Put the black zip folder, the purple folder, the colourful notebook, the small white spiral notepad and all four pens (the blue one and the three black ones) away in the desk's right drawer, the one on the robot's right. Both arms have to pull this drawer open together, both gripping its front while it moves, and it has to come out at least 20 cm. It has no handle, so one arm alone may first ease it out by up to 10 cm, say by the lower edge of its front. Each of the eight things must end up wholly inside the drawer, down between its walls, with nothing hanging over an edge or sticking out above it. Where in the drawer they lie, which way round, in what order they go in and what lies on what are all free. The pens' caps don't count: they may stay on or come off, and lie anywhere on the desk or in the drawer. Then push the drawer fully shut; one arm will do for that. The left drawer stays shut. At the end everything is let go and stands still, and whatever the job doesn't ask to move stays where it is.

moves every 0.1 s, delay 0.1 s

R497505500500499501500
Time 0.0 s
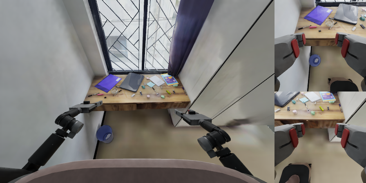C548 R605690357501570572600499499103e608622223 L396686380498567574600502500104e393621243 E500548

R492506502501499503500
R491508502501499503500
R491507502501498503500e520497501
R491507502501498503500e523497501
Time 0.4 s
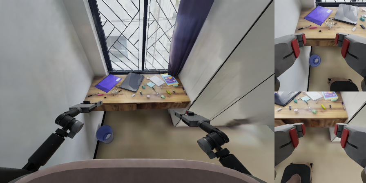C548 R602694357497570572600504500105e610622222 L396686380498567574600502500106e393621243 E500548

R491508502501497502500
R491507502501498503500
R494504502
R493504502501499502500
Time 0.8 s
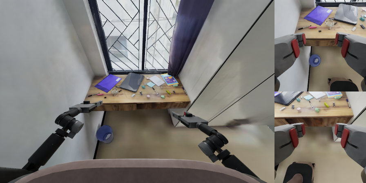C548 R599699356493570572600507503105e614621223 L396686380498567574600502500106e393621243 E500548

R490506502501499503500
R491507502501499503500
R491507502502498503500e507499502
R490507502502498503500e507499502
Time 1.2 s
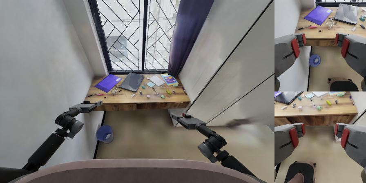C548 R596703356489568572599512505105e615621223 L396686380498567574600502500106e393621243 E500548

R489507502501498503500
R490507502501498503500
R492503503
R493504503501499502500
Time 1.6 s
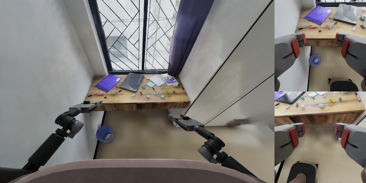C548 R593708355485568572599514507105e616621223 L396686380498567574600502500106e393621243 E500548

R490506502501498503500
R490507502501498503500
R490506502501498503500
R489506502501498503500
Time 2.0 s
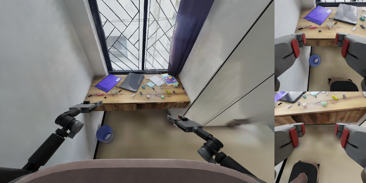C548 R590712355480567571598519510106e616621225 L396686380498567574600502500106e393621243 E500548

R489507502501498503500
R489507502501498503500
R492503503501499503500
R492503502501499503500
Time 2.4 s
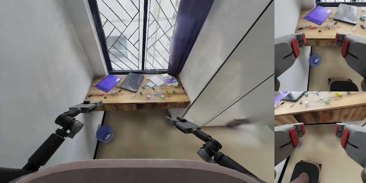C548 R587717354476566571597523511106e617621227 L396686380498567574600502500106e393621243 E500548

R490505502502498503500
R489507501502498503500
R489507501501498503500
R488507502501498503500
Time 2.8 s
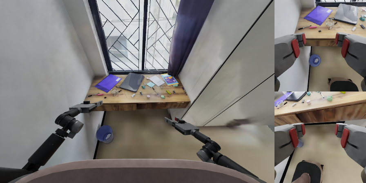C548 R584721353472565571595527514106e616621230 L396686380499567574600502500106e393621243 E500548

R489508502501498503500
R489507502501498503500
R491503502501498502500
R490503502501498503500
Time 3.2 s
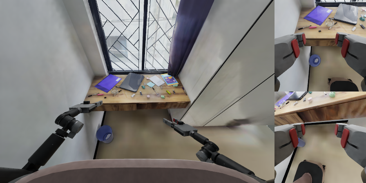C548 R581726352468564570594530516106e616621235 L396686380499567574600502500106e393621243 E500548

R488506502501498504500
R489507501501498503500
R488506501501498503500
R488506502501498503500
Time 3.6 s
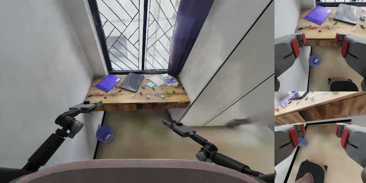C548 R578730352463562569592535518106e614620242 L396686380499567574600502500106e393621243 E500548

R487506502502498504500
R487506502502497504500
R491508500
R488506502501498503500 L500502500
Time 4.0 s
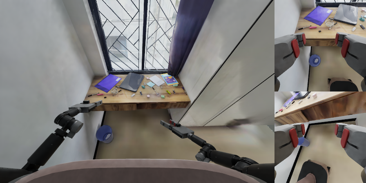C548 R575733351459559569590538521106e611620251 L396685380498567574600502500106e393622244 E500548

R487507500501498504500
R487509500501498503500
R487508500501497504500 L500498500
R487508500501497504500 L500496500
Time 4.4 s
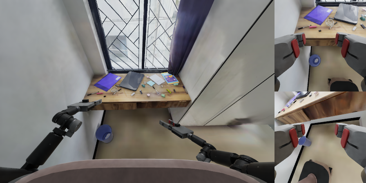C548 R570733355454557568587543523106e610621257 L395682384498567574600502500106e391624248 E500548

R487510500501498503500e498519502 L501496500
R486508500501498504500 L501494500
R488505501501498503500 L501493499
R490505501501498503500 L501493499
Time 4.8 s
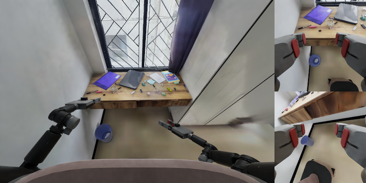C548 R570729354450555567585546526106e614620258 L398674385498567574600502501106e393622250 E500548

R487506500502497504500 L500493499
R487509499502497504500 L500495500
R487509499501498504500 L501495500
R487509499501497504500 L501494499
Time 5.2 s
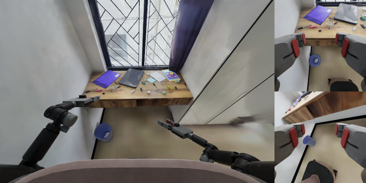C548 R566729354446552566582550528106e614622259 L398670387499567574600502500106e392624255 E500548

R486509499501497504500 L500493499
R487509499501498504500 L500493500
R489505500501498503500 L500493499
R489506500501498503500 L501493499
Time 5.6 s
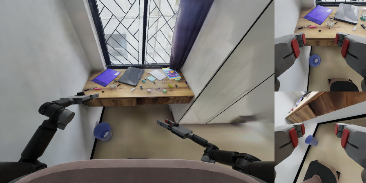C548 R557725349442549565579554530106e608621256 L392662383499567574600502500106e386622255 E500548

R487507499501497505500 L500492498
R487509498501497505500 L500494500
R487509498502497504500 L500495499
R487509498501497504500 L500493499
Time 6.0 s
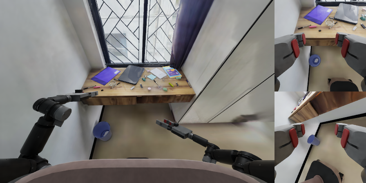C549 R554722347437545563574558533106e610622257 L393655381498567574600502500106e387621257 E500548

R487509498501497505500 L500493499
R487508498501497505500e504525496 L500492500
R489506499501498503500e500515499 L500492499
R489506498501498503500 L500491499
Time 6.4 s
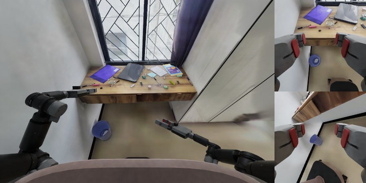C548 R555717345433542561571561535106e615621257 L396646382499567575600502500106e390618262 E500548

R487506497501497505500 L500490499
R488509497502497505500 L500493499
R487509497502497505500 L500493499
R488510497501497505500 L500493499
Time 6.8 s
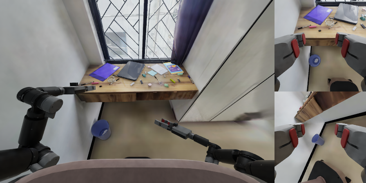C548 R548713345428537559565565538106e611621259 L393638384499567574600502500106e386615270 E500548

R487509497501497505500 L500492500
R487509497501497505500 L500491499
R490506498501498503500 L500490498
R490506497501498503500 L500491499
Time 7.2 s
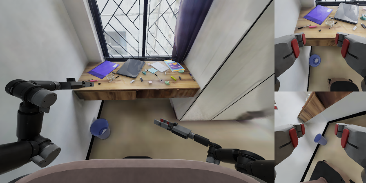C548 R547708344425533557561569540106e613620260 L395629384498567574600502500106e389610276 E500548

R488506496501497505500 L500490499
R488509496501496505500 L500492499
R488509496502496505500 L500493499
R489509496502497506500 L500492500
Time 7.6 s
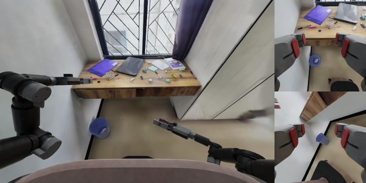C548 R547702341421529554555571543106e617619260 L398619382499567574600503500106e393603280 E500548

R489509495501497506500 L500491499
R489509496501497505500 L499492498
R490506498501497504500 L500491499
R491505497501497504500 L500490499
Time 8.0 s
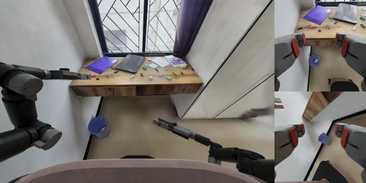C548 R542696342418524552550574544106e614618263 L396609386499567574600502499106e390596289 E500548

R492504497501498504500 L499490499
R492504497501498503500 L499490499
R492504497501498503500 L500491499
R492503497501498503500 L500491499
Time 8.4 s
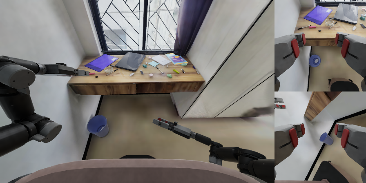C547 R541691339417520552547576545106e615617261 L397601386500567574600503498106e391589293 E500548

R493502498501498503500 L500493499
R493500499501498504500 L500493499
R492502498501499503500e496509501 L500494500
R493501498 L500495500
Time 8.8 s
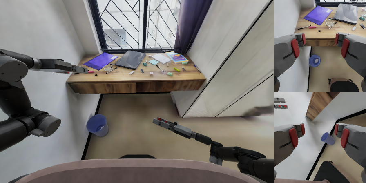C548 R542689337415518549543577547106e618617262 L398596383498567574600503500106e394584292 E500548

R494500499501499502500 L500494499
R494499499501498503500 L500495499
R494500499 L500497500
R494499499 L500497500
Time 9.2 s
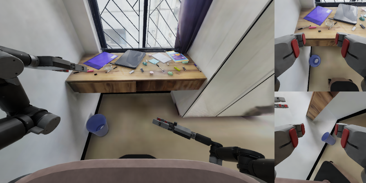C548 R540688338414517548541578547106e618618264 L397593383498567574600503501106e394583294 E500548

R494499499501498503500 L500497500
R495499499 L500498500
R495499499
R494498499 L500497499
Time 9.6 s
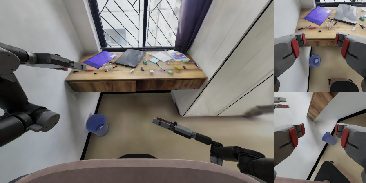C549 R537688336414515548540578547106e613619262 L394592384499567574600503499106e390581295 E500548

R494498499 L500496499
R495498499501499502500 L500497500
R495498499501498503500
R495500499
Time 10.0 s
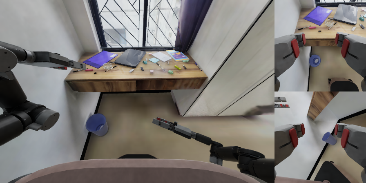C549 R542685335413514548539579547106e619617261 L401588383499567574600503499106e396578296 E500548

R494499499
R494498499
R495498499501499502500
R495498500501499502500
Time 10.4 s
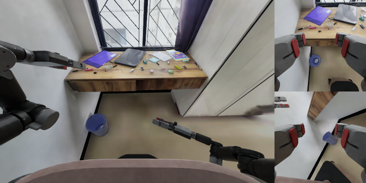C549 R542685335413515548539579547106e619616261 L401587383499567574600503499106e396577296 E500548

R495497500501498502500
R496496500502498502500
R496496500502498502500
R497499500
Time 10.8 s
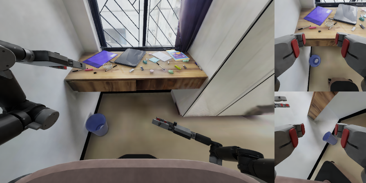C549 R541684334413514547539579548106e618616261 L401587383499567574600503499106e396577296 E500548

R498500501
hold
hold
hold
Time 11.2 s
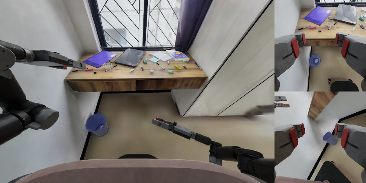C549 R541684334413514547539579548106e618617261 L401587383499567574600503499106e396577296 E500548

R499502499500500500500e501501498
R495504496499502501500e502504493
R492506494498504503500e504507485
R490507492497505503500e506508479
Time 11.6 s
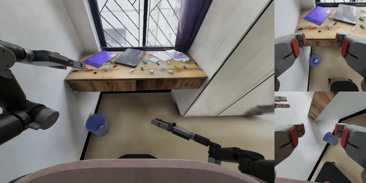C549 R539685334414513550539580546106e619618257 L401587383499567574600503499106e396577296 E500548

R490506492497506503500e511509472
R493502496499507502500e514509465
R497498498500507501500e511508464
R505497503501508500500e509505467
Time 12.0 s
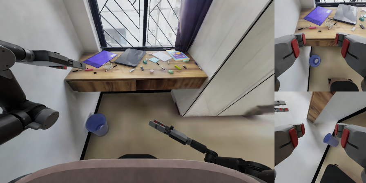C549 R536686331419511557540582541106e622621246 L401587383499567574600503499106e396577296 E500548

R509496506502508499500e507503471
R510496506502507498500e507502474
R510496505501505498500e506501479
R507497503e504500487
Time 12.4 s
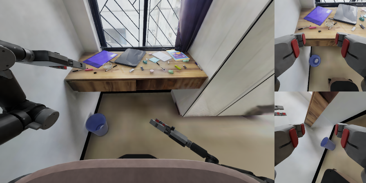C549 R540685334425512565547579539106e625622236 L401587383499567574600503499106e396577296 E500548

R502498502e501500496
hold
hold
hold
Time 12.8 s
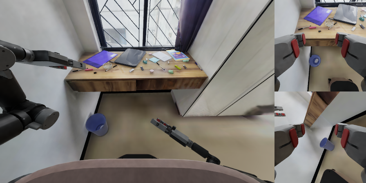C549 R541685334426512566547579539106e625622235 L401587383499567574600503499106e396577297 E500548

hold
B505499501
B510497501
B515496501
B518495501
B519495501
B518495501
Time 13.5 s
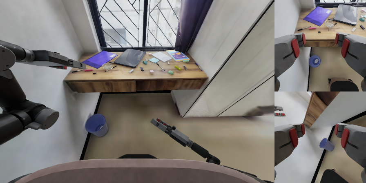C548 R538686337425512565547579539106e623623237 L397589385499567574600503499106e393578298 E500548

B518495501
B518495501
B518495501
B519495501
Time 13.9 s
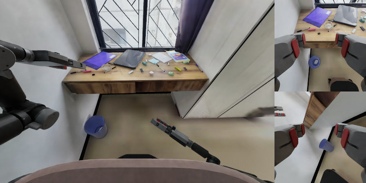C549 R532684338425512565547579539106e618621239 L392587385498567574600503500106e388576298 E500548

B519494501
B519494501
B519494501
B519495501
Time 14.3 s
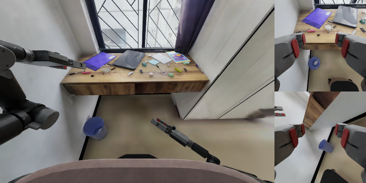C548 R532683339425512564547579539106e618621241 L392586386498567574600503500106e388575298 E500548

B518495501
B518495501
B518495501
B518495501
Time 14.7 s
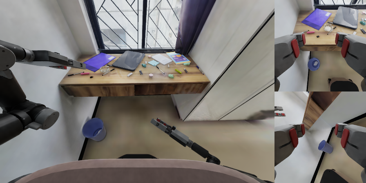C548 R538685331425512565547579539106e624622232 L397588378498567574600503500106e394577291 E500548

B519495501
B519494501
B519494501
B519494501
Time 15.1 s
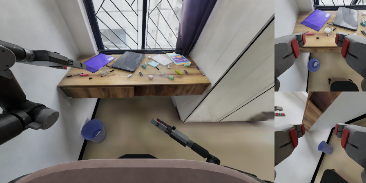C549 R534686336425512565547579539106e619623236 L394589385499567574600503499106e389578297 E500548

B519495501
B518495501
B518495501
B518495501
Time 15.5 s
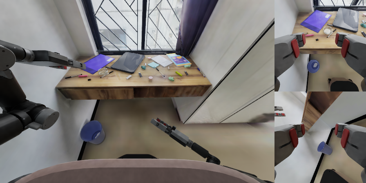C549 R536687334425512565547579539106e621624235 L396590383499567574600503499106e391579295 E500548

B518495501
B519495502
B519494502
B519494501
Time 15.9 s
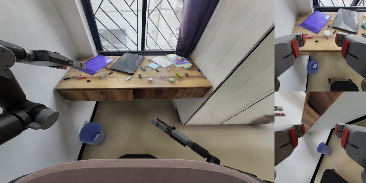C548 R538686337424512564546579540106e625623239 L397588382497567574600503501106e394578295 E500548

B519494501
B519495501
B518495501
B518495501
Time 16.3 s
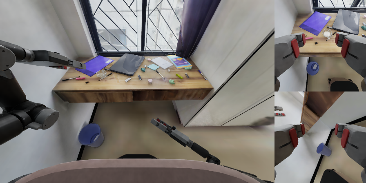C548 R536686332425512565547579539106e621623233 L396588381499567574600503499106e391578293 E500548

B518495502
B519495501
B519495501
B519494501
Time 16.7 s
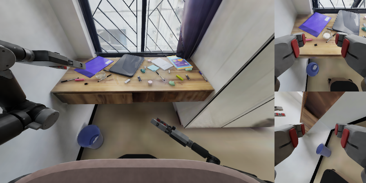C549 R536685332426512566547579539106e620623232 L396588381499567574600503499106e391578294 E500548

B519494501
B518494501
B518495502
B518495502
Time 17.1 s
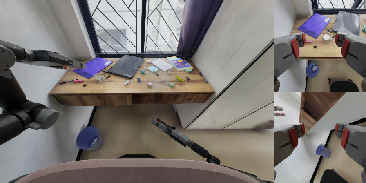C548 R535679334425512565547579539106e621616235 L395582382499567574600503499106e391571295 E500548

B518495501
B519495501
B519495501
B519495501
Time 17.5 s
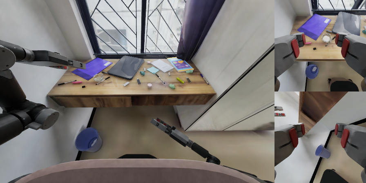C547 R538682340426512566547579539106e622620240 L398585389499567574600503499106e393574301 E500548

B519495501
B518494501
B518494502
B518494502
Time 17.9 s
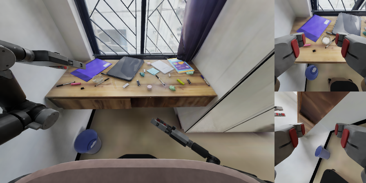C548 R536684336425512566547579539106e621622236 L396587384499567574600503499106e391576297 E500548

B519495501
B519495501
B519495501
B519495501
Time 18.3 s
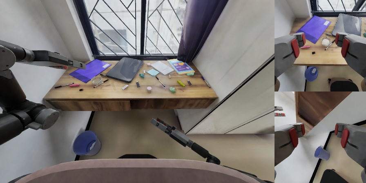C548 R537683338425512565547579539106e622620238 L397585386499567574600503499106e393575299 E500548

B518495501
B518495502
B518494501
B518494501
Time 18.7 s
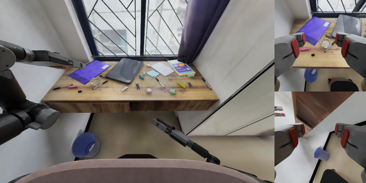C548 R537683337425512565547579539106e622620237 L397586385499567574600503499106e393575298 E500548

B519494501
B519495501
B514496501
B509497501
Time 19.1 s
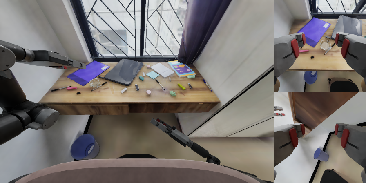C548 R536684337425512565547579539106e621621237 L396586385499567574600503500106e392576297 E500548

hold
hold
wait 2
R500500506
R499499512
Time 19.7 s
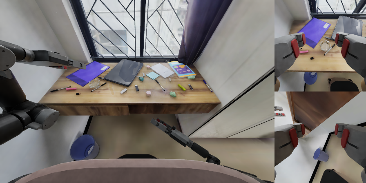C548 R536685337425513565547579539106e622622238 L395588382498567574600503500106e392577295 E500548

R498498514
R498499513
R499499508
R499499509
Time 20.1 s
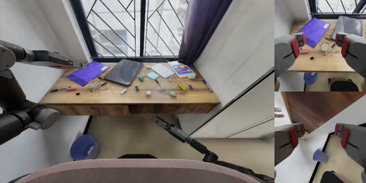C548 R536685342425512565547579539106e621622242 L395588382498567574600503500106e392577295 E500548

R499499512
R499499513
R498498514
R499499509
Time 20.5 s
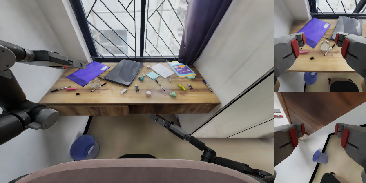C548 R535684347425513565547579539106e619622247 L395588382498567574600503500106e392577295 E500548

R500500509
R500499512
R500500508
R499498502
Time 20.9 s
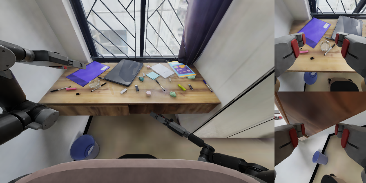C548 R535684351425512565547579539106e618621250 L395588382498567574600503500106e392577295 E500548

R499496500
R501495500
R500495500
R500496499
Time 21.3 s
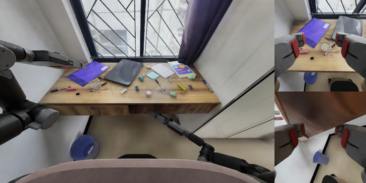C548 R534682351425513564546580539106e619621249 L395588382498567574600503500106e392577295 E500548

R500495500
R500495500
R501495500
R501497500
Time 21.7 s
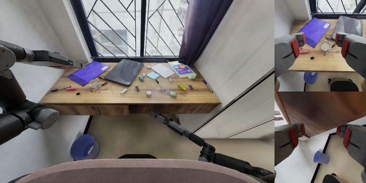C548 R534681350424514564546581537106e621621246 L395588382498567574600503501106e392577295 E500548

hold
R500499495
R500499491
R500499488
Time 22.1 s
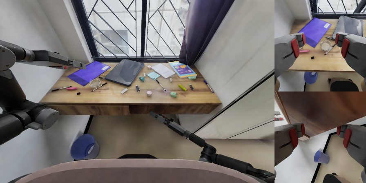C548 R535681348425514564546581537106e623621244 L395588382498567574600503500106e392577295 E500548

R500499487
R500499486
R501499491
R501499491
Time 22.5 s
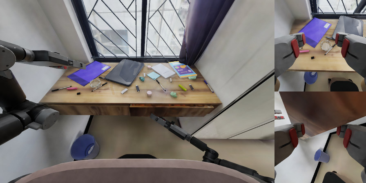C548 R535681343424514564546580537106e624621239 L395588382498567574600503500106e392577295 E500548

R500499488
R500499487
R501499491
R501499491
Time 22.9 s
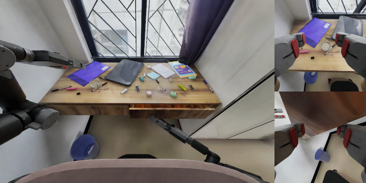C548 R535681338425514564546581537106e625621234 L396588382498567574600503500106e392577295 E500548

R500499489
R500499488
R501499491
R501499492
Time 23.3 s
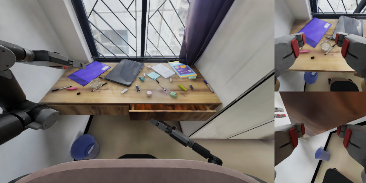C548 R535681333424514564546581537106e626621231 L395588382498567574600503500106e392577295 E500548

R501499492
R500499492
R500499493
R500499493
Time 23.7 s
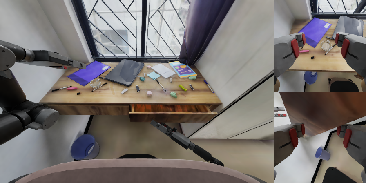C548 R535681330424514564546581537106e627621228 L395588382498567574600503500106e392577295 E500548

R500499494
R500501497
R501503500
R501503501
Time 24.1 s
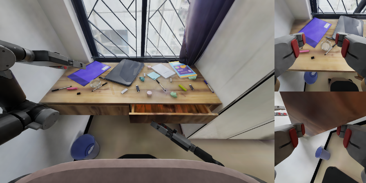C548 R535681328424513564546580538106e626621227 L395588382498567574600503500106e392577295 E500548

R500503500
R500504500
R500504500
R500503500
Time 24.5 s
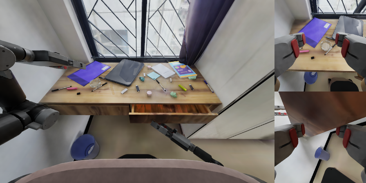C548 R535682329425512564547579539106e626621228 L395588382498567574600503500106e392577295 E500548

R501503500
R501502500
R500502500
R500503500
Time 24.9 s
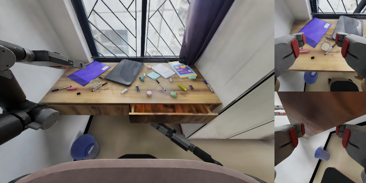C548 R535683329425512564547579539106e625622229 L395588382498567574600503500106e392577295 E500548

R500502500
R500502500
R500502500
R500503499
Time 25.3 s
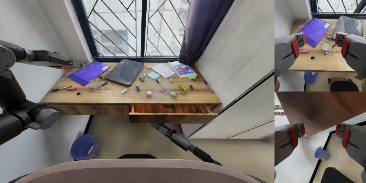C548 R535684329425513564547579539106e624622230 L395588382498567574600503500106e392577295 E500548

R501503499
R501503500
hold
hold
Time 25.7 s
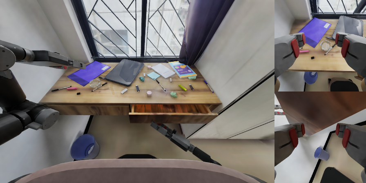C548 R536685329425513564547579539106e624622231 L395588382498567574600503500106e392577295 E500548

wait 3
B496499500
B491499500
B486500500
B483500500
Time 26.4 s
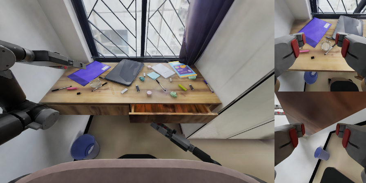C548 R535685328425512564547579539106e623622230 L395588381498567574600503500106e392577294 E500548

B482500500
B482499500
B482499500
B481499500
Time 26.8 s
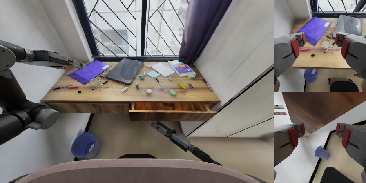C548 R535688323425512565547579539106e622625224 L395591378499567574600503499106e391580291 E500548

B481500500
B481500500
B481500500
B482499501
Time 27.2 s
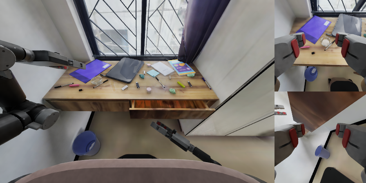C548 R533683327426512566547579538106e620620228 L394586383499567574600503499106e389575296 E500548

B482499501
B482499501
B482500500
B481500500
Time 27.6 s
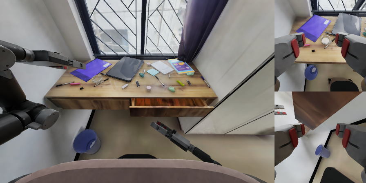C548 R538679326426512566547579538106e624616226 L399582381499567574600503499106e394571294 E500548

B481500500
B481500500
B481499500
B482499500
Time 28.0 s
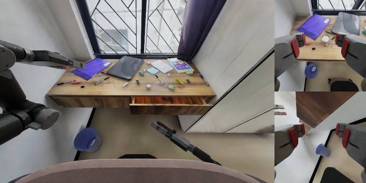C548 R536682328425512565547579539106e624619229 L396585381498567574600503500106e392574294 E500548

B482499500
B482499500
B481500501
B481500501
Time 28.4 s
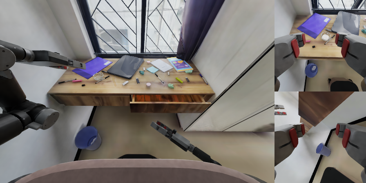C548 R533683325425512565547579539106e620621226 L393586379499567574600503499106e389576292 E500548

B486499500
B491499500
hold
hold
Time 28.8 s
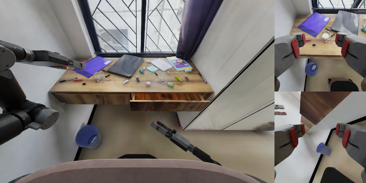C548 R540683330425512565547579539106e626620231 L400586385499567574600503499106e396575298 E500548

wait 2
R499499501e500500498
R497497504497502503500e499500496
R495493509492504506500e499500493
R493489513489505509500e499500491
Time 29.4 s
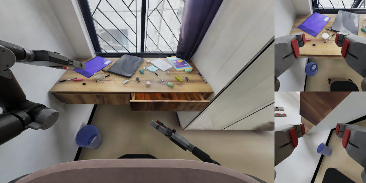C548 R538682332427513567544584532106e626620230 L400586385499567574600503499106e396575298 E500548

R491483516487505513500e497501491
R493481518484507515500e496501489
R495476519483508516500e497500486
R496472519482508518500e497500486
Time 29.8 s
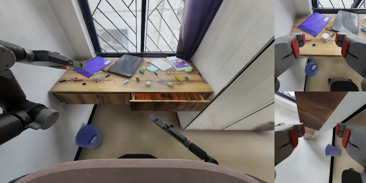C548 R534674340431514571526596507106e625620225 L400586385499567574600503499106e396575298 E500548

R499468520481509520500e497500486
R503466518480509521500e496499485
R506463515482508521500e496499485
R508466512482508520500e497498486
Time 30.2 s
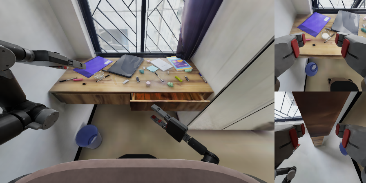C548 R535660347436515575494597475106e623620219 L400586385499567574600503499106e396575298 E500548

R510467509483508519500e497498486
R511469506485507518500e497498487
R511473503487506515500e498498489
R510477502490505512500e498498491
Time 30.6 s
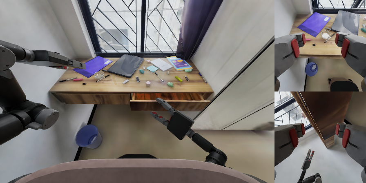C548 R539648350440518578466583455106e622619214 L400586385499567574600503499106e396575298 E500549

R508484501493503509500e499499494
R505490500496502505500e500499497
R502496500498501503500e500500498
hold
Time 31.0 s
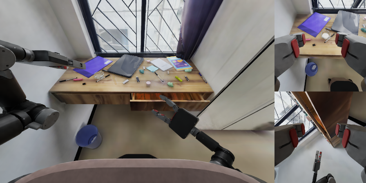C548 R542643350441518579457576451106e622619212 L400586385499567574600503499106e396575298 E500549

hold
hold
hold
R499501501e501501502
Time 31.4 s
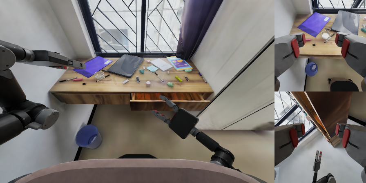C548 R541643350441518579457576451106e622619212 L400586385499567574600503499106e396575298 E500549

R495502504498499500500e501502508
R489504507496497501500e502504517
R483504510495495501500e502506525
R479504513494494501500e502506533
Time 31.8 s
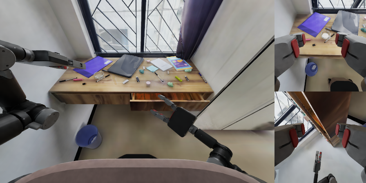C548 R537645353438522575459572445106e622620219 L400586385499567574600503499106e396575298 E500548

R476504514492494501500e503504539
R474504514491493500500e503502545
R474503513490492498500e503498551
R476503511489491496500e504493555
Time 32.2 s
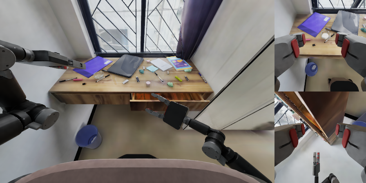C548 R526648359431533564465563430106e624620238 L400586385499567574600503499106e396575298 E500548

R480502508489491494500e504488557
R487499507490492492500e504482558
R495500504489493489500e505475556
R504497504489494487500e504469556
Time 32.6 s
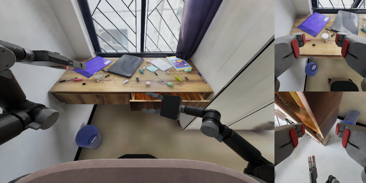C548 R520650360429552547482551416106e625612261 L400586385499567574600503499106e396575298 E500548

R515495502491495486500e504464551
R524494500491497485500e505460545
R534490501491499483500e504455543
R542486500492500482500e503453536
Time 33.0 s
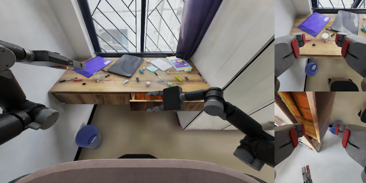C548 R531649359442574534496539408106e627596281 L400586385499567574600503499106e396575298 E500548

R547481500494502483500e504453530
R550480500495503484500e505456522
R550478499496504485500e503458518
R547476498497505486500e502461513
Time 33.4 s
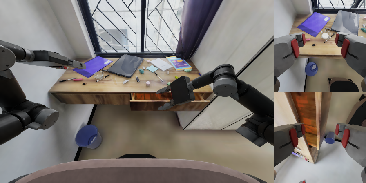C548 R552641358464589528501530405106e629578292 L400586385499567574600503499106e396575298 E500548

R541477497498504488500e501467509
R534479497499504490500e502473506
R525485498499503493500e501480504
R514491499499501497500e501489502
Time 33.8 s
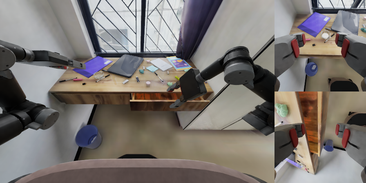C548 R568633357480594527499527404106e629566296 L400586385499567574600503499106e396575298 E500548

R504497500e501497500
hold
hold
hold
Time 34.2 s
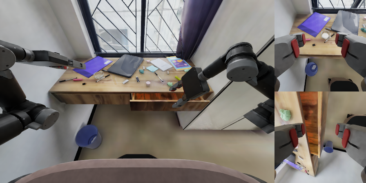C548 R569633356481595527499527404106e629564296 L400586385499567574600503499106e396575298 E500548

hold
L504502501500502501500e500501500
L517508504499508504500e502502500
L535516507497516508500e505504500
L551524507496522511500e508505500
L564532504496528512500e509508499
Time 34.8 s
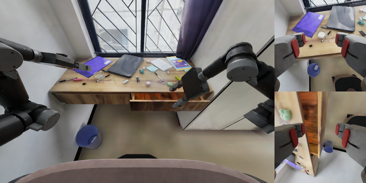C548 R569633356481595526499527404106e630564296 L414592387507570571597513477106e398577297 E500548

L575539499496532512500e510509498
L583544492496535512500e512510498
L588546483497537511500e513510498
L588546475498537508500e512510497
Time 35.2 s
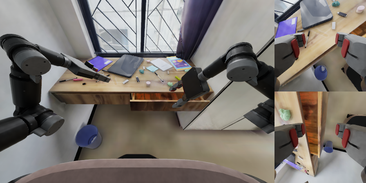C548 R569633356481595526499527404106e630564296 L450609385529576558567527431106e403580297 E500548

L586547467498536506500e512510497
L579542463499533504500e513509497
L570537460499530502500e512508496
L559531461499526500500e510508496
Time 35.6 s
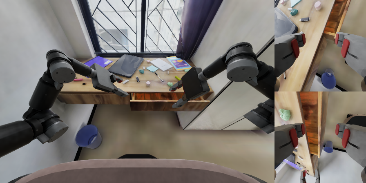C548 R569633356481595526499527404106e630564296 L485628369548580536522529407106e407584295 E500548

L547524466500520499500e508507497
L533518474500514499500e505505497
L518511485500508500500e504502499
L506504495500503500500e502501500
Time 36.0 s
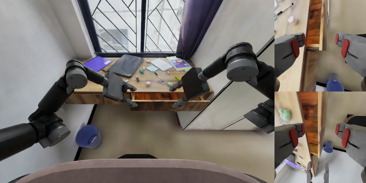C548 R569633356481595526499527404106e630564296 L500635358556579524501529404106e410586294 E500548

hold
hold
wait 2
R499506501500500500460 L504505501500500500460
R498511502500500500460 L507509503500500500460
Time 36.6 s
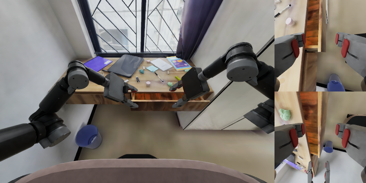C548 R569633357481594527499527404067e629565296 L501636358557579524500529404069e411587294 E500548

R498513503500500500486 L508511503500500500483
R497513503500500500486e492515500 L508512502500500500489
R497513503e490517500 L507512502500500500510
R496510502 L505508502
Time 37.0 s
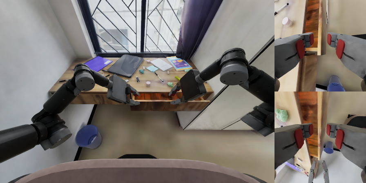C548 R568639358481594527499527404049e628569295 L504641359557579524500529404048e413587293 E500548

R498510501 L505508502
R498512502 L507510502
R498512503 L507511502
R498511502e492512499 L506510502
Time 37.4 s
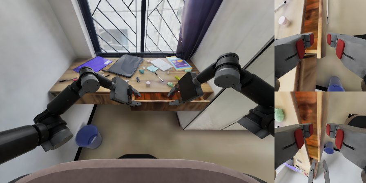C548 R567643359481594527499527404050e626573295 L507645360557579524500529404050e415588293 E500548

R498510502e491512499 L506508502
R497509501 L505507501
R498508501 L504507501
R498507502500500499485 L504507501500500500486
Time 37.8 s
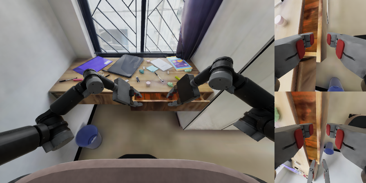C548 R567647360481594527499527404050e625576295 L509648361557579524500529404051e416588292 E500548

R499507502500500500485 L504506501500500500485
R499506501 L504505501
R500506501e494508499 L503505501e498496503
R499505501e493508499 L502504501e497496503
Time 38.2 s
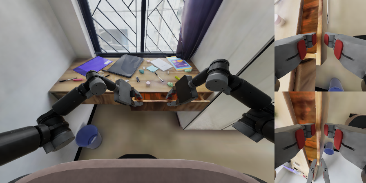C548 R567650361481594527499527404033e624578294 L512650361557579523500529404035e417588292 E500548

R498505501 L501504501
R499504500 L502503501
R500503500 L502503501
R500503501 L502503501
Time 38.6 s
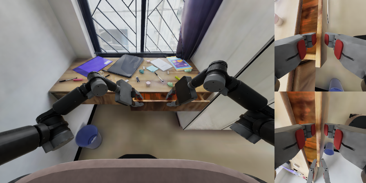C548 R566651361481594527499527404034e623580294 L512652362557579524500529404033e417587293 E500548

R500503501 L501502501
R500503501 L501502500
R499503501 L502502500
R499503500 L502502501
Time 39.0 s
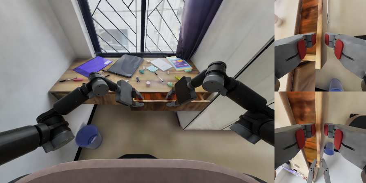C548 R566652362481594527499527404034e622580294 L513652362557579524500529404036e417587293 E500548

R500503500 L501502501e497496503
R500502501e495505500 L501502500e497496503
R500502501e494505500 L500502501
R498503500 L501502501
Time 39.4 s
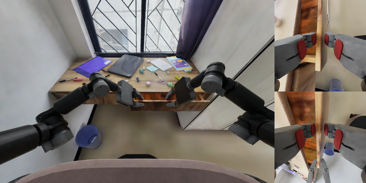C548 R565653362481594527499527404034e621581294 L513653362557579524500529404033e417586293 E500548

R499503500 L501502501
R500502500 L501502500
R500502501 L502502500
R500503501 L502502501
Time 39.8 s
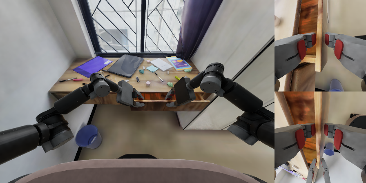C548 R565654362481595527499527404034e621582294 L514654363557579524500529404034e417586293 E500548

hold
hold
hold
hold
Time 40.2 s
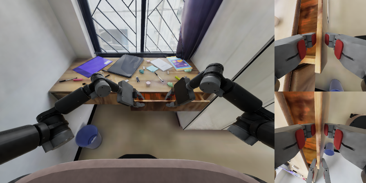C548 R565655362481595527499527404034e621582293 L514654363557579524500529404036e418586293 E500548

hold
hold
R500500500500500500491 L500501500500500500491
R500500500500500500491 L500501500500500500491
R500500500500500499496
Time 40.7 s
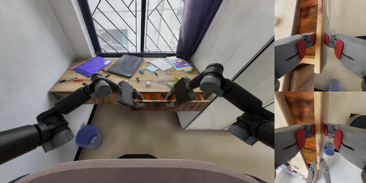C548 R565655362481595526499527404024e621582293 L514655362557579523500528404025e418586294 E500548

R500500500500500499495 L499500500500500500494
L500500500500500500491
hold
L500500500500500500500 B500500500
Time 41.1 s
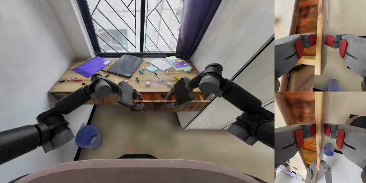C548 R565655362482595526499526404019e620582294 L514655362556579523501527404016e418586293 E500548

hold
hold
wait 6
R500500500500500500495
R500500500500500500495
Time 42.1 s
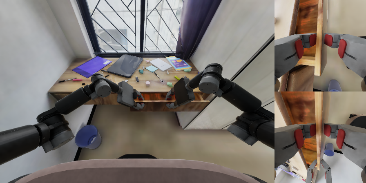C548 R565655362482595526499526403016e620582294 L514655362557579523501527404015e418586293 E500548

hold
R500500500500500500500
R500500500 B500500500
hold
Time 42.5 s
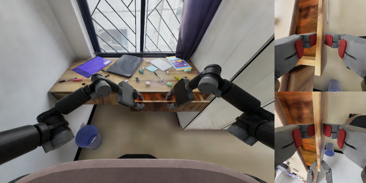C548 R566657361482595525498526403013e620583293 L514655362557579523501527404015e418586293 E500548

hold
hold
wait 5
R500500494499500500500 L500500494499500500500
R500500488498500500500 L500500488498500500500
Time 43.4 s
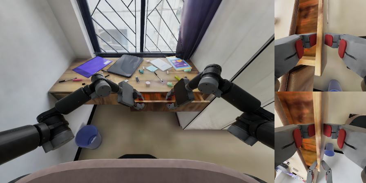C548 R566657360482595525498525403013e620583293 L514655361557579522501526403015e418587293 E500548

R500501487497500500500 L500500486497500500500
R500501487497500500500 L500501486
R500500486497500500500 L500500487498500500500
R500500486 L501500486497501500500
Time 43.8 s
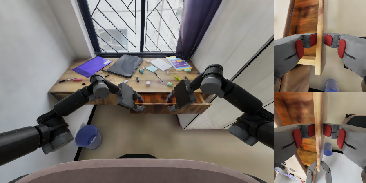C548 R566656354482596521499521402013e621583293 L514655355557580520502523403015e417589292 E500548

R500500488498500500500 L501501488
R500501488497500500500 L500501488498500500500
R500500487497500500500 L500500486497500500500
R500500486497500500500 L500500486497500500500
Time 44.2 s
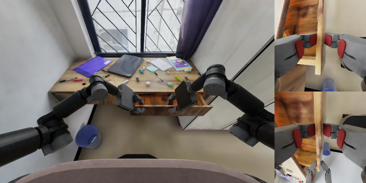C548 R566656349483597517499517401013e622583293 L514655350557581516501519402015e416590291 E500548

R500500487497501500500 L500500486
R500500487497501500500 L500500487498500500500
R499500486497500501500 L500501486497500500500
R499500488 L500500487
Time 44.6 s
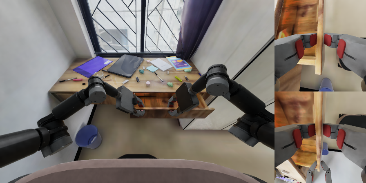C548 R566656343482598513498513401013e622584293 L514655344557581513501516401015e416592291 E500548

R500500488498500500500 L501500487498500500500
R500501486497500500500 L501501486497500500500
R499501487497500500500 L500500487497500500500
R500500487497500500500 L500500487497500500500
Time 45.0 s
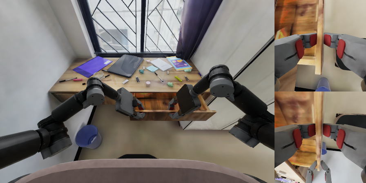C548 R566656337482598509499509400013e623584292 L514655338556582511501512401015e416594289 E500548

R500500486 L500501486497500499500e503508494
R500501486497500500500 L500501486498500500500e503508493
R500501487497500500500 L501500486498500500500
R500500488498500500500 L501500487497501500500
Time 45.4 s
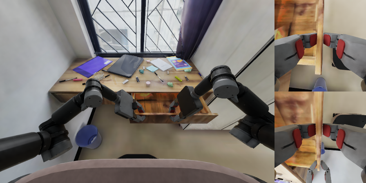C548 R566656332482598505499505400013e623585291 L514655332557582508501509400015e416596288 E500548

R500500487497501500500 L500501487
R500500486497501500500 L500500486498500500500
R500500486497500500500 L500500486497499500500
R500501486 L500500486497499500500
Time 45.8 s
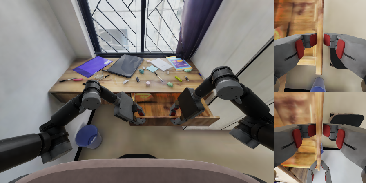C548 R566656326482598501499501400013e623585291 L514655326556582504500505400015e416597287 E500548

R500501487497500500500 L501501486497500500500
R499500488497500500500 L501501487497500499500
R499500488498500500500 L500500487497499499500e504507493
R500501486497501500500 L500500486497499500500e506506494
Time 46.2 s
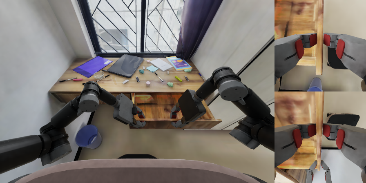C548 R566656320482598498499497400013e624586290 L514655321557582501500502400015e416599285 E500548

R500500486497501500500 L501500485497500500500
R500500486497500501500 L500500486497500500500
R500501486497500501500 L500501486497499500500
R500501486497500500500 L501501486497499500500
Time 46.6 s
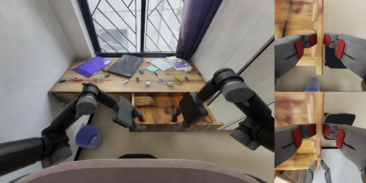C548 R566656314481598493499493400013e624587290 L514655315557582498500498400015e417601283 E500548

R500500488 L501500487497499500500
R500500488498500500500 L500500487497499500500
R500500486497500500500 L500500486497500500500
R500500486497500500500 L501500486497500500500
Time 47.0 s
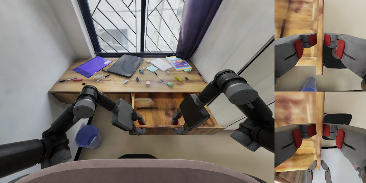C548 R566656308482598490499489401013e625588289 L514655309557582495499494400015e417603282 E500548

R500501486497501500500 L500501486497499500500
R500501486497501500500 L500501486496499500500e506506493
R500500486497500500500 L500500486496499500500e506505493
R500500488 L502499487
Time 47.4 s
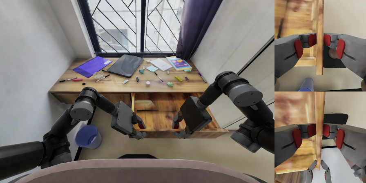C548 R566656302481597485500485401013e625589288 L514655303557582492500490401015e418605280 E500548

R500500488497501500500 L500501487497500500500
R500500487497501500500 L500500486497500500500
R500501486497500500500 L501500486497499500500
R500501486497501500500 L500501486497499500500
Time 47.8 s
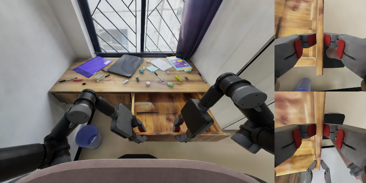C548 R566656297481596482500481402013e626589288 L514655298557581489499487401015e419606278 E500548

R500500486497501500500e505498499 L500500486497499500500
R500500487497501500500e506497500 L501500486497500500500
R501500489 L500501488
R500501493498501499500 L500500492498499500500
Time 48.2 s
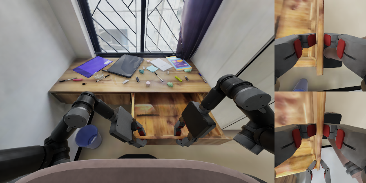C548 R566656291481596478501478402013e627589287 L514655292557581486499484401015e419608276 E500548

R500501493 L500500492497499500500e506502496
R500500492498501500500 L500500492e506503495
R500500492 L501500491498500500500
R500500493 L500501492
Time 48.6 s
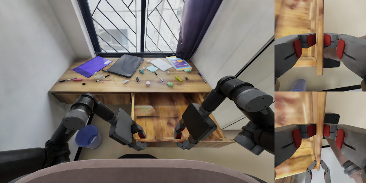C548 R566656288481595476501476403013e627590287 L514655289557581484499481402015e420609274 E500548

R500501493498501500500 L500500494498499501500
R500501494 L500500494
R500500495e504496501 L500500494
R500500495499501499500e504496501 L500501494498499500500
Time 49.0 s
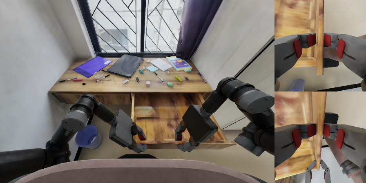C548 R566656286481595474501474403013e628590286 L514655286556581483499480402015e421609273 E500548

R501500496 L500501495
R500500496499501500500 L500500496
R500500496 L500500496
R500501497499501500500 L500500496
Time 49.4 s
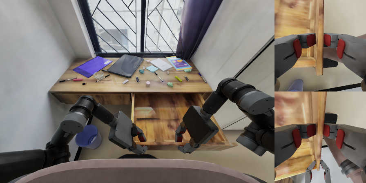C548 R566656284481595473501473404013e629590286 L514655284557580482500479402015e421610273 E500548

R500501497 L500500497498500500500
R500500497 L500500497
R500500497499502499500 L500501498
R500500497 L501501497
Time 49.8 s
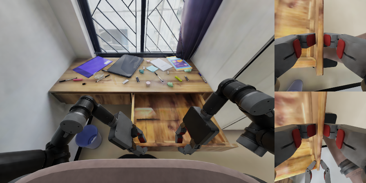C548 R566656283481594473501472404013e629590286 L514655283557580481499478403015e421610272 E500548

R500500498 L500500497
R500501498499501500500 L500500497
R500501498 L500500498
R500500497 L500500498
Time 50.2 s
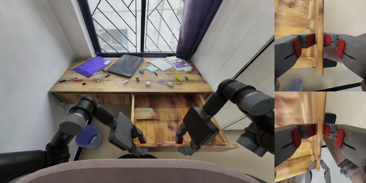C548 R566656282481594472501471404012e629590286 L514655282557580481499477403015e421610272 E500548

R500500497 L500500497498499500500e504502496
R500500498 L500500497e504502496
R500500498499501500500 L501500497
R500500498 L500501498
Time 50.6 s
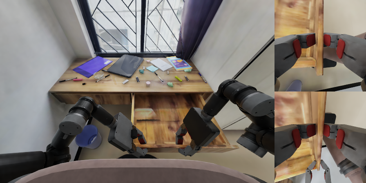C548 R566656281481594471501471404013e629590286 L514655281557580480499476403015e422611271 E500548

hold
hold
hold
hold
R500501500499501499535 L500500499499500500532
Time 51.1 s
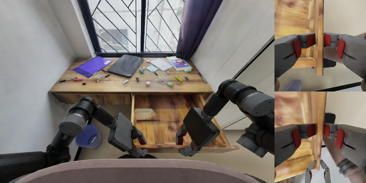C548 R566656280481594471501471404013e629590286 L514655281557580480499476403015e422611271 E500548

R500501500499501499535 L500500499499500500532
R500500500500500500510 L500500500500499500508
hold
R501495502 L497496501
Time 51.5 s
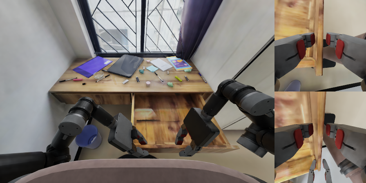C548 R566656280482594470499470405046e629589286 L514655281557580480500475403043e422611271 E500548

R502489503 L493491502
R502487504 L493488503
R502487505 L493489504
R502488505 L493489504
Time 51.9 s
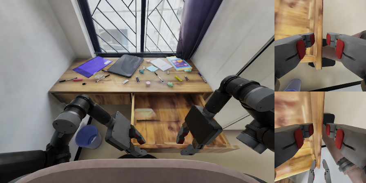C548 R567651282482594470500470405046e630586288 L511651282557580480500475403045e421610272 E500548

R502491504 L495492502
R502491503e506487504 L495492503
R502488504e506484505 L493489503
R504487505 L492489503
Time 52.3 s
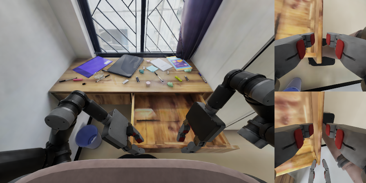C548 R568646283481594470500470405046e630582290 L508647283557580480500475403046e421608275 E500548

R503487505 L493489504e493493510
R502488505 L493489504e492493512
R502491503 L493492503
R501496501 L498497501
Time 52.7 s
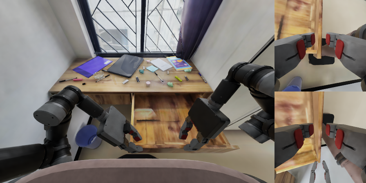C548 R569641285482594470500470405046e631577291 L505642284557580480500475403044e419606278 E500548

hold
hold
hold
hold
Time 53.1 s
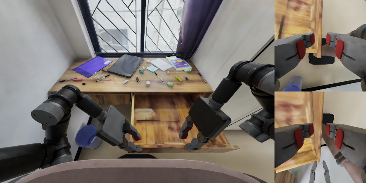C548 R569641285482594470499470405046e631577292 L505642284557580480500475403045e419606278 E500548

hold
hold
hold
hold
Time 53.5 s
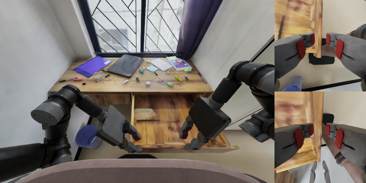C548 R569641285482594470499470405046e631577292 L505642284557580480500475403046e419606278 E500548

hold
hold
R500494501500500500487 L499494501500501500488
R501489503501500500487 L498488503500501500489
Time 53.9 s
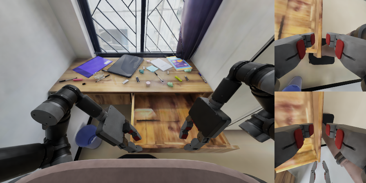C548 R569640285482594470499469405033e631576292 L505641284557580479499475403031e419605279 E500548

R501487504 L498487504
R501487503 L498487503
R500487503 L499487503e495490512
R500487503 L499487503501500500500e493489513
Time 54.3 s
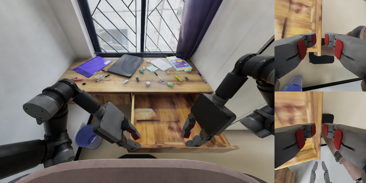C548 R570634286482594471499470405032e631572293 L504635285557579479499475403034e420601282 E500548

R500489503 L497490503
R502492506501500500500 L495493506
R504494510502500500500e505490500 L493495510501500500500
R504495512e505490500 L493496511
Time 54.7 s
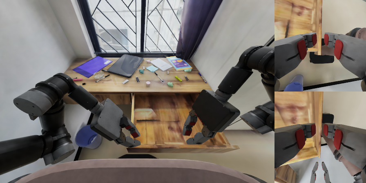C548 R570630289481594472500472404032e631568294 L502632288557580480499476403034e417598286 E500548

R504495512502500500500 L492496510502500500500e489494507
R503494511 L492496510e488494507
R504494511502500500500 L492497511
R503495511 L493497511501500500500
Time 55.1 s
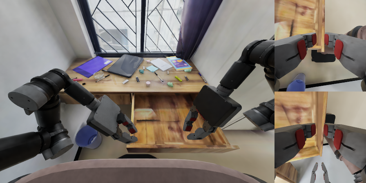C548 R572628294481595474500474403032e631564295 L499630292557580482499478402031e414595288 E500548

R503496511502500500500 L493497510
R504495512 L492497510502500500500
R504495512502500500500 L492497511
R504496512 L492497511
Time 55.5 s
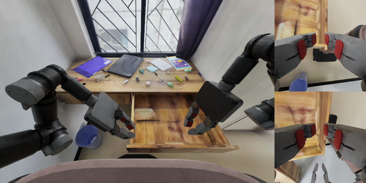C548 R574626299482596477499477403032e631562295 L496628296557580484499480402034e412594290 E500548

R504496512502500500500 L492497511501500500500
R503495512 L492497511502500500500
R503495511502500500500 L492497511
R504496511 L492497511501500500500
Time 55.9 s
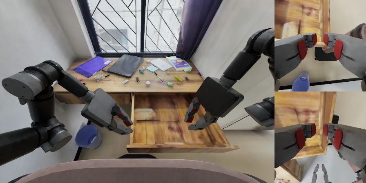C548 R575624304482596480499479402032e631560295 L492627301557581485499482402032e410592291 E500548

R504496512502500500500 L492497511
R503495512 L492497510502500500500
R504495511502500500500 L492497511
R504495512 L492498511
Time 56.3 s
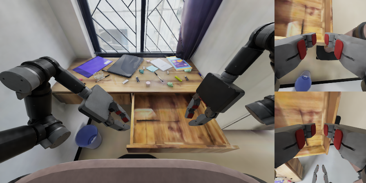C548 R577621309482597482499482402032e630558296 L489626306557581487500484401033e407590292 E500548

R504496512502500500500 L492498511501500500500
R503496511 L493497510
R504495511502500500500 L492497510502500500500
R504495512 L492497511
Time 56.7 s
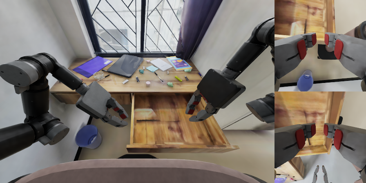C548 R579619314482597485500485401032e630556296 L485625310557581488500486401034e405587293 E500548

R503495512502500500500 L492497511
R503495511 L492497511501500500500
R504495512502500500500 L492497511502500500500
R504495512 L492497510
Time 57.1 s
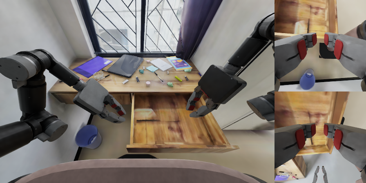C548 R581617319482598488500487401032e629553296 L482623315557582490500488401031e403585295 E500548

R503496511502500500500 L492497510501500500500
R501498506 L492497511
L492497511502500500500
L492497511
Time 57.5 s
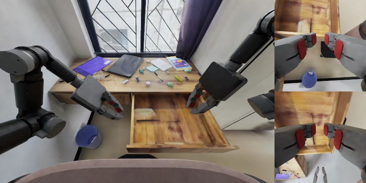C548 R582616322482598489499489401032e629552296 L478622319557582491499489401034e401583296 E500548

L492497510
L492497510501500500500
L492497510
L493497509501500500500
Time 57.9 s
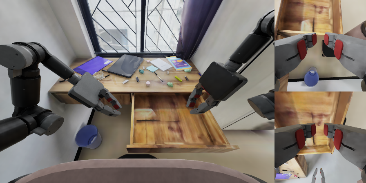C548 R582616322482598489499489401032e629552296 L475620324557582492499491400033e399580296 E500548

L496498507
L496499506
L495498506501500500500
L495498506
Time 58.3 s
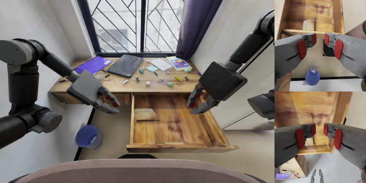C548 R582616322482598489499489401032e629552296 L472620327557582493500492400032e398578297 E500548

L496499506
L496499506501500500500
L496498505
L497499504
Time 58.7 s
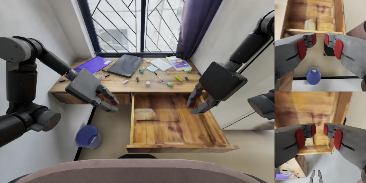C548 R582616322482598489499489401032e629552296 L471619329557582494500493400034e397577297 E500548

L497499504
L498499503
L498499503501500500500
L498499503
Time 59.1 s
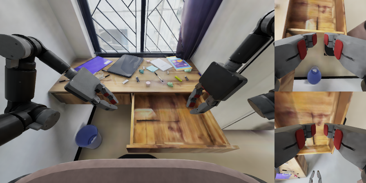C548 R582616322482598489499489401032e629552296 L470618330557582494500493400032e396576298 E500548

L498500502
L498500502
L499500502
L499499502
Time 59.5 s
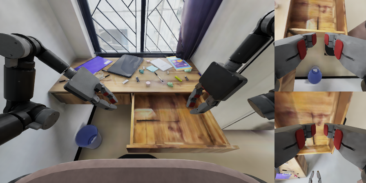C548 R582616322482598489499489401032e629552296 L469618331557582495500494400032e396575298 E500548

L499499502
L498500502
L498500502
L499500502501500500500
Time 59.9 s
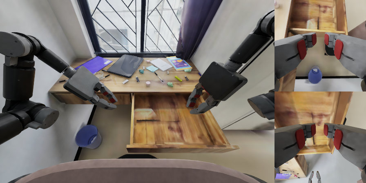C548 R582616322482598489499489401032e629552296 L468618332557582495500494400034e396574298 E500548

L499500502
L499500502
L499499502
L498499502
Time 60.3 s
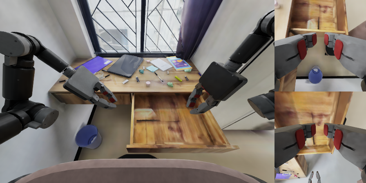C548 R582616322482598489499489401032e629552296 L468617333557582495500494400030e395574298 E500548

hold
hold
hold
hold
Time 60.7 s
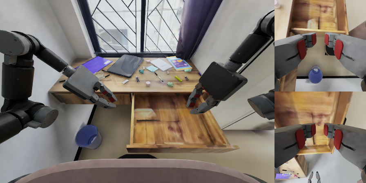C548 R582616322482598489499489401032e629552296 L468617333557582495500495400034e395574298 E500548

hold
hold
hold
B501501494
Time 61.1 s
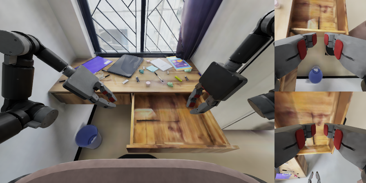C548 R582616322482598489499489401032e629552296 L468617333557582495500495400033e395574298 E500548

B502502489
B502504484
B503505481
B503505479
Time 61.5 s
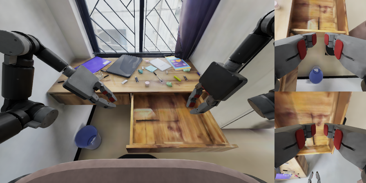C548 R582616321482598489498489401032e629552295 L468617334557582495499495400032e396574299 E500548

B504505479
B504505478
B504505478
B504505478
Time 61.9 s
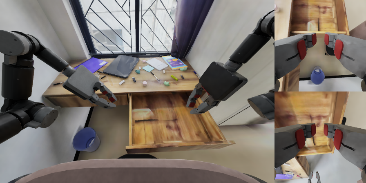C548 R582616322482598490498489401032e629552295 L468617334557582495499495400034e396574299 E500548

B504505478
B504505478
B504506479
B504506479
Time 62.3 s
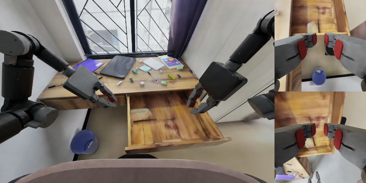C548 R582616322482598490498489401032e629552295 L468617334557582495499495400031e396574299 E500548

B504506479
B504505479
B504505478
B504505478
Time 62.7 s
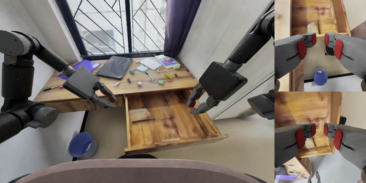C548 R578618319482598489499489401032e625554293 L464619331557582495499495400033e392576296 E500548

B504505478
B504505478
B504506479
B503506479
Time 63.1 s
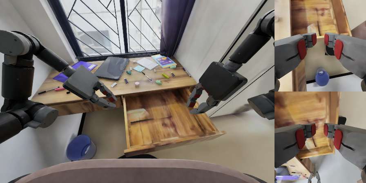C548 R578618319482598489499489401032e625554293 L464619331557582495499495400034e392576296 E500548

B503506478
B504505479
B504505478
B504505478
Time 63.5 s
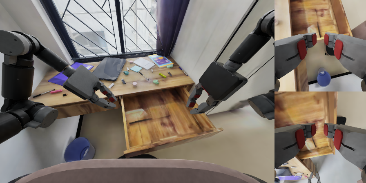C548 R578618319482598489499489401032e625554293 L464619331557582495499495400031e392576296 E500548

B504506478
B504506478
B504506479
B504505479
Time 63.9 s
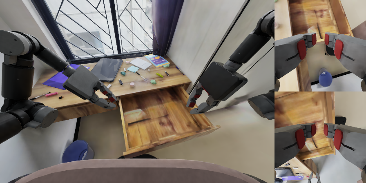C548 R582618319482598489499489401032e629554293 L468619331557582495499495400034e395576296 E500548

B503505479
B503505478
B503506478
B504506478
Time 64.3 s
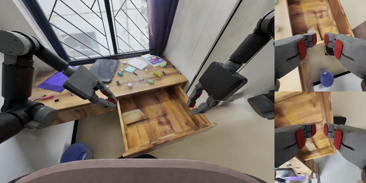C548 R582618319482598489499489401032e629554293 L468619331557582495499495400032e395576296 E500548

B504506478
B504505478
B504505478
B503505478
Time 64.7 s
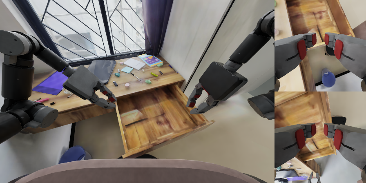C548 R582618319482598489499489401032e629554293 L468619331557582495499495400033e395576296 E500548

B503506479
B503506479
B504506479
B504505478
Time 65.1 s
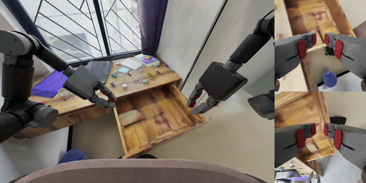C547 R579618320482598489501489401032e627555295 L465620330557582496501495400034e393576294 E500548

B504505478
B504505478
B503506478
B503506478
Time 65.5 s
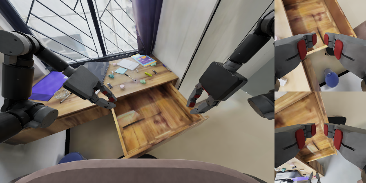C547 R579618320482598489501489401032e627555295 L465620330557582496501495400031e393576294 E500548

B503506479
B504506479
B504506479
B504506478
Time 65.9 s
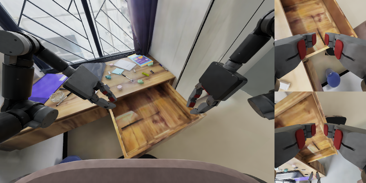C547 R579618321482598489501489401032e627555295 L465620330557582496501495400033e393576294 E500548

B503505478
B503505478
B503505478
B503506479
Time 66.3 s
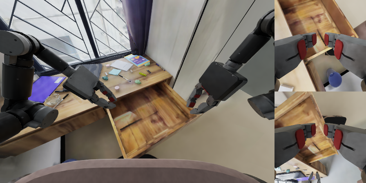C548 R579618321482598489498489401032e626554294 L465619333557582495499495400034e393575298 E500548

B503506479
B504506479
B504506478
B504506478
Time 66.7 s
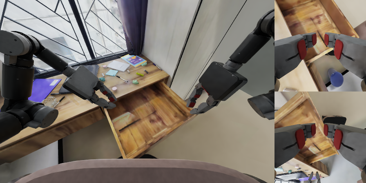C548 R579618321482598489498489401032e626554294 L465619333557582495499495400030e393575298 E500548

B503506478
B503505478
B503505478
B503505479
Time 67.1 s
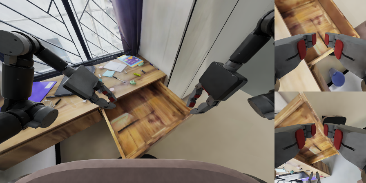C548 R582621321482598489499489401032e629557295 L468622333557582495499495400034e396579298 E500548

B503506479
B503506479
B503506478
B503506478
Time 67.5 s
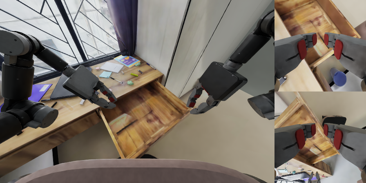C548 R582621321482598489499489401032e629557295 L468622333557582495499495400033e396579298 E500548

B503504484
B502503490
B501502494
hold
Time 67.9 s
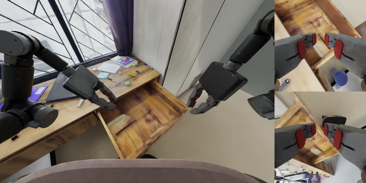C548 R582621321482598489500489401032e629557296 L467622332557582495500495400032e395579297 E500548

hold
hold
hold
hold
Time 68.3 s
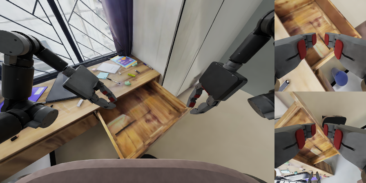C548 R582621321482598489500489401032e629557296 L467622332557582496500495400034e395579296 E500548

hold
L489504504501499502500e496499500
L459513515501497507500e486496499
L419522525501493513500e473490497
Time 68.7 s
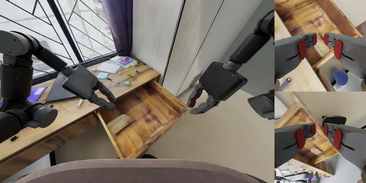C548 R582621321482598489500489401032e629557296 L460625335553585497502496400031e391577296 E500548

L383525524500490517500e462487493
L357521513498488520500e455483488
L342512495496486521500e450479483
L343501471493486519500e451477478
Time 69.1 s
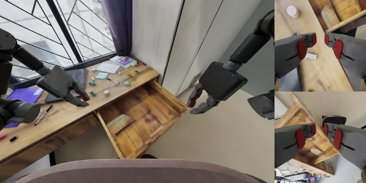C548 R582621321482598489500489401032e629557296 L401634340527596502519496402033e375571291 E500548

L353492450491486515500e454477473
L378485437491487511500e460478472
L405483435492488508500e467482472
L435486445493490504500e477485478
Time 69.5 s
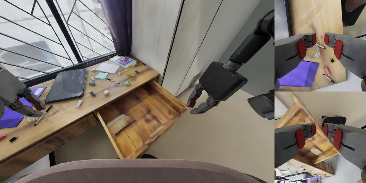C548 R581621321482598489500489401032e629557296 L347629315509599492538489408034e358562281 E500548

L466491466496494502500e487491487
L488496487e495497495
L498500498
hold
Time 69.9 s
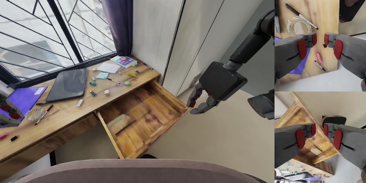C548 R582621321482598489500489401032e629557296 L338626306508599488544486411031e353559276 E500548

hold
hold
L484505495500496501500e495499495
L441516477501486504500e484501480
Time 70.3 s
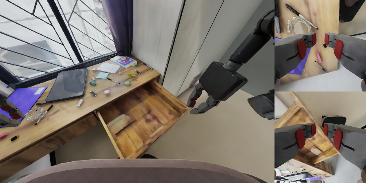C548 R582621321482598489500489401032e629557295 L336627306508599489545486412034e351559273 E500548

L395523446501477510500e474501463
L372516411499474516500e472499453
L386504395496479517500e478496455
L428496420496487512500e488495470
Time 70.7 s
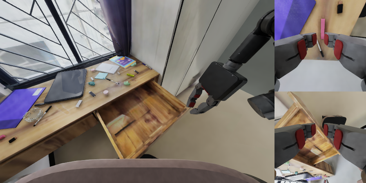C548 R581621322482598489500489401032e628557296 L287634272491599488573498432034e343559260 E500548

L473497463498495504500e496496488
L496500494
L500500502
hold
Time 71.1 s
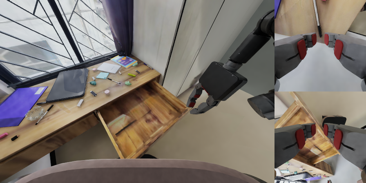C548 R582621321482598489500489401032e629557296 L280633264488598486576500435030e341558255 E500548

hold
hold
hold
hold
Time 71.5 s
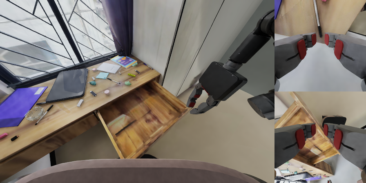C548 R581621321482598489500489401032e629557296 L280633264488598486576500435034e341558255 E500548

hold
hold
hold
hold
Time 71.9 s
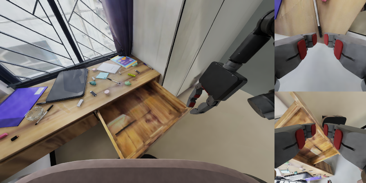C548 R581621321482598489500489401032e629557296 L280633264488598486576500435033e341558255 E500548

hold
hold
hold
L501506502
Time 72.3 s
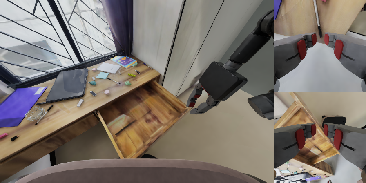C548 R581621321482598489500489401032e629557296 L280633264488598486576500435032e341558255 E500548

L500512502499499500500
L500512501499499500505
L501511501500500500505
L500510501
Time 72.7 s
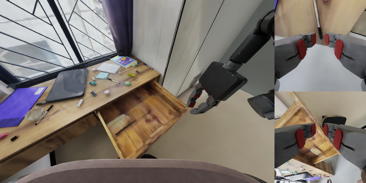C548 R581621321482598489500489401032e629557296 L280638265488598485577500436035e341561256 E500548

L500509501
L500508501
L500507501
L500506501500499500500
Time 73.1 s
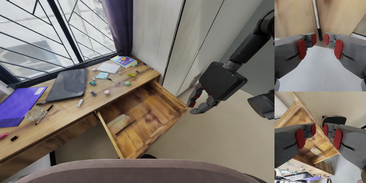C548 R581621321482598489500489401032e629557296 L280641264488598485577499436036e342564256 E500548

L500505501
L500505501
L500505501
L500505501
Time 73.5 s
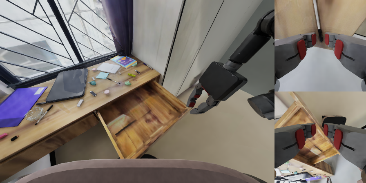C548 R581621321482598489500489401032e629557296 L280643264488598485577499436034e342565256 E500548

L500504501
L500503501
L500503501
L500503501
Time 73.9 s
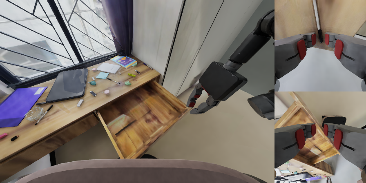C548 R581621321482598489500489401032e629557296 L280645264489598485577499437036e342566256 E500548

L500503501
L501502501
L501502501
L500502501
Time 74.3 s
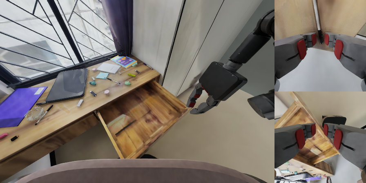C548 R581621321482598489500489401032e629557296 L280646265488598485577500436033e342567256 E500548

L500502501500500500496
hold
L500502500500500500496
L500502500500500500494
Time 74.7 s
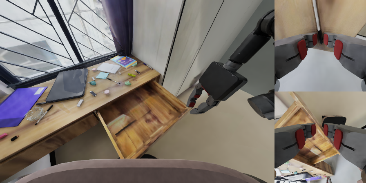C548 R582621321482598489500489401032e629557296 L280646265488598485577499437018e342567256 E500548

L500502501500500500496
L500502501500500500495
L500502501
L500502501500500500496
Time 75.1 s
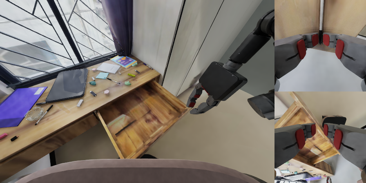C548 R582621321482598489500489401032e629557296 L280647265488598485577500436016e342568256 E500548

L500501500500500500491
L500500501
L500500501500500500507
hold
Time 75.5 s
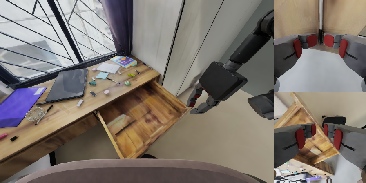C548 R581621321482598489500489401032e629557296 L280647264488598485577500437005e342568256 E500548

hold
hold
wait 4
L500495500
L500490500
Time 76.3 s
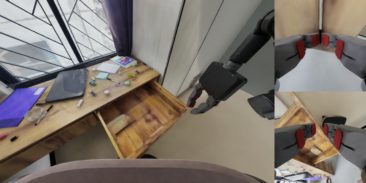C548 R581621321482598489500489401032e629557296 L280647265488598485577500436006e342567256 E500548

L500487501
L500487501
L499491501
L500490500
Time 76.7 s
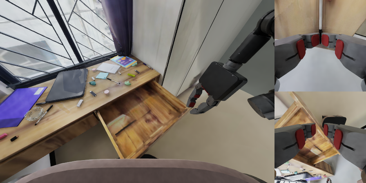C548 R581621321482598489500489401032e629557296 L280642265488598485577500436006e342563256 E500548

L500487500
L499486500
L500486500
L500487501
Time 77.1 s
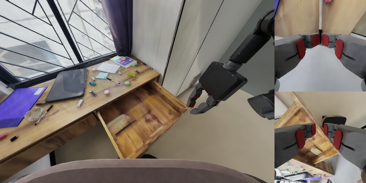C548 R581621321482598489500489401032e629557296 L280636265488598485577500436006e341559256 E500548

L500488501
L500493500
hold
hold
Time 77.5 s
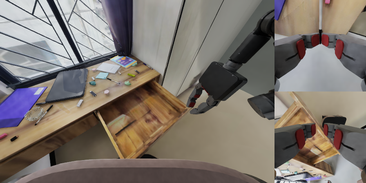C548 R581621321482598489500489401032e629557296 L280633265488598485577500436006e341556256 E500548

hold
L502500507500501500500e501503502
L509501526501504500500e503505509
L520503551502508500500e507510518
L535504574503512500500e512513527
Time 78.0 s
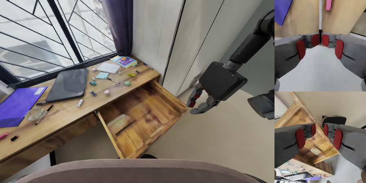C548 R581621321482598489500489401032e629557296 L284633276487598487574501432006e344557261 E500548

L552503591504515500500e518514534
L572501602505519499500e524513539
L594497604506522498500e531512542
L614493598506525498500e538512543
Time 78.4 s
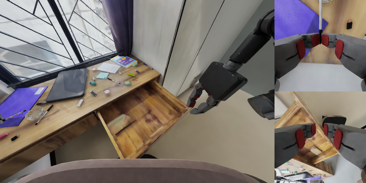C548 R582621321482598489500489401032e629557296 L315633318487599498553506416006e354562276 E500548

L630488585507528498500e544510541
L640483567507529498500e548507537
L644479546507529498500e552503534
L640477525507529498500e554501528
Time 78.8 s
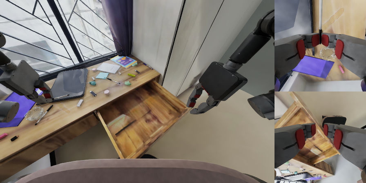C548 R582621321482598489500489401032e629557296 L374625348492599513515514402006e373565291 E500548

L629476507508528499500e553499522
L612476494508526500500e549497515
L593478485507523500500e544495511
L572482482506518500500e536495506
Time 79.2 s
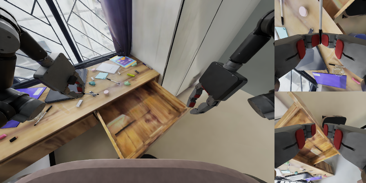C548 R582621321482598489500489401032e629557296 L422615346500597525478525406006e393564299 E500548

L551487485505514500500e527496503
L527492490503508500500e515498501
L510497496e506499500
hold
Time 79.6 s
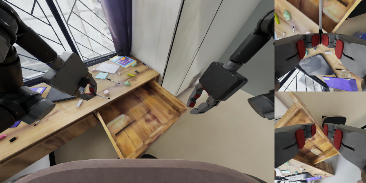C548 R582621321482598489500489401032e629557296 L437611342504595530466529411006e402562300 E500548

hold
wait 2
L504507500498498499500e502503500
L515525499494491497500e508512500
L527547496490483495500e514522498
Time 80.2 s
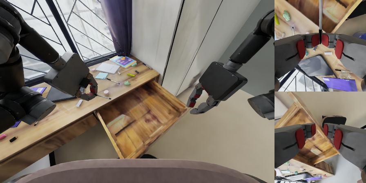C548 R582621321482598489500489401032e629557296 L439616342504596526472527408006e404566300 E500548

L534565494487478494500e519531496
L534578491485475495500e522536493
L531585487486474498500e524537490
L525583484489475501500e523535487
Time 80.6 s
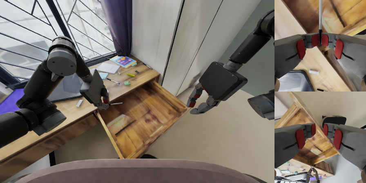C548 R582621321482598489500489401032e629557296 L454647339505600508511508401006e412578298 E500548

L519575482492479502500e520530487
L511559484494485503500e516522488
L505536488496491502500e511513492
L502513495499497501500e504505497
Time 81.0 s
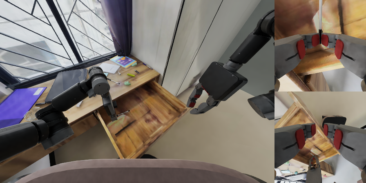C548 R582621321482598489500489401032e629557296 L460672333501600500535500406006e419588294 E500548

L500502499
hold
hold
hold
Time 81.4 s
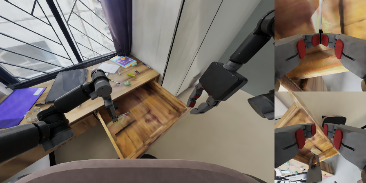C548 R582621321482598489500489401032e629557296 L460673333500600500535500406006e419589293 E500548

L500506500
L500511500
L499509499
L499508499
L500509500
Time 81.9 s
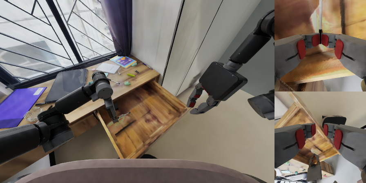C548 R582621321482598489500489401032e629557296 L460676333501600500535500406006e419590292 E500548

L500509500
L500506500
L500502500500500500520
L500500500500500500520
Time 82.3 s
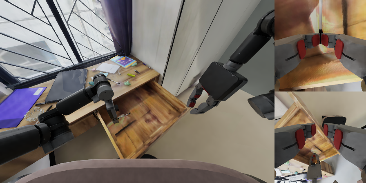C548 R582621321482598489500489401032e629557296 L460679333500600500535500406020e419591292 E500548

L500500500500500500513
L499501500500500500507
L499495500
L500488500
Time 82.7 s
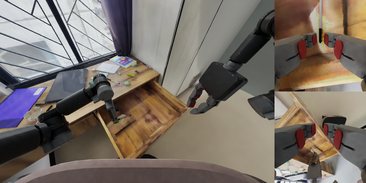C548 R582621321482598489500489401032e629557296 L460678333500600500535500406033e419591292 E500548

L501486500
L501486500
L501486501
L500493501
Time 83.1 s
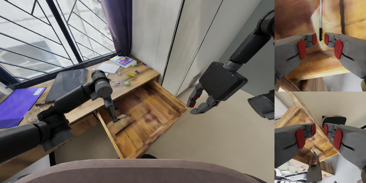C548 R582621321482598489500489401032e629557296 L460672333500600500535500406031e420589293 E500548

hold
hold
hold
hold
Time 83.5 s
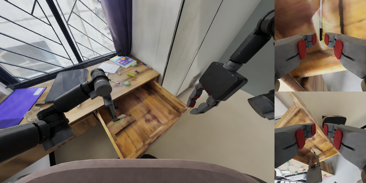C548 R582621321482598489500489401032e629557296 L460672333500600501535500406033e420588293 E500548

hold
hold
hold
hold
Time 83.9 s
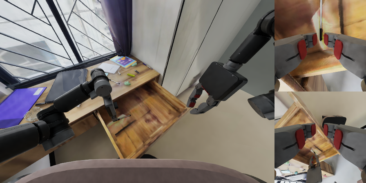C548 R582621321482598489500489401032e629557296 L460672333500600501535500406031e420588293 E500548

hold
hold
hold
L496488500499501500500e497494503
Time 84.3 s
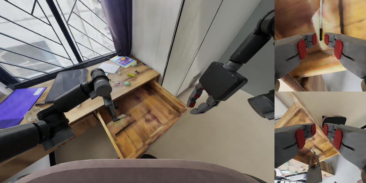C548 R582621321482598489500489401032e629557296 L460672333500600501535500406032e418586294 E500548

L484459500499504499500e487481510
L470428500500508498500e475468515
L458413500502511499500e471459515
L459421500505512500500e473461511
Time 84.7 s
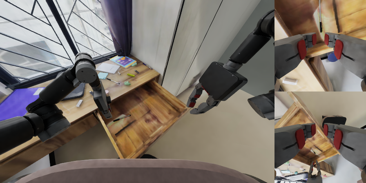C548 R582621321482598489500489401032e629557296 L448645331502600499524499403034e412578298 E500548

L470447499505508501500e482473506
L488479502503503501500e494489502
L498496501
hold
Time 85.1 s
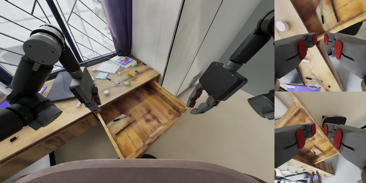C548 R582621321482598489500489401032e629557296 L440632332501600504517504402030e406569300 E500548

hold
hold
L494501503499498499500e495500500
L478503511499493498500e484502499
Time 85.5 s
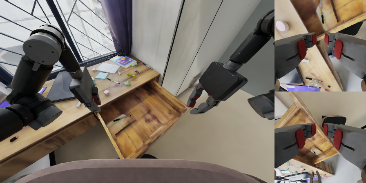C548 R582621321482598489500489401032e629557296 L440632332501600503518503402033e404569300 E500548

L456505520499486497500e470504497
L434506525498480495500e459504494
L416507525499475494500e450504489
L402505521501472494500e446503484
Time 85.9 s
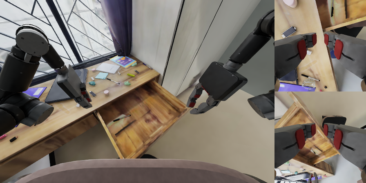C548 R582621321482598489500489401032e629557296 L413634342507600503544499410034e389570297 E500548

L393502512502473495500e446501479
L392499502504474496500e449499475
L398497493505475496500e455498473
L411495487504479497500e464496475
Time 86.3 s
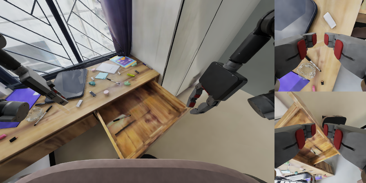C548 R582621321482598489500489401032e629557296 L367634344512599512575499434030e369570288 E500548

L433495486503484499500e474495480
L462497490503491499500e485499487
L486499495501497500500e494501495
L498500499
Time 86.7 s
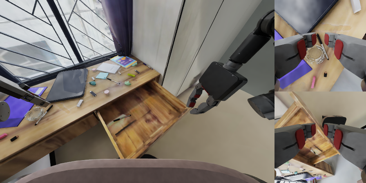C548 R581621322482598489500489401032e629557296 L348633339511598517585500447034e360569282 E500548

hold
hold
hold
hold
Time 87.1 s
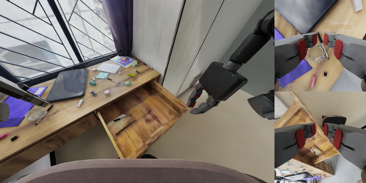C548 R582621321482598489500489401032e629557296 L348633339511598517585500447031e360569282 E500548

hold
hold
hold
L500506501500500500507
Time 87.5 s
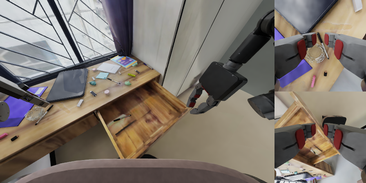C548 R582621321482598489500489401032e629557296 L348633339511598517585500447032e360570281 E500548

L500511500500500500509
L501512499
L501511500
L501510500
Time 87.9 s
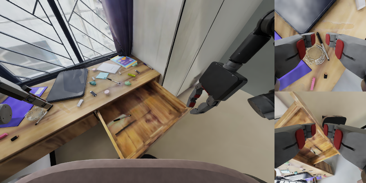C548 R582621321482598489500489401032e629557296 L349637339511598517585500447041e360572281 E500548

L501509500
L501508500
L500507500
L500507500
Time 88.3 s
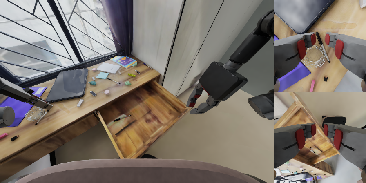C548 R582621321482598489500489401032e629557296 L349641339511598517585500447038e360575280 E500548

L501506500
L501505500
L500504500
L500504499
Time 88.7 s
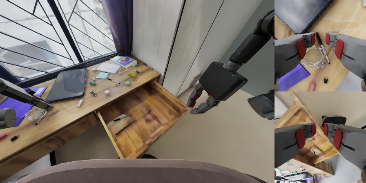C548 R582621321482598489500489401032e629557296 L349643339511598517585500447041e361577280 E500548

L500504500
L500504500
L500503500
L500503500
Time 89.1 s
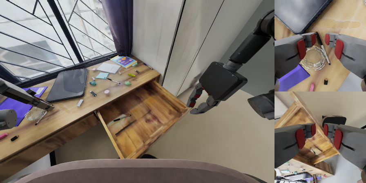C548 R582621321482598489500489401032e629557296 L349644339511598517585500447039e361578280 E500548

L500503500
L500503500
L500503500
L500502500
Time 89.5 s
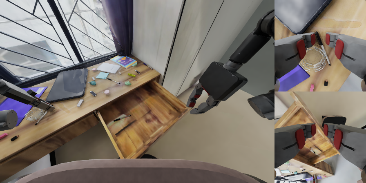C548 R582621321482598489500489401032e629557296 L349645339511598517585500447040e361578279 E500548

L501502500500499500491
L501502500500499500492
L500502500500500500493
L499502500
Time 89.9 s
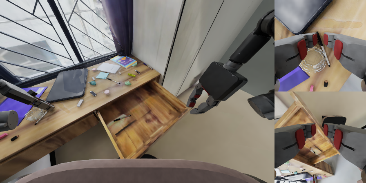C548 R582621321482598489500489401032e629557296 L349646339511598517585500447018e361579279 E500548

L500502500500500500496
L501502500500501500494
L500502500
L500502500500500500495
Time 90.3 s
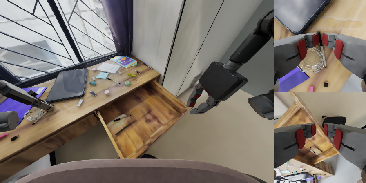C548 R582621321482598489500489401032e629557296 L349646340511598517585500447016e361580279 E500548

L500501500500500500493
hold
hold
hold
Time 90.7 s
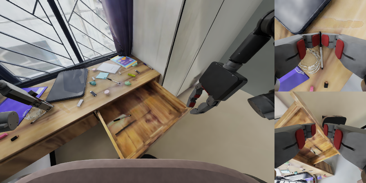C548 R582621321482598489500489401032e629557296 L349647339511598517585500447007e361580279 E500548

hold
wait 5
L500495500
L500490500
L500487501
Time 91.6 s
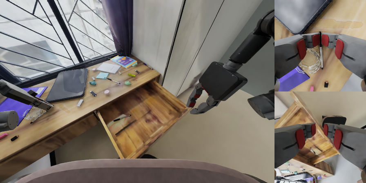C548 R582621321482598489500489401032e629557296 L349645340511598517585500447007e361578279 E500548

L500486501
L500490501
L500490501
L500488500
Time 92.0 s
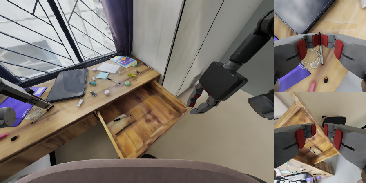C548 R582621321482598489500489401032e629557296 L349640340511598517585500447007e360575281 E500548

L500487500
L500486501
L500486501
L500486500
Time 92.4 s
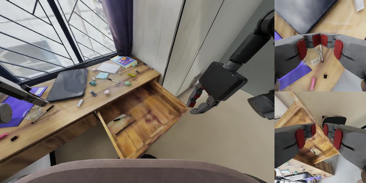C548 R582621321482598489500489401032e629557296 L349634340511598517585500447007e360571281 E500548

L500492500
hold
hold
hold
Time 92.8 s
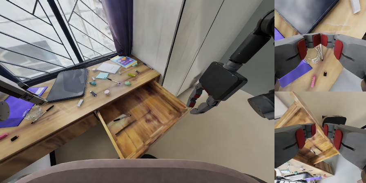C548 R582621321482598489500489401032e629557296 L349632340511598518585500447007e361569283 E500548

L508500504e503502502
L529500514502502498500e512506509
L557498524504505496500e523512516
L582495529504507495500e533514520
L602491528505509493500e542515522
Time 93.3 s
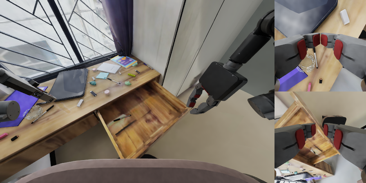C548 R582621321482598489500489401032e629557296 L371630349517596521582498443007e370573288 E500548

L615485521507509491500e549517520
L620480511507509489500e553516517
L619476501506509487500e555513513
L606472491505508487500e551510508
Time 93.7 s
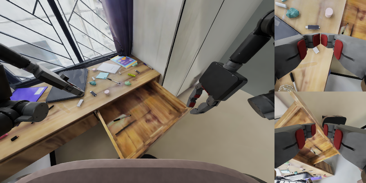C548 R582621321482598489500489401032e629557296 L422622354535590527573492433007e390579295 E500548

L590473485505507488500e545507504
L566477486504504490500e534506501
L539486490501503494500e520502500
L513496496e507500500
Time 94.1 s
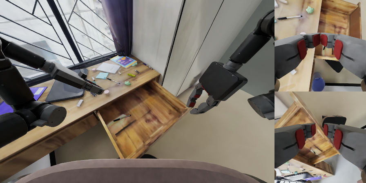C548 R582621321482598489500489401032e629557296 L451612349549583528567485427007e405581296 E500548

hold
hold
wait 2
L506507499499499499500e502505498
L522526494493499498500e505516495
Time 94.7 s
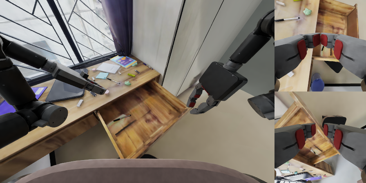C548 R582621321482598489500489401032e629557296 L452613348549583527567484427007e407584295 E500548

L541549485486498497500e508527490
L557569473482497496500e511538483
L568581459479497495500e514544476
L573584445477496495500e515544471
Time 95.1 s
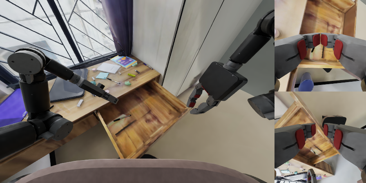C548 R582621321482598489500489401032e629557296 L476640338555583509568462437007e411596288 E500548

L572578436477496495500e515540468
L563565435480497495500e514533469
L548548442484498496500e511526473
L530526463491498498500e506514484
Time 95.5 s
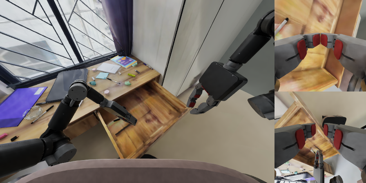C548 R582621321482598489500489401032e629557296 L503667313561578488567441456007e416610278 E500548

L510510485497499500500e502506493
L501503496
hold
hold
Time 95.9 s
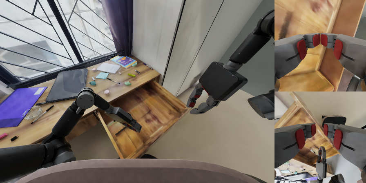C548 R582621321482598489500489401032e629557296 L506670309561578486568440458007e418613274 E500548

hold
L500505501
L500510500
L500509500
L500509500
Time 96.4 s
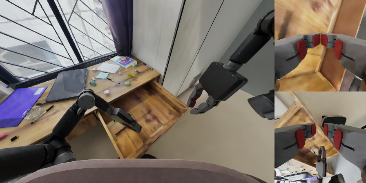C548 R582621321482598489500489401032e629557296 L507672309561578486568440458007e417613274 E500548

L500509500e493501501
L499509499e492501502
L498507499
L500502500500500500520
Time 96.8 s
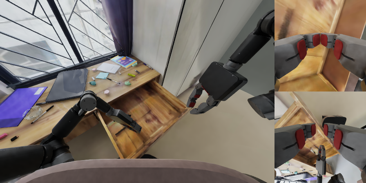C548 R582621321482598489500489401032e629557296 L506676309561578486568440458007e415614274 E500548

L500501500500500500520
L500501500500500500513
L500501499500500500507
L500494499
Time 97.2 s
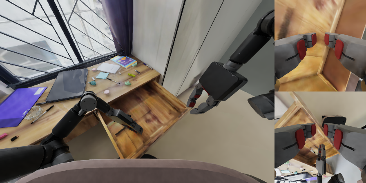C548 R582621321482598489500489401032e629557296 L506676309561578486568440458029e415614274 E500548

L500488500
L500487501
L500487501e497495507
L501486501e497494508
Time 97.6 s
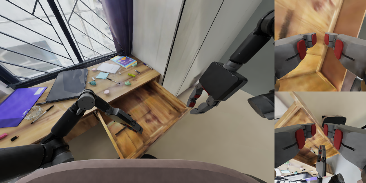C548 R582621321482598489500489401032e629557296 L506671309561578486568440458032e415613275 E500548

L500492501
hold
hold
hold
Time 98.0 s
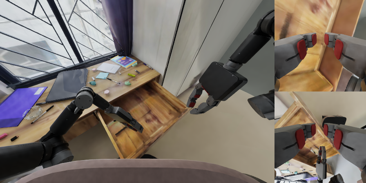C548 R582621321482598489500489401032e629557296 L506668309561578486568440458034e415612276 E500548

hold
hold
L489499504501501501500e496497505
L460495517503504504500e484489514
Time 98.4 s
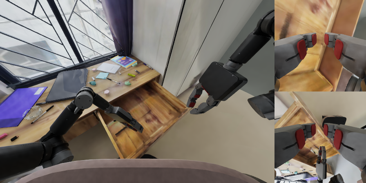C548 R582621321482598489500489401032e629557296 L505668309560578486568440457030e412610279 E500548

L428483532507507507500e471477525
L405466542511509509500e459466530
L394449543513511508500e454457529
L395437536514511506500e454453522
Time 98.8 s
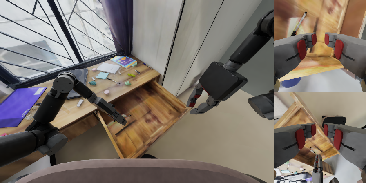C548 R582621321482598489500489401032e629557296 L466655324549587490566456439034e398598287 E500548

L408432527514509505500e457454515
L429442517513508504500e467461508
L458463508509505502500e480476503
L484486504503501501500e492491501
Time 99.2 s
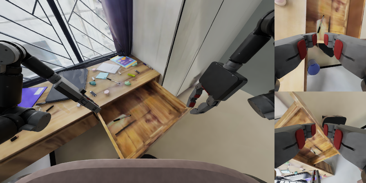C548 R581621321482598489500489401032e629557296 L435632331543590500560471426032e384583292 E500548

L497498501
hold
hold
hold
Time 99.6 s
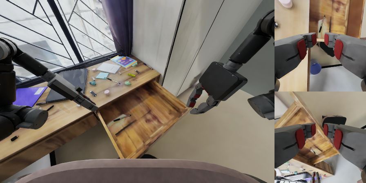C548 R582621321482598489500489401032e629557296 L435631331543590500560471425031e383582292 E500548

hold
hold
hold
L483502509501497502500e494498499
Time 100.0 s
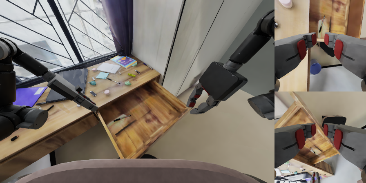C548 R582621321482598489500489401032e629557296 L435631331543590500560471425034e381581292 E500548

L437507529503488507500e480492495
L381510540503479513500e465484489
L340507529502474518500e456478483
L330501503500473519500e457477478
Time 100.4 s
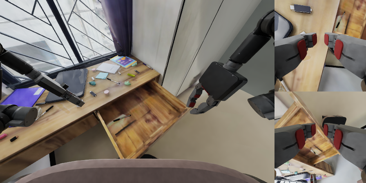C548 R582621321482598489499489401032e629557296 L389635344524596512581487443030e371576288 E500548

L355495481499477515500e465481479
L411494478499486509500e479488485
L466497489499495503500e492495494
L494500498
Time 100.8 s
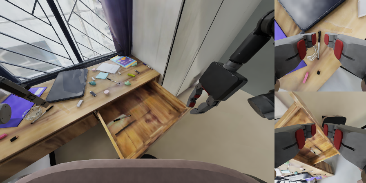C548 R581621322482598489500489401032e629557296 L347633336506599514593499463034e360570282 E500548

hold
hold
hold
hold
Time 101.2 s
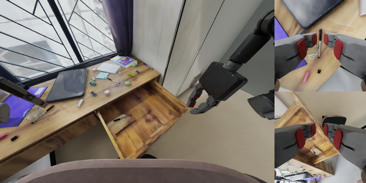C548 R582621321482598489500489401032e629557296 L347633337506599514593499463031e360569282 E500548

hold
hold
hold
L501506500
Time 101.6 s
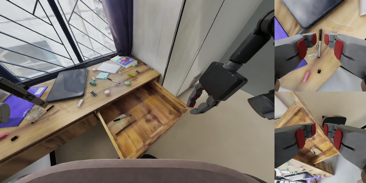C548 R582621321482598489500489401032e629557296 L347633337506599514593499463031e360570282 E500548

L501511500
L501512500
L501510500
L501509500500499500500
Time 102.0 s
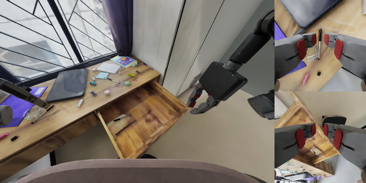C548 R582621321482598489500489401032e629557296 L347638337506599514593499463034e360573281 E500548

L501509500
L501508500
L501507500
L501506500
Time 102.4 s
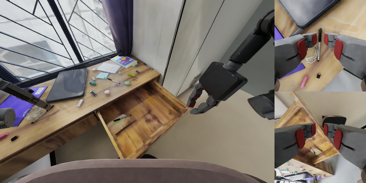C548 R582621321482598489500489401032e629557296 L348641337506599514593499463030e360576280 E500548

L501506501
L501505501
L500503500
L500503500
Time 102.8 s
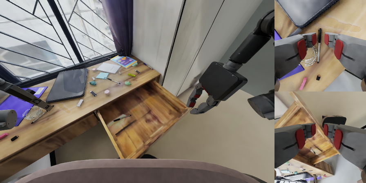C548 R582621321482598489500489401032e629557296 L348643337506599514593499463032e361577280 E500548

L500504500
L500504500
L500503500
L500503501
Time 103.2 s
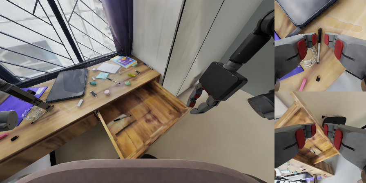C548 R582621321482598489500489401032e629557296 L348644337506599514593499463033e361578280 E500548

L501503501
L501502500
L500502500
L500503500
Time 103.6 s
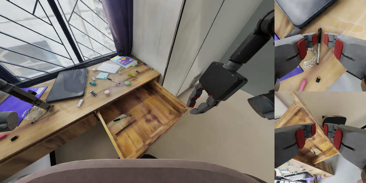C548 R582621321482598489500489401032e629557296 L348645337506599514593499463029e361579280 E500548

L500503500
L500502500500500500493
L500502501500500500491
L500502501500500500493
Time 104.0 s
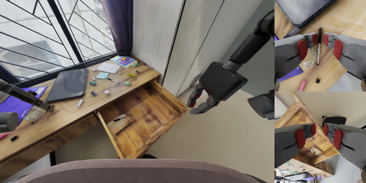C548 R582621321482598489500489401032e629557296 L348646338506599514593499464023e361579279 E500548

L500502500500500500494
L500502500500500500496
hold
hold
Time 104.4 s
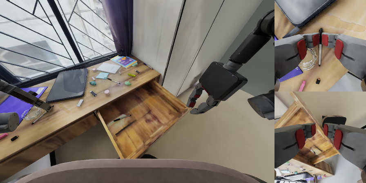C548 R582621321482598489500489401032e629557296 L348647337506599514593499464012e361580279 E500548

hold
hold
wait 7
L502495499
L504490499
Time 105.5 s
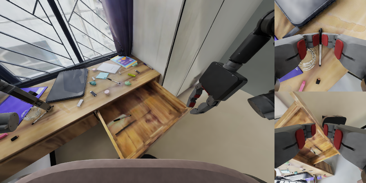C548 R582621321482598489500489401032e629557296 L348646337506599514593499463011e361579279 E500548

L503488500
L502487500
L502490500
L501490500
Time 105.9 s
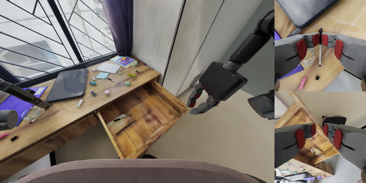C548 R582621321482598489500489401032e629557296 L349641337506599514593499464011e361577280 E500548

L501488500
L501486501
L501486500
L501487500
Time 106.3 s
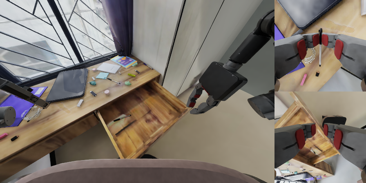C548 R582621321482598489500489401032e629557296 L349635337506599514593499463011e361573282 E500548

L501487500
L500493500
hold
hold
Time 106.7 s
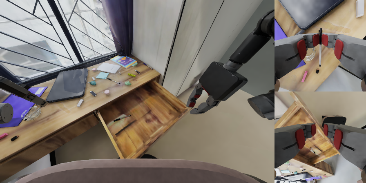C548 R582621321482598489500489401032e629557296 L350632337506599515593499463011e362571283 E500548

hold
L510501506501500500500e504504503
L536503522504502498500e514511509
L570505538507505494500e527518515
L602504543509506490500e538524518
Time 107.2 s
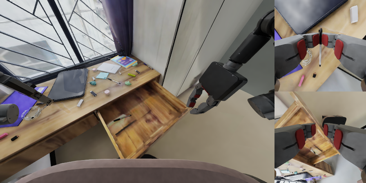C548 R582621321482598489500489401032e629557296 L365633346511597520592498461011e368576286 E500548

L626498539510507486500e547528517
L640490528510507481500e552528514
L639481514508506479500e552526508
L623474500506505479500e548520504
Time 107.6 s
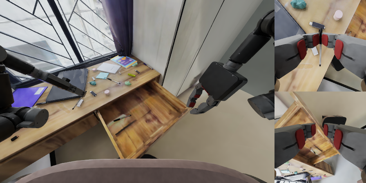C548 R582621321482598489500489401032e629557296 L422629359537588531586481453011e387586291 E500548

L595474493504504482500e539515501
L556483493502503489500e524508500
L520493497501501496500e508503500
L504499500
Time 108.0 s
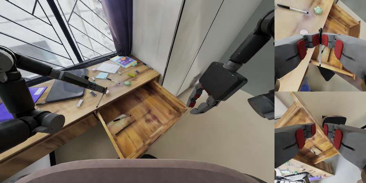C548 R582621321482598489500489401032e629557296 L448621357553578533579468448011e399591292 E500548

hold
hold
hold
L507509496497500500500e503503499
L527533486492500499500e510515493
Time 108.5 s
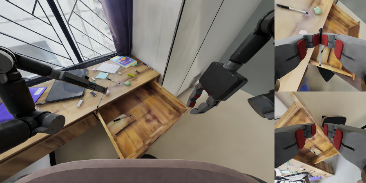C548 R582621321482598489500489401032e629557296 L449622356553579532579468449011e401594290 E500548

L551561470485500498500e519530485
L570580450480501498500e526538476
L582582433479501497500e530540469
L587574420479501496500e531538463
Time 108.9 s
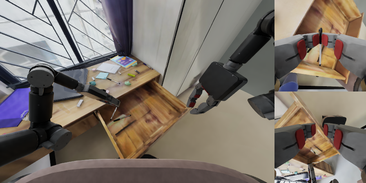C548 R582621321482598489500489401032e629557296 L478652337556582511578452460011e409605282 E500548

L582557418481502495500e529531463
L565537430486501495500e523522469
L540519456492500497500e514513480
L514507482496501499500e506504493
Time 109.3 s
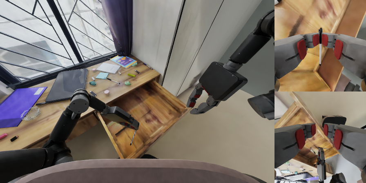C548 R582621321482598489500489401032e629557296 L505670309561579493574440471011e418616270 E500548

L502502497
hold
hold
hold
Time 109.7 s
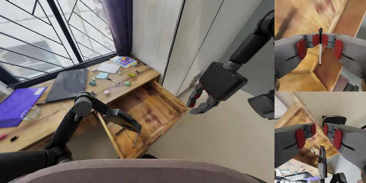C548 R582621321482598489500489401032e629557296 L506670309561579492574439471011e420617269 E500548

L500505500
L500511500
L500509499
L500508499
L500509500e489502501
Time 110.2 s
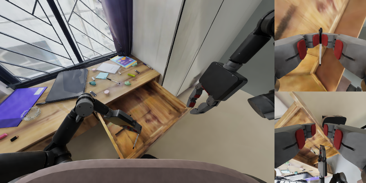C548 R582621321482598489500489401032e629557296 L507673309562578492574439471011e419617268 E500548

L499509500e488502502
L498507500
L500503500500500500514
L500501500500500500514
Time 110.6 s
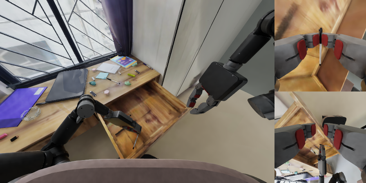C548 R582621321482598489500489401032e629557296 L506676309562578492574439471021e416618268 E500548

L500500500500500500512
L500500499500500500508
L500494499
L500488500
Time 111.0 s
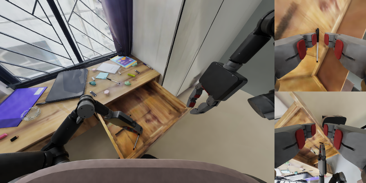C548 R582621321482598489500489401032e629557296 L506675309561579492574439471034e416617269 E500548

L500486501e495496507
L501486501e495496508
L500487501
L500492500
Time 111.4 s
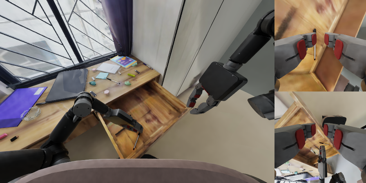C548 R582621321482598489500489401032e629557296 L506670309561579492574439471030e415616271 E500548

hold
hold
hold
hold
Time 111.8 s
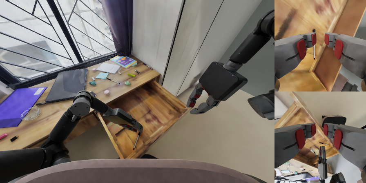C548 R582621321482598489500489401032e629557296 L506669309561579492574439471034e415616271 E500548

hold
hold
hold
hold
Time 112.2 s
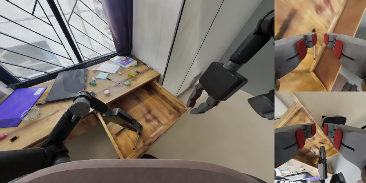C548 R582621321482598489500489401032e629557296 L506669309562578493574439471033e415616271 E500548

hold
hold
L495500503500500502500e499498503
L480497512501499506500e495491513
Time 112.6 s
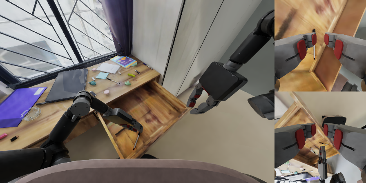C548 R582621321482598489500489401032e629557296 L505669310561579493575440471031e415614274 E500548

L460491524502497511500e490482524
L442484535503495516500e487472533
L428473544505492520500e484462538
L416460550507489522500e482453538
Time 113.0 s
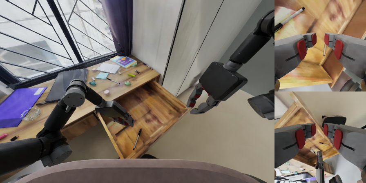C548 R582621321482598489500489401032e629557296 L481662323541591500589460476034e410603284 E500548

L409449550508487522500e481448535
L410441544509485520500e481446528
L416436538510484517500e482447521
L427440528509485514500e485453514
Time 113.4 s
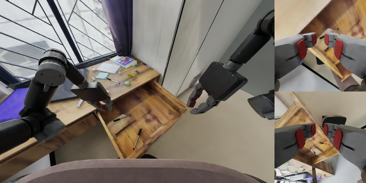C548 R582621321482598489500489401032e629557296 L442638340509598516600492495030e403582296 E500548

L445450518507488511500e489462509
L468469509505493506500e494477504
L489489503502497502500e497493501
L498498501
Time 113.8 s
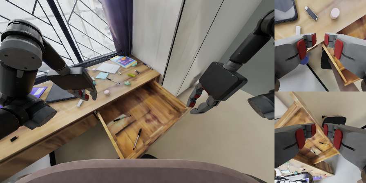C548 R582621321482598489500489401032e629557296 L426624345497597523600502507033e399571300 E500548

hold
hold
hold
hold
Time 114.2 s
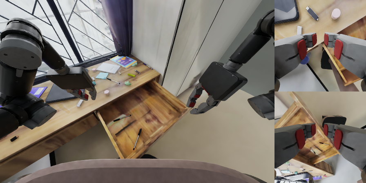C548 R582621321482598489500489401032e629557296 L426624345496597523600502507033e398570300 E500548

L492502503500497500500e495500500
L470505510499488500500e484500498
L440509516498476500500e472498496
L411512518498466499500e460496492
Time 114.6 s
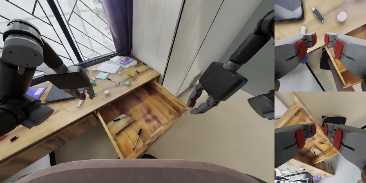C548 R582621321482598489500489401032e629557296 L413627349492598520597502525031e391569298 E500548

L386512513498459499500e451494486
L369510501499455500500e448491481
L360506486501454501500e448489476
L359503469502455502500e451488472
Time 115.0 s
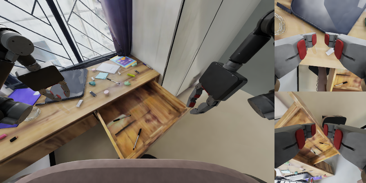C548 R582621321482598489500489401032e629557296 L359631350482598511561502579034e372566291 E500548

L372500456502459502500e457487471
L394498450502465502500e467487473
L422497455502474502500e476490478
L454498470501485501500e486493486
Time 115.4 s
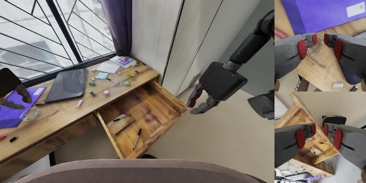C548 R581621321482598489500489401032e629557296 L313630330476597503512500599030e357562280 E500548

L483499488500494500500e496495496
L497499498
hold
hold
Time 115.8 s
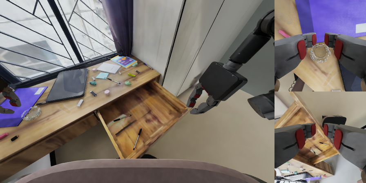C548 R582621321482598489500489401032e629557296 L309630328476597502507500600032e354560278 E500548

hold
hold
hold
hold
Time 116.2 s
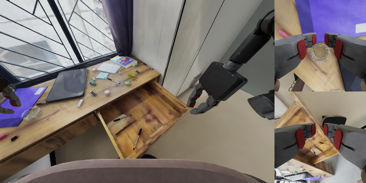C548 R582621321482598489500489401032e629557296 L309630328476597502507500600034e354561278 E500548

hold
L501506500
L501512501
L501515500
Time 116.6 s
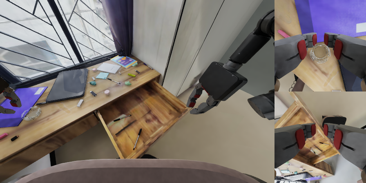C548 R582621321482598489500489401032e629557296 L309633328476597502508500600030e354562278 E500548

L501515500
L501514500
L501513500
L501512500
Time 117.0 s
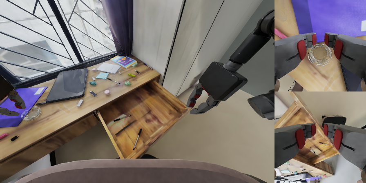C548 R582621321482598489500489401032e629557296 L310639328476597502508500600032e354567277 E500548

L501512500
L503510500
L505507499
L507503499
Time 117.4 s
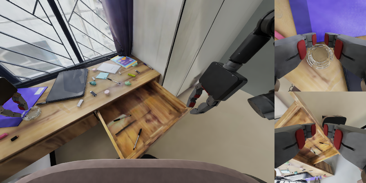C548 R582621321482598489500489401032e629557296 L311643328476597502507500600034e354570276 E500548

L508501500
L509501500
L509500500
L508500500
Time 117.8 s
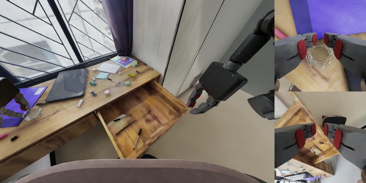C548 R582621321482598489500489401032e629557296 L314643328476597502507500600030e355573276 E500548

L508500500
L509500500
L509501500
L505501500
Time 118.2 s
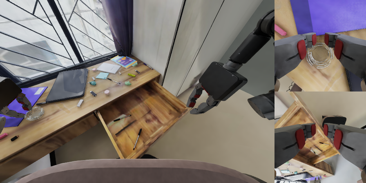C548 R582621321482598489500489401032e629557296 L318643328476597502507500600032e355574276 E500548

hold
L497497501
L493495501
L495491501
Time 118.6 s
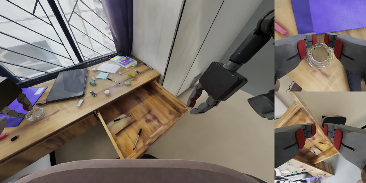C548 R582621321482598489500489401032e629557296 L317642327476597502507500600034e355574277 E500548

L498487500
L499486500
L499490501
L500490501
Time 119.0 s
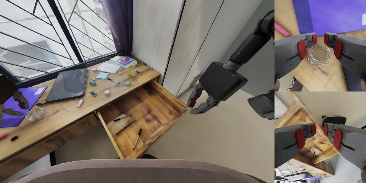C548 R582621321482598489500489401032e629557296 L316637328476597502507499600030e355570278 E500548

L500488500
L499487501
L499486501
L500486501
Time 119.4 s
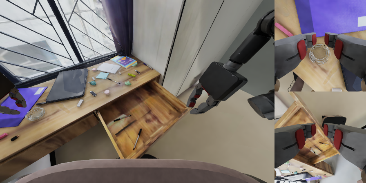C548 R582621321482598489500489401032e629557296 L315631328475597502507499600033e355566278 E500548

L500487501
L500493500
hold
hold
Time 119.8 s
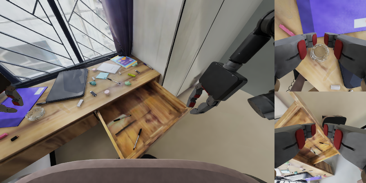C548 R582621321482598489500489401032e629557296 L316628328476597502507499600031e355563279 E500548

hold
hold
hold
L502495502500501500482
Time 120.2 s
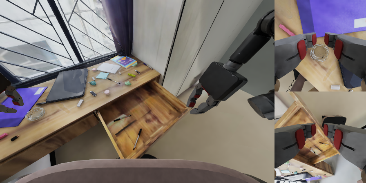C548 R582621321482598489500489401032e629557296 L316628328476597502507499600032e356562279 E500548

L503489502500502500484
L504487502
L504487503501501501500
L504487503501502501500
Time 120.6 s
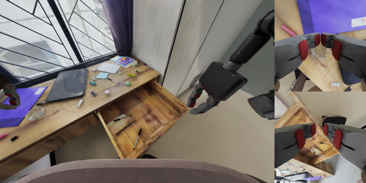C548 R582621321482598489500489401032e629557296 L317623328475597503509499600014e356559280 E500548

L504487503
L503488503500501500500
L507493504501504500500
L511498506502505501500
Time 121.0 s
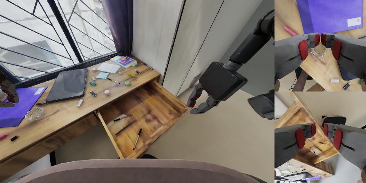C548 R582621321482598489500489401032e629557296 L319618330475597505513498599015e357558281 E500548

L512500507501505501500
L512500507501505501500
L512499507501505501500
L512500507501505501500
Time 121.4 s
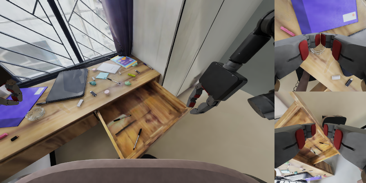C548 R582621321482598489500489401032e629557296 L324617333474596509521497598014e358560282 E500548

L510500505501504501500
L510500505501504501500
L512500506502505501500
L513500506501505501500
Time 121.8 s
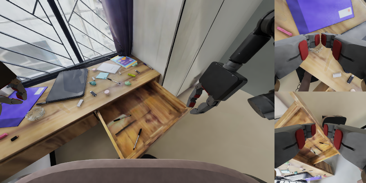C548 R582621321482598489500489401032e629557296 L329617335473595513528495596016e359563282 E500548

L512500507501505500500
L512500507501505500500
L512500506501505501500
L512500506501504501500
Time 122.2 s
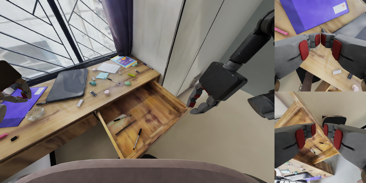C548 R582621321482598489500489401032e629557296 L334617338473595516535494594014e360565283 E500548

L512500506501504501500
L512500506501505501500
L512500506501505501500
L513500506502505501500
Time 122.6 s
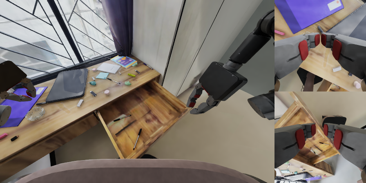C548 R582621321482598489500489401032e629557296 L339617340473594519541493591016e362567284 E500548

L513500506502504501500
L512500506501504501500
L513500506501505501500
L509500504500503500500
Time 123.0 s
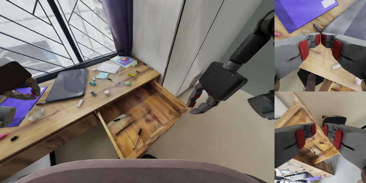C548 R582621321482598489500489401032e629557296 L345616343473593524548492587014e364569286 E500548

L509500504500503500500
L511499506501504501500
L512499506502504501500
L513500505501504501500
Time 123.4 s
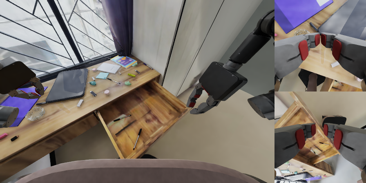C548 R582621321482598489500489401032e629557296 L349616345473593526553491585016e365570287 E500548

L513500506501505501500
L513499506501505500500
L513499505501504500500
L510500504501503501500
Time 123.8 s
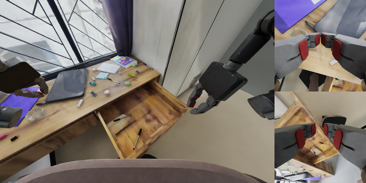C548 R582621321482598489500489401032e629557296 L355616347474592529558491581014e367571288 E500548

L510500505501504501500
L512499505501504501500
L513499505501504501500
L513500505501504501500
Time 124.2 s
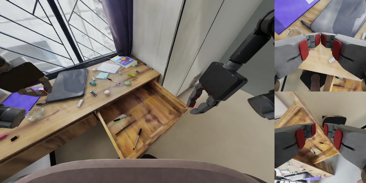C548 R582621321482598489500489401032e629557296 L360615349475591532563490577015e369572289 E500548

L513500505501504500500
L513500505501504500500
L512499505501504501500
L510499504501504501500
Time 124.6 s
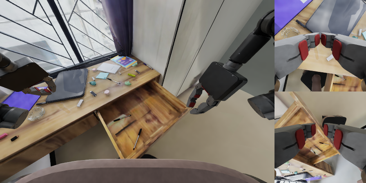C548 R582621321482598489500489401032e629557296 L365615351476591535568490573015e371572290 E500548

L510500504501503501500
L512500505501504501500
L513499505501504500500
L513499504501504500500
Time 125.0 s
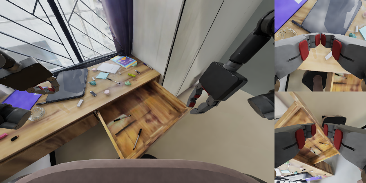C548 R582621321482598489500489401032e629557296 L370615353477590537572490569014e373573291 E500548

L514499504501504501500
L513499505501504501500
L513500505501504501500
L510500504501503501500
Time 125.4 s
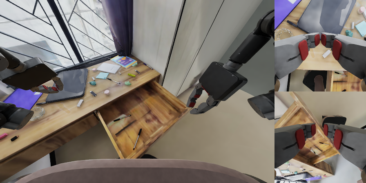C548 R582621321482598489500489401032e629557296 L375614355478589540576490564016e375573292 E500548

L511500503500503500500
L512499504500504500500
L513499505501504501500
L513499504501504501500
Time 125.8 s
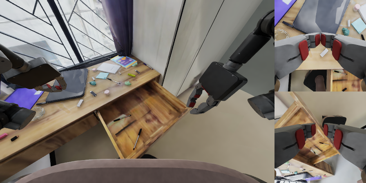C548 R582621321482598489500489401032e629557296 L380614357479588542580490560014e377573293 E500548

L513499504501504501500
L513499504501504501500
L513499504501504501500
L511500503501503500500
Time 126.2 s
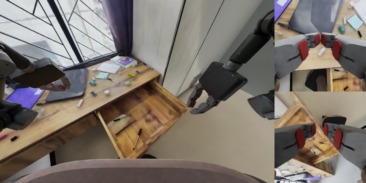C548 R582621321482598489500489401032e629557296 L386614358481588544583491555016e379573294 E500548

L511500503501503500500
L512499504501504501500
L513499503501504501500
L514499503501504501500
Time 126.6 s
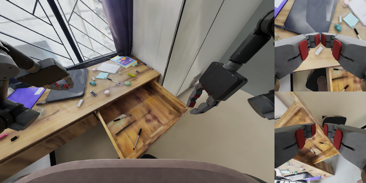C548 R582621321482598489500489401032e629557296 L391613360483587547586490550014e380574295 E500548

L514499504501504500500
L513499504501504500500
L513500503501503501500e511504503
L511500503501503501500e511504503
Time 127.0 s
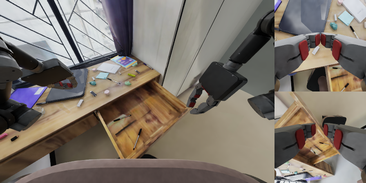C548 R582621321482598489500489401032e629557296 L397613362485586549589490545015e383574295 E500548

L511500503500503500500
L512499503501503501500
L513499503501504501500
L514499503501504500500
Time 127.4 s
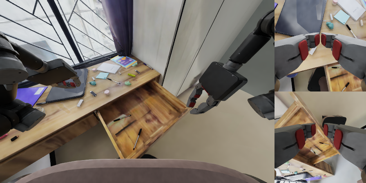C548 R582621321482598489500489401032e629557296 L402612363486585551591491540015e386574296 E500548

L514499503501504501500
L513499503501504501500
L513499503501504500500
L510500503e510504502
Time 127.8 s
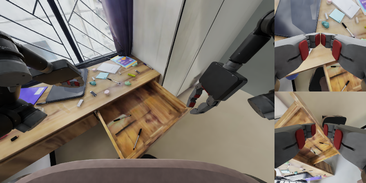C548 R582621321482598489500489401032e629557296 L408612364489584553593491534014e388575297 E500548

L511500502501503501500e512504502
L514500502501504501500
L514499503500504501500
L513499503501504501500
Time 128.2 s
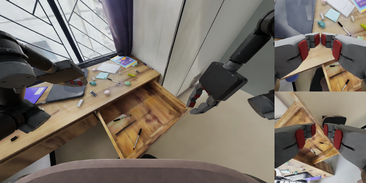C548 R582621321482598489500489401032e629557296 L413612365490583554595492530016e392575298 E500548

L513499502501503501500
L514499502501503500500
L514499503501504500500
L510500502500503501500
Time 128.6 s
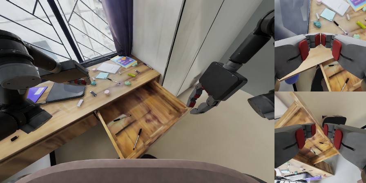C548 R582621321482598489500489401032e629557296 L419611367493582556597492524014e394575298 E500548

L510500502501503501500e510503501
L513499502501504500500e511505500
L514500501500504500500
L514499502501503501500
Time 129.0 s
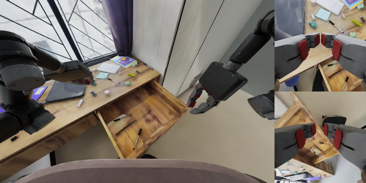C548 R582621321482598489500489401032e629557296 L424611367495582557598493519016e397576298 E500548

L514499503501503501500
L513500502501504501500
L513500502501504501500
L511499502
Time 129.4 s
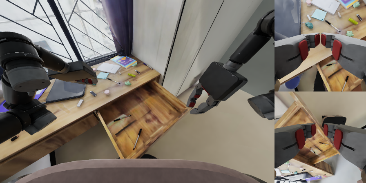C548 R582621321482598489500489401032e629557296 L430610368497581559599494513015e399575299 E500548

L510499501501503500500
L513499501501504500500
L513500502500503501500e512503500
L514499502501503501500e513503500
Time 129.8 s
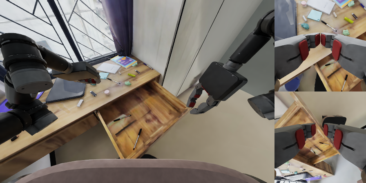C548 R581621321482598489500489401032e629557296 L435610369499580560600495508014e401575299 E500548

L515499501501504500500
L513500501501504501500
L513499502501503501500
L511500501500503500500
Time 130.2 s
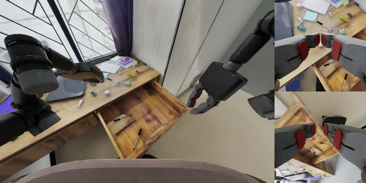C548 R582621321482598489500489401032e629557296 L441610370502579561600496503016e405576299 E500548

L511500501501503500500
L513500501501503501500e512504499
L513500501500503501500e514504499
L515499501501504500500
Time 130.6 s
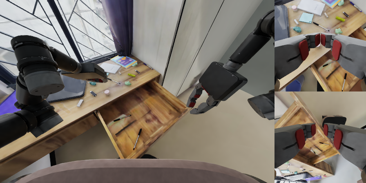C548 R582621321482598489500489401032e629557296 L447609370504579561600497498014e408576299 E500548

L514499501501504501500
L514500501500503501500
L513499501501503500500
L510499501501503500500e509505498
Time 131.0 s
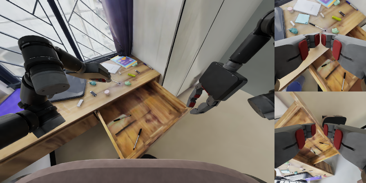C548 R582621321482598489500489401032e629557296 L452609371506578562600497493016e411576299 E500548

L510500500500503501500e511504498
L511501500500503501500
L509500501
L508500500501502500500
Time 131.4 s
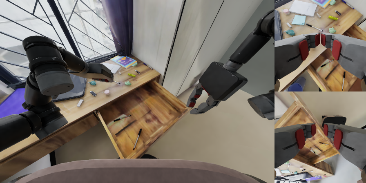C548 R582621321482598489500489401032e629557296 L456609371508578562599499489014e413577298 E500548

L507499500
L506500500500502500500
L506500500e509504498
L505500501501501501500e510505497
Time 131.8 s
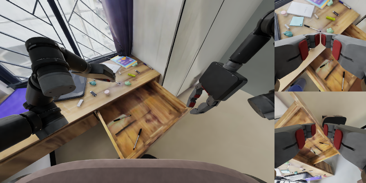C548 R581621321482598489500489401032e629557296 L460608371510577563599499486016e415577298 E500548

L505500500
L504500500500501500500
L504500500
L504500500
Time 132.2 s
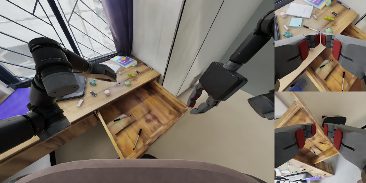C548 R582621321482598489500489401032e629557296 L461608371510577563599499485014e417578298 E500548

L504500500500501500500
L503500500
L502500500
L502500500500501500500
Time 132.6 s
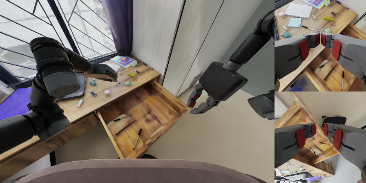C548 R582621321482598489500489401032e629557296 L462608371511577563599499484015e417578297 E500548

L503500500
L502501501e504503498
L502501501501501500500e504504498
L503500500
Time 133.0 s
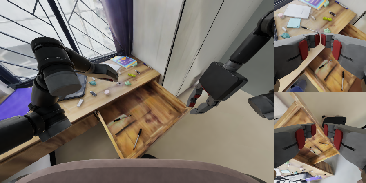C548 R582621321482598489500489401032e629557296 L464608372512577563598499482015e418578297 E500548

L502500500
L502500500
L502500500
L502500500500501501500
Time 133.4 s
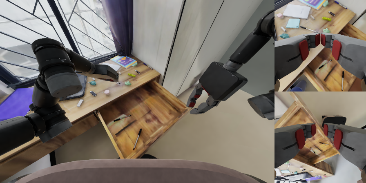C548 R582621321482598489500489401032e629557296 L464608371512576563598500482014e419578297 E500548

hold
hold
hold
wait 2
R500494501
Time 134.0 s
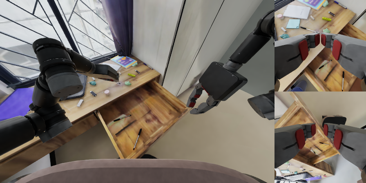C548 R582621321482598489500489401032e628557296 L464608372512576563598500482015e419578297 E500548

R500488501500501500500
R499486502500502500500
R499486502500502500500
R499486502500502500500
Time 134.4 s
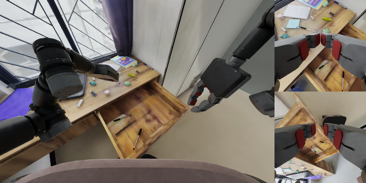C548 R581616322482598490498489401032e627553296 L465608372512576563598500482015e419578297 E500548

R500487502500502499500
R500492501
R498498506500508498500
R496501511500515497500
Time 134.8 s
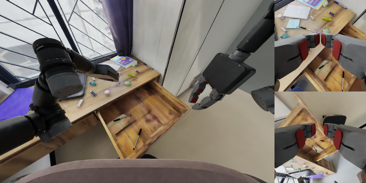C548 R581612323483598491490489401032e625549296 L465608372512576563598500482015e419578297 E500548

R497501507501508498500
R498502506501508498500
R497504509500513497500
R498503507500508498500
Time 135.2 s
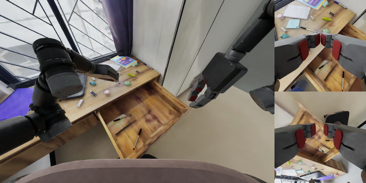C548 R580613327485599494473490404032e623549297 L465608372512576563598500482015e419578297 E500548

R499502506500508498500
R498503508500511497500
R498502507500510498500
R499502506500509498500
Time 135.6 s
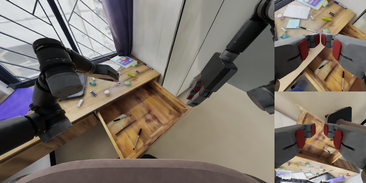C548 R579614330488599496459491409032e621548298 L464608372512576563598500482015e419578297 E500548

R499503506500509498500
R498502505500509498500
R499501504500507498500
R499501504500506498500
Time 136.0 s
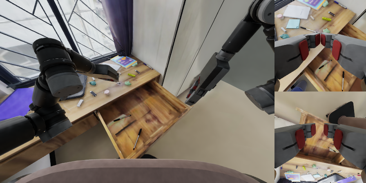C548 R579615332491600497448493415032e618547298 L465608372512576563598500482014e419578297 E500548

R499502504500507498500
R499502504500507498500
R500502503500506499500
R500501502500505499500
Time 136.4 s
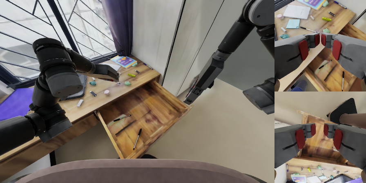C548 R578615334493600498439494421032e616546299 L464608372512576563598500482016e419578297 E500548

R500501503500505499500
R499501503500505499500
R499501502500505499500
R499501502500505499500
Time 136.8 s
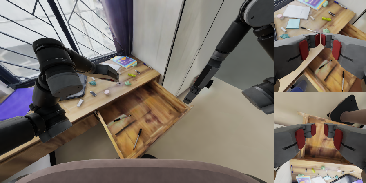C548 R578616335494600498433495426032e615546299 L465608372512576563598500482014e419578297 E500548

R500501502500504499500
R500501502500504499500
R499501502500504499500
R499501502500504499500
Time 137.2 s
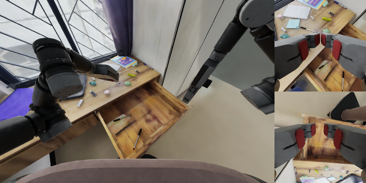C548 R578616336496600499428496430032e613546299 L465608372512576563598500482015e419578297 E500548

R500501502500505499500
R500501502500505498500
R500501502500505498500
R499501502500505499500
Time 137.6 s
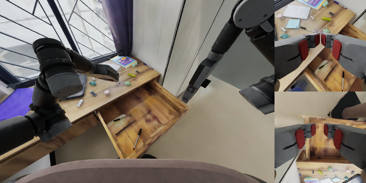C548 R578617337498600499423498436032e612545299 L465608372512576563598500482015e419578297 E500548

R499501502500505499500
R500500501500503499500
hold
hold
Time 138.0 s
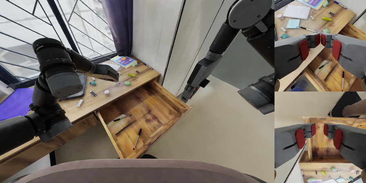C548 R578617337499600499420499440032e610545299 L465608372512576563598500482014e419578297 E500548

hold
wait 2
B498505504
B496509508
B494514511
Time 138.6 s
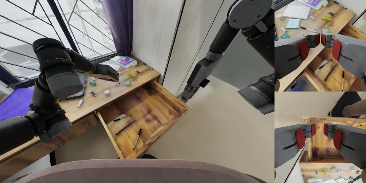C548 R577617337499600499420499440032e609545299 L464608371512576563598500482014e418578296 E500548

B492517513
B492518513
B492518514
B492518515
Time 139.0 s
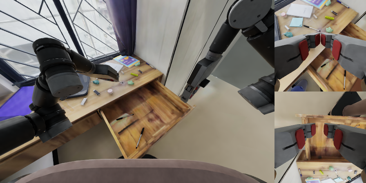C548 R572613335499600499420499440032e605540297 L459604369512576563598500482015e414574294 E500548

B492517515
B492517515
B492517514
B493517514
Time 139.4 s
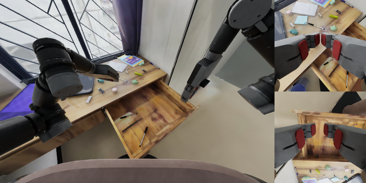C547 R575611339499600499421499439032e608539301 L461602371511576564599500483015e416572296 E500548

B493518514
B493518514
B492518515
B492518515
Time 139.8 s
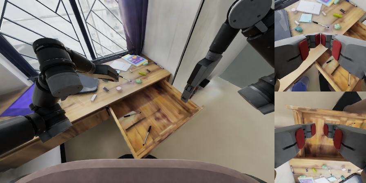C547 R572610343499600499421499439032e605537305 L458601375511576564599500483014e414571300 E500548

B492517515
B492517514
B492517514
B492518514
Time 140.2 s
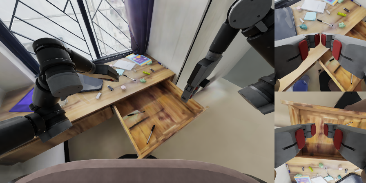C549 R573613336499600499421499439032e606541298 L460604369511576564598500483015e415574294 E500548

B493518514
B493518515
B493518515
B492517515
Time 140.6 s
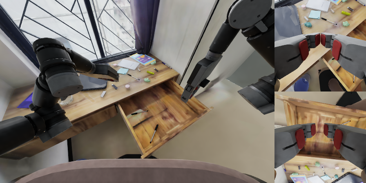C548 R572610340499600499420499440032e604538302 L458601374512576564598500482014e413571299 E500548

B492517514
B492517514
B492517514
B492517514
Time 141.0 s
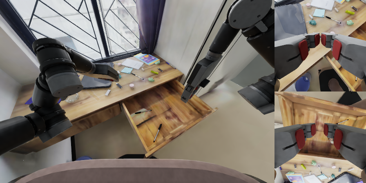C548 R574615337499600499420499439032e607542299 L461606371511576564598500482016e415576296 E500548

B492517515
B492517515
B499515513
B506512511
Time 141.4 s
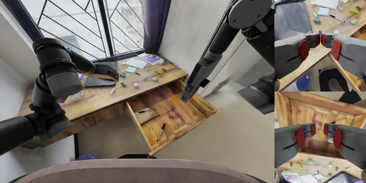C548 R572611335499600499421499439032e605539298 L458602368511576564599500483014e414572294 E500548

B513509509
B517507507
B519507507
B519506507
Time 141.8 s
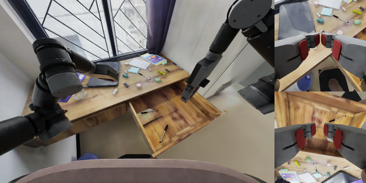C548 R575613339499600499420499440032e608541301 L461605373511576564598500482016e416575298 E500548

B519505507
B519505507
B518505507
B518505507
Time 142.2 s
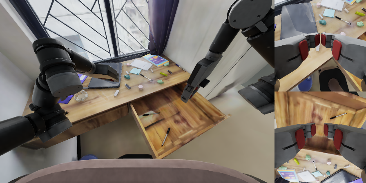C548 R573614338499600499420499440032e605542300 L460605373512576563598500481014e414575299 E500548

B518505507
B519505507
B519505507
B519505507
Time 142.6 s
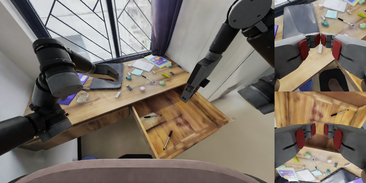C548 R574613338499600499419499441032e606541300 L461604374512576563598500480015e415574300 E500548

B519505507
B519505507
B519505507
B519505507
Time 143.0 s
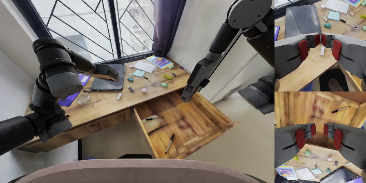C548 R577611339499600499420499440032e609539301 L463603373512576563598500482015e418573299 E500548

B519504507
B518504507
B518504506
B518505506
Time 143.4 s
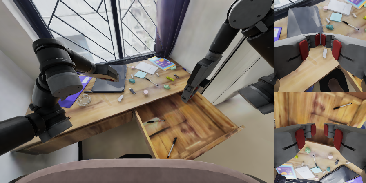C548 R572615337499600499420499440032e604542299 L458606371512576563598500482015e413576297 E500548

B519505507
B519505507
B519505507
B519505507
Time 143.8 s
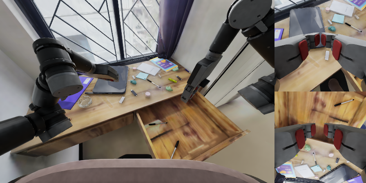C548 R572613339499600499420499440032e604541301 L459605374512576563598500481015e413575299 E500548

B519505507
B519505507
B519505507
B518505507
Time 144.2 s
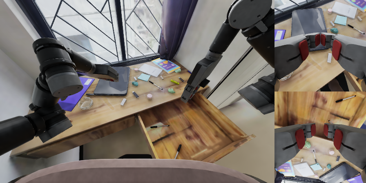C548 R574609336499600499421499439032e607537298 L460600369511576564599500483014e416570293 E500548

B518505507
B518505507
B519504507
B519504507
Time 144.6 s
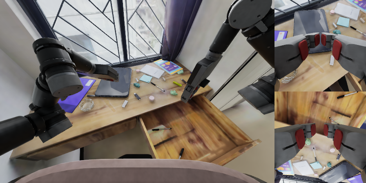C548 R574615338499600499420499441032e606543300 L461607374512576563598500481016e415577300 E500548

B519504507
B519505507
B519505506
B519505507
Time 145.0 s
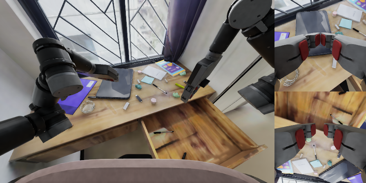C548 R574617337499600499420499440032e606545299 L461608372512576563598500481014e415578298 E500548

B519505507
B518505507
B518505507
B518505507
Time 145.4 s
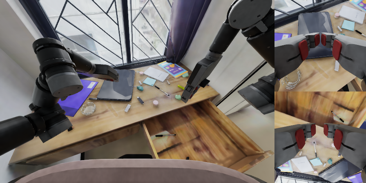C548 R571611341499600499421499439032e604539303 L458602374511576564598500482016e413572299 E500548

B518505507
B519505507
B519505507
B519505507
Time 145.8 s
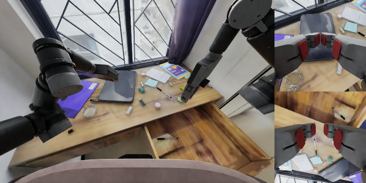C548 R576614339499600499420499440032e608542302 L462606373511576564598500482014e417576299 E500548

B519505507
B518505507
B518505507
B518505507
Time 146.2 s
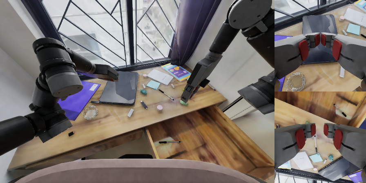C548 R578616340499600499420499440032e610543302 L465607375512576563598500481015e419577300 E500548

B518505507
B519505507
B519505507
B519505506
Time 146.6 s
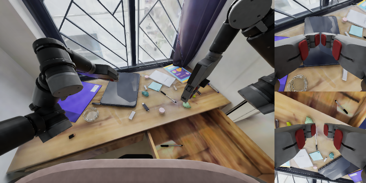C548 R569610336499600499420499440032e602537298 L456601370511576564598500482014e411571295 E500548

B519506507
B518506507
B518506507
B518506507
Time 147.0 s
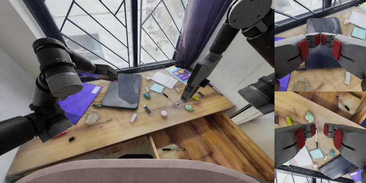C548 R573614337499600499420499440032e606541299 L460605372512576563598500481015e414575298 E500548

B518506507
B518506507
B518507507
B518507507
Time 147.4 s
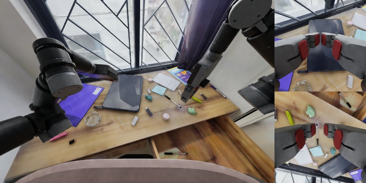C548 R575614338499600499420499439032e608542300 L462606372511576564598500482015e417575297 E500548

B518507507
B518507507
B518506507
B518506506
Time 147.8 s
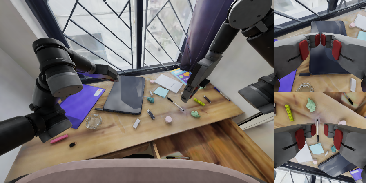C548 R575611338499600499421499439032e608539300 L461602371511576564598500483014e417572296 E500548

B518506507
B518507507
B518507507
B518507507
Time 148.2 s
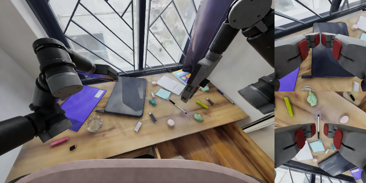C548 R574613339499600499421499439032e607541301 L461604372511576564598500482016e416574298 E500548

B519507507
B519506507
B519506506
B518506507
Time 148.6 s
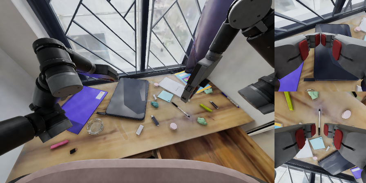C549 R573614336499600499420499440032e605541297 L460605371512576563598500481014e413575297 E500548

B518507507
B513505505
B509504503
hold
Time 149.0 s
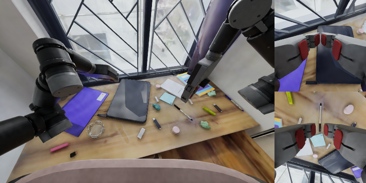C548 R575611338499600499419499441032e607539299 L462602374513576563598500480016e416572300 E500548

hold
hold
hold
hold
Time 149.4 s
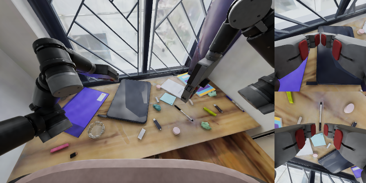C548 R575611338499600499419499441032e607539299 L463602374513576563598500480014e416572300 E500548

hold
hold
hold
hold
hold
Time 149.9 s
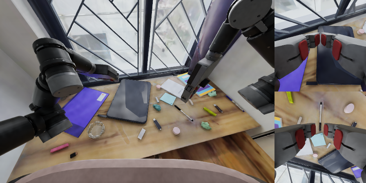C548 R575611338499600499419499441032e607539299 L463602374513576563598500480016e416572300 E500548

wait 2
R500507500
R500513500
R499514500
R499513500
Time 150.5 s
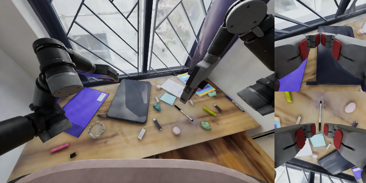C548 R575615338499600499419499441032e608542299 L463602374513576563598500480014e416572300 E500548

R500512499
R500511499
R500509500
R500508500
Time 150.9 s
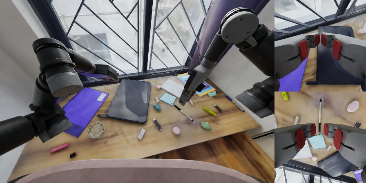C548 R575620338499600499419499441032e609546300 L463602374513576563598500480016e416572300 E500548

R500508500e500512501
R500507500e500512501
R499506499
R499506499
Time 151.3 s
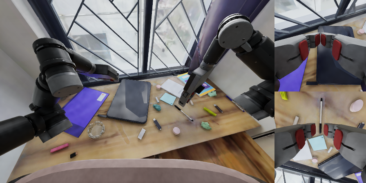C548 R575623337500600499419499441032e609549300 L463602374513576563598500480014e416572300 E500548

R500506500
R500505500
R500504500
R500504500
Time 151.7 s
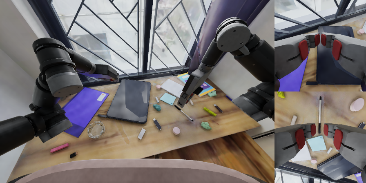C548 R575625337499600499419499441032e610550300 L463602374513576563598500480016e416572300 E500548

R500504500
R500503500
R500503500
R500503500e500508500
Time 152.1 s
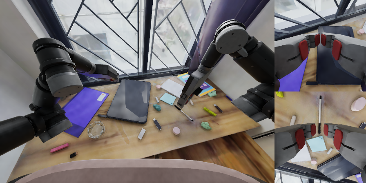C548 R574626337499600499419499441032e610552300 L463602374513576563598500480014e416572300 E500548

R500503500e499508500
R500503500
R500502500
R500502500
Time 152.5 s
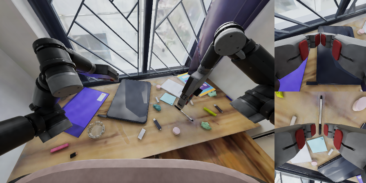C548 R575627337500600499419499441032e610553300 L463602374513576563598500480015e416572300 E500548

R500503500
R500503500
R499502499
R499502500
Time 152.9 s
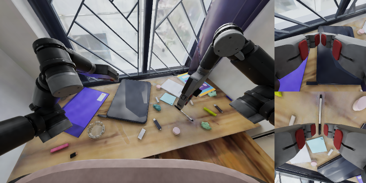C548 R575628337499600499419499441032e610554300 L463602374513576563598500480015e416572300 E500548

R500503500
hold
hold
hold
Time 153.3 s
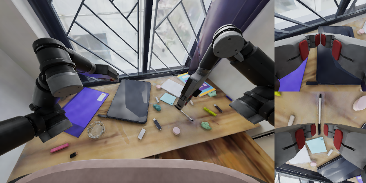C548 R574629337499600499419499441032e610555300 L463602374513576563598500480014e416572300 E500548

hold
hold
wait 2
R500505501
R500510502
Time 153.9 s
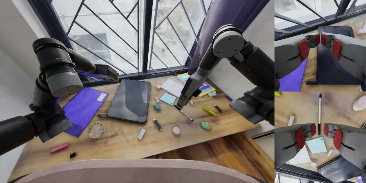C548 R574629338499600499419499441032e610555300 L463602374513576563598500480015e416572300 E500548

R500511501
R500510501
R500508501
R500507501
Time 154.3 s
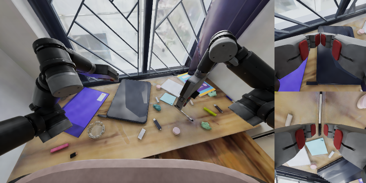C548 R574634338499600499419499441032e610558300 L463602374513576563598500480015e416572300 E500548

R501507501501500500500
R501507500e500510499
R500506500
R500505501
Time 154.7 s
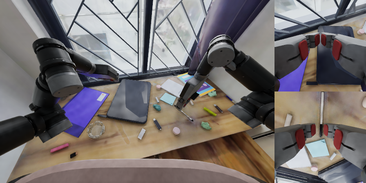C548 R576637338500600500419500442032e611561300 L463602374513576563598500480015e416572300 E500548

R500504501
R500504500
R500504500
R500503500
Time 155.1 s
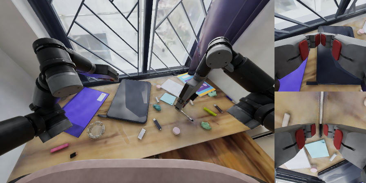C548 R575638339499600500419499442032e611562300 L463602374513576563598500480014e416572300 E500548

R500503500
R500503500
R500503500
R499503500
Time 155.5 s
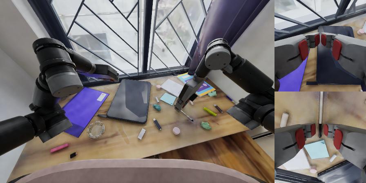C548 R575639339499600500419499441032e611563299 L463602374513576563598500480015e416572300 E500548

R499502500
R500502500
R500502500e497506500
R500502500500500500491e497507500
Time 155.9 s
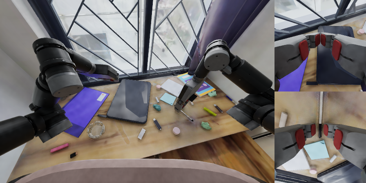C548 R576640339500600500419500442032e611564299 L463602374513576563598500480014e416572300 E500548

R500502499500500500491
R499502500500500500493
R499502500500500500495
R500502500500500500496
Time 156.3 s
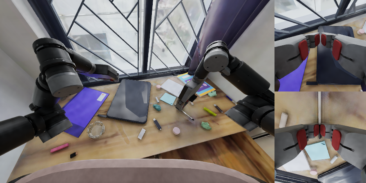C548 R575641339500600500419500442017e610565299 L463602374513576563598500480016e416572300 E500548

R500502500500500500495
hold
hold
hold
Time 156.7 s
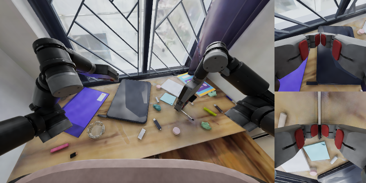C548 R575641339500600500419500442012e610565299 L463602374513576563598500480014e416572300 E500548

hold
hold
hold
hold
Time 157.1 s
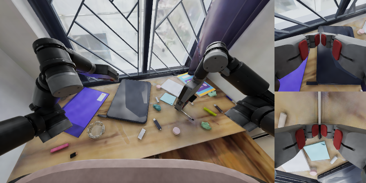C548 R575641339500600500419500442011e610565299 L463602374513576563598500480016e416572300 E500548

hold
hold
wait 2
R500495500
R500489500
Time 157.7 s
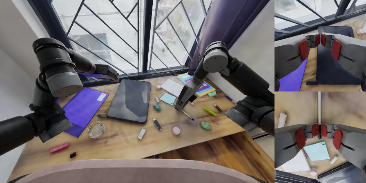C548 R575641339500600500419500442011e610565299 L463602374513576563598500480014e416572300 E500548

R500487501
R500487501
R500490500
R500490500
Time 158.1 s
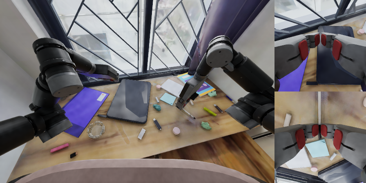C548 R575636339500600500419500442011e609561300 L463602374513576563598500480016e416572300 E500548

R500488500
R499486501
R499486501
R500486500
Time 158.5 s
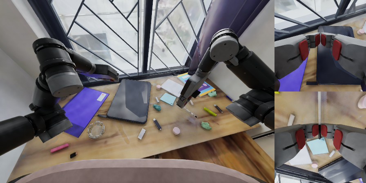C548 R575630339500600500419500442011e609558300 L463602374513576563598500480014e416572300 E500548

R500487500
R500494501
hold
hold
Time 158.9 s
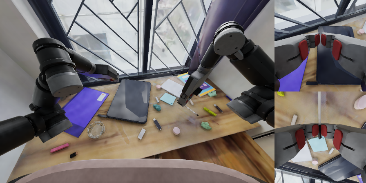C548 R575627339500600500419500442011e608555300 L463602374513576563598500480016e416572300 E500548

hold
R504501498e503500500
R517502494497503499500e510500499
R534505488494506498500e519499497
R548506481493509498500e530500494
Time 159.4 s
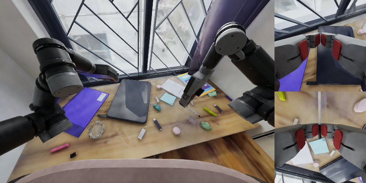C548 R582628336501600496417498445011e613555299 L463602374513576563598500480014e416572300 E500548

R560505473491511498500e539500490
R567503466489513497500e543497486
R570500458488515497500e546495480
R571496450488516498500e550494474
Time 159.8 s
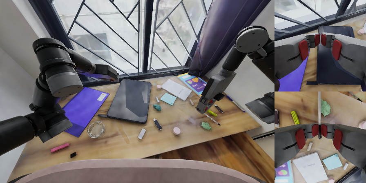C548 R609629320502598479408494462011e630554293 L463602374513576563598500480016e416572300 E500548

R568491444489516499500e550493468
R562487440489517500500e547490464
R555484438489517500500e542487461
R546481439491516500500e536486460
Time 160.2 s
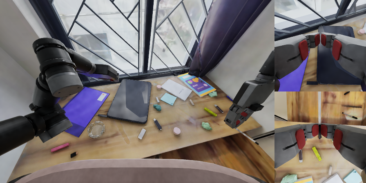C548 R636625290496593463402490486011e650551274 L463604368512576563598500481014e417574293 E500548

R537479441492515500500e531486459
R530479446493514500500e524485461
R522481453494512501500e518486465
R516483461496510501500e513488470
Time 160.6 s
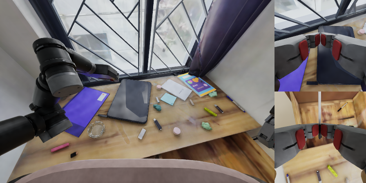C548 R649616267486588455401488507011e661545259 L463604368512576563598500481015e417574293 E500548

R510487472497507500500e509492478
R505493485498504500500e504495488
R502498495e502498495
hold
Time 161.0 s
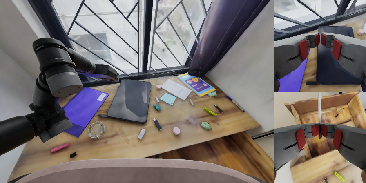C548 R652612259482587453402488514011e664543252 L463604368512576563598500481015e417574293 E500548

hold
hold
hold
R499502501501499500500e500501500
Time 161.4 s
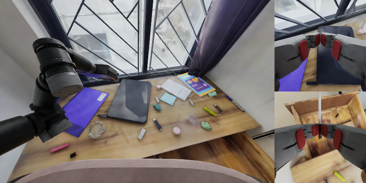C548 R652612259482587453402488514011e664543252 L463604368512576563598500481014e417574293 E500548

R498507504501496502500e500506502
R497514509502492503500e499512506
R494521513504489505500e499518507
R491527515505487507500e499524507
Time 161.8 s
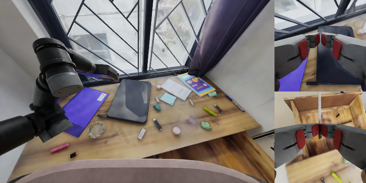C548 R650618262483588455402483503011e664548254 L463604368512576563598500481015e417574293 E500548

R488533515505485508500e498529507
R485538515506484509500e497534505
R484541513507485510500e497538500
R483543510508486510500e496541495
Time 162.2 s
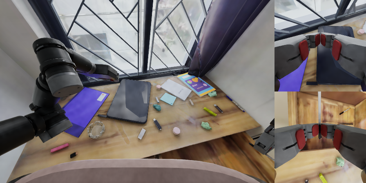C548 R645634269481590460407471477011e662561254 L463604368512576563598500481014e417574293 E500548

R483543507508487510500e495541490
R484542504509489510500e494540485
R487540499508491508500e494539480
R491537495508492506500e493535476
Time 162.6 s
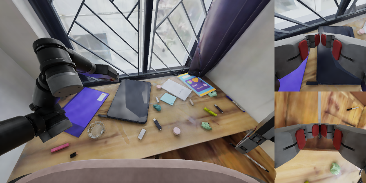C548 R639652272475592469418463457011e660578249 L463604368512576563598500481016e417574293 E500548

R495534492508494505500e493531473
R499529489506496504500e493525472
R502524486505497502500e494520474
R504518489504498501500e495515477
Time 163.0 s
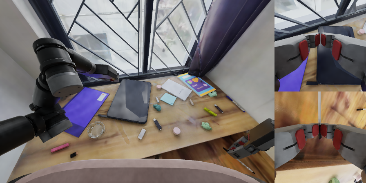C548 R638664268472593477424464446011e658589239 L463604368512576563598500481014e417574293 E500548

R504513489502499500500e496509483
R502507494e497506489
R500502497e499502496
R500500500
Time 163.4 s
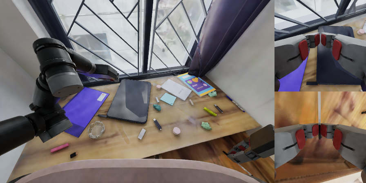C548 R639668265473594479425465444011e656592233 L463604368512576563598500481016e417574293 E500548

hold
hold
hold
hold
hold
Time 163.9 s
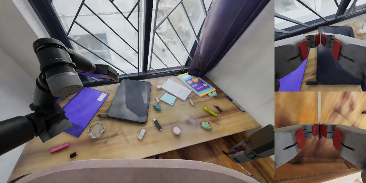C548 R639668266472594479425465444011e656592233 L463604368512576563598500481014e417574293 E500548

R500506500
R500511500
R500508499
R500507499
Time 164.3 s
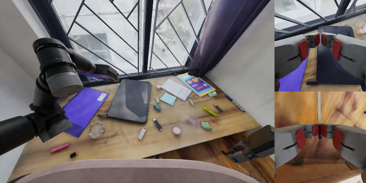C548 R639671266473594479424466444011e656593232 L463604368512576563598500481016e417574293 E500548

R500509500
R500509500
R500505499
R499502499500500500513
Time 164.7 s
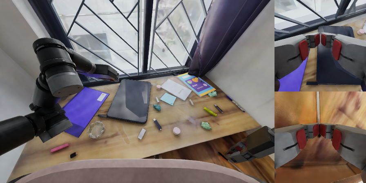C548 R639674266473594479424466444011e655594232 L463604368512576563598500481014e417574293 E500548

R500501500501500500513
R500500500500500500512
R500500500500500500508
R500494501
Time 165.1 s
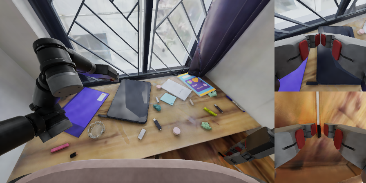C548 R639674266472594479425465444033e655594232 L463604368512576563598500481015e417574293 E500548

R500488500
R500486500
R500486501
R500487501
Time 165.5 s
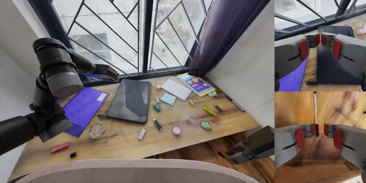C548 R638669265472594479425465444032e656593232 L463604368512576563598500481015e417574293 E500548

R500493501
R501498501
hold
hold
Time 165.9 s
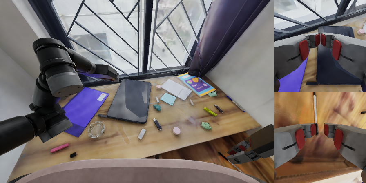C548 R639667266472594479425465444032e656592233 L463604368512576563598500481014e417574293 E500548

hold
hold
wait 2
R507490506502499499500e503494502
R526465520508497495500e511479507
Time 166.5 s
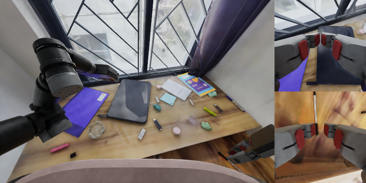C548 R640665267473594480425466443032e658589234 L463604368512576563598500481015e417574293 E500548

R544438532514494491500e517463510
R549423533516493488500e518454509
R542426526515494488500e514455505
R526451514510496492500e508471501
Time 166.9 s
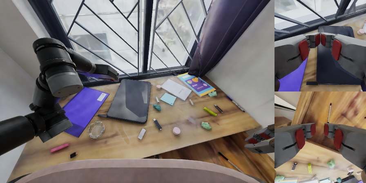C548 R658636279488599499428491432032e663576237 L463604368512576563598500481014e417574293 E500548

R511480505504499497500e503488500
R502496502
hold
hold
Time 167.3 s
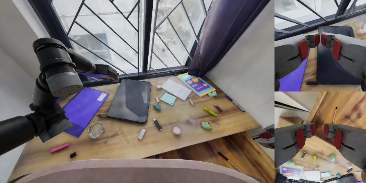C548 R661631280491600503428496431032e664571237 L463604368512576563598500481015e417574293 E500548

hold
R499502508502502500500e499503501
R496506531508508503500e497510503
R494509559514516506500e494518507
R496508581518521507500e490524512
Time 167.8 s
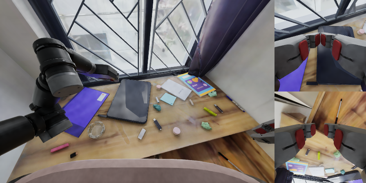C548 R660633294489598516419500441032e663575239 L463604368512576563598500481015e417574293 E500548

R498503593521523509500e486529515
R502497595522524510500e483530516
R505490589521522509500e482527517
R508486578518519507500e482522517
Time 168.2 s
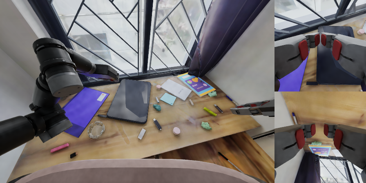C548 R662631335489585551404503474032e657586245 L463604368512576563598500481015e417574293 E500548

R505486559514513506500e485516514
R502491534509507504500e490510508
R500497512503503502500e496504503
hold
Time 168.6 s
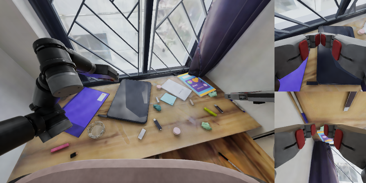C548 R663628351492577564401500487032e652591249 L463604368512576563598500481014e417574293 E500548

hold
hold
hold
hold
R500501500500500500540
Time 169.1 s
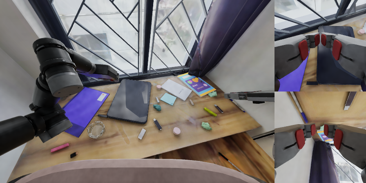C548 R663628351492577564401500487032e652592249 L463604368512576563598500481015e417574293 E500548

R501502500500500500540
R501503500500500500540
R501503500500500500535
R501502500500500500516
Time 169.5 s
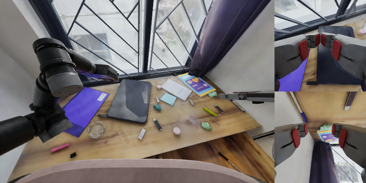C548 R663629352491577564401500487102e652592249 L463604368512576563598500481014e417574293 E500548

R501502500
R501502500
R500502500
R500503500
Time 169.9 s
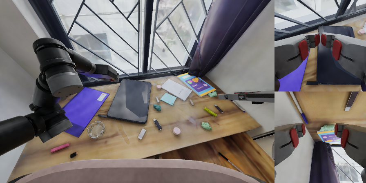C548 R664629352491577564401499487105e652592249 L463604368512576563598500481016e417574293 E500548

R501503500
R501502500
R501502500
R501502500
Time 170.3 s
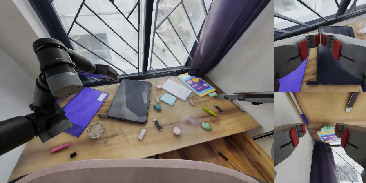C548 R664630352491577564401500487105e652593248 L463604368512576563598500481014e417574293 E500548

hold
hold
hold
hold
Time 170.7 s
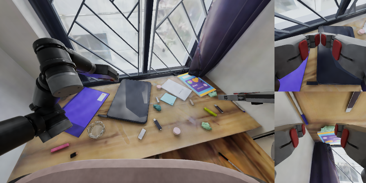C548 R664631352491577564401500487105e652593248 L463604368512576563598500481015e417574293 E500548

hold
hold
hold
hold
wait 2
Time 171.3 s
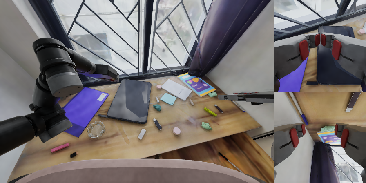C548 R664631352491577564401500487105e652593248 L463604368512576563598500481014e417574293 E500548

hold
hold
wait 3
R502504502
R504508504
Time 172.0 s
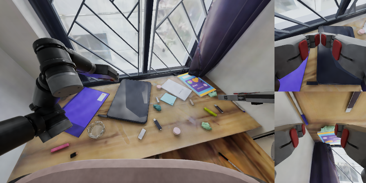C548 R665631352492576564401500487105e651593248 L463604368512576563598500481014e417574293 E500548

R502506503
R502505503
R503507503
R503506503
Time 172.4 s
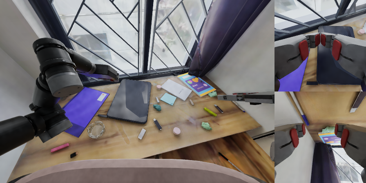C548 R666634354492576564401500487105e651594248 L463604368512576563598500481015e417574293 E500548

R502504501
R500504500
R500504500
R500503500
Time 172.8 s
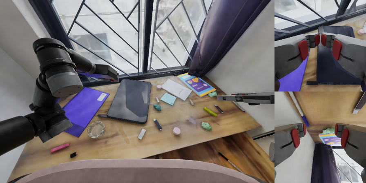C548 R666636354491577564401500487105e651594248 L463604368512576563598500481015e417574293 E500548

R500503500
R500504500
R500504500
R500503500
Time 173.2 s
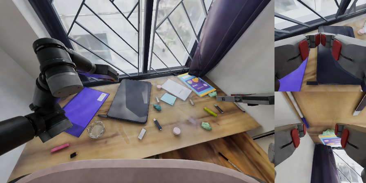C548 R666637354491577564401500487105e650595248 L463604368512576563598500481014e417574293 E500548

hold
hold
R498501500
R497501499
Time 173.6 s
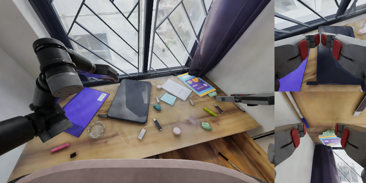C548 R666638354492576564401500487105e650595248 L463604368512576563598500481016e417574293 E500548

R497500499
R497500499
R497500499
R497500499
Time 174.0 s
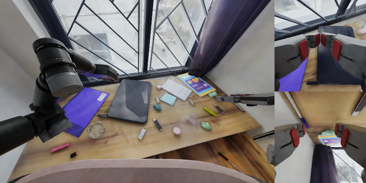C548 R665638354492576564401500487106e649596247 L463604368512576563598500481014e417574293 E500548

R497500500
R497500500
R497500499
R498500499
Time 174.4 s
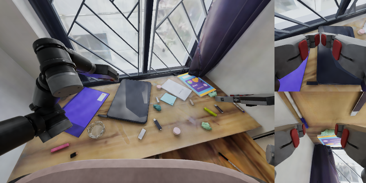C548 R664638353492576564401500487106e649597247 L463604368512576563598500481016e417574293 E500548

R498500500
R498500500
hold
R498500499
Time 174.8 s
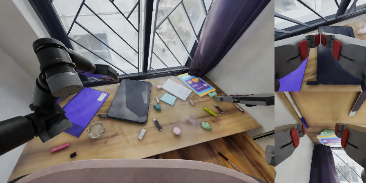C548 R663638353492576564401500487106e649597247 L463604368512576563598500481014e417574293 E500548

R497500499
R497500500
R498501500
R498501499
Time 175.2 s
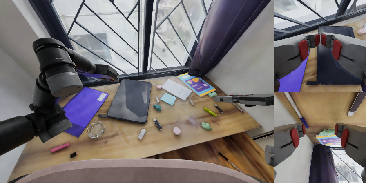C548 R662638353492576564401500487106e649597247 L463604368512576563598500481016e417574293 E500548

hold
hold
hold
hold
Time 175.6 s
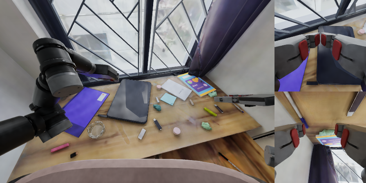C548 R662638353492576564401500487106e648598247 L463604368512576563598500481014e417574293 E500548

hold
hold
R500498500
R501496500
R503497501
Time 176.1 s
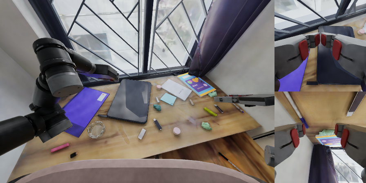C548 R661637353491576564401499487106e649597247 L463604368512576563598500481015e417574293 E500548

R505498502
R506500502
R507501501
R506501501
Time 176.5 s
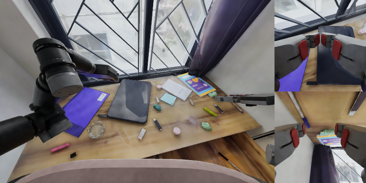C548 R664638353491577563401499487106e649596248 L463604368512576563598500481015e417574293 E500548

R504502501
R503503501
R502504501
R501504500
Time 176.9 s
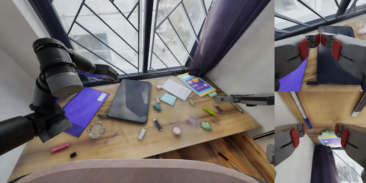C548 R665638354491577564401499487106e649596248 L463604368512576563598500481014e417574293 E500548

R500504500
R496502499
R491500498
R490500498
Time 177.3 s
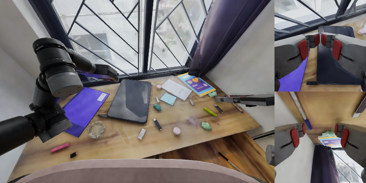C548 R664639353492577564401499488106e649597247 L463604368512576563598500481016e417574293 E500548

R489501498
R489500498
R489500497
R490500498
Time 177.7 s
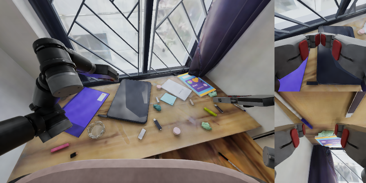C548 R660639352492576564401499488106e647599246 L463604368512576563598500481014e417574293 E500548

R490500498
R489500498
R489501498
R495495499500499500460
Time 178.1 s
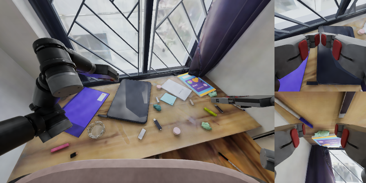C548 R655639352492576564401499488106e646600246 L463604368512576563598500481016e417574293 E500548

R501488500500499500460
R504486501500500499465
R504486501500500499470
R503486501500500500506
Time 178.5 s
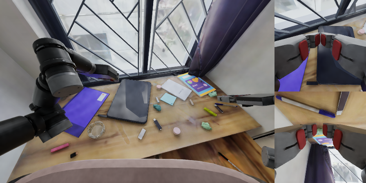C548 R656634352491577564401500487033e648598248 L463604368512576563598500481014e417574293 E500548

R503489501
R506492502
R510493503
R512492503
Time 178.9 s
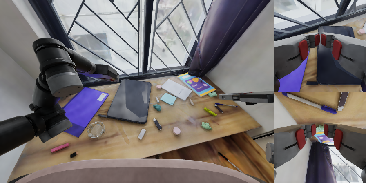C548 R658631352491577563401499487033e650594249 L463604368512576563598500481016e417574293 E500548

R511491503
R511491502
R509494502
R504497501
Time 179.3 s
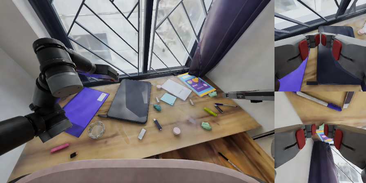C548 R663627353491577563401499487033e652591250 L463604368512576563598500481014e417574293 E500548

hold
hold
hold
hold
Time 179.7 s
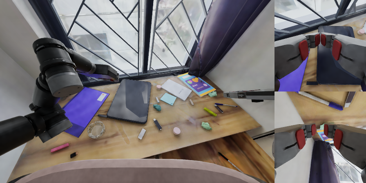C548 R663627353491577563401499487033e652590251 L463604368512576563598500481015e417574293 E500548

hold
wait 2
R497502500499498499500e499500503
R488507500495493496500e497495513
R479510499491487492500e496489524
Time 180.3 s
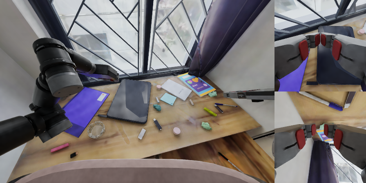C548 R661628352491579560402502483033e652588254 L463604368512576563598500481014e417574293 E500548

R476508497489481488500e494483531
R478502495488478485500e492477535
R486493494488479484500e491472535
R493487493489481483500e491471531
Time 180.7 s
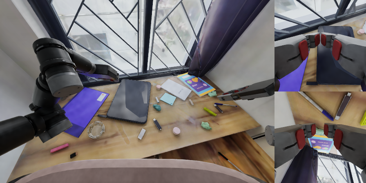C548 R653630350493591541414516451033e649580266 L463604368512576563598500481016e417574293 E500548

R500483494492486485500e492475523
R502487496495492491500e495484513
R501495499498497497500e498494504
hold
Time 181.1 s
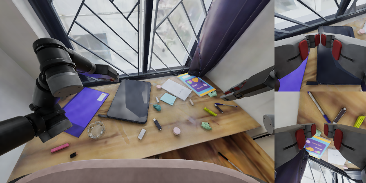C548 R653625348502594533424523439033e647573274 L463604368512576563598500481014e417574293 E500548

hold
hold
hold
R499501500500499500500e499501501
R498504501498496499500e497499504
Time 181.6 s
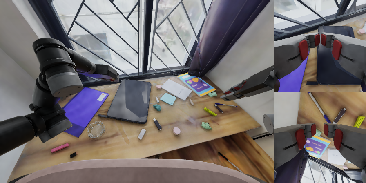C548 R653625348502595533425523438033e646572275 L463604368512576563598500481016e417574293 E500548

R496508502495493498500e494494508
R495509503494490497500e491491511
R494510502493487496500e488489514
R495511500491484495500e486486515
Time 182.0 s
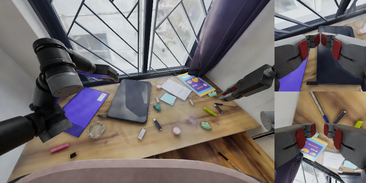C548 R651630348502597524436519425033e643568279 L463604368512576563598500481014e417574293 E500548

R497509499490483494500e484482516
R500506497490483493500e483480516
R502503495490482493500e482479515
R506499493490483492500e482478513
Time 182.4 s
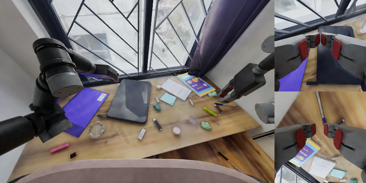C548 R651633347507599510461511409033e636561285 L463604368512576563598500481015e417574293 E500548

R509497491490485492500e483478511
R510494492491486493500e484479509
R510492491492489494500e487482507
R508493493494492496500e490487504
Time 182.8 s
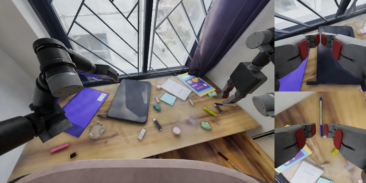C548 R655631343517599498482501402033e630553289 L463604368512576563598500481015e417574293 E500548

R505496496497496498500e495494502
R501499498e500501500
hold
hold
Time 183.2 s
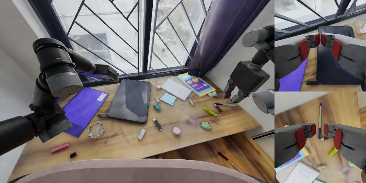C548 R657629342519598497485499401033e628550290 L463604368512576563598500481014e417574293 E500548

hold
hold
hold
R500506500
R499510500
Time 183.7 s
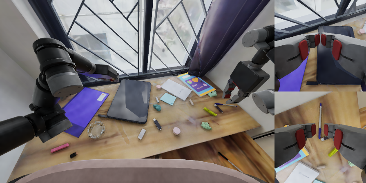C548 R656630342519598497486499401033e628551290 L463604368512576563598500481015e417574293 E500548

R499511499
R500511500
R500510500
R499509500500501500500
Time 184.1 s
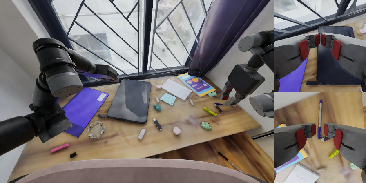C548 R656635342519598496486499401033e629555290 L463604368512576563598500481014e417574293 E500548

R499508500
R500507500
R500506500
R499506500
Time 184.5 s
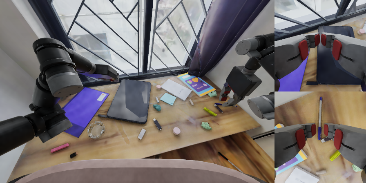C548 R656638342519598496485499401033e629557290 L463604368512576563598500481016e417574293 E500548

R500506500
R500503500
R500503500
R500504500
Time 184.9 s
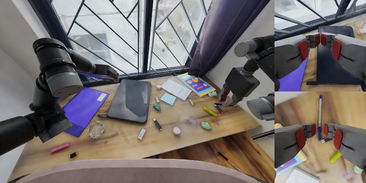C548 R656640342519598496485499401033e629558290 L463604368512576563598500481013e417574293 E500548

R500504500
R500503500
hold
R500502500
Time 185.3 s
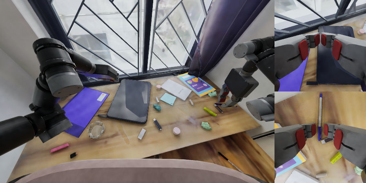C548 R656641342519598496485499401033e629559289 L463604368512576563598500481016e417574293 E500548

R500503500
R500503500
R500502500
R500502500
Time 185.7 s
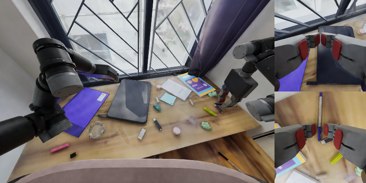C548 R656642342519598496485499401032e629560289 L463604368512576563598500481014e417574293 E500548

R500502500
R500502500500501500490
R500502500500501500490
R499502500500500500496
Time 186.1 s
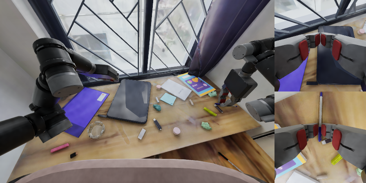C548 R656642343519598496484499401022e630560289 L463604368512576563598500481015e417574293 E500548

R499502500500500500494
R500502500500500500496
R500502500500500500495
R500502500
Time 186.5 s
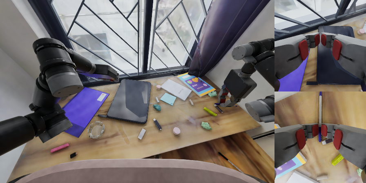C548 R656643342519598496484499401011e630561289 L463604368512576563598500481015e417574293 E500548

hold
hold
hold
hold
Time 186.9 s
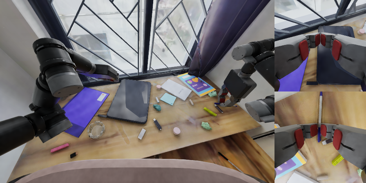C548 R656643343519598497484500401012e630561289 L463604368512576563598500481014e417574293 E500548

hold
hold
hold
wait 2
R499495500
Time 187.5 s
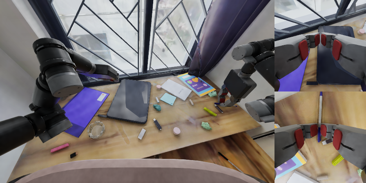C548 R656643343519598497484500401012e630560289 L463604368512576563598500481014e417574293 E500548

R499490500
R500487500
R500487500
R500491500
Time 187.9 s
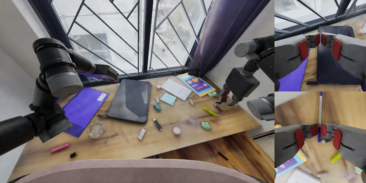C548 R656638342519598496484500401012e629558290 L463604368512576563598500481015e417574293 E500548

R500490500
R500487501
R500486501
R499486501
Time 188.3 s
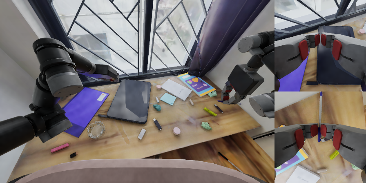C548 R656633342519598496484500401012e628553290 L463604368512576563598500481015e417574293 E500548

R499486501
R500488500
R500494500
hold
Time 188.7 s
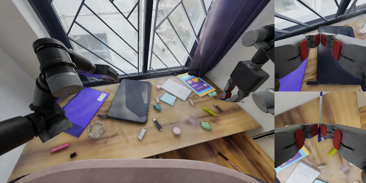C548 R656629342519598496484499401012e627549290 L463604368512576563598500481015e417574293 E500548

hold
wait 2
R500500500e501499500
R502498497500502501500e506499498
R504497494501504501500e513499495
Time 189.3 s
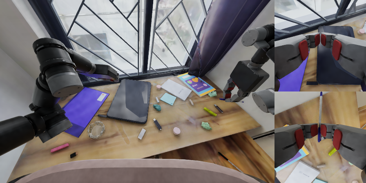C548 R656628342518598496483499401012e629549290 L463604368512576563598500481014e417574293 E500548

R504497489500505501500e521502491
R505498482499504502500e523499488
R504500472497505502500e528501484
R504503461494505501500e529499482
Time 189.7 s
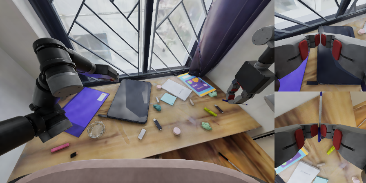C548 R657627334515599493475497403012e637548285 L463604368512576563598500481016e417574293 E500548

R502506450491504501500e529498479
R501507439488504501500e528497477
R499508427485504501500e527496476
R499506420484504500500e525495475
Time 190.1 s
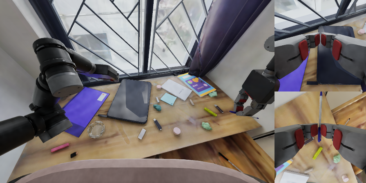C548 R657630308512596476470480407012e648546276 L463604368512576563598500481014e417574293 E500548

R498503419483504500500e521495476
R498500422483503500500e516495480
R496497432484503500500e512496484
R497496448488502500500e508496488
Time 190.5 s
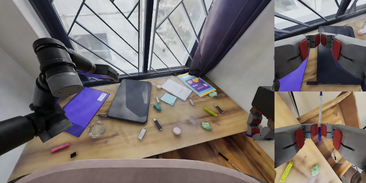C548 R655630276510587452465458416012e656545268 L463604368512576563598500481015e417574293 E500548

R498497469493501500500e505498492
R500499488497501500500e502500497
R499500497
hold
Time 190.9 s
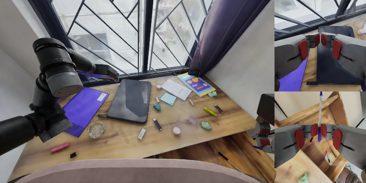C548 R655629268510584447464453419012e658544265 L463604368512576563598500481015e417574293 E500548

hold
hold
R499501499e500501500
R495504500e500505501
R489508501500501502500e500509502
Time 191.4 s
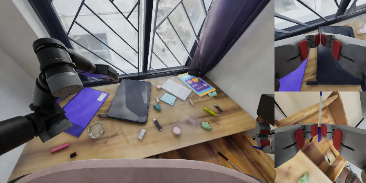C548 R654630268510584446463453420012e658545266 L463604368512576563598500481015e417574293 E500548

R484512501500502504500e501514502
R479516500500502505500e501519502
R475518498500502505500e500523501
R472520496499504506500e500527501
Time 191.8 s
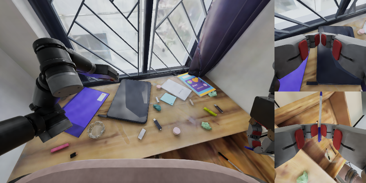C548 R646636268503584447464451421012e658553266 L463604368512576563598500481015e417574293 E500548

R469522496499505507500e499529499
R468523494499506506500e499532496
R468523491499508507500e500535492
R468523489499510507500e500536487
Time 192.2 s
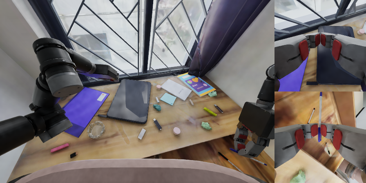C548 R632645266489584446462447425012e658566264 L463604368512576563598500481014e417574293 E500548

R469522487498512506500e499537484
R471521485498513506500e498536480
R474520484498514505500e498534476
R478518483497515503500e497531474
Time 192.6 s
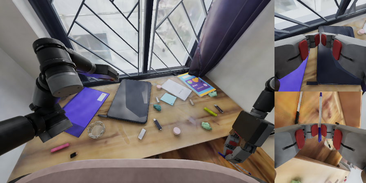C548 R620654260472581449452442434012e657580256 L463604368512576563598500481016e417574293 E500548

R482517482497516502500e496529471
R486516480497516501500e496526468
R490514479496516500500e496521467
R494512480496515499500e496517468
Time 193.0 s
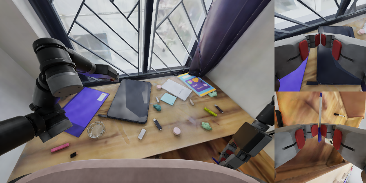C548 R613661253459578453439438450012e655591243 L463604368512576563598500481014e417574293 E500548

R497511481496514498500e496514470
R499509482497513498500e496511472
R500507484497511498500e496508475
R501505486497509498500e497505480
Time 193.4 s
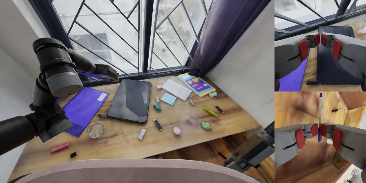C548 R613665246453578458429439466012e654596232 L463604368512576563598500481016e417574293 E500548

R501503490498506498500e497503485
R501502494499504499500e498502492
R501501498e499501496
hold
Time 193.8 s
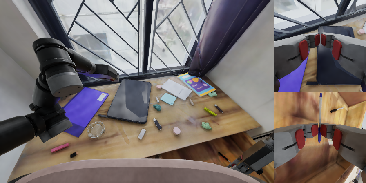C548 R613666243452578460425439472012e653598227 L463604368512576563598500481014e417574293 E500548

hold
hold
hold
hold
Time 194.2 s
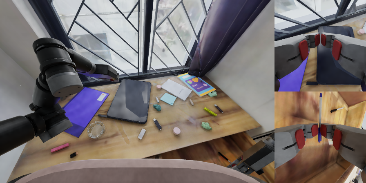C548 R613666243452578460426439472012e653598227 L463604368512576563598500481015e417574293 E500548

hold
R500506500
R499511500
R499508499
R500507499
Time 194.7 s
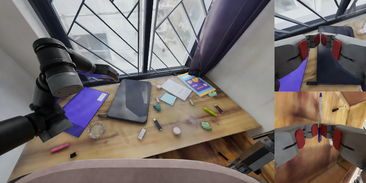C548 R613669243452578461425440472012e652599227 L463604368512576563598500481014e417574293 E500548

R500509500
R500509500
R500505499
R500501499500500500513
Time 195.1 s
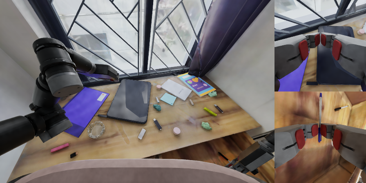C548 R613672243452578460425439472012e652599226 L463604368512576563598500481015e417574293 E500548

R500500500500499500513
R500500500500500500512
R500500500500500500508
R499494500
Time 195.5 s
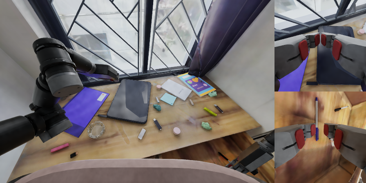C548 R613672243452578460426439472033e652599227 L463604368512576563598500481015e417574293 E500548

R500488501
R500487500
R500487500
R500487500
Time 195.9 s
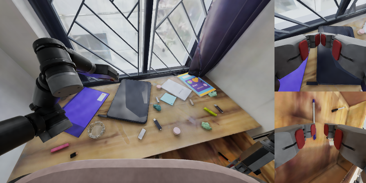C548 R613667243451578460426439472032e652598227 L463604368512576563598500481015e417574293 E500548

R500493500
hold
hold
hold
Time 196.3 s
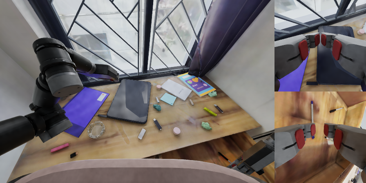C548 R613665243451578460426439472032e653598227 L463604368512576563598500481015e417574293 E500548

hold
hold
hold
R489498503500500502500e497503502
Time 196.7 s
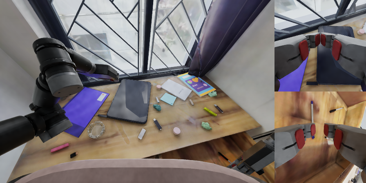C548 R613665243451578460426439472032e652599228 L463604368512576563598500481014e417574293 E500548

R458492511501500509500e489513509
R423480519502499517500e478523518
R401464522502497522500e469528528
R392447518503492524500e461527538
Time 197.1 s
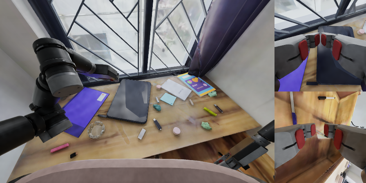C548 R584656250436566460441425470032e644605236 L463604368512576563598500481015e417574293 E500548

R401437507504488523500e458521542
R419435497505487520500e458514541
R445446491504488514500e465507534
R470467493503491508500e478502523
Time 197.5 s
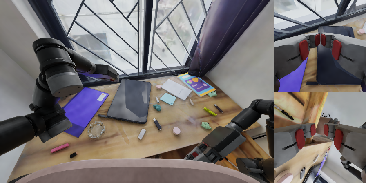C548 R549630250428548451471414459032e630612250 L463604368512576563598500481014e417574293 E500548

R489488497502496503500e492500508
R498498500
R500500500
hold
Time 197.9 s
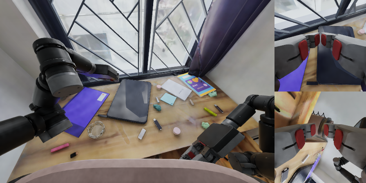C548 R546627249428547449474414456032e626613254 L463604368512576563598500481015e417574293 E500548

hold
R497500502499501500500e499501499
R490500510498505500500e496502499
R482499521498508500500e493503501
R475499531497512500500e489503503
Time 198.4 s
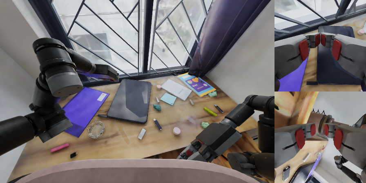C548 R542627254425547453471413460032e624613254 L463604368512576563598500481015e417574293 E500548

R469499540496515500500e485504503
R464498550495517500500e482504505
R462498557495520500500e480504505
R462496564495522501500e478504504
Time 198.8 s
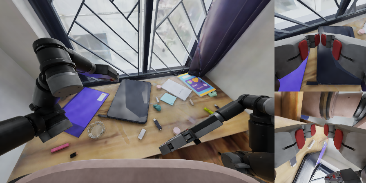C548 R527627276415544472462411475032e617615256 L463604368512576563598500481015e417574293 E500548

R464494571495522502500e476503506
R468494574495523502500e475502507
R471490576496523503500e473501505
R476487577497523504500e473500506
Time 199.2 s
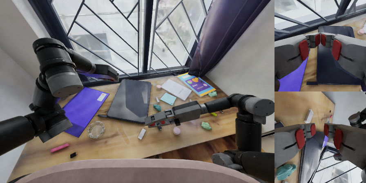C548 R513624308409541501459409496032e606616258 L463604368512576563598500481013e417574293 E500548

R482485575498522504500e474499505
R487482569499520504500e475498505
R491479564500519505500e476497504
R496477559500518505500e478497503
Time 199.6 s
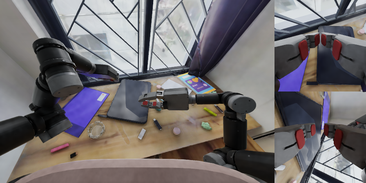C548 R507617340411535530467406510032e596615261 L463604368512576563598500481016e417574293 E500548

R499477552501516504500e481496504
R500477542502513504500e483496503
R502481532501510504500e486497502
R501486522501507503500e490497501
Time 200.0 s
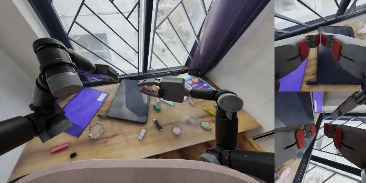C548 R507608359417529548475404515032e589614262 L463604368512576563598500481014e417574293 E500548

R501491512501504501500e495499501
R500497504e498499501
hold
hold
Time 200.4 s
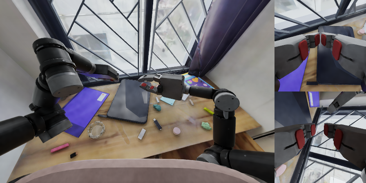C548 R507606362419528552477404515032e587614262 L463604368512576563598500481016e417573293 E500548

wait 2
L498495501
L495490503499499500500
L493488504
L493488504499499500500
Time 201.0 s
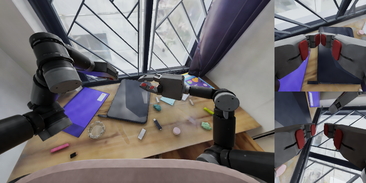C548 R507606362419528552477404515032e586614262 L462600369512577563598500481014e417571294 E500548

L493488503
L496492502
L495502503499499500500
L492508504498498500500
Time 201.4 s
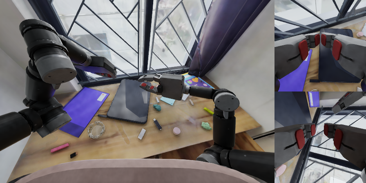C548 R507606362419528552477404515032e586614262 L459598370511578562598500483016e416568295 E500548

L490509504
L490509505499499500500
L490509505498498500500
L490509504
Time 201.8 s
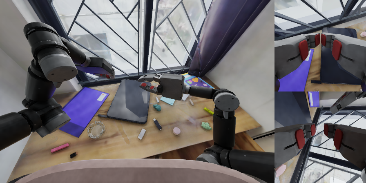C548 R507606362419528552477404515032e586614262 L455602372509579560599500485014e414569295 E500548

L490509504498498500500
L492507503
L492507504
L491508505499499501500
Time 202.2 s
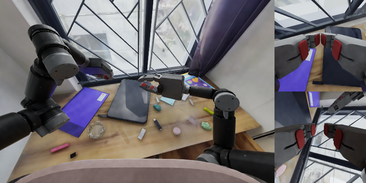C548 R507606362419528552477404515032e586614262 L451605373508580559599499487015e412570295 E500548

L490509504498498501500
L490509504
L490509504498498500500
L490510504498498500500
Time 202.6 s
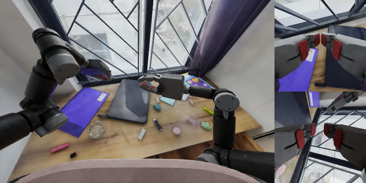C548 R507606362419528552477404515032e586614262 L447609375506582557599500490014e410572295 E500548

L491509504499499500500
L492507503e502504499
L493506503499499500500e503503499
L494507503498498500500
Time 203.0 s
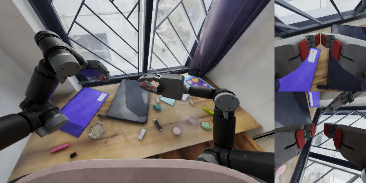C548 R507606362419528552477404515032e586614262 L444612377505583556600499491015e409573294 E500548

L494506503
L495505502
L495505502499499500500
L495505502
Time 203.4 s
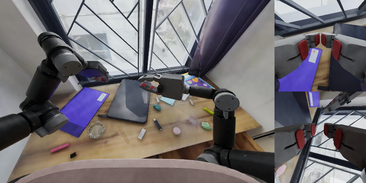C548 R507606362419528552477404515032e586614262 L441615378504584555600500493015e408574294 E500548

L495504502
L496503501499499500500
L496503501
L497503502
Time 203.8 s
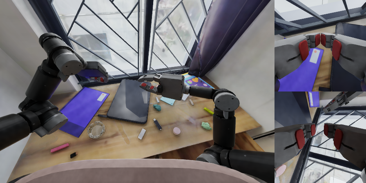C548 R507606362419528552477404515032e586614262 L440616379504584554600499494014e408574294 E500548

L498503501
L497502501
L497502501499499500500
L498502501e505500500
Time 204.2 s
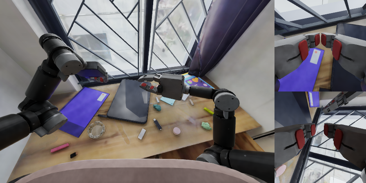C548 R507606362419528552477404515032e586614262 L438617379503585553600500495016e407574294 E500548

L499502501
L499501500
L498502500
L498502501
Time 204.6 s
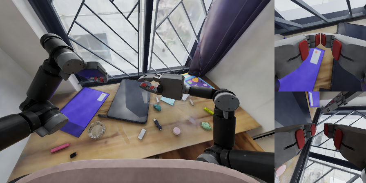C548 R507606362419528552477404515032e586614262 L438618379503585553600499495014e408574294 E500548

L498501501
L498502501
L499502501499500500500
L498502500
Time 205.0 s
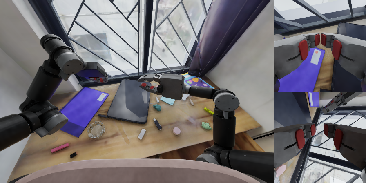C548 R507606362419528552477404515032e586614262 L437619380503585552600499495016e407575294 E500548

L498501500
L498502501
hold
hold
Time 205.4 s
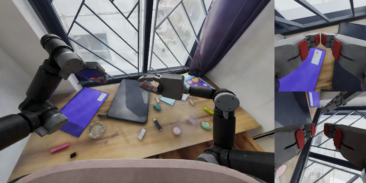C548 R507606362419528552477404515032e586614262 L437619380503585553600499495014e407574294 E500548

hold
hold
hold
hold
B500500506
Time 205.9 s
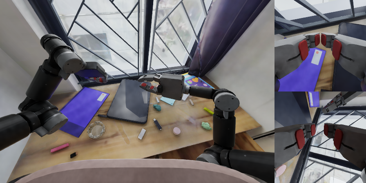C548 R507606362419528552477404515032e586614262 L437619380503585553600499495016e407574294 E500548

B500500511
B500500516
B499500519
B499500520
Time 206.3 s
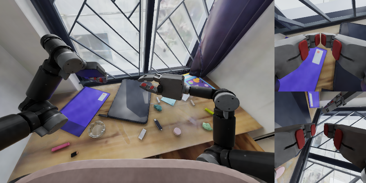C548 R504605366419528552477404515032e583613266 L433618384503585553600499495014e404574297 E500548

B499500521
B499500521
B499500521
B499500522
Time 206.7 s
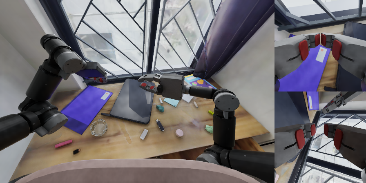C548 R504605366419528551477404515032e583613266 L433618384503585553600499495015e404574297 E500548

B499500522
B499500522
B499500521
B499500521
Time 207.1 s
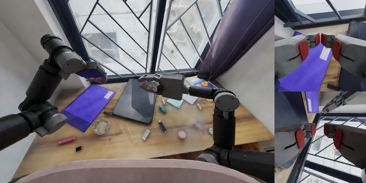C548 R504605366419528551477404515032e583613266 L433618384503585553600499495015e404574297 E500548

B499500521
B498500521
B498500521
B498500522
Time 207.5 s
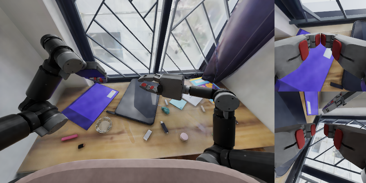C548 R504605366419528551477404515032e583613266 L433618383503585553600499495014e404574297 E500548

B499500522
B499500522
B499500521
B499500521
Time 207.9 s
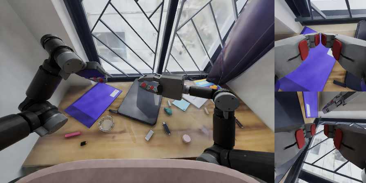C548 R503611364419528551477404515032e583618264 L432624382503585553600499495016e403579295 E500548

B499500521
B499500521
B498500522
B498500521
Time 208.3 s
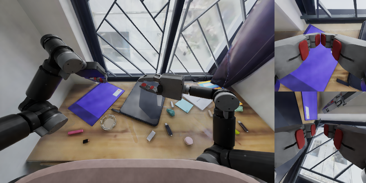C548 R503611364419528551477404515032e583618264 L432624382503585553600499495013e403579295 E500548

B498499522
B499500516
B499500510
B499500506
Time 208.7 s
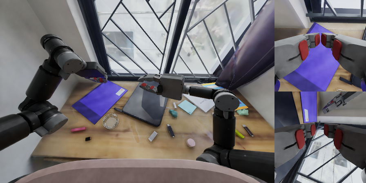C548 R503611364419528552477404515032e583618263 L433624382503585553600499495016e404579296 E500548

hold
hold
hold
hold
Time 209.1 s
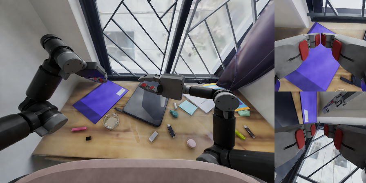C548 R504611364419528552477404515032e583618263 L434624382504585552600499495014e404579296 E500548

hold
hold
hold
hold
hold
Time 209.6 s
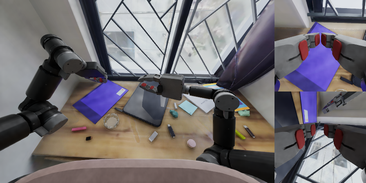C548 R504611364419528552477404515032e583618263 L434624382504585552600499494015e403580296 E500548

hold
L500505500500501500500
L500510500500502501500
L500510500500503501500
L500509500500503500500
L500508500500503500500
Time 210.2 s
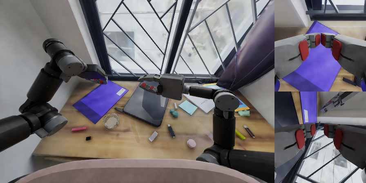C548 R504611364419528552477404515032e583618263 L434628382505585552600500491014e402582295 E500548

L500508500
L500506500500501500500
L500505500500502500500
L500505500
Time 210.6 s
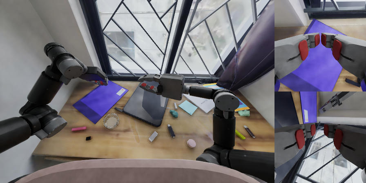C548 R504611364419528552477404515032e583618263 L434631382506585552599500488016e401584295 E500548

L500505500500501500500
L500504501500502500500
L500504500
L500504500
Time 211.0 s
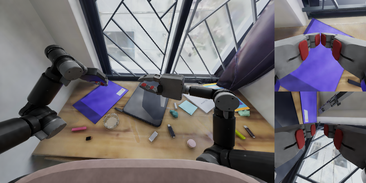C548 R504611364419528552477404515032e583618263 L434633382507585552599500485014e400586294 E500548

L500503500500501500500
L500503500
L499502501500501500500
L500502500
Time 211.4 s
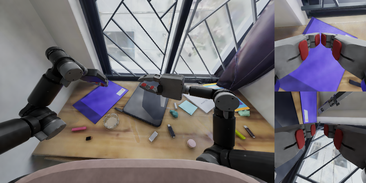C548 R504611364419528552477404515032e583618263 L434634383508585552599500484015e399587294 E500548

L500502500
L500502500500501500500
L500502500
L500502500
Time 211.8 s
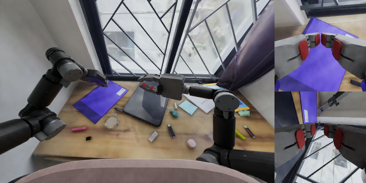C548 R504611364419528552477404515032e583618263 L434635382509585551599500483014e399587293 E500548

L500502500
L500502501500501500500
L500502501
L500502500
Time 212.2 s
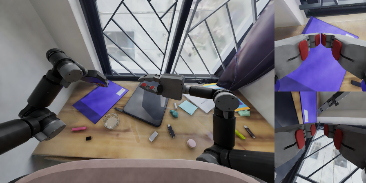C548 R504611364419528552477404515032e583618263 L434636383509585551598500482015e398588293 E500548

L500502500500501500500
hold
hold
hold
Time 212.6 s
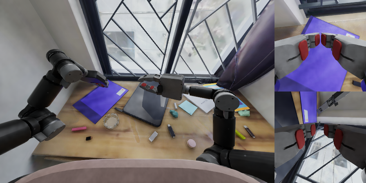C548 R504611364419528552477404515032e583618263 L434637383510585551598500481015e398588293 E500548

hold
hold
hold
hold
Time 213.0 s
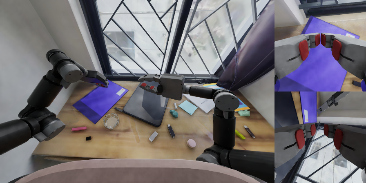C548 R504611364419528552477404515032e583618263 L434637383510585551598500481014e398588293 E500548

hold
hold
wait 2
L500507500
L500512500
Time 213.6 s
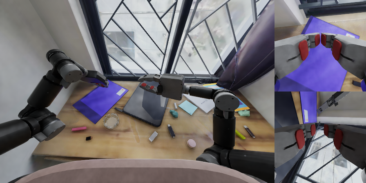C548 R504611364419528552477404515032e583618263 L434638383510585551598500481014e398589293 E500548

L499514499
L500513499
L500512500
L500511500
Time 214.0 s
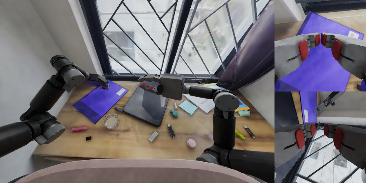C548 R504611364419528552477404515032e583618263 L434643383510585551598500481015e397592291 E500548

L500507500
L500504499
L500503499
L500504500
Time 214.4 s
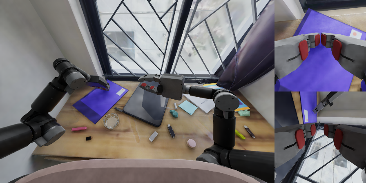C548 R504611364419528552477404515032e583618263 L434645383510585551598500481014e397593291 E500548

L500502500
hold
L502500501
L504500502
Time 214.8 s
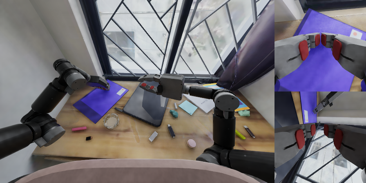C548 R504606365419528551477404515032e584614265 L434641384509585552598500482015e398589291 E500548

L505501503
L506501503
L505500502
L504500501
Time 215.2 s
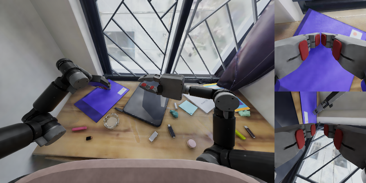C548 R504606365419528551477404515032e584614265 L436641386509585552598500482015e399588292 E500548

L504501501
L504501502
L503500501
L503500501
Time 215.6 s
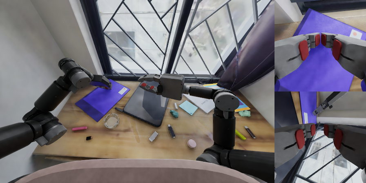C548 R504606365419528551477404515032e584614265 L438641386509585552598500482015e400587292 E500548

L503501501
L503500501
L502500501
L502500501
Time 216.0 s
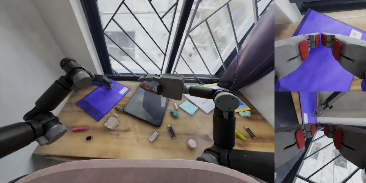C548 R504606365419528551477404515032e584614265 L439641387509585552598500482015e401587292 E500548

L502500501
L502501500
L502501501
L502500501
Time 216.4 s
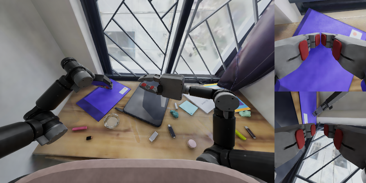C548 R504606365419528551477404515032e584614265 L440641387509585552598500482015e402586293 E500548

L502501500
L503501501
L502500501
L502500500
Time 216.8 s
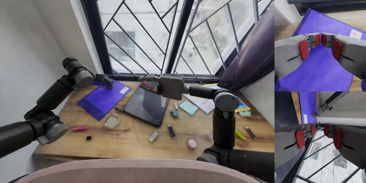C548 R504606365419528551477404515032e584614265 L441641388509585552598500482015e402586293 E500548

L502501500
hold
hold
hold
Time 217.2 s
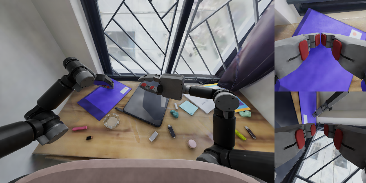C548 R504606365419528551477404515032e584614265 L441641388510585552598500482015e403585293 E500548

hold
L500494501
L500488503501500499500
L501487504
L501492508503499498500
L501495512505498498500
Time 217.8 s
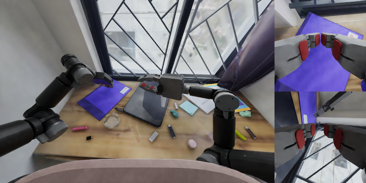C548 R504606365419528551477404515032e584614265 L442637390511584554598499482015e402584293 E500548

L500497512505498498500
L500497512504498498500
L500498511504498498500
L500498511504498498500
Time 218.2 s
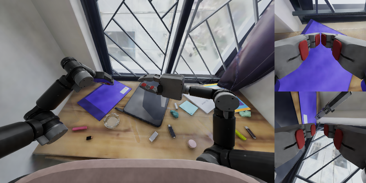C548 R504606365419528551477404515032e584614265 L442635395512579560599497485015e402587292 E500548

L500499507
L501498506502499498500
L500498508503499498500
L499499507502499499500
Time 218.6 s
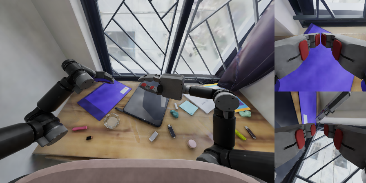C548 R504606365419528551477404515032e584614265 L442635399513577563599495486015e401588292 E500548

L500499506502499499500
L500499506502499499500
L500500505502499499500
L500499504
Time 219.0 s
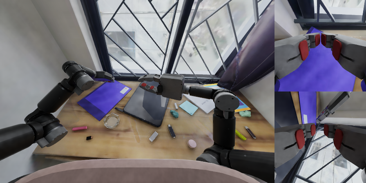C548 R504606365419528551477404515032e584614265 L442634401513574566599494488015e401589291 E500548

L500499504501499499500
L500499504
L500499503502500499500
L500499503
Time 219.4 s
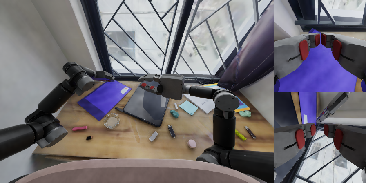C548 R504606365419528551477404515032e584614265 L442633403513573567599493488015e401590291 E500548

L500500503
L500500503501499500500
L500500502
L501500502
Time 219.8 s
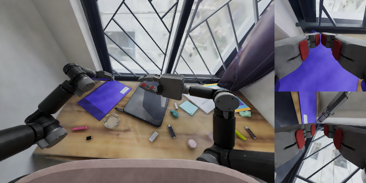C548 R504606365419528551477404515032e584614265 L442633404513572569599493489015e400591290 E500548

L500499502501500499500
L500499502
L500500502
L500499502501499499500
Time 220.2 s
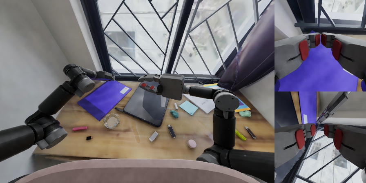C548 R504606365419528551477404515032e584614265 L442633405513571569599492489015e400591290 E500548

L500499502
L500500502
L500499503
L500499502501500500500
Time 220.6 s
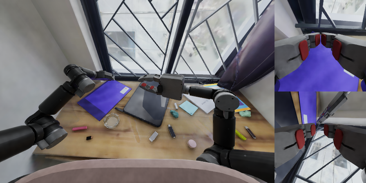C548 R504606365419528551477404515032e584614265 L442633406513570570599492490015e400591290 E500548

hold
hold
hold
hold
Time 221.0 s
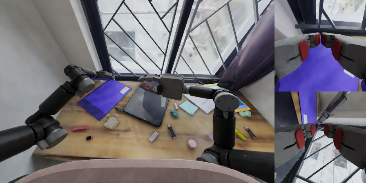C548 R504606365419528551477404515032e584614265 L442633406513570570599492489015e400591290 E500548

R500501501499501500500e501501499
R498505504497502501500e502502499
R496510507496504501500e504503498
R493515509494506501500e506505496
R489518508493506502500e507505496
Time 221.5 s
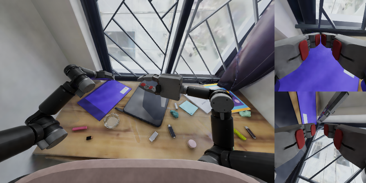C548 R502609368421529555480405522032e585615264 L442633406513570570599491490015e400591290 E500548

R486518506493506503500e508505495
R481517502493506503500e508506495
R477516497494505504500e509506494
R472514491495503505500e509507492
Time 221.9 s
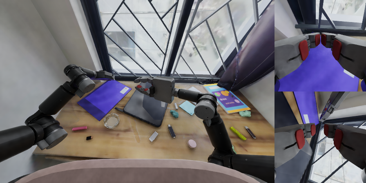C548 R494616370425530559488406533032e588617262 L442633406513570570599491490015e400591290 E500548

R467512483496501506500e508506492
R464509476497500506500e508506491
R463506471497498507500e506505492
R466505468497496506500e505504493
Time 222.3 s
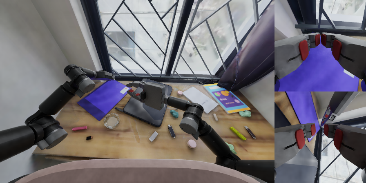C548 R479619361422526557498408538032e592620259 L442633406513570570599491490015e400591290 E500548

R470504468497496505500e504503495
R476502474498497504500e504502496
R486501484499498502500e502501497
R495500493e501501498
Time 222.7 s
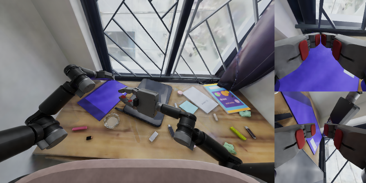C548 R470620351418523553501409541032e593621257 L442633406513570570599491490015e400591290 E500548

R499500498
hold
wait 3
L501504505
L501507509
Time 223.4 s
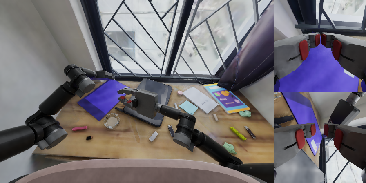C548 R469620350418523553501409541032e593621257 L442633407513570570599492489015e400591290 E500548

L500507508
L500505507
L500505506
L501505506
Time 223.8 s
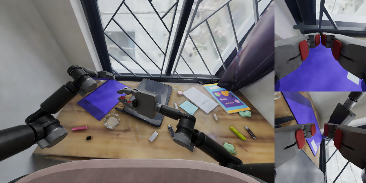C548 R469620350418523553501409541032e593621257 L442636411513570571599492490015e401590291 E500548

L501504506
L500504505
L500504505
L500503504
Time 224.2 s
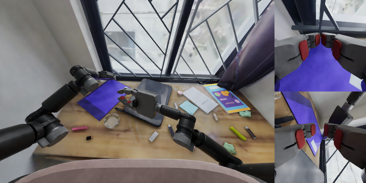C548 R469620350418523553501409541032e593621257 L442638413513570571599492490015e402589291 E500548

L500502502
L500502501
L500502501
L500502501
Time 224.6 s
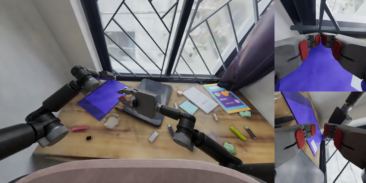C548 R469620350418523553501409541032e593621257 L442639414513570570599492490015e402589291 E500548

L500503500
L500503500
L500503501
L500503501
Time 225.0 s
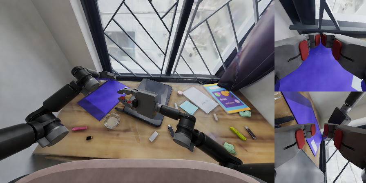C548 R469620350418523553501409541032e593621257 L443640414513570570599491490015e402589291 E500548

L500503500
L500503500
L500503500
L500502500
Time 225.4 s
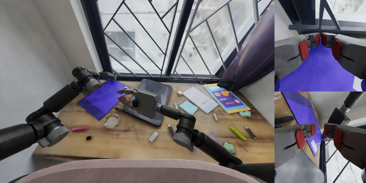C548 R469620350418523553501409541032e593621257 L443640415514569571599492489015e402589291 E500548

L500502500
L500503499
L499504499
L499503500
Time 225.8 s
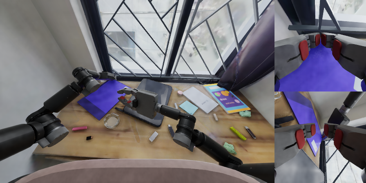C548 R469620350418523553501409541032e593621257 L443640415514569571599492489015e402589291 E500548

L500503499
L500504499
L500504499
L500503499
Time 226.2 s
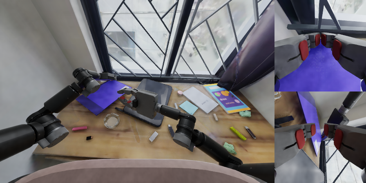C548 R469620350418523553501409541032e593621257 L443641415514569571599491489015e402590291 E500548

L500503499
L500503499
L499502499
hold
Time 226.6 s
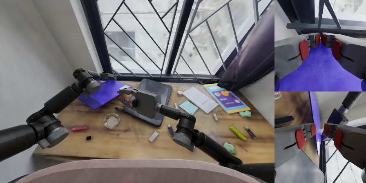C548 R469620350418523553501409541032e593621257 L443642415514569571599491489015e402590291 E500548

hold
hold
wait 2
L500502499
L500503499
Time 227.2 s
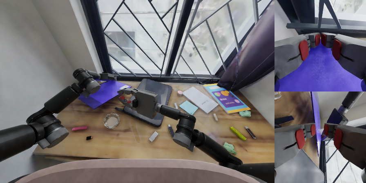C548 R469620350418523553501409541032e593621257 L443642415514569571599491489015e402590291 E500548

L500503499
L500502499
L499502499
L499502499
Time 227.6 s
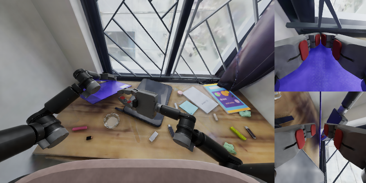C548 R469620350418523553501409541032e593621257 L443642415514569571599491489015e402590290 E500548

L500502499
hold
hold
hold
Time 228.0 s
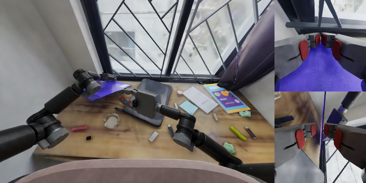C548 R469620350418523553501409541032e593621257 L443642415514569571599491489015e402591290 E500548

hold
R495499504
R491499508499500500500
R490499509
R490498510498500500500
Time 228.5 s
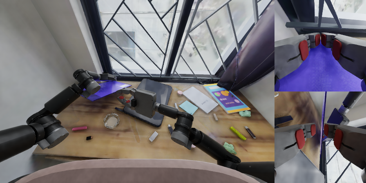C548 R466621352418524552500409542032e590620259 L443642415514569571599491489015e402591290 E500548

R491500510e481496502
R491498510499501500500e480497499
R493498506
R493501504
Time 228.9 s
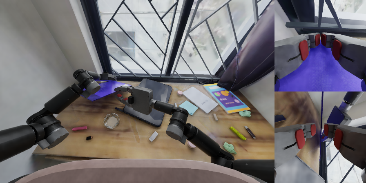C548 R463621356419525552501410544032e584618261 L443642415514569571599491489015e402591290 E500548

R490503506
R489503507
R489502507
R490502507
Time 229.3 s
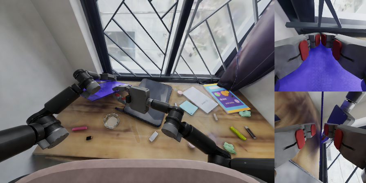C548 R458622359419525552501410545032e581616263 L443642415514569571599492489015e402591290 E500548

R490502507
R490503507
R490502506
R491503505
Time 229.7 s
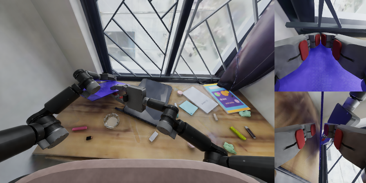C548 R454624362419525552501410544032e577614265 L443642415514569571599492489015e402591290 E500548

R492502505
R493502505
R495502503
R496501503e502497506
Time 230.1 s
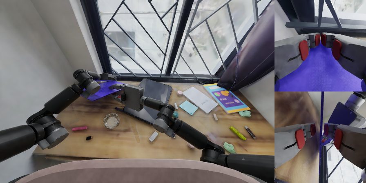C548 R451624363419525552501410544032e575612266 L443642415514569571599492489015e402591290 E500548

R496501503e502496507
R495501503
R495502503
R496501503
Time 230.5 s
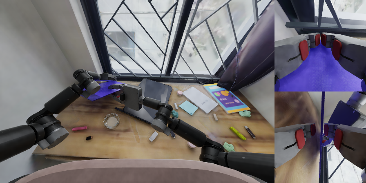C548 R449625365419525552501410545032e574611268 L443642415514569571599492489015e402591290 E500548

R497500502
R497500502
R497501502
R497501502
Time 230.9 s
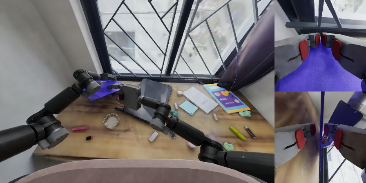C548 R448625366419525552501411545032e573610269 L443642414514569571599492489015e402591290 E500548

R497501502e503497506
R498500501e504497506
R498500500
R498501501
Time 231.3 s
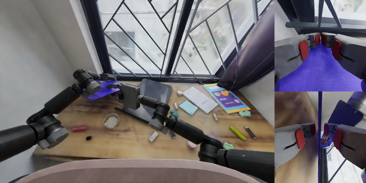C548 R447625367419525553501410545032e573608270 L443642414514569571599492489015e402591290 E500548

R498500502
R499501502
R498500501
R498500501
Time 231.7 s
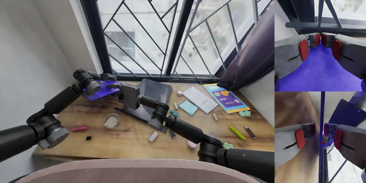C548 R446626367419525553501410545032e573608271 L443642414514569571599491489015e402591290 E500548

R498500501
R498500501
R499500501500500500493
R500500500500500500493e504499504
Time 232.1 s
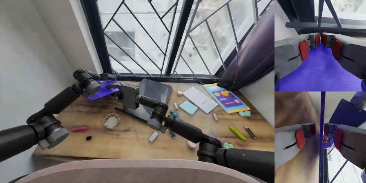C548 R445626367419525553501410545025e572607271 L443642414514569571599492489015e402591290 E500548

R500500500500500500491e505499504
R500500500500500500493
R500500500500500500496
hold
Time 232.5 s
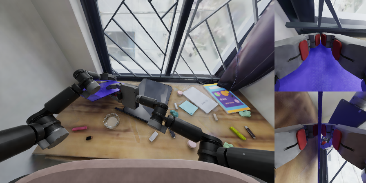C548 R445626368419525553501411545012e573607272 L443642415514569571599491489015e402591290 E500548

hold
R500500500
hold
hold
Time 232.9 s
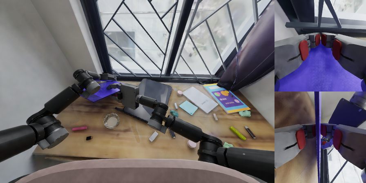C548 R445626368419525553502411545011e573607272 L443642415514569571599491489015e402591290 E500548

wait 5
L500497499
L500494498
L500492498
L500491498
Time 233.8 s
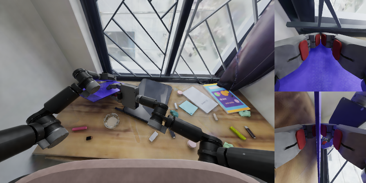C548 R445626367419525553502411545011e573607272 L443641413513570570599491490015e402590291 E500548

L500489497
L500488495
L500488494
L500487494
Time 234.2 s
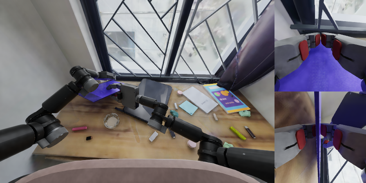C548 R445626367419525553502411545011e573607272 L443636411513570571599491490015e402590291 E500548

L500489495
L500490495
L499489495501499500500
L499488495
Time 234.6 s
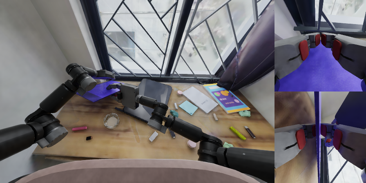C548 R445626368419525553502411545011e573607272 L442631409513569571599491490015e401589291 E500548

L499488494
L499487494
L499487494501499500500
L499488494
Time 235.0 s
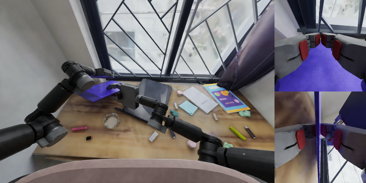C548 R445626368419525553502411545011e573607272 L441626406512569572599491491015e401589291 E500548

L499491496
L498491496501499501500
L497489495502499501500
L496488495502499501500
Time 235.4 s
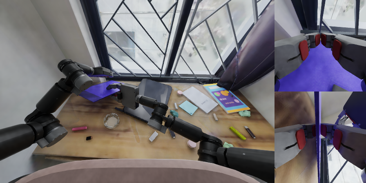C548 R445626368419525553502411545011e573607272 L441621404511568573599492492015e401589291 E500548

L497489494502498500500
L497488494502498500500
L497488494502499501500
L496488494502498501500
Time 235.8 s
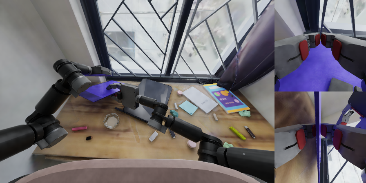C548 R445626368419525553502411545011e573607272 L439616402508565575600494495015e401590291 E500548

L497492495
L498492495502499500500
L497489495502499501500
L496490494502498501500
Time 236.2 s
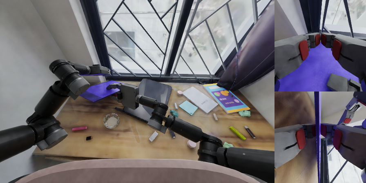C548 R445626368419525553502411545011e573607272 L437613399506564577600495497015e402590291 E500548

L496488494502498501500
L496489494502499501500
L497488494502498500500
L497488494502498500500
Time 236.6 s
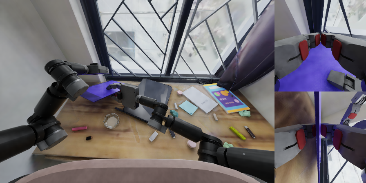C548 R445626368419525553502411545011e573607272 L435608396503561579600496500015e403590291 E500548

L498492496
L497492496502499501500
L496489494502498501500
L497488494502498500500
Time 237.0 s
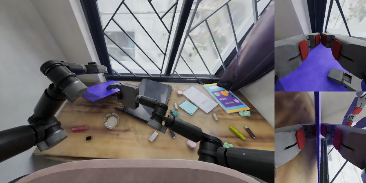C548 R445626368419525553502411545011e573607272 L434603394500559581600497502015e403590291 E500548

L496488494502498501500
L496489494502498501500
L497488495
L497488494502499500500
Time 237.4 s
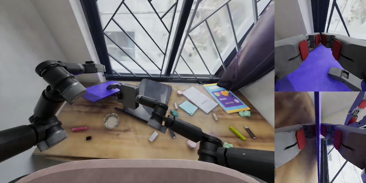C548 R445626368419525553502411545011e573607272 L432598392497557582600497505015e404589291 E500548

L497490496
L498492496502499501500
L497490494502498501500
L497488494502498501500
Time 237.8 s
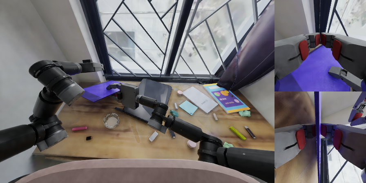C548 R445626368419525553502411545011e573607272 L430594389495554584600498507015e405588292 E500548

L497488495502498501500
L497488494502498500500
L496488494502499500500
L496488494502499501500e510500499
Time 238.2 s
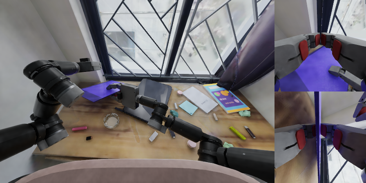C548 R445626368419525553502411545011e573607272 L429589387493552585600498510015e407587292 E500548

L497491496e512501498
L499491496502499500500
L497489494502498500500
L497488494502498501500
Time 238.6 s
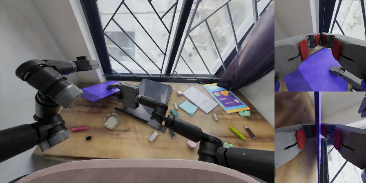C548 R445626368419525553502411545011e573607272 L427584384490550586599499512015e410586292 E500548

L497488495502498501500
L497489494502498500500
L497488494502498500500e510499498
L496488494502499501500e511499498
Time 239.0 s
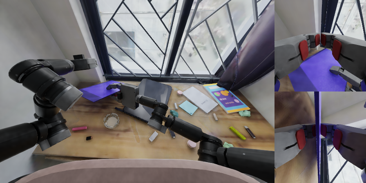C548 R445626368419525553502411545011e573607272 L426579382487546588599500515015e412585293 E500548

L498492495
L500496498
L500499500
hold
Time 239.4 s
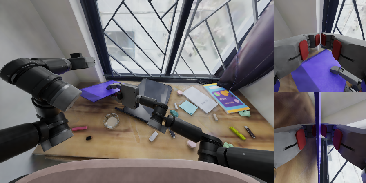C548 R445626368419525553502411545011e573607272 L425577381486546588599500516015e415584292 E500548

hold
R500497496
R500493493
R500492492
R499490492
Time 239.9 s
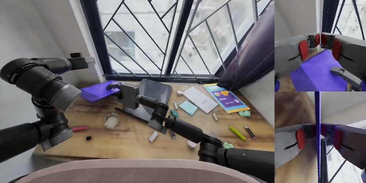C548 R445623365419525553502411545011e573608271 L425577381486546588599500516015e415584292 E500548

R499488493
R500488495
R500488496
R500492497
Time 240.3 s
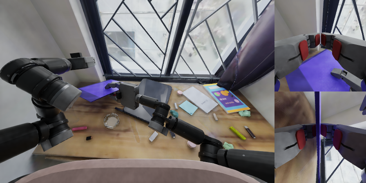C548 R445619363419525553502411545011e573608271 L425577381486546588599500516015e415584292 E500548

R500491497501500499500
R501488495502499499500
R501487494502499499500
R501490496
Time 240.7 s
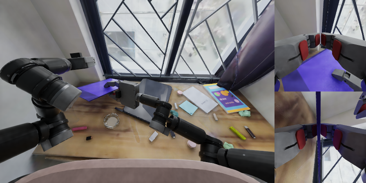C548 R445614361419525553500410543011e574608271 L425577381486546588599500516015e415584292 E500548

R501490494503499499500
R502489493504499498500
R502489493504499497500
R502488492504499497500
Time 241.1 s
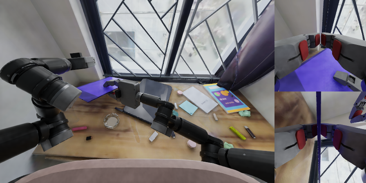C548 R446610358419525553497408539011e575608272 L425577381486546588599500516015e415584292 E500548

R503489492504499497500
R502491494504499498500
R502491494504499498500
R503489493504498498500e497501497
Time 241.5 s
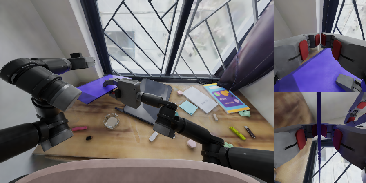C548 R447605355419525553493406533011e576608273 L425577381486546588599500516015e415584292 E500548

R502488493504498498500e496501496
R502489493503499498500
R503489492504499497500
R502490494504499498500
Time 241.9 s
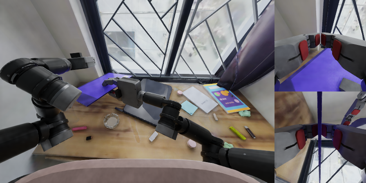C548 R448600352419525553488404527011e575608272 L425577381486546588599500516015e415584292 E500548

R503490494503499498500
R505490493503499497500e496500498
R505489493504499497500e495501496
R505490493503499498500
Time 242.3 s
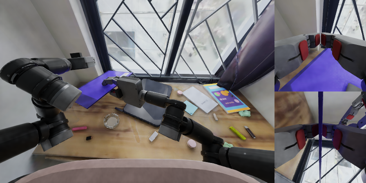C548 R450596350419526553484404522011e575607273 L425577381486546588599500516015e415584292 E500548

R505489493504499498500
R504491495504499498500
R507495496502499498500
R511496497e501501500
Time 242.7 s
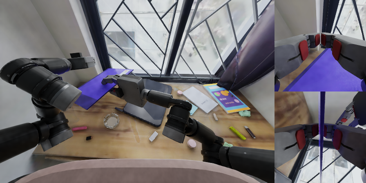C548 R453592347419525553481403517011e576607274 L425577381486546588599500516015e415584292 E500548

R513496498501499498500e501502498
R513496498
R513496498500499498500
R513495498
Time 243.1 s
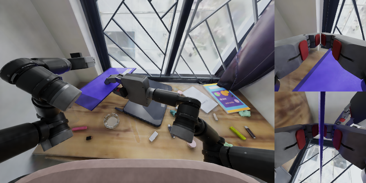C548 R458591346419528551477404516011e577607274 L425577381486546588599500516015e415584292 E500548

R512495499501499499500e502501499
R512497499e501502498
R514500501500500499500
R513500500
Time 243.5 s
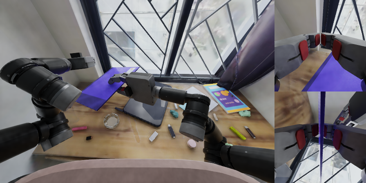C548 R464589346419529551476404515011e580607275 L425577381486546588599500516015e415584292 E500548

R513500501499500499500
R514501501499500498500
R514499501e501501499
R513499501500499499500e500502498
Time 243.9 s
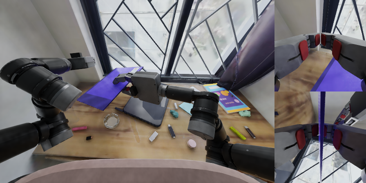C548 R470590346420531551473405515011e582607276 L425577381486546588599500516015e415584292 E500548

R512500501
R512500500499500499500
R513500500
R514499501500499499500
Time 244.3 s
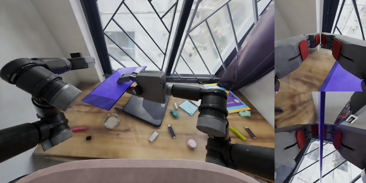C548 R475589346419532550473405517011e584607277 L425577381486546588599500516015e415584293 E500548

R514500501
R513500500499500499500e500500500
R514500501e498500500
R514499501499500499500
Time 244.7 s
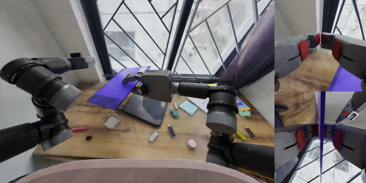C548 R482590346420534549471406517011e587607277 L425577381486546588599500516015e415584293 E500548

R512500500
R511499500
R513500501500499499500
R514500501
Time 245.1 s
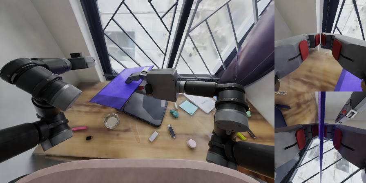C548 R487589346420535548469406518011e589606278 L425577381486546588599500516015e415584293 E500548

R514500501499500499500e504498503
R514500501e503497503
R514499501500500499500
R513500500500499498500
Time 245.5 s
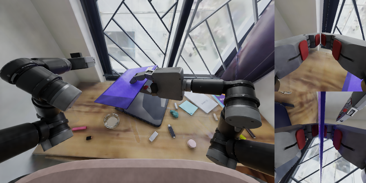C548 R493590347420537547468407519011e592605279 L425577381486546588599500516015e415584293 E500548

R512499501
R513499501
R514499500500501500500
R514498500500502500500e417488483
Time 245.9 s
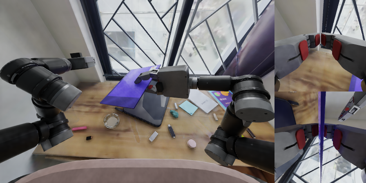C548 R499591348421541545464409519011e586603279 L425577381486546588599500516015e415584293 E500548

R507498499e432489484
R494497490497499503500
R496497496e514504505
Re521507507
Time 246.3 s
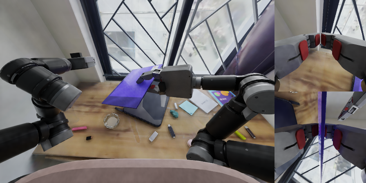C548 R500589347420540546465408519011e566599274 L425577381486546588599500516015e415584292 E500548

Re522507507
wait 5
B494499496
B489498491
B485497488
B482496486
B481496486
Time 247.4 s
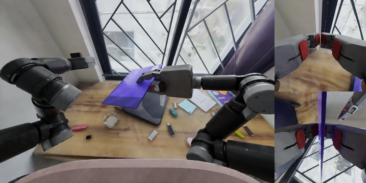C548 R503589347421540546465408519011e568599275 L427577381486546588599500515015e417584293 E500548

B481496485
B481496485
B481496485
B481496484
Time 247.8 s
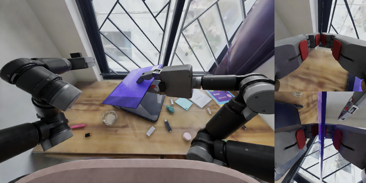C548 R501588344421540546465408520011e566598271 L426576379487546588599500515015e415583291 E500548

B481496485
B481496484
B481496485
B481496485
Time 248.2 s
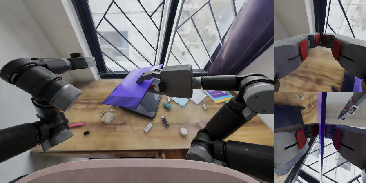C548 R504592347421540546465408519011e569603275 L428580382486546588599500515015e418587293 E500548

B481496484
B481496484
B481496484
B481496485
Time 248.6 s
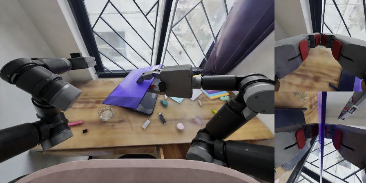C548 R501586345421540546465408520011e566596272 L426574379487546588599500515015e415581291 E500548

B481496485
B481496485
B481496485
B481496484
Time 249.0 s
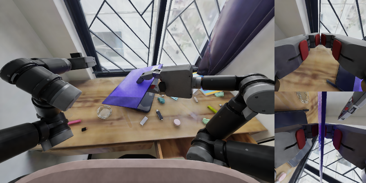C548 R504589346421540547465408520011e568599273 L429576382488546588599500514015e417584294 E500548

B481496485
B481496485
B481496485
B481496484
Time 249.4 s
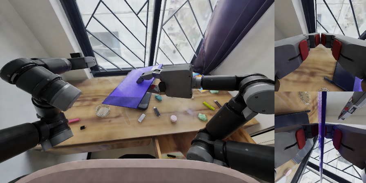C548 R504590347421540546465408520011e568600274 L428577382487546588599500515015e417585294 E500548

B481496484
B481496485
B481496485
B481496485
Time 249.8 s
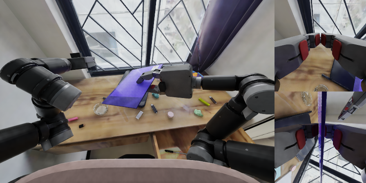C548 R499586343421540546465408519011e564596271 L423573378487546588599500515015e412581290 E500548

B481496485
B481496484
B481496484
B481496484
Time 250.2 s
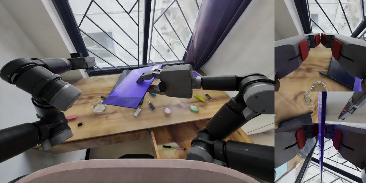C548 R507592348421540547465408520011e572602275 L432579383487546588599500514015e421586295 E500548

B482496485
B482496485
B482496485
B481496485
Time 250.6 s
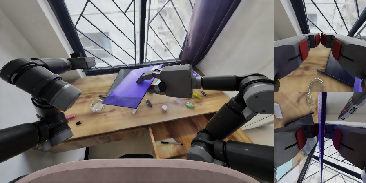C548 R505591347421540546465408519011e570601275 L429578382487546588599500515015e419585294 E500548

B481496485
B481496485
B481496485
B481496484
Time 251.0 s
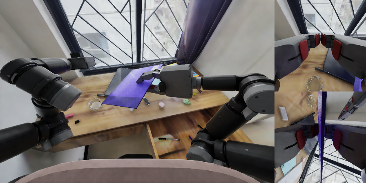C548 R501587348421540546465408519011e566597276 L425574383486546588599500516015e415582294 E500548

B481496484
B481496485
B481497485
B481497485
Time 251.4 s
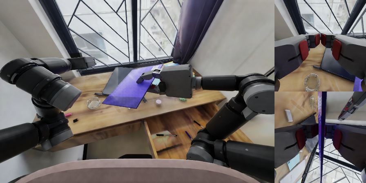C548 R504593345421540547465408520011e568603272 L428580381487546588599500514015e417588293 E500548

B481497485
B481497484
B481497485
B481498485
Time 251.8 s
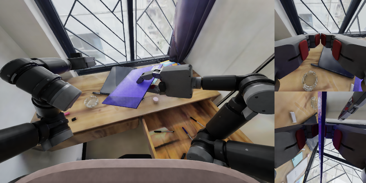C549 R502590347421540546465408519011e567600274 L426578381487546588599500515015e416585293 E500548

B481498485
B481498484
B481498484
B481498484
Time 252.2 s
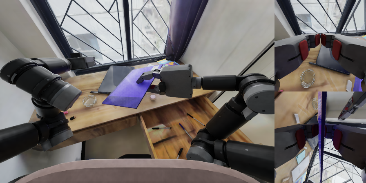C548 R502589348421540546465408520011e567599275 L426576382487546588599500515015e415584294 E500548

B481498485
B481498485
B480497485
B480497485
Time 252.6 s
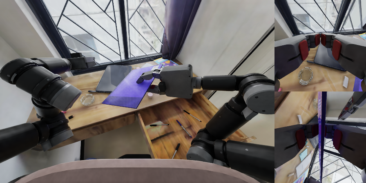C548 R501590347421540547465408520011e566600274 L426577382487546588599500514015e415584294 E500548

B480497485
B481498485
B481498485
B481498485
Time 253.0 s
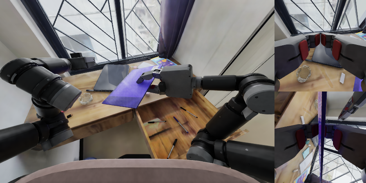C548 R502588341421540547465408520011e566598268 L426576377488546588599500514015e415583289 E500548

B481498485
B481498485
B481498484
B481497484
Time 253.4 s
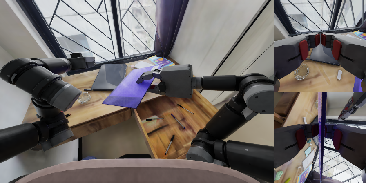C548 R503589345421540546465408519011e569599273 L428577380487546588599500515015e417584291 E500548

B480497484
B480497485
B480498485
B481498485
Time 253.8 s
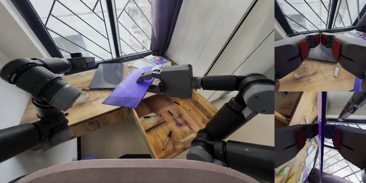C548 R503591347421540546465408520011e568601274 L428578381487546588599500515015e417585293 E500548

B481498485
B481497485
B481497485
B481497484
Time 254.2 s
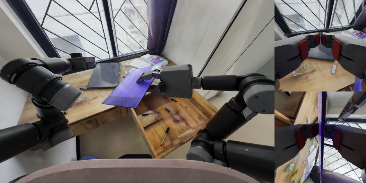C548 R504589348421540547465408520011e569599275 L429576383487546588599500514015e418583295 E500548

B481498484
B481498484
B480498485
B485498489
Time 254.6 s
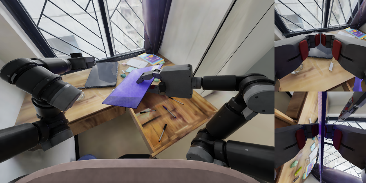C548 R504590347421540546465408519011e569600275 L429577381486546588599500515015e418584293 E500548

B490499493
B495500496
hold
hold
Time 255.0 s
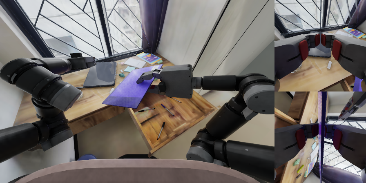C548 R501592347421540546465408519011e566602274 L425579381486546588599500516015e415587293 E500548

hold
hold
R505499504
R510498508
R511498509499500499500
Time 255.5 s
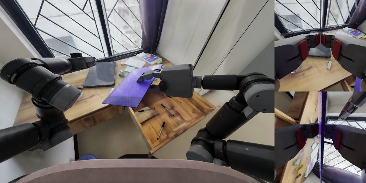C548 R502591348420539545466408519011e569602276 L425579381486546588599500516015e415587293 E500548

R511499509e530501515
R511499509499500499500e536503515
R512500508
R512499510500500498500
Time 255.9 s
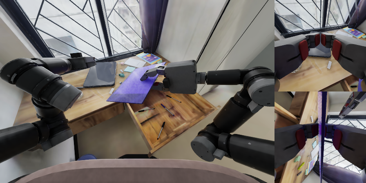C548 R507591352421541545464409521011e579601281 L425579381486546588599500516015e415587293 E500548

R511499509e523495511
R511498508499500499500e526496510
R514501508499500498500
R513500508
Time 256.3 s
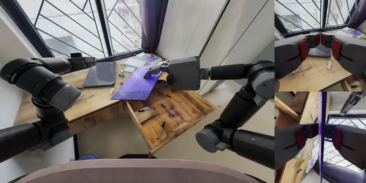C548 R512590355421543544462410521011e586599285 L425579381486546588599500516015e415587293 E500548

R512499508500499499500
R512499508499499498500
R513498508
R513498507
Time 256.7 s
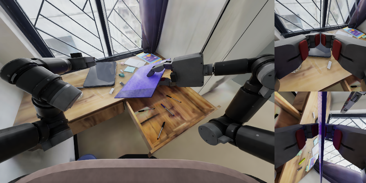C548 R517589358422545543461411522011e590596288 L425579381486546588599500516015e415587293 E500548

R512499507500500499500
R512500505
R513501503499500499500
R514502502
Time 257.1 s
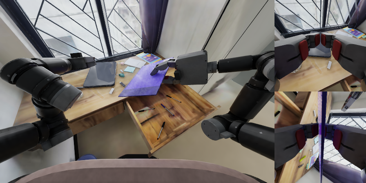C548 R522590360422546542459411522011e594593289 L425579381486546588599500516015e415587293 E500548

R514501503499500499500
R514501503499500498500
R514501502
R514501502500499499500
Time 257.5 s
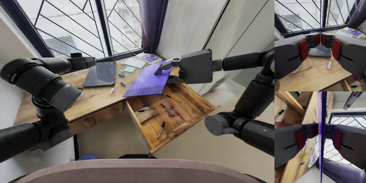C548 R528590361423548542458412523011e598591290 L425579381486546588599500516015e415587293 E500548

R513501503
R514502501499500499500
R514503499
R514503499
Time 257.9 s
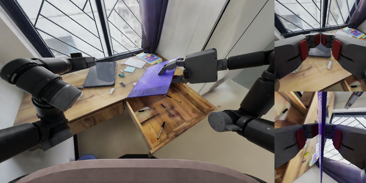C548 R534591361423549540456413523011e602590291 L425579381486546588599500516015e415587293 E500548

R514503499500500499500
R514503499
R514502499499500499500
R513502499
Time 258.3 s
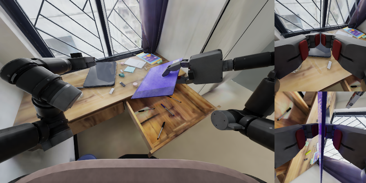C548 R540592361424551540455414524011e605590290 L425579381486546588599500516015e415587293 E500548

R513503498500500499500
R513503498
R513503498499500499500
R514503497
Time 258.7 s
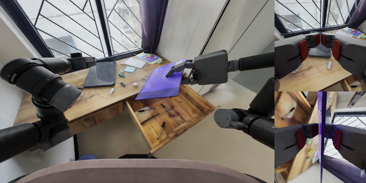C548 R545593360424552539454415524011e609589290 L425579381486546588599500516015e415587293 E500548

R514503498500499499500
R513504498
R513503497499500499500
R514503497
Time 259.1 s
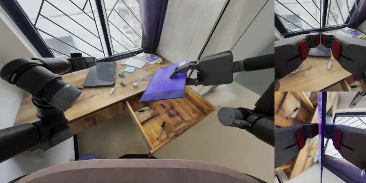C548 R551595359424553538453415524011e612588289 L425579381486546588599500516015e415587293 E500548

R513503498e513499497
R513503498500500499500
R514504497
R514503497499500499500
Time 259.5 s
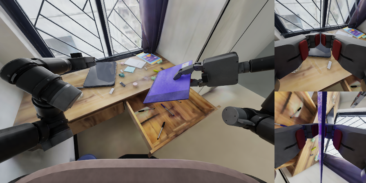C548 R557596357425554538452416524011e617588288 L425579381486546588599500516015e415587293 E500548

R514503498
R513503498
R513503497499500499500
R514503498
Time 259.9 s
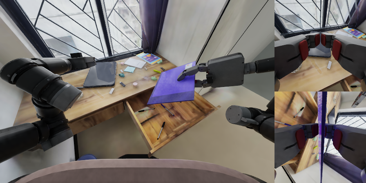C548 R562598356426556537451417526011e620587287 L425579381486546588599500516015e415587293 E500548

R513503498500500499500
R513504497
R513504497499500499500
R513503498
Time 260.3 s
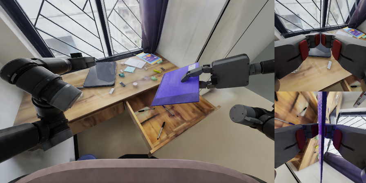C548 R568599355426557536449418526011e623586287 L425579381486546588599500516015e415587293 E500548

R514503498500499499500
R514503497
R513503497499500499500
R513503498
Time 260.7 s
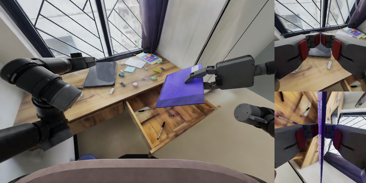C548 R574600354427558535448419526011e626585285 L425579381486546588599500516015e415587293 E500548

R513503498
R508508498
R502512499
R500514500
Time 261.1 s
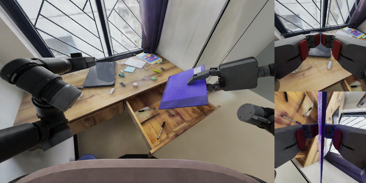C548 R577603353427558535448419526011e628586284 L425579381486546588599500516015e415587293 E500548

R500514500
R500514499
R500514500
R500509500
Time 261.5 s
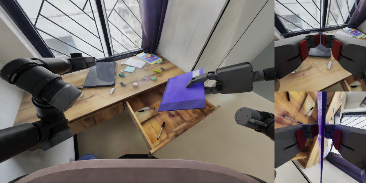C548 R577609353427558535448419526011e627589282 L425579381486546588599500516015e415587293 E500548

R500509499
R500512500
R500514500
R500514500
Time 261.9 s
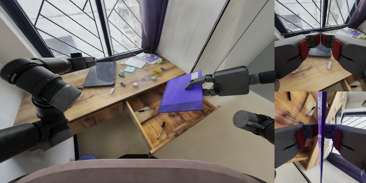C548 R577614353427558535448419526011e627592281 L425579381486546588599500516015e415587293 E500548

R500514500
R500514499
R501509499
R500508500
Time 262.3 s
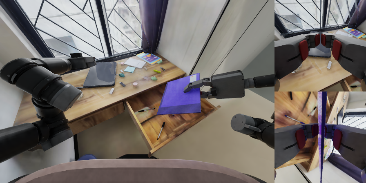C548 R577619353427559535448419527011e626596279 L425579381486546588599500516015e415587293 E500548

R500512500
R500514499
R500514500
R500514500e503507493
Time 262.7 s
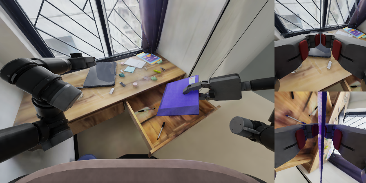C548 R577624353427558535448419526011e625598277 L425579381486546588599500516015e415587293 E500548

R500514499e503507493
R500509499
R500509500
R500513500
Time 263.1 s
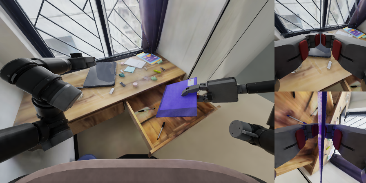C548 R577629353427558536448419526011e625601275 L425579381486546588599500516015e415587293 E500548

R500514499
R500514499
R500514499
R500514500
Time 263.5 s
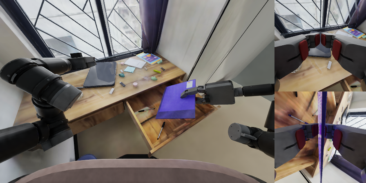C548 R577635353427558535448419526011e625603273 L425579381486546588599500516015e415587293 E500548

R500508500
R500508499
R500512500
R500514500
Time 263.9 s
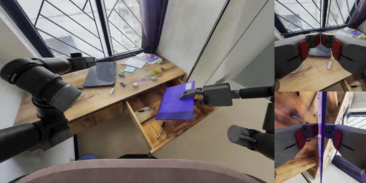C548 R577640353427558535448419526011e624605272 L425579381486546588599500516015e415587293 E500548

R500510499
R500510499
R500512500
R500508500
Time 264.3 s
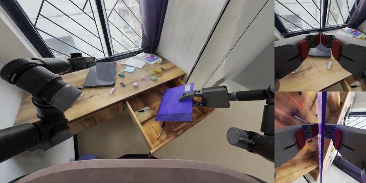C548 R577645353427558535448419526011e623606270 L425579381486546588599500516015e415587293 E500548

R495506502
R491507504
R490507504
R490506504
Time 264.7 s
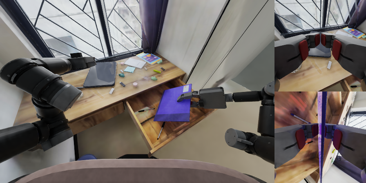C548 R575647355427558536448419526011e622608270 L425579381486546588599500516015e415587293 E500548

R489506504
R489506505
R494504503
R495506502
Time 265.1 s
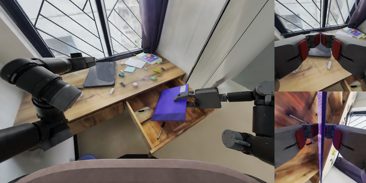C548 R571649357427558536448419526011e619609270 L425579381486546588599500516015e415587293 E500548

R493510503
R492510503
R494509502
R494509502
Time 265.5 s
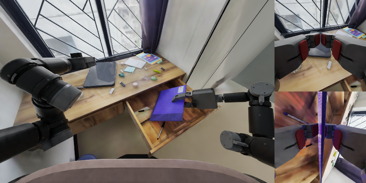C548 R568653358427558536448419526011e618610270 L425579381486546588599500516015e415587293 E500548

R495509502
R495507502501500501500
R496507502
R496506501
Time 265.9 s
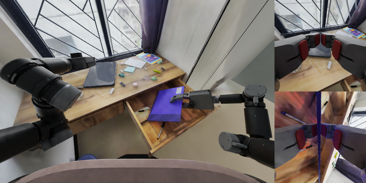C548 R566657359427557536449418525011e616611270 L425579381486546588599500516015e415587293 E500548

R496506501
R498504501
R498503501
R498504501
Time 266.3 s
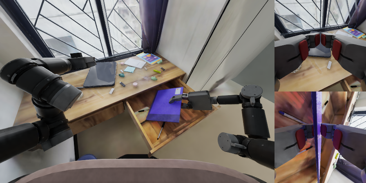C548 R565659360426557536449418526011e616611269 L425579381486546588599500516015e415587293 E500548

R498504501
R498504501
R498503501
R498503500
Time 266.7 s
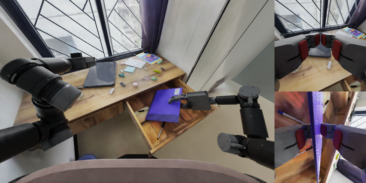C548 R564660360426557536449418526011e615611269 L425579381486546588599500516015e415587293 E500548

R498503500e504500498
R499502500e505500499
R499503500500500501500
R499502501
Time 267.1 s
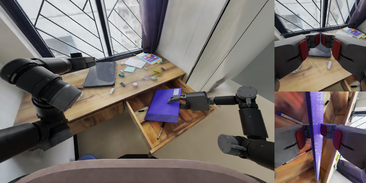C548 R562661360426557536449418525011e616611269 L425579381486546588599500516015e415587293 E500548

R499502500
R499502500
R499502500
R499502500
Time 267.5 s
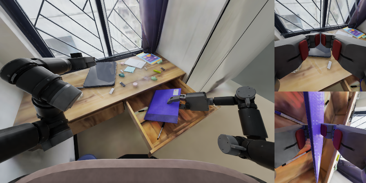C548 R562662360426556536450417525011e616612269 L425579381486546588599500516015e415587293 E500548

R499502500
R499502501
R499502501
R499502500
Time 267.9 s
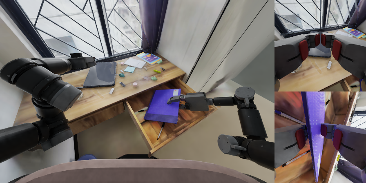C548 R562663361426556536450417526011e615612269 L425579381486546588599500516015e415587293 E500548

hold
hold
hold
hold
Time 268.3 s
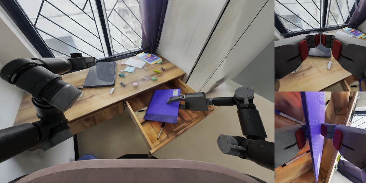C548 R562663361426556536450417526011e615612269 L425579381486546588599500516015e415587293 E500548

R500500500500499500512
R500500500500499500512
R501499501500500500510
R500500501500500500506
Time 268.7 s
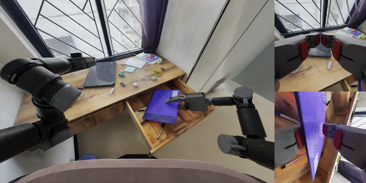C548 R561664361425556536450417525028e615611269 L425579381486546588599500516015e415587293 E500548

R502499499499500498509
R503499498498500496510
R504499498498500494513
R505498498497500493511
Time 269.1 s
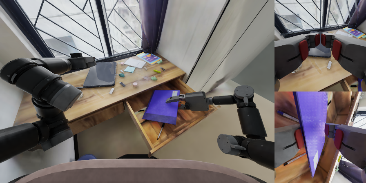C548 R563664360429562535445421528045e615611270 L425579381486546588599500516015e415587293 E500548

R505499498496500492518
R506499498496499491514
R506500498496499491521
R506501498496500490517
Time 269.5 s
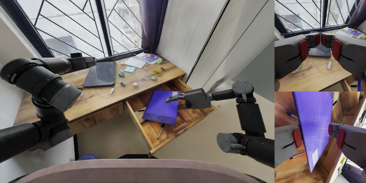C548 R566664359438573530435431533073e615608274 L425579381486546588599500516015e415587293 E500548

R507503497497500493511
R507503497498499496505
R509505496
R509506496
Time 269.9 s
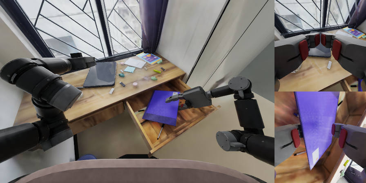C548 R568665357444578527430437534085e614607276 L425579381486546588599500516015e415587293 E500548

R509506496
R509505496
R507505497
R506505497
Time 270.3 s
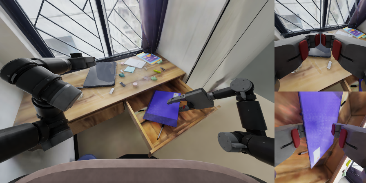C548 R572667356444578527430438534085e616607274 L425579381486546588599500516015e415587293 E500548

R509503496
R511501495
R512500495
R512500495
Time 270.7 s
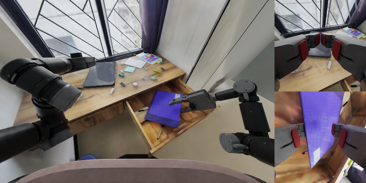C548 R576668353443578527430438534085e618608273 L425579381486546588599500516015e415587293 E500548

R507494497
R502488499
R501487500
R502486501
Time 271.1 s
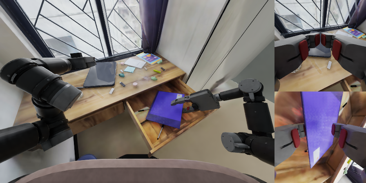C548 R578664352444578526430438534085e619607273 L425579381486546588599500516015e415587293 E500548

R501486501
R501486500
R501486500
R502487500
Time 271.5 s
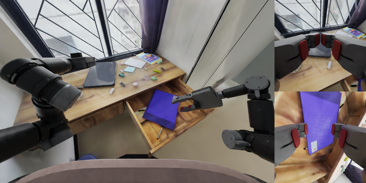C548 R578658352444578526430438534085e620605275 L425579381486546588599500516015e415587293 E500548

R501487500501500501460
R500487501501500501460
R501487501500500501483
R501486500501500502489e508495501
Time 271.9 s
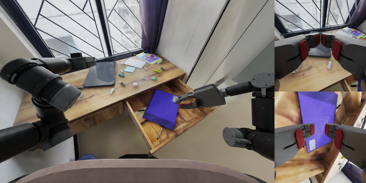C548 R578652352443577527430436534015e621603276 L425579381486546588599500516015e415587293 E500548

R501485501501500502510e508496499
R501487500501500501500
R501486501501500502500
R501487500
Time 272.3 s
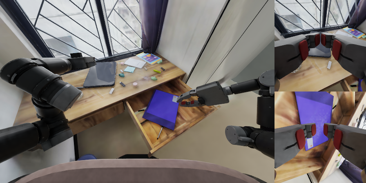C548 R578646352440575528433434533029e623601277 L425579381486546588599500516015e415587293 E500548

R501487500501500502500
R500486501
R501486501501500502500
R500486501502500503500
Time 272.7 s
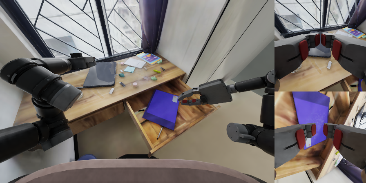C548 R578641352438573529435432532030e624600277 L425579381486546588599500516015e415587293 E500548

R500486500
R500486500501500502500
R501486501501500503500
R501488500
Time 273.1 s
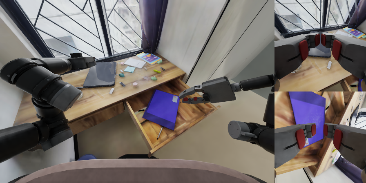C548 R578635352435570531437429531030e625599278 L425579381486546588599500516015e415587293 E500548

R497489503501502502511
R493489506501504502511
R491490506501504501500
R491491505501503501500
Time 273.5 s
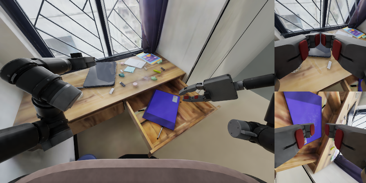C548 R577630354436568535441427533040e624598278 L425579381486546588599500516015e415587293 E500548

R491491505501503501500
R493492505501503501500
R493492505501503501500
R492491505501504501500
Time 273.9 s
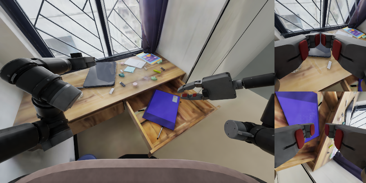C548 R574626357437567539443425535040e621600279 L425579381486546588599500516015e415587293 E500548

R491491505501504501500
R491491505500503501500
R492490506501503502500
R493491505501503501500
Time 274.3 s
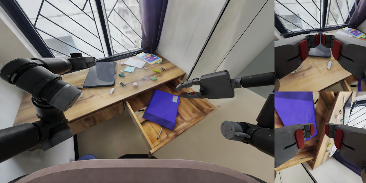C548 R570622359438565544447424537040e617601280 L425579381486546588599500516015e415587293 E500548

R493492504500503501500
R492491505501503501500
R492490506501504501500
R492490506501504501500
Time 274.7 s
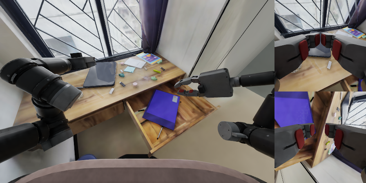C548 R567619361440564548450423540040e614601281 L425579381486546588599500516015e415587293 E500548

R491490505501504501500
R493492504501503501500
R496496502
R499500501
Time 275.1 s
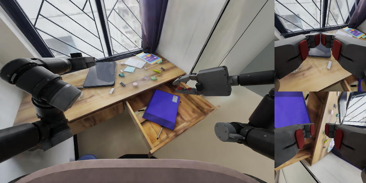C548 R564615363441562552453422541040e612601281 L425579381486546588599500516015e415587293 E500548

hold
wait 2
L502501501500500501500e500501500
L509504502499504504500e499500500
L517507503497510507500e497500501
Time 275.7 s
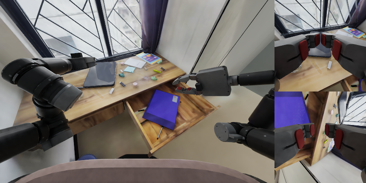C548 R564616363441562552453422541040e611601281 L426580381487546588599503513015e414587293 E500548

L524512504495514510500e496499501
L532515503494518513500e494498502
L539519501494522515500e493498502
L543523497493525515500e492498502
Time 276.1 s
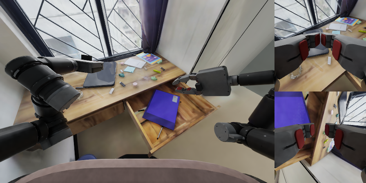C548 R564616363441562551453422541040e611601281 L441587382502552585596522484015e412586293 E500548

L547525492493527516500e491497503
L548525486495529516500e491497503
L550527479495531515500e490498502
L549527473495532513500e490497502
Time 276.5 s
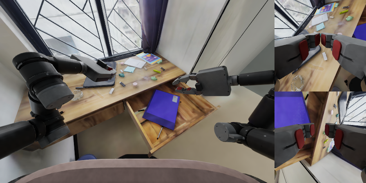C548 R564616363441562551453422541040e611601281 L463598376525563574571540442015e408585294 E500548

L548525467496533512500e490496502
L545521463497532510500e490496502
L541517460498530507500e490496502
L536514458499529505500e490497502
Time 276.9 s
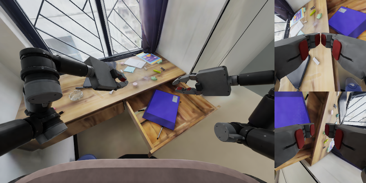C548 R564616363441562551453422541040e611601281 L483608360546571553528545415015e404584295 E500548

L531510458500527504500e492497501
L527506459500524502500e493497501
L522504463500520501500e494497501
L517502470500516500500e496497501
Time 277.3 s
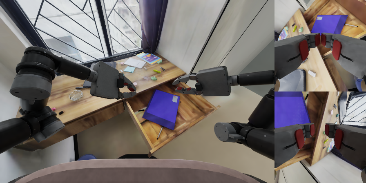C548 R564616363441562551453422541040e611601281 L495611342559574533493545411015e401583296 E500548

L511500479500511500500e497498501
L506500487500506500500e498498501
L502500496e499499500
hold
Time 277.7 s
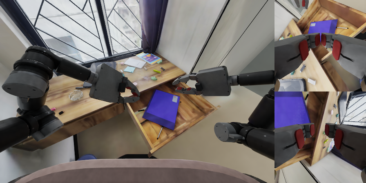C548 R564616363441562551453422541040e611601281 L499611337563573526483546413015e400582296 E500548

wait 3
B504501506
B508503511
B513505516
B516506517
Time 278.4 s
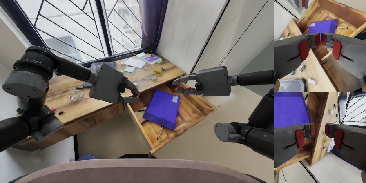C548 R563616364441562551453422541040e611601283 L498611337563573526484546413015e398582296 E500548

B518506519
B519505520
B519505520
B519505520
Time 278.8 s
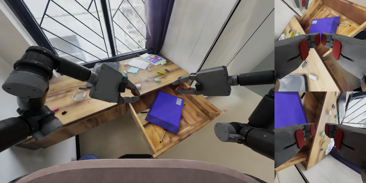C548 R563613368441562551453422541040e611599287 L498608341563573527484546412015e399579300 E500548

B518505520
B518505520
B518505521
B518505520
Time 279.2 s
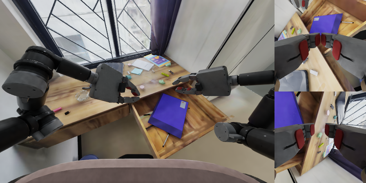C548 R563613366441562551453422541040e610599284 L498609339563573526483546413015e398580298 E500548

B519506521
B519506520
B519506520
B519505520
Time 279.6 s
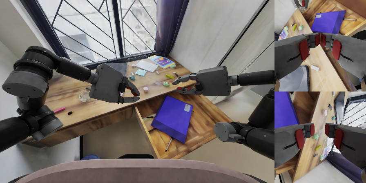C548 R565612366441562552453422541040e611598284 L499608340563573526483546413015e399579299 E500548

B518505520
B518505521
B518505521
B518505521
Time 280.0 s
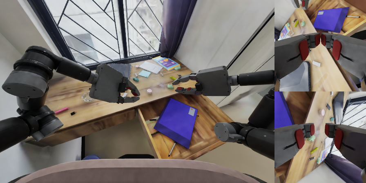C548 R567611366441562551453422541040e615597285 L502606339563573527484546413015e403578298 E500548

B519505520
B519505520
B519505520
B518506520
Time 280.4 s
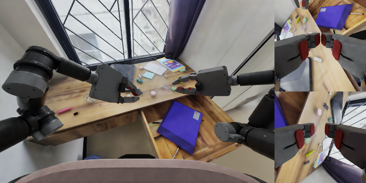C548 R565612366441562551453422541040e612598284 L500608339563573526483546413015e400579299 E500548

B518506520
B518506521
B518506521
B518506521
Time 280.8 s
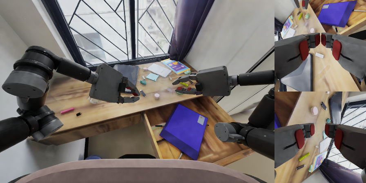C548 R565612363440562551453422540040e613598282 L500607336563573527484546412015e401578294 E500548

B518507520
B518507520
B518507520
B518507520
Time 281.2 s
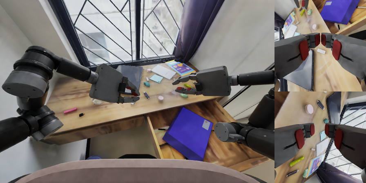C548 R567615368441562551453422541040e615600287 L502610341563573526484546413015e403581300 E500548

B518507520
B518507520
B518507520
B518507521
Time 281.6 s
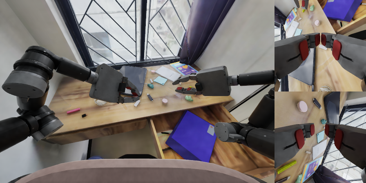C548 R565612365440562551453422540040e614598284 L500608338562573527484546412015e402579296 E500548

B518505520
B519503520
B519501520
B519500520
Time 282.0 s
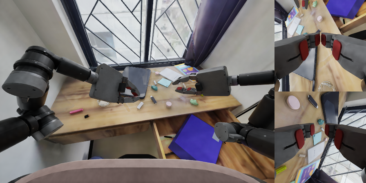C548 R564612367440562551453422540040e613597286 L499607339563573527484546412015e401578297 E500548

B519499520
B519498520
B519498520
B519498520
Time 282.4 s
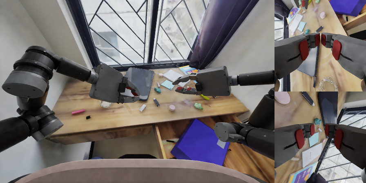C548 R564612365441562551453422541040e611598284 L498608339563573526483546413015e399579298 E500548

B519498520
B519498520
B519498520
B520497520
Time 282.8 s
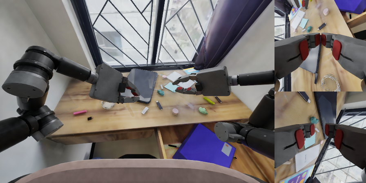C548 R565614365440562551453422540040e613600284 L500610337562573527484546412015e401581295 E500548

B520497520
B520497520
B519498520
B519498520
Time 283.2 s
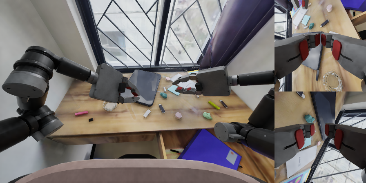C548 R563613364440562551453422540040e611599283 L498609336563573527484546412015e399580294 E500548

B519498520
B519498520
B519497520
B519497520
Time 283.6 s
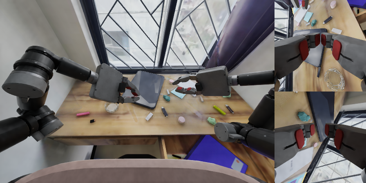C548 R565613363441562551453422541040e613599281 L500609336563573527484546412015e401580294 E500548

B519497520
B519498519
B519498519
B519498519
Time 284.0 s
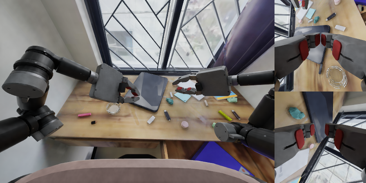C548 R562612365440562551453422540040e611598284 L497608338563573527484546412015e399579296 E500548

B519498520
B519497520
B519497520
B519497520
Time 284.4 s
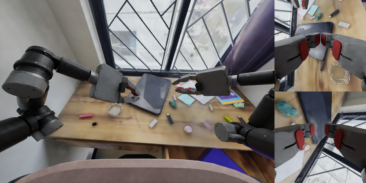C548 R564612366441562552453422541040e611598284 L498608340563573526483546413015e399579299 E500548

B519498520
B519498520
B519498520
B519498520
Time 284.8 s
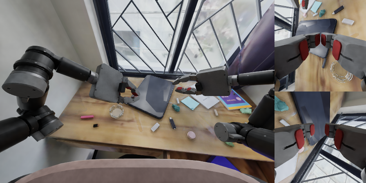C548 R564610366441562551453422541040e611596285 L498606339563573527484546413015e399577298 E500548

B520498520
B520498520
B520499520
B519499520
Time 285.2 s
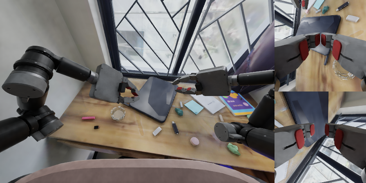C548 R562614365441562551453422541040e609600283 L496609338563573526484546413015e397581297 E500548

B519499520
B519499520
B514500515
B509500509
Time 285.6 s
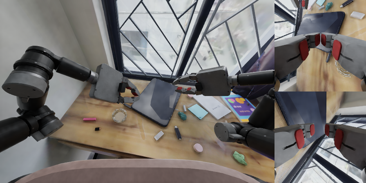C548 R566614365441562551453422541040e614600282 L501610338563573526484546413015e402581297 E500548

hold
hold
hold
hold
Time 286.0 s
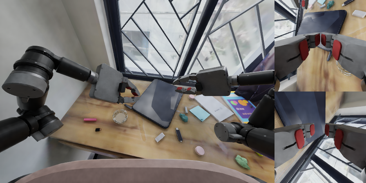C548 R568613368441562552453422541040e614599286 L502609342563573526482546413015e402580302 E500548

R504504499499500499500
R509507499498501498500
R511508499497502498500
R510508499497502498500
R510508499498501498500
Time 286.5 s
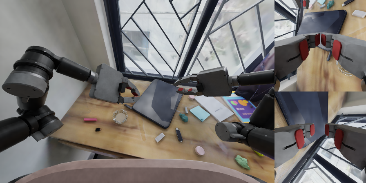C548 R571616367444566551452425545040e616599286 L502609342563573526482546413015e402580302 E500548

R511509499498501498500
R511509499498501498500
R509507499498501498500
R509507499498502498500
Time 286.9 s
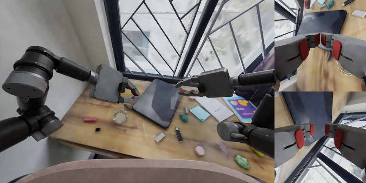C548 R576620366447569549450427548040e617598285 L502609342563573526482546413015e402580302 E500548

R510509499498502498500
R511509499498501498500
R511509498498501497500e499498502
R511508499498501497500e498498502
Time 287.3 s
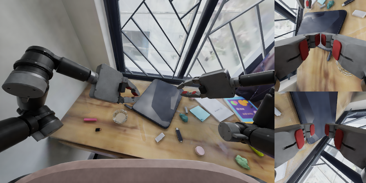C548 R581624366451573548449431552040e618598285 L502609342563573526482546413015e402580302 E500548

R509507500498501498500
R509508499498502498500
R506505499
R504506499499500499500
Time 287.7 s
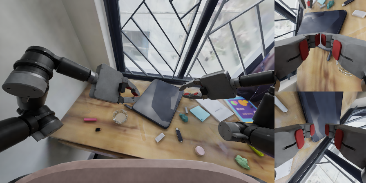C548 R584627365454575547448434554040e618598285 L502609342563573526482546413015e402580302 E500548

R504508499498500499500
R504508500
R504507500499501499500
R504506499
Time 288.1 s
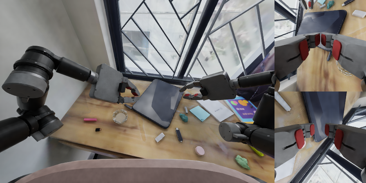C548 R586630365455576546448436556040e619598285 L502609342563573526482546413015e402580302 E500548

R502505500
R501506500
R500506500
R500505500
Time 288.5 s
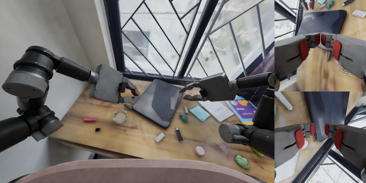C548 R586632365455577546447436556040e619600284 L502609342563573526482546413015e402580302 E500548

R500504499
R500504499
R500504500
R500503500
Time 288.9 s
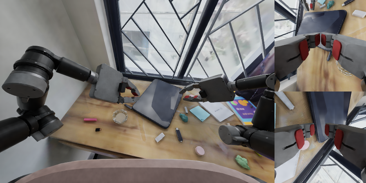C548 R587634365456577546447436556040e619601283 L502609342563573526482546413015e402580302 E500548

R500503500
R500503500
R500503500
R500502500
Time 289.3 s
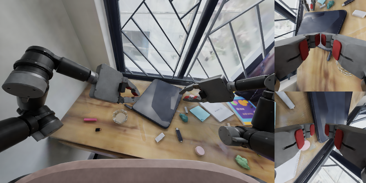C548 R587635365456577546447436556040e619601282 L502609342563573526482546413015e402580302 E500548

R500502500e494501501
R500502500e494501501
R499502501
R500503500
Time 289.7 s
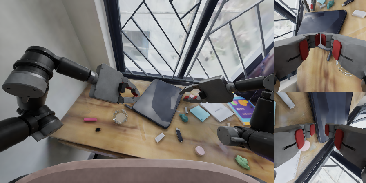C548 R587636365456577546447436556040e618602282 L502609342563573526482546413015e402580302 E500548

R500502500
R500502500
R500502500
R500502500
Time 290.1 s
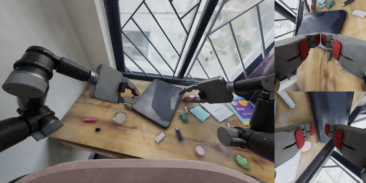C548 R587637365456577546447436556040e618602282 L502609342563573526482546413015e402580302 E500548

hold
hold
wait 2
R497500502
R494501505
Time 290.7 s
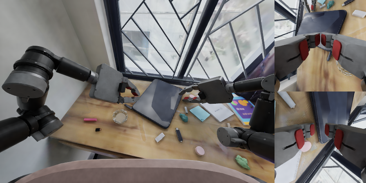C548 R587637365456577546447436556040e617602282 L502609342563573526482546413015e402580302 E500548

R493501506
R493500506
R493500508
R492500511
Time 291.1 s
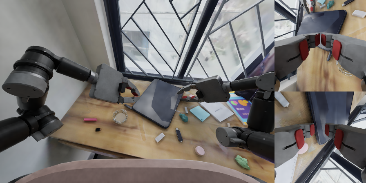C548 R584638368456577546447436556040e616602283 L502609342563573526482546413015e402580302 E500548

R495499507
R495499507
R493500510
R495500507
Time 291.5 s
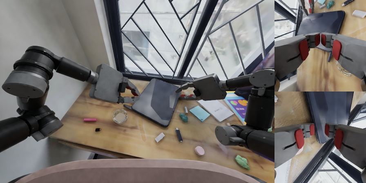C548 R582638372456577546447436556040e615600284 L502609342563573526482546413015e402580302 E500548

R495500506
R494500508
R495500507
R495500507
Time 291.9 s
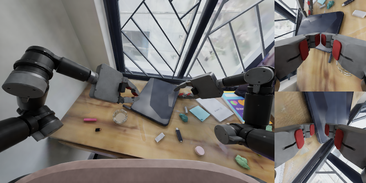C548 R580638375456577546447436556040e614599286 L502609342563573526482546413015e402580302 E500548

R494500507
R495500506
R495500505
R496500505
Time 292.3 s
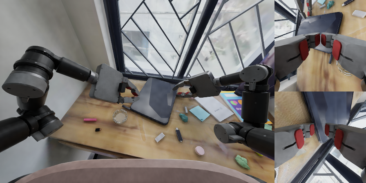C548 R578638378456577546447436556040e613598287 L502609342563573526482546413015e402580302 E500548

R496499505
R496499504
R496500504
R497500503
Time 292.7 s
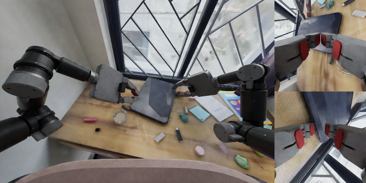C548 R577638379456577546447436556040e613597288 L502609342563573526482546413015e402580302 E500548

R497500503
R497500503
R498500502
R498500502
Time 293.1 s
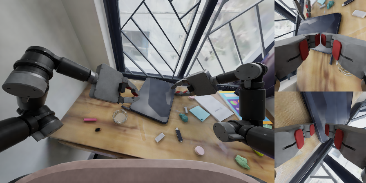C548 R576638380456577546447436556040e612597288 L502609342563573526482546413015e402580302 E500548

R497500502
R497500502
R498500502
R498500502
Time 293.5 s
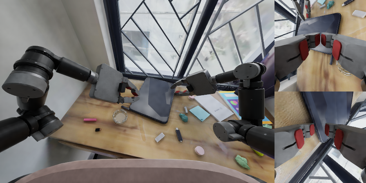C548 R576638381456577546447436556040e612596289 L502609342563573526482546413015e402580302 E500548

R498500502
R498499502
R497500502
R497500502
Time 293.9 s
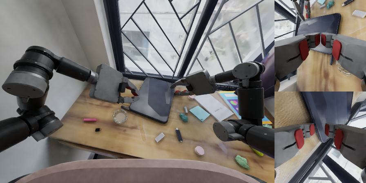C548 R575638382456577546447436556040e612596289 L502609342563573526482546413015e402580302 E500548

R498500502
R498500503
R498500502
hold
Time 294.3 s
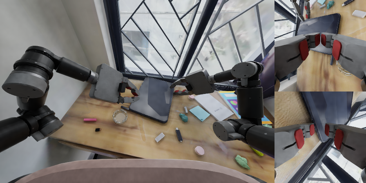C548 R575638383456577546447436556040e612596289 L502609342563573526482546413015e402580302 E500548

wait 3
R502499495
R505500491
R501501489
R496500488
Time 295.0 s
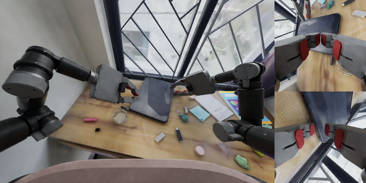C548 R575638380456577546447436556040e612597288 L502609342563573526482546413015e402580302 E500548

R495499488
R495501487
R495501489
R494500489
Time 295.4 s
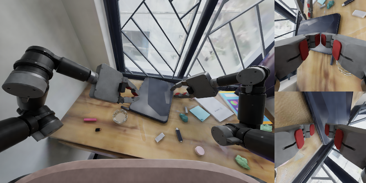C548 R573638374456577546448436556040e610600286 L502609342563573526482546413015e402580302 E500548

R494500488
R494500488
R495501488
R493501494
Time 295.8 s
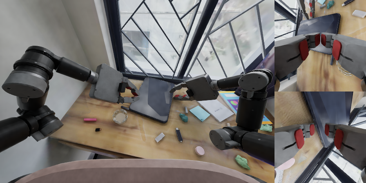C548 R571638369456577546448436556040e608603284 L502609342563573526482546413015e402580302 E500548

R492500501
R492500506
R492500510
R495500507
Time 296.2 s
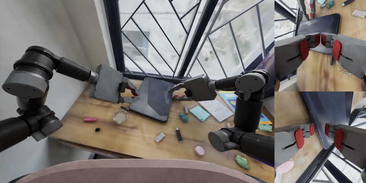C548 R568638371456577546447436556040e607603284 L502609342563573526482546413015e402580302 E500548

R495500507
R493500511
R495500507
R495500507
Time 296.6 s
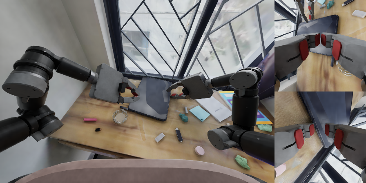C548 R566638374456577546447436556040e606601286 L502609342563573526482546413015e402580302 E500548

R493500510
R495500507
R496501507
R494500509
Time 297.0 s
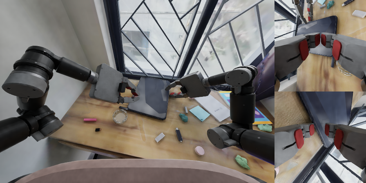C548 R564638378456577546448436556040e605600287 L502609342563573526482546413015e402580302 E500548

R494500508
R495500507
R495500506
R495500506
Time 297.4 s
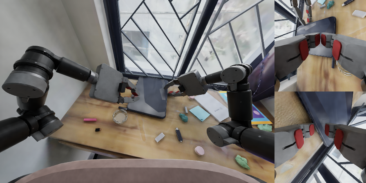C548 R562638381456577546447436556040e604598289 L502609342563573526482546413015e402580302 E500548

R496500506
R496500505
R496500504
R496500504
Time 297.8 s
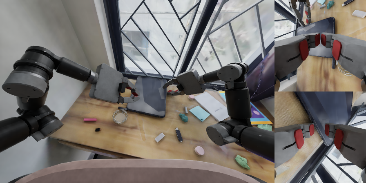C548 R560638383456577546447436556040e604597290 L502609342563573526482546413015e402580302 E500548

R497500504
R497500504
R497500503
R498500502
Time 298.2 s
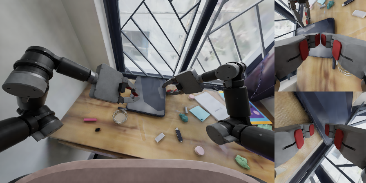C548 R559638385456577546448436556040e603596291 L502609342563573526482546413015e402580302 E500548

R498500502
R497500503
R497500502
R498500502
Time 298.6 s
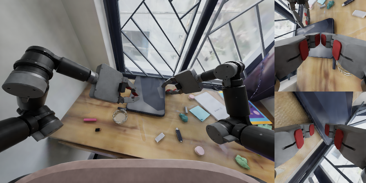C548 R558638385456577546447436556040e603595291 L502609342563573526482546413015e402580302 E500548

R498500502
R498500502
R498500502
R498500502
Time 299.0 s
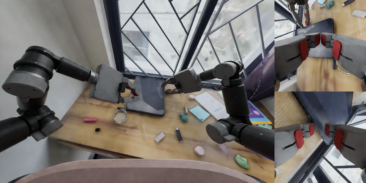C548 R558638386456577546448436556040e603595291 L502609342563573526482546413015e402580302 E500548

R498500502
R498500502
R498500502
R498500502
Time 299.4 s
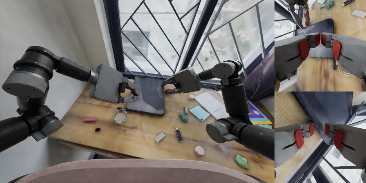C548 R557638387456577546448436556040e602594292 L502609342563573526482546413015e402580302 E500548

R498500501
hold
hold
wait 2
R505499499500500500523 L502504499500500500540
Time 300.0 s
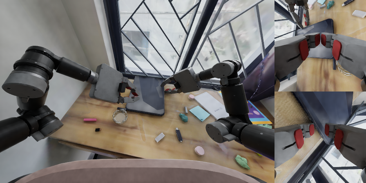C548 R557638387456577546447436556040e603594292 L502609342563573526482546413015e402580302 E500548

R511498497500500500523 L505508499500500500540
R509498497500500500508 L504507499499500500540
R506494498 L503505499499499500540
R505489498 L502505499500499500533
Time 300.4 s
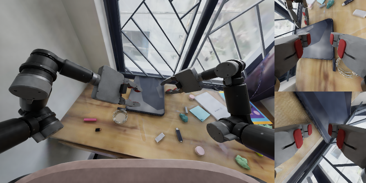C548 R559636386455577546448436556062e604594292 L503611341563573525483545412091e403581301 E500548

R506487498 L502506499500500500515
R506488498 L503505499
R505489498 L502504500
R504490496501499502500 L502504500
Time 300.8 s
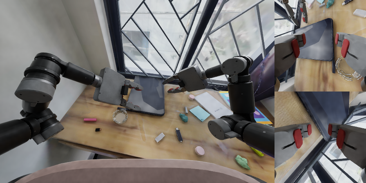C548 R562631385455577546447436556062e605592293 L505613341563573525483545412106e404583301 E500548

R504489494501499504500 L503505499
R505489494501499505500 L503506499e507508496
R504489494502498505500 L503506499e508509496
R504492495501499503500 L503504499
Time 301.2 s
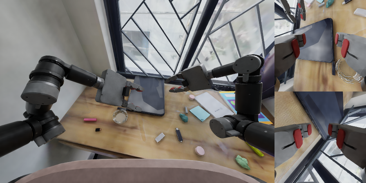C548 R563626382449572546451431554062e608593292 L506615341563573525483545413106e405585300 E500548

R501496492502498508500 L503507500
R500498489503496513500 L503512500
R501500492502498510500 L502510500
R501501495501499506500 L501510501
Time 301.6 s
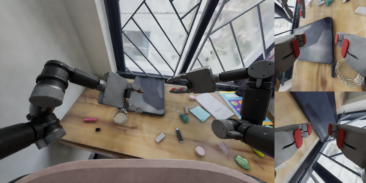C548 R564625378438563547460423550062e611597288 L508619341563573525483545412106e406588298 E500548

R500501495501498505500 L501512501e505513493
R501500496501499505500 L500514501e506514491
R501501495501499505500 L501514501
R500501496501498505500 L500513501
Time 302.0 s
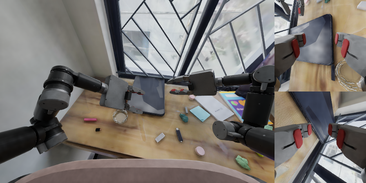C548 R563624376432557546464419547062e612600285 L508624342563573525483545413106e407592296 E500548

R500500496501498505500 L500511501
R501500497500499503500 L500509501
R500501495501499506500 L500505501e506507495
R500500493502498509500 Le508506495
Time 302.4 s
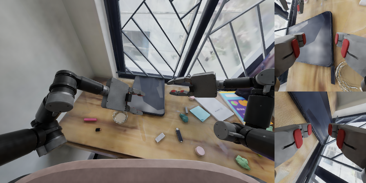C548 R562624375426550545470416545062e614601283 L508628342563573526483545413106e407595294 E500548

R501501492501498508500
R500501493501498507500
R500501495502498506500
R501501495501498506500
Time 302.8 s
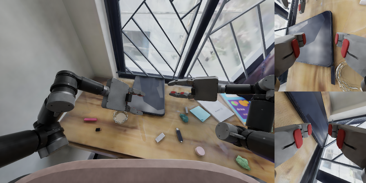C548 R562624371420541544478412542062e615604280 L508628342563573525483545413106e409596293 E500548

R501500495501499506500
R501500496501499505500 Le506504497
R500500496501498504500 Le507504496
R500500496501499504500
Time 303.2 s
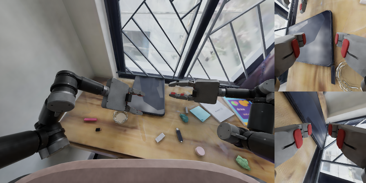C548 R562624369416533542484410540062e617605278 L508628342563573525483545413106e410597293 E500548

R500500497501500503500
R500501497501499503500
R500501497500499503500
R501501498500499502500
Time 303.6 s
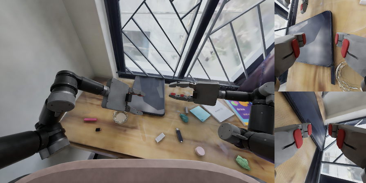C548 R562624368414529541489409540062e618605277 L508628342563573525483545413106e410597293 E500548

R501500498501499502500
R501500498501500503500
R500500498500499503500
R500501497500499502500 Le505503497
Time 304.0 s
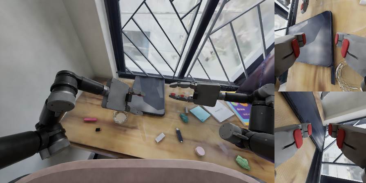C548 R562624367412525541492408539062e619605277 L508628342563573525483545413106e411597292 E500548

R500501497501499502500 Le506503497
R500500498501499503500
R501500498
R500500498500500502500
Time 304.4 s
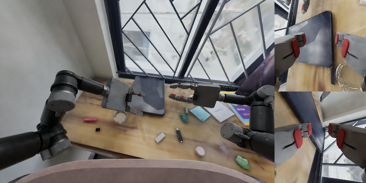C548 R562624366411521540495407538062e620604277 L508628342563573525483545413106e412597292 E500548

R500500498501499503500
R501500498
hold
hold
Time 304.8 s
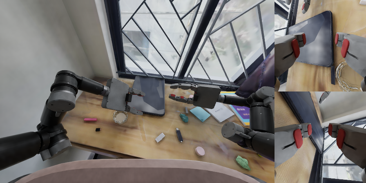C548 R562624365410518539497407537062e621604277 L508628342563573525483545413106e412598292 E500548

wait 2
L500504500
L500508500
L500508500
L500509501
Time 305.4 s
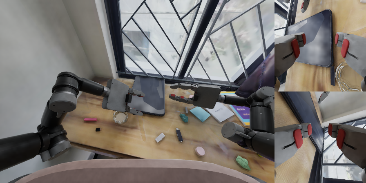C548 R562624366410518539497407537062e621604277 L508630342563573525483545412106e411599291 E500548

L500509501
L500508501
L501505503
L501502505
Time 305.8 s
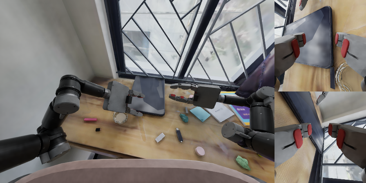C548 R562624366410518539497407537062e621604277 L508634343563573525483545412106e411600290 E500548

L501500507
L501499507e505499500
L501500504e505500499
L501500503
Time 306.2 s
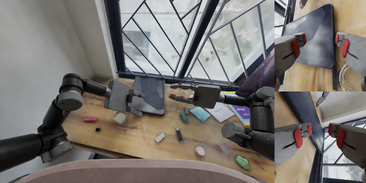C548 R562624366410518539497407537062e621604277 L508634345563574525482545412106e412600290 E500548

L501500504
L501500504
L501500504
L501500504
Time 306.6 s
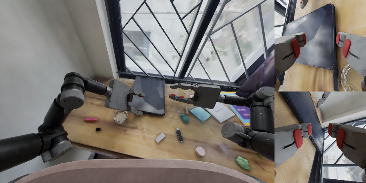C548 R562624366410518539497407537062e621604277 L509634346563573525483545412106e412599290 E500548

L500500504
L500500503
L501500503
L500499503
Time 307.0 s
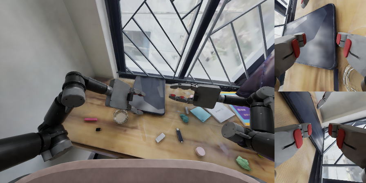C548 R562624366410518539497407537062e621604277 L509634348563573525483545412106e413598291 E500548

L500499502
L500500503
L500500503
L501500502
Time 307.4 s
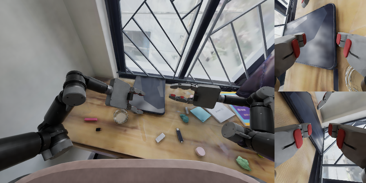C548 R562624366410518539497407537062e621604277 L509634349563573525483544412106e413598291 E500548

L501500502
L500500502
L500500503
L500500503
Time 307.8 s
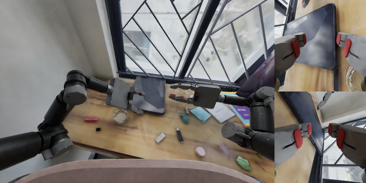C548 R562624366410518539497407537062e621604277 L510634349563573525483544412106e413597292 E500548

L500500503
L501499503
hold
hold
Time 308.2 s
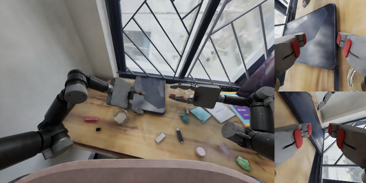C548 R562624366410518539497407537062e621604277 L510634350563573524483544412106e413597292 E500548

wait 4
L500500502
L500500503
L500500503
L500500503
L500500503
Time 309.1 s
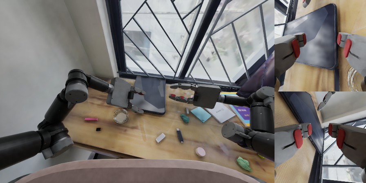C548 R562624366410518539497407537062e621604277 L510634350564573524484543411106e413597292 E500548

L500500504
L500500504
L500500504 B501500494
L500500504 B502500494
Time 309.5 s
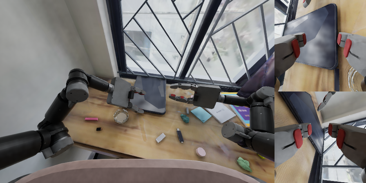C548 R562624366410518539497407537062e621604277 L511634351564573524484543411106e413596292 E500548

L500500505 B502500493
L500500505 B502500492
L499500505 B502500491
L499500504 B502500491
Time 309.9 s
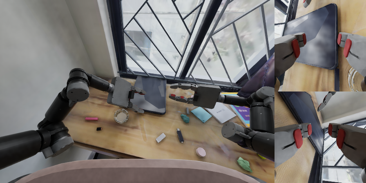C548 R562624366410518539497407537062e621604277 L511634351564573524484543411106e413596293 E500548

L499500504 B502500490
L499500503 B502500490
L499500503 B503500490
L499500503 B503500490
L499500503 B503500490
L499500503 B503500491
L499500502 B503500491
L499500502 B503500492
L499500502 B503500493
L499500502 B504500493
L499500502 B504500494
L499499502 B504500494
L499500502 B504500494
L499500502 B504500494
L499500501 B504500494
L498500498 B504500492
L498499498 B504500491
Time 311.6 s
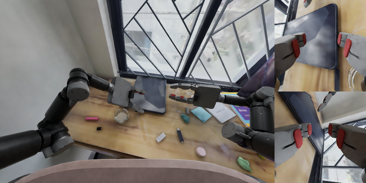C548 R562624366410518539497407537062e621604277 L511634351564573524484543411106e413596293 E500548

L499498498 B504500490
L499497499 B504500490
L499496501 B503500493
L499495502
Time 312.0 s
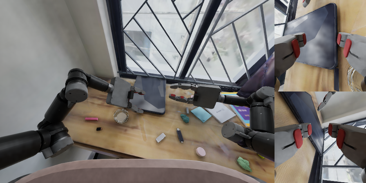C548 R563624365410518540497407537062e621604277 L510634350563574524482544412106e413596293 E500548

L500494501
L500494501
L500494502
L500493502
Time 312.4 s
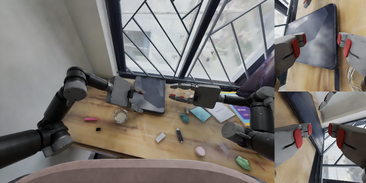C548 R562624366410518539497407537062e621604277 L510631351563574524482544412106e414595293 E500548

L501493502
L501492501
L500492501
L500496502
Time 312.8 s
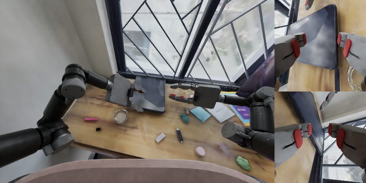C548 R562624366410518539497407537062e621604277 L510629351563574524482544412106e414593294 E500548

L500498502
hold
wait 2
L500496501
L500492502
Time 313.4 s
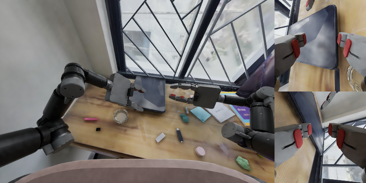C548 R562624366410518539497407537062e621604277 L510628351563574524483544412106e414592295 E500548

L500491502
L501491502
L501491502
L500491502
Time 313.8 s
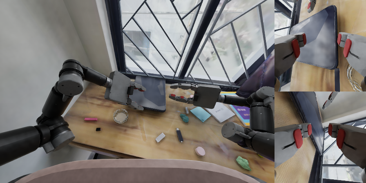C548 R562624366410518539497407537062e621604277 L510624351563574524483544412106e415590296 E500548

L500491503
L500492503e495492505
L500495502e494495504
L499498502
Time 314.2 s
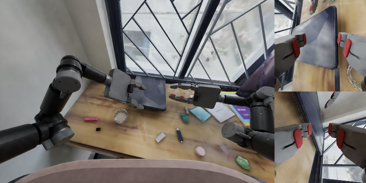C548 R562624366410518539497407537062e621604277 L510621351563574524483544412106e414587297 E500548

hold
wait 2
L500496501
L500493502
L500492503
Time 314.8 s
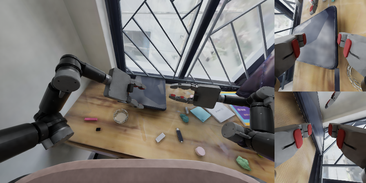C548 R562624366410518539497407537062e621604277 L510620351563574524483544412106e414586298 E500548

L500492503
L500492503
L500493502
L500493502
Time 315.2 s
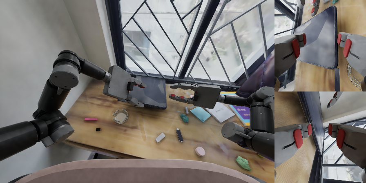C548 R562624366410518539497407537062e621604277 L510617352563574524483544412106e414584299 E500548

L500492503
L500495502e495495503
L500498501e495497502
hold
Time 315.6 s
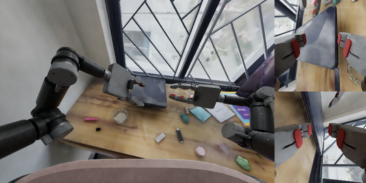C548 R562624366410518539497407537062e621604277 L510615352563574524483544412106e414582300 E500548

hold
hold
L500497502
L500494503
L500493503
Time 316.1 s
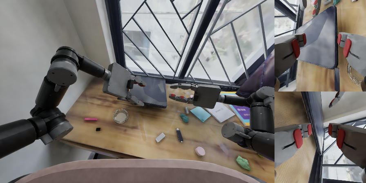C548 R562624366410518539497407537062e621604277 L510614353563574524483544412106e414581300 E500548

L500492503
L500492503
L500493503
L500493503
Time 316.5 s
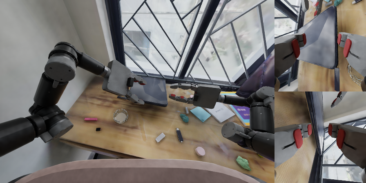C548 R562624366410518539497407537062e621604277 L511611353563574524483544412106e414578301 E500548

L500492503
L500495502
hold
hold
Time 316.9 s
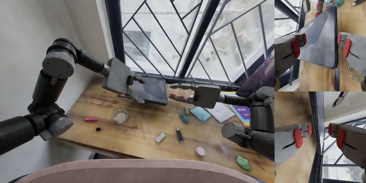C548 R562624366410518539497407537062e621604277 L511609354563574524483544412106e415577302 E500548

hold
R498502500500500501488 L500499501
R497504500501501501488 L500498501
R498504501 L500497502
R498504500 L500498502
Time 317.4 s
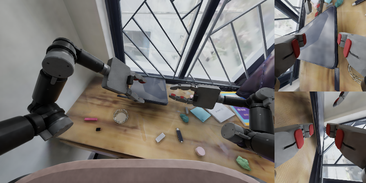C548 R562625366410517540498407536050e620605276 L511609354563574524483544412106e415576302 E500548

R498503500501500501500 L500498501
R498502501 L500498501
R499502501 L500498502
R499502500501500500500 L500498501
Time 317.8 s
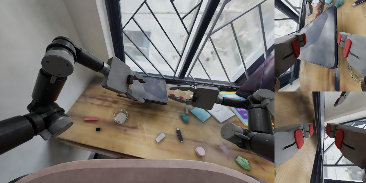C548 R561626366410516541499406535050e620605276 L511608354563574524483544412106e415575302 E500548

R499502500 L500498501
R499502500 L500498502
R499502500501501501500
R499502501 Le495497502
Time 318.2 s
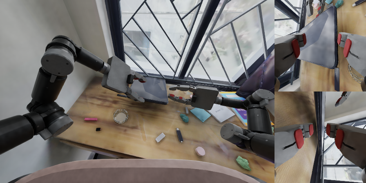C548 R561627366410515541499406534050e619605276 L511608354563574524483544412106e415575302 E500548

R498503500 L500498501e495497502
hold
L500498501
L500498502
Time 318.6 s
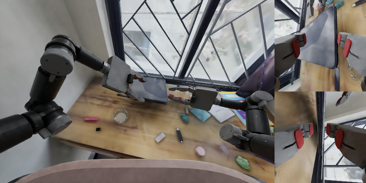C548 R560628366410515542500406534050e619606275 L511607354563573524483544412106e414574302 E500548

L500498502
L500497501
L500498501
hold
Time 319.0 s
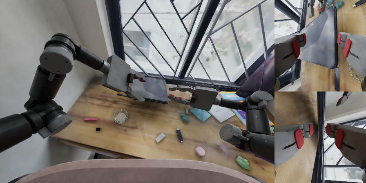C548 R560628366410515542500406533050e618606275 L511606355563574524483544412106e414573303 E500548

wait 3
R495501503
R489501505
R488500505
R489500505
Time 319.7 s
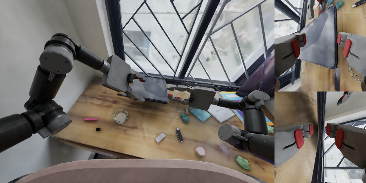C548 R557628368410515542500406534050e617606276 L511606355563574524483544412106e414573303 E500548

R489500505
R488500505
R488501506
R489501505
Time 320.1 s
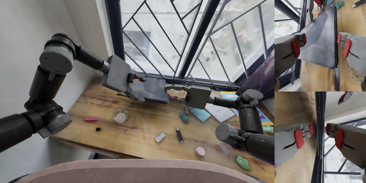C548 R552628371410515542500406533050e614606277 L511606355563574524483544412106e414573303 E500548

R489500505
R488500505
R487500506
R489501505
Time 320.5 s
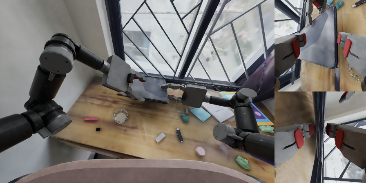C548 R547629373410515542500406533050e611606278 L511606355563574524483544412106e414573303 E500548

R489501505
R488500505
R488500505
R489500505
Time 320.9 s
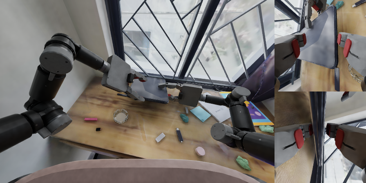C548 R542629376410515542500406534050e609606279 L511606355563574524483544412106e414573303 E500548

R490500505
R490501504
R491501504
R492500504
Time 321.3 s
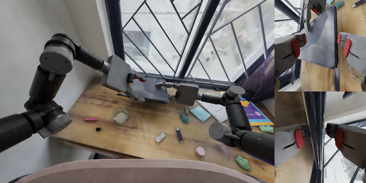C548 R538630378410515542500406534050e607605281 L511606355563574524483544412106e414573303 E500548

R493500503
R494500502
R495500502
R495500503
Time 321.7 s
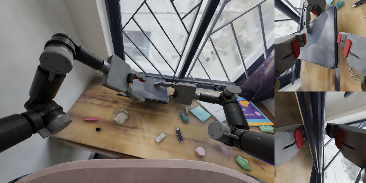C548 R535630379410515542500406534050e606604281 L511606355563574524483544412106e414573303 E500548

R495500503
R496500502
R496500501
R497500501
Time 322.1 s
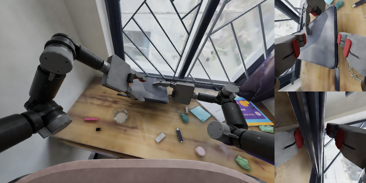C548 R533630380410515542500406534050e605604282 L511606355563574524483544412106e414573303 E500548

R497500501
R497500501
R498500501
R498500501
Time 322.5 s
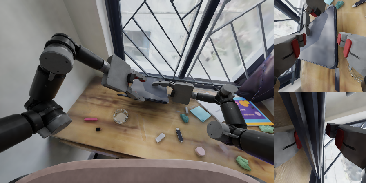C548 R532630380410515542500406534050e604604282 L511606355563574524483544412106e414573303 E500548

R498500501
R498500501
R498500501
R498500501
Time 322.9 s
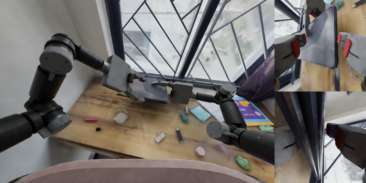C548 R531630381410515542500406534050e604603283 L511606355563574524483544412106e414573303 E500548

R498500501
R498499501
R498499501
R499500500500500500489
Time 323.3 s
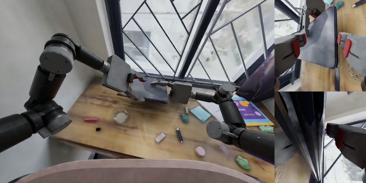C548 R530630381410515542500406533050e604603283 L511606355563574524483544412106e414573303 E500548

R500500500500500500489
R500500500500500500491
R500500500500500500493
hold
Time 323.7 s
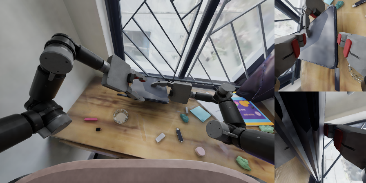C548 R530630381410515542500406533030e604603283 L511606355563574524483544412106e414573303 E500548

hold
R500500500500500500492
R500500500500500500492
hold
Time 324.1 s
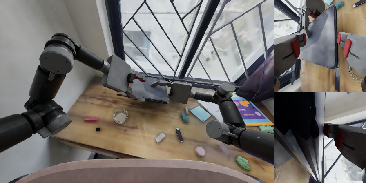C548 R529629381410514542501406533022e603603283 L511606355563573524483544412106e414573303 E500548

hold
R501500500500500500493
R501500500500500500492
hold
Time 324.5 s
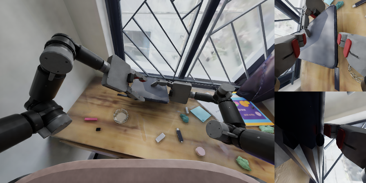C548 R529630381410514541501406534010e603603283 L511606354563573524483544412106e414573303 E500548

hold
hold
hold
hold
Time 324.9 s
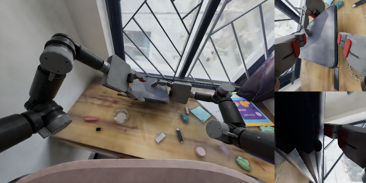C548 R529630381410514541501406534013e603603283 L511606355563574524483544412106e414573303 E500548

hold
L500499499
L499499496
L499499495
L499499495
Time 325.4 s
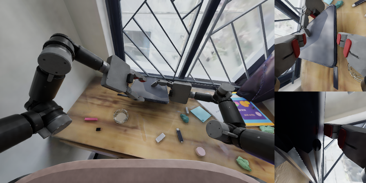C548 R530630381410515541500406533013e604603283 L510606354563574525482545412106e414574303 E500548

L499499495
L500499496
L500500497
L500499497
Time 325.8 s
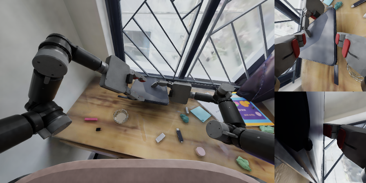C548 R530631381410515541499406533013e604603283 L510605352564573525482545413106e414574302 E500548

L500499497
L500499497
L501499497
L501499497
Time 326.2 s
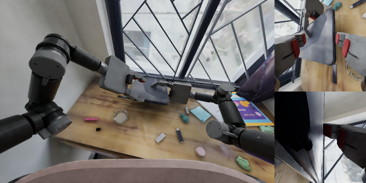C548 R530630381410515541500406534013e604603283 L510605351563573525483545413106e413575302 E500548

L500499497
L500499498
L500499498
L500499498
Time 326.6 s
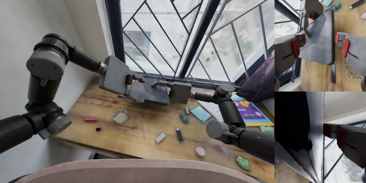C548 R530630381410515541500406534013e604603283 L510604350563573525483545413106e413575302 E500548

L501499498
L500499498
L500499498
L500499497
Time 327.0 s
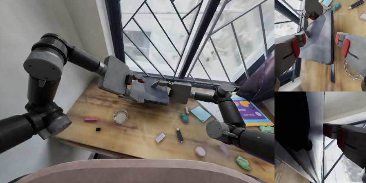C548 R530630381410515541500406534013e604603283 L509604349563573525483545413106e413575302 E500548

L500499497
L501499498
L501499498
hold
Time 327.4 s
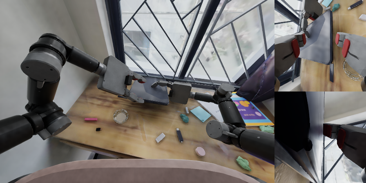C548 R530630381410515541500406534013e604603283 L509604348563573525483545413106e413575302 E500548

hold
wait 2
L499494498
L497489497
L498487497
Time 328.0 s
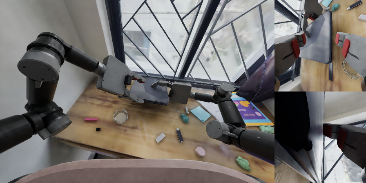C548 R530630381410515541500406534013e604603283 L508602347563573525483545413106e413574303 E500548

L498487496
L497486496
L497486497
L498486497
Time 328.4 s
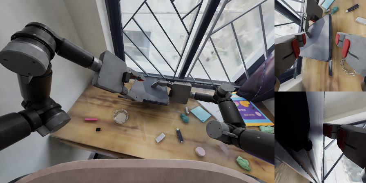C548 R530630381410515541500406534013e604603283 L507596346563573525483545413106e413570303 E500548

L499491497
R500499498 L496493498500500500460
R499499497 L492492498500500500460
R499499496 L491490498500500500484
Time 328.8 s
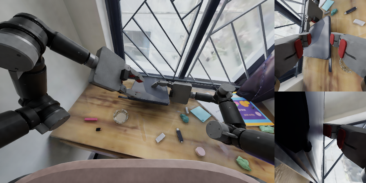C548 R530630380410516542499406534013e603604282 L505592344563573525482545413060e413568304 E500548

R500499496 L491490498500500500489
R500499496 L491490498501500500510
R500499496 L491490497e502498500
R499499496 L491490498e504497500
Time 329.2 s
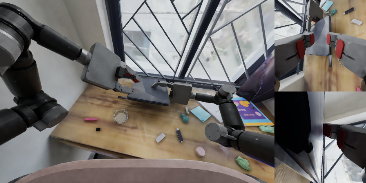C548 R530630379410516541500406534013e602605281 L500589343563574526483545413051e412565304 E500548

R499500497 L494493498
R500499497 L494494499
R500499496 L491493499
R500499496 L490491498
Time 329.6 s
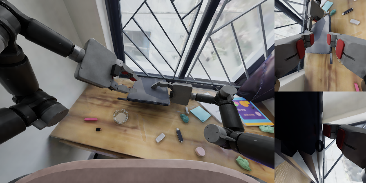C548 R529630377410516542500406534013e601607280 L497585343563573526483545413049e411564304 E500548

R500499496 L490491498
R499499497 L489491498
R499499496 L489492498e502497500
R500499496 L490492499e503497500
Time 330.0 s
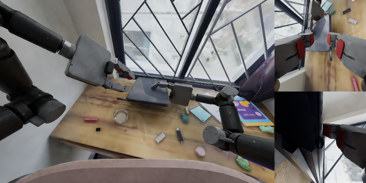C548 R529629376410516541500406534013e599608278 L491582342563574526483545412051e410562305 E500548

R500499498 L495493498
R499498493 L498497500
R498497488
R498498492
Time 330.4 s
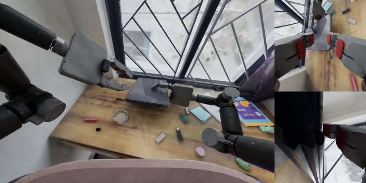C548 R528628373410516541499406534013e598609276 L490580341563573526483546413051e410561305 E500548

R499498493
R499496491
R499497492
R499495495 Le506502499
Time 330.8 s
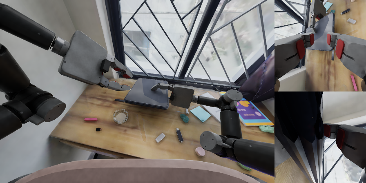C548 R528627370410516541499406534013e595611273 L490580341563573526483546413049e410561304 E500548

R500493497 Le506502499
R500493498
R500494499
R500494499
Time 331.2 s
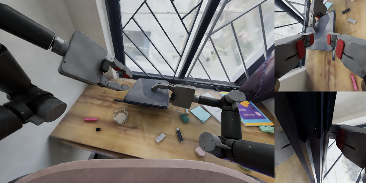C548 R528624368410516541500406535013e594612273 L490580342563573526483546413051e411561304 E500548

R500494498
R500495498
R500496499
R500496499
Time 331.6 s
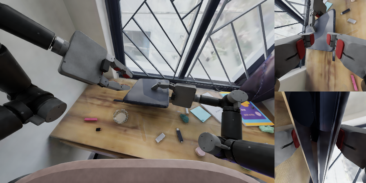C548 R528622368410516542500406535013e593612273 L490580341563573526483546413050e411561304 E500548

R500496499
R500497500
R500497500
R500497499
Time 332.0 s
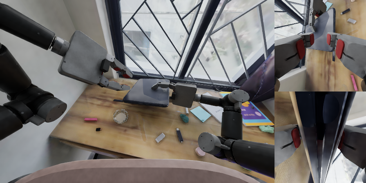C548 R528621368410516542500406535013e593612273 L490580341563573526483546413049e411561304 E500548

R500497499
R500498499
R499498499e504502498
R499498500e504502498
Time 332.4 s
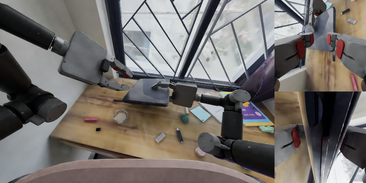C548 R527619367410515542500406535013e593612273 L490580341563573526483546413051e411561304 E500548

R501499499
R501498499
R500497500
R500497500
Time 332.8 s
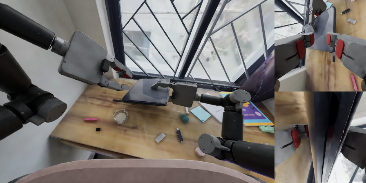C548 R527619367410515541500406535013e593612272 L490580341563573526483546413051e411561304 E500548

R500498499
R500498499
hold
hold
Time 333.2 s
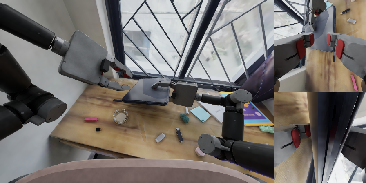C548 R527618367410516542500406535013e593612272 L490580341563573526483546413049e411561304 E500548

hold
hold
hold
hold
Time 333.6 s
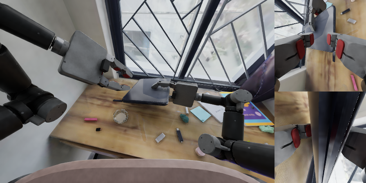C548 R527618367410516542500406535013e593612272 L490580341563573526483546413051e411561304 E500548

R500494498502500499500
R500488497504500499500
R500491498
R500492497502499499500
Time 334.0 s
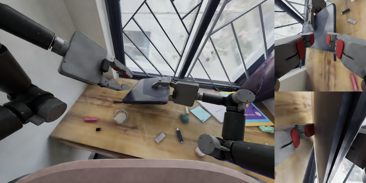C548 R527615366410515542499405531013e593612272 L490580341563573526483546413051e411561304 E500548

R500489496503499498500
R500491498
R500491498503500499500
R500489496504499499500
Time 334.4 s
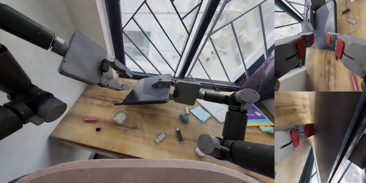C548 R527611365410515542496404527013e592612272 L490580341563573526483546413049e411561304 E500548

R500491496503499499500e505502498
R501491496504500498500e505503497
R501490493506499497500
R501489493507499497500
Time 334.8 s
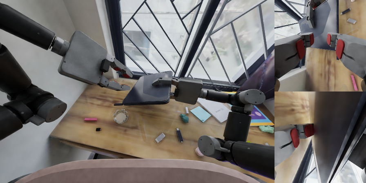C548 R527606363410515541493402520013e593612272 L490580341563573526483546413051e411561304 E500548

R501492496505500498500
R501493495505499498500
R501490493506499497500
R501488493507499497500
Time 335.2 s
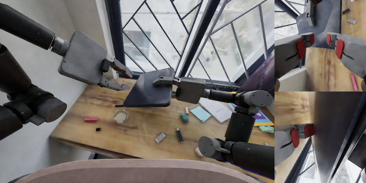C548 R528602360410515542489401512013e594613272 L490580341563573526483546413051e411561304 E500548

R501492495505499498500
R501498499
hold
hold
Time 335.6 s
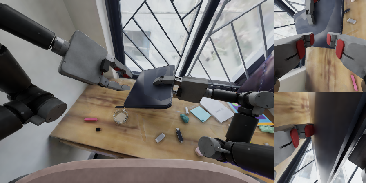C548 R527600359410515541487401507013e594613272 L490580341563573526483546413048e411561304 E500548

hold
hold
hold
hold
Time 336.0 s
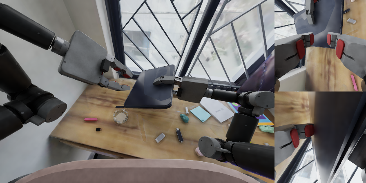C548 R528600359410515541487401507013e594613271 L490580341563573526483546413051e411561304 E500548

B496501495
B491502490
B486502485
B483503482
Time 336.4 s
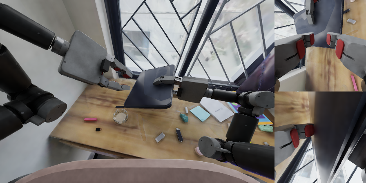C548 R528600358410515542487401507013e594613270 L491580341563573525482546413051e412561304 E500548

B482503481
B481502481
B481502481
B481502480
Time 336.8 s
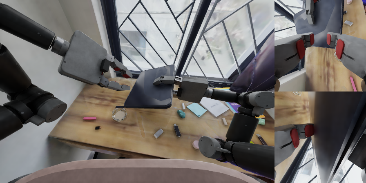C548 R526599352410515541487401507013e592612265 L489579335563573526483546413048e410560298 E500548

B481502480
B481502480
B481502480
B481502480
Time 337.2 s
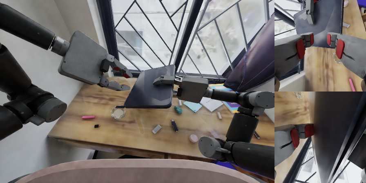C548 R527599355410515541487401507013e594611268 L489578337563573526483546413051e411560299 E500548

B481502480
B481502481
B481502481
B481502480
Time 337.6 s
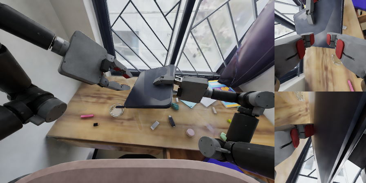C549 R524601351410515541487401507013e590613263 L486580333563573526483546413051e408561296 E500548

B481502480
B481502480
B481502480
B481502480
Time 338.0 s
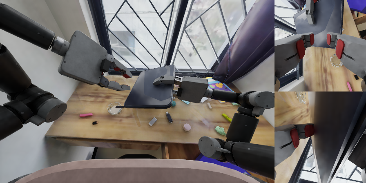C548 R525600353410515542487401507013e591612265 L488579335563573526482546413048e409560299 E500548

B481503480
B481503480
B482503481
B482503481
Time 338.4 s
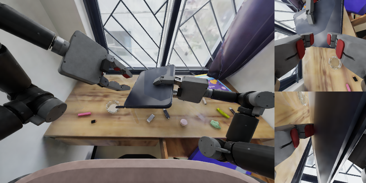C549 R527602352410515541487401507013e594614265 L490581335563573526483546413051e411562297 E500548

B482504481
B481504480
B481504480
B481504480
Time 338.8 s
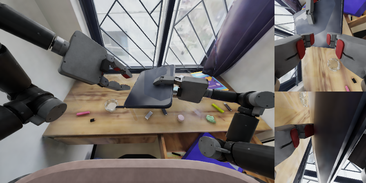C548 R524599354410515541487401507013e590611266 L486578336563573526483546413050e407560299 E500548

B481503480
B481503480
B481503480
B481504480
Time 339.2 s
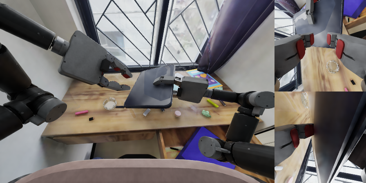C548 R522600353410515542487401507013e588613265 L485580336563573526482546413049e406561299 E500548

B481504481
B481504480
B481503481
B481503480
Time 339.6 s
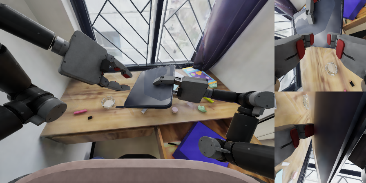C549 R526599352410515541487401507013e592612264 L488579334563573526483546413051e410560296 E500548

B481503480
B481504480
B481504480
B481504480
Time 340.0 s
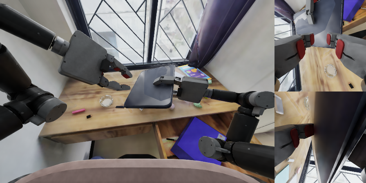C548 R526602356411515542487401507013e591615267 L488582338563573525482546413050e409563302 E500548

B481502480
B481500480
B481498480
B481497479
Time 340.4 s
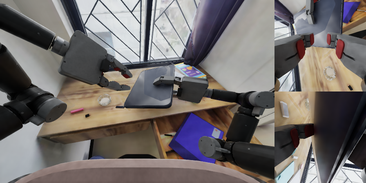C547 R528598354411515542487401507013e593610266 L490577337563573525482546413049e411558301 E500548

B481497479
B482497479
B482497479
B482497479
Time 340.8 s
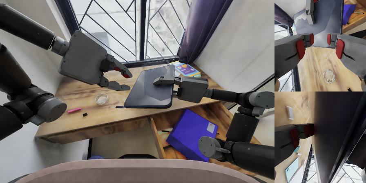C548 R528600354410515541487401507013e594612266 L490579336563573526482546413051e412560299 E500548

B481496479
B481496479
B481496479
B481496479
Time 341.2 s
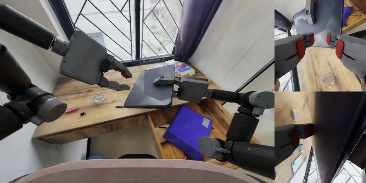C548 R529599350410515541487401507013e595612262 L491579332563573526483546413050e413560295 E500548

B482497479
B482497479
B482497479
B481497479
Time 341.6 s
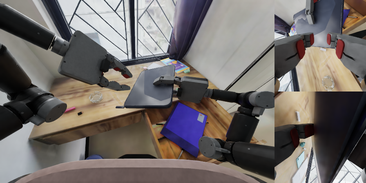C548 R527600353410515541487401507013e593612265 L489579335563573526483546413049e410561298 E500548

B481497479
B481497479
B481497479
B481497479
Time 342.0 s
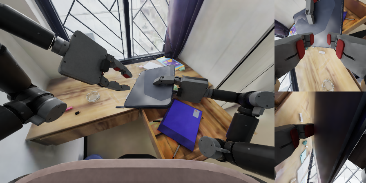C547 R526598355411515542487401507013e591610267 L488577337563573525482546413051e409558301 E500548

B481497479
B481497479
B481497478
B481497478
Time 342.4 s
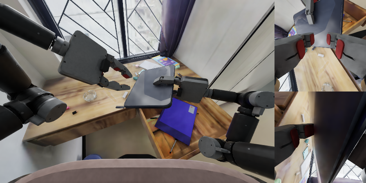C549 R528600352410515541487401507013e595612265 L490579334563573526483546413049e412561296 E500548

B481497479
B481497479
B481497479
B481497479
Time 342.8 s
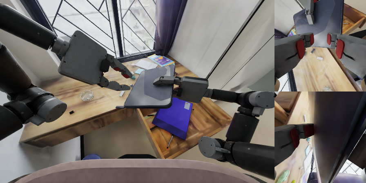C548 R525602352411515542487401507013e591615263 L488582334563573525482546413050e409563298 E500548

B481497479
B481497479
B481497479
B481497479
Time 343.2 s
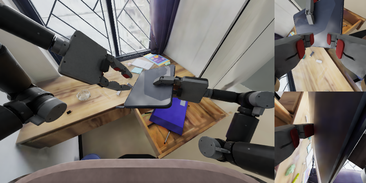C548 R527598355410515542487401507013e593611267 L490578338563573526482546413051e411559301 E500548

B481497479
B481497479
B481497479
B481497479
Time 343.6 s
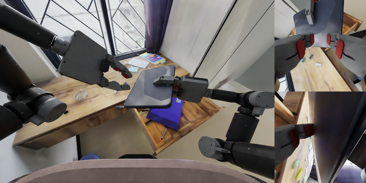C549 R525601350410515542487401507013e591613262 L488580332563573526482546413049e409561295 E500548

B481497479
B481497479
B481497479
B486498484
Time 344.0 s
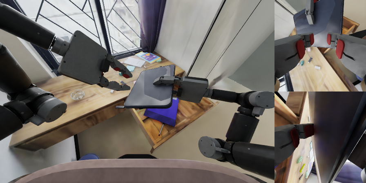C548 R525602351410515542487401507013e591614264 L487581333563573526482546413050e408563296 E500548

B491499490
B495500494
hold
hold
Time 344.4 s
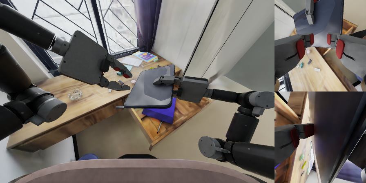C548 R526603357410515540487401507013e593616270 L489583338563573527484546413051e411564300 E500548

hold
hold
hold
hold
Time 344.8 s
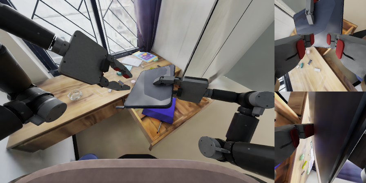C548 R526603357410515540487401507013e593616270 L489583338563573527484546413049e411564300 E500548

hold
hold
hold
R506500501499501499500
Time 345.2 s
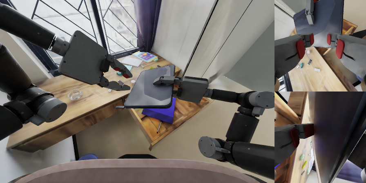C548 R526603357410515540487401507013e594616270 L489583338563573527484546413050e411564300 E500548

R511500503499502499500
R513500504499503498500
R514500504498503498500
R514499504499503498500
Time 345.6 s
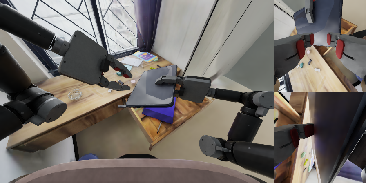C548 R530603358411518542485402510013e595616271 L489583338563573527484546413051e411564300 E500548

R510500503
R510501503499502499500
R513500503498502498500
R514500504498502498500
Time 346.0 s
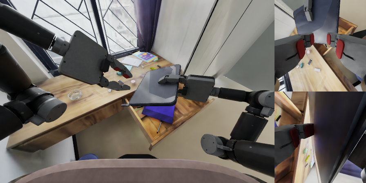C548 R535603359413521545483402512013e598615272 L489583338563573527484546413049e411564300 E500548

R514500505499503498500
R513500504499503498500
R510500503
R511500503499502498500
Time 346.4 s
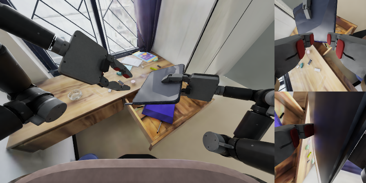C548 R540603361415524547481403514013e600614274 L489583338563573527484546413051e411564300 E500548

R513500503498502498500
R513500504498502498500
R514501504498503498500e502495505
R514500504499503498500e501495505
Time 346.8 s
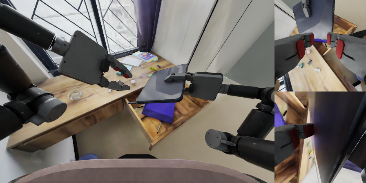C548 R546604362418528550478404518013e603612275 L489583338563573527484546413051e411564300 E500548

R510499503
R510500503499502499500
R513500504498502498500
R514500504498502498500
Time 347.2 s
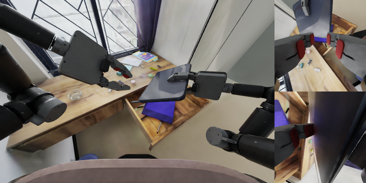C548 R551603364420531551476405520013e604611277 L489583338563573527484546413049e411564300 E500548

R514500504499503498500
R513500504499503498500
R510500503
R510500503499502499500
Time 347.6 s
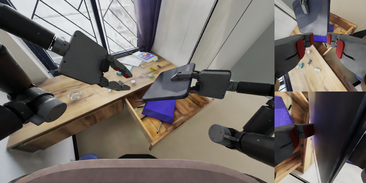C548 R556603365422533553475406522013e607609278 L489583338563573527484546413051e411564300 E500548

R513501504498502498500
R514501504498502498500
R514502504499503498500e502495504
R513502504499503498500e501496504
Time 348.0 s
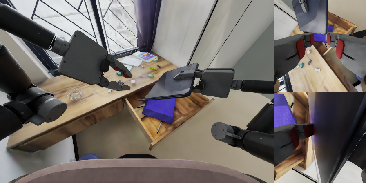C548 R562604367426537555472407525013e610607279 L489583338563573527484546413051e411564300 E500548

R510500503
R508505502499502499500
R508510502
R507512502499501499500
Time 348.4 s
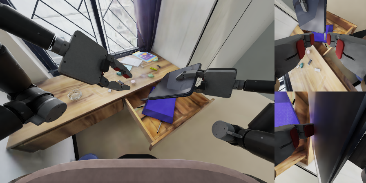C548 R566606368427539557472408527013e610607280 L489583338563573527484546413049e411564300 E500548

R508512502498502498500
R505507501
R501508500
R500512500
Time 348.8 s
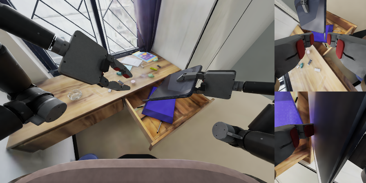C548 R568610369429541558470409529013e611608278 L489583338563573527484546413051e411564300 E500548

R500514500
R500514500
R501509500
R501509500499501499500
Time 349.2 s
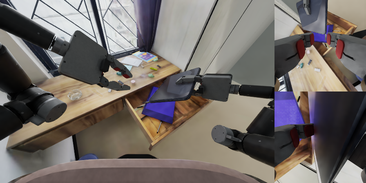C548 R568615369429541557470409529013e610611276 L489583338563573527484546413051e411564300 E500548

R500512500e492504496
R499514499
R500513499
R501508500
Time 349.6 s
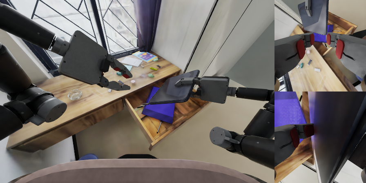C548 R568621369430542558469410529013e608612274 L489583338563573527484546413049e411564300 E500548

R500508500
R500510500
R500510500
R500509500500501500500
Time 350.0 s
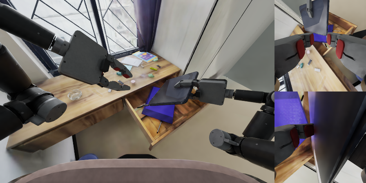C548 R568624369430542558469409529013e607614272 L489583338563573527484546413051e411564300 E500548

R500508499
R500508499
R500506500
R500505500
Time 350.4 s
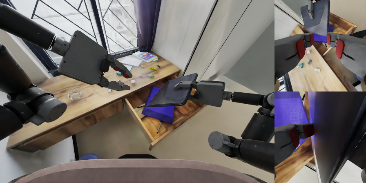C548 R568627368431542558470410530013e606615271 L489583338563573527484546413051e411564300 E500548

R500505500
R500505500
R501505500499501499500
R500505500
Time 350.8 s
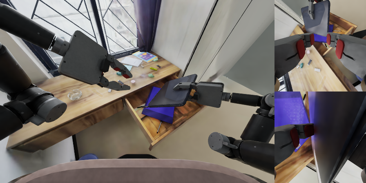C548 R569630369432543559469410531013e606616270 L489583338563573527484546413048e411564300 E500548

R500503500
R500503500
R500503500
R500503499
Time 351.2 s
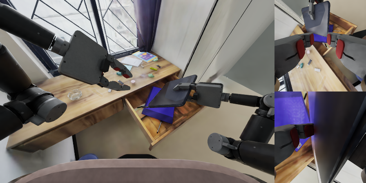C548 R568631369432543559469410531013e605616269 L489583338563573527484546413050e411564300 E500548

R500503500
R501503500
R501502500e495499502
R500502500e495499502
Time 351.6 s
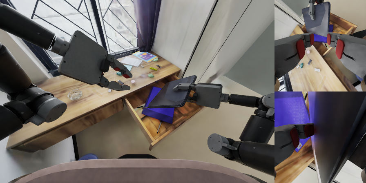C548 R568632368432544558469410531013e605616269 L489583338563573527484546413051e411564300 E500548

R499501500
R500503500
R500503500
R500502500
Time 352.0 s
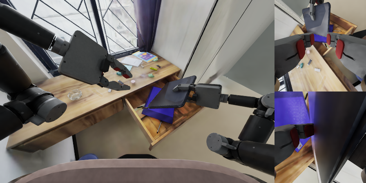C548 R568633368431543558469410531013e604616269 L489583338563573527484546413048e411564300 E500548

R501502500
R501502500
hold
hold
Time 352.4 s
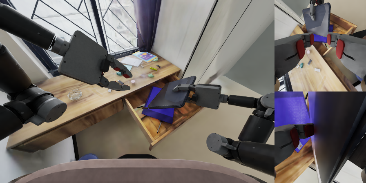C548 R568634369431543558469410531013e604616269 L489583338563573527484546413051e411564300 E500548

hold
hold
hold
hold
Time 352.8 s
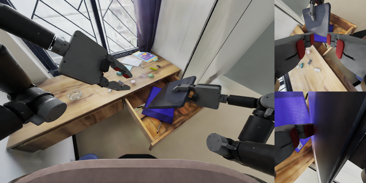C548 R568634369431543558469410531013e604616269 L489583338563573527484546413051e411564300 E500548

hold
hold
R496504503
R493508506
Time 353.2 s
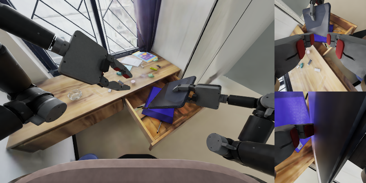C548 R568634369432543559469410531013e603617269 L489583338563573527484546413048e411564300 E500548

R491508507501500501500
R494505505
R494506504
R493507507
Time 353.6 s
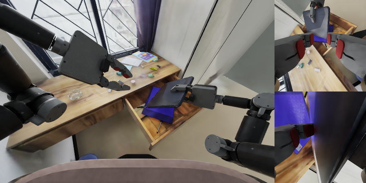C548 R565637372432542559470409530013e601617268 L489583338563573527484546413051e411564300 E500548

R491508507500500501500
R494506504
R494506504
R493507507501500501500
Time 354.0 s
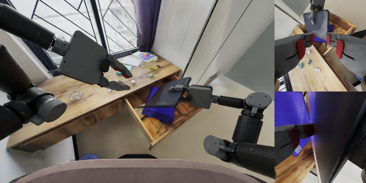C548 R562640374431542560471409530013e600617268 L489583338563573527484546413051e411564300 E500548

R491508507
R494506505
R494506505
R493508507501500500500
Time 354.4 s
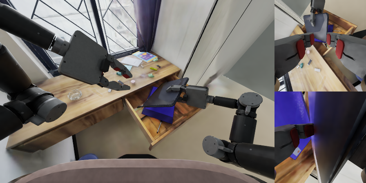C548 R559643377431541560472409529013e598617268 L489583338563573527484546413049e411564300 E500548

R491508507
R494505504
R494506504
R494509506
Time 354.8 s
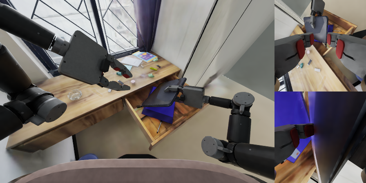C548 R557646380431540560472408528013e597617268 L489583338563573527484546413051e411564300 E500548

R493510505
R496506503
R497507502499500499500
R497509503498500499500
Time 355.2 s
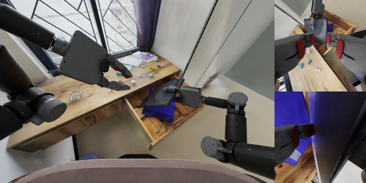C548 R555650382431541560471409529013e597617269 L489583338563573527484546413051e411564300 E500548

R496509502498499499500
R497509502
R498508502499500498500
R499507501
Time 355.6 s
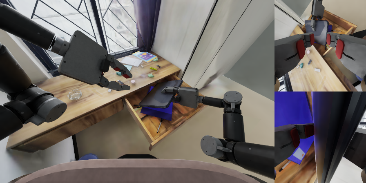C548 R553654382432544559469410531013e596616270 L489583338563573527484546413049e411564300 E500548

R499506501498500499500
R499506500
R499505501499500499500
R499505501
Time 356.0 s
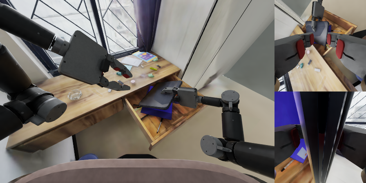C548 R553657383432546558467411532013e596616270 L489583338563573527484546413051e411564300 E500548

R499504500
R499504500499500499500
R499504500
R499503500
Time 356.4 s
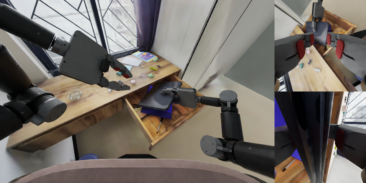C548 R553658383433547557466412533013e596616270 L489583338563573527484546413051e411564300 E500548

R499503500
R499503500499500499500
R500503500
R500502501
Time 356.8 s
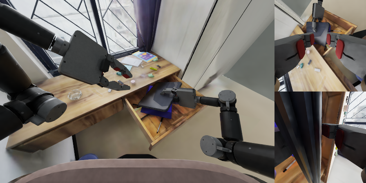C548 R553660383433548557465412534013e596616270 L489583338563573527484546413048e411564300 E500548

R499502500
R499502500499500500500
R500502500
R500502500
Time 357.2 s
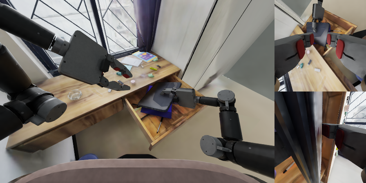C548 R552660383433548557465413534013e596616271 L489583338563573527484546413050e411564300 E500548

R499502500499500499500
R500502501
R499502501e504502498
R499503500
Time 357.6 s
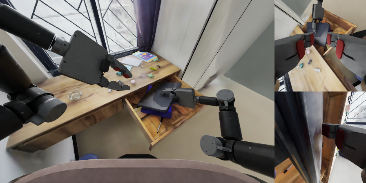C548 R552661383434549556465413534013e596616271 L489583338563573527484546413051e411564300 E500548

R500503499
hold
hold
hold
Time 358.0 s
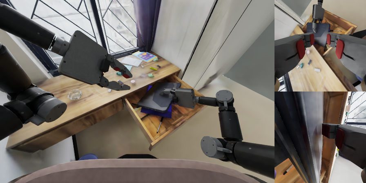C548 R552662383434549556464413534013e597616270 L489583338563573527484546413049e411564300 E500548

hold
hold
hold
hold
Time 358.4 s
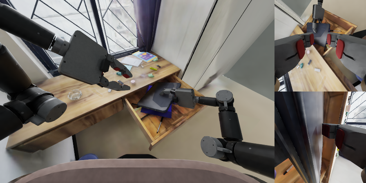C548 R552662383434549556464413534013e597616271 L489583338563573527484546413050e411564300 E500548

R500500500499500500521
R500500500499500500521
R499499501500500500514
R500500501500500500510
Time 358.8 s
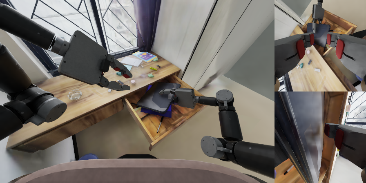C548 R552662383434550556465413535040e597616271 L489583338563573527484546413051e411564300 E500548

R500500500500500500509
R500500499500500500507
R502500497498500497507
R506501496496500495506
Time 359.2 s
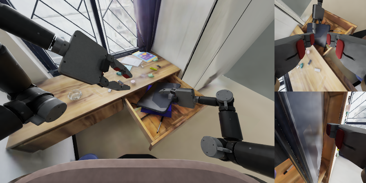C548 R553662382435552555463415537054e597616271 L489583338563573527484546413049e411564300 E500548

R508501494496500494507
R508500493495500493508
R508502492494500492509
R509502492494500492509
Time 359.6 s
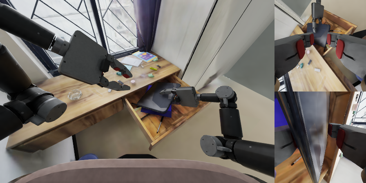C548 R557663379441563551454422543067e596614274 L489583338563573527484546413050e411564300 E500548

R506500496497499496500
R506501496496499495508
R508503492494500492509
R506501495496500494500
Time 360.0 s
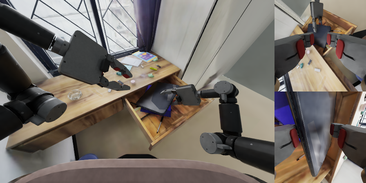C548 R560664376447572545447431549078e596611277 L489583338563573527484546413051e411564300 E500548

R506502495496500495509
R508504493495500493508
R505503495496500495500
R505502495
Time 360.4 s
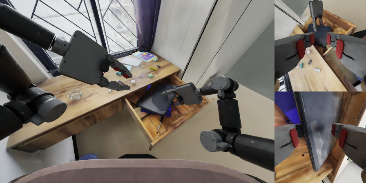C548 R563665374454579540441439553085e596609280 L489583338563573527484546413049e411564300 E500548

R509504492
R507504494
R507504494
R509503492
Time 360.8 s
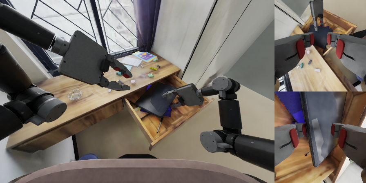C548 R565666371453579540441439552084e596610279 L489583338563573527484546413051e411564300 E500548

R506503494
R506504494
R508504492
R508505492
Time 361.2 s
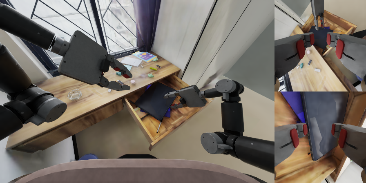C548 R568667369453579540441438552085e597611277 L489583338563573527484546413051e411564300 E500548

R507504494
R509502492
R510501490e509506493
R506501495e507504495
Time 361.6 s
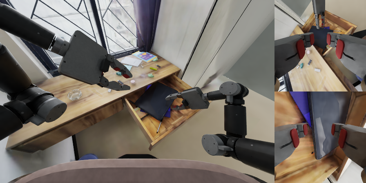C548 R572667365453578540442438552086e599613275 L489583338563573527484546413049e411564300 E500548

R507501494
R509500491
R506501495
R502495499
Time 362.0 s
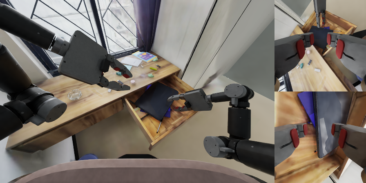C548 R575668363453579540441438552086e601614274 L489583338563573527484546413051e411564300 E500548

R500488499
R501486499
R501487500
R501487500
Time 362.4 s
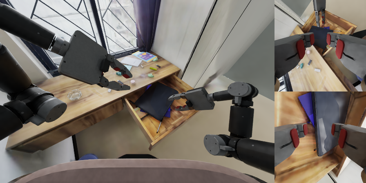C548 R575662362453579540441438553086e601613276 L489583338563573527484546413051e411564300 E500548

R501486499
R501486500
R501490500
R500490500501500500460
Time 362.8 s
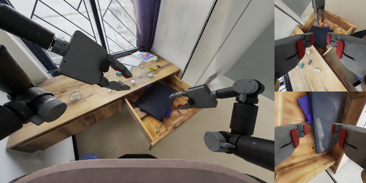C548 R575657362453579540441438552086e602611278 L489583338563573527484546413049e411564300 E500548

R500488500501501501460
R500487500501502501494
R500486500501502500500
R500486500501502501500
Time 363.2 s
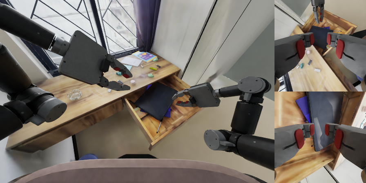C548 R576651362454578542443437553041e601610279 L489583338563573527484546413051e411564300 E500548

R500486500501502501500
R500487500501502501500
R500490500
R501490500501502500500
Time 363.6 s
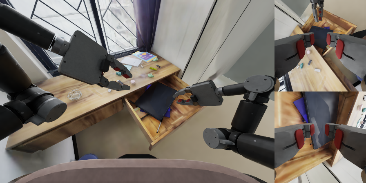C548 R576646362454577544445436554040e600608280 L489583338563573527484546413050e411564300 E500548

R502488500502504501500
R502487499502504501500
R501487499501503501500
R501487500501503501500
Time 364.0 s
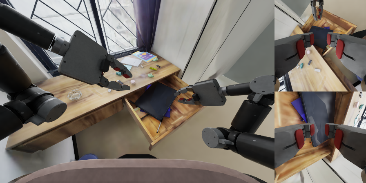C548 R577641362455575549449434555040e598608281 L489583338563573527484546413049e411564300 E500548

R502486500502503501500
R501486500502503501500
R500491500
R504493499501501501500
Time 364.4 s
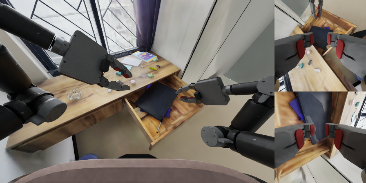C548 R577635362457574552452432556040e597606282 L489583338563573527484546413051e411564300 E500549

R509492498501502501500
R511491498501503501500e494493505
R510491498501503501500e493492506
R509490498501502501500
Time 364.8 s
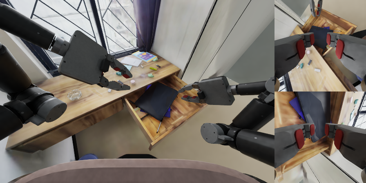C548 R581631361457572554455431556040e596604284 L489583338563573527484546413050e411564300 E500549

R510491498501502501500
R510491498501503501500
R507494499
R507495499e495493505
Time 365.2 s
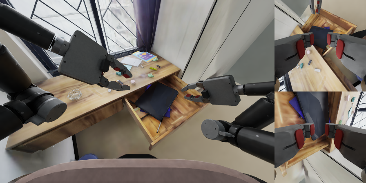C548 R584628360458571557458429557041e596602286 L489583338563573527484546413050e411564300 E500549

R510494498501502501500e495491506
R511492498502503501500
R511493497
R511493498501501501500
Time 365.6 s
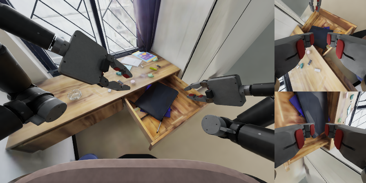C548 R589625359459570559460428557040e596599287 L489583338563573527484546413051e411564300 E500549

R512493498501502501500
R512493497e499490506
R508494498500502500500e496490506
R507494499501502501500
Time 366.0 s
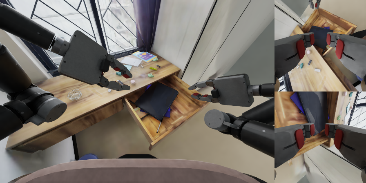C548 R594622358460569561462428558040e598596289 L489583338563573527484546413049e411564300 E500549

R510493498501501501500
R512493498501502501500
R512493498
R511493497501502500500e501490505
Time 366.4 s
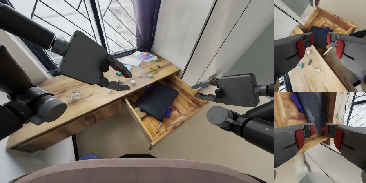C548 R598619357460567562464426557040e599594291 L489583338563573527484546413050e411564300 E500549

R512493497e500489506
R512493498501502501500
R508495499
R503498499
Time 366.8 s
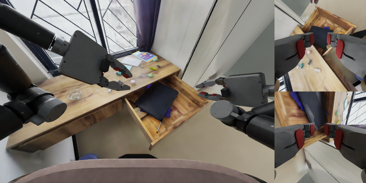C548 R602616357462566564466425557040e601591292 L489583338563573527484546413051e411564300 E500549

hold
hold
hold
hold
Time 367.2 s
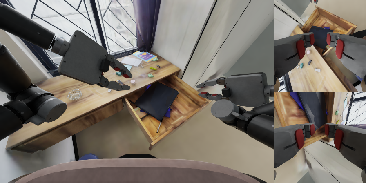C548 R603616356462566564466425557041e601590292 L489583338563573527484546413049e411564300 E500549

hold
hold
hold
B504501504
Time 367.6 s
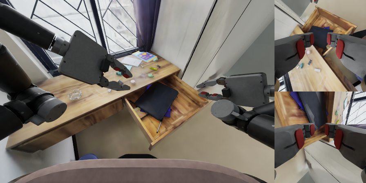C548 R603616356462566564466425557041e601590293 L489583338563573527484546413050e410564300 E500549

B509502507
B514503510
B517503511
B519503512
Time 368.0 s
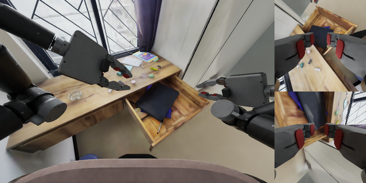C548 R602616358461566564466425557041e600590294 L488583339562573527484546412051e410564301 E500549

B519503512
B519503513
B519504513
B519504512
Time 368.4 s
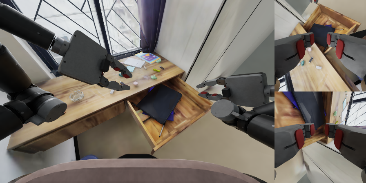C548 R603611353461566564466425557041e601585289 L489578335563573527484546413049e411559296 E500549

B519503513
B519503513
B519503513
B519503513
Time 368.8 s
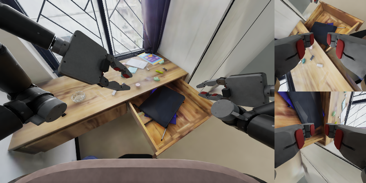C548 R601611355462566565467425557041e599586291 L487578338563573526483546413051e408559300 E500549

B519503512
B519503512
B519503512
B519503513
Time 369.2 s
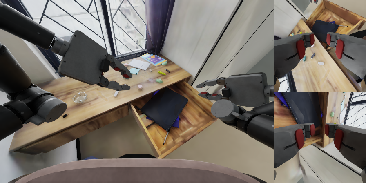C548 R600611354462566565467425558041e597585290 L485578338563573526483546413051e407559301 E500549

B519503513
B519503513
B519503513
B519503512
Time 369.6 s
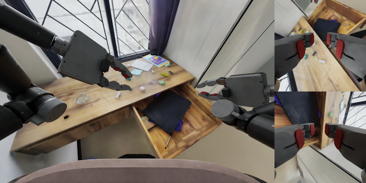C549 R599614355461566564466425557041e598588291 L485581336562573527484546412048e407562298 E500549

B519503512
B519503513
B519503513
B519503513
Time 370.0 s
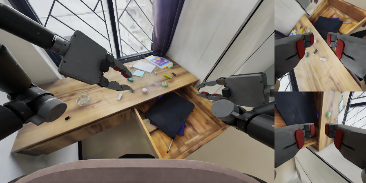C549 R601614352462566565467425558041e599589288 L487581335563573526483546413051e409562298 E500549

B519503513
B519503512
B519503512
B519503512
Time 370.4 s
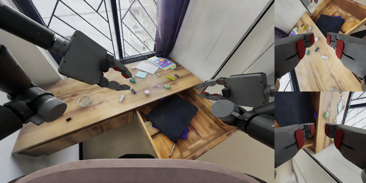C548 R602612356462566565467425557041e600586292 L488579339563573526483546413050e410560301 E500549

B519503513
B519503513
B519503513
B519503512
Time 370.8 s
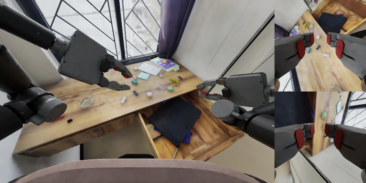C548 R601613354462566564466425557041e599587291 L487580337563573527484546413049e409561298 E500549

B519503512
B519503513
B519503513
B519503513
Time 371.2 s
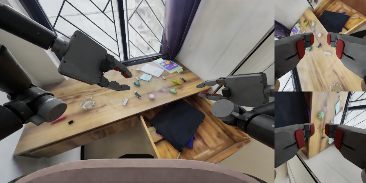C548 R600610357462566565467425558041e598585293 L486578340563573526483546413051e407559303 E500549

B519503513
B519503512
B519503512
B519503512
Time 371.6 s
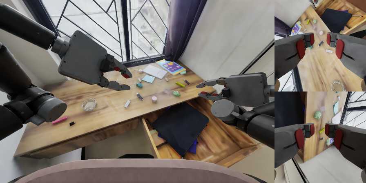C549 R599611356462566564467425557041e597585293 L485578339563573526483546413051e406559302 E500549

B519503512
B519503513
B519503513
B519503513
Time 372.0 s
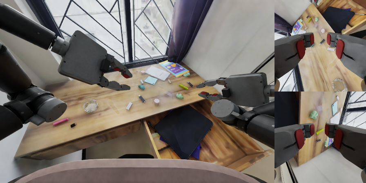C548 R602613357461566564466425557041e600587293 L488580338562573527484546412048e410561300 E500549

B519503513
B519503512
B519503512
B519503512
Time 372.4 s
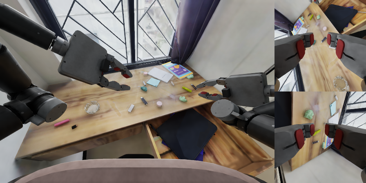C548 R603609356462566564467425557041e601584293 L488577339563573526483546413051e410558301 E500549

B519503513
B519503513
B518503513
B518503513
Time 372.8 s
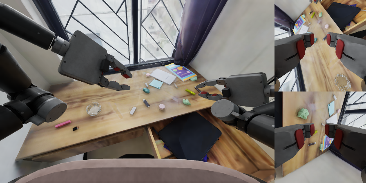C548 R599611356461566564466425557041e598586292 L486578338563573527484546413050e408560299 E500549

B518503512
B519503512
B519503512
B519503512
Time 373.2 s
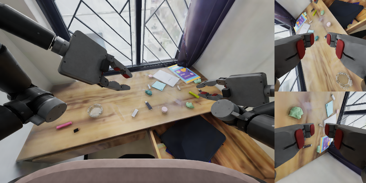C548 R602611359462566564466425557041e601586295 L488578341563573527484546413048e410559302 E500549

B519502513
B519502513
B519502513
B519503513
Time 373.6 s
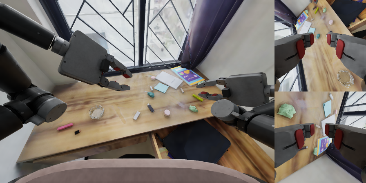C549 R603615354461566564466425557041e601589290 L489582336563573527484546413051e411563297 E500549

B519503513
B519503513
B519503512
B519503512
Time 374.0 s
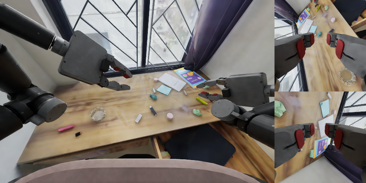C548 R601609355462566564466425557041e600584292 L487576338563573527484546413050e409558300 E500549

B519503513
B518503513
B518504513
B518504512
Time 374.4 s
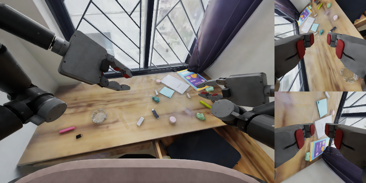C548 R602615354461566564466425557041e601589290 L488582335562573527484546412049e411563296 E500549

B519504512
B519504512
B519504513
B519505513
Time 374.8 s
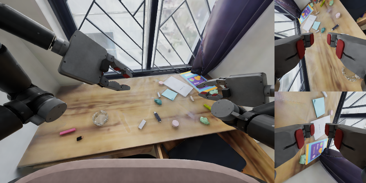C548 R599612354462566564467425557041e597586290 L485579337563573526483546413051e407560299 E500549

B518505513
B518505513
B518505513
B519505512
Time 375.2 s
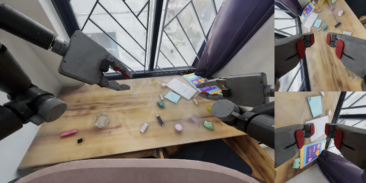C548 R601614355462566564467425557041e599588291 L487581337563573527484546413049e409562299 E500549

B519505512
B519504513
B519504513
B519504513
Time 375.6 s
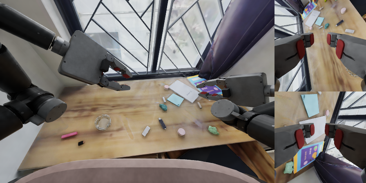C548 R599611355462566565467425557041e596585291 L484578338563573526483546413050e406559301 E500549

B514504509
B509503506
hold
hold
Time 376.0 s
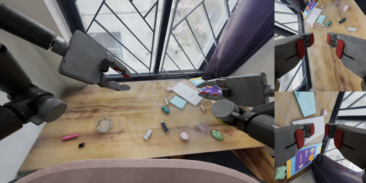C548 R602612356462566564466425557041e600587292 L488579338563573527484546413051e410561300 E500549

hold
hold
hold
hold
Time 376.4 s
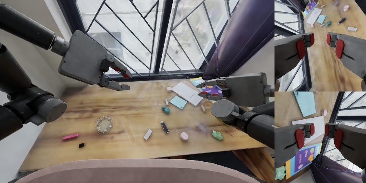C548 R602612356462566564466425557041e600587292 L488579338563573527484546413049e410561300 E500549

hold
hold
hold
hold
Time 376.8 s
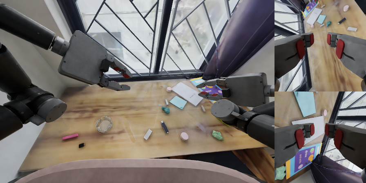C548 R602612356462566564466425557041e602587291 L488579338563573527484546413050e410561300 E500548

R508502503499501498500e508503498
R524510508496501494500e528511493
R535522509492500491500e549516485
R534534502487500492500e558514478
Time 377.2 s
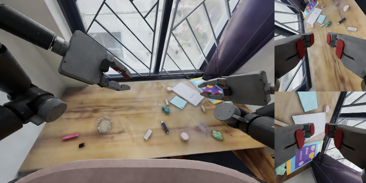C548 R611616359467572561462431561041e611590288 L488579338563573527484546413051e410561300 E500548

R527540491485500494500e554509476
R517532489489500497500e534504483
R507515493495500499500e513501493
R501502498
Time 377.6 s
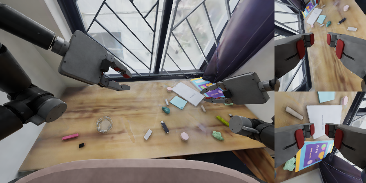C548 R617633351472582549460443572041e624598277 L487584335563573526483546413049e408565298 E500548

hold
hold
hold
hold
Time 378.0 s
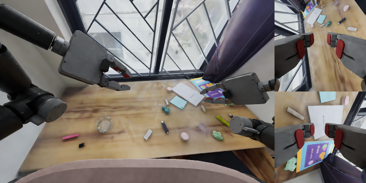C548 R616633351472582549460443572041e625598276 L487584335563573526483546413051e408565298 E500548

R501506501
R501512501
R501514501
R501515501
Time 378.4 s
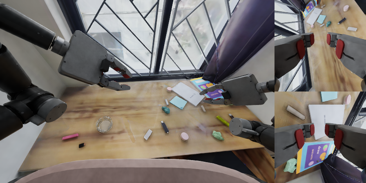C548 R617636352472583549459444572041e625600275 L487584335563573526483546413051e408565298 E500548

R500510500
R500507500
R500508500
R499510500
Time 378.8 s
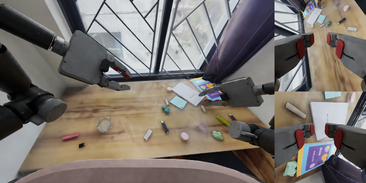C548 R617641352472583549459444572041e624602273 L487584335563573526483546413049e408565298 E500548

R500510500
R500506499
hold
R498500502
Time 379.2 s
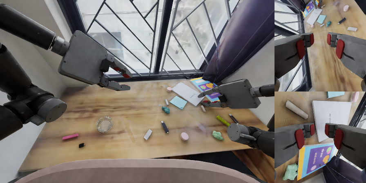C548 R617643352472583549459444572040e623604272 L487584335563573526483546413051e408565298 E500548

R496500505
R495500505
R495500504
R493500507
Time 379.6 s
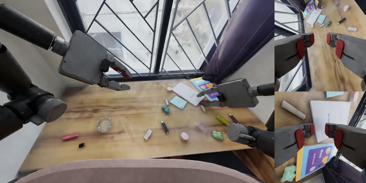C548 R616643353472583549459444572040e623604273 L487584335563573526483546413050e408565298 E500548

R490500509
R492500506
R492500506
R490500508
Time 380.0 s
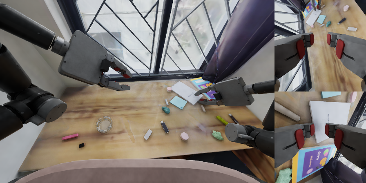C548 R613643357472583549460444572040e621604274 L487584335563573526483546413049e408565298 E500548

R488500509
R491500507
R491500507
R489500508
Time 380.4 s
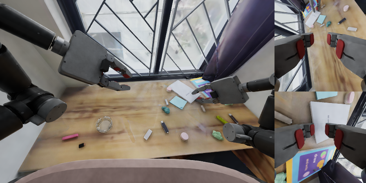C548 R609643360473583549460444572040e619603275 L487584335563573526482546413051e408565298 E500548

R489500509
R491500507
R500500500500500500500 B500500500
R500500500
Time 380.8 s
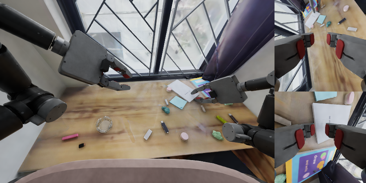C548 R609643360473583549460444573041e619603276 L486584335563573526483546413050e408565298 E500548

R501500498
hold
hold
hold
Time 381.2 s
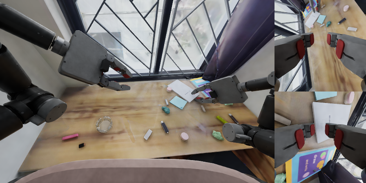C548 R609643359473583549460444573040e619603276 L487584335563573526483546413050e408565298 E500548

hold
hold
hold
hold
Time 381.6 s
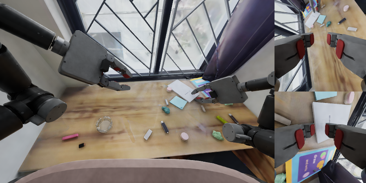C548 R609643359473583549460444573040e619603276 L487584335563573526483546413051e408565298 E500548

R501494499
R502489498
R502486499
R502486499
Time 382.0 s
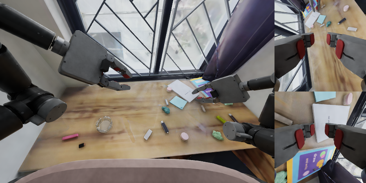C548 R609640358472583548460444573040e620601277 L487584335563573526483546413049e408565298 E500548

R502486499
R502486498
R501492499
R500498501
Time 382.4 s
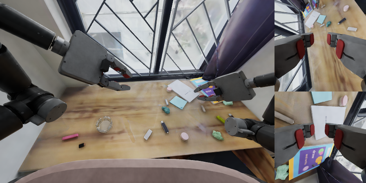C548 R610635358472583548459444572040e621598279 L487584335563573526483546413050e408565298 E500548

hold
hold
hold
hold
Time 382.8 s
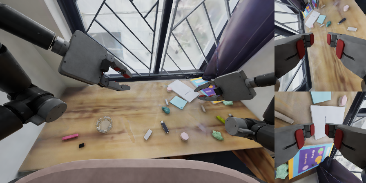C548 R610635358472583548460444572040e621598279 L487584335563573526483546413051e408565298 E500548

hold
R499499500
R498499499
R497499499
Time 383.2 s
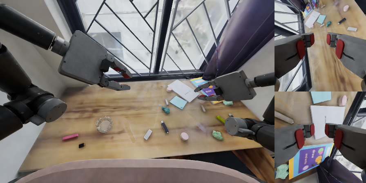C548 R610634358472583549460444573040e620598279 L487584335563573526483546413049e408565298 E500548

R497499500
R498499500
R498499500
R498498500
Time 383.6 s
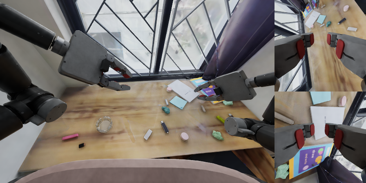C548 R609634358473583549460444573040e620598279 L487584335563573526483546413050e408565298 E500548

R498498499
R497499500
R497499500
R498499500
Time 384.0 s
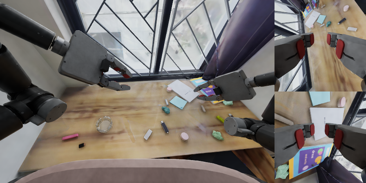C548 R608634357473583548460444573040e620598280 L487584335563573526483546413051e408565298 E500548

R498499500
R498499499500499500500
R498499499
hold
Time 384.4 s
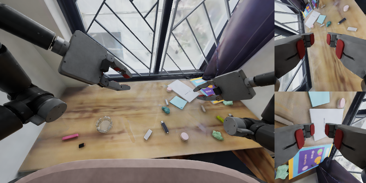C548 R607633357472583548459444572040e619598280 L487584335563573526483546413049e408565298 E500548

hold
hold
hold
hold
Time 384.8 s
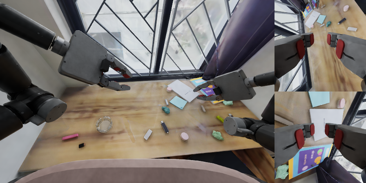C548 R607633357472583548459444572040e619597280 L487584335563573526483546413050e408565298 E500548

hold
hold
hold
hold
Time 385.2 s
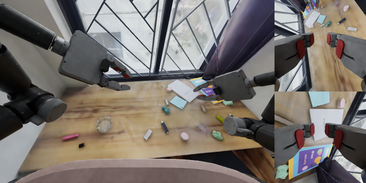C548 R607633357472583548459444572040e619597280 L487584335563573526483546413051e408565298 E500548

hold
hold
R500506501
R499512502
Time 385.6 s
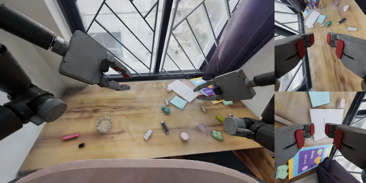C548 R607634357472583549459444572041e619598279 L487584335563573526483546413049e408565298 E500548

R498514501
R498513500
R499511500
R500510500
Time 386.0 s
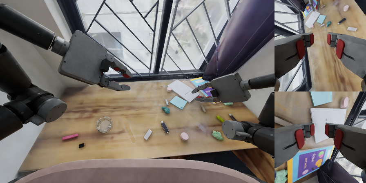C548 R606639358472583548459444572041e618601277 L487584335563573526483546413051e408565298 E500548

R500509499
R500509499
R498506502
R496502504
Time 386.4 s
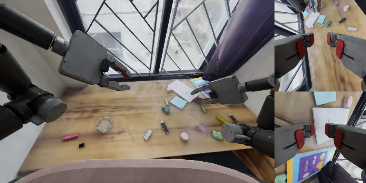C548 R606642358472583548459444572041e618603276 L487584335563573526483546413051e408565298 E500548

R496501505
R496500505
R493500506
R491500508
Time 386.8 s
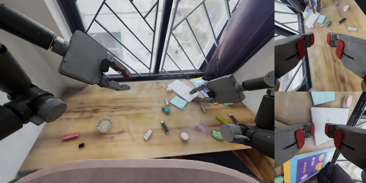C548 R604643360472583548459444572041e617603277 L487584335563573526483546413049e408565298 E500548

R490500508
R490500508
R494500505
R493500506
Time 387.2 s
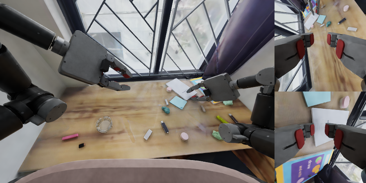C548 R600643363472583548459444572041e615603278 L487584335563573526483546413051e408565298 E500548

R490500508
R493500505
R494500505
R491500508
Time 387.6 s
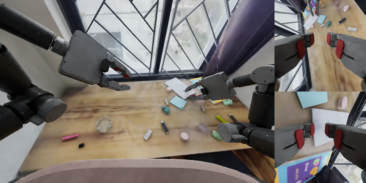C548 R597643366472583548459444572041e614602279 L487584335563573526483546413051e408565298 E500548

R493500506
R493500505
R491500507
R493500505
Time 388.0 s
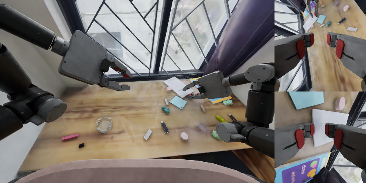C548 R594643369472583548459444572041e612601280 L487584335563573526483546413049e408565298 E500548

R494500505
R493500507
R493500506
R496500503
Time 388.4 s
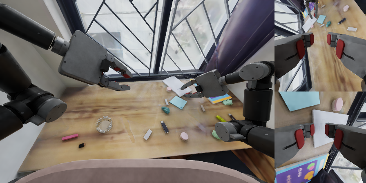C548 R591643371472583548459444572041e611600281 L487584335563573526483546413051e408565298 E500548

hold
R502496497
R504493495
R502489498
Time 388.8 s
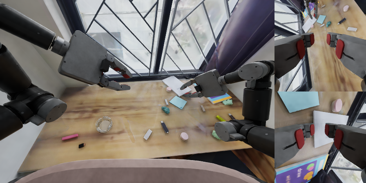C548 R591642370472583548459444572041e610599282 L487584335563573526483546413051e408565298 E500548

R501487499
R501486500
R500486500
R500488500
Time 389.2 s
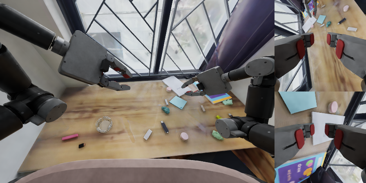C548 R591636370472583548459444572041e611597284 L487584335563573526483546413049e408565298 E500548

R500494501
R500498501
hold
hold
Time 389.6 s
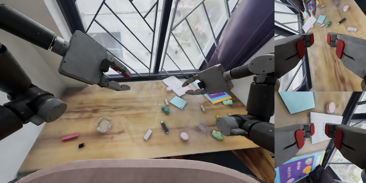C548 R591634370472583548459444572041e611595285 L487584335563573526483546413051e408565298 E500548

hold
hold
hold
hold
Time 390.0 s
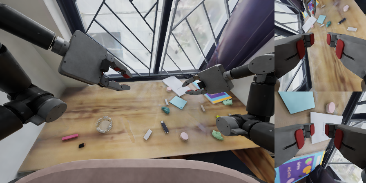C548 R591634370472583548459444572041e611595285 L487584335563573526483546413051e408565298 E500548

hold
hold
R498501505502496496474
R496501511504492492474
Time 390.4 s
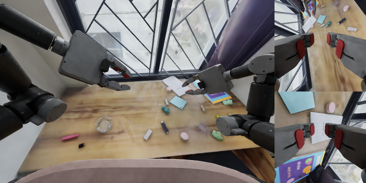C548 R591634371473583549456444570019e611595285 L487584335563573526483546413049e408565298 E500548

R495501511504492492500
R496500511504493491500
R496500512504492491500
R495501512504492492500
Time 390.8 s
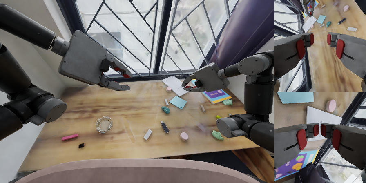C548 R589634376478583551441447561014e611594286 L487584335563573526483546413051e408565298 E500548

R495501512504493492500
R495501512504492491500
R496501511504492492500
R496501511504493492500
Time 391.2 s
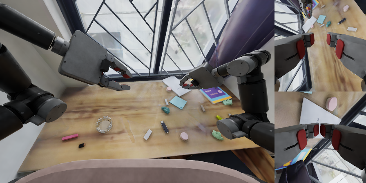C548 R587634382482582554428452549014e611593287 L487584335563573526483546413050e408565298 E500548

R495500512505492491500
R495501512504492491500
R496501512504493492500
R496501512504492491500
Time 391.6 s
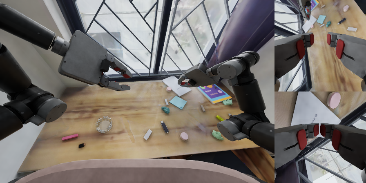C548 R586634387486581558417459538014e611593287 L487584335563573526483546413050e408565298 E500548

R496501511504493492500
R496501511504493492500
R495501512504492491500
R496501511504493492500
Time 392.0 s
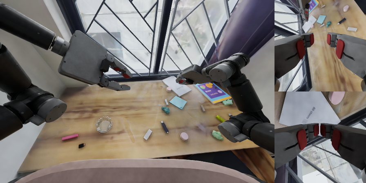C548 R584635393490578561408469525014e611593287 L487584335563573526483546413051e408565298 E500548

R496501511504493492500
R496501510503493492500
R497500509503494493500
R497500508503495495500
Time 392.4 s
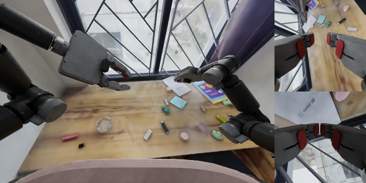C548 R582635397492576565403478514014e611592288 L487584335563573526483546413049e408565298 E500548

R497501507502495495500
R498501506502496495500
R498501506502496496500
R498500506502496496500
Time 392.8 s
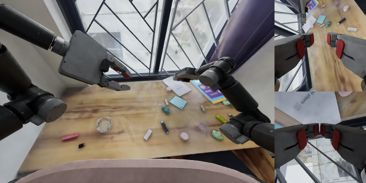C548 R581635400493574567401485507014e611592288 L487584335563573526483546413050e408565298 E500548

R499500505502497496500
R498500504502497497500
R498501503501498498500
R499501503501498498500
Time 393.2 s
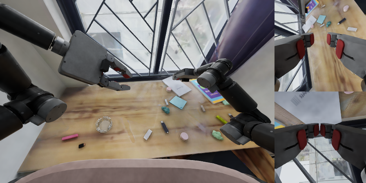C548 R581635402494573568401489503014e611592288 L487584335563573526483546413051e408565298 E500548

R499500503501498497500
R499500503501498497500
R498500503501498498500
R499500503501498498500
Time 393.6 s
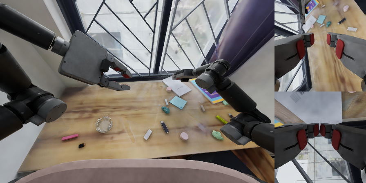C548 R580635403494572569400493499014e611592288 L487584335563573526483546413048e408565298 E500548

R499500502
R499500502501499499500
R499500502501498498500
R499501502
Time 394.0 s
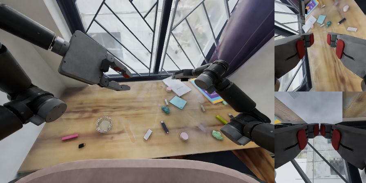C548 R580635405494571570400495497014e611592288 L487584335563573526483546413051e408565298 E500548

R499500503501499499500
R499500502501498498500
R500500502
R499500502501499498500
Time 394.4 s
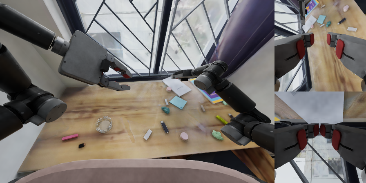C548 R580635405495571570400498495014e611592288 L487584335563573526483546413051e408565298 E500548

R499500502501498498500
R499501502
hold
hold
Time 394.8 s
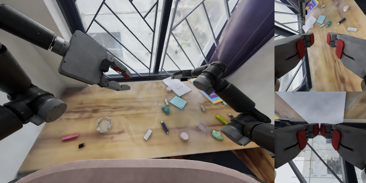C548 R580635406495570571400499493014e611592288 L487584335563573526483546413049e408565298 E500548

hold
hold
hold
hold
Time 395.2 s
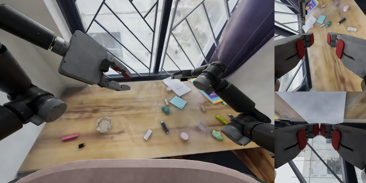C548 R580635406495570571400499493014e611592288 L487584335563573526483546413050e408565298 E500548

R499503505
R499506511
R500507512
R499506510
R500505506
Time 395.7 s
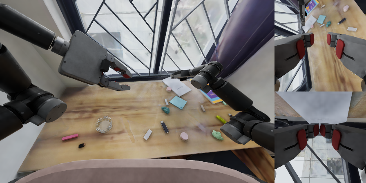C548 R580638411495570571400500493014e610591289 L487584335563573526483546413051e408565298 E500548

R499504506
R499504507
R499504507
R499504507
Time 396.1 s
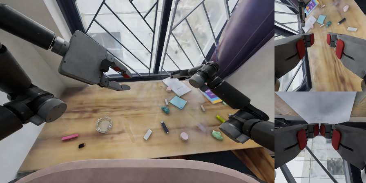C548 R580640414495570571400500493014e608589290 L487584335563573526483546413049e408565298 E500548

R499504506
R499504505
R500503505
R500502503
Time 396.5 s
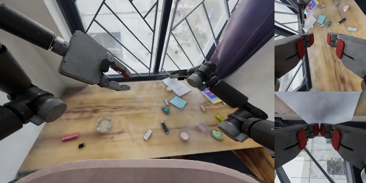C548 R579641416495570571400500493014e607588291 L487584335563573526483546413051e408565298 E500548

R500502502
R499502501
R500502501
R500503501
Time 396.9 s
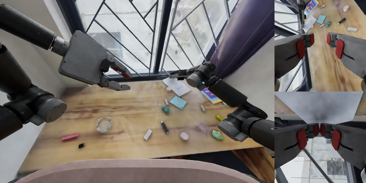C548 R579642417495570571400500493014e607588291 L487584335563573526483546413051e408565298 E500548

R499503501
R499503501
R500503501
R500503500
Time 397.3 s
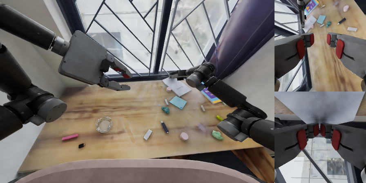C548 R579643417495570571400500493014e606588291 L487584335563573526483546413049e408565298 E500548

R500503500
R500502501
R500502500
R500502500
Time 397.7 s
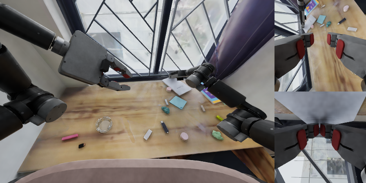C548 R579643418495570571400500493014e606588291 L487584335563573526483546413051e408565298 E500548

R500503500
R500502500
R500503500
R499503500
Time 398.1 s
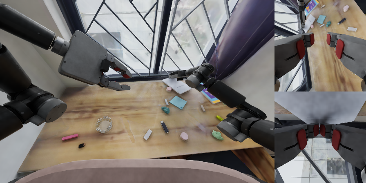C548 R579644418495570571400500493014e606588291 L487584335563573526483546413050e408565298 E500548

R500502500
R500502500
R500503500
R500502500
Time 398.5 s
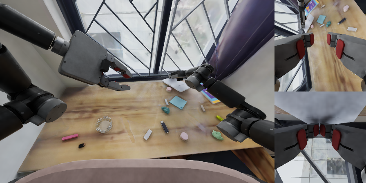C548 R579645418495570571400500493014e606589291 L487584335563573526483546413049e408565298 E500548

R500502500
R500503500
R500503499
hold
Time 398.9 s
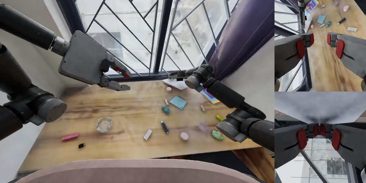C548 R579645418495570571400500493014e606589291 L487584335563573526483546413051e408565298 E500548

hold
hold
hold
hold
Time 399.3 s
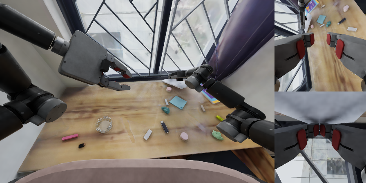C548 R579645418495570571400500493014e606589291 L487584335563573526483546413050e408565298 E500548

hold
hold
hold
R500501502
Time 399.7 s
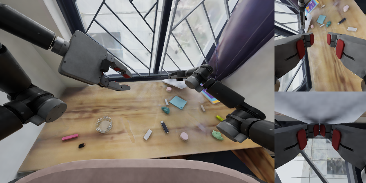C548 R579645418495570571400500493014e606589291 L487584335563573526483546413049e408565298 E500548

R500501503
R500501502
R499501503
R499501502
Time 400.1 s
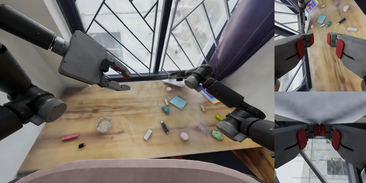C548 R579646419495570571400500493014e605588291 L487584335563573526483546413051e408565298 E500548

R499500501
R500500502
R500500502
R500500502
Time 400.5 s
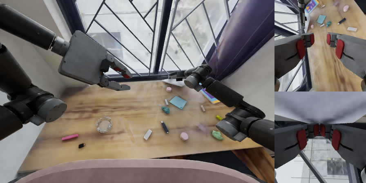C548 R579647420495570571400500493014e605588291 L487584335563573526483546413049e408565298 E500548

R499500502
R499501502
R499501502
R499500502
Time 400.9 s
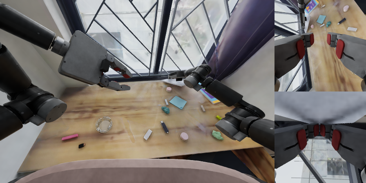C548 R579647420495570571400500493014e604587292 L487584335563573526483546413050e408565298 E500548

R500500502
R500500503
R500500503
R499500502
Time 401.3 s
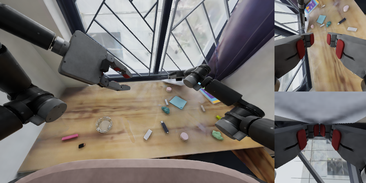C548 R579648421495570571400500493014e604586292 L487584335563573526483546413051e408565298 E500548

hold
hold
hold
hold
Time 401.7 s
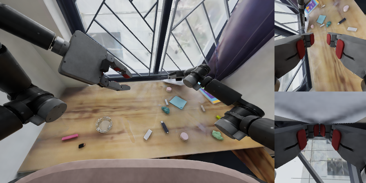C548 R579648421495571571400500493014e603586292 L487584335563573526483546413049e408565298 E500548

hold
hold
hold
hold
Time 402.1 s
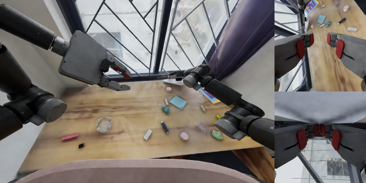C548 R579648421495570571400500493014e603586292 L487584335563573526483546413051e408565298 E500548

R500499500
R500497500
R500496500
R500496500
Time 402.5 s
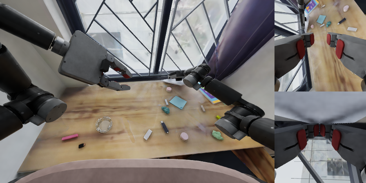C548 R579648421495571570400500493014e603586292 L487584335563573526483546413051e408565298 E500548

R500492498
R500488496
R501488495500501503529
R503488493500502506529
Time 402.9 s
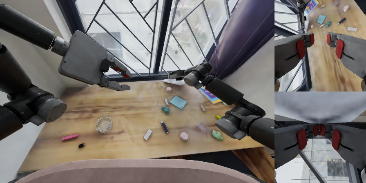C548 R578644419494571570400497494026e605586292 L487584335563573526483546413048e408565298 E500548

R504490494500502505512
R504493493499504507500
R505493491498505510500
R505492490498504510500
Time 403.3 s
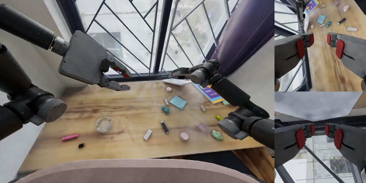C548 R580639416490571570401486499043e608588291 L487584335563573526483546413051e408565298 E500548

R504495494499503506500
R504495494499503507500
R505493491498504510500
R505491491498505510500
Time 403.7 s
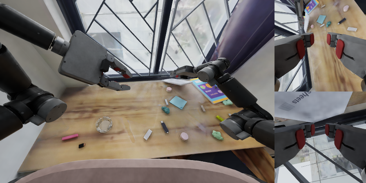C548 R582636413484570569404474505042e612589289 L487584335563573526483546413051e408565298 E500548

R504495494499503506500
R504495493499503507500
R505493491499504509500
R506492491499505510500
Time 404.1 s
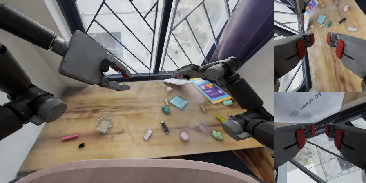C548 R584633409480569569408462511042e615591287 L487584335563573526483546413049e408565298 E500548

R504495493499503507500
R504494494499503506500
R505493491498504509500
R506492490498504510500
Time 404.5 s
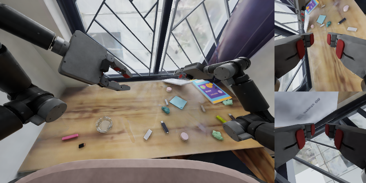C548 R585631406475568569414451517042e617593285 L487584335563573526483546413051e408565298 E500548

R505495494499503507500
R504495494499503507500
R505493491498505509500
R506492490498505510500
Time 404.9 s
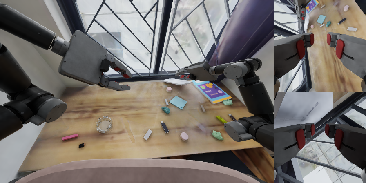C548 R587628402471566569422441523042e619595283 L487584335563573526483546413051e408565298 E500548

R504495494499503506500
R504495494499503506500
R505493491498504510500
R506492490498505510500
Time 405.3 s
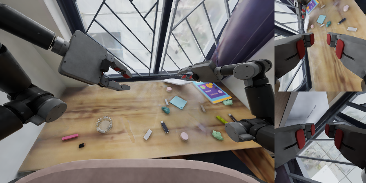C548 R589625399466564569432433528042e621596281 L487584335563573526483546413048e408565298 E500548

R504495493499503506500
R504496494499503507500
R506493491498504509500
R506492490498505510500
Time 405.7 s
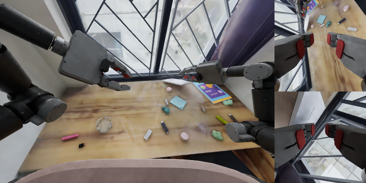C548 R591622396463561570442426534042e622598279 L487584335563573526483546413051e408565298 E500548

R504495494499503507500
R503496493499503506500
R505493491499504509500
R506492491499504510500
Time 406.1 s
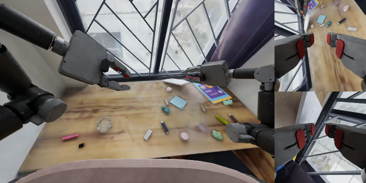C548 R592619392459557571454420538042e622600277 L487584335563573526483546413051e408565298 E500548

R504495493498503507500
R504495493498503507500
R505493491498505509500
R505492491499505510500
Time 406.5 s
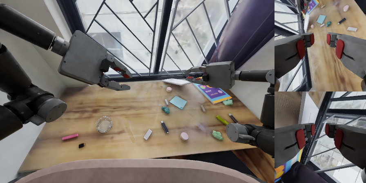C548 R595616389457554573467416543042e622602275 L487584335563573526483546413049e408565298 E500548

R503495494499503506500
R504495493499503506500
R505493491499504509500
R506493490498505510500
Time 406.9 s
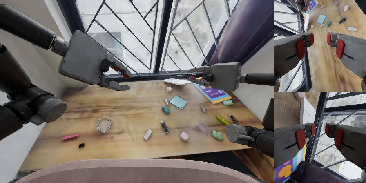C548 R597613385455549574479413545042e622604273 L487584335563573526483546413051e408565298 E500548

R504495493499503507500
R503502493499502504500
R503507490499502504500
R503508489499502505500
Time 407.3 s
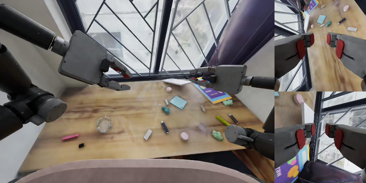C548 R598613382454546576489412547042e621607270 L487584335563573526483546413051e408565298 E500548

R503509489499502505500
R503508490499502504500
R502505493499501503500
R501506495
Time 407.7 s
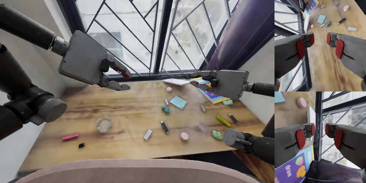C548 R599616378453544576496412548042e619611266 L487584335563573526483546413049e408565298 E500548

R501508496
R500509496
R500508495
R501507496
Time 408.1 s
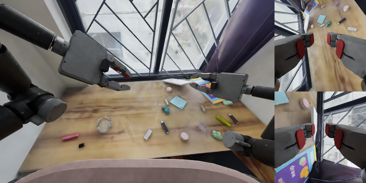C548 R599620376453544576496413549042e619613264 L487584335563573526483546413050e408565298 E500548

R501506497
R500505497
R500505497
R500505497
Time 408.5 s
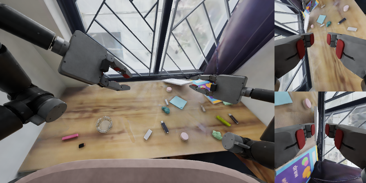C548 R599622375453544576496413549042e618614263 L487584335563573526483546413051e408565298 E500548

R500504497
R500504498e494502500
R500503498e493502501
R500502498
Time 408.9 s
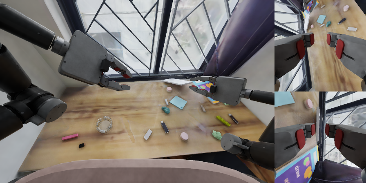C548 R599624374452544576496413548042e616615262 L487584335563573526483546413048e408565298 E500548

R501503498
R501503499
R500502499
R500502498
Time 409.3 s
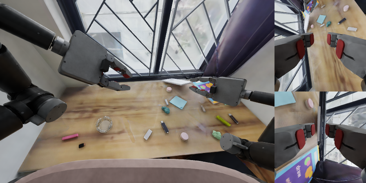C548 R600625373452544576496413548042e616615262 L487584335563573526483546413051e408565298 E500548

R500502498
R500502499
R500502499
R500503498
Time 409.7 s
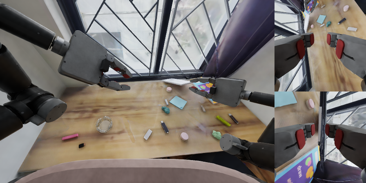C548 R600625373453544576496413548042e615616261 L487584335563573526483546413051e408565298 E500548

R500503498
R500502499e494500502
R500502499e494500502
hold
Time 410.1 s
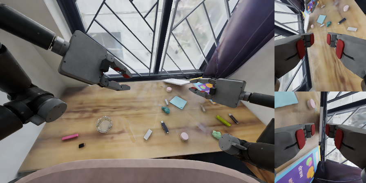C548 R599626372452544576496412548042e614616261 L487584335563573526483546413049e408565298 E500548

hold
hold
hold
hold
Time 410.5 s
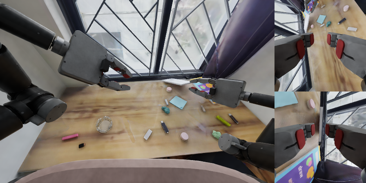C548 R599626372452544576496412548042e614616261 L487584335563573526483546413051e408565298 E500548

hold
hold
hold
hold
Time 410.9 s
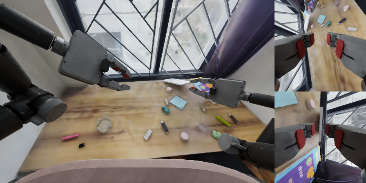C548 R599626372452544576496412548042e614616261 L487584335563573526483546413050e408565298 E500548

hold
hold
hold
hold
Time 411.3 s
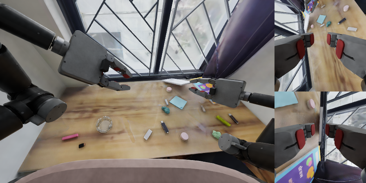C548 R599626372452544576496412548042e614616261 L487584335563573526483546413049e408565298 E500548

hold
hold
hold
hold
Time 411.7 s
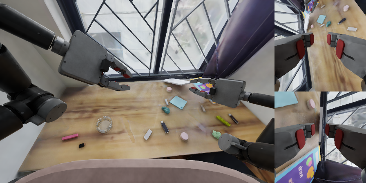C548 R599626372452544576496412548042e614616261 L487584335563573526483546413051e408565298 E500548

hold
hold
hold
hold
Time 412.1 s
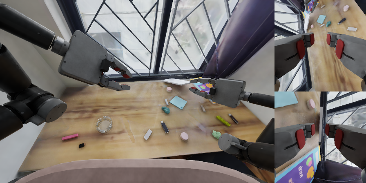C548 R599626372452544576496412548042e614616261 L487584335563573526483546413049e408565298 E500548

hold
hold
hold
R499502505499498501500
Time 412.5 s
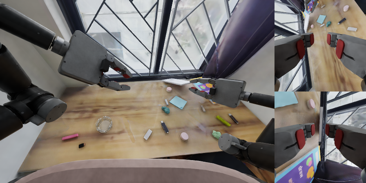C548 R599626372452544576496412548042e615615262 L487584335563573526483546413049e408565298 E500548

R498505510499497502500
R498505512499496502500
R497505513498496502500
R499504511498497502500
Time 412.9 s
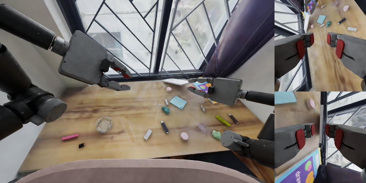C548 R598629377447544572497414550042e617613264 L487584335563573526483546413051e408565298 E500548

R496504509
R494506509
R493506510
R492506510
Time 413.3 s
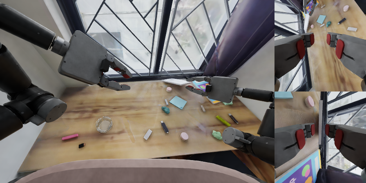C548 R597631381446544571496414551042e618611267 L487584335563573526483546413049e408565298 E500548

R494504507
R494504506
R493505508
R493505508
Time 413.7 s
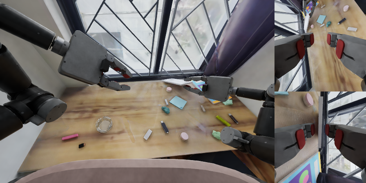C548 R594633385446544571496414551042e616611268 L487584335563573526483546413050e408565298 E500548

R494505506
R495504506
R496503506
R497502503
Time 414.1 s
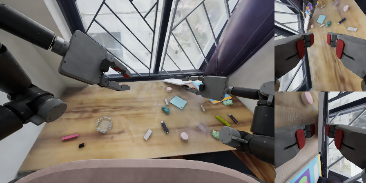C548 R592635388446544571496414551042e615610269 L487584335563573526483546413051e408565298 E500548

R497502503
R497502504
R497502504
R497502504
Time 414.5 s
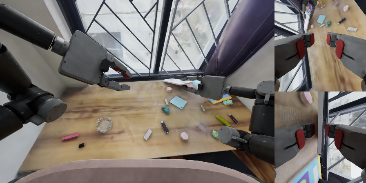C548 R591636389446544571496414551042e614610270 L487584335563573526483546413049e408565298 E500548

R497502503
R497502502
R498502503
R498502503
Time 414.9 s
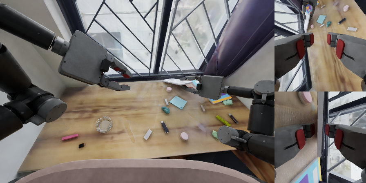C548 R589636390446544571496414551042e614610270 L487584335563573526483546413050e408565298 E500548

R498501502
R498501502
R499501502
R499501501
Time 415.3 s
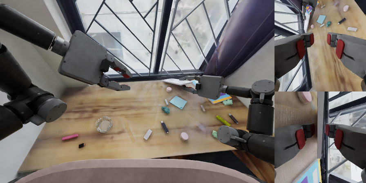C548 R589637391446544571496414551042e613610271 L487584335563573526483546413051e408565298 E500548

R499501501
R498501502
R498501502
R499501502
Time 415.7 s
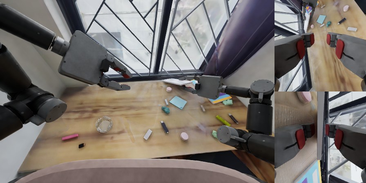C548 R588637392446544571496414551042e613610271 L487584335563573526483546413049e408565298 E500548

R499501501
R499501501
hold
R499501500500500500487
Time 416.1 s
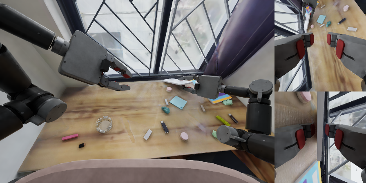C548 R588638392446544571496414551042e613609271 L487584335563573526483546413050e408565298 E500548

R499500500500500500487
R500500500500500500493
R501500501500500500495
R500500500500500500496
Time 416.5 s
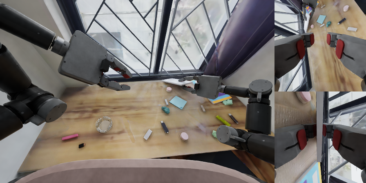C548 R588638393445544571496414551021e613609271 L487584335563573526483546413051e408565298 E500548

hold
hold
hold
hold
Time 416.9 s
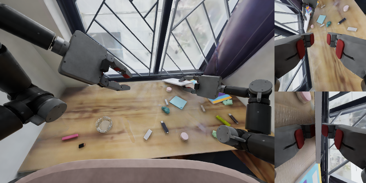C548 R588638393446544571497414551015e613609271 L487584335563573526483546413049e408565298 E500548

hold
hold
hold
hold
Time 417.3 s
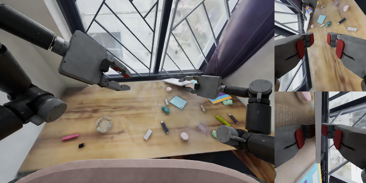C548 R588638393446544571497414551014e613609271 L487584335563573526483546413051e408565298 E500548

hold
hold
hold
hold
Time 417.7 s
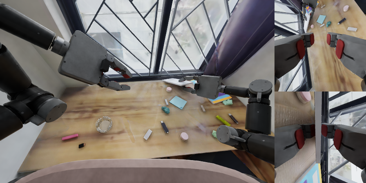C548 R588638393446544571497414551014e613609271 L487584335563573526483546413051e408565298 E500548

hold
hold
R500497497
R500494493
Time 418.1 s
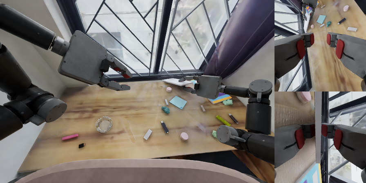C548 R588637392446544571496414551014e613610271 L487584335563573526483546413049e408565298 E500548

R500492492
R501493492
R501490494
R500488496
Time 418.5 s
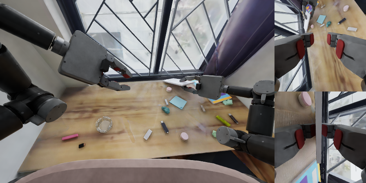C548 R588634388445545571496414551014e613610270 L487584335563573526483546413051e408565298 E500548

R500488496
R501488496
R501487496
R501487496500500499500
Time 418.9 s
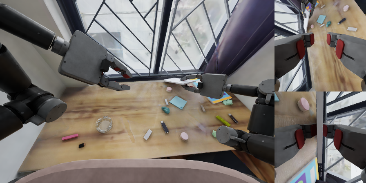C548 R587629387445545571496414551014e613610271 L487584335563573526483546413051e408565298 E500548

R501491498
R501491498501499499500
R501488497502499499500
R502487497502499498500
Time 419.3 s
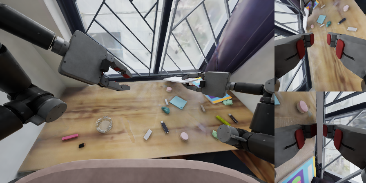C548 R588624385445544571494413549014e614609272 L486584335563573526483546413049e408565298 E500548

R502487497502499498500
R502488498501499499500
R502489497501499498500
R503487497502499497500
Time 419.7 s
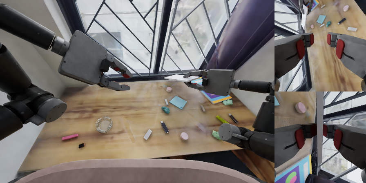C548 R589619384446544571490412547014e616607272 L486584335563573526483546413051e408565298 E500548

R503487497502498497500
R503487497502498498500
R502486497502499498500
R502489498502499498500
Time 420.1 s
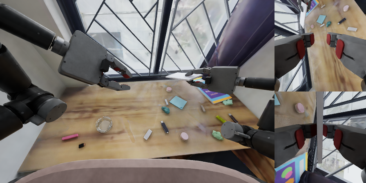C548 R590613383445544571485411544014e618605274 L486584335563573526483546413050e408565298 E500548

R501489498502498498500
R500488496502498497500
R500487496502498497500
R500487496502497497500
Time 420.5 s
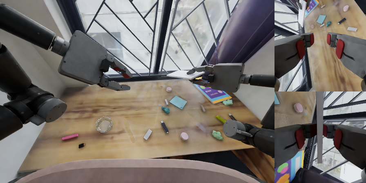C548 R590608381445545571479411540014e620603275 L486584335563573526483546413049e408565298 E500548

R500486496502497497500
R500489497
R496494496501498499500
R491496494501496499500
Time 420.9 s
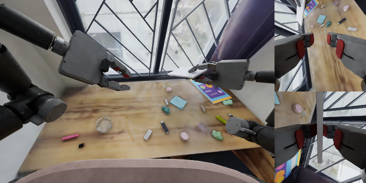C548 R589604380444545570475411537014e622600276 L486584335563573526483546413051e408565298 E500548

R489496493501496499500
R489495493501496499500
R489495494500496499500
R489496494500496499500
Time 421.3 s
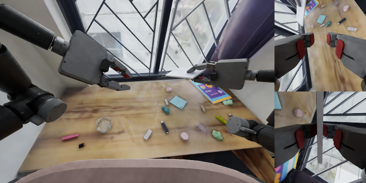C548 R584602376440545566471411534014e622600277 L486584335563573526483546413049e408565298 E500548

R491496494500496499500
R490499494500497500500
R489500494500497500500
R488501494500496500500
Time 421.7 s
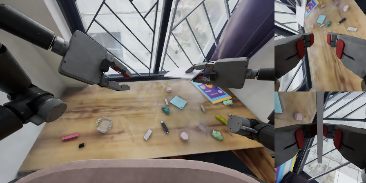C548 R581601374437546563468411532014e622598277 L487584335563573526483546413050e408565298 E500548

R488501494499496500500
R488500493499496500500
R488500494500496500500
R488501494500497500500
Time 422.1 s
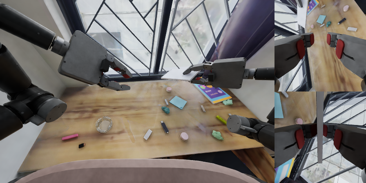C548 R575601371433546559465411530014e622598278 L486584335563573526483546413051e408565298 E500548

R490501494499497500500
R489500494499497500500
R489500494500497500500
R488501493500496500500
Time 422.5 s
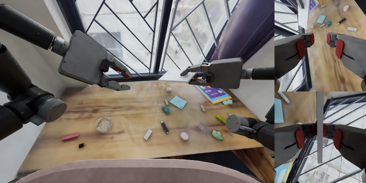C548 R571601369431546555464411529014e621598279 L486584335563573526483546413048e408565298 E500548

R488501493499496500500
R488500493499496500500
R488500493499496500500
R489501493500497500500
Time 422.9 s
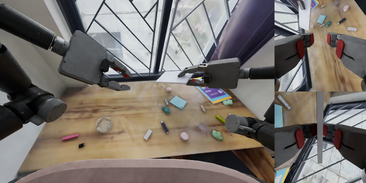C548 R565602365428547550461412527014e620597279 L486584335563573526483546413051e408565298 E500548

R490500494500497500500
R491501495499497500500
R492500495499497500500
R492500495
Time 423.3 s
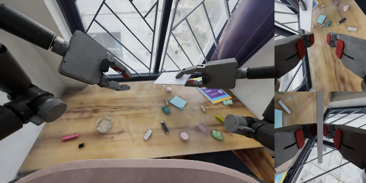C548 R561602363425548547460412525014e619597280 L486584335563573526483546413051e408565298 E500548

R493500495500498500500
R494500496
R495500497499498500500
R495501496
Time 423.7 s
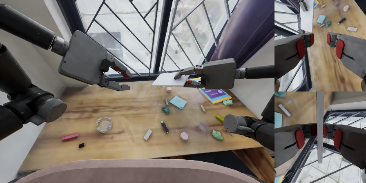C548 R558602361424548544459412524014e619597280 L487584335563573526483546413049e408565298 E500548

R496500497500499500500
R496500498500498500500
R496501498
R497500498
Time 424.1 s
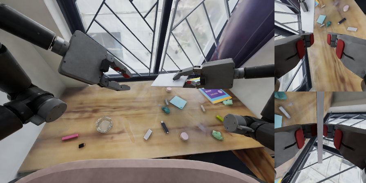C548 R557602360423548542458412523014e619596281 L486584335563573526483546413051e408565298 E500548

R497500498499499500500
R497500498
R497500498
R498500498500499500500
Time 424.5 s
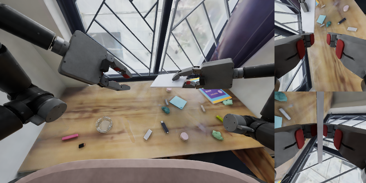C548 R555602359423548541457412523014e618596281 L486584335563573526483546413050e408565298 E500548

R498500499
R498500499
R498500498
R498500499
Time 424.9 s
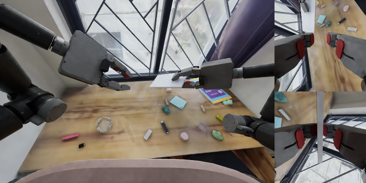C548 R555602358422548541457412522014e618596281 L486584335563573526483546413049e408565298 E500548

R498500499500499500500
R498501499
R498501499
R498500499499499500500
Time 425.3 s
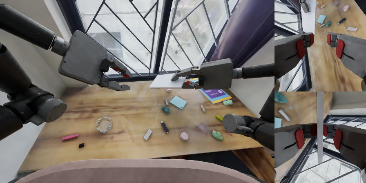C548 R554602358422548540457412521014e618596281 L486584335563573526483546413051e408565298 E500548

R498500498
hold
hold
hold
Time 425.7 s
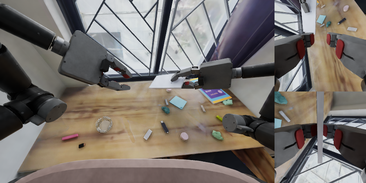C548 R553602358422549539456413521014e618596281 L486584335563573526483546413050e408565298 E500548

hold
hold
hold
hold
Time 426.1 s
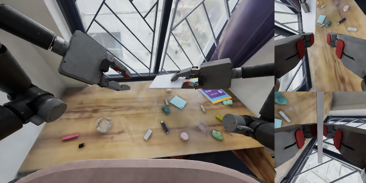C548 R553602357422549539456413522014e618596281 L486584335563573526483546413049e408565298 E500548

hold
hold
hold
hold
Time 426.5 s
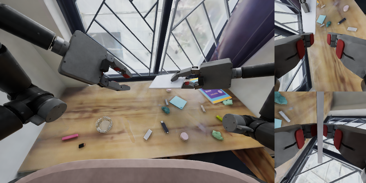C548 R553602357422549539457413522014e618596281 L486584335563573526483546413051e408565298 E500548

B495499497
B490498494
B486497491
B483496490
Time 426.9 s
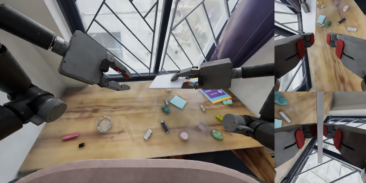C548 R555598360421549538456413521014e620592285 L488579337563573527484546413051e410561299 E500548

B482495490
B481494489
B481494488
B481495488
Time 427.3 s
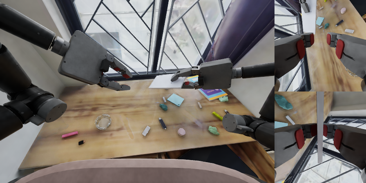C548 R555597358422549540457413522014e619591281 L488579336563573525482546413049e409560299 E500548

B481495488
B481495488
B481495488
B481495488
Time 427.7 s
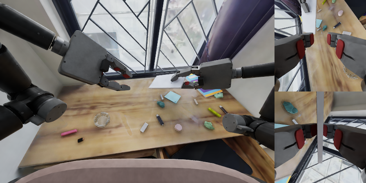C548 R556601360421549538456413522014e621595284 L490583337563573526483546413051e412564299 E500548

B482495488
B482495488
B482494488
B482494488
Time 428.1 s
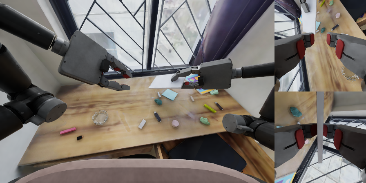C548 R554595357422549539456413522014e619589281 L487577334563573526483546413051e409558297 E500548

B481494488
B481495488
B481495488
B481495488
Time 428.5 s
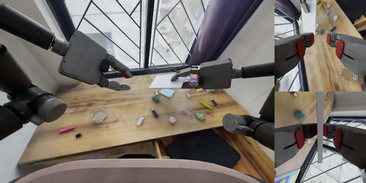C548 R557598358422549539457413522014e621591282 L490579336563573525482546413048e411560299 E500548

B481495489
B482495488
B482495488
B482494488
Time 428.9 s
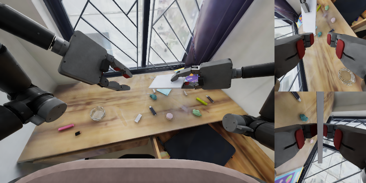C548 R556599359422549539457413522014e621592283 L490580337563573526483546413051e411561300 E500548

B481494488
B481494488
B481495488
B481495488
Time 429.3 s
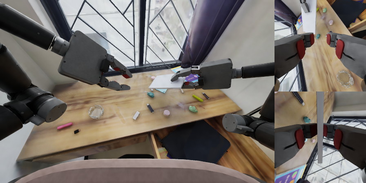C549 R554596357422549539456413522014e618589281 L487577334563573526483546413051e409558297 E500548

B482495488
B482495488
B482495488
B481495489
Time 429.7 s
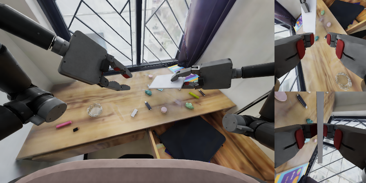C548 R560600360422549539457413522014e624594284 L493582338563573526482546413049e415563301 E500548

B481494489
B481494488
B481494488
B482495488
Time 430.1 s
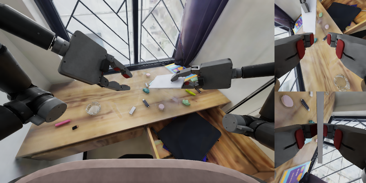C548 R558599360422549538456413522014e622593284 L491581337563573526483546413051e413562299 E500548

B482495488
B482495488
B482495488
B481495488
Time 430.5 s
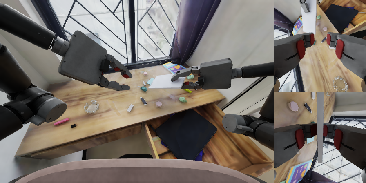C548 R553596361421549538456413521014e618589286 L487577338563573526483546413050e409558300 E500548

B481495488
B481495488
B481495488
B481495488
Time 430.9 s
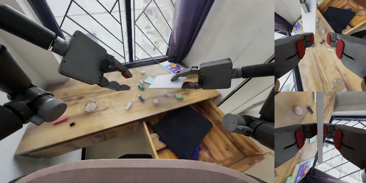C548 R556602358422549539457413522014e621595281 L490583335563573526482546413049e411564298 E500548

B481496489
B481496488
B482496488
B482496488
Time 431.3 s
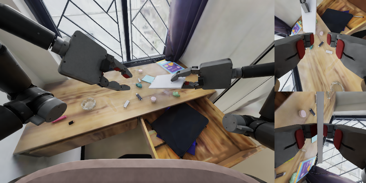C548 R556600359422549539457413522014e620594282 L489582337563573525482546413051e410563301 E500548

B481496488
B481497488
B481497488
B481497488
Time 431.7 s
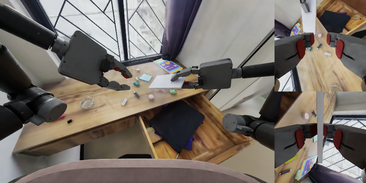C548 R556594356421549538456413521014e621587281 L489575332563573527484546413049e411556294 E500548

B481496489
B481496488
B481496488
B481496488
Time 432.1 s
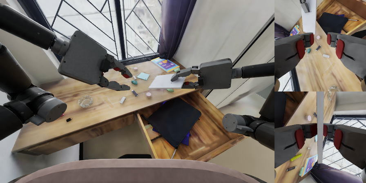C548 R554598359422549539457413522014e618592283 L487580337563573526482546413050e409561300 E500548

B481497488
B481497488
B481497488
B481496488
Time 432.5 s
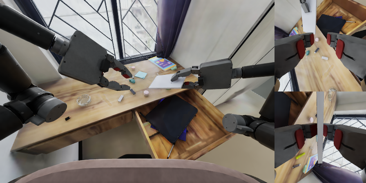C548 R554599358422549539456413522014e618593282 L487581335563573526483546413051e409562298 E500548

B481496488
B481496488
B481496488
B481497489
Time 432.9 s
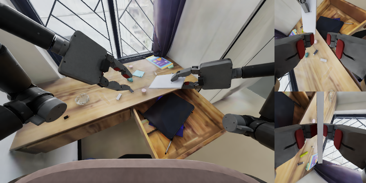C548 R555600360422549538456413522014e619594284 L488582337563573526483546413049e410563300 E500548

B481497488
B481497488
B481496488
B481496488
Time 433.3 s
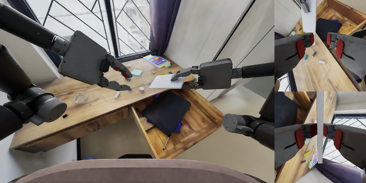C548 R558596359421549538456413521014e624590284 L492578335563573527484546413051e414559297 E500548

B481496488
B481496488
B481496488
B481496489
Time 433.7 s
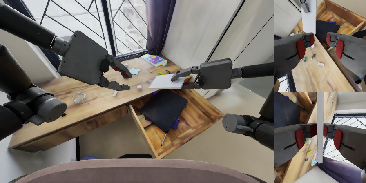C548 R555599359422549539457413522014e619592283 L488580336563573526482546413050e409561300 E500548

B481497489
B481497488
B481497488
B486497491
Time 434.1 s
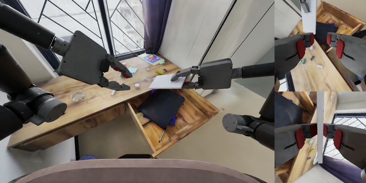C548 R555598361422549539456413522014e619592286 L488580338563573526483546413049e410561301 E500548

B491498495
B495499497
hold
hold
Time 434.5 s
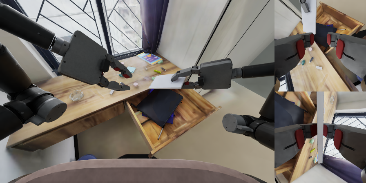C548 R553601359421549538456413522014e618594284 L487582336563573526483546413051e409563298 E500548

hold
hold
hold
hold
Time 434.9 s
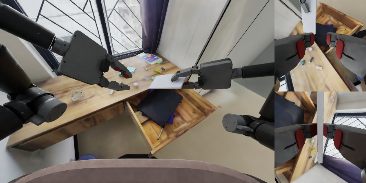C548 R553601359421549538456413522014e618594284 L487582336563573526483546413050e409563298 E500548

hold
hold
hold
R500506500
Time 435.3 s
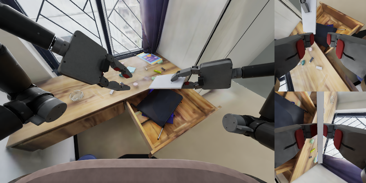C548 R553601359421549538456413522014e618595284 L487582336563573526483546413049e409563298 E500548

R500512499
R501514499
R501514499
R501514499
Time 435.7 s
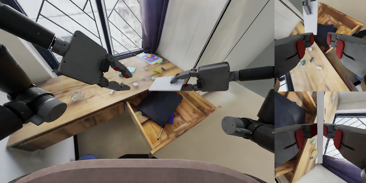C548 R553606359421549538456413521014e618598282 L487582336563573526483546413051e409563298 E500548

R501514498
R501508499
R501508499
R501512499
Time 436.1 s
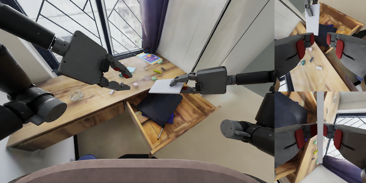C548 R554611358421549538456413521014e618601280 L487582336563573526483546413049e409563298 E500548

R501514499
R501514499
R501514499
R501514498
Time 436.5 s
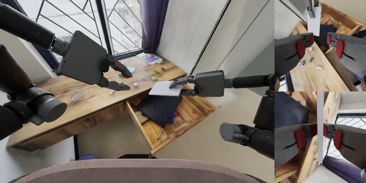C548 R554617358422549538456413521014e617603277 L487582336563573526483546413050e409563298 E500548

R500508499
R500508499499500499500
R501512499
R501513499
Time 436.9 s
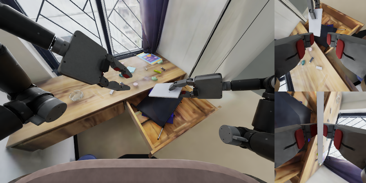C548 R555621358422550538455413522014e617605275 L487582336563573526483546413051e409563298 E500548

R501514499
R501514499
R501514498
R500508499
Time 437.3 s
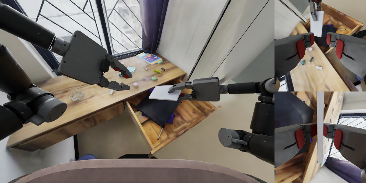C548 R555627357422550538455413522014e616608273 L487582336563573526483546413049e409563298 E500548

R500508499
R501512499
R501514499
R501514498
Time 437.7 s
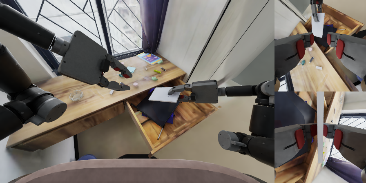C548 R556632357422550538455413522014e616610271 L487582336563573526483546413050e409563298 E500548

R501514498
R501514499
R501508499
R501508499
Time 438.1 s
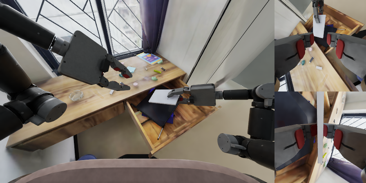C548 R556637356422550537455413523014e615612269 L487582336563573526483546413051e409563298 E500548

R501512499500500499500
R501514499
R501514499
R501513498
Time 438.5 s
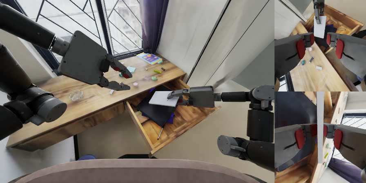C548 R556642356422551538454414522014e615613267 L487582336563573526483546413049e409563298 E500548

R500512499
R500507500
R500506499
R501509499
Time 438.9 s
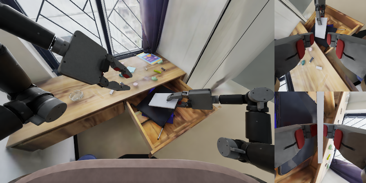C548 R557646356422551537454414522014e615614266 L487582336563573526483546413050e409563298 E500548

R500509499
R500508500
R500505500
R501505499
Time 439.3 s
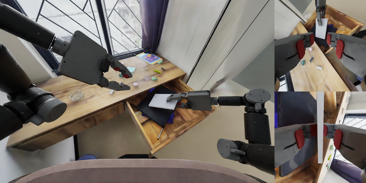C548 R557650355422551537454414522014e614615265 L487582336563573526483546413051e409563298 E500548

R501506499
R501505500
R501505500
R501504499
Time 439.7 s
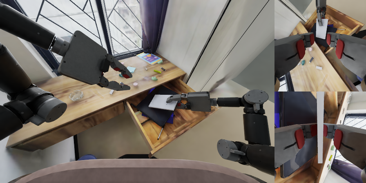C548 R557652355422551537454414522014e614615264 L487582336563573526483546413049e409563298 E500548

R501504499
R501503500
R501502500499500498500
R501503499498500497500
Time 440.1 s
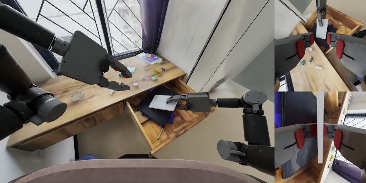C548 R558653355423552537454414523014e614615264 L487582336563573526483546413050e409563298 E500548

R501502499499500497500
R501502500499500497500
R501502500
R501502500499500498500
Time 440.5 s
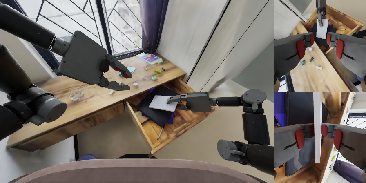C548 R558654355425555536451417525014e614614265 L487582336563573526483546413051e409563298 E500548

R501502499
R499497500496500492500
R498494501493500485500
R497494502497499491500
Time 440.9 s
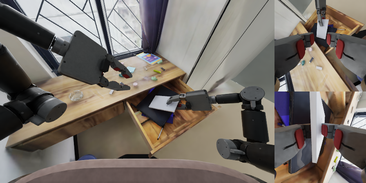C548 R558654354433567532441426531014e614613268 L487582336563573526483546413049e409563298 E500548

R498497502
hold
hold
hold
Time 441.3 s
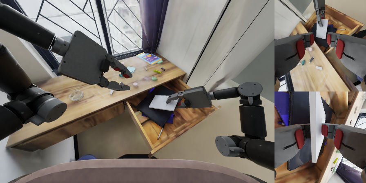C548 R558653355434568532439426530014e613611271 L487582336563573526483546413051e409563298 E500548

R500500500501500500517
R500500500501500500517
R500500500500500500512
R500500501500501500506
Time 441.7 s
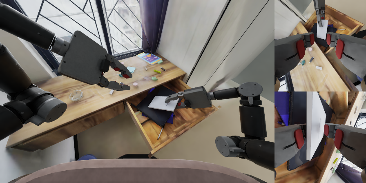C548 R558653355434568532439426530036e613611271 L487582336563573526483546413051e409563298 E500548

R502500500500501499508
R504500498499500498508
R505500497498500497511
R506499498498500496510
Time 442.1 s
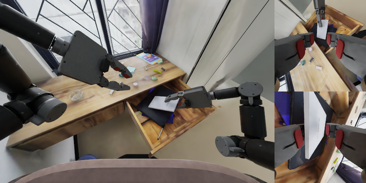C548 R559653354435570531438428531052e613610272 L487582336563573526483546413049e409563298 E500548

R506500498498500495514
R507501497498500495511
R507501497498500495518
R507502498498500495514
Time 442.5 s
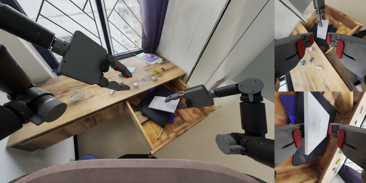C548 R562653352441575528432434534075e614608274 L487582336563573526483546413051e409563298 E500548

R507503497499500496509
R508504496499501498505
R509505496
R510506496
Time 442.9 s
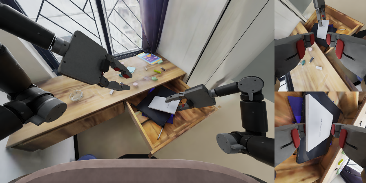C548 R565655351444578527430438535086e615608275 L487582336563573526483546413050e409563298 E500548

R509506496
R508506497
R507505497
R506505497
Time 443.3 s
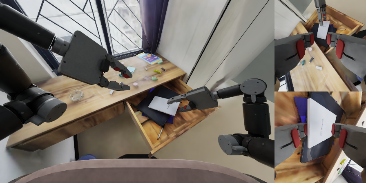C548 R569658349444578527430438535085e617609273 L487582336563573526483546413049e409563298 E500548

R509503496
R511501495
R511500495
R512500495
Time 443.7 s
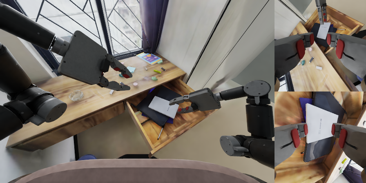C548 R572658347444578527430438535085e618609271 L487582336563573526483546413051e409563298 E500548

R508494497
R503489499
R501487500
R501486501
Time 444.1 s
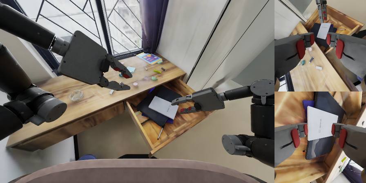C548 R575655346444578527430438535085e620608272 L487582336563573526483546413050e409563298 E500548

R501486501
R501486500
R501489500
R500489501501500501460
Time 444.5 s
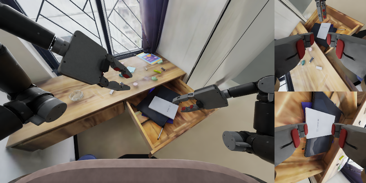C548 R575649346444578527430438535085e621606274 L487582336563573526483546413049e409563298 E500548

R501487501501500502460
R501486500501500502482
R501486501502500502489
R501487501502501503511
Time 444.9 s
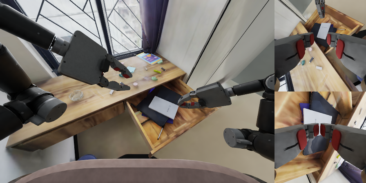C548 R575643346441576528432435533031e622604275 L487582336563573526483546413051e409563298 E500548

R501487500501501503500
R501492500
R500491501502500503500
R500488500503500505500
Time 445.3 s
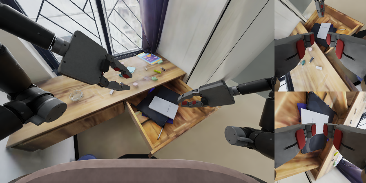C548 R575638346438572530435431532031e623603275 L487582336563573526483546413049e409563298 E500548

R500487500503500506500
R501487500503500506500
R501490500502501505500
R505492503501504502510
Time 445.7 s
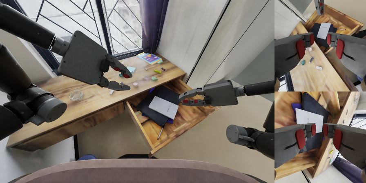C548 R575632346432566533441425529030e624604274 L487582336563573526483546413050e409563298 E500548

R509493505500507500511
R510493505500508500500
R510493505500508500500
R506496503500504500500
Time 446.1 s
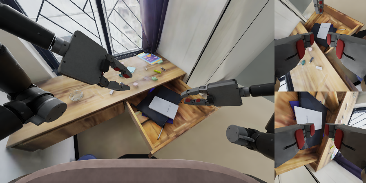C548 R580629348436566540445425535041e624604273 L487582336563573526483546413051e409563298 E500548

R506496502500504500500
R510494504500507500500
R511492504500508500500
R511492504500507499500
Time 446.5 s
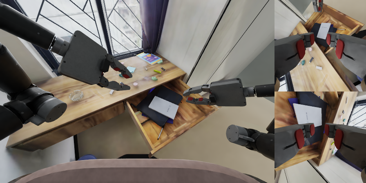C548 R583627349440566545448425540040e623604273 L487582336563573526483546413049e409563298 E500548

R507495503500504499500
R507495502500505500500e493501503
R510494503500507500500e492501503
R510492504501507500500
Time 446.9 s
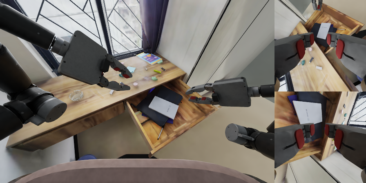C548 R587625351444567550451425545040e622604273 L487582336563573526483546413050e409563298 E500548

R511492504501507500500
R508495503500505500500
R508495502500505500500
R511494502500507500500
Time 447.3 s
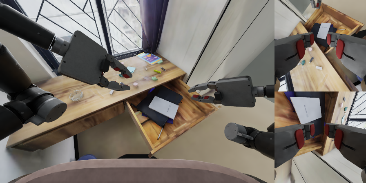C548 R591622352449566555455425548040e621604274 L487582336563573526483546413051e409563298 E500548

R511493502500507500500e493498506
R511492503500507500500e492497507
R509494503500506500500
R509495502500505500500
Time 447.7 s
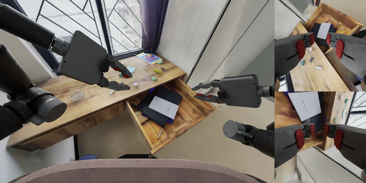C548 R596619353455566560460425553040e620603276 L487582336563573526483546413049e409563298 E500548

R511494501500506500500
R512493502500507500500
R511493502500507500500e491496507
R509494501501506500500e490496508
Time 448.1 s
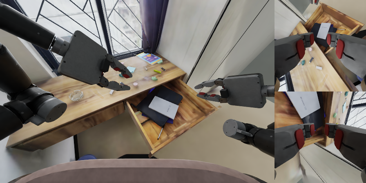C548 R601616353461567563465426557040e619602277 L487582336563573526483546413051e409563298 E500548

R504496501501503501500
R500498501
hold
hold
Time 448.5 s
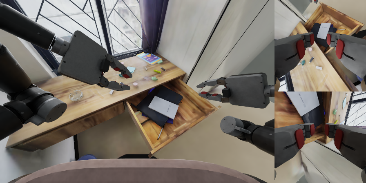C548 R602615354462566565467425557040e617601279 L487582336563573526483546413051e409563298 E500548

hold
hold
B504502503
B508503506
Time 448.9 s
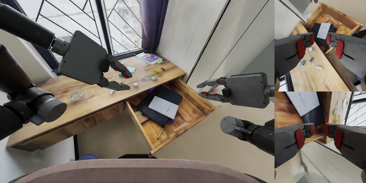C548 R602615354462566565467425557040e616601280 L487582336563573526483546413049e408563299 E500548

B513505509
B517505510
B518505511
B519504512
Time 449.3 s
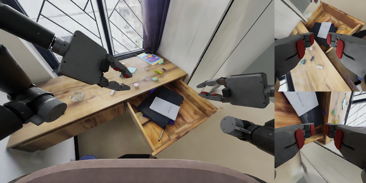C548 R603613357462566564466425557040e619598283 L488580339563573527484546412051e411561300 E500548

B519504512
B519504512
B519504512
B519504512
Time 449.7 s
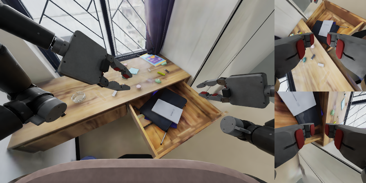C548 R603613356462566565467425557040e619598282 L489580339563573527484546413051e411561300 E500548

B519504512
B519504512
B519504512
B519504512
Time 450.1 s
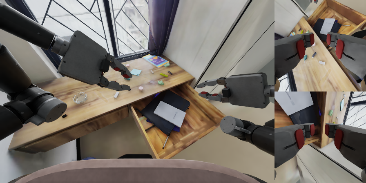C548 R600612354462566565467425557040e615598280 L485579337563573526483546413048e407560300 E500548

B519504512
B519504512
B519504512
B519504512
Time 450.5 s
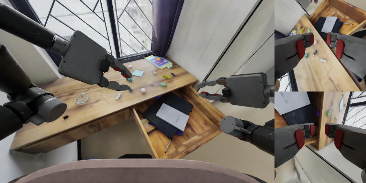C548 R602612355462566565466425557040e618598281 L488579337563573527484546412051e410561299 E500548

B519504512
B519505512
B519505512
B519504512
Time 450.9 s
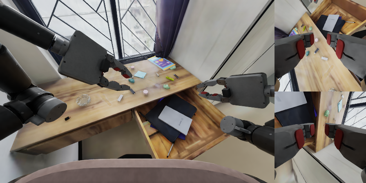C548 R600614355462566565467425557040e615599281 L485581337563573527484546413051e407562299 E500548

B519504512
B519504512
B519504511
B519504511
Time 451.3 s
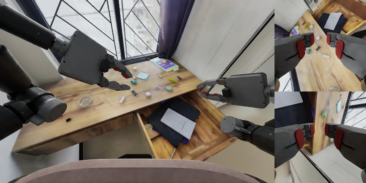C548 R600613357462566565467425557040e615598282 L485580339563573526483546413049e407561301 E500548

B519504512
B518504512
B518504512
B518504512
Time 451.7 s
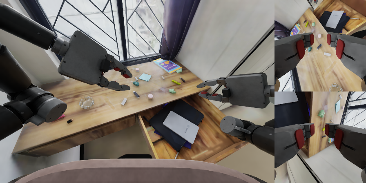C548 R602608354461566564466425557040e618594280 L487575334562573528485546412050e410556295 E500548

B519504512
B519504512
B519504512
B519504512
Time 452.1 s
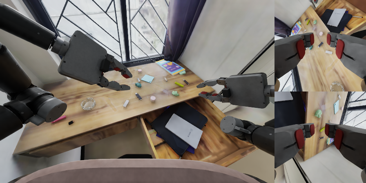C548 R602615356463566565467425557040e617600282 L487582339563573526483546413051e409563302 E500548

B519504512
B519504512
B519504512
B519504512
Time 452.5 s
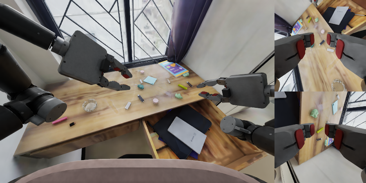C548 R602616355462566565467425557040e618602281 L488583338563573526483546413048e410564300 E500548

B519504512
B519504512
B519504512
B519504512
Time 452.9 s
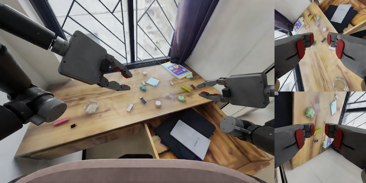C548 R599610359462566564466425557040e615596285 L485577340562573527484546412050e407558302 E500548

B519504512
B519504511
B518504512
B518504512
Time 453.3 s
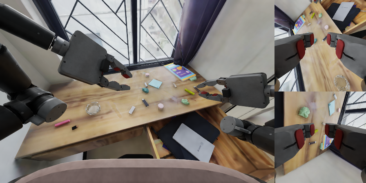C548 R604614357462566565466425557040e619599283 L489581339563573527484546413051e411562301 E500548

B518504512
B519504512
B519504512
B519504512
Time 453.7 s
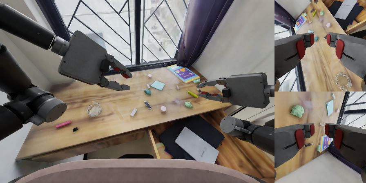C548 R601613356462566565466425557040e617599282 L487580338563573527484546412049e409562300 E500548

B519504512
B518504512
B518505512
B518505511
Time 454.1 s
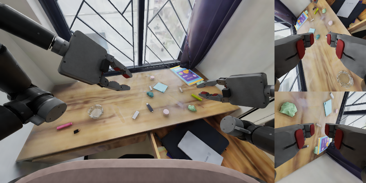C549 R600610355462566565467425557040e615596281 L485577337563573527484546413051e407558299 E500548

B519505511
B519505512
B519506512
B519506512
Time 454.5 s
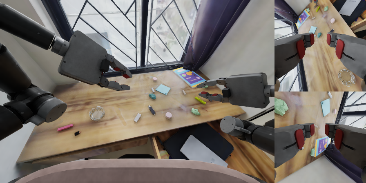C548 R603613357462566565467425557040e618599282 L488580339563573527484546413051e410561301 E500548

B518506512
B518506512
B518506512
B518506512
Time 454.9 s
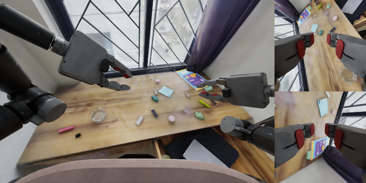C548 R603612355463566565467425557040e618598281 L488579338563573526483546413049e410560301 E500548

B518505512
B519505512
B519505511
B519506512
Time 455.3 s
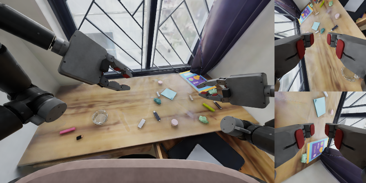C548 R603610356461566564466425557040e619596282 L488577337562573527485546412051e411559298 E500548

B519506512
B518506512
B518506512
B518506512
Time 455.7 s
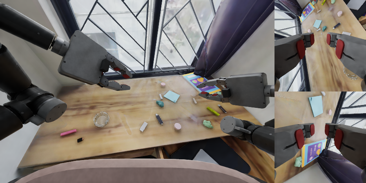C548 R603615358462566564466425557040e618601284 L488583339562573527484546412050e410564301 E500548

B518506512
B519506512
B519506512
B519505512
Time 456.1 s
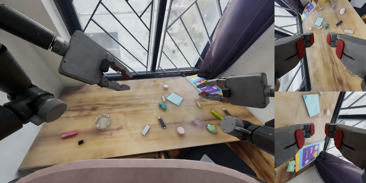C548 R601612355463566565467425557040e616597280 L486579338563573526483546413049e408560301 E500548

B519505512
B513504508
B509503505
hold
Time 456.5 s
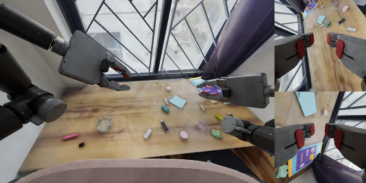C548 R602612357462566565467425557040e618598282 L488579338563573527484546413051e410561300 E500548

hold
hold
hold
hold
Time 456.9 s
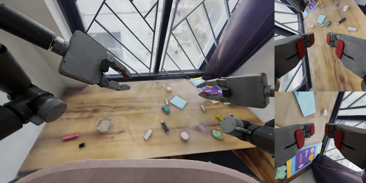C548 R603612356462566565467425557040e618598282 L488579338563573527484546413050e410561300 E500548

hold
hold
hold
R506502502500501500486
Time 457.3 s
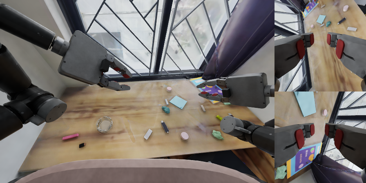C548 R603612356462566565467425557040e618598281 L488579338563573527484546413049e410561300 E500548

R511502504499503500486
R512503505499503499500
R513503506500503500500
R512503505499503500500e497497504
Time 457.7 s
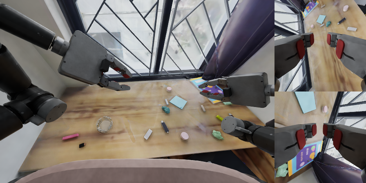C548 R607613358465566566469425559026e619598281 L488579338563573527484546413051e410561300 E500548

R512503504e496495506
R511501506500502500500
R509501504
R509502503499502500500
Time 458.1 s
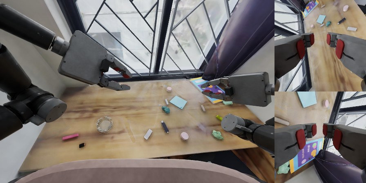C548 R612614360467567566471426560026e619597282 L488579338563573527484546413049e410561300 E500548

R512503505499503500500
R512503505499503500500
R512502505499503499500e497497504
R512503505500503499500e496497504
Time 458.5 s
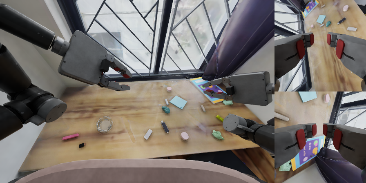C548 R618616362471569567473427563026e620596282 L488579338563573527484546413050e410561300 E500548

R512502506500503500500
R512502505499503500500
R508503503
R510502504500502500500
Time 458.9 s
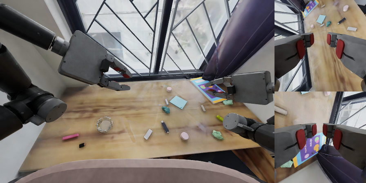C548 R622617364473569567476428565026e620595283 L488579338563573527484546413051e410561300 E500548

R512502505499503500500
R512503505e500496503
R512503505500502500500e499497503
R512503505499503500500
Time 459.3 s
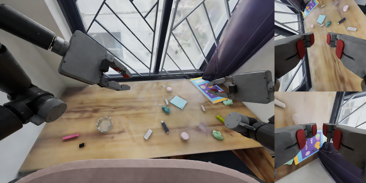C548 R628618366476569568478428566026e621595283 L488579338563573527484546413049e410561300 E500548

R512503505499503500500
R512503505499503500500
R509502504
R509502504500502500500
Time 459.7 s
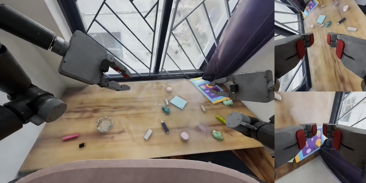C548 R632619368478570568481429568026e622594283 L488579338563573527484546413050e410561300 E500548

R512502504500503500500
R512503504499503500500
R512503505499503499500
R512503505499503499500
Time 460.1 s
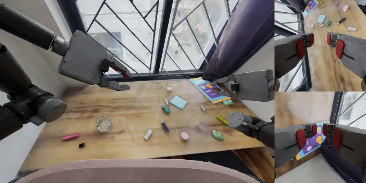C548 R637620371482571568484429569025e624593282 L488579338563573527484546413051e410561300 E500548

R513502505499503500500
R513503505
R509502504500502500500
R509502503499503500500
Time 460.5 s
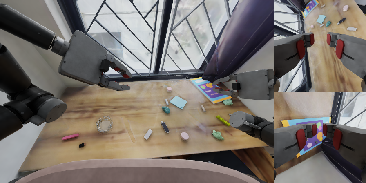C548 R642621373484572568486430570025e626592282 L488579338563573527484546413049e410561300 E500548

R511503505499503500500
R512503505
R512502505500502500500
R512503505499503500500
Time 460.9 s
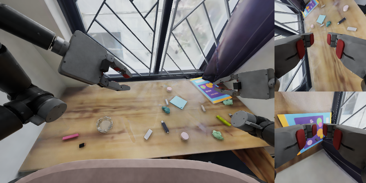C548 R647622375487572568489431571024e627591282 L488579338563573527484546413051e410561300 E500548

R512503505499503499500
R512502505499503499500
R509502503
R509502504500502500500
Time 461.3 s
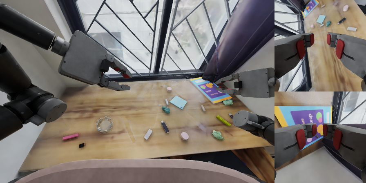C548 R652623377490573568491432573025e628590282 L488579338563573527484546413051e410561300 E500548

R512502505500503500500
R513502505499503500500
R512502505499503500500
R512502505499503500500
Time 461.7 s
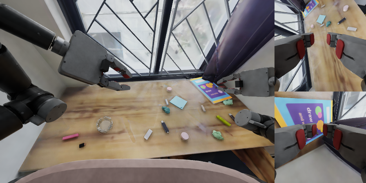C548 R657624379493574567495432573025e630589283 L488579338563573527484546413048e410561300 E500548

R512503505499503500500
R512503505
R509502503500502500500
R510502503499503500500
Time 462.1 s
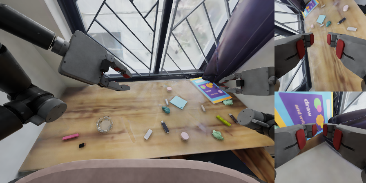C548 R662625381496574567498433574026e631587283 L488579338563573527484546413051e410561300 E500548

R511502505499502500500
R512503505499502499500
R513503505500503499500
R512502505500503500500
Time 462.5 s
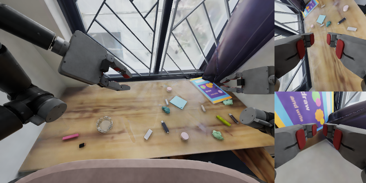C548 R667626384499575567500433575026e633585283 L488579338563573527484546413051e410561300 E500548

R512502505499503500500
R511503504499503500500
R509502503
R508501504499502500500
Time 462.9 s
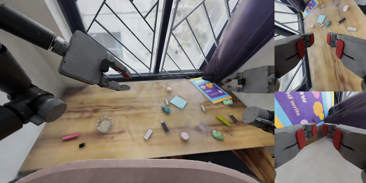C548 R672628385502575566503434575026e634583283 L488579338563573527484546413049e410561300 E500548

R509501504
R508501503500501500500
R507502502500502500500
R506502503
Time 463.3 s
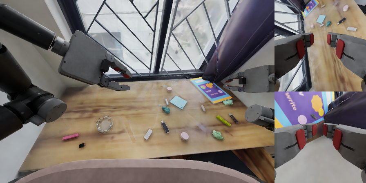C548 R675628387503576565505435576026e635580284 L488579338563573527484546413051e410561300 E500548

R506501503500501500500
R505500502
R504501502499501500500
R504501502
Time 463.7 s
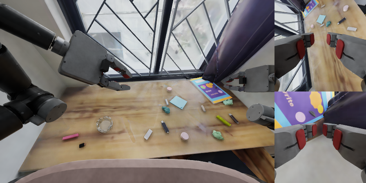C548 R677629388504576565507435576026e636579284 L488579338563573527484546413051e410561300 E500548

R504500502500501499500
R504500501
R503501501
R503501501500501500500
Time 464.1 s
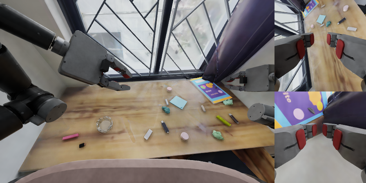C548 R679629389506576564507435576026e636578284 L488579338563573527484546413049e410561300 E500548

R502500501
R502500501
R502500501
R502500501
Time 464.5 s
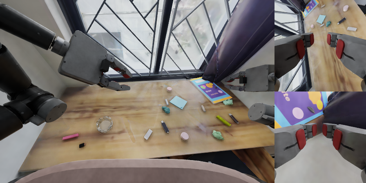C548 R680629389506576564508435576025e637578284 L488579338563573527484546413051e410561300 E500548

R502501501500501500500
R502500501
R502500501
R502501501
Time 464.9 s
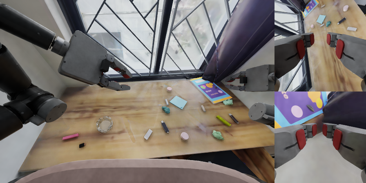C548 R681629389507576564508435576025e637577284 L488579338563573527484546413051e410561300 E500548

R502501501
R502500501499501500500
R502500501
hold
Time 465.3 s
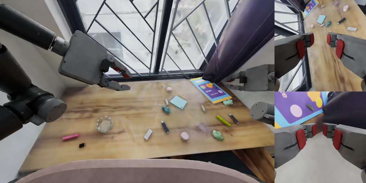C548 R681630390507577564509436576024e637576285 L488579338563573527484546413049e410561300 E500548

hold
hold
hold
hold
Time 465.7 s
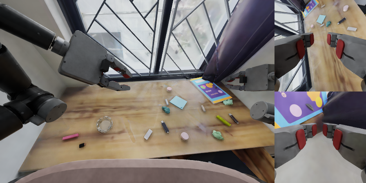C548 R682630390507577564509436576024e637575285 L488579338563573527484546413051e410561300 E500548

hold
hold
hold
hold
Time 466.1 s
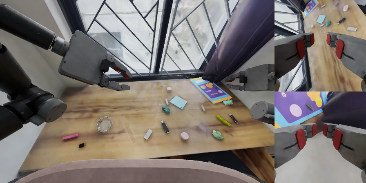C548 R682630390507577564509436576024e637575285 L488579338563573527484546413050e410561300 E500548

hold
hold
hold
hold
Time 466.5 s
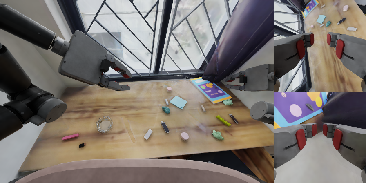C548 R682630390507577564509436576025e637575285 L488579338563573527484546413049e410561300 E500548

hold
hold
hold
hold
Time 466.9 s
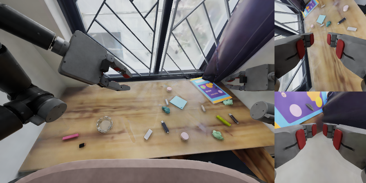C548 R682630390507577564509436576025e637575285 L488579338563573527484546413051e410561300 E500548

hold
hold
hold
hold
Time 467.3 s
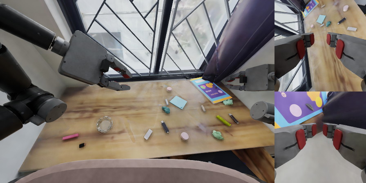C548 R682630390507577564509436576026e637575285 L488579338563573527484546413051e410561300 E500548

hold
hold
hold
hold
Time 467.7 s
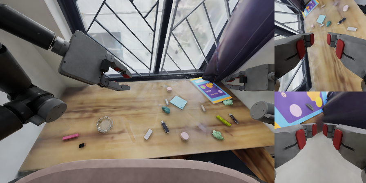C548 R682630390507577564509436576026e637575285 L488579338563573527484546413048e410561300 E500548

hold
hold
hold
hold
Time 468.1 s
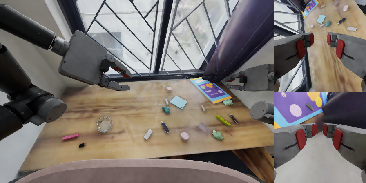C548 R682630390507577564509436576026e637575285 L488579338563573527484546413051e410561300 E500548

hold
hold
hold
hold
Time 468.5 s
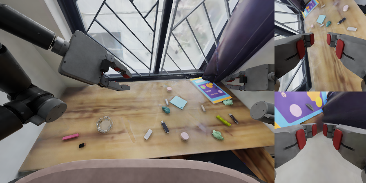C548 R682630390507577564509436576026e637575285 L488579338563573527484546413051e410561300 E500548

hold
hold
hold
hold
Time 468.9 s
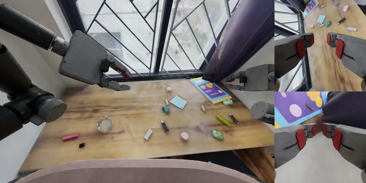C548 R682630390507577564509436576026e637575285 L488579338563573527484546413049e410561300 E500548

hold
hold
hold
hold
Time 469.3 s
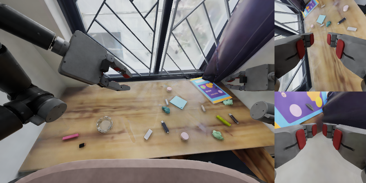C548 R682630390507577564509436576026e637575285 L488579338563573527484546413051e410561300 E500548

hold
hold
hold
hold
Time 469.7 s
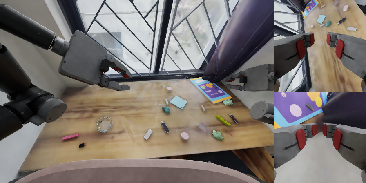C548 R682630390507577564509436576025e637575285 L488579338563573527484546413050e410561300 E500548

hold
hold
hold
hold
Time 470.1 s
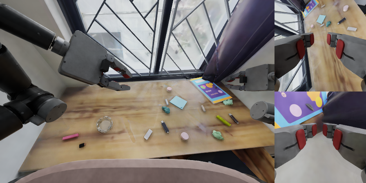C548 R682630390507577564509436576024e637575285 L488579338563573527484546413049e410561300 E500548

hold
hold
hold
hold
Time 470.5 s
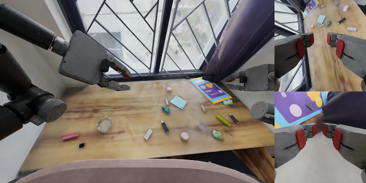C548 R682630390507577564509436576024e637575285 L488579338563573527484546413051e410561300 E500548

hold
hold
R501506502
R502511503
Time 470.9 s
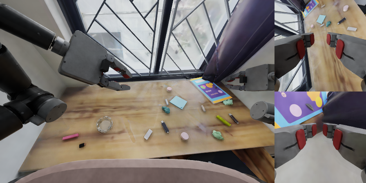C548 R682630391507577564509436576025e637576285 L488579338563573527484546413050e410561300 E500548

R502513503
R502513503
R501512502
R500510502
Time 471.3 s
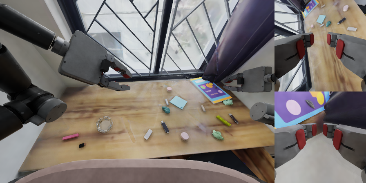C548 R683635392508577564509436576025e637576284 L488579338563573527484546413049e410561300 E500548

R500510502
R500510501
R497506500
R494503499
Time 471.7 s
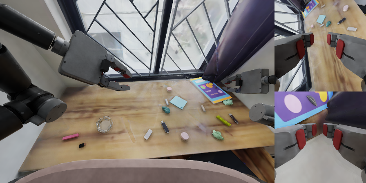C548 R683639392508577564509436576026e637578284 L488579338563573527484546413051e410561300 E500548

R493502498
R493501498
R492500497
R490500497
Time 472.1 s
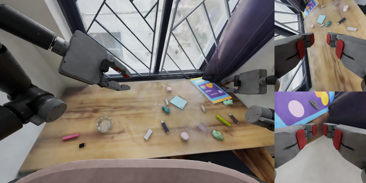C548 R680639391508577564509436576025e635581284 L488579338563573527484546413049e410561300 E500548

R492500498
R493500498
R493501498
R493501498
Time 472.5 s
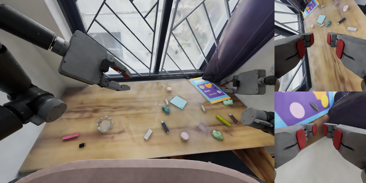C548 R677638390508576564508436576025e633584284 L488579338563573527484546413050e410561300 E500548

R494501498
R494501498
R494501498
R495500498
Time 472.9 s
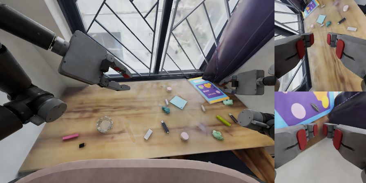C548 R675638390508576564508435576025e631586283 L488579338563573527484546413051e410561300 E500548

R496501498
R496501499
R496501499
R497501499
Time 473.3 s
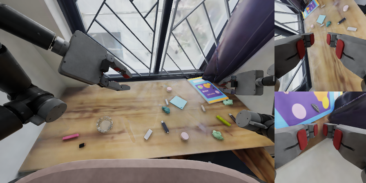C548 R673638389508576564508435576025e630588283 L488579338563573527484546413049e410561300 E500548

R498501499
R497501499
R497501499
R497501499
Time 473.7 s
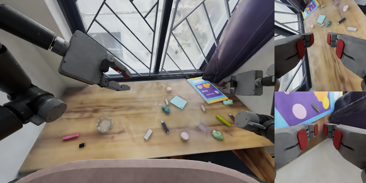C548 R672638389508576564508435576025e630588283 L488579338563573527484546413050e410561300 E500548

R498501499
R498501499
R497500498
R497500499
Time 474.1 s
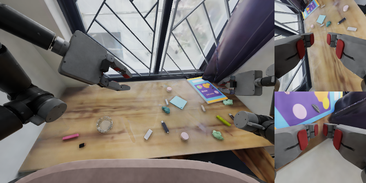C548 R671638388508576564508435576025e629589283 L488579338563573527484546413051e410561300 E500548

R497501499
R497501499
R498501499
R498501499
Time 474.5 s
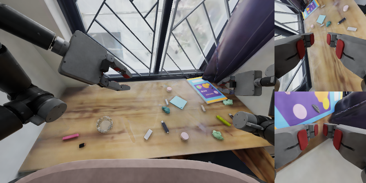C548 R671638388508576564508435576025e628590283 L488579338563573527484546413049e410561300 E500548

hold
hold
hold
hold
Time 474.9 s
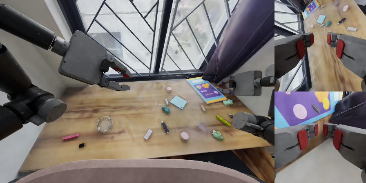C548 R670638388508576564508435576025e628590283 L488579338563573527484546413051e410561300 E500548

hold
hold
hold
hold
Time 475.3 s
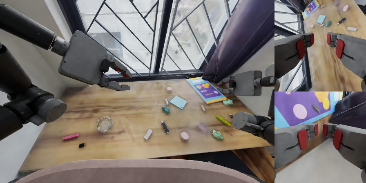C548 R670638388508576564508435576025e628590283 L488579338563573527484546413051e410561300 E500548

hold
hold
hold
hold
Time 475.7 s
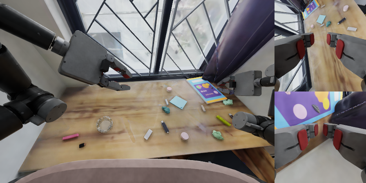C548 R670638388508576564508435576025e628590283 L488579338563573527484546413049e410561300 E500548

hold
hold
hold
hold
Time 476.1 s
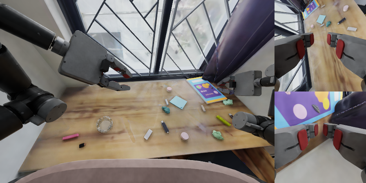C548 R670638388508576564508435576025e628590283 L488579338563573527484546413051e410561300 E500548

R502501500
R505501501
R501501502500493500500
R497500503500487500500
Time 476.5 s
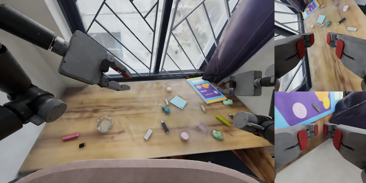C548 R670639389504577564505436576025e631587283 L488579338563573527484546413051e410561300 E500548

R498499504500486500500
R499499503500486500500
R498499503500486500500
R497498504500486500500
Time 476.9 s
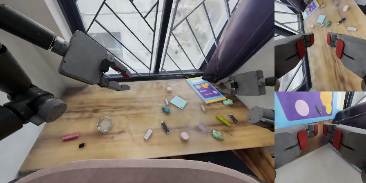C548 R668640390490577563488436576025e638578283 L488579338563573527484546413049e410561300 E500548

R495499500500493501500
R492497498
R492500498
R492500498
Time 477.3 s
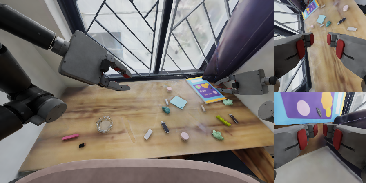C548 R666639390486576563483435574025e641573283 L488579338563573527484546413051e410561300 E500548

R493500497
R494500498
R493501498
R493501498
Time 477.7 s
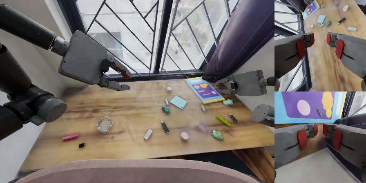C548 R663639388486576563483436575025e639578282 L488579338563573527484546413051e410561300 E500548

R495500498
R496500498
R495501498
R495501499
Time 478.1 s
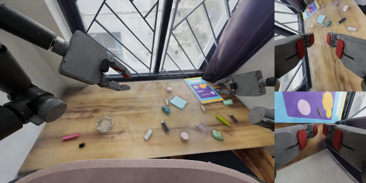C548 R661639388486576563483436575025e637581282 L488579338563573527484546413049e410561300 E500548

R496501499
R497500499
R497500499
R498500499
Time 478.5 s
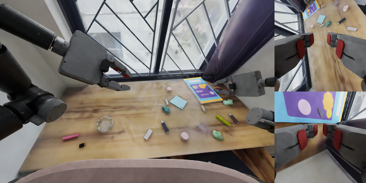C548 R660639387486577563483436575025e637582282 L488579338563573527484546413051e410561300 E500548

R498500499
R497501499
R497501499
R498500499
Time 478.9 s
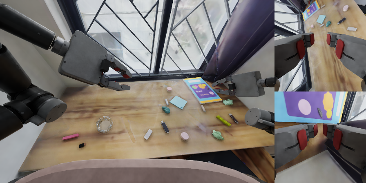C548 R659639387486576563483436575025e636583282 L488579338563573527484546413050e410561300 E500548

R498500500
R497501499
R497501499
R497500499
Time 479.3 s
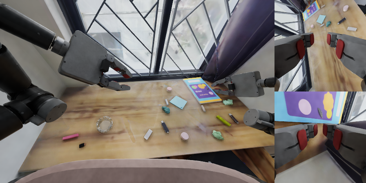C548 R658639386486577563483436575025e635584282 L488579338563573527484546413049e410561300 E500548

R498500499
R498501499
R498501500
hold
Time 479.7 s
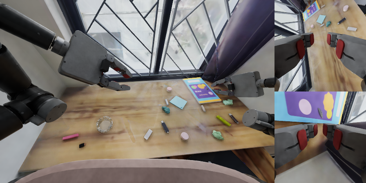C548 R657639386486576563483436575025e635585282 L488579338563573527484546413051e410561300 E500548

hold
hold
hold
hold
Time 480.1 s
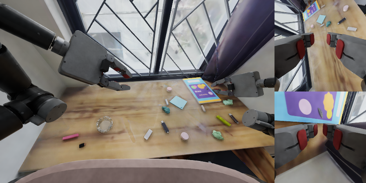C548 R657639386486576563483436575025e635585282 L488579338563573527484546413049e410561300 E500548

R502499502
R505498504
R503498508
R499499512500498500500
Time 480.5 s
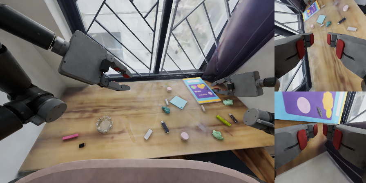C548 R657639388485576563483435575025e635583283 L488579338563573527484546413050e410561300 E500548

R497500514
R498500510
R498501508499499500500
R498500512500498499500
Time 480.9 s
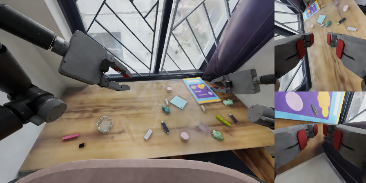C548 R656639393484577562482436575026e636577285 L488579338563573527484546413051e410561300 E500548

R498499513
R498499510500499500500
R498499510e503474506
R497500513500498500500
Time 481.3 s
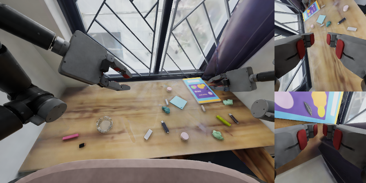C548 R655640398483576562480435574025e637568287 L488580338563573526484546412049e410560300 E500548

R497499511
R496499504e500484504
R494500501 L500503500
R491500498500498500500 L500503500
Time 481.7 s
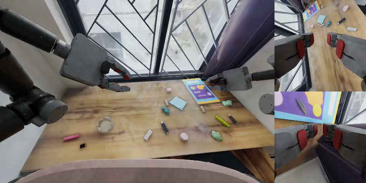C548 R654643400482577562479436574025e637564288 L488583337563573526483545412050e410564299 E500548

R488500497
R488500497500498500500
R487498498
R488500497500498500500e493521501
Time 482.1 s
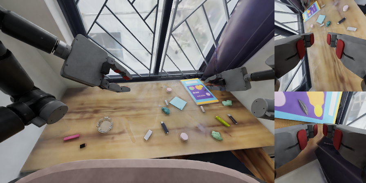C548 R649643398481577561477436573026e636572287 L488583337563573526483545412051e410564299 E500548

R488499498
R493500500
R494500501501498500500
R491501500500497500500 L500497499
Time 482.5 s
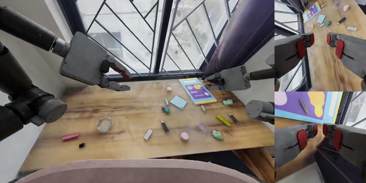C548 R645639399479576561475435572025e633573288 L488580338563573527484546412049e410561300 E500548

R492500500 L500497500
R493500501500498500500
R493501502
R493500502500498500500
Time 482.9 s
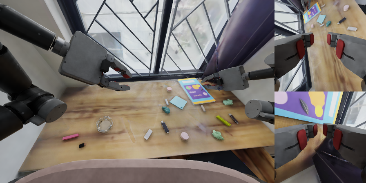C548 R642639399477577560473436572025e633573289 L488580338563573527484546413051e410561300 E500548

R494500502
R495500501500498500500
R495500501
R496500502500499500500
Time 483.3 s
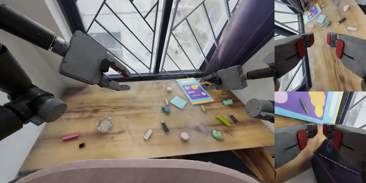C548 R639639399475577559471436571025e632572289 L488580338563573527484546413051e410561300 E500548

R496500501
R496500501500498500500
R497500501
R498500500e500502500
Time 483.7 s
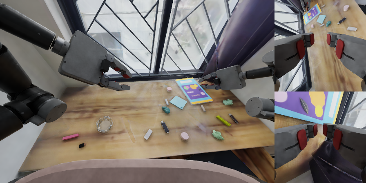C548 R637639400474577559470436570025e632571290 L488580338563573527484546413049e410561300 E500548

R498501501
R498501501
R498501500500499500500
R498500500
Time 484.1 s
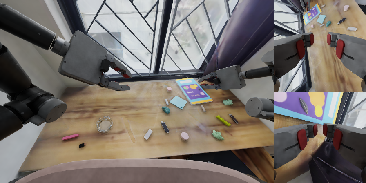C548 R637639400474577559469436570025e632570290 L488580338563573527484546413051e410561300 E500548

R498500501
R497500501500499500500
R497501500
R498500501
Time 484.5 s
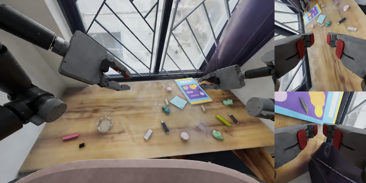C548 R636639400473577558469436570025e632570290 L488580338563573527484546413051e410561300 E500548

R498500501500499500500
R497501500
R498501500
hold
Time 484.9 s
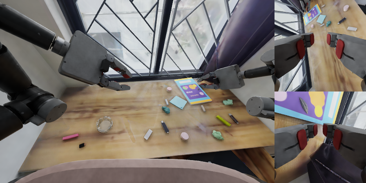C548 R635639400473577558468436570025e632569290 L488580338563573527484546413049e410561300 E500548

hold
hold
hold
hold
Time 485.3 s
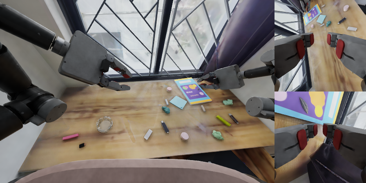C548 R635639400473577558468436570025e632569290 L488580338563573527484546413051e410561300 E500548

hold
hold
hold
hold
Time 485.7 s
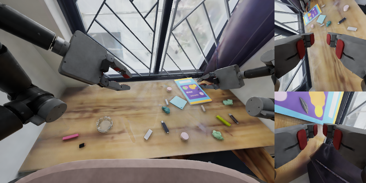C548 R635639400473577558468436570025e632569290 L488580338563573527484546413050e410561300 E500548

hold
hold
hold
hold
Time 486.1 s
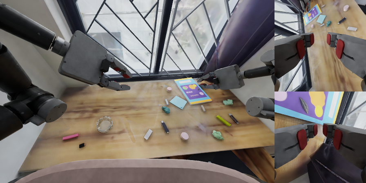C548 R635639400473577558468436570025e632569290 L488580338563573527484546413048e410561300 E500548

hold
hold
hold
hold
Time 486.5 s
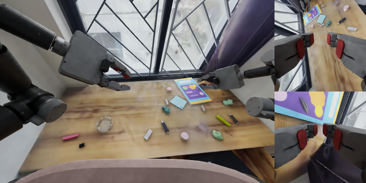C548 R635639400473577558468436570025e632569290 L488580338563573527484546413051e410561300 E500548

R502499503501500500500
R504498506502501500500
R501498510504503501500
R498499512505504502500
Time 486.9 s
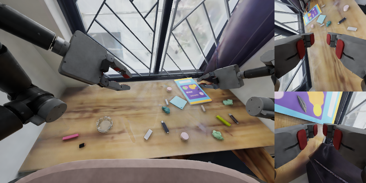C548 R636638403474575561470433568025e631571290 L488580338563573527484546413050e410561300 E500548

R497500513505504502500
R498501509503502501500
R498501509503502501500
R498499512505504502500
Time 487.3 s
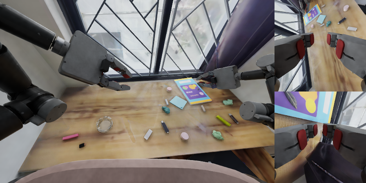C548 R635638408475570567475429565025e629578289 L488580338563573527484546413049e410561300 E500548

R497501512505505502500
R497502509503503501500
R496501509504502501500
R496500511505503502500
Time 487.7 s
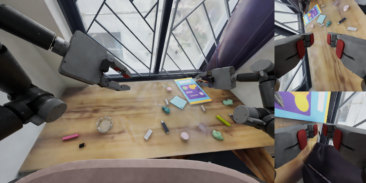C548 R634638413477565573480424561025e626583288 L488580338563573527484546413051e410561300 E500548

R496502507502503501500
R494501503501500500500
R491500502
R492500502501498501500
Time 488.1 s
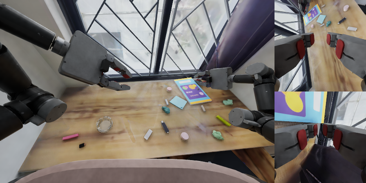C548 R631638415478562575482422560025e624586287 L488580338563573527484546413050e410561300 E500548

R492500502502497501500
R495501501
R495501502501499500500
R494500503501498500500
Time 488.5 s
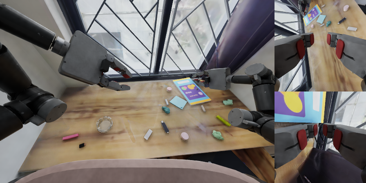C548 R628638415475560576481420557025e624587287 L488580338563573527484546413049e410561300 E500548

R495500502
R496500502501499501500
R496500501501498501500
R497500501
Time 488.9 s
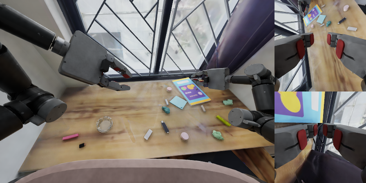C548 R625638416472559576480419556025e624586287 L488580338563573527484546413051e410561300 E500548

R497499502501499500500
R497500501
R498500501
R498500501501499500500
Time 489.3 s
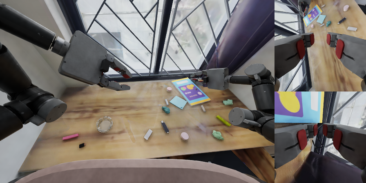C548 R625638416471559576480419555025e624586288 L488580338563573527484546413050e410561300 E500548

R498500501
R499500501
R498501501
R497500501501499500500
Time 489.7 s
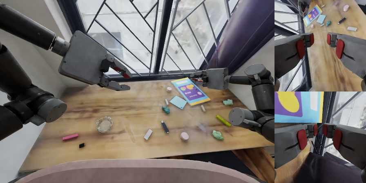C548 R624638417471558576480418554025e624586288 L488580338563573527484546413049e410561300 E500548

R498500501
R498501501
R498500501500499500500
R498500501
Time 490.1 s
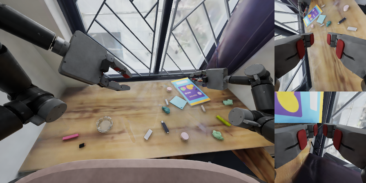C548 R623638417469557576479418553025e624586288 L488580338563573527484546413051e410561300 E500548

R499500501501499500500
R498500501
hold
hold
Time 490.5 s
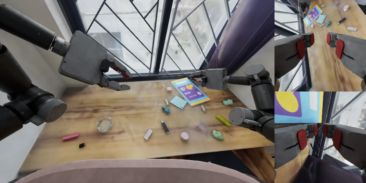C548 R622638417468557576479418553025e624586288 L488580338563573527484546413049e410561300 E500548

hold
hold
hold
hold
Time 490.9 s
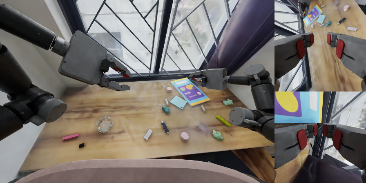C548 R622638418468557576479418552025e624586288 L488580338563573527484546413050e410561300 E500548

hold
hold
hold
hold
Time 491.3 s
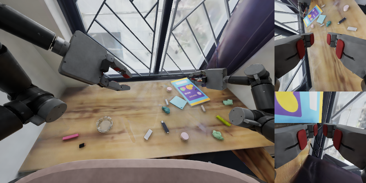C548 R622638418468557576479418552025e624586288 L488580338563573527484546413051e410561300 E500548

hold
hold
R496501500500498500500
R493501499
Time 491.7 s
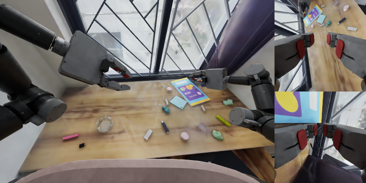C548 R621638418467557576478418552025e624585288 L488580338563573527484546413049e410561300 E500548

R493500499500498500500
R492501500500497500500
R493500500500497500500
R492500499
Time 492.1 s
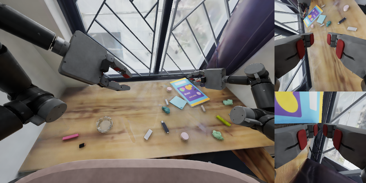C548 R618638417464556574476417551025e625584288 L488580338563573527484546413051e410561300 E500548

R498495498
R505490497e505495500
R507489496500499500500e506494500
R505491497
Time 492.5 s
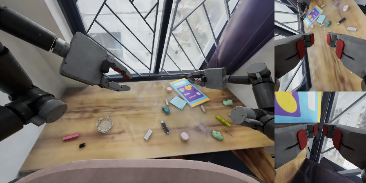C548 R618635416464557574476418551025e625584288 L488580338563573526484545412051e410561300 E500548

R504495494499500500500
R504496489498500499500
R505496488e499513496
R504496488499501499500e499513496
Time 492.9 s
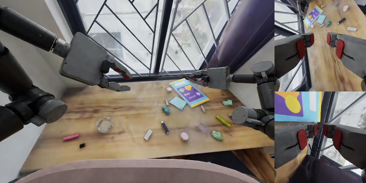C548 R620634412464558573474419552025e626585287 L488581338563573526484545412049e410562300 E500548

R504498489
R503498489498500499500
R504499487
R504499488498501499500
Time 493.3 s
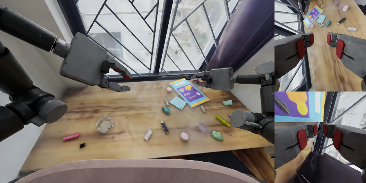C548 R621633407465561572474420555025e626588285 L488581338563573526484545412051e410562300 E500548

R504499488
R503499487498500499500
R503500487
R504499487498501499500
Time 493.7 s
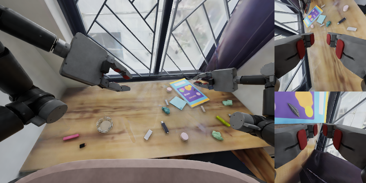C548 R623633401466563570473423557025e626591284 L488581338563573526484545412051e410562300 E500548

R504500487
R503499488498500499500
R503500487497500499500
R503499488
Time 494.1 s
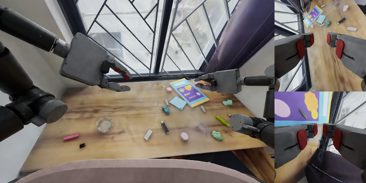C548 R624633395468566568473425560025e626592282 L488581338563573526484545412049e410562300 E500548

R504499487498501499500
R504500487497501499500
R503500488
R504499487498500499500
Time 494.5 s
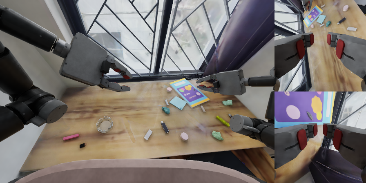C548 R626634390469569566472427563025e627593282 L488581338563573526484545412051e410562300 E500548

R504500487
R503500487498501499500e499505501
R503499487
R504498488498500499500
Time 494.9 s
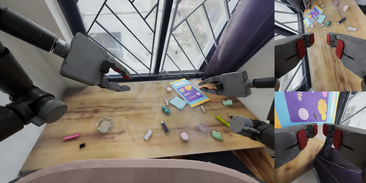C548 R628633384471571564471430565025e627594281 L488581338563573526484545412051e410562300 E500548

R504500487497500499500
R503499487498501499500
R503499487498501499500
R504500487
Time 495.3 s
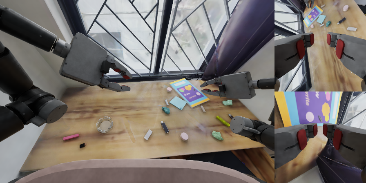C548 R629633378472574561471433568025e627594280 L488581338563573526484545412049e410562300 E500548

R504500488498500499500
R503499488
R504499487498501499500
R504499487498501499500
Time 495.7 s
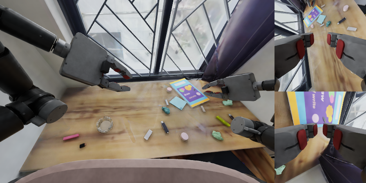C548 R631633372473576559470435570025e628595279 L488581338563573526484545412051e410562300 E500548

R503500487498501499500
R503500487498501499500
R504499487498500499500
R504499487498500499500
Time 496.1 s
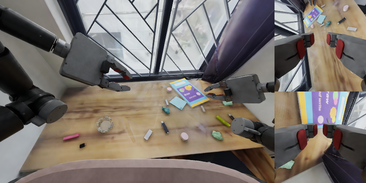C548 R632633366475578557470438572025e628595279 L488581338563573526484545412051e410562300 E500548

R503499488498501499500
R503500488498501499500
R503501489498500499500
R503501490
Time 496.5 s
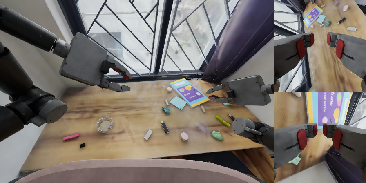C548 R634633361477580555469441574025e629595278 L488581338563573526484545412049e410562300 E500548

R503501490498500499500
R502501491
R502501492499501500500
R502500493
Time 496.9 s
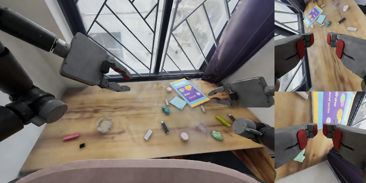C548 R635634357478582553469442576025e629595278 L488581338563573526484545412051e410562300 E500548

R501500496
R500502499499500499500
R500505500
R500505500
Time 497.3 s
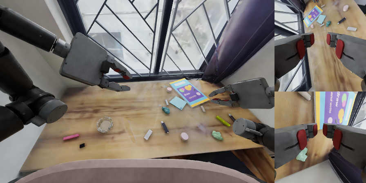C548 R635635356479582553469443576025e629596277 L488581338563573526484545412050e410562300 E500548

R500505499
R499505500
R499504500
R500502500
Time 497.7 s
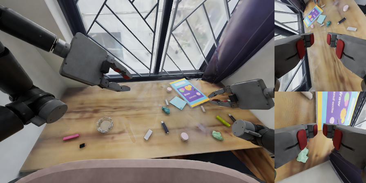C548 R635637356479583552469444577025e629597276 L488581338563573526484545412049e410562300 E500548

R500502500
R499502501
R499502501
R500502501
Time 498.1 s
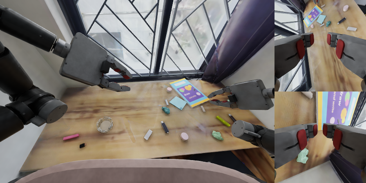C548 R635638356479582553469443576025e629598276 L488581338563573526484545412051e410562300 E500548

R500502501
R499502500
R500502500
R500502501
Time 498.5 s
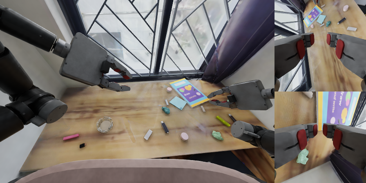C548 R635638357479582553469443576025e628598276 L488581338563573526484545412050e410562300 E500548

R500502501
R500502501
R499502500
R499502500
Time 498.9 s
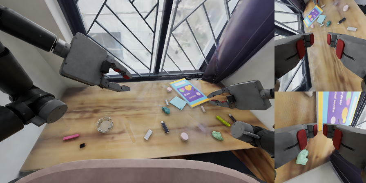C548 R635640357479582552469443577025e628599275 L488581338563573526484545412049e410562300 E500548

R500502501
hold
hold
hold
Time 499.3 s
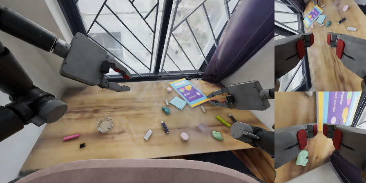C548 R635640357479582553469443576025e628599275 L488581338563573526484545412051e410562300 E500548

hold
hold
hold
hold
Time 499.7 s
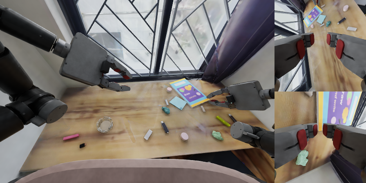C548 R635640357479582553469443576025e628599275 L488581338563573526484545412050e410562300 E500548

hold
hold
hold
R498500503
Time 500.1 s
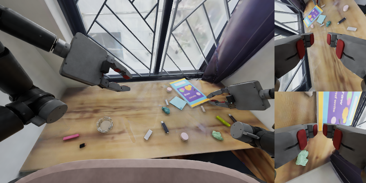C548 R635640357479582553469443576025e628599275 L488581338563573526484545412049e410562300 E500548

R497501507
R497501508
R496501507
R497500504
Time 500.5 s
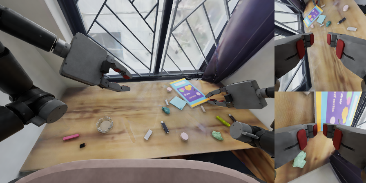C548 R634641360479583553469444576025e628599276 L488581338563573526484545412051e410562300 E500548

R498499504
R498499506
R497500506
R497500505
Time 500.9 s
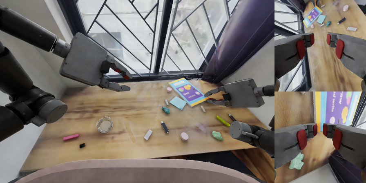C548 R633641362479583553469444576025e627598277 L488581338563573526484545412049e410562300 E500548

R498499505
R498499504
R498500503
R499500504
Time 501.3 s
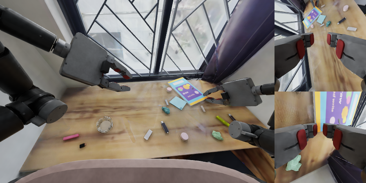C548 R632641364479583552469444576025e627598278 L488581338563573526484545412050e410562300 E500548

R499499504
R498499503
R498500502
R499500502
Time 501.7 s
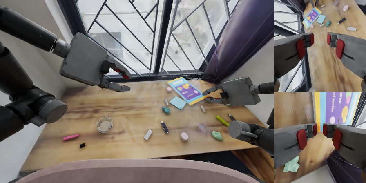C548 R631641365479583553469444576025e626597278 L488581338563573526484545412051e410562300 E500548

R499499502
R499499502
R499499502
R499499502
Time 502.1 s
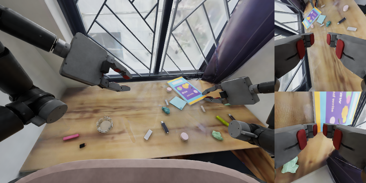C548 R631641366479583552469444576025e626597279 L488581338563573526484545412049e410562300 E500548

R499500502
R499500502
R499500502
R499499502
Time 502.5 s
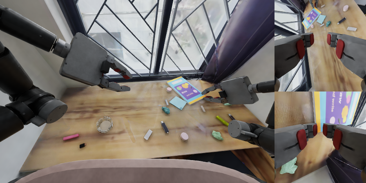C548 R630641367479583552469444576025e626597279 L488581338563573526484545412051e410562300 E500548

R499499502
R499500502
R499500502
hold
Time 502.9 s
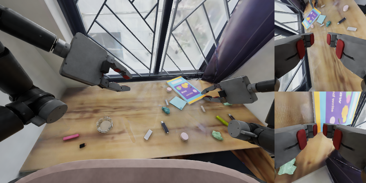C548 R630641368479583552469444576025e626597279 L488581338563573526484545412051e410562300 E500548

hold
hold
hold
hold
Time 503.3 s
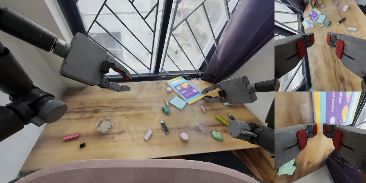C548 R630641368479583552469444576025e626597279 L488581338563573526484545412048e410562300 E500548

hold
hold
hold
hold
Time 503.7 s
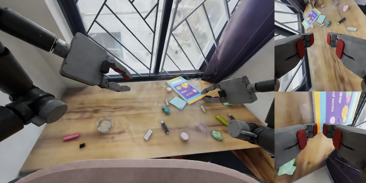C548 R630641368479583552469444576025e626597279 L488581338563573526484545412050e410562300 E500548

R500499501
R499499502
R499499503
R499500503
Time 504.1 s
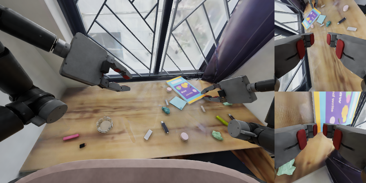C548 R630641369479583552469444576025e626596280 L488581338563573526484545412051e410562300 E500548

R499494501
R500488499
R501485499
R500490500
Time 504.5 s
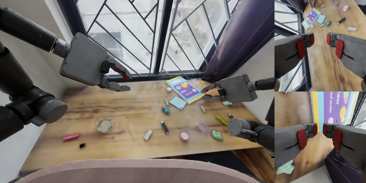C548 R629637369479583552469444577025e626594281 L488581338563573526484545412049e410562300 E500548

R497492504501498498489
R494491507501495495489
R494491507502495495500
R493495508502495495500
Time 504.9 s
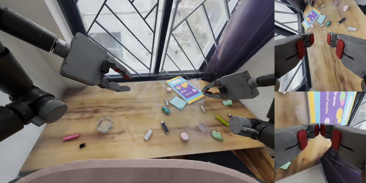C548 R628633371481583553463444574013e626592283 L488581338563573526484545412051e410562300 E500548

R492499510502494494500
R491499510503493494500
R491499509503494494500
R491500510502494494500
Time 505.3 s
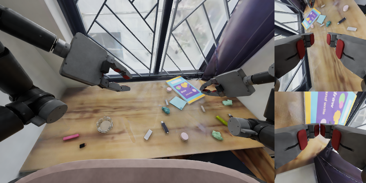C548 R624633375483582555451445568014e625593283 L488581338563573526484545412051e410562300 E500548

R490500510502493494500
R491499510503494493500
R492500510502494493500
R491500509502493494500
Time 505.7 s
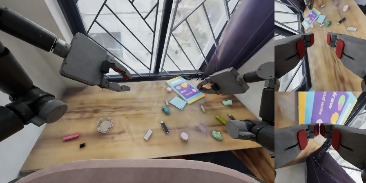C548 R620633380486582556439448560014e624593284 L488581338563573526484545412049e410562300 E500548

R491500510503493494500
R491500510502494494500
R491499509502494494500
R491500510503494494500
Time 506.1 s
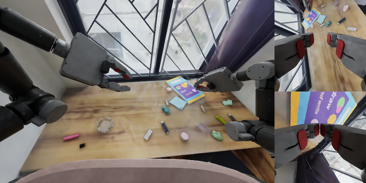C548 R616632384488581558429452552014e623593285 L488581338563573526484545412051e410562300 E500548

R491500510503494494500
R491500509502493493500
R492499509502493493500
R492499510502494494500
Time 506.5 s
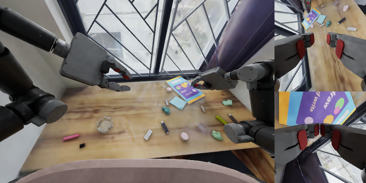C548 R613633389490579560420458542014e622593285 L488581338563573526484545412051e410562300 E500548

R491500510502494494500
R491499510503494494500
R491499510503494494500
R491500510502493493500
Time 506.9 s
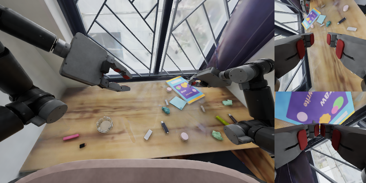C548 R609632393492578563413464533014e621593286 L488581338563573526484545412049e410562300 E500548

R491500510502493493500
R492500510502494494500
R492500509502494494500
R492499509503494494500
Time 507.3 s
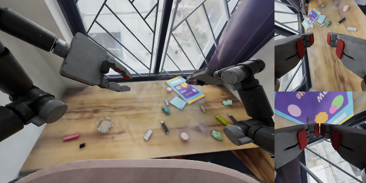C548 R605632398493576564407472523014e620592287 L488581338563573526484545412051e410562300 E500548

R491499510503494494500
R491500510502494494500
R492500509502494494500
R496500505501496496500
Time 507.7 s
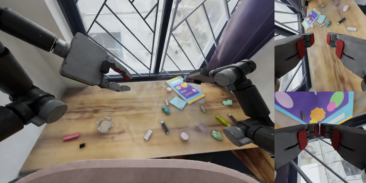C548 R602632402494574567403480513014e620592288 L488581338563573526484545412050e410562300 E500548

R496500505501497497500
R494499507502496496500
R494500506502495495500
R495500506502496496500
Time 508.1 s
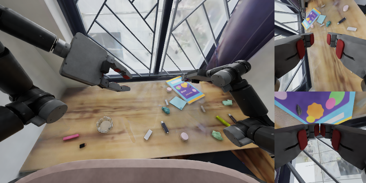C548 R599632405494573568401485507014e619592288 L488581338563573526484545412049e410562300 E500548

R496500506501497496500
R496500505501497496500
R497499504501497498500
R497500503501498498500
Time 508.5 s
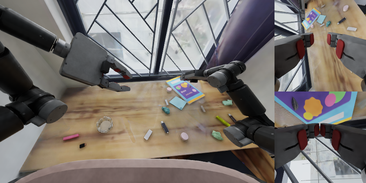C548 R597632407494572569401490502014e619591289 L488581338563573526484545412051e410562300 E500548

R497500503501498497500
R497499504501498498500
R498500503501498498500
R498500502500498498500
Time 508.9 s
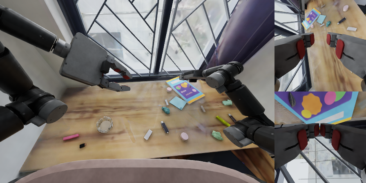C548 R596632408494571570400493499014e619591289 L488581338563573526484545412050e410562300 E500548

R498499503500498498500
R499499503
R498500502501499499500
R498500502501498499500
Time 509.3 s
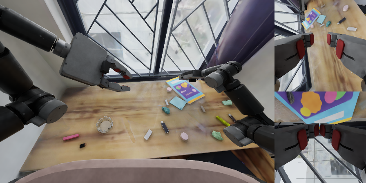C548 R595632410494571571400495497014e618590289 L488581338563573526484545412049e410562300 E500548

R499500501
R499499502500499498500
R498499502
R498500502501499499500
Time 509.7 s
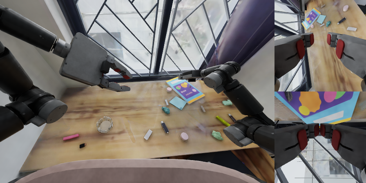C548 R595632410494571570400497495014e618590289 L488581338563573526484545412051e410562300 E500548

R499500502
R499500501500499499500
R499500502500498498500
R499500502
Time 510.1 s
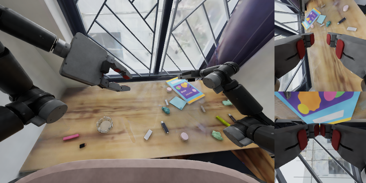C548 R594632411494570571400499493014e618591289 L488581338563573526484545412050e410562300 E500548

R499500501501499499500
R499499501
hold
hold
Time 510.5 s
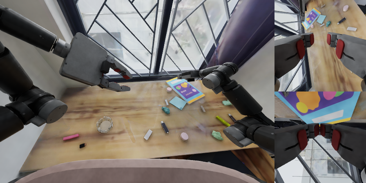C548 R593632411494570571400499492014e618591289 L488581338563573526484545412049e410562300 E500548

hold
hold
hold
hold
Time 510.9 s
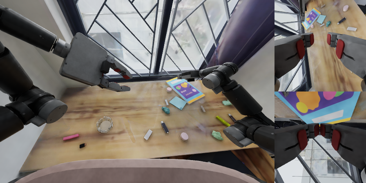C548 R593632411494570571400499492014e618591289 L488581338563573526484545412051e410562300 E500548

hold
hold
hold
hold
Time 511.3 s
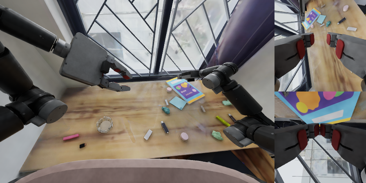C548 R593632411494570571400500492014e618591289 L488581338563573526484545412050e410562300 E500548

hold
hold
hold
hold
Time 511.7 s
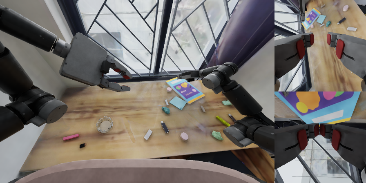C548 R593632411494570571400500492014e618591289 L488581338563573526484545412049e410562300 E500548

hold
hold
hold
hold
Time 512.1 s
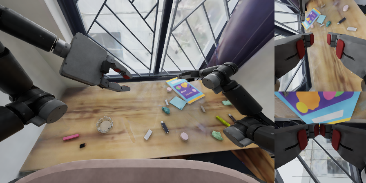C548 R593632411494570571400500492014e618591289 L488581338563573526484545412051e410562300 E500548

hold
R499503505
R499506510
R500507511
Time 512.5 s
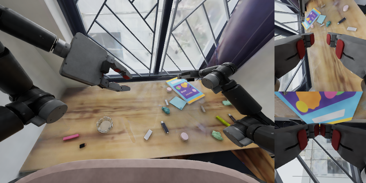C548 R594633414494570572400500492014e618590290 L488581338563573526484545412049e410562300 E500548

R499506510
R499506508
R499505508
R499505508
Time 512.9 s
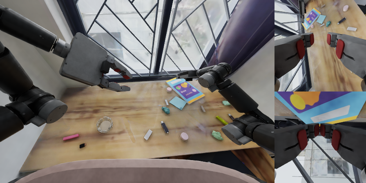C548 R593636418494570572400500492014e616589291 L488581338563573526484545412050e410562300 E500548

R499504507
R499503506
R499503505
R499502503
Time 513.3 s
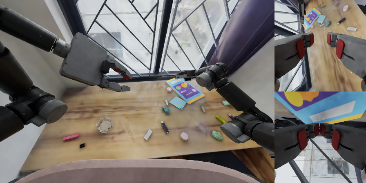C548 R593638420494570572400500492014e615587292 L488581338563573526484545412051e410562300 E500548

R499502501
R500502501
R500502501
R500502501
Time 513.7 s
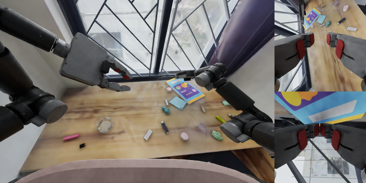C548 R593639421494570572400500492014e614587293 L488581338563573526484545412049e410562300 E500548

R500502501
R500503501
R500503501
R500502501
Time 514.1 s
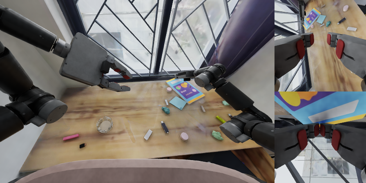C548 R593639422494569572400500492014e614587293 L488581338563573526484545412050e410562300 E500548

R499502502
hold
R500502500
R500502501
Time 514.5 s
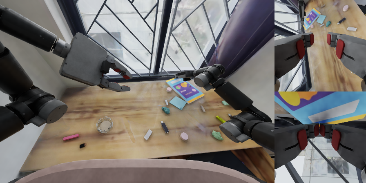C548 R592639423494569572400500492014e613587293 L488581338563573526484545412051e410562300 E500548

R500502501
R500502501
R500502501
R500502501
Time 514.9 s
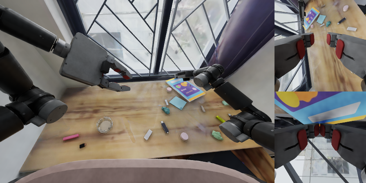C548 R592640423494569572400500492014e613587293 L488581338563573526484545412049e410562300 E500548

R500503501
R499503500
R500502499
R500503499
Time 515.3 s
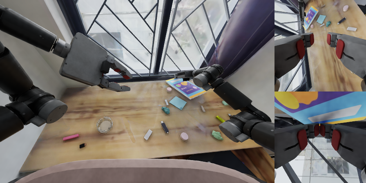C548 R592641424494569572400500492013e613587293 L488581338563573526484545412050e410562300 E500548

R500503500
R500503499
R500503499
R500503500
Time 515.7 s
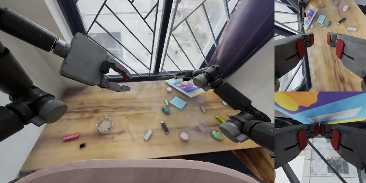C548 R592641424494569573400500492013e613587293 L488581338563573526484545412051e410562300 E500548

R500503499
R500502499
hold
R500502499
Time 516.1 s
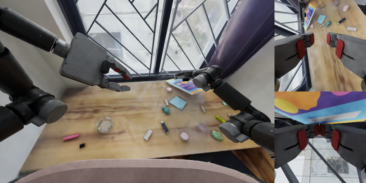C548 R592642424494569573400500492013e613587293 L488581338563573526484545412049e410562300 E500548

R500502499
hold
hold
hold
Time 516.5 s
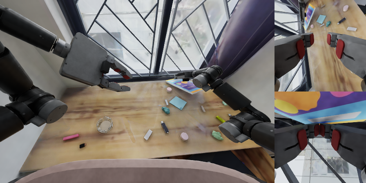C548 R592642424494569573400500492013e613587293 L488581338563573526484545412050e410562300 E500548

hold
hold
hold
R500502500
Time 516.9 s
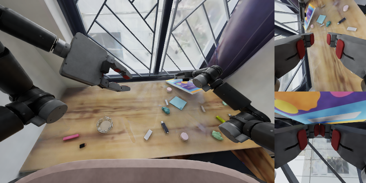C548 R592642424494569573400500492013e613587293 L488581338563573526484545412051e410562300 E500548

R500502502
R500502503
R500502502
hold
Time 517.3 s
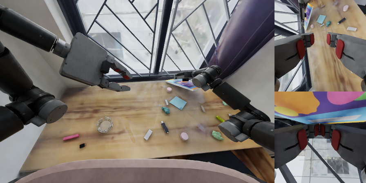C548 R592643425494569572400500492014e612586293 L488581338563573526484545412048e410562300 E500548

R499501501
R499501502
R500501502
R500501502
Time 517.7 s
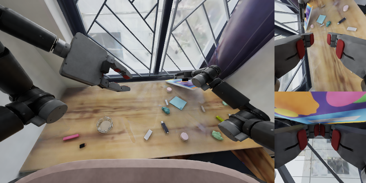C548 R592643425494569572400500492014e611586294 L488581338563573526484545412051e410562300 E500548

R500500502
R500500502
R500501502
R499501502
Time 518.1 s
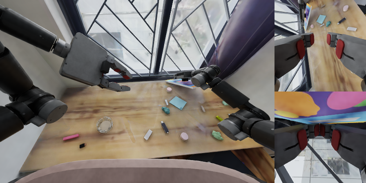C548 R592644426494569572400500492014e611585294 L488581338563573526484545412051e410562300 E500548

R500500502
R500500502
R500500502
R499500503
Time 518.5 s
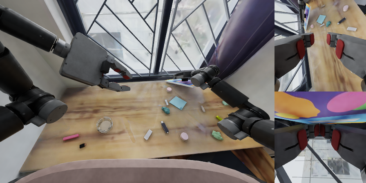C548 R592645427494570572400500492014e610584295 L488581338563573526484545412049e410562300 E500548

hold
hold
hold
hold
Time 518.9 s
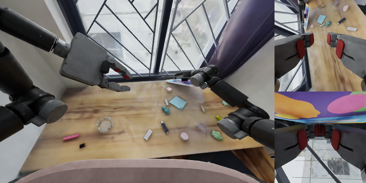C548 R592645427494570572400500492014e610584295 L488581338563573526484545412051e410562300 E500548

hold
hold
hold
hold
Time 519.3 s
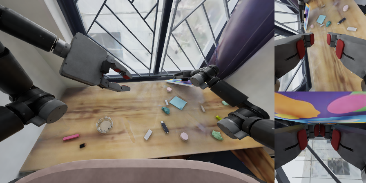C548 R592645427494570572400500492014e610584295 L488581338563573526484545412051e410562300 E500548

hold
hold
R500498500
R500496500
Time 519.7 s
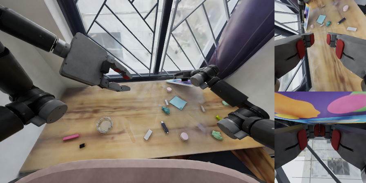C548 R592645427494570571400500492014e610583295 L488581338563573526484545412048e410562300 E500548

R500496500
R500496500
R500496500
R500495500
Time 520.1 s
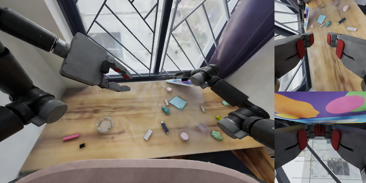C548 R592644426494570571400500492014e610583295 L488581338563573526484545412050e410562300 E500548

R500496501
R499498501
hold
hold
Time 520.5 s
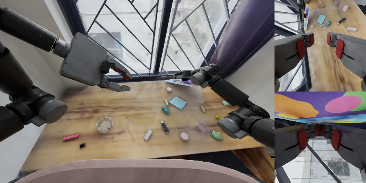C548 R592644426494570571400499492014e610583295 L488581338563573526484545412051e410562300 E500548

R500498501
R500498501
R500498501
hold
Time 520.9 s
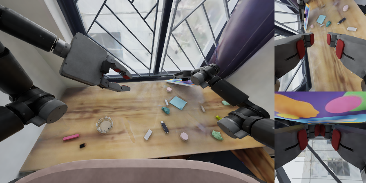C548 R592644426494571571400499492014e610583295 L488581338563573526484545412049e410562300 E500548

R500498501
R500498501
R499498500
R499498500
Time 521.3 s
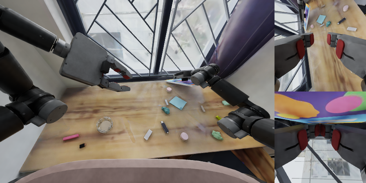C548 R592644426494570571400500492014e610583295 L488581338563573526484545412051e410562300 E500548

R500498501
hold
hold
hold
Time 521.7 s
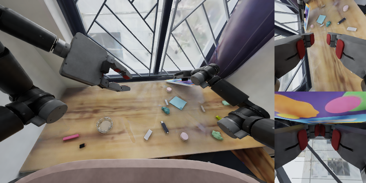C548 R592644426494571571400499492014e610583295 L488581338563573526484545412050e410562300 E500548

hold
hold
hold
R499493499
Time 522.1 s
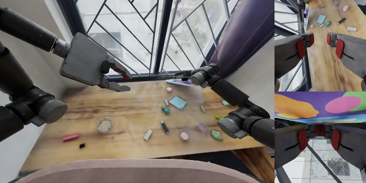C548 R592644426494571571400499492014e610583295 L488581338563573526484545412049e410562300 E500548

R499487498
R500490499
R500500500500500500500 B500500500
R500500500500500500500 B500500500
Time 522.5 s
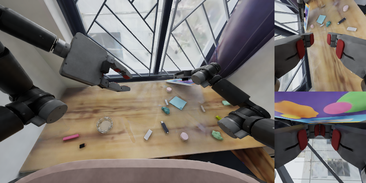C548 R592643426494571571400500492014e610583295 L488581338563573526484545412051e410562300 E500548

R497492503
hold
R499500500
hold
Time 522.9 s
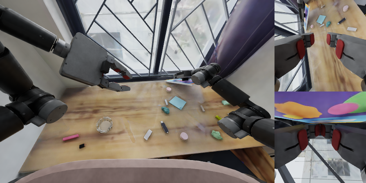C548 R592643426494571571400500492014e610583295 L488581338563573526484545412050e410562300 E500548

hold
hold
hold
hold
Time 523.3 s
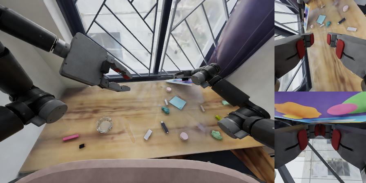C548 R592643426494571571400500492014e610583295 L488581338563573526484545412049e410562300 E500548

hold
hold
hold
hold
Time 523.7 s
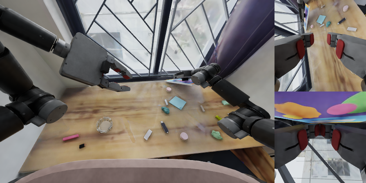C548 R592643426494571571400500492014e610583295 L488581338563573526484545412051e410562300 E500548

hold
R499498498
R499497497
R499497497
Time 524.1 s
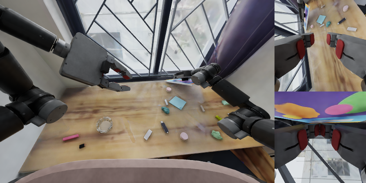C548 R591642425494570571400500492014e611584295 L488581338563573526484545412049e410562300 E500548

R500497497
R500496495
R501495492
R501492491
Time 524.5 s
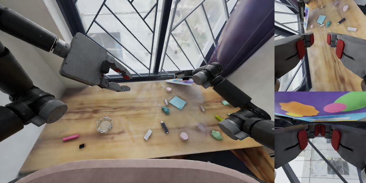C548 R591639423494570571400500491014e612585294 L488581338563573526484545412049e410562300 E500548

R500491492
R500490494500500501529
R501488494500501502529
R502488494499501502509
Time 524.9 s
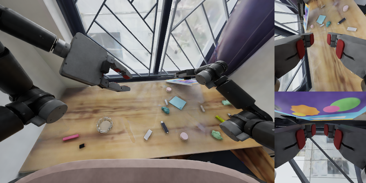C548 R592634420493570571400499492043e614586293 L488581338563573526484545412051e410562300 E500548

R501488494
R503489493499503504500
R504491492499505508500
R504491492498505509500
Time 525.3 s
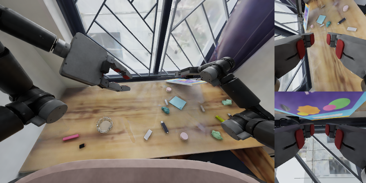C548 R593629417491570571400492496043e616585293 L488581338563573526484546412050e410562300 E500548

R504493493498504507500
R504492493499503507500
R505491492498504509500
R506491492498505509500
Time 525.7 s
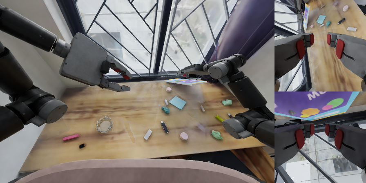C548 R595627413487571569402480503043e618585292 L488581338563573526484546412049e410562300 E500548

R505493494499504507500
R504493493498504507500
R505492491498505508500
R505491492498505509500
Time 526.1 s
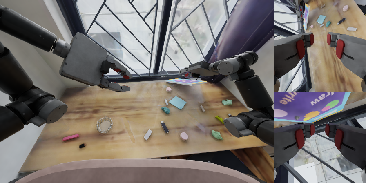C548 R597622410483571569406468510043e620585292 L488581338563573526484546412051e410562300 E500548

R503493494499503507500
R504492493499503507500
R505491491498505509500
R506491491498505509500
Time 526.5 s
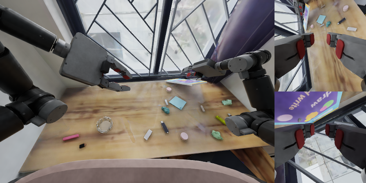C548 R599619407479570568411457517043e621585291 L488581338563573526484546412050e410562300 E500548

R504493494498504507500
R504493494498504507500
R505491492498504508500
R506490491498505509500
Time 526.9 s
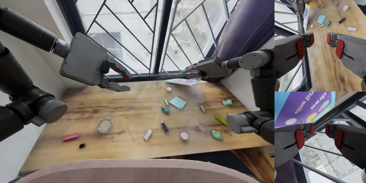C548 R601616404475570567418448523043e622584290 L488581338563573526484546412049e410562300 E500548

R504493493499504507500
R504493493499504507500
R505491492498505508500
R505491492498505509500
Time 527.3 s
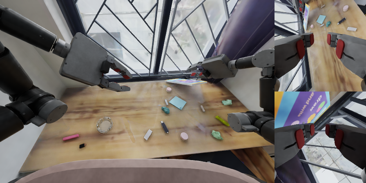C548 R603612400472568568427439530043e624584289 L488581338563573526484546412051e410562300 E500548

R504493494499503507500
R504493493499503507500
R505491491498505509500
R506491492498505509500
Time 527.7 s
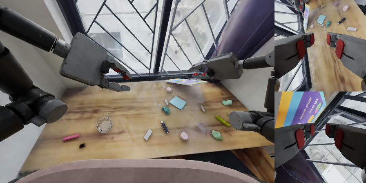C548 R605608397467566568437431536043e625584289 L488581338563573526484546412049e410562300 E500548

R504493494498503507500
R504493493498504507500
R505491492498505508500
R505491492498504508500
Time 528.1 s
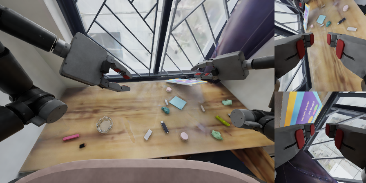C548 R607605394464563569448426541043e626584288 L488581338563573526484546412049e410562300 E500548

R504492493499504507500
R504492493499504507500
R504491492498504508500
R505491491498505509500
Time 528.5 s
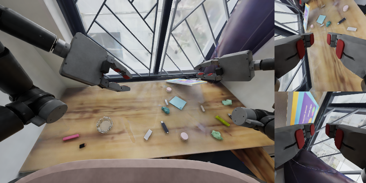C548 R609601391461561569459421546043e626584288 L488581338563573526484546412051e410562300 E500548

R505493493499504507500
R504493493499504507500
R505491492498504509500
R505491492498504509500
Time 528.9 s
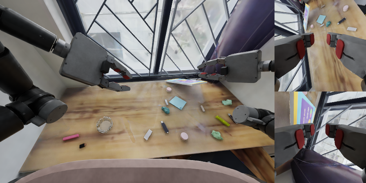C548 R611597387458557571472418550043e627584287 L488581338563573526484546412049e410562300 E500548

R504492493498504507500
R504494492498504507500
R505495490498505508500
R505495489498505509500
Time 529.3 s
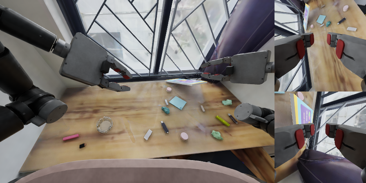C548 R613594384457554572486417554043e627584287 L488581338563573526484546412050e410562300 E500548

R504496491499503507500
R503503492500501503500
R501510492
R501512492499501501500
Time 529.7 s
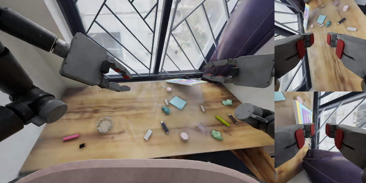C548 R615595380456552573493417555043e626586286 L488581338563573526484546412051e410562300 E500548

R501511491
R500511491
R501512491500500501500
R501512492
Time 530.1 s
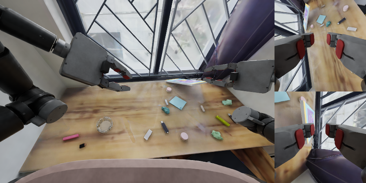C548 R615599376456552573494417555043e625590284 L488581338563573526484546412049e410562300 E500548

R501509493499501501500
R500508493
R500509494
R500509495
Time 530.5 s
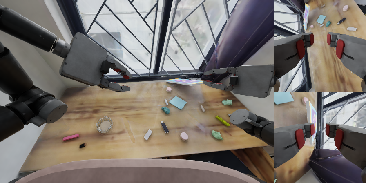C548 R615603373456552573495417556043e624593282 L488581338563573526484546412051e410562300 E500548

R500507495
R500506496
R500506496
R500506496
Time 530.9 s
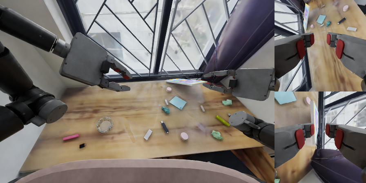C548 R616606372456552573495417556043e624596280 L488581338563573526484546412051e410562300 E500548

R500505497
R500504497
R500504497
R500504497
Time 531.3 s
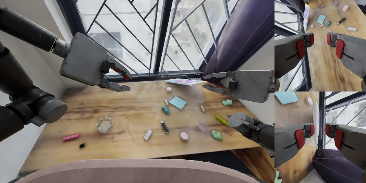C548 R616608370456552573495417556043e623597279 L488581338563573526484546412049e410562300 E500548

R499504497
R499503498
R500503498
R500503498
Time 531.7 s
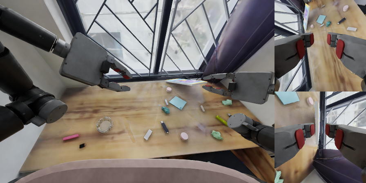C548 R616609370456552573495417556043e623598279 L488581338563573526484546412051e410562300 E500548

R500502498
R500502498
R500502499
R500502499
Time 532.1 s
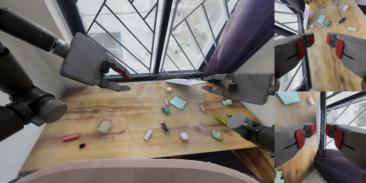C548 R616610369456552573495417556043e623599278 L488581338563573526484546412050e410562300 E500548

R499502498
R499502498
R500503498
R500503498
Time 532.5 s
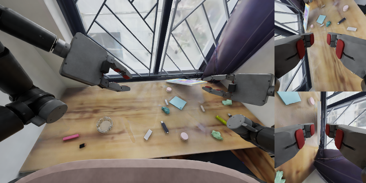C548 R616611368456552573495417556043e622599278 L488581338563573526484546412049e410562300 E500548

R500502499
R500501499
hold
hold
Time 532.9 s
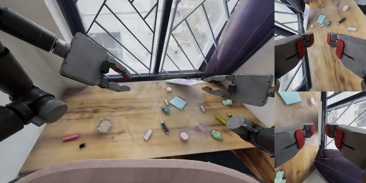C548 R616611368456552573495417556043e622599277 L488581338563573526484546412051e410562300 E500548

hold
hold
hold
hold
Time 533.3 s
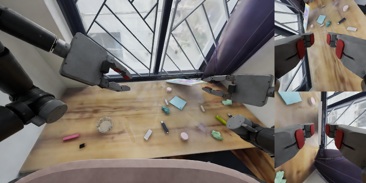C548 R616611368456552573495417556043e622600277 L488581338563573526484546412050e410562300 E500548

hold
hold
hold
R498503505
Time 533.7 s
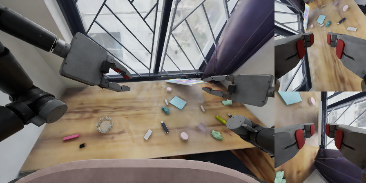C548 R616611368456552573495417556043e622600277 L488581338563573526484546412050e410562300 E500548

R496506509501499500500
R494508510
R495508510
R495507510
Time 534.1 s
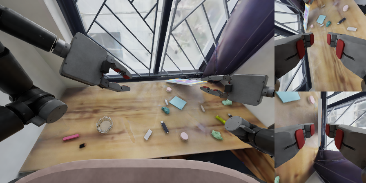C548 R614614372455551574495417555043e620601277 L488581338563573526484546412051e410562300 E500548

R496505506
R495505506
R494506509
R493506510
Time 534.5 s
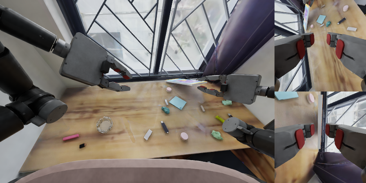C548 R612617376455551574495417555043e619602277 L488581338563573526484546412049e410562300 E500548

R494506510
R494506508
R494506508
R494507509
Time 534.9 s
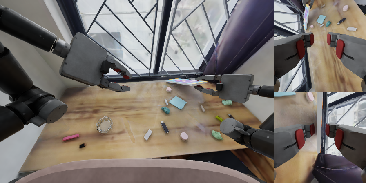C548 R610619380455551573495417555043e616602277 L488581338563573526484546412050e410562300 E500548

R493507509
R493507510
R494506508
R494505508
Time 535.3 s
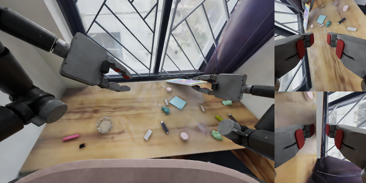C548 R607622384455551573495417555043e615603278 L488581338563573526484546412051e410562300 E500548

R494506509
R495506508
R495505507
R495504506
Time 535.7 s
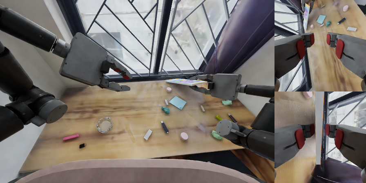C548 R605625387455551573495417555043e613603278 L488581338563573526484546412049e410562300 E500548

R496504506
R497503504
R497502503
R497502504
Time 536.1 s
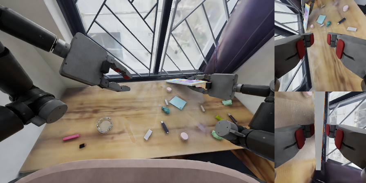C548 R603626389455551573495417555043e612603278 L488581338563573526484546412050e410562300 E500548

R497502505
R497502504
R498502503
R498502503
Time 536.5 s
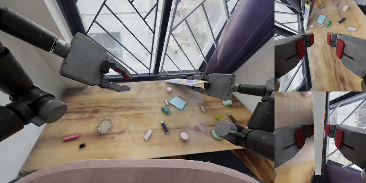C548 R602628391455551573495417555043e612603278 L488581338563573526484546412051e410562300 E500548

R498502503
R498502503
R498501502
R498501502
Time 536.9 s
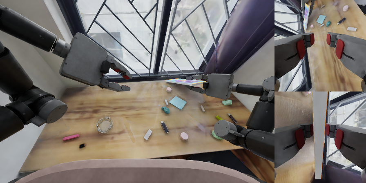C548 R602629392455551573495417555043e611603279 L488581338563573526484546412049e410562300 E500548

R499501502
R499501502
R499501502
R499500502
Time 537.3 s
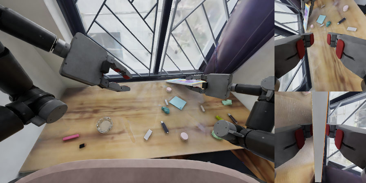C548 R601629393455551573495417555043e611603279 L488581338563573526484546412050e410562300 E500548

R499500502
R498501502
R498501501
R499501501
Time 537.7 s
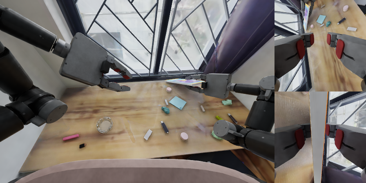C548 R601629394455551573495417555043e611603279 L488581338563573526484546412051e410562300 E500548

R499501501
R499500501500500501487
R500499501501500501487
R500499500500500500491
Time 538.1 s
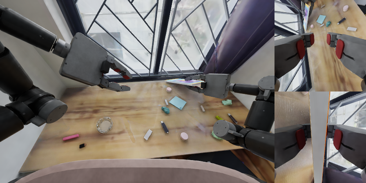C548 R600630394455551573495416555026e611603279 L488581338563573526484546412049e410562300 E500548

R500500500500500500494
R500500500500500500496
R500499500500500500495
hold
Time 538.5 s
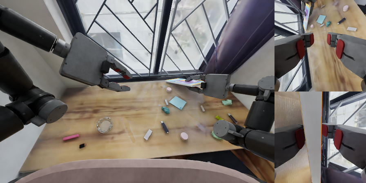C548 R600630394455551573495417555016e611603279 L488581338563573526484546412050e410562300 E500548

hold
hold
hold
hold
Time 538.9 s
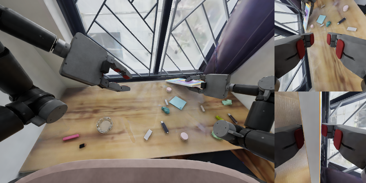C548 R600630394455551573495417555016e611603279 L488581338563573526484546412051e410562300 E500548

hold
hold
hold
hold
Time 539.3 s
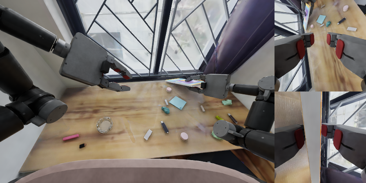C548 R600630394455551573495417555016e611603279 L488581338563573526484546412049e410562300 E500548

hold
hold
hold
hold
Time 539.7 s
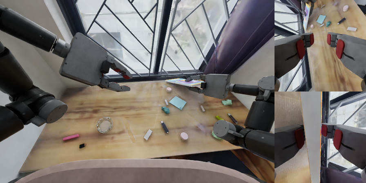C548 R600630394455551573495417555016e611603279 L488581338563573526484546412051e410562300 E500548

R500496496
R500493492
R501492490
R501491490
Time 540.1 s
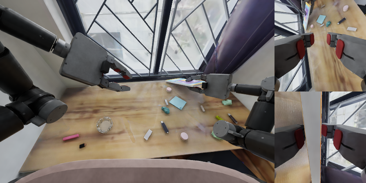C548 R601628391455551573495417555015e611604278 L488581338563573526484546412051e410562300 E500548

R501494494
R501492495
R500489493
R500487493
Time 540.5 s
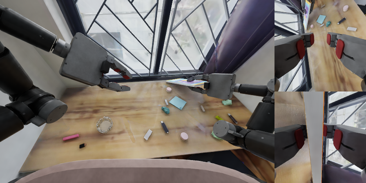C548 R600624388455551573495417555015e610603279 L488581338563573526484546412049e410562300 E500548

R501490495
R501490495
R501488494
R501487495
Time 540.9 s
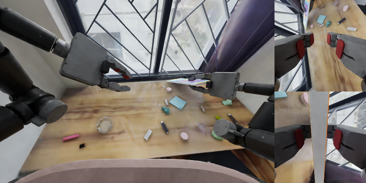C548 R600620385454551573495417555015e611602279 L488581338563573526484546412051e410562300 E500548

R501487495
R501486496501499499500
R502486497
R502486497501499498500
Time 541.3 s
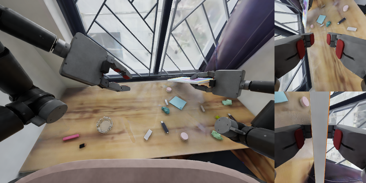C548 R601614383454551573494416554015e612600281 L488581338563573526484546412051e410562300 E500548

R502486496
R502489497501499499500
R502488498502499498500
R502487498502499497500
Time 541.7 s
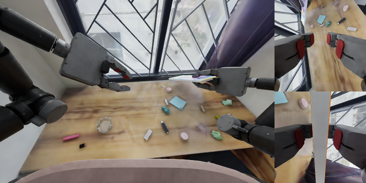C548 R602609382454551573490415552015e614598283 L488581338563573526484546412048e410562300 E500548

R502486498501498497500
R503486498501498497500
R503486498502498498500
R502489498
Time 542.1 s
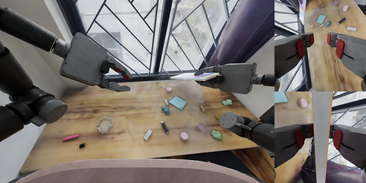C548 R602603381454551573484415550015e617595284 L488581338563573526484546412051e410562300 E500548

R501489498501499498500
R500487498502498497500
R500486498502497497500
R500486498502497497500
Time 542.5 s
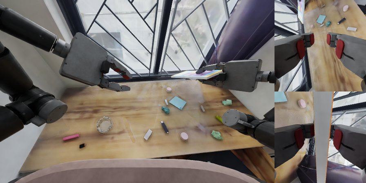C548 R603598380454551572480414547015e619592286 L488581338563573526484546412051e410562300 E500548

R500485498502497497500
R500491498
R495496498501498500500
R489497496501495500500
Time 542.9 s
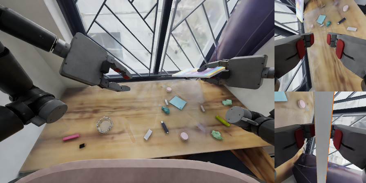C548 R602594379452551572475414544015e621589287 L488581338563573526484546412049e410562300 E500548

R488496495501494499500
R489496496501495499500
R488496496501495499500
R488496495500495499500
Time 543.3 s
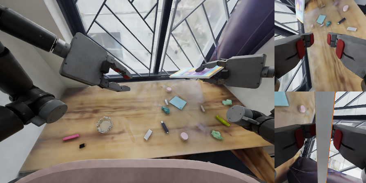C548 R596593377447550568470414540015e621588287 L488581338563573526484546412051e410562300 E500548

R493497497500497500500
R493499497500497500500
R489500495500496500500
R487500495500495501500
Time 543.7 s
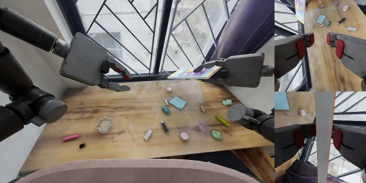C548 R592592375443551565467414539015e621587288 L488581338563573526484546412051e410562300 E500548

R487501495500495501500
R488501495500496500500
R488501495500496500500
R487501495500495500500
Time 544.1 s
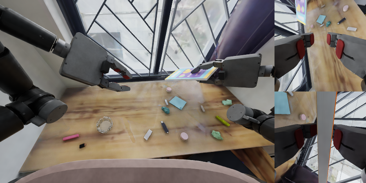C548 R587593373439550561465413536015e621587288 L488581338563573526484546412049e410562300 E500548

R489501496500496500500
R490501496500496501500
R489501494500495501500
R489501494500496500500
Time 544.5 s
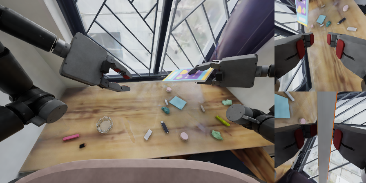C548 R582594370434550556463413533015e620587288 L488581338563573526484546412051e410562300 E500548

R488500494500496500500
R488500494500495501500
R488501494500495501500
R488501493500495500500
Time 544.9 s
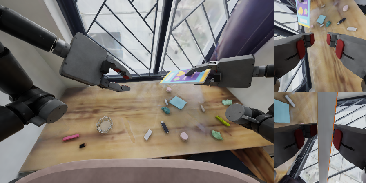C548 R577594368430549552461413530015e619587289 L488581338563573526484546412050e410562300 E500548

R491500495500496500500
R491500495500497500500
R489501493499496500500
R489501493499495501500
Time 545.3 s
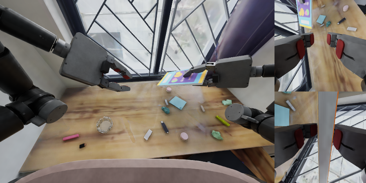C548 R573594365427549547459413527015e619586289 L488581338563573526484546412049e410562300 E500548

R489500493500495501500
R489500492500495500500
R489501493500495500500
R490501494500496500500
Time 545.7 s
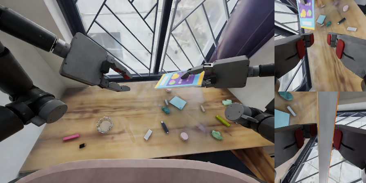C548 R568594362423549541457413524015e618586289 L488581338563573526484546412051e410562300 E500548

R492500495500497500500
R492500495500497500500
R493500494500497500500
R494500495500497501500
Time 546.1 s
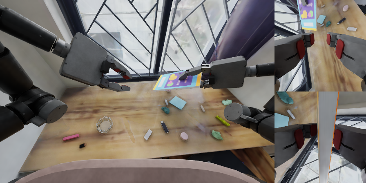C548 R564595359421549537456413521016e618586290 L488581338563573526484546412049e410562300 E500548

R494500496500497501500
R494500496500497500500
R495500496
R496500497499498500500
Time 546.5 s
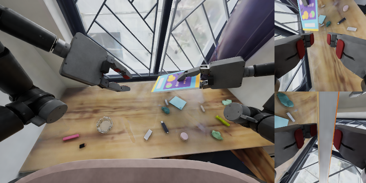C548 R562595358419548534456412519015e617585290 L488581338563573526484546412050e410562300 E500548

R496500497
R496500497500499500500
R496500498500498500500
R497500498
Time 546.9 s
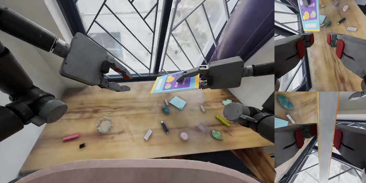C548 R560595356418549531455413518016e617585290 L488581338563573526484546412051e410562300 E500548

R498500498
R498500498500499501500
R498500498
R498500499
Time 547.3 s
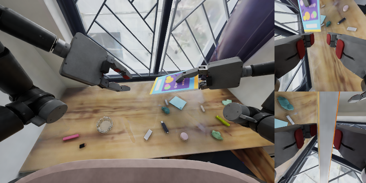C548 R559595355418548530455412517015e617585290 L488581338563573526484546412049e410562300 E500548

R498500499500499500500
R498500499
R498500499
R499500499499499500500
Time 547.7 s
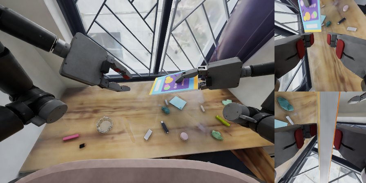C548 R558595355417548530455412516016e616585290 L488581338563573526484546412050e410562300 E500548

R499500498
R498499498
R498499499500499500500
R498500499
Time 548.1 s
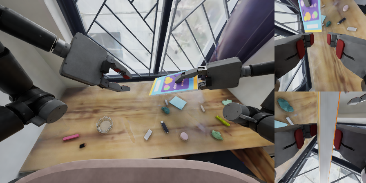C548 R558595354417548528454412516016e616585291 L488581338563573526484546412051e410562300 E500548

R498500499
hold
hold
hold
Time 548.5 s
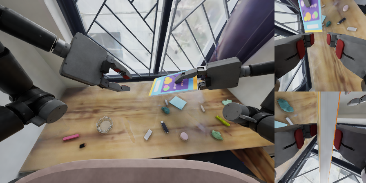C548 R557595354417548528454412516016e616585291 L488581338563573526484546412049e410562300 E500548

hold
hold
hold
hold
hold
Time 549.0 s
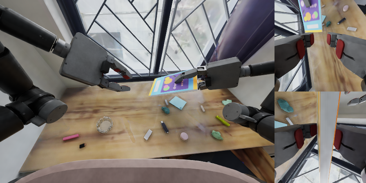C548 R557595354417548528454412516016e616585291 L488581338563573526484546412049e410562300 E500548

hold
hold
hold
hold
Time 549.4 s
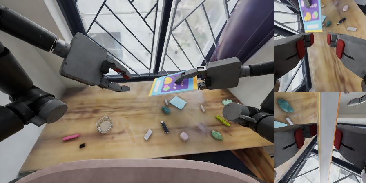C548 R557595354417548528454412516016e616585291 L488581338563573526484546412051e410562300 E500548

hold
hold
hold
hold
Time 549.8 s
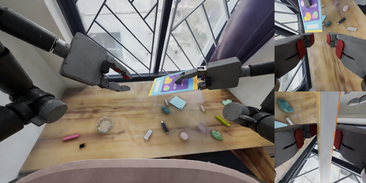C548 R557595354417548528454412516016e616585291 L488581338563573526484546412050e410562300 E500548

hold
hold
hold
B495499497
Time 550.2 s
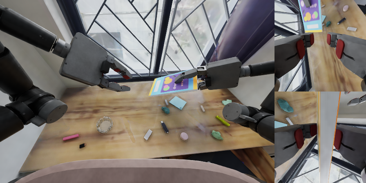C548 R557595354417548528454412516016e616585290 L488581338563573526484546412049e410562299 E500548

B490498494
B486497491
B482496490
B482495489
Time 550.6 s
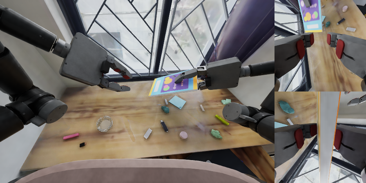C548 R558595353417548528455412516016e617585289 L489581337563573526483546413051e411562299 E500548

B481494488
B481494488
B481494488
B481495488
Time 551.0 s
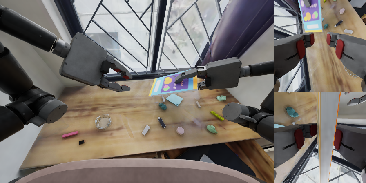C548 R558595350418548530455412517016e615584286 L488580336563573525482546413049e409561299 E500548

B481495488
B482495488
B482495489
B482495489
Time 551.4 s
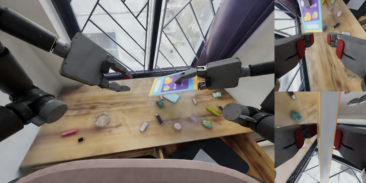C548 R559599353417548528455412516016e618588289 L490584337563573526483546413050e412565299 E500548

B481495488
B481494488
B481494488
B481494488
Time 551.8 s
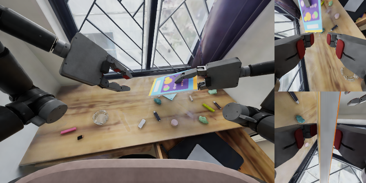C548 R557593350417548529455412516016e615582286 L487578334563573526483546413051e409559297 E500548

B481495488
B482495488
B482495489
B482495489
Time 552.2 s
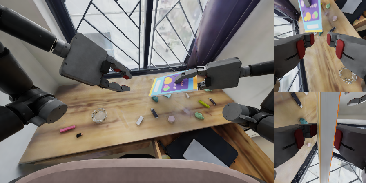C548 R559595351418548529455412517016e617585286 L490581336563573525482546413049e411562299 E500548

B481494488
B481494488
B481494488
B481495488
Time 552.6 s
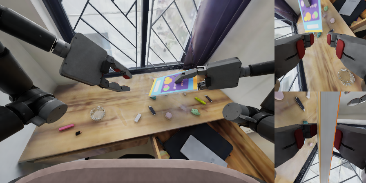C548 R559596352417548529455412517016e617586288 L490582336563573526483546413051e411563299 E500548

B482495488
B482495488
B482495488
B481494489
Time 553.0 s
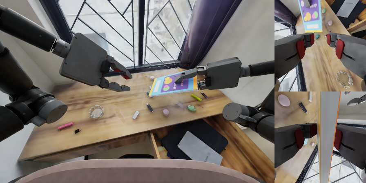C549 R557593350417548529455412517016e615583286 L487579335563573526483546413051e409560297 E500548

B481494489
B481494489
B481495488
B482495488
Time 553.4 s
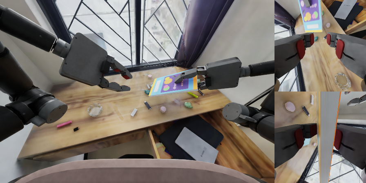C548 R558596351417548528455412516016e617586288 L489582336563573526483546413049e410563298 E500548

B482495488
B482495488
B481495488
B481495488
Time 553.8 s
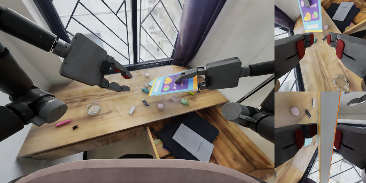C548 R560597352417548528455412516016e619586289 L491582337563573526483546413051e413563299 E500548

B481495488
B481495488
B482495488
B482495488
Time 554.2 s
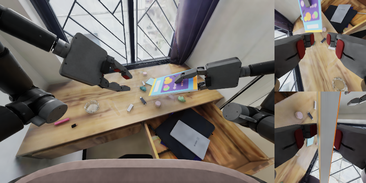C548 R556593354417548528454412516016e615583290 L487579338563573526483546413051e409560300 E500548

B482495489
B481495489
B481495488
B481495488
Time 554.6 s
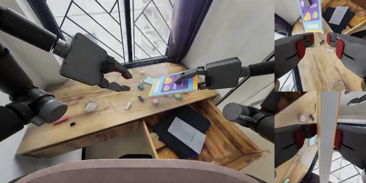C548 R559599350417548529455412517016e617589286 L490585335563573526482546413049e411566298 E500548

B481495488
B481496488
B481496488
B481496488
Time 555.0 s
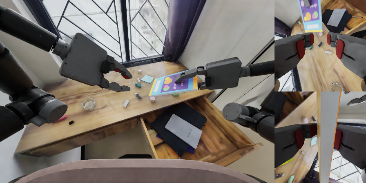C548 R559597350417548529455412517016e617586286 L489582335563573525482546413051e410563298 E500548

B481496489
B481496489
B481497488
B481497488
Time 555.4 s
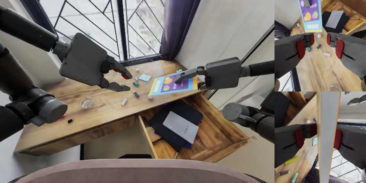C548 R559594351417548529455412517016e617583287 L489579336563573526483546413051e411560299 E500548

B481497488
B481496488
B481496488
B481496488
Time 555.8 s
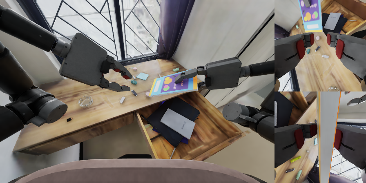C548 R559595351417548528455412516016e618585287 L490580335563573526483546413049e411562298 E500548

B481496488
B481496488
B481497489
B481497489
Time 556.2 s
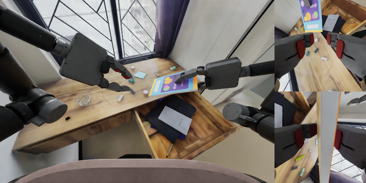C548 R557594346418548529455412517016e615584281 L488580331563573525482546413051e409561294 E500548

B481497488
B481496488
B481496488
B481496488
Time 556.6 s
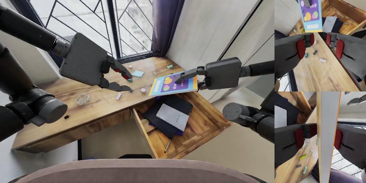C548 R559595351417548528455412516016e617585287 L490581335563573526483546413051e411562297 E500548

B481496488
B481496488
B481496488
B481496489
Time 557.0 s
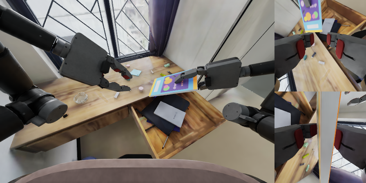C548 R557595350417548529455412517016e614585286 L487581335563573525482546413049e408562298 E500548

B481497489
B481497488
B481497488
B481496488
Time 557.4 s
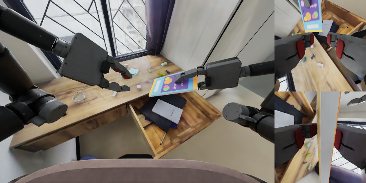C548 R560596352417548529455412517016e618585288 L490581336563573526483546413051e412562299 E500548

B481496488
B481496488
B486497492
B490498495
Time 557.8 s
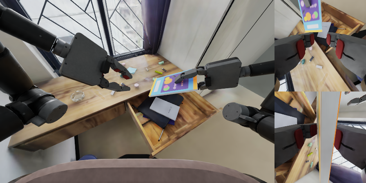C548 R560596352417548528455412516016e618585290 L490581337563573526483546413050e412562299 E500548

B495500497
hold
hold
hold
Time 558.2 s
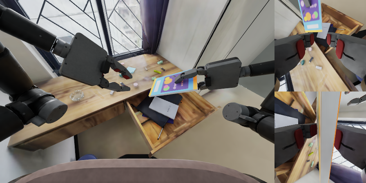C548 R556598352417548528455412516016e615588288 L487584336563573526483546413049e409565298 E500548

hold
hold
R500506499
R500511499
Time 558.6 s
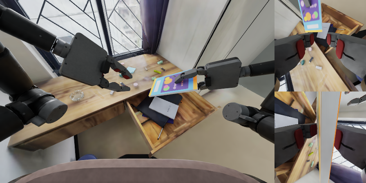C548 R556599352417548528454413516016e615589288 L487584336563573526483546413051e409565298 E500548

R500514499
R501514499
R500514499
R500514499
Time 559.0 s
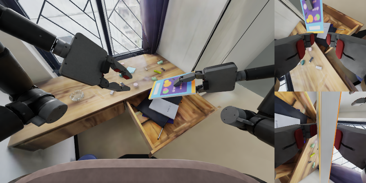C548 R556605351417549528454413516016e614592286 L487584336563573526483546413049e409565298 E500548

R500511498
R500511498499500501500
R500513499
R500514499
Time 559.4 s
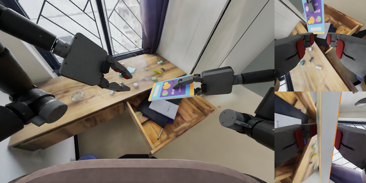C548 R556611351417548528455412517016e614596284 L487584336563573526483546413050e409565298 E500548

R500514499
R500514499
R501513498
R500511498
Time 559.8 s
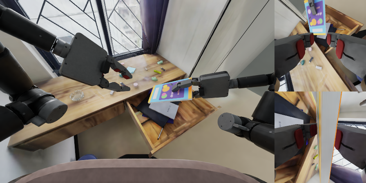C548 R556616350417548528455412517016e613599282 L487584336563573526483546413051e409565298 E500548

R500511499
R500513499
R500514499499500500500
R500514499
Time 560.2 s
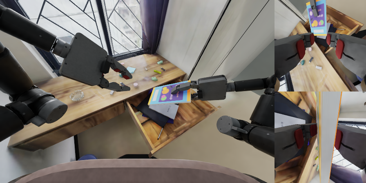C548 R556622350417548527455412517016e613602280 L487584336563573526483546413049e409565298 E500548

R500513499
R500514498
R500511498
R500511499
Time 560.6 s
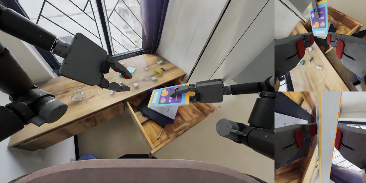C548 R556628349417548527455412518016e612604278 L487584336563573526483546413050e409565298 E500548

R500513499
R500514499
R500514498499500500500
R501513498
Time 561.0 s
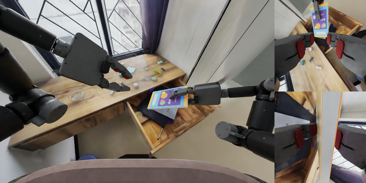C548 R556633349417548527455413518016e612606276 L487584336563573526483546413051e409565298 E500548

R501513499
R500511499
R500511499
R500512499
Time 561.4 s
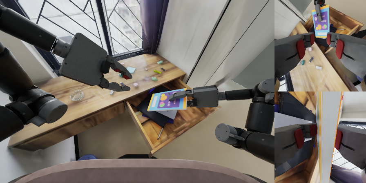C548 R557638349417548527455413518016e612608274 L487584336563573526483546413049e409565298 E500548

R500512499
R500511499
R500507499
R500506499
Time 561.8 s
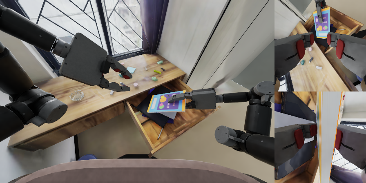C548 R556643348417548527455413518016e612609273 L487584336563573526483546413050e409565298 E500548

R500507500
R499508500
R499507500
R500506500
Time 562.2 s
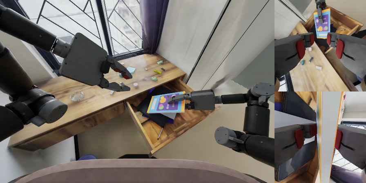C548 R556646348417548527455413518016e612610272 L487584336563573526483546413051e409565298 E500548

R500503500
R499503500499500499500
R498503501
R497503501
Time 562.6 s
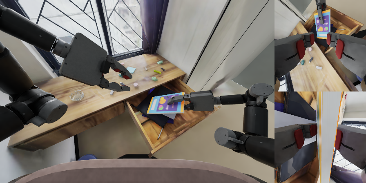C548 R556647349417549527454413519016e612610272 L487584336563573526483546413049e409565298 E500548

R498503500499500499500
R498503500
R498503501500500499500
R499502501
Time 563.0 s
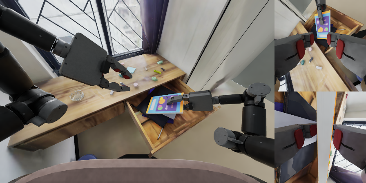C548 R555649349418550526453414520015e611610272 L487584336563573526483546413050e409565298 E500548

R499502500499500499500
R498502500
R498501500
R499501500500500499500
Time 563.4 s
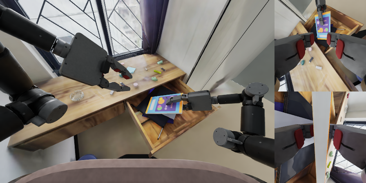C548 R555650349418551526452414520015e610610272 L487584336563573526483546413051e409565298 E500548

R499502500
R498502500
R499502501500500499500
R499502501
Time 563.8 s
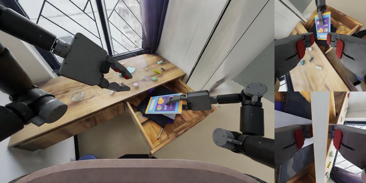C548 R554651349419553526451415520015e610610272 L487584336563573526483546413049e409565298 E500548

R499501500499500499500
R499501500
R499501501
hold
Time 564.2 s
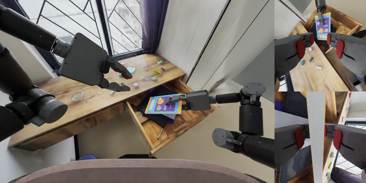C548 R554651350420554526450416521015e609610272 L487584336563573526483546413051e409565298 E500548

hold
hold
hold
hold
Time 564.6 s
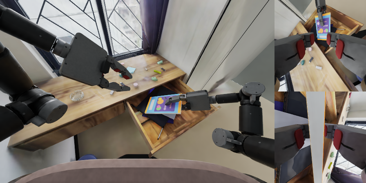C548 R554651350420554526450416521015e609610272 L487584336563573526483546413050e409565298 E500548

hold
R500500499500500500516
R500500499500500499516
R500500500500500499511
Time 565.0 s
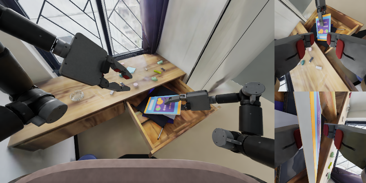C548 R554651350420554526450416521033e609610273 L487584336563573526483546413048e409565298 E500548

R499499501500500500508
R503499499500500498507
R508500497499499495509
R510500497498499492510
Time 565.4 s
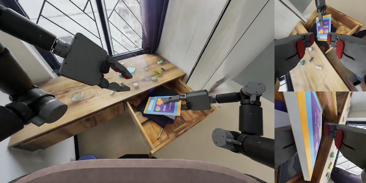C548 R554651349421556524448417521044e609610273 L487584336563573526483546413051e409565298 E500548

R511499497498500491511
R512499497499500491515
R513500496498500490512
R508500497499500493500
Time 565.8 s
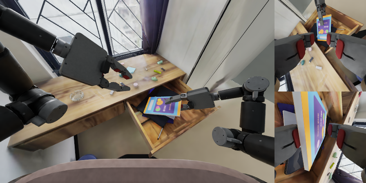C548 R560651347430568522436427524067e610607276 L487584336563573526483546413051e409565298 E500548

R508501498499499493514
R512503496497499490516
R509501498499500492500
R508501498500500495504
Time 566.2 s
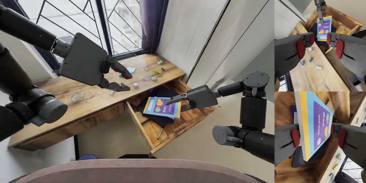C548 R564652346438576520428435524081e610605278 L487584336563573526483546413048e409565298 E500548

R511503497499500496506
R509503498
R509503497
R512503496
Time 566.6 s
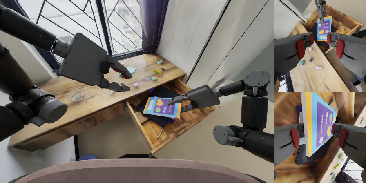C548 R567653345441578519426438525085e611605278 L487584336563573526483546413051e409565298 E500548

R510503497
R510503497
R512504496
R508503498
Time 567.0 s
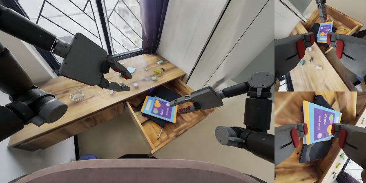C548 R572655343440578519426437524085e613605277 L487584336563573526483546413050e409565298 E500548

R507503498
R509503497
R511502496
R512500496
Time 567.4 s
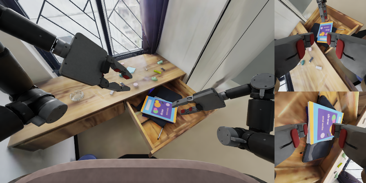C548 R576656342440578519426437525085e616606276 L487584336563573526483546413049e409565298 E500548

R512500496
R512500496
R508494497
R503488499
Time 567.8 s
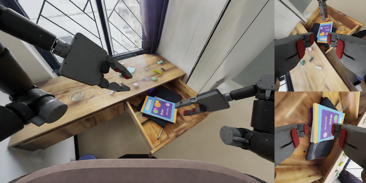C548 R580656340440578519426438525085e618605275 L487584336563573526483546413051e409565298 E500548

R501486500
R502486500
R502486500
R501486501
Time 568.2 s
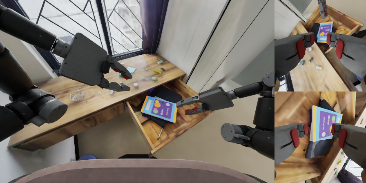C548 R580650340440578519426438525085e619603277 L487584336563573526483546413051e409565298 E500548

R501488501
R501488500501500501460
R501487500501500503460
R501486500501501503485
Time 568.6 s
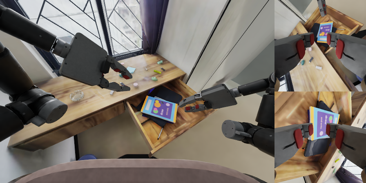C548 R580644340438576519427435524040e619600279 L487584336563573526483546413048e409565298 E500548

R502486500501501503490
R502486501501500503509
R501490500501500502500
R501490500501501505500
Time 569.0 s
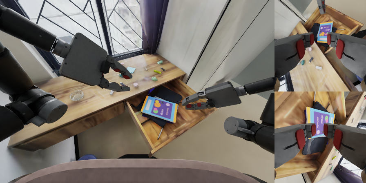C548 R581639340435573521431432523030e621599279 L487584336563573526483546413051e409565298 E500548

R501487500502501509500
R501487500502500510500
R501493500501500505500
hold
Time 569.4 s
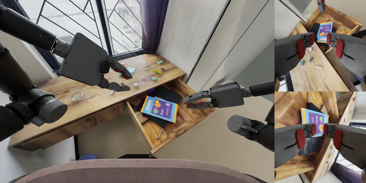C548 R581634340427564523439423522029e623598278 L487584336563573526483546413050e409565298 E500548

hold
hold
hold
hold
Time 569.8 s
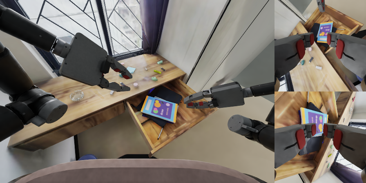C548 R581634340427564523439423522030e623598278 L487584336563573526483546413049e409565298 E500548

hold
hold
hold
hold
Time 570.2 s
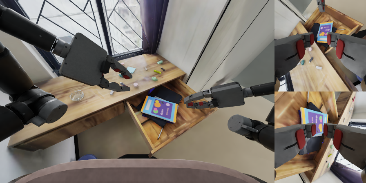C548 R581634340427564523439424522030e623598278 L487584336563573526483546413051e409565298 E500548

hold
hold
hold
hold
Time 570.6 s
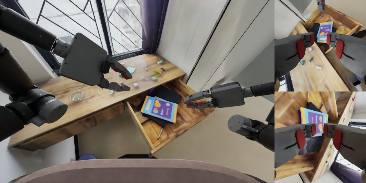C548 R581634340427564523439424522030e623599278 L487584336563573526483546413049e409565298 E500548

R504501496501501501485
R508502492501502502485
R509503490501503503500
R510503490502502503500
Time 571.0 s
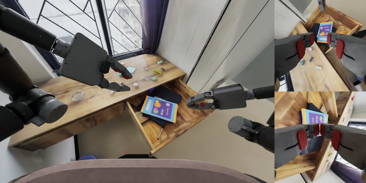C548 R583634337426562526442422522014e624601275 L487584336563573526483546413049e409565298 E500548

R510502490502502502500
R510502490501503502500
R509503491501503502500
R508503492501502502500
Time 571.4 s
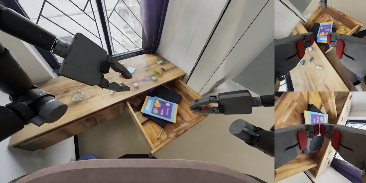C548 R587635333425559530446419523015e625604271 L487584336563573526483546413051e409565298 E500548

R508502491501502502500
R510502491501502502500
R510503491502502503500
R510503490502502503500
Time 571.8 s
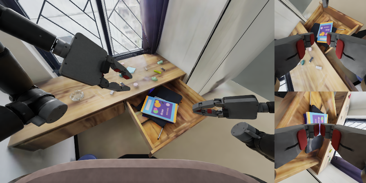C548 R591636329424555533449417522014e626607267 L487584336563573526483546413049e409565298 E500548

R510502490501502502500
R509502490501502502500
R509503490501503502500
R509502492501502502500
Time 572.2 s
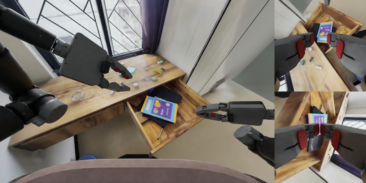C548 R595638325423552537453415523014e627608263 L487584336563573526483546413050e409565298 E500548

R508502492501502502500
R509502490501502502500
R510502490502502503500
R510503491502503503500
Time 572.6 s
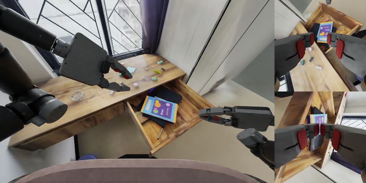C548 R599638321422548540457412521014e628610259 L487584336563573526483546413051e409565298 E500548

R510503490501503502500
R510502490501502502500
R509502490501502502500
R508503491501502502500
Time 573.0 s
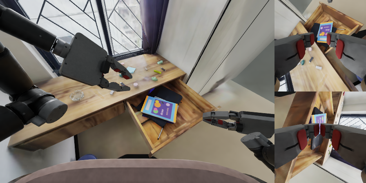C548 R603639317422545544461411522014e630611255 L487584336563573526483546413049e409565298 E500548

R508503492501502502500
R509504491501502503500
R509505491502502503500e506502483
R509505490501502502500e505502483
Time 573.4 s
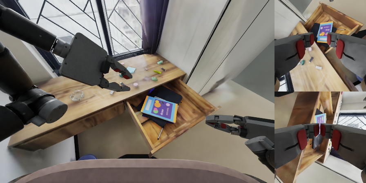C548 R607641313422540547465409520014e631612251 L487584336563573526483546413050e409565298 E500548

R509505489501502502500
R509505490501503503500
R509505491501503503500
R507504492
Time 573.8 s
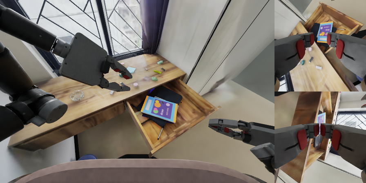C548 R611643309422537551469407520014e633612245 L487584336563573526483546413051e409565298 E500548

R505507495501501501500
R503511498
R502513498500501501500
R502513498
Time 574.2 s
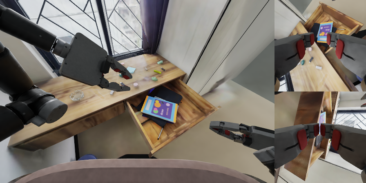C548 R612647307423535553471406519014e634612242 L487584336563573526483546413049e409565298 E500548

R501513498500501501500
R502513498501501502500
R502513497
R501510497
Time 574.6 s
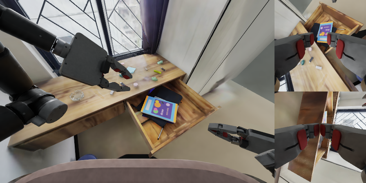C548 R613653307423533554473406518014e635612240 L487584336563573526483546413050e409565298 E500548

R500510499500501500500
R500513500
R500514500
R500513500500501501500
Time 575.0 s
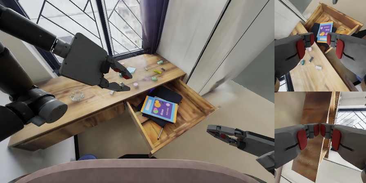C548 R613659307423533555473406518014e636612239 L487584336563573526483546413051e409565298 E500548

R500512500
R500512500
R499511500
R499507500
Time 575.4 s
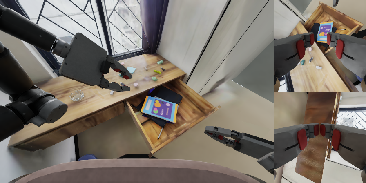C548 R613664307423532556474405519014e637611239 L487584336563573526483546413049e409565298 E500548

R499505503501500501500
R498505505
R497504505
R497503505
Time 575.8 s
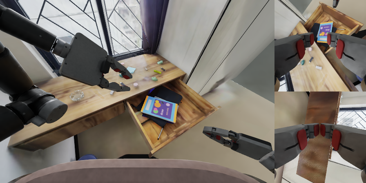C548 R613666308423531556475405518014e639610240 L487584336563573526483546413051e409565298 E500548

R497503504
R498503504
R499502503
R498500503
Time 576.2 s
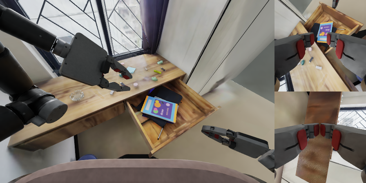C548 R612668310423531556475405518014e638610241 L487584336563573526483546413051e409565298 E500548

R498499504
R498500504
R498500503
R499499502
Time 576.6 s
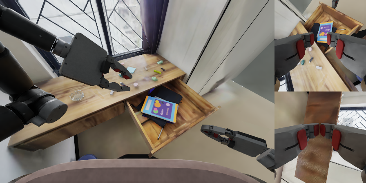C548 R611668311423531556475405518014e638610242 L487584336563573526483546413049e409565298 E500548

R499499502
R499500502
R499500503
R499499503
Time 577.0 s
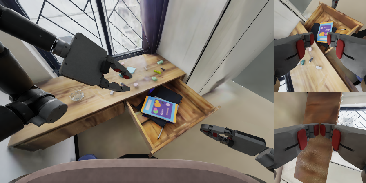C548 R611668312423531556474405518014e637611242 L487584336563573526483546413051e409565298 E500548

R499499502
R498500502
R498500502
R499500502
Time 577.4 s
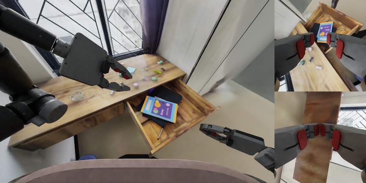C548 R610668313423531556475405518014e637611243 L487584336563573526483546413050e409565298 E500548

R499500502
R499499502
R499499502
hold
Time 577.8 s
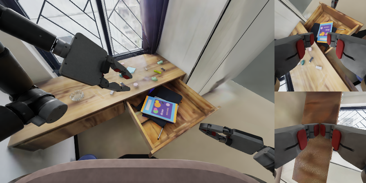C548 R609668314423531556475405518014e636611243 L487584336563573526483546413050e409565298 E500548

hold
hold
hold
hold
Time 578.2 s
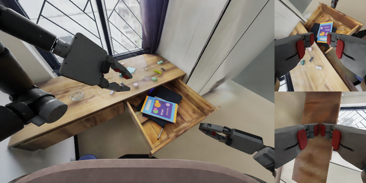C548 R609668314423531556475405518014e636611243 L487584336563573526483546413051e409565298 E500548

hold
R499500503
R497500505
R497499506
R497499506
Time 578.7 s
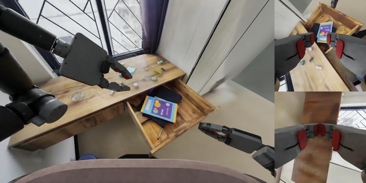C548 R609668316423531556475405518014e635612244 L487584336563573526483546413050e409565299 E500548

R496500506
R496500506
R495499509500501500500
R494499512499502500500
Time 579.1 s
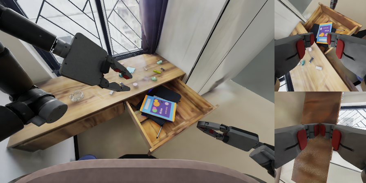C548 R607668319423532556475405519014e633613245 L487584336563573526483546413049e409565298 E500548

R493500512
R493500512500501500500
R493499513
R495499509500501500500
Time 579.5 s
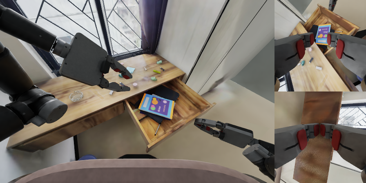C548 R604668324424532557475405520014e629615247 L487584336563573526483546413051e409565298 E500548

R495499509
R493500511500502500500
R493500513
R493499513
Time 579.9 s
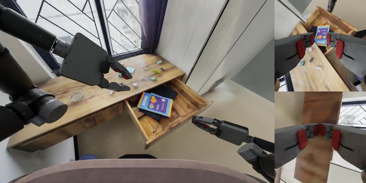C548 R601668329426532559475405521014e625616248 L487584336563573526483546413050e409565298 E500548

R493499512500501500500
R493500512
R495500508500501500500
R495499509
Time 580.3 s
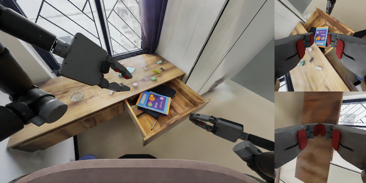C548 R599668333427532560475405521014e622617250 L487584336563573526483546413049e409565298 E500548

R493499511500501500500
R493499512500502500500
R493499513
R492500512500501500500
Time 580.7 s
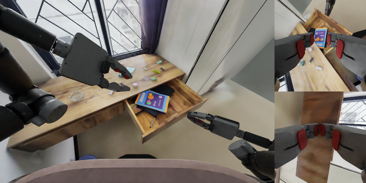C548 R596668338428533561476405522014e618618252 L487584336563573526483546413051e409565298 E500548

R493500512
R495499509
R495499509500501500500
R493500511
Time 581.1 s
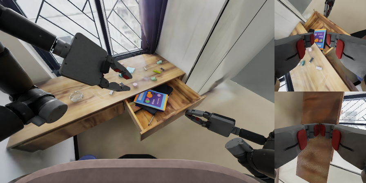C548 R594668342429533563476405522014e615618254 L487584336563573526483546413049e409565298 E500548

R492499512500501500500
R493499512500502499500
R493500512
R492499512
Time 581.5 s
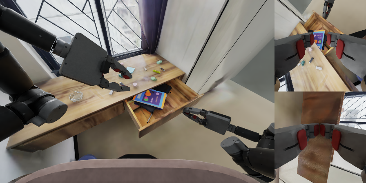C548 R591668348431533564475406523014e611619255 L487584336563573526483546413049e409565298 E500548

R495499508500501500500
R495500509
R493500511499501500500
R492499513
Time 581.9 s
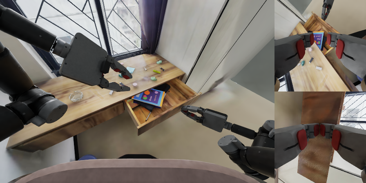C548 R589668352432534565476406524014e609618257 L487584336563573526483546413051e409565298 E500548

R492499513500501500500
R493499512
R492499512500501500500
R495500508
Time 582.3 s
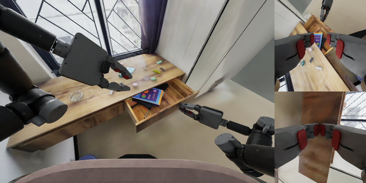C548 R586668357433534566476406525014e606618259 L487584336563573526483546413049e409565298 E500548

R494500508500501500500
R493500511
R492499513500501500500
R493499513
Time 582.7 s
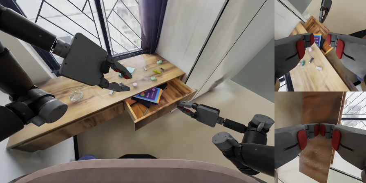C548 R584669361434534567476406525014e603618261 L487584336563573526483546413050e409565298 E500548

R492499512500501500500
R492499512
R494499508500501500500
R495499509
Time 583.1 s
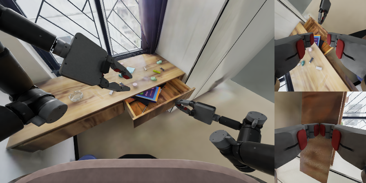C548 R581668366435535568477406525014e601617263 L487584336563573526483546413051e409565298 E500548

R493500511500501500500
R493500512
R492499512500501500500
R492499512
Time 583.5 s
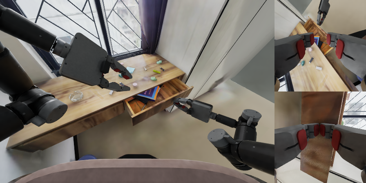C548 R578669371437535569477406526014e598616264 L487584336563573526483546413049e409565298 E500548

R493500512500502500500
R495499509
R494499508
R493500511
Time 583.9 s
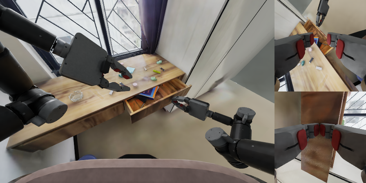C548 R576669375438535570477406527014e596615265 L487584336563573526483546413050e409565298 E500548

R492499513500501500500
R493499512
R492499512499501500500
R492499512499502500500
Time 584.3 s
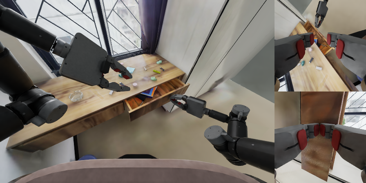C548 R573669380440536571478407528014e595614267 L487584336563573526483546413051e409565298 E500548

R494499508
R495500508
R494500512500501499500
R493499513
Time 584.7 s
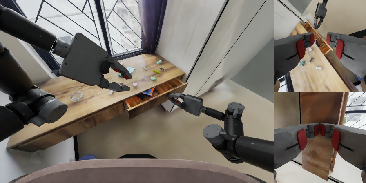C548 R571669385441536572478407528014e593613269 L487584336563573526483546413049e409565298 E500548

R491498512
R492499512500501500500
R492499512
R494500508
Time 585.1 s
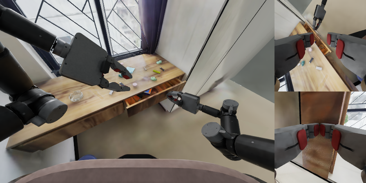C548 R568669390442536573478407529014e591611271 L487584336563573526483546413050e409565298 E500548

R495500508500501500500
R494500511
R492499511500501500500
R493499510
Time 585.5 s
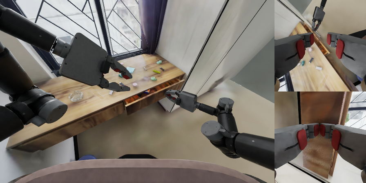C548 R566669394444536574478407529014e591610273 L487584336563573526483546413051e409565298 E500548

R494499509
R495499508500501500500
R496499507
R495500506
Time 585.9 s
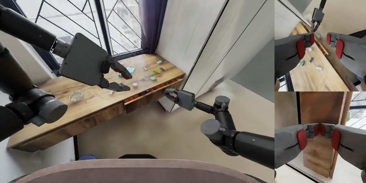C548 R564669398445536575479407530014e590608274 L487584336563573526483546413049e409565298 E500548

R496500506
R497499506
R497499505
R497499505
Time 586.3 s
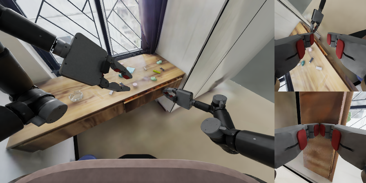C548 R562669400444536575479407530014e591607276 L487584336563573526483546413050e409565298 E500548

R497500505
R497500504
R498499503
R498499503
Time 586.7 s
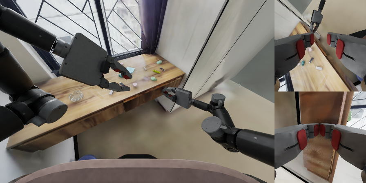C548 R561669401444536575479407530014e592606277 L487584336563573526483546413051e409565298 E500548

R498500502
R499500502
R499499502
R498499502
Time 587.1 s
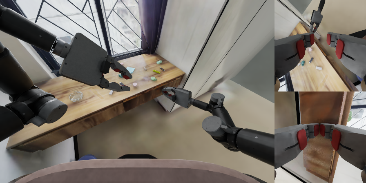C548 R560669402444536575479407530014e592606277 L487584336563573526483546413048e409565298 E500548

R498500502
R498500502
R498499502
R499499502
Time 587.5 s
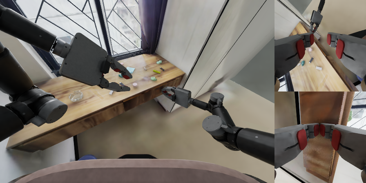C548 R560669403444536575479407530014e593605278 L487584336563573526483546413051e409565298 E500548

R498499502
R498500503
R498500503
R499499502
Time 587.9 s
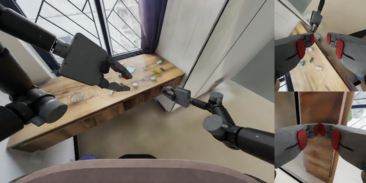C548 R559669404444536575479407530014e593605278 L487584336563573526483546413050e409565298 E500548

R499499502
hold
hold
hold
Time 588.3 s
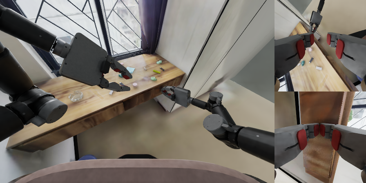C548 R559669404444536574479407530014e594604279 L487584336563573526483546413049e409565298 E500548

hold
hold
hold
hold
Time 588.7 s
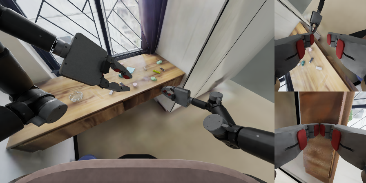C548 R559669404444536574479407530014e594604279 L487584336563573526483546413050e409565298 E500548

R499500501
R498500502
R498500502
R498500502
R498500502
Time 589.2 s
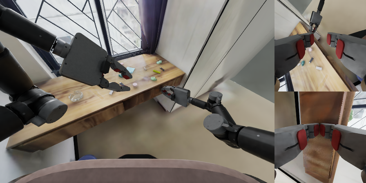C548 R559669405444536575479407530014e594604279 L487584336563573526483546413051e409565298 E500548

R499500502
R499499502
R498499502
R498500502
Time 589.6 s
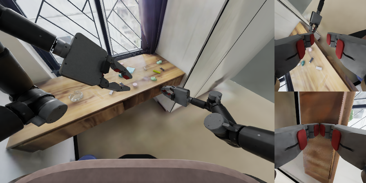C548 R558669406444536575479407530014e595603280 L487584336563573526483546413049e409565298 E500548

hold
hold
hold
hold
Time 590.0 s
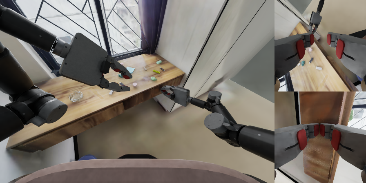C548 R558669406444536574479407529014e595603280 L487584336563573526483546413051e409565298 E500548

hold
hold
hold
hold
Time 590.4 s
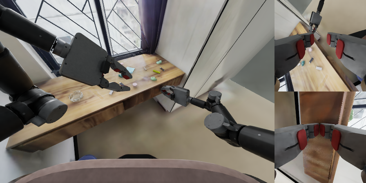C548 R558669406444536574479407529014e595603280 L487584336563573526483546413051e409565298 E500548

hold
hold
R502499495
R505499490
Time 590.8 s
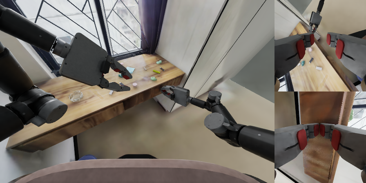C548 R559668406444536575478407529015e594604279 L487584336563573526484546413048e409565298 E500548

R506499489
R503499494
R504498494500500500540
R505497490500500500540
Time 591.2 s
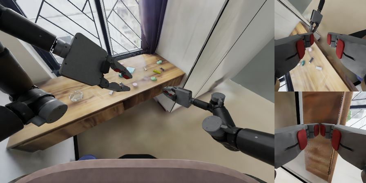C548 R561668401444536574478407529041e591606277 L487584336563573526483546413050e409565298 E500548

R505497489500500500519
R505497489500500500506
R506497489
R505496489
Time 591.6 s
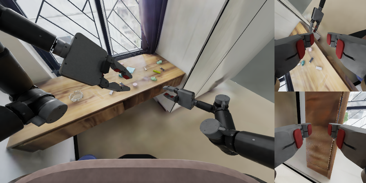C548 R564666396444536575478407529060e589609274 L487584336563573526483546413051e409565298 E500548

R506495489
R506495490
R505496491
R504497491
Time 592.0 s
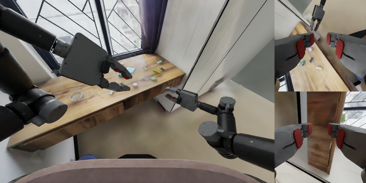C548 R567664392444536575478407529060e586610271 L487584336563573526483546413049e409565298 E500548

R503498492
R503498494
R503497494
R503497494
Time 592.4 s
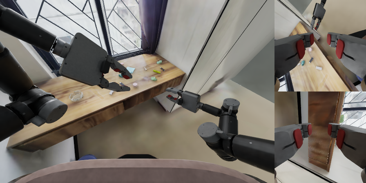C548 R569663388444536575478407529060e585611270 L487584336563573526483546413050e409565298 E500548

R502498495
R502499496
R502498496
R502498496
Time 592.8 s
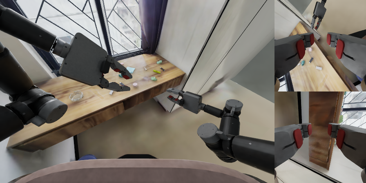C548 R570662386444536575478407529060e585612269 L487584336563573526483546413051e409565298 E500548

R501499497e502504495
R501499497e502504495
R501499497
R500499498
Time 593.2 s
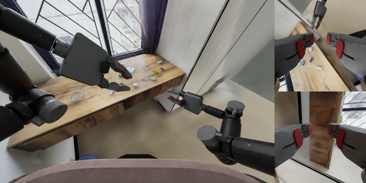C548 R570662385444536575478407529060e585613267 L487584336563573526483546413049e409565298 E500548

R500499498
R501499498
hold
R501499499
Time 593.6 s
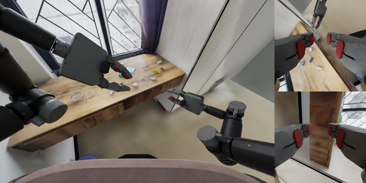C548 R571662384444537575478407529060e585613267 L487584336563573526483546413051e409565298 E500548

R500499498
R500499498
R501499498
hold
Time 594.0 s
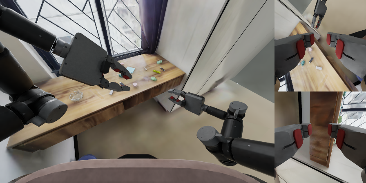C548 R571661383444537575478407529060e585613267 L487584336563573526483546413050e409565298 E500548

R500499499
R500499498
R501499498e503504496
Re504504496
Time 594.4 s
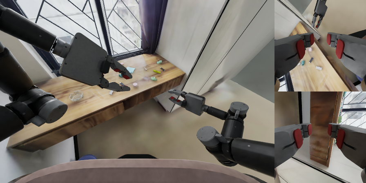C548 R571661382444536575479407529060e585613266 L487584336563573526483546413049e409565298 E500548

hold
hold
hold
hold
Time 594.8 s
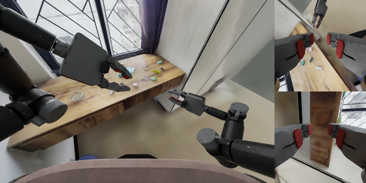C548 R571661382444536575478407529060e585614265 L487584336563573526483546413051e409565298 E500548

hold
hold
hold
hold
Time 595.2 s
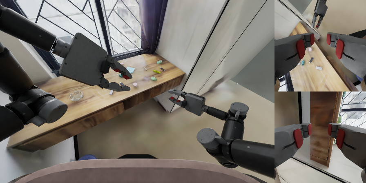C548 R571661382444536575478407529060e585614265 L487584336563573526483546413050e409565298 E500548

hold
hold
hold
hold
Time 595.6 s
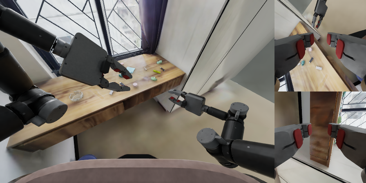C548 R571661382444536575478407529060e585614265 L487584336563573526483546413049e409565298 E500548

hold
hold
hold
hold
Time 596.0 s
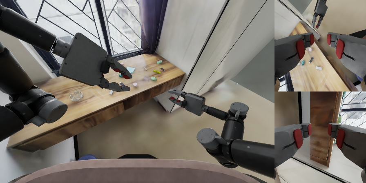C548 R571661382444536575478407529060e585614265 L487584336563573526483546413051e409565298 E500548

hold
hold
hold
hold
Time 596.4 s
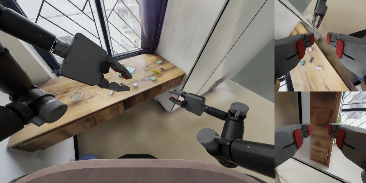C548 R571661382444536575478407529060e585614265 L487584336563573526483546413050e409565298 E500548

hold
hold
hold
hold
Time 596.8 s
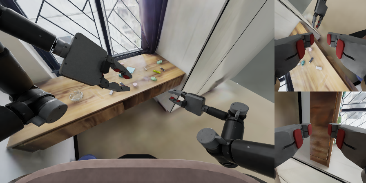C548 R571661382444536575478407529060e585614265 L487584336563573526483546413051e409565298 E500548

done
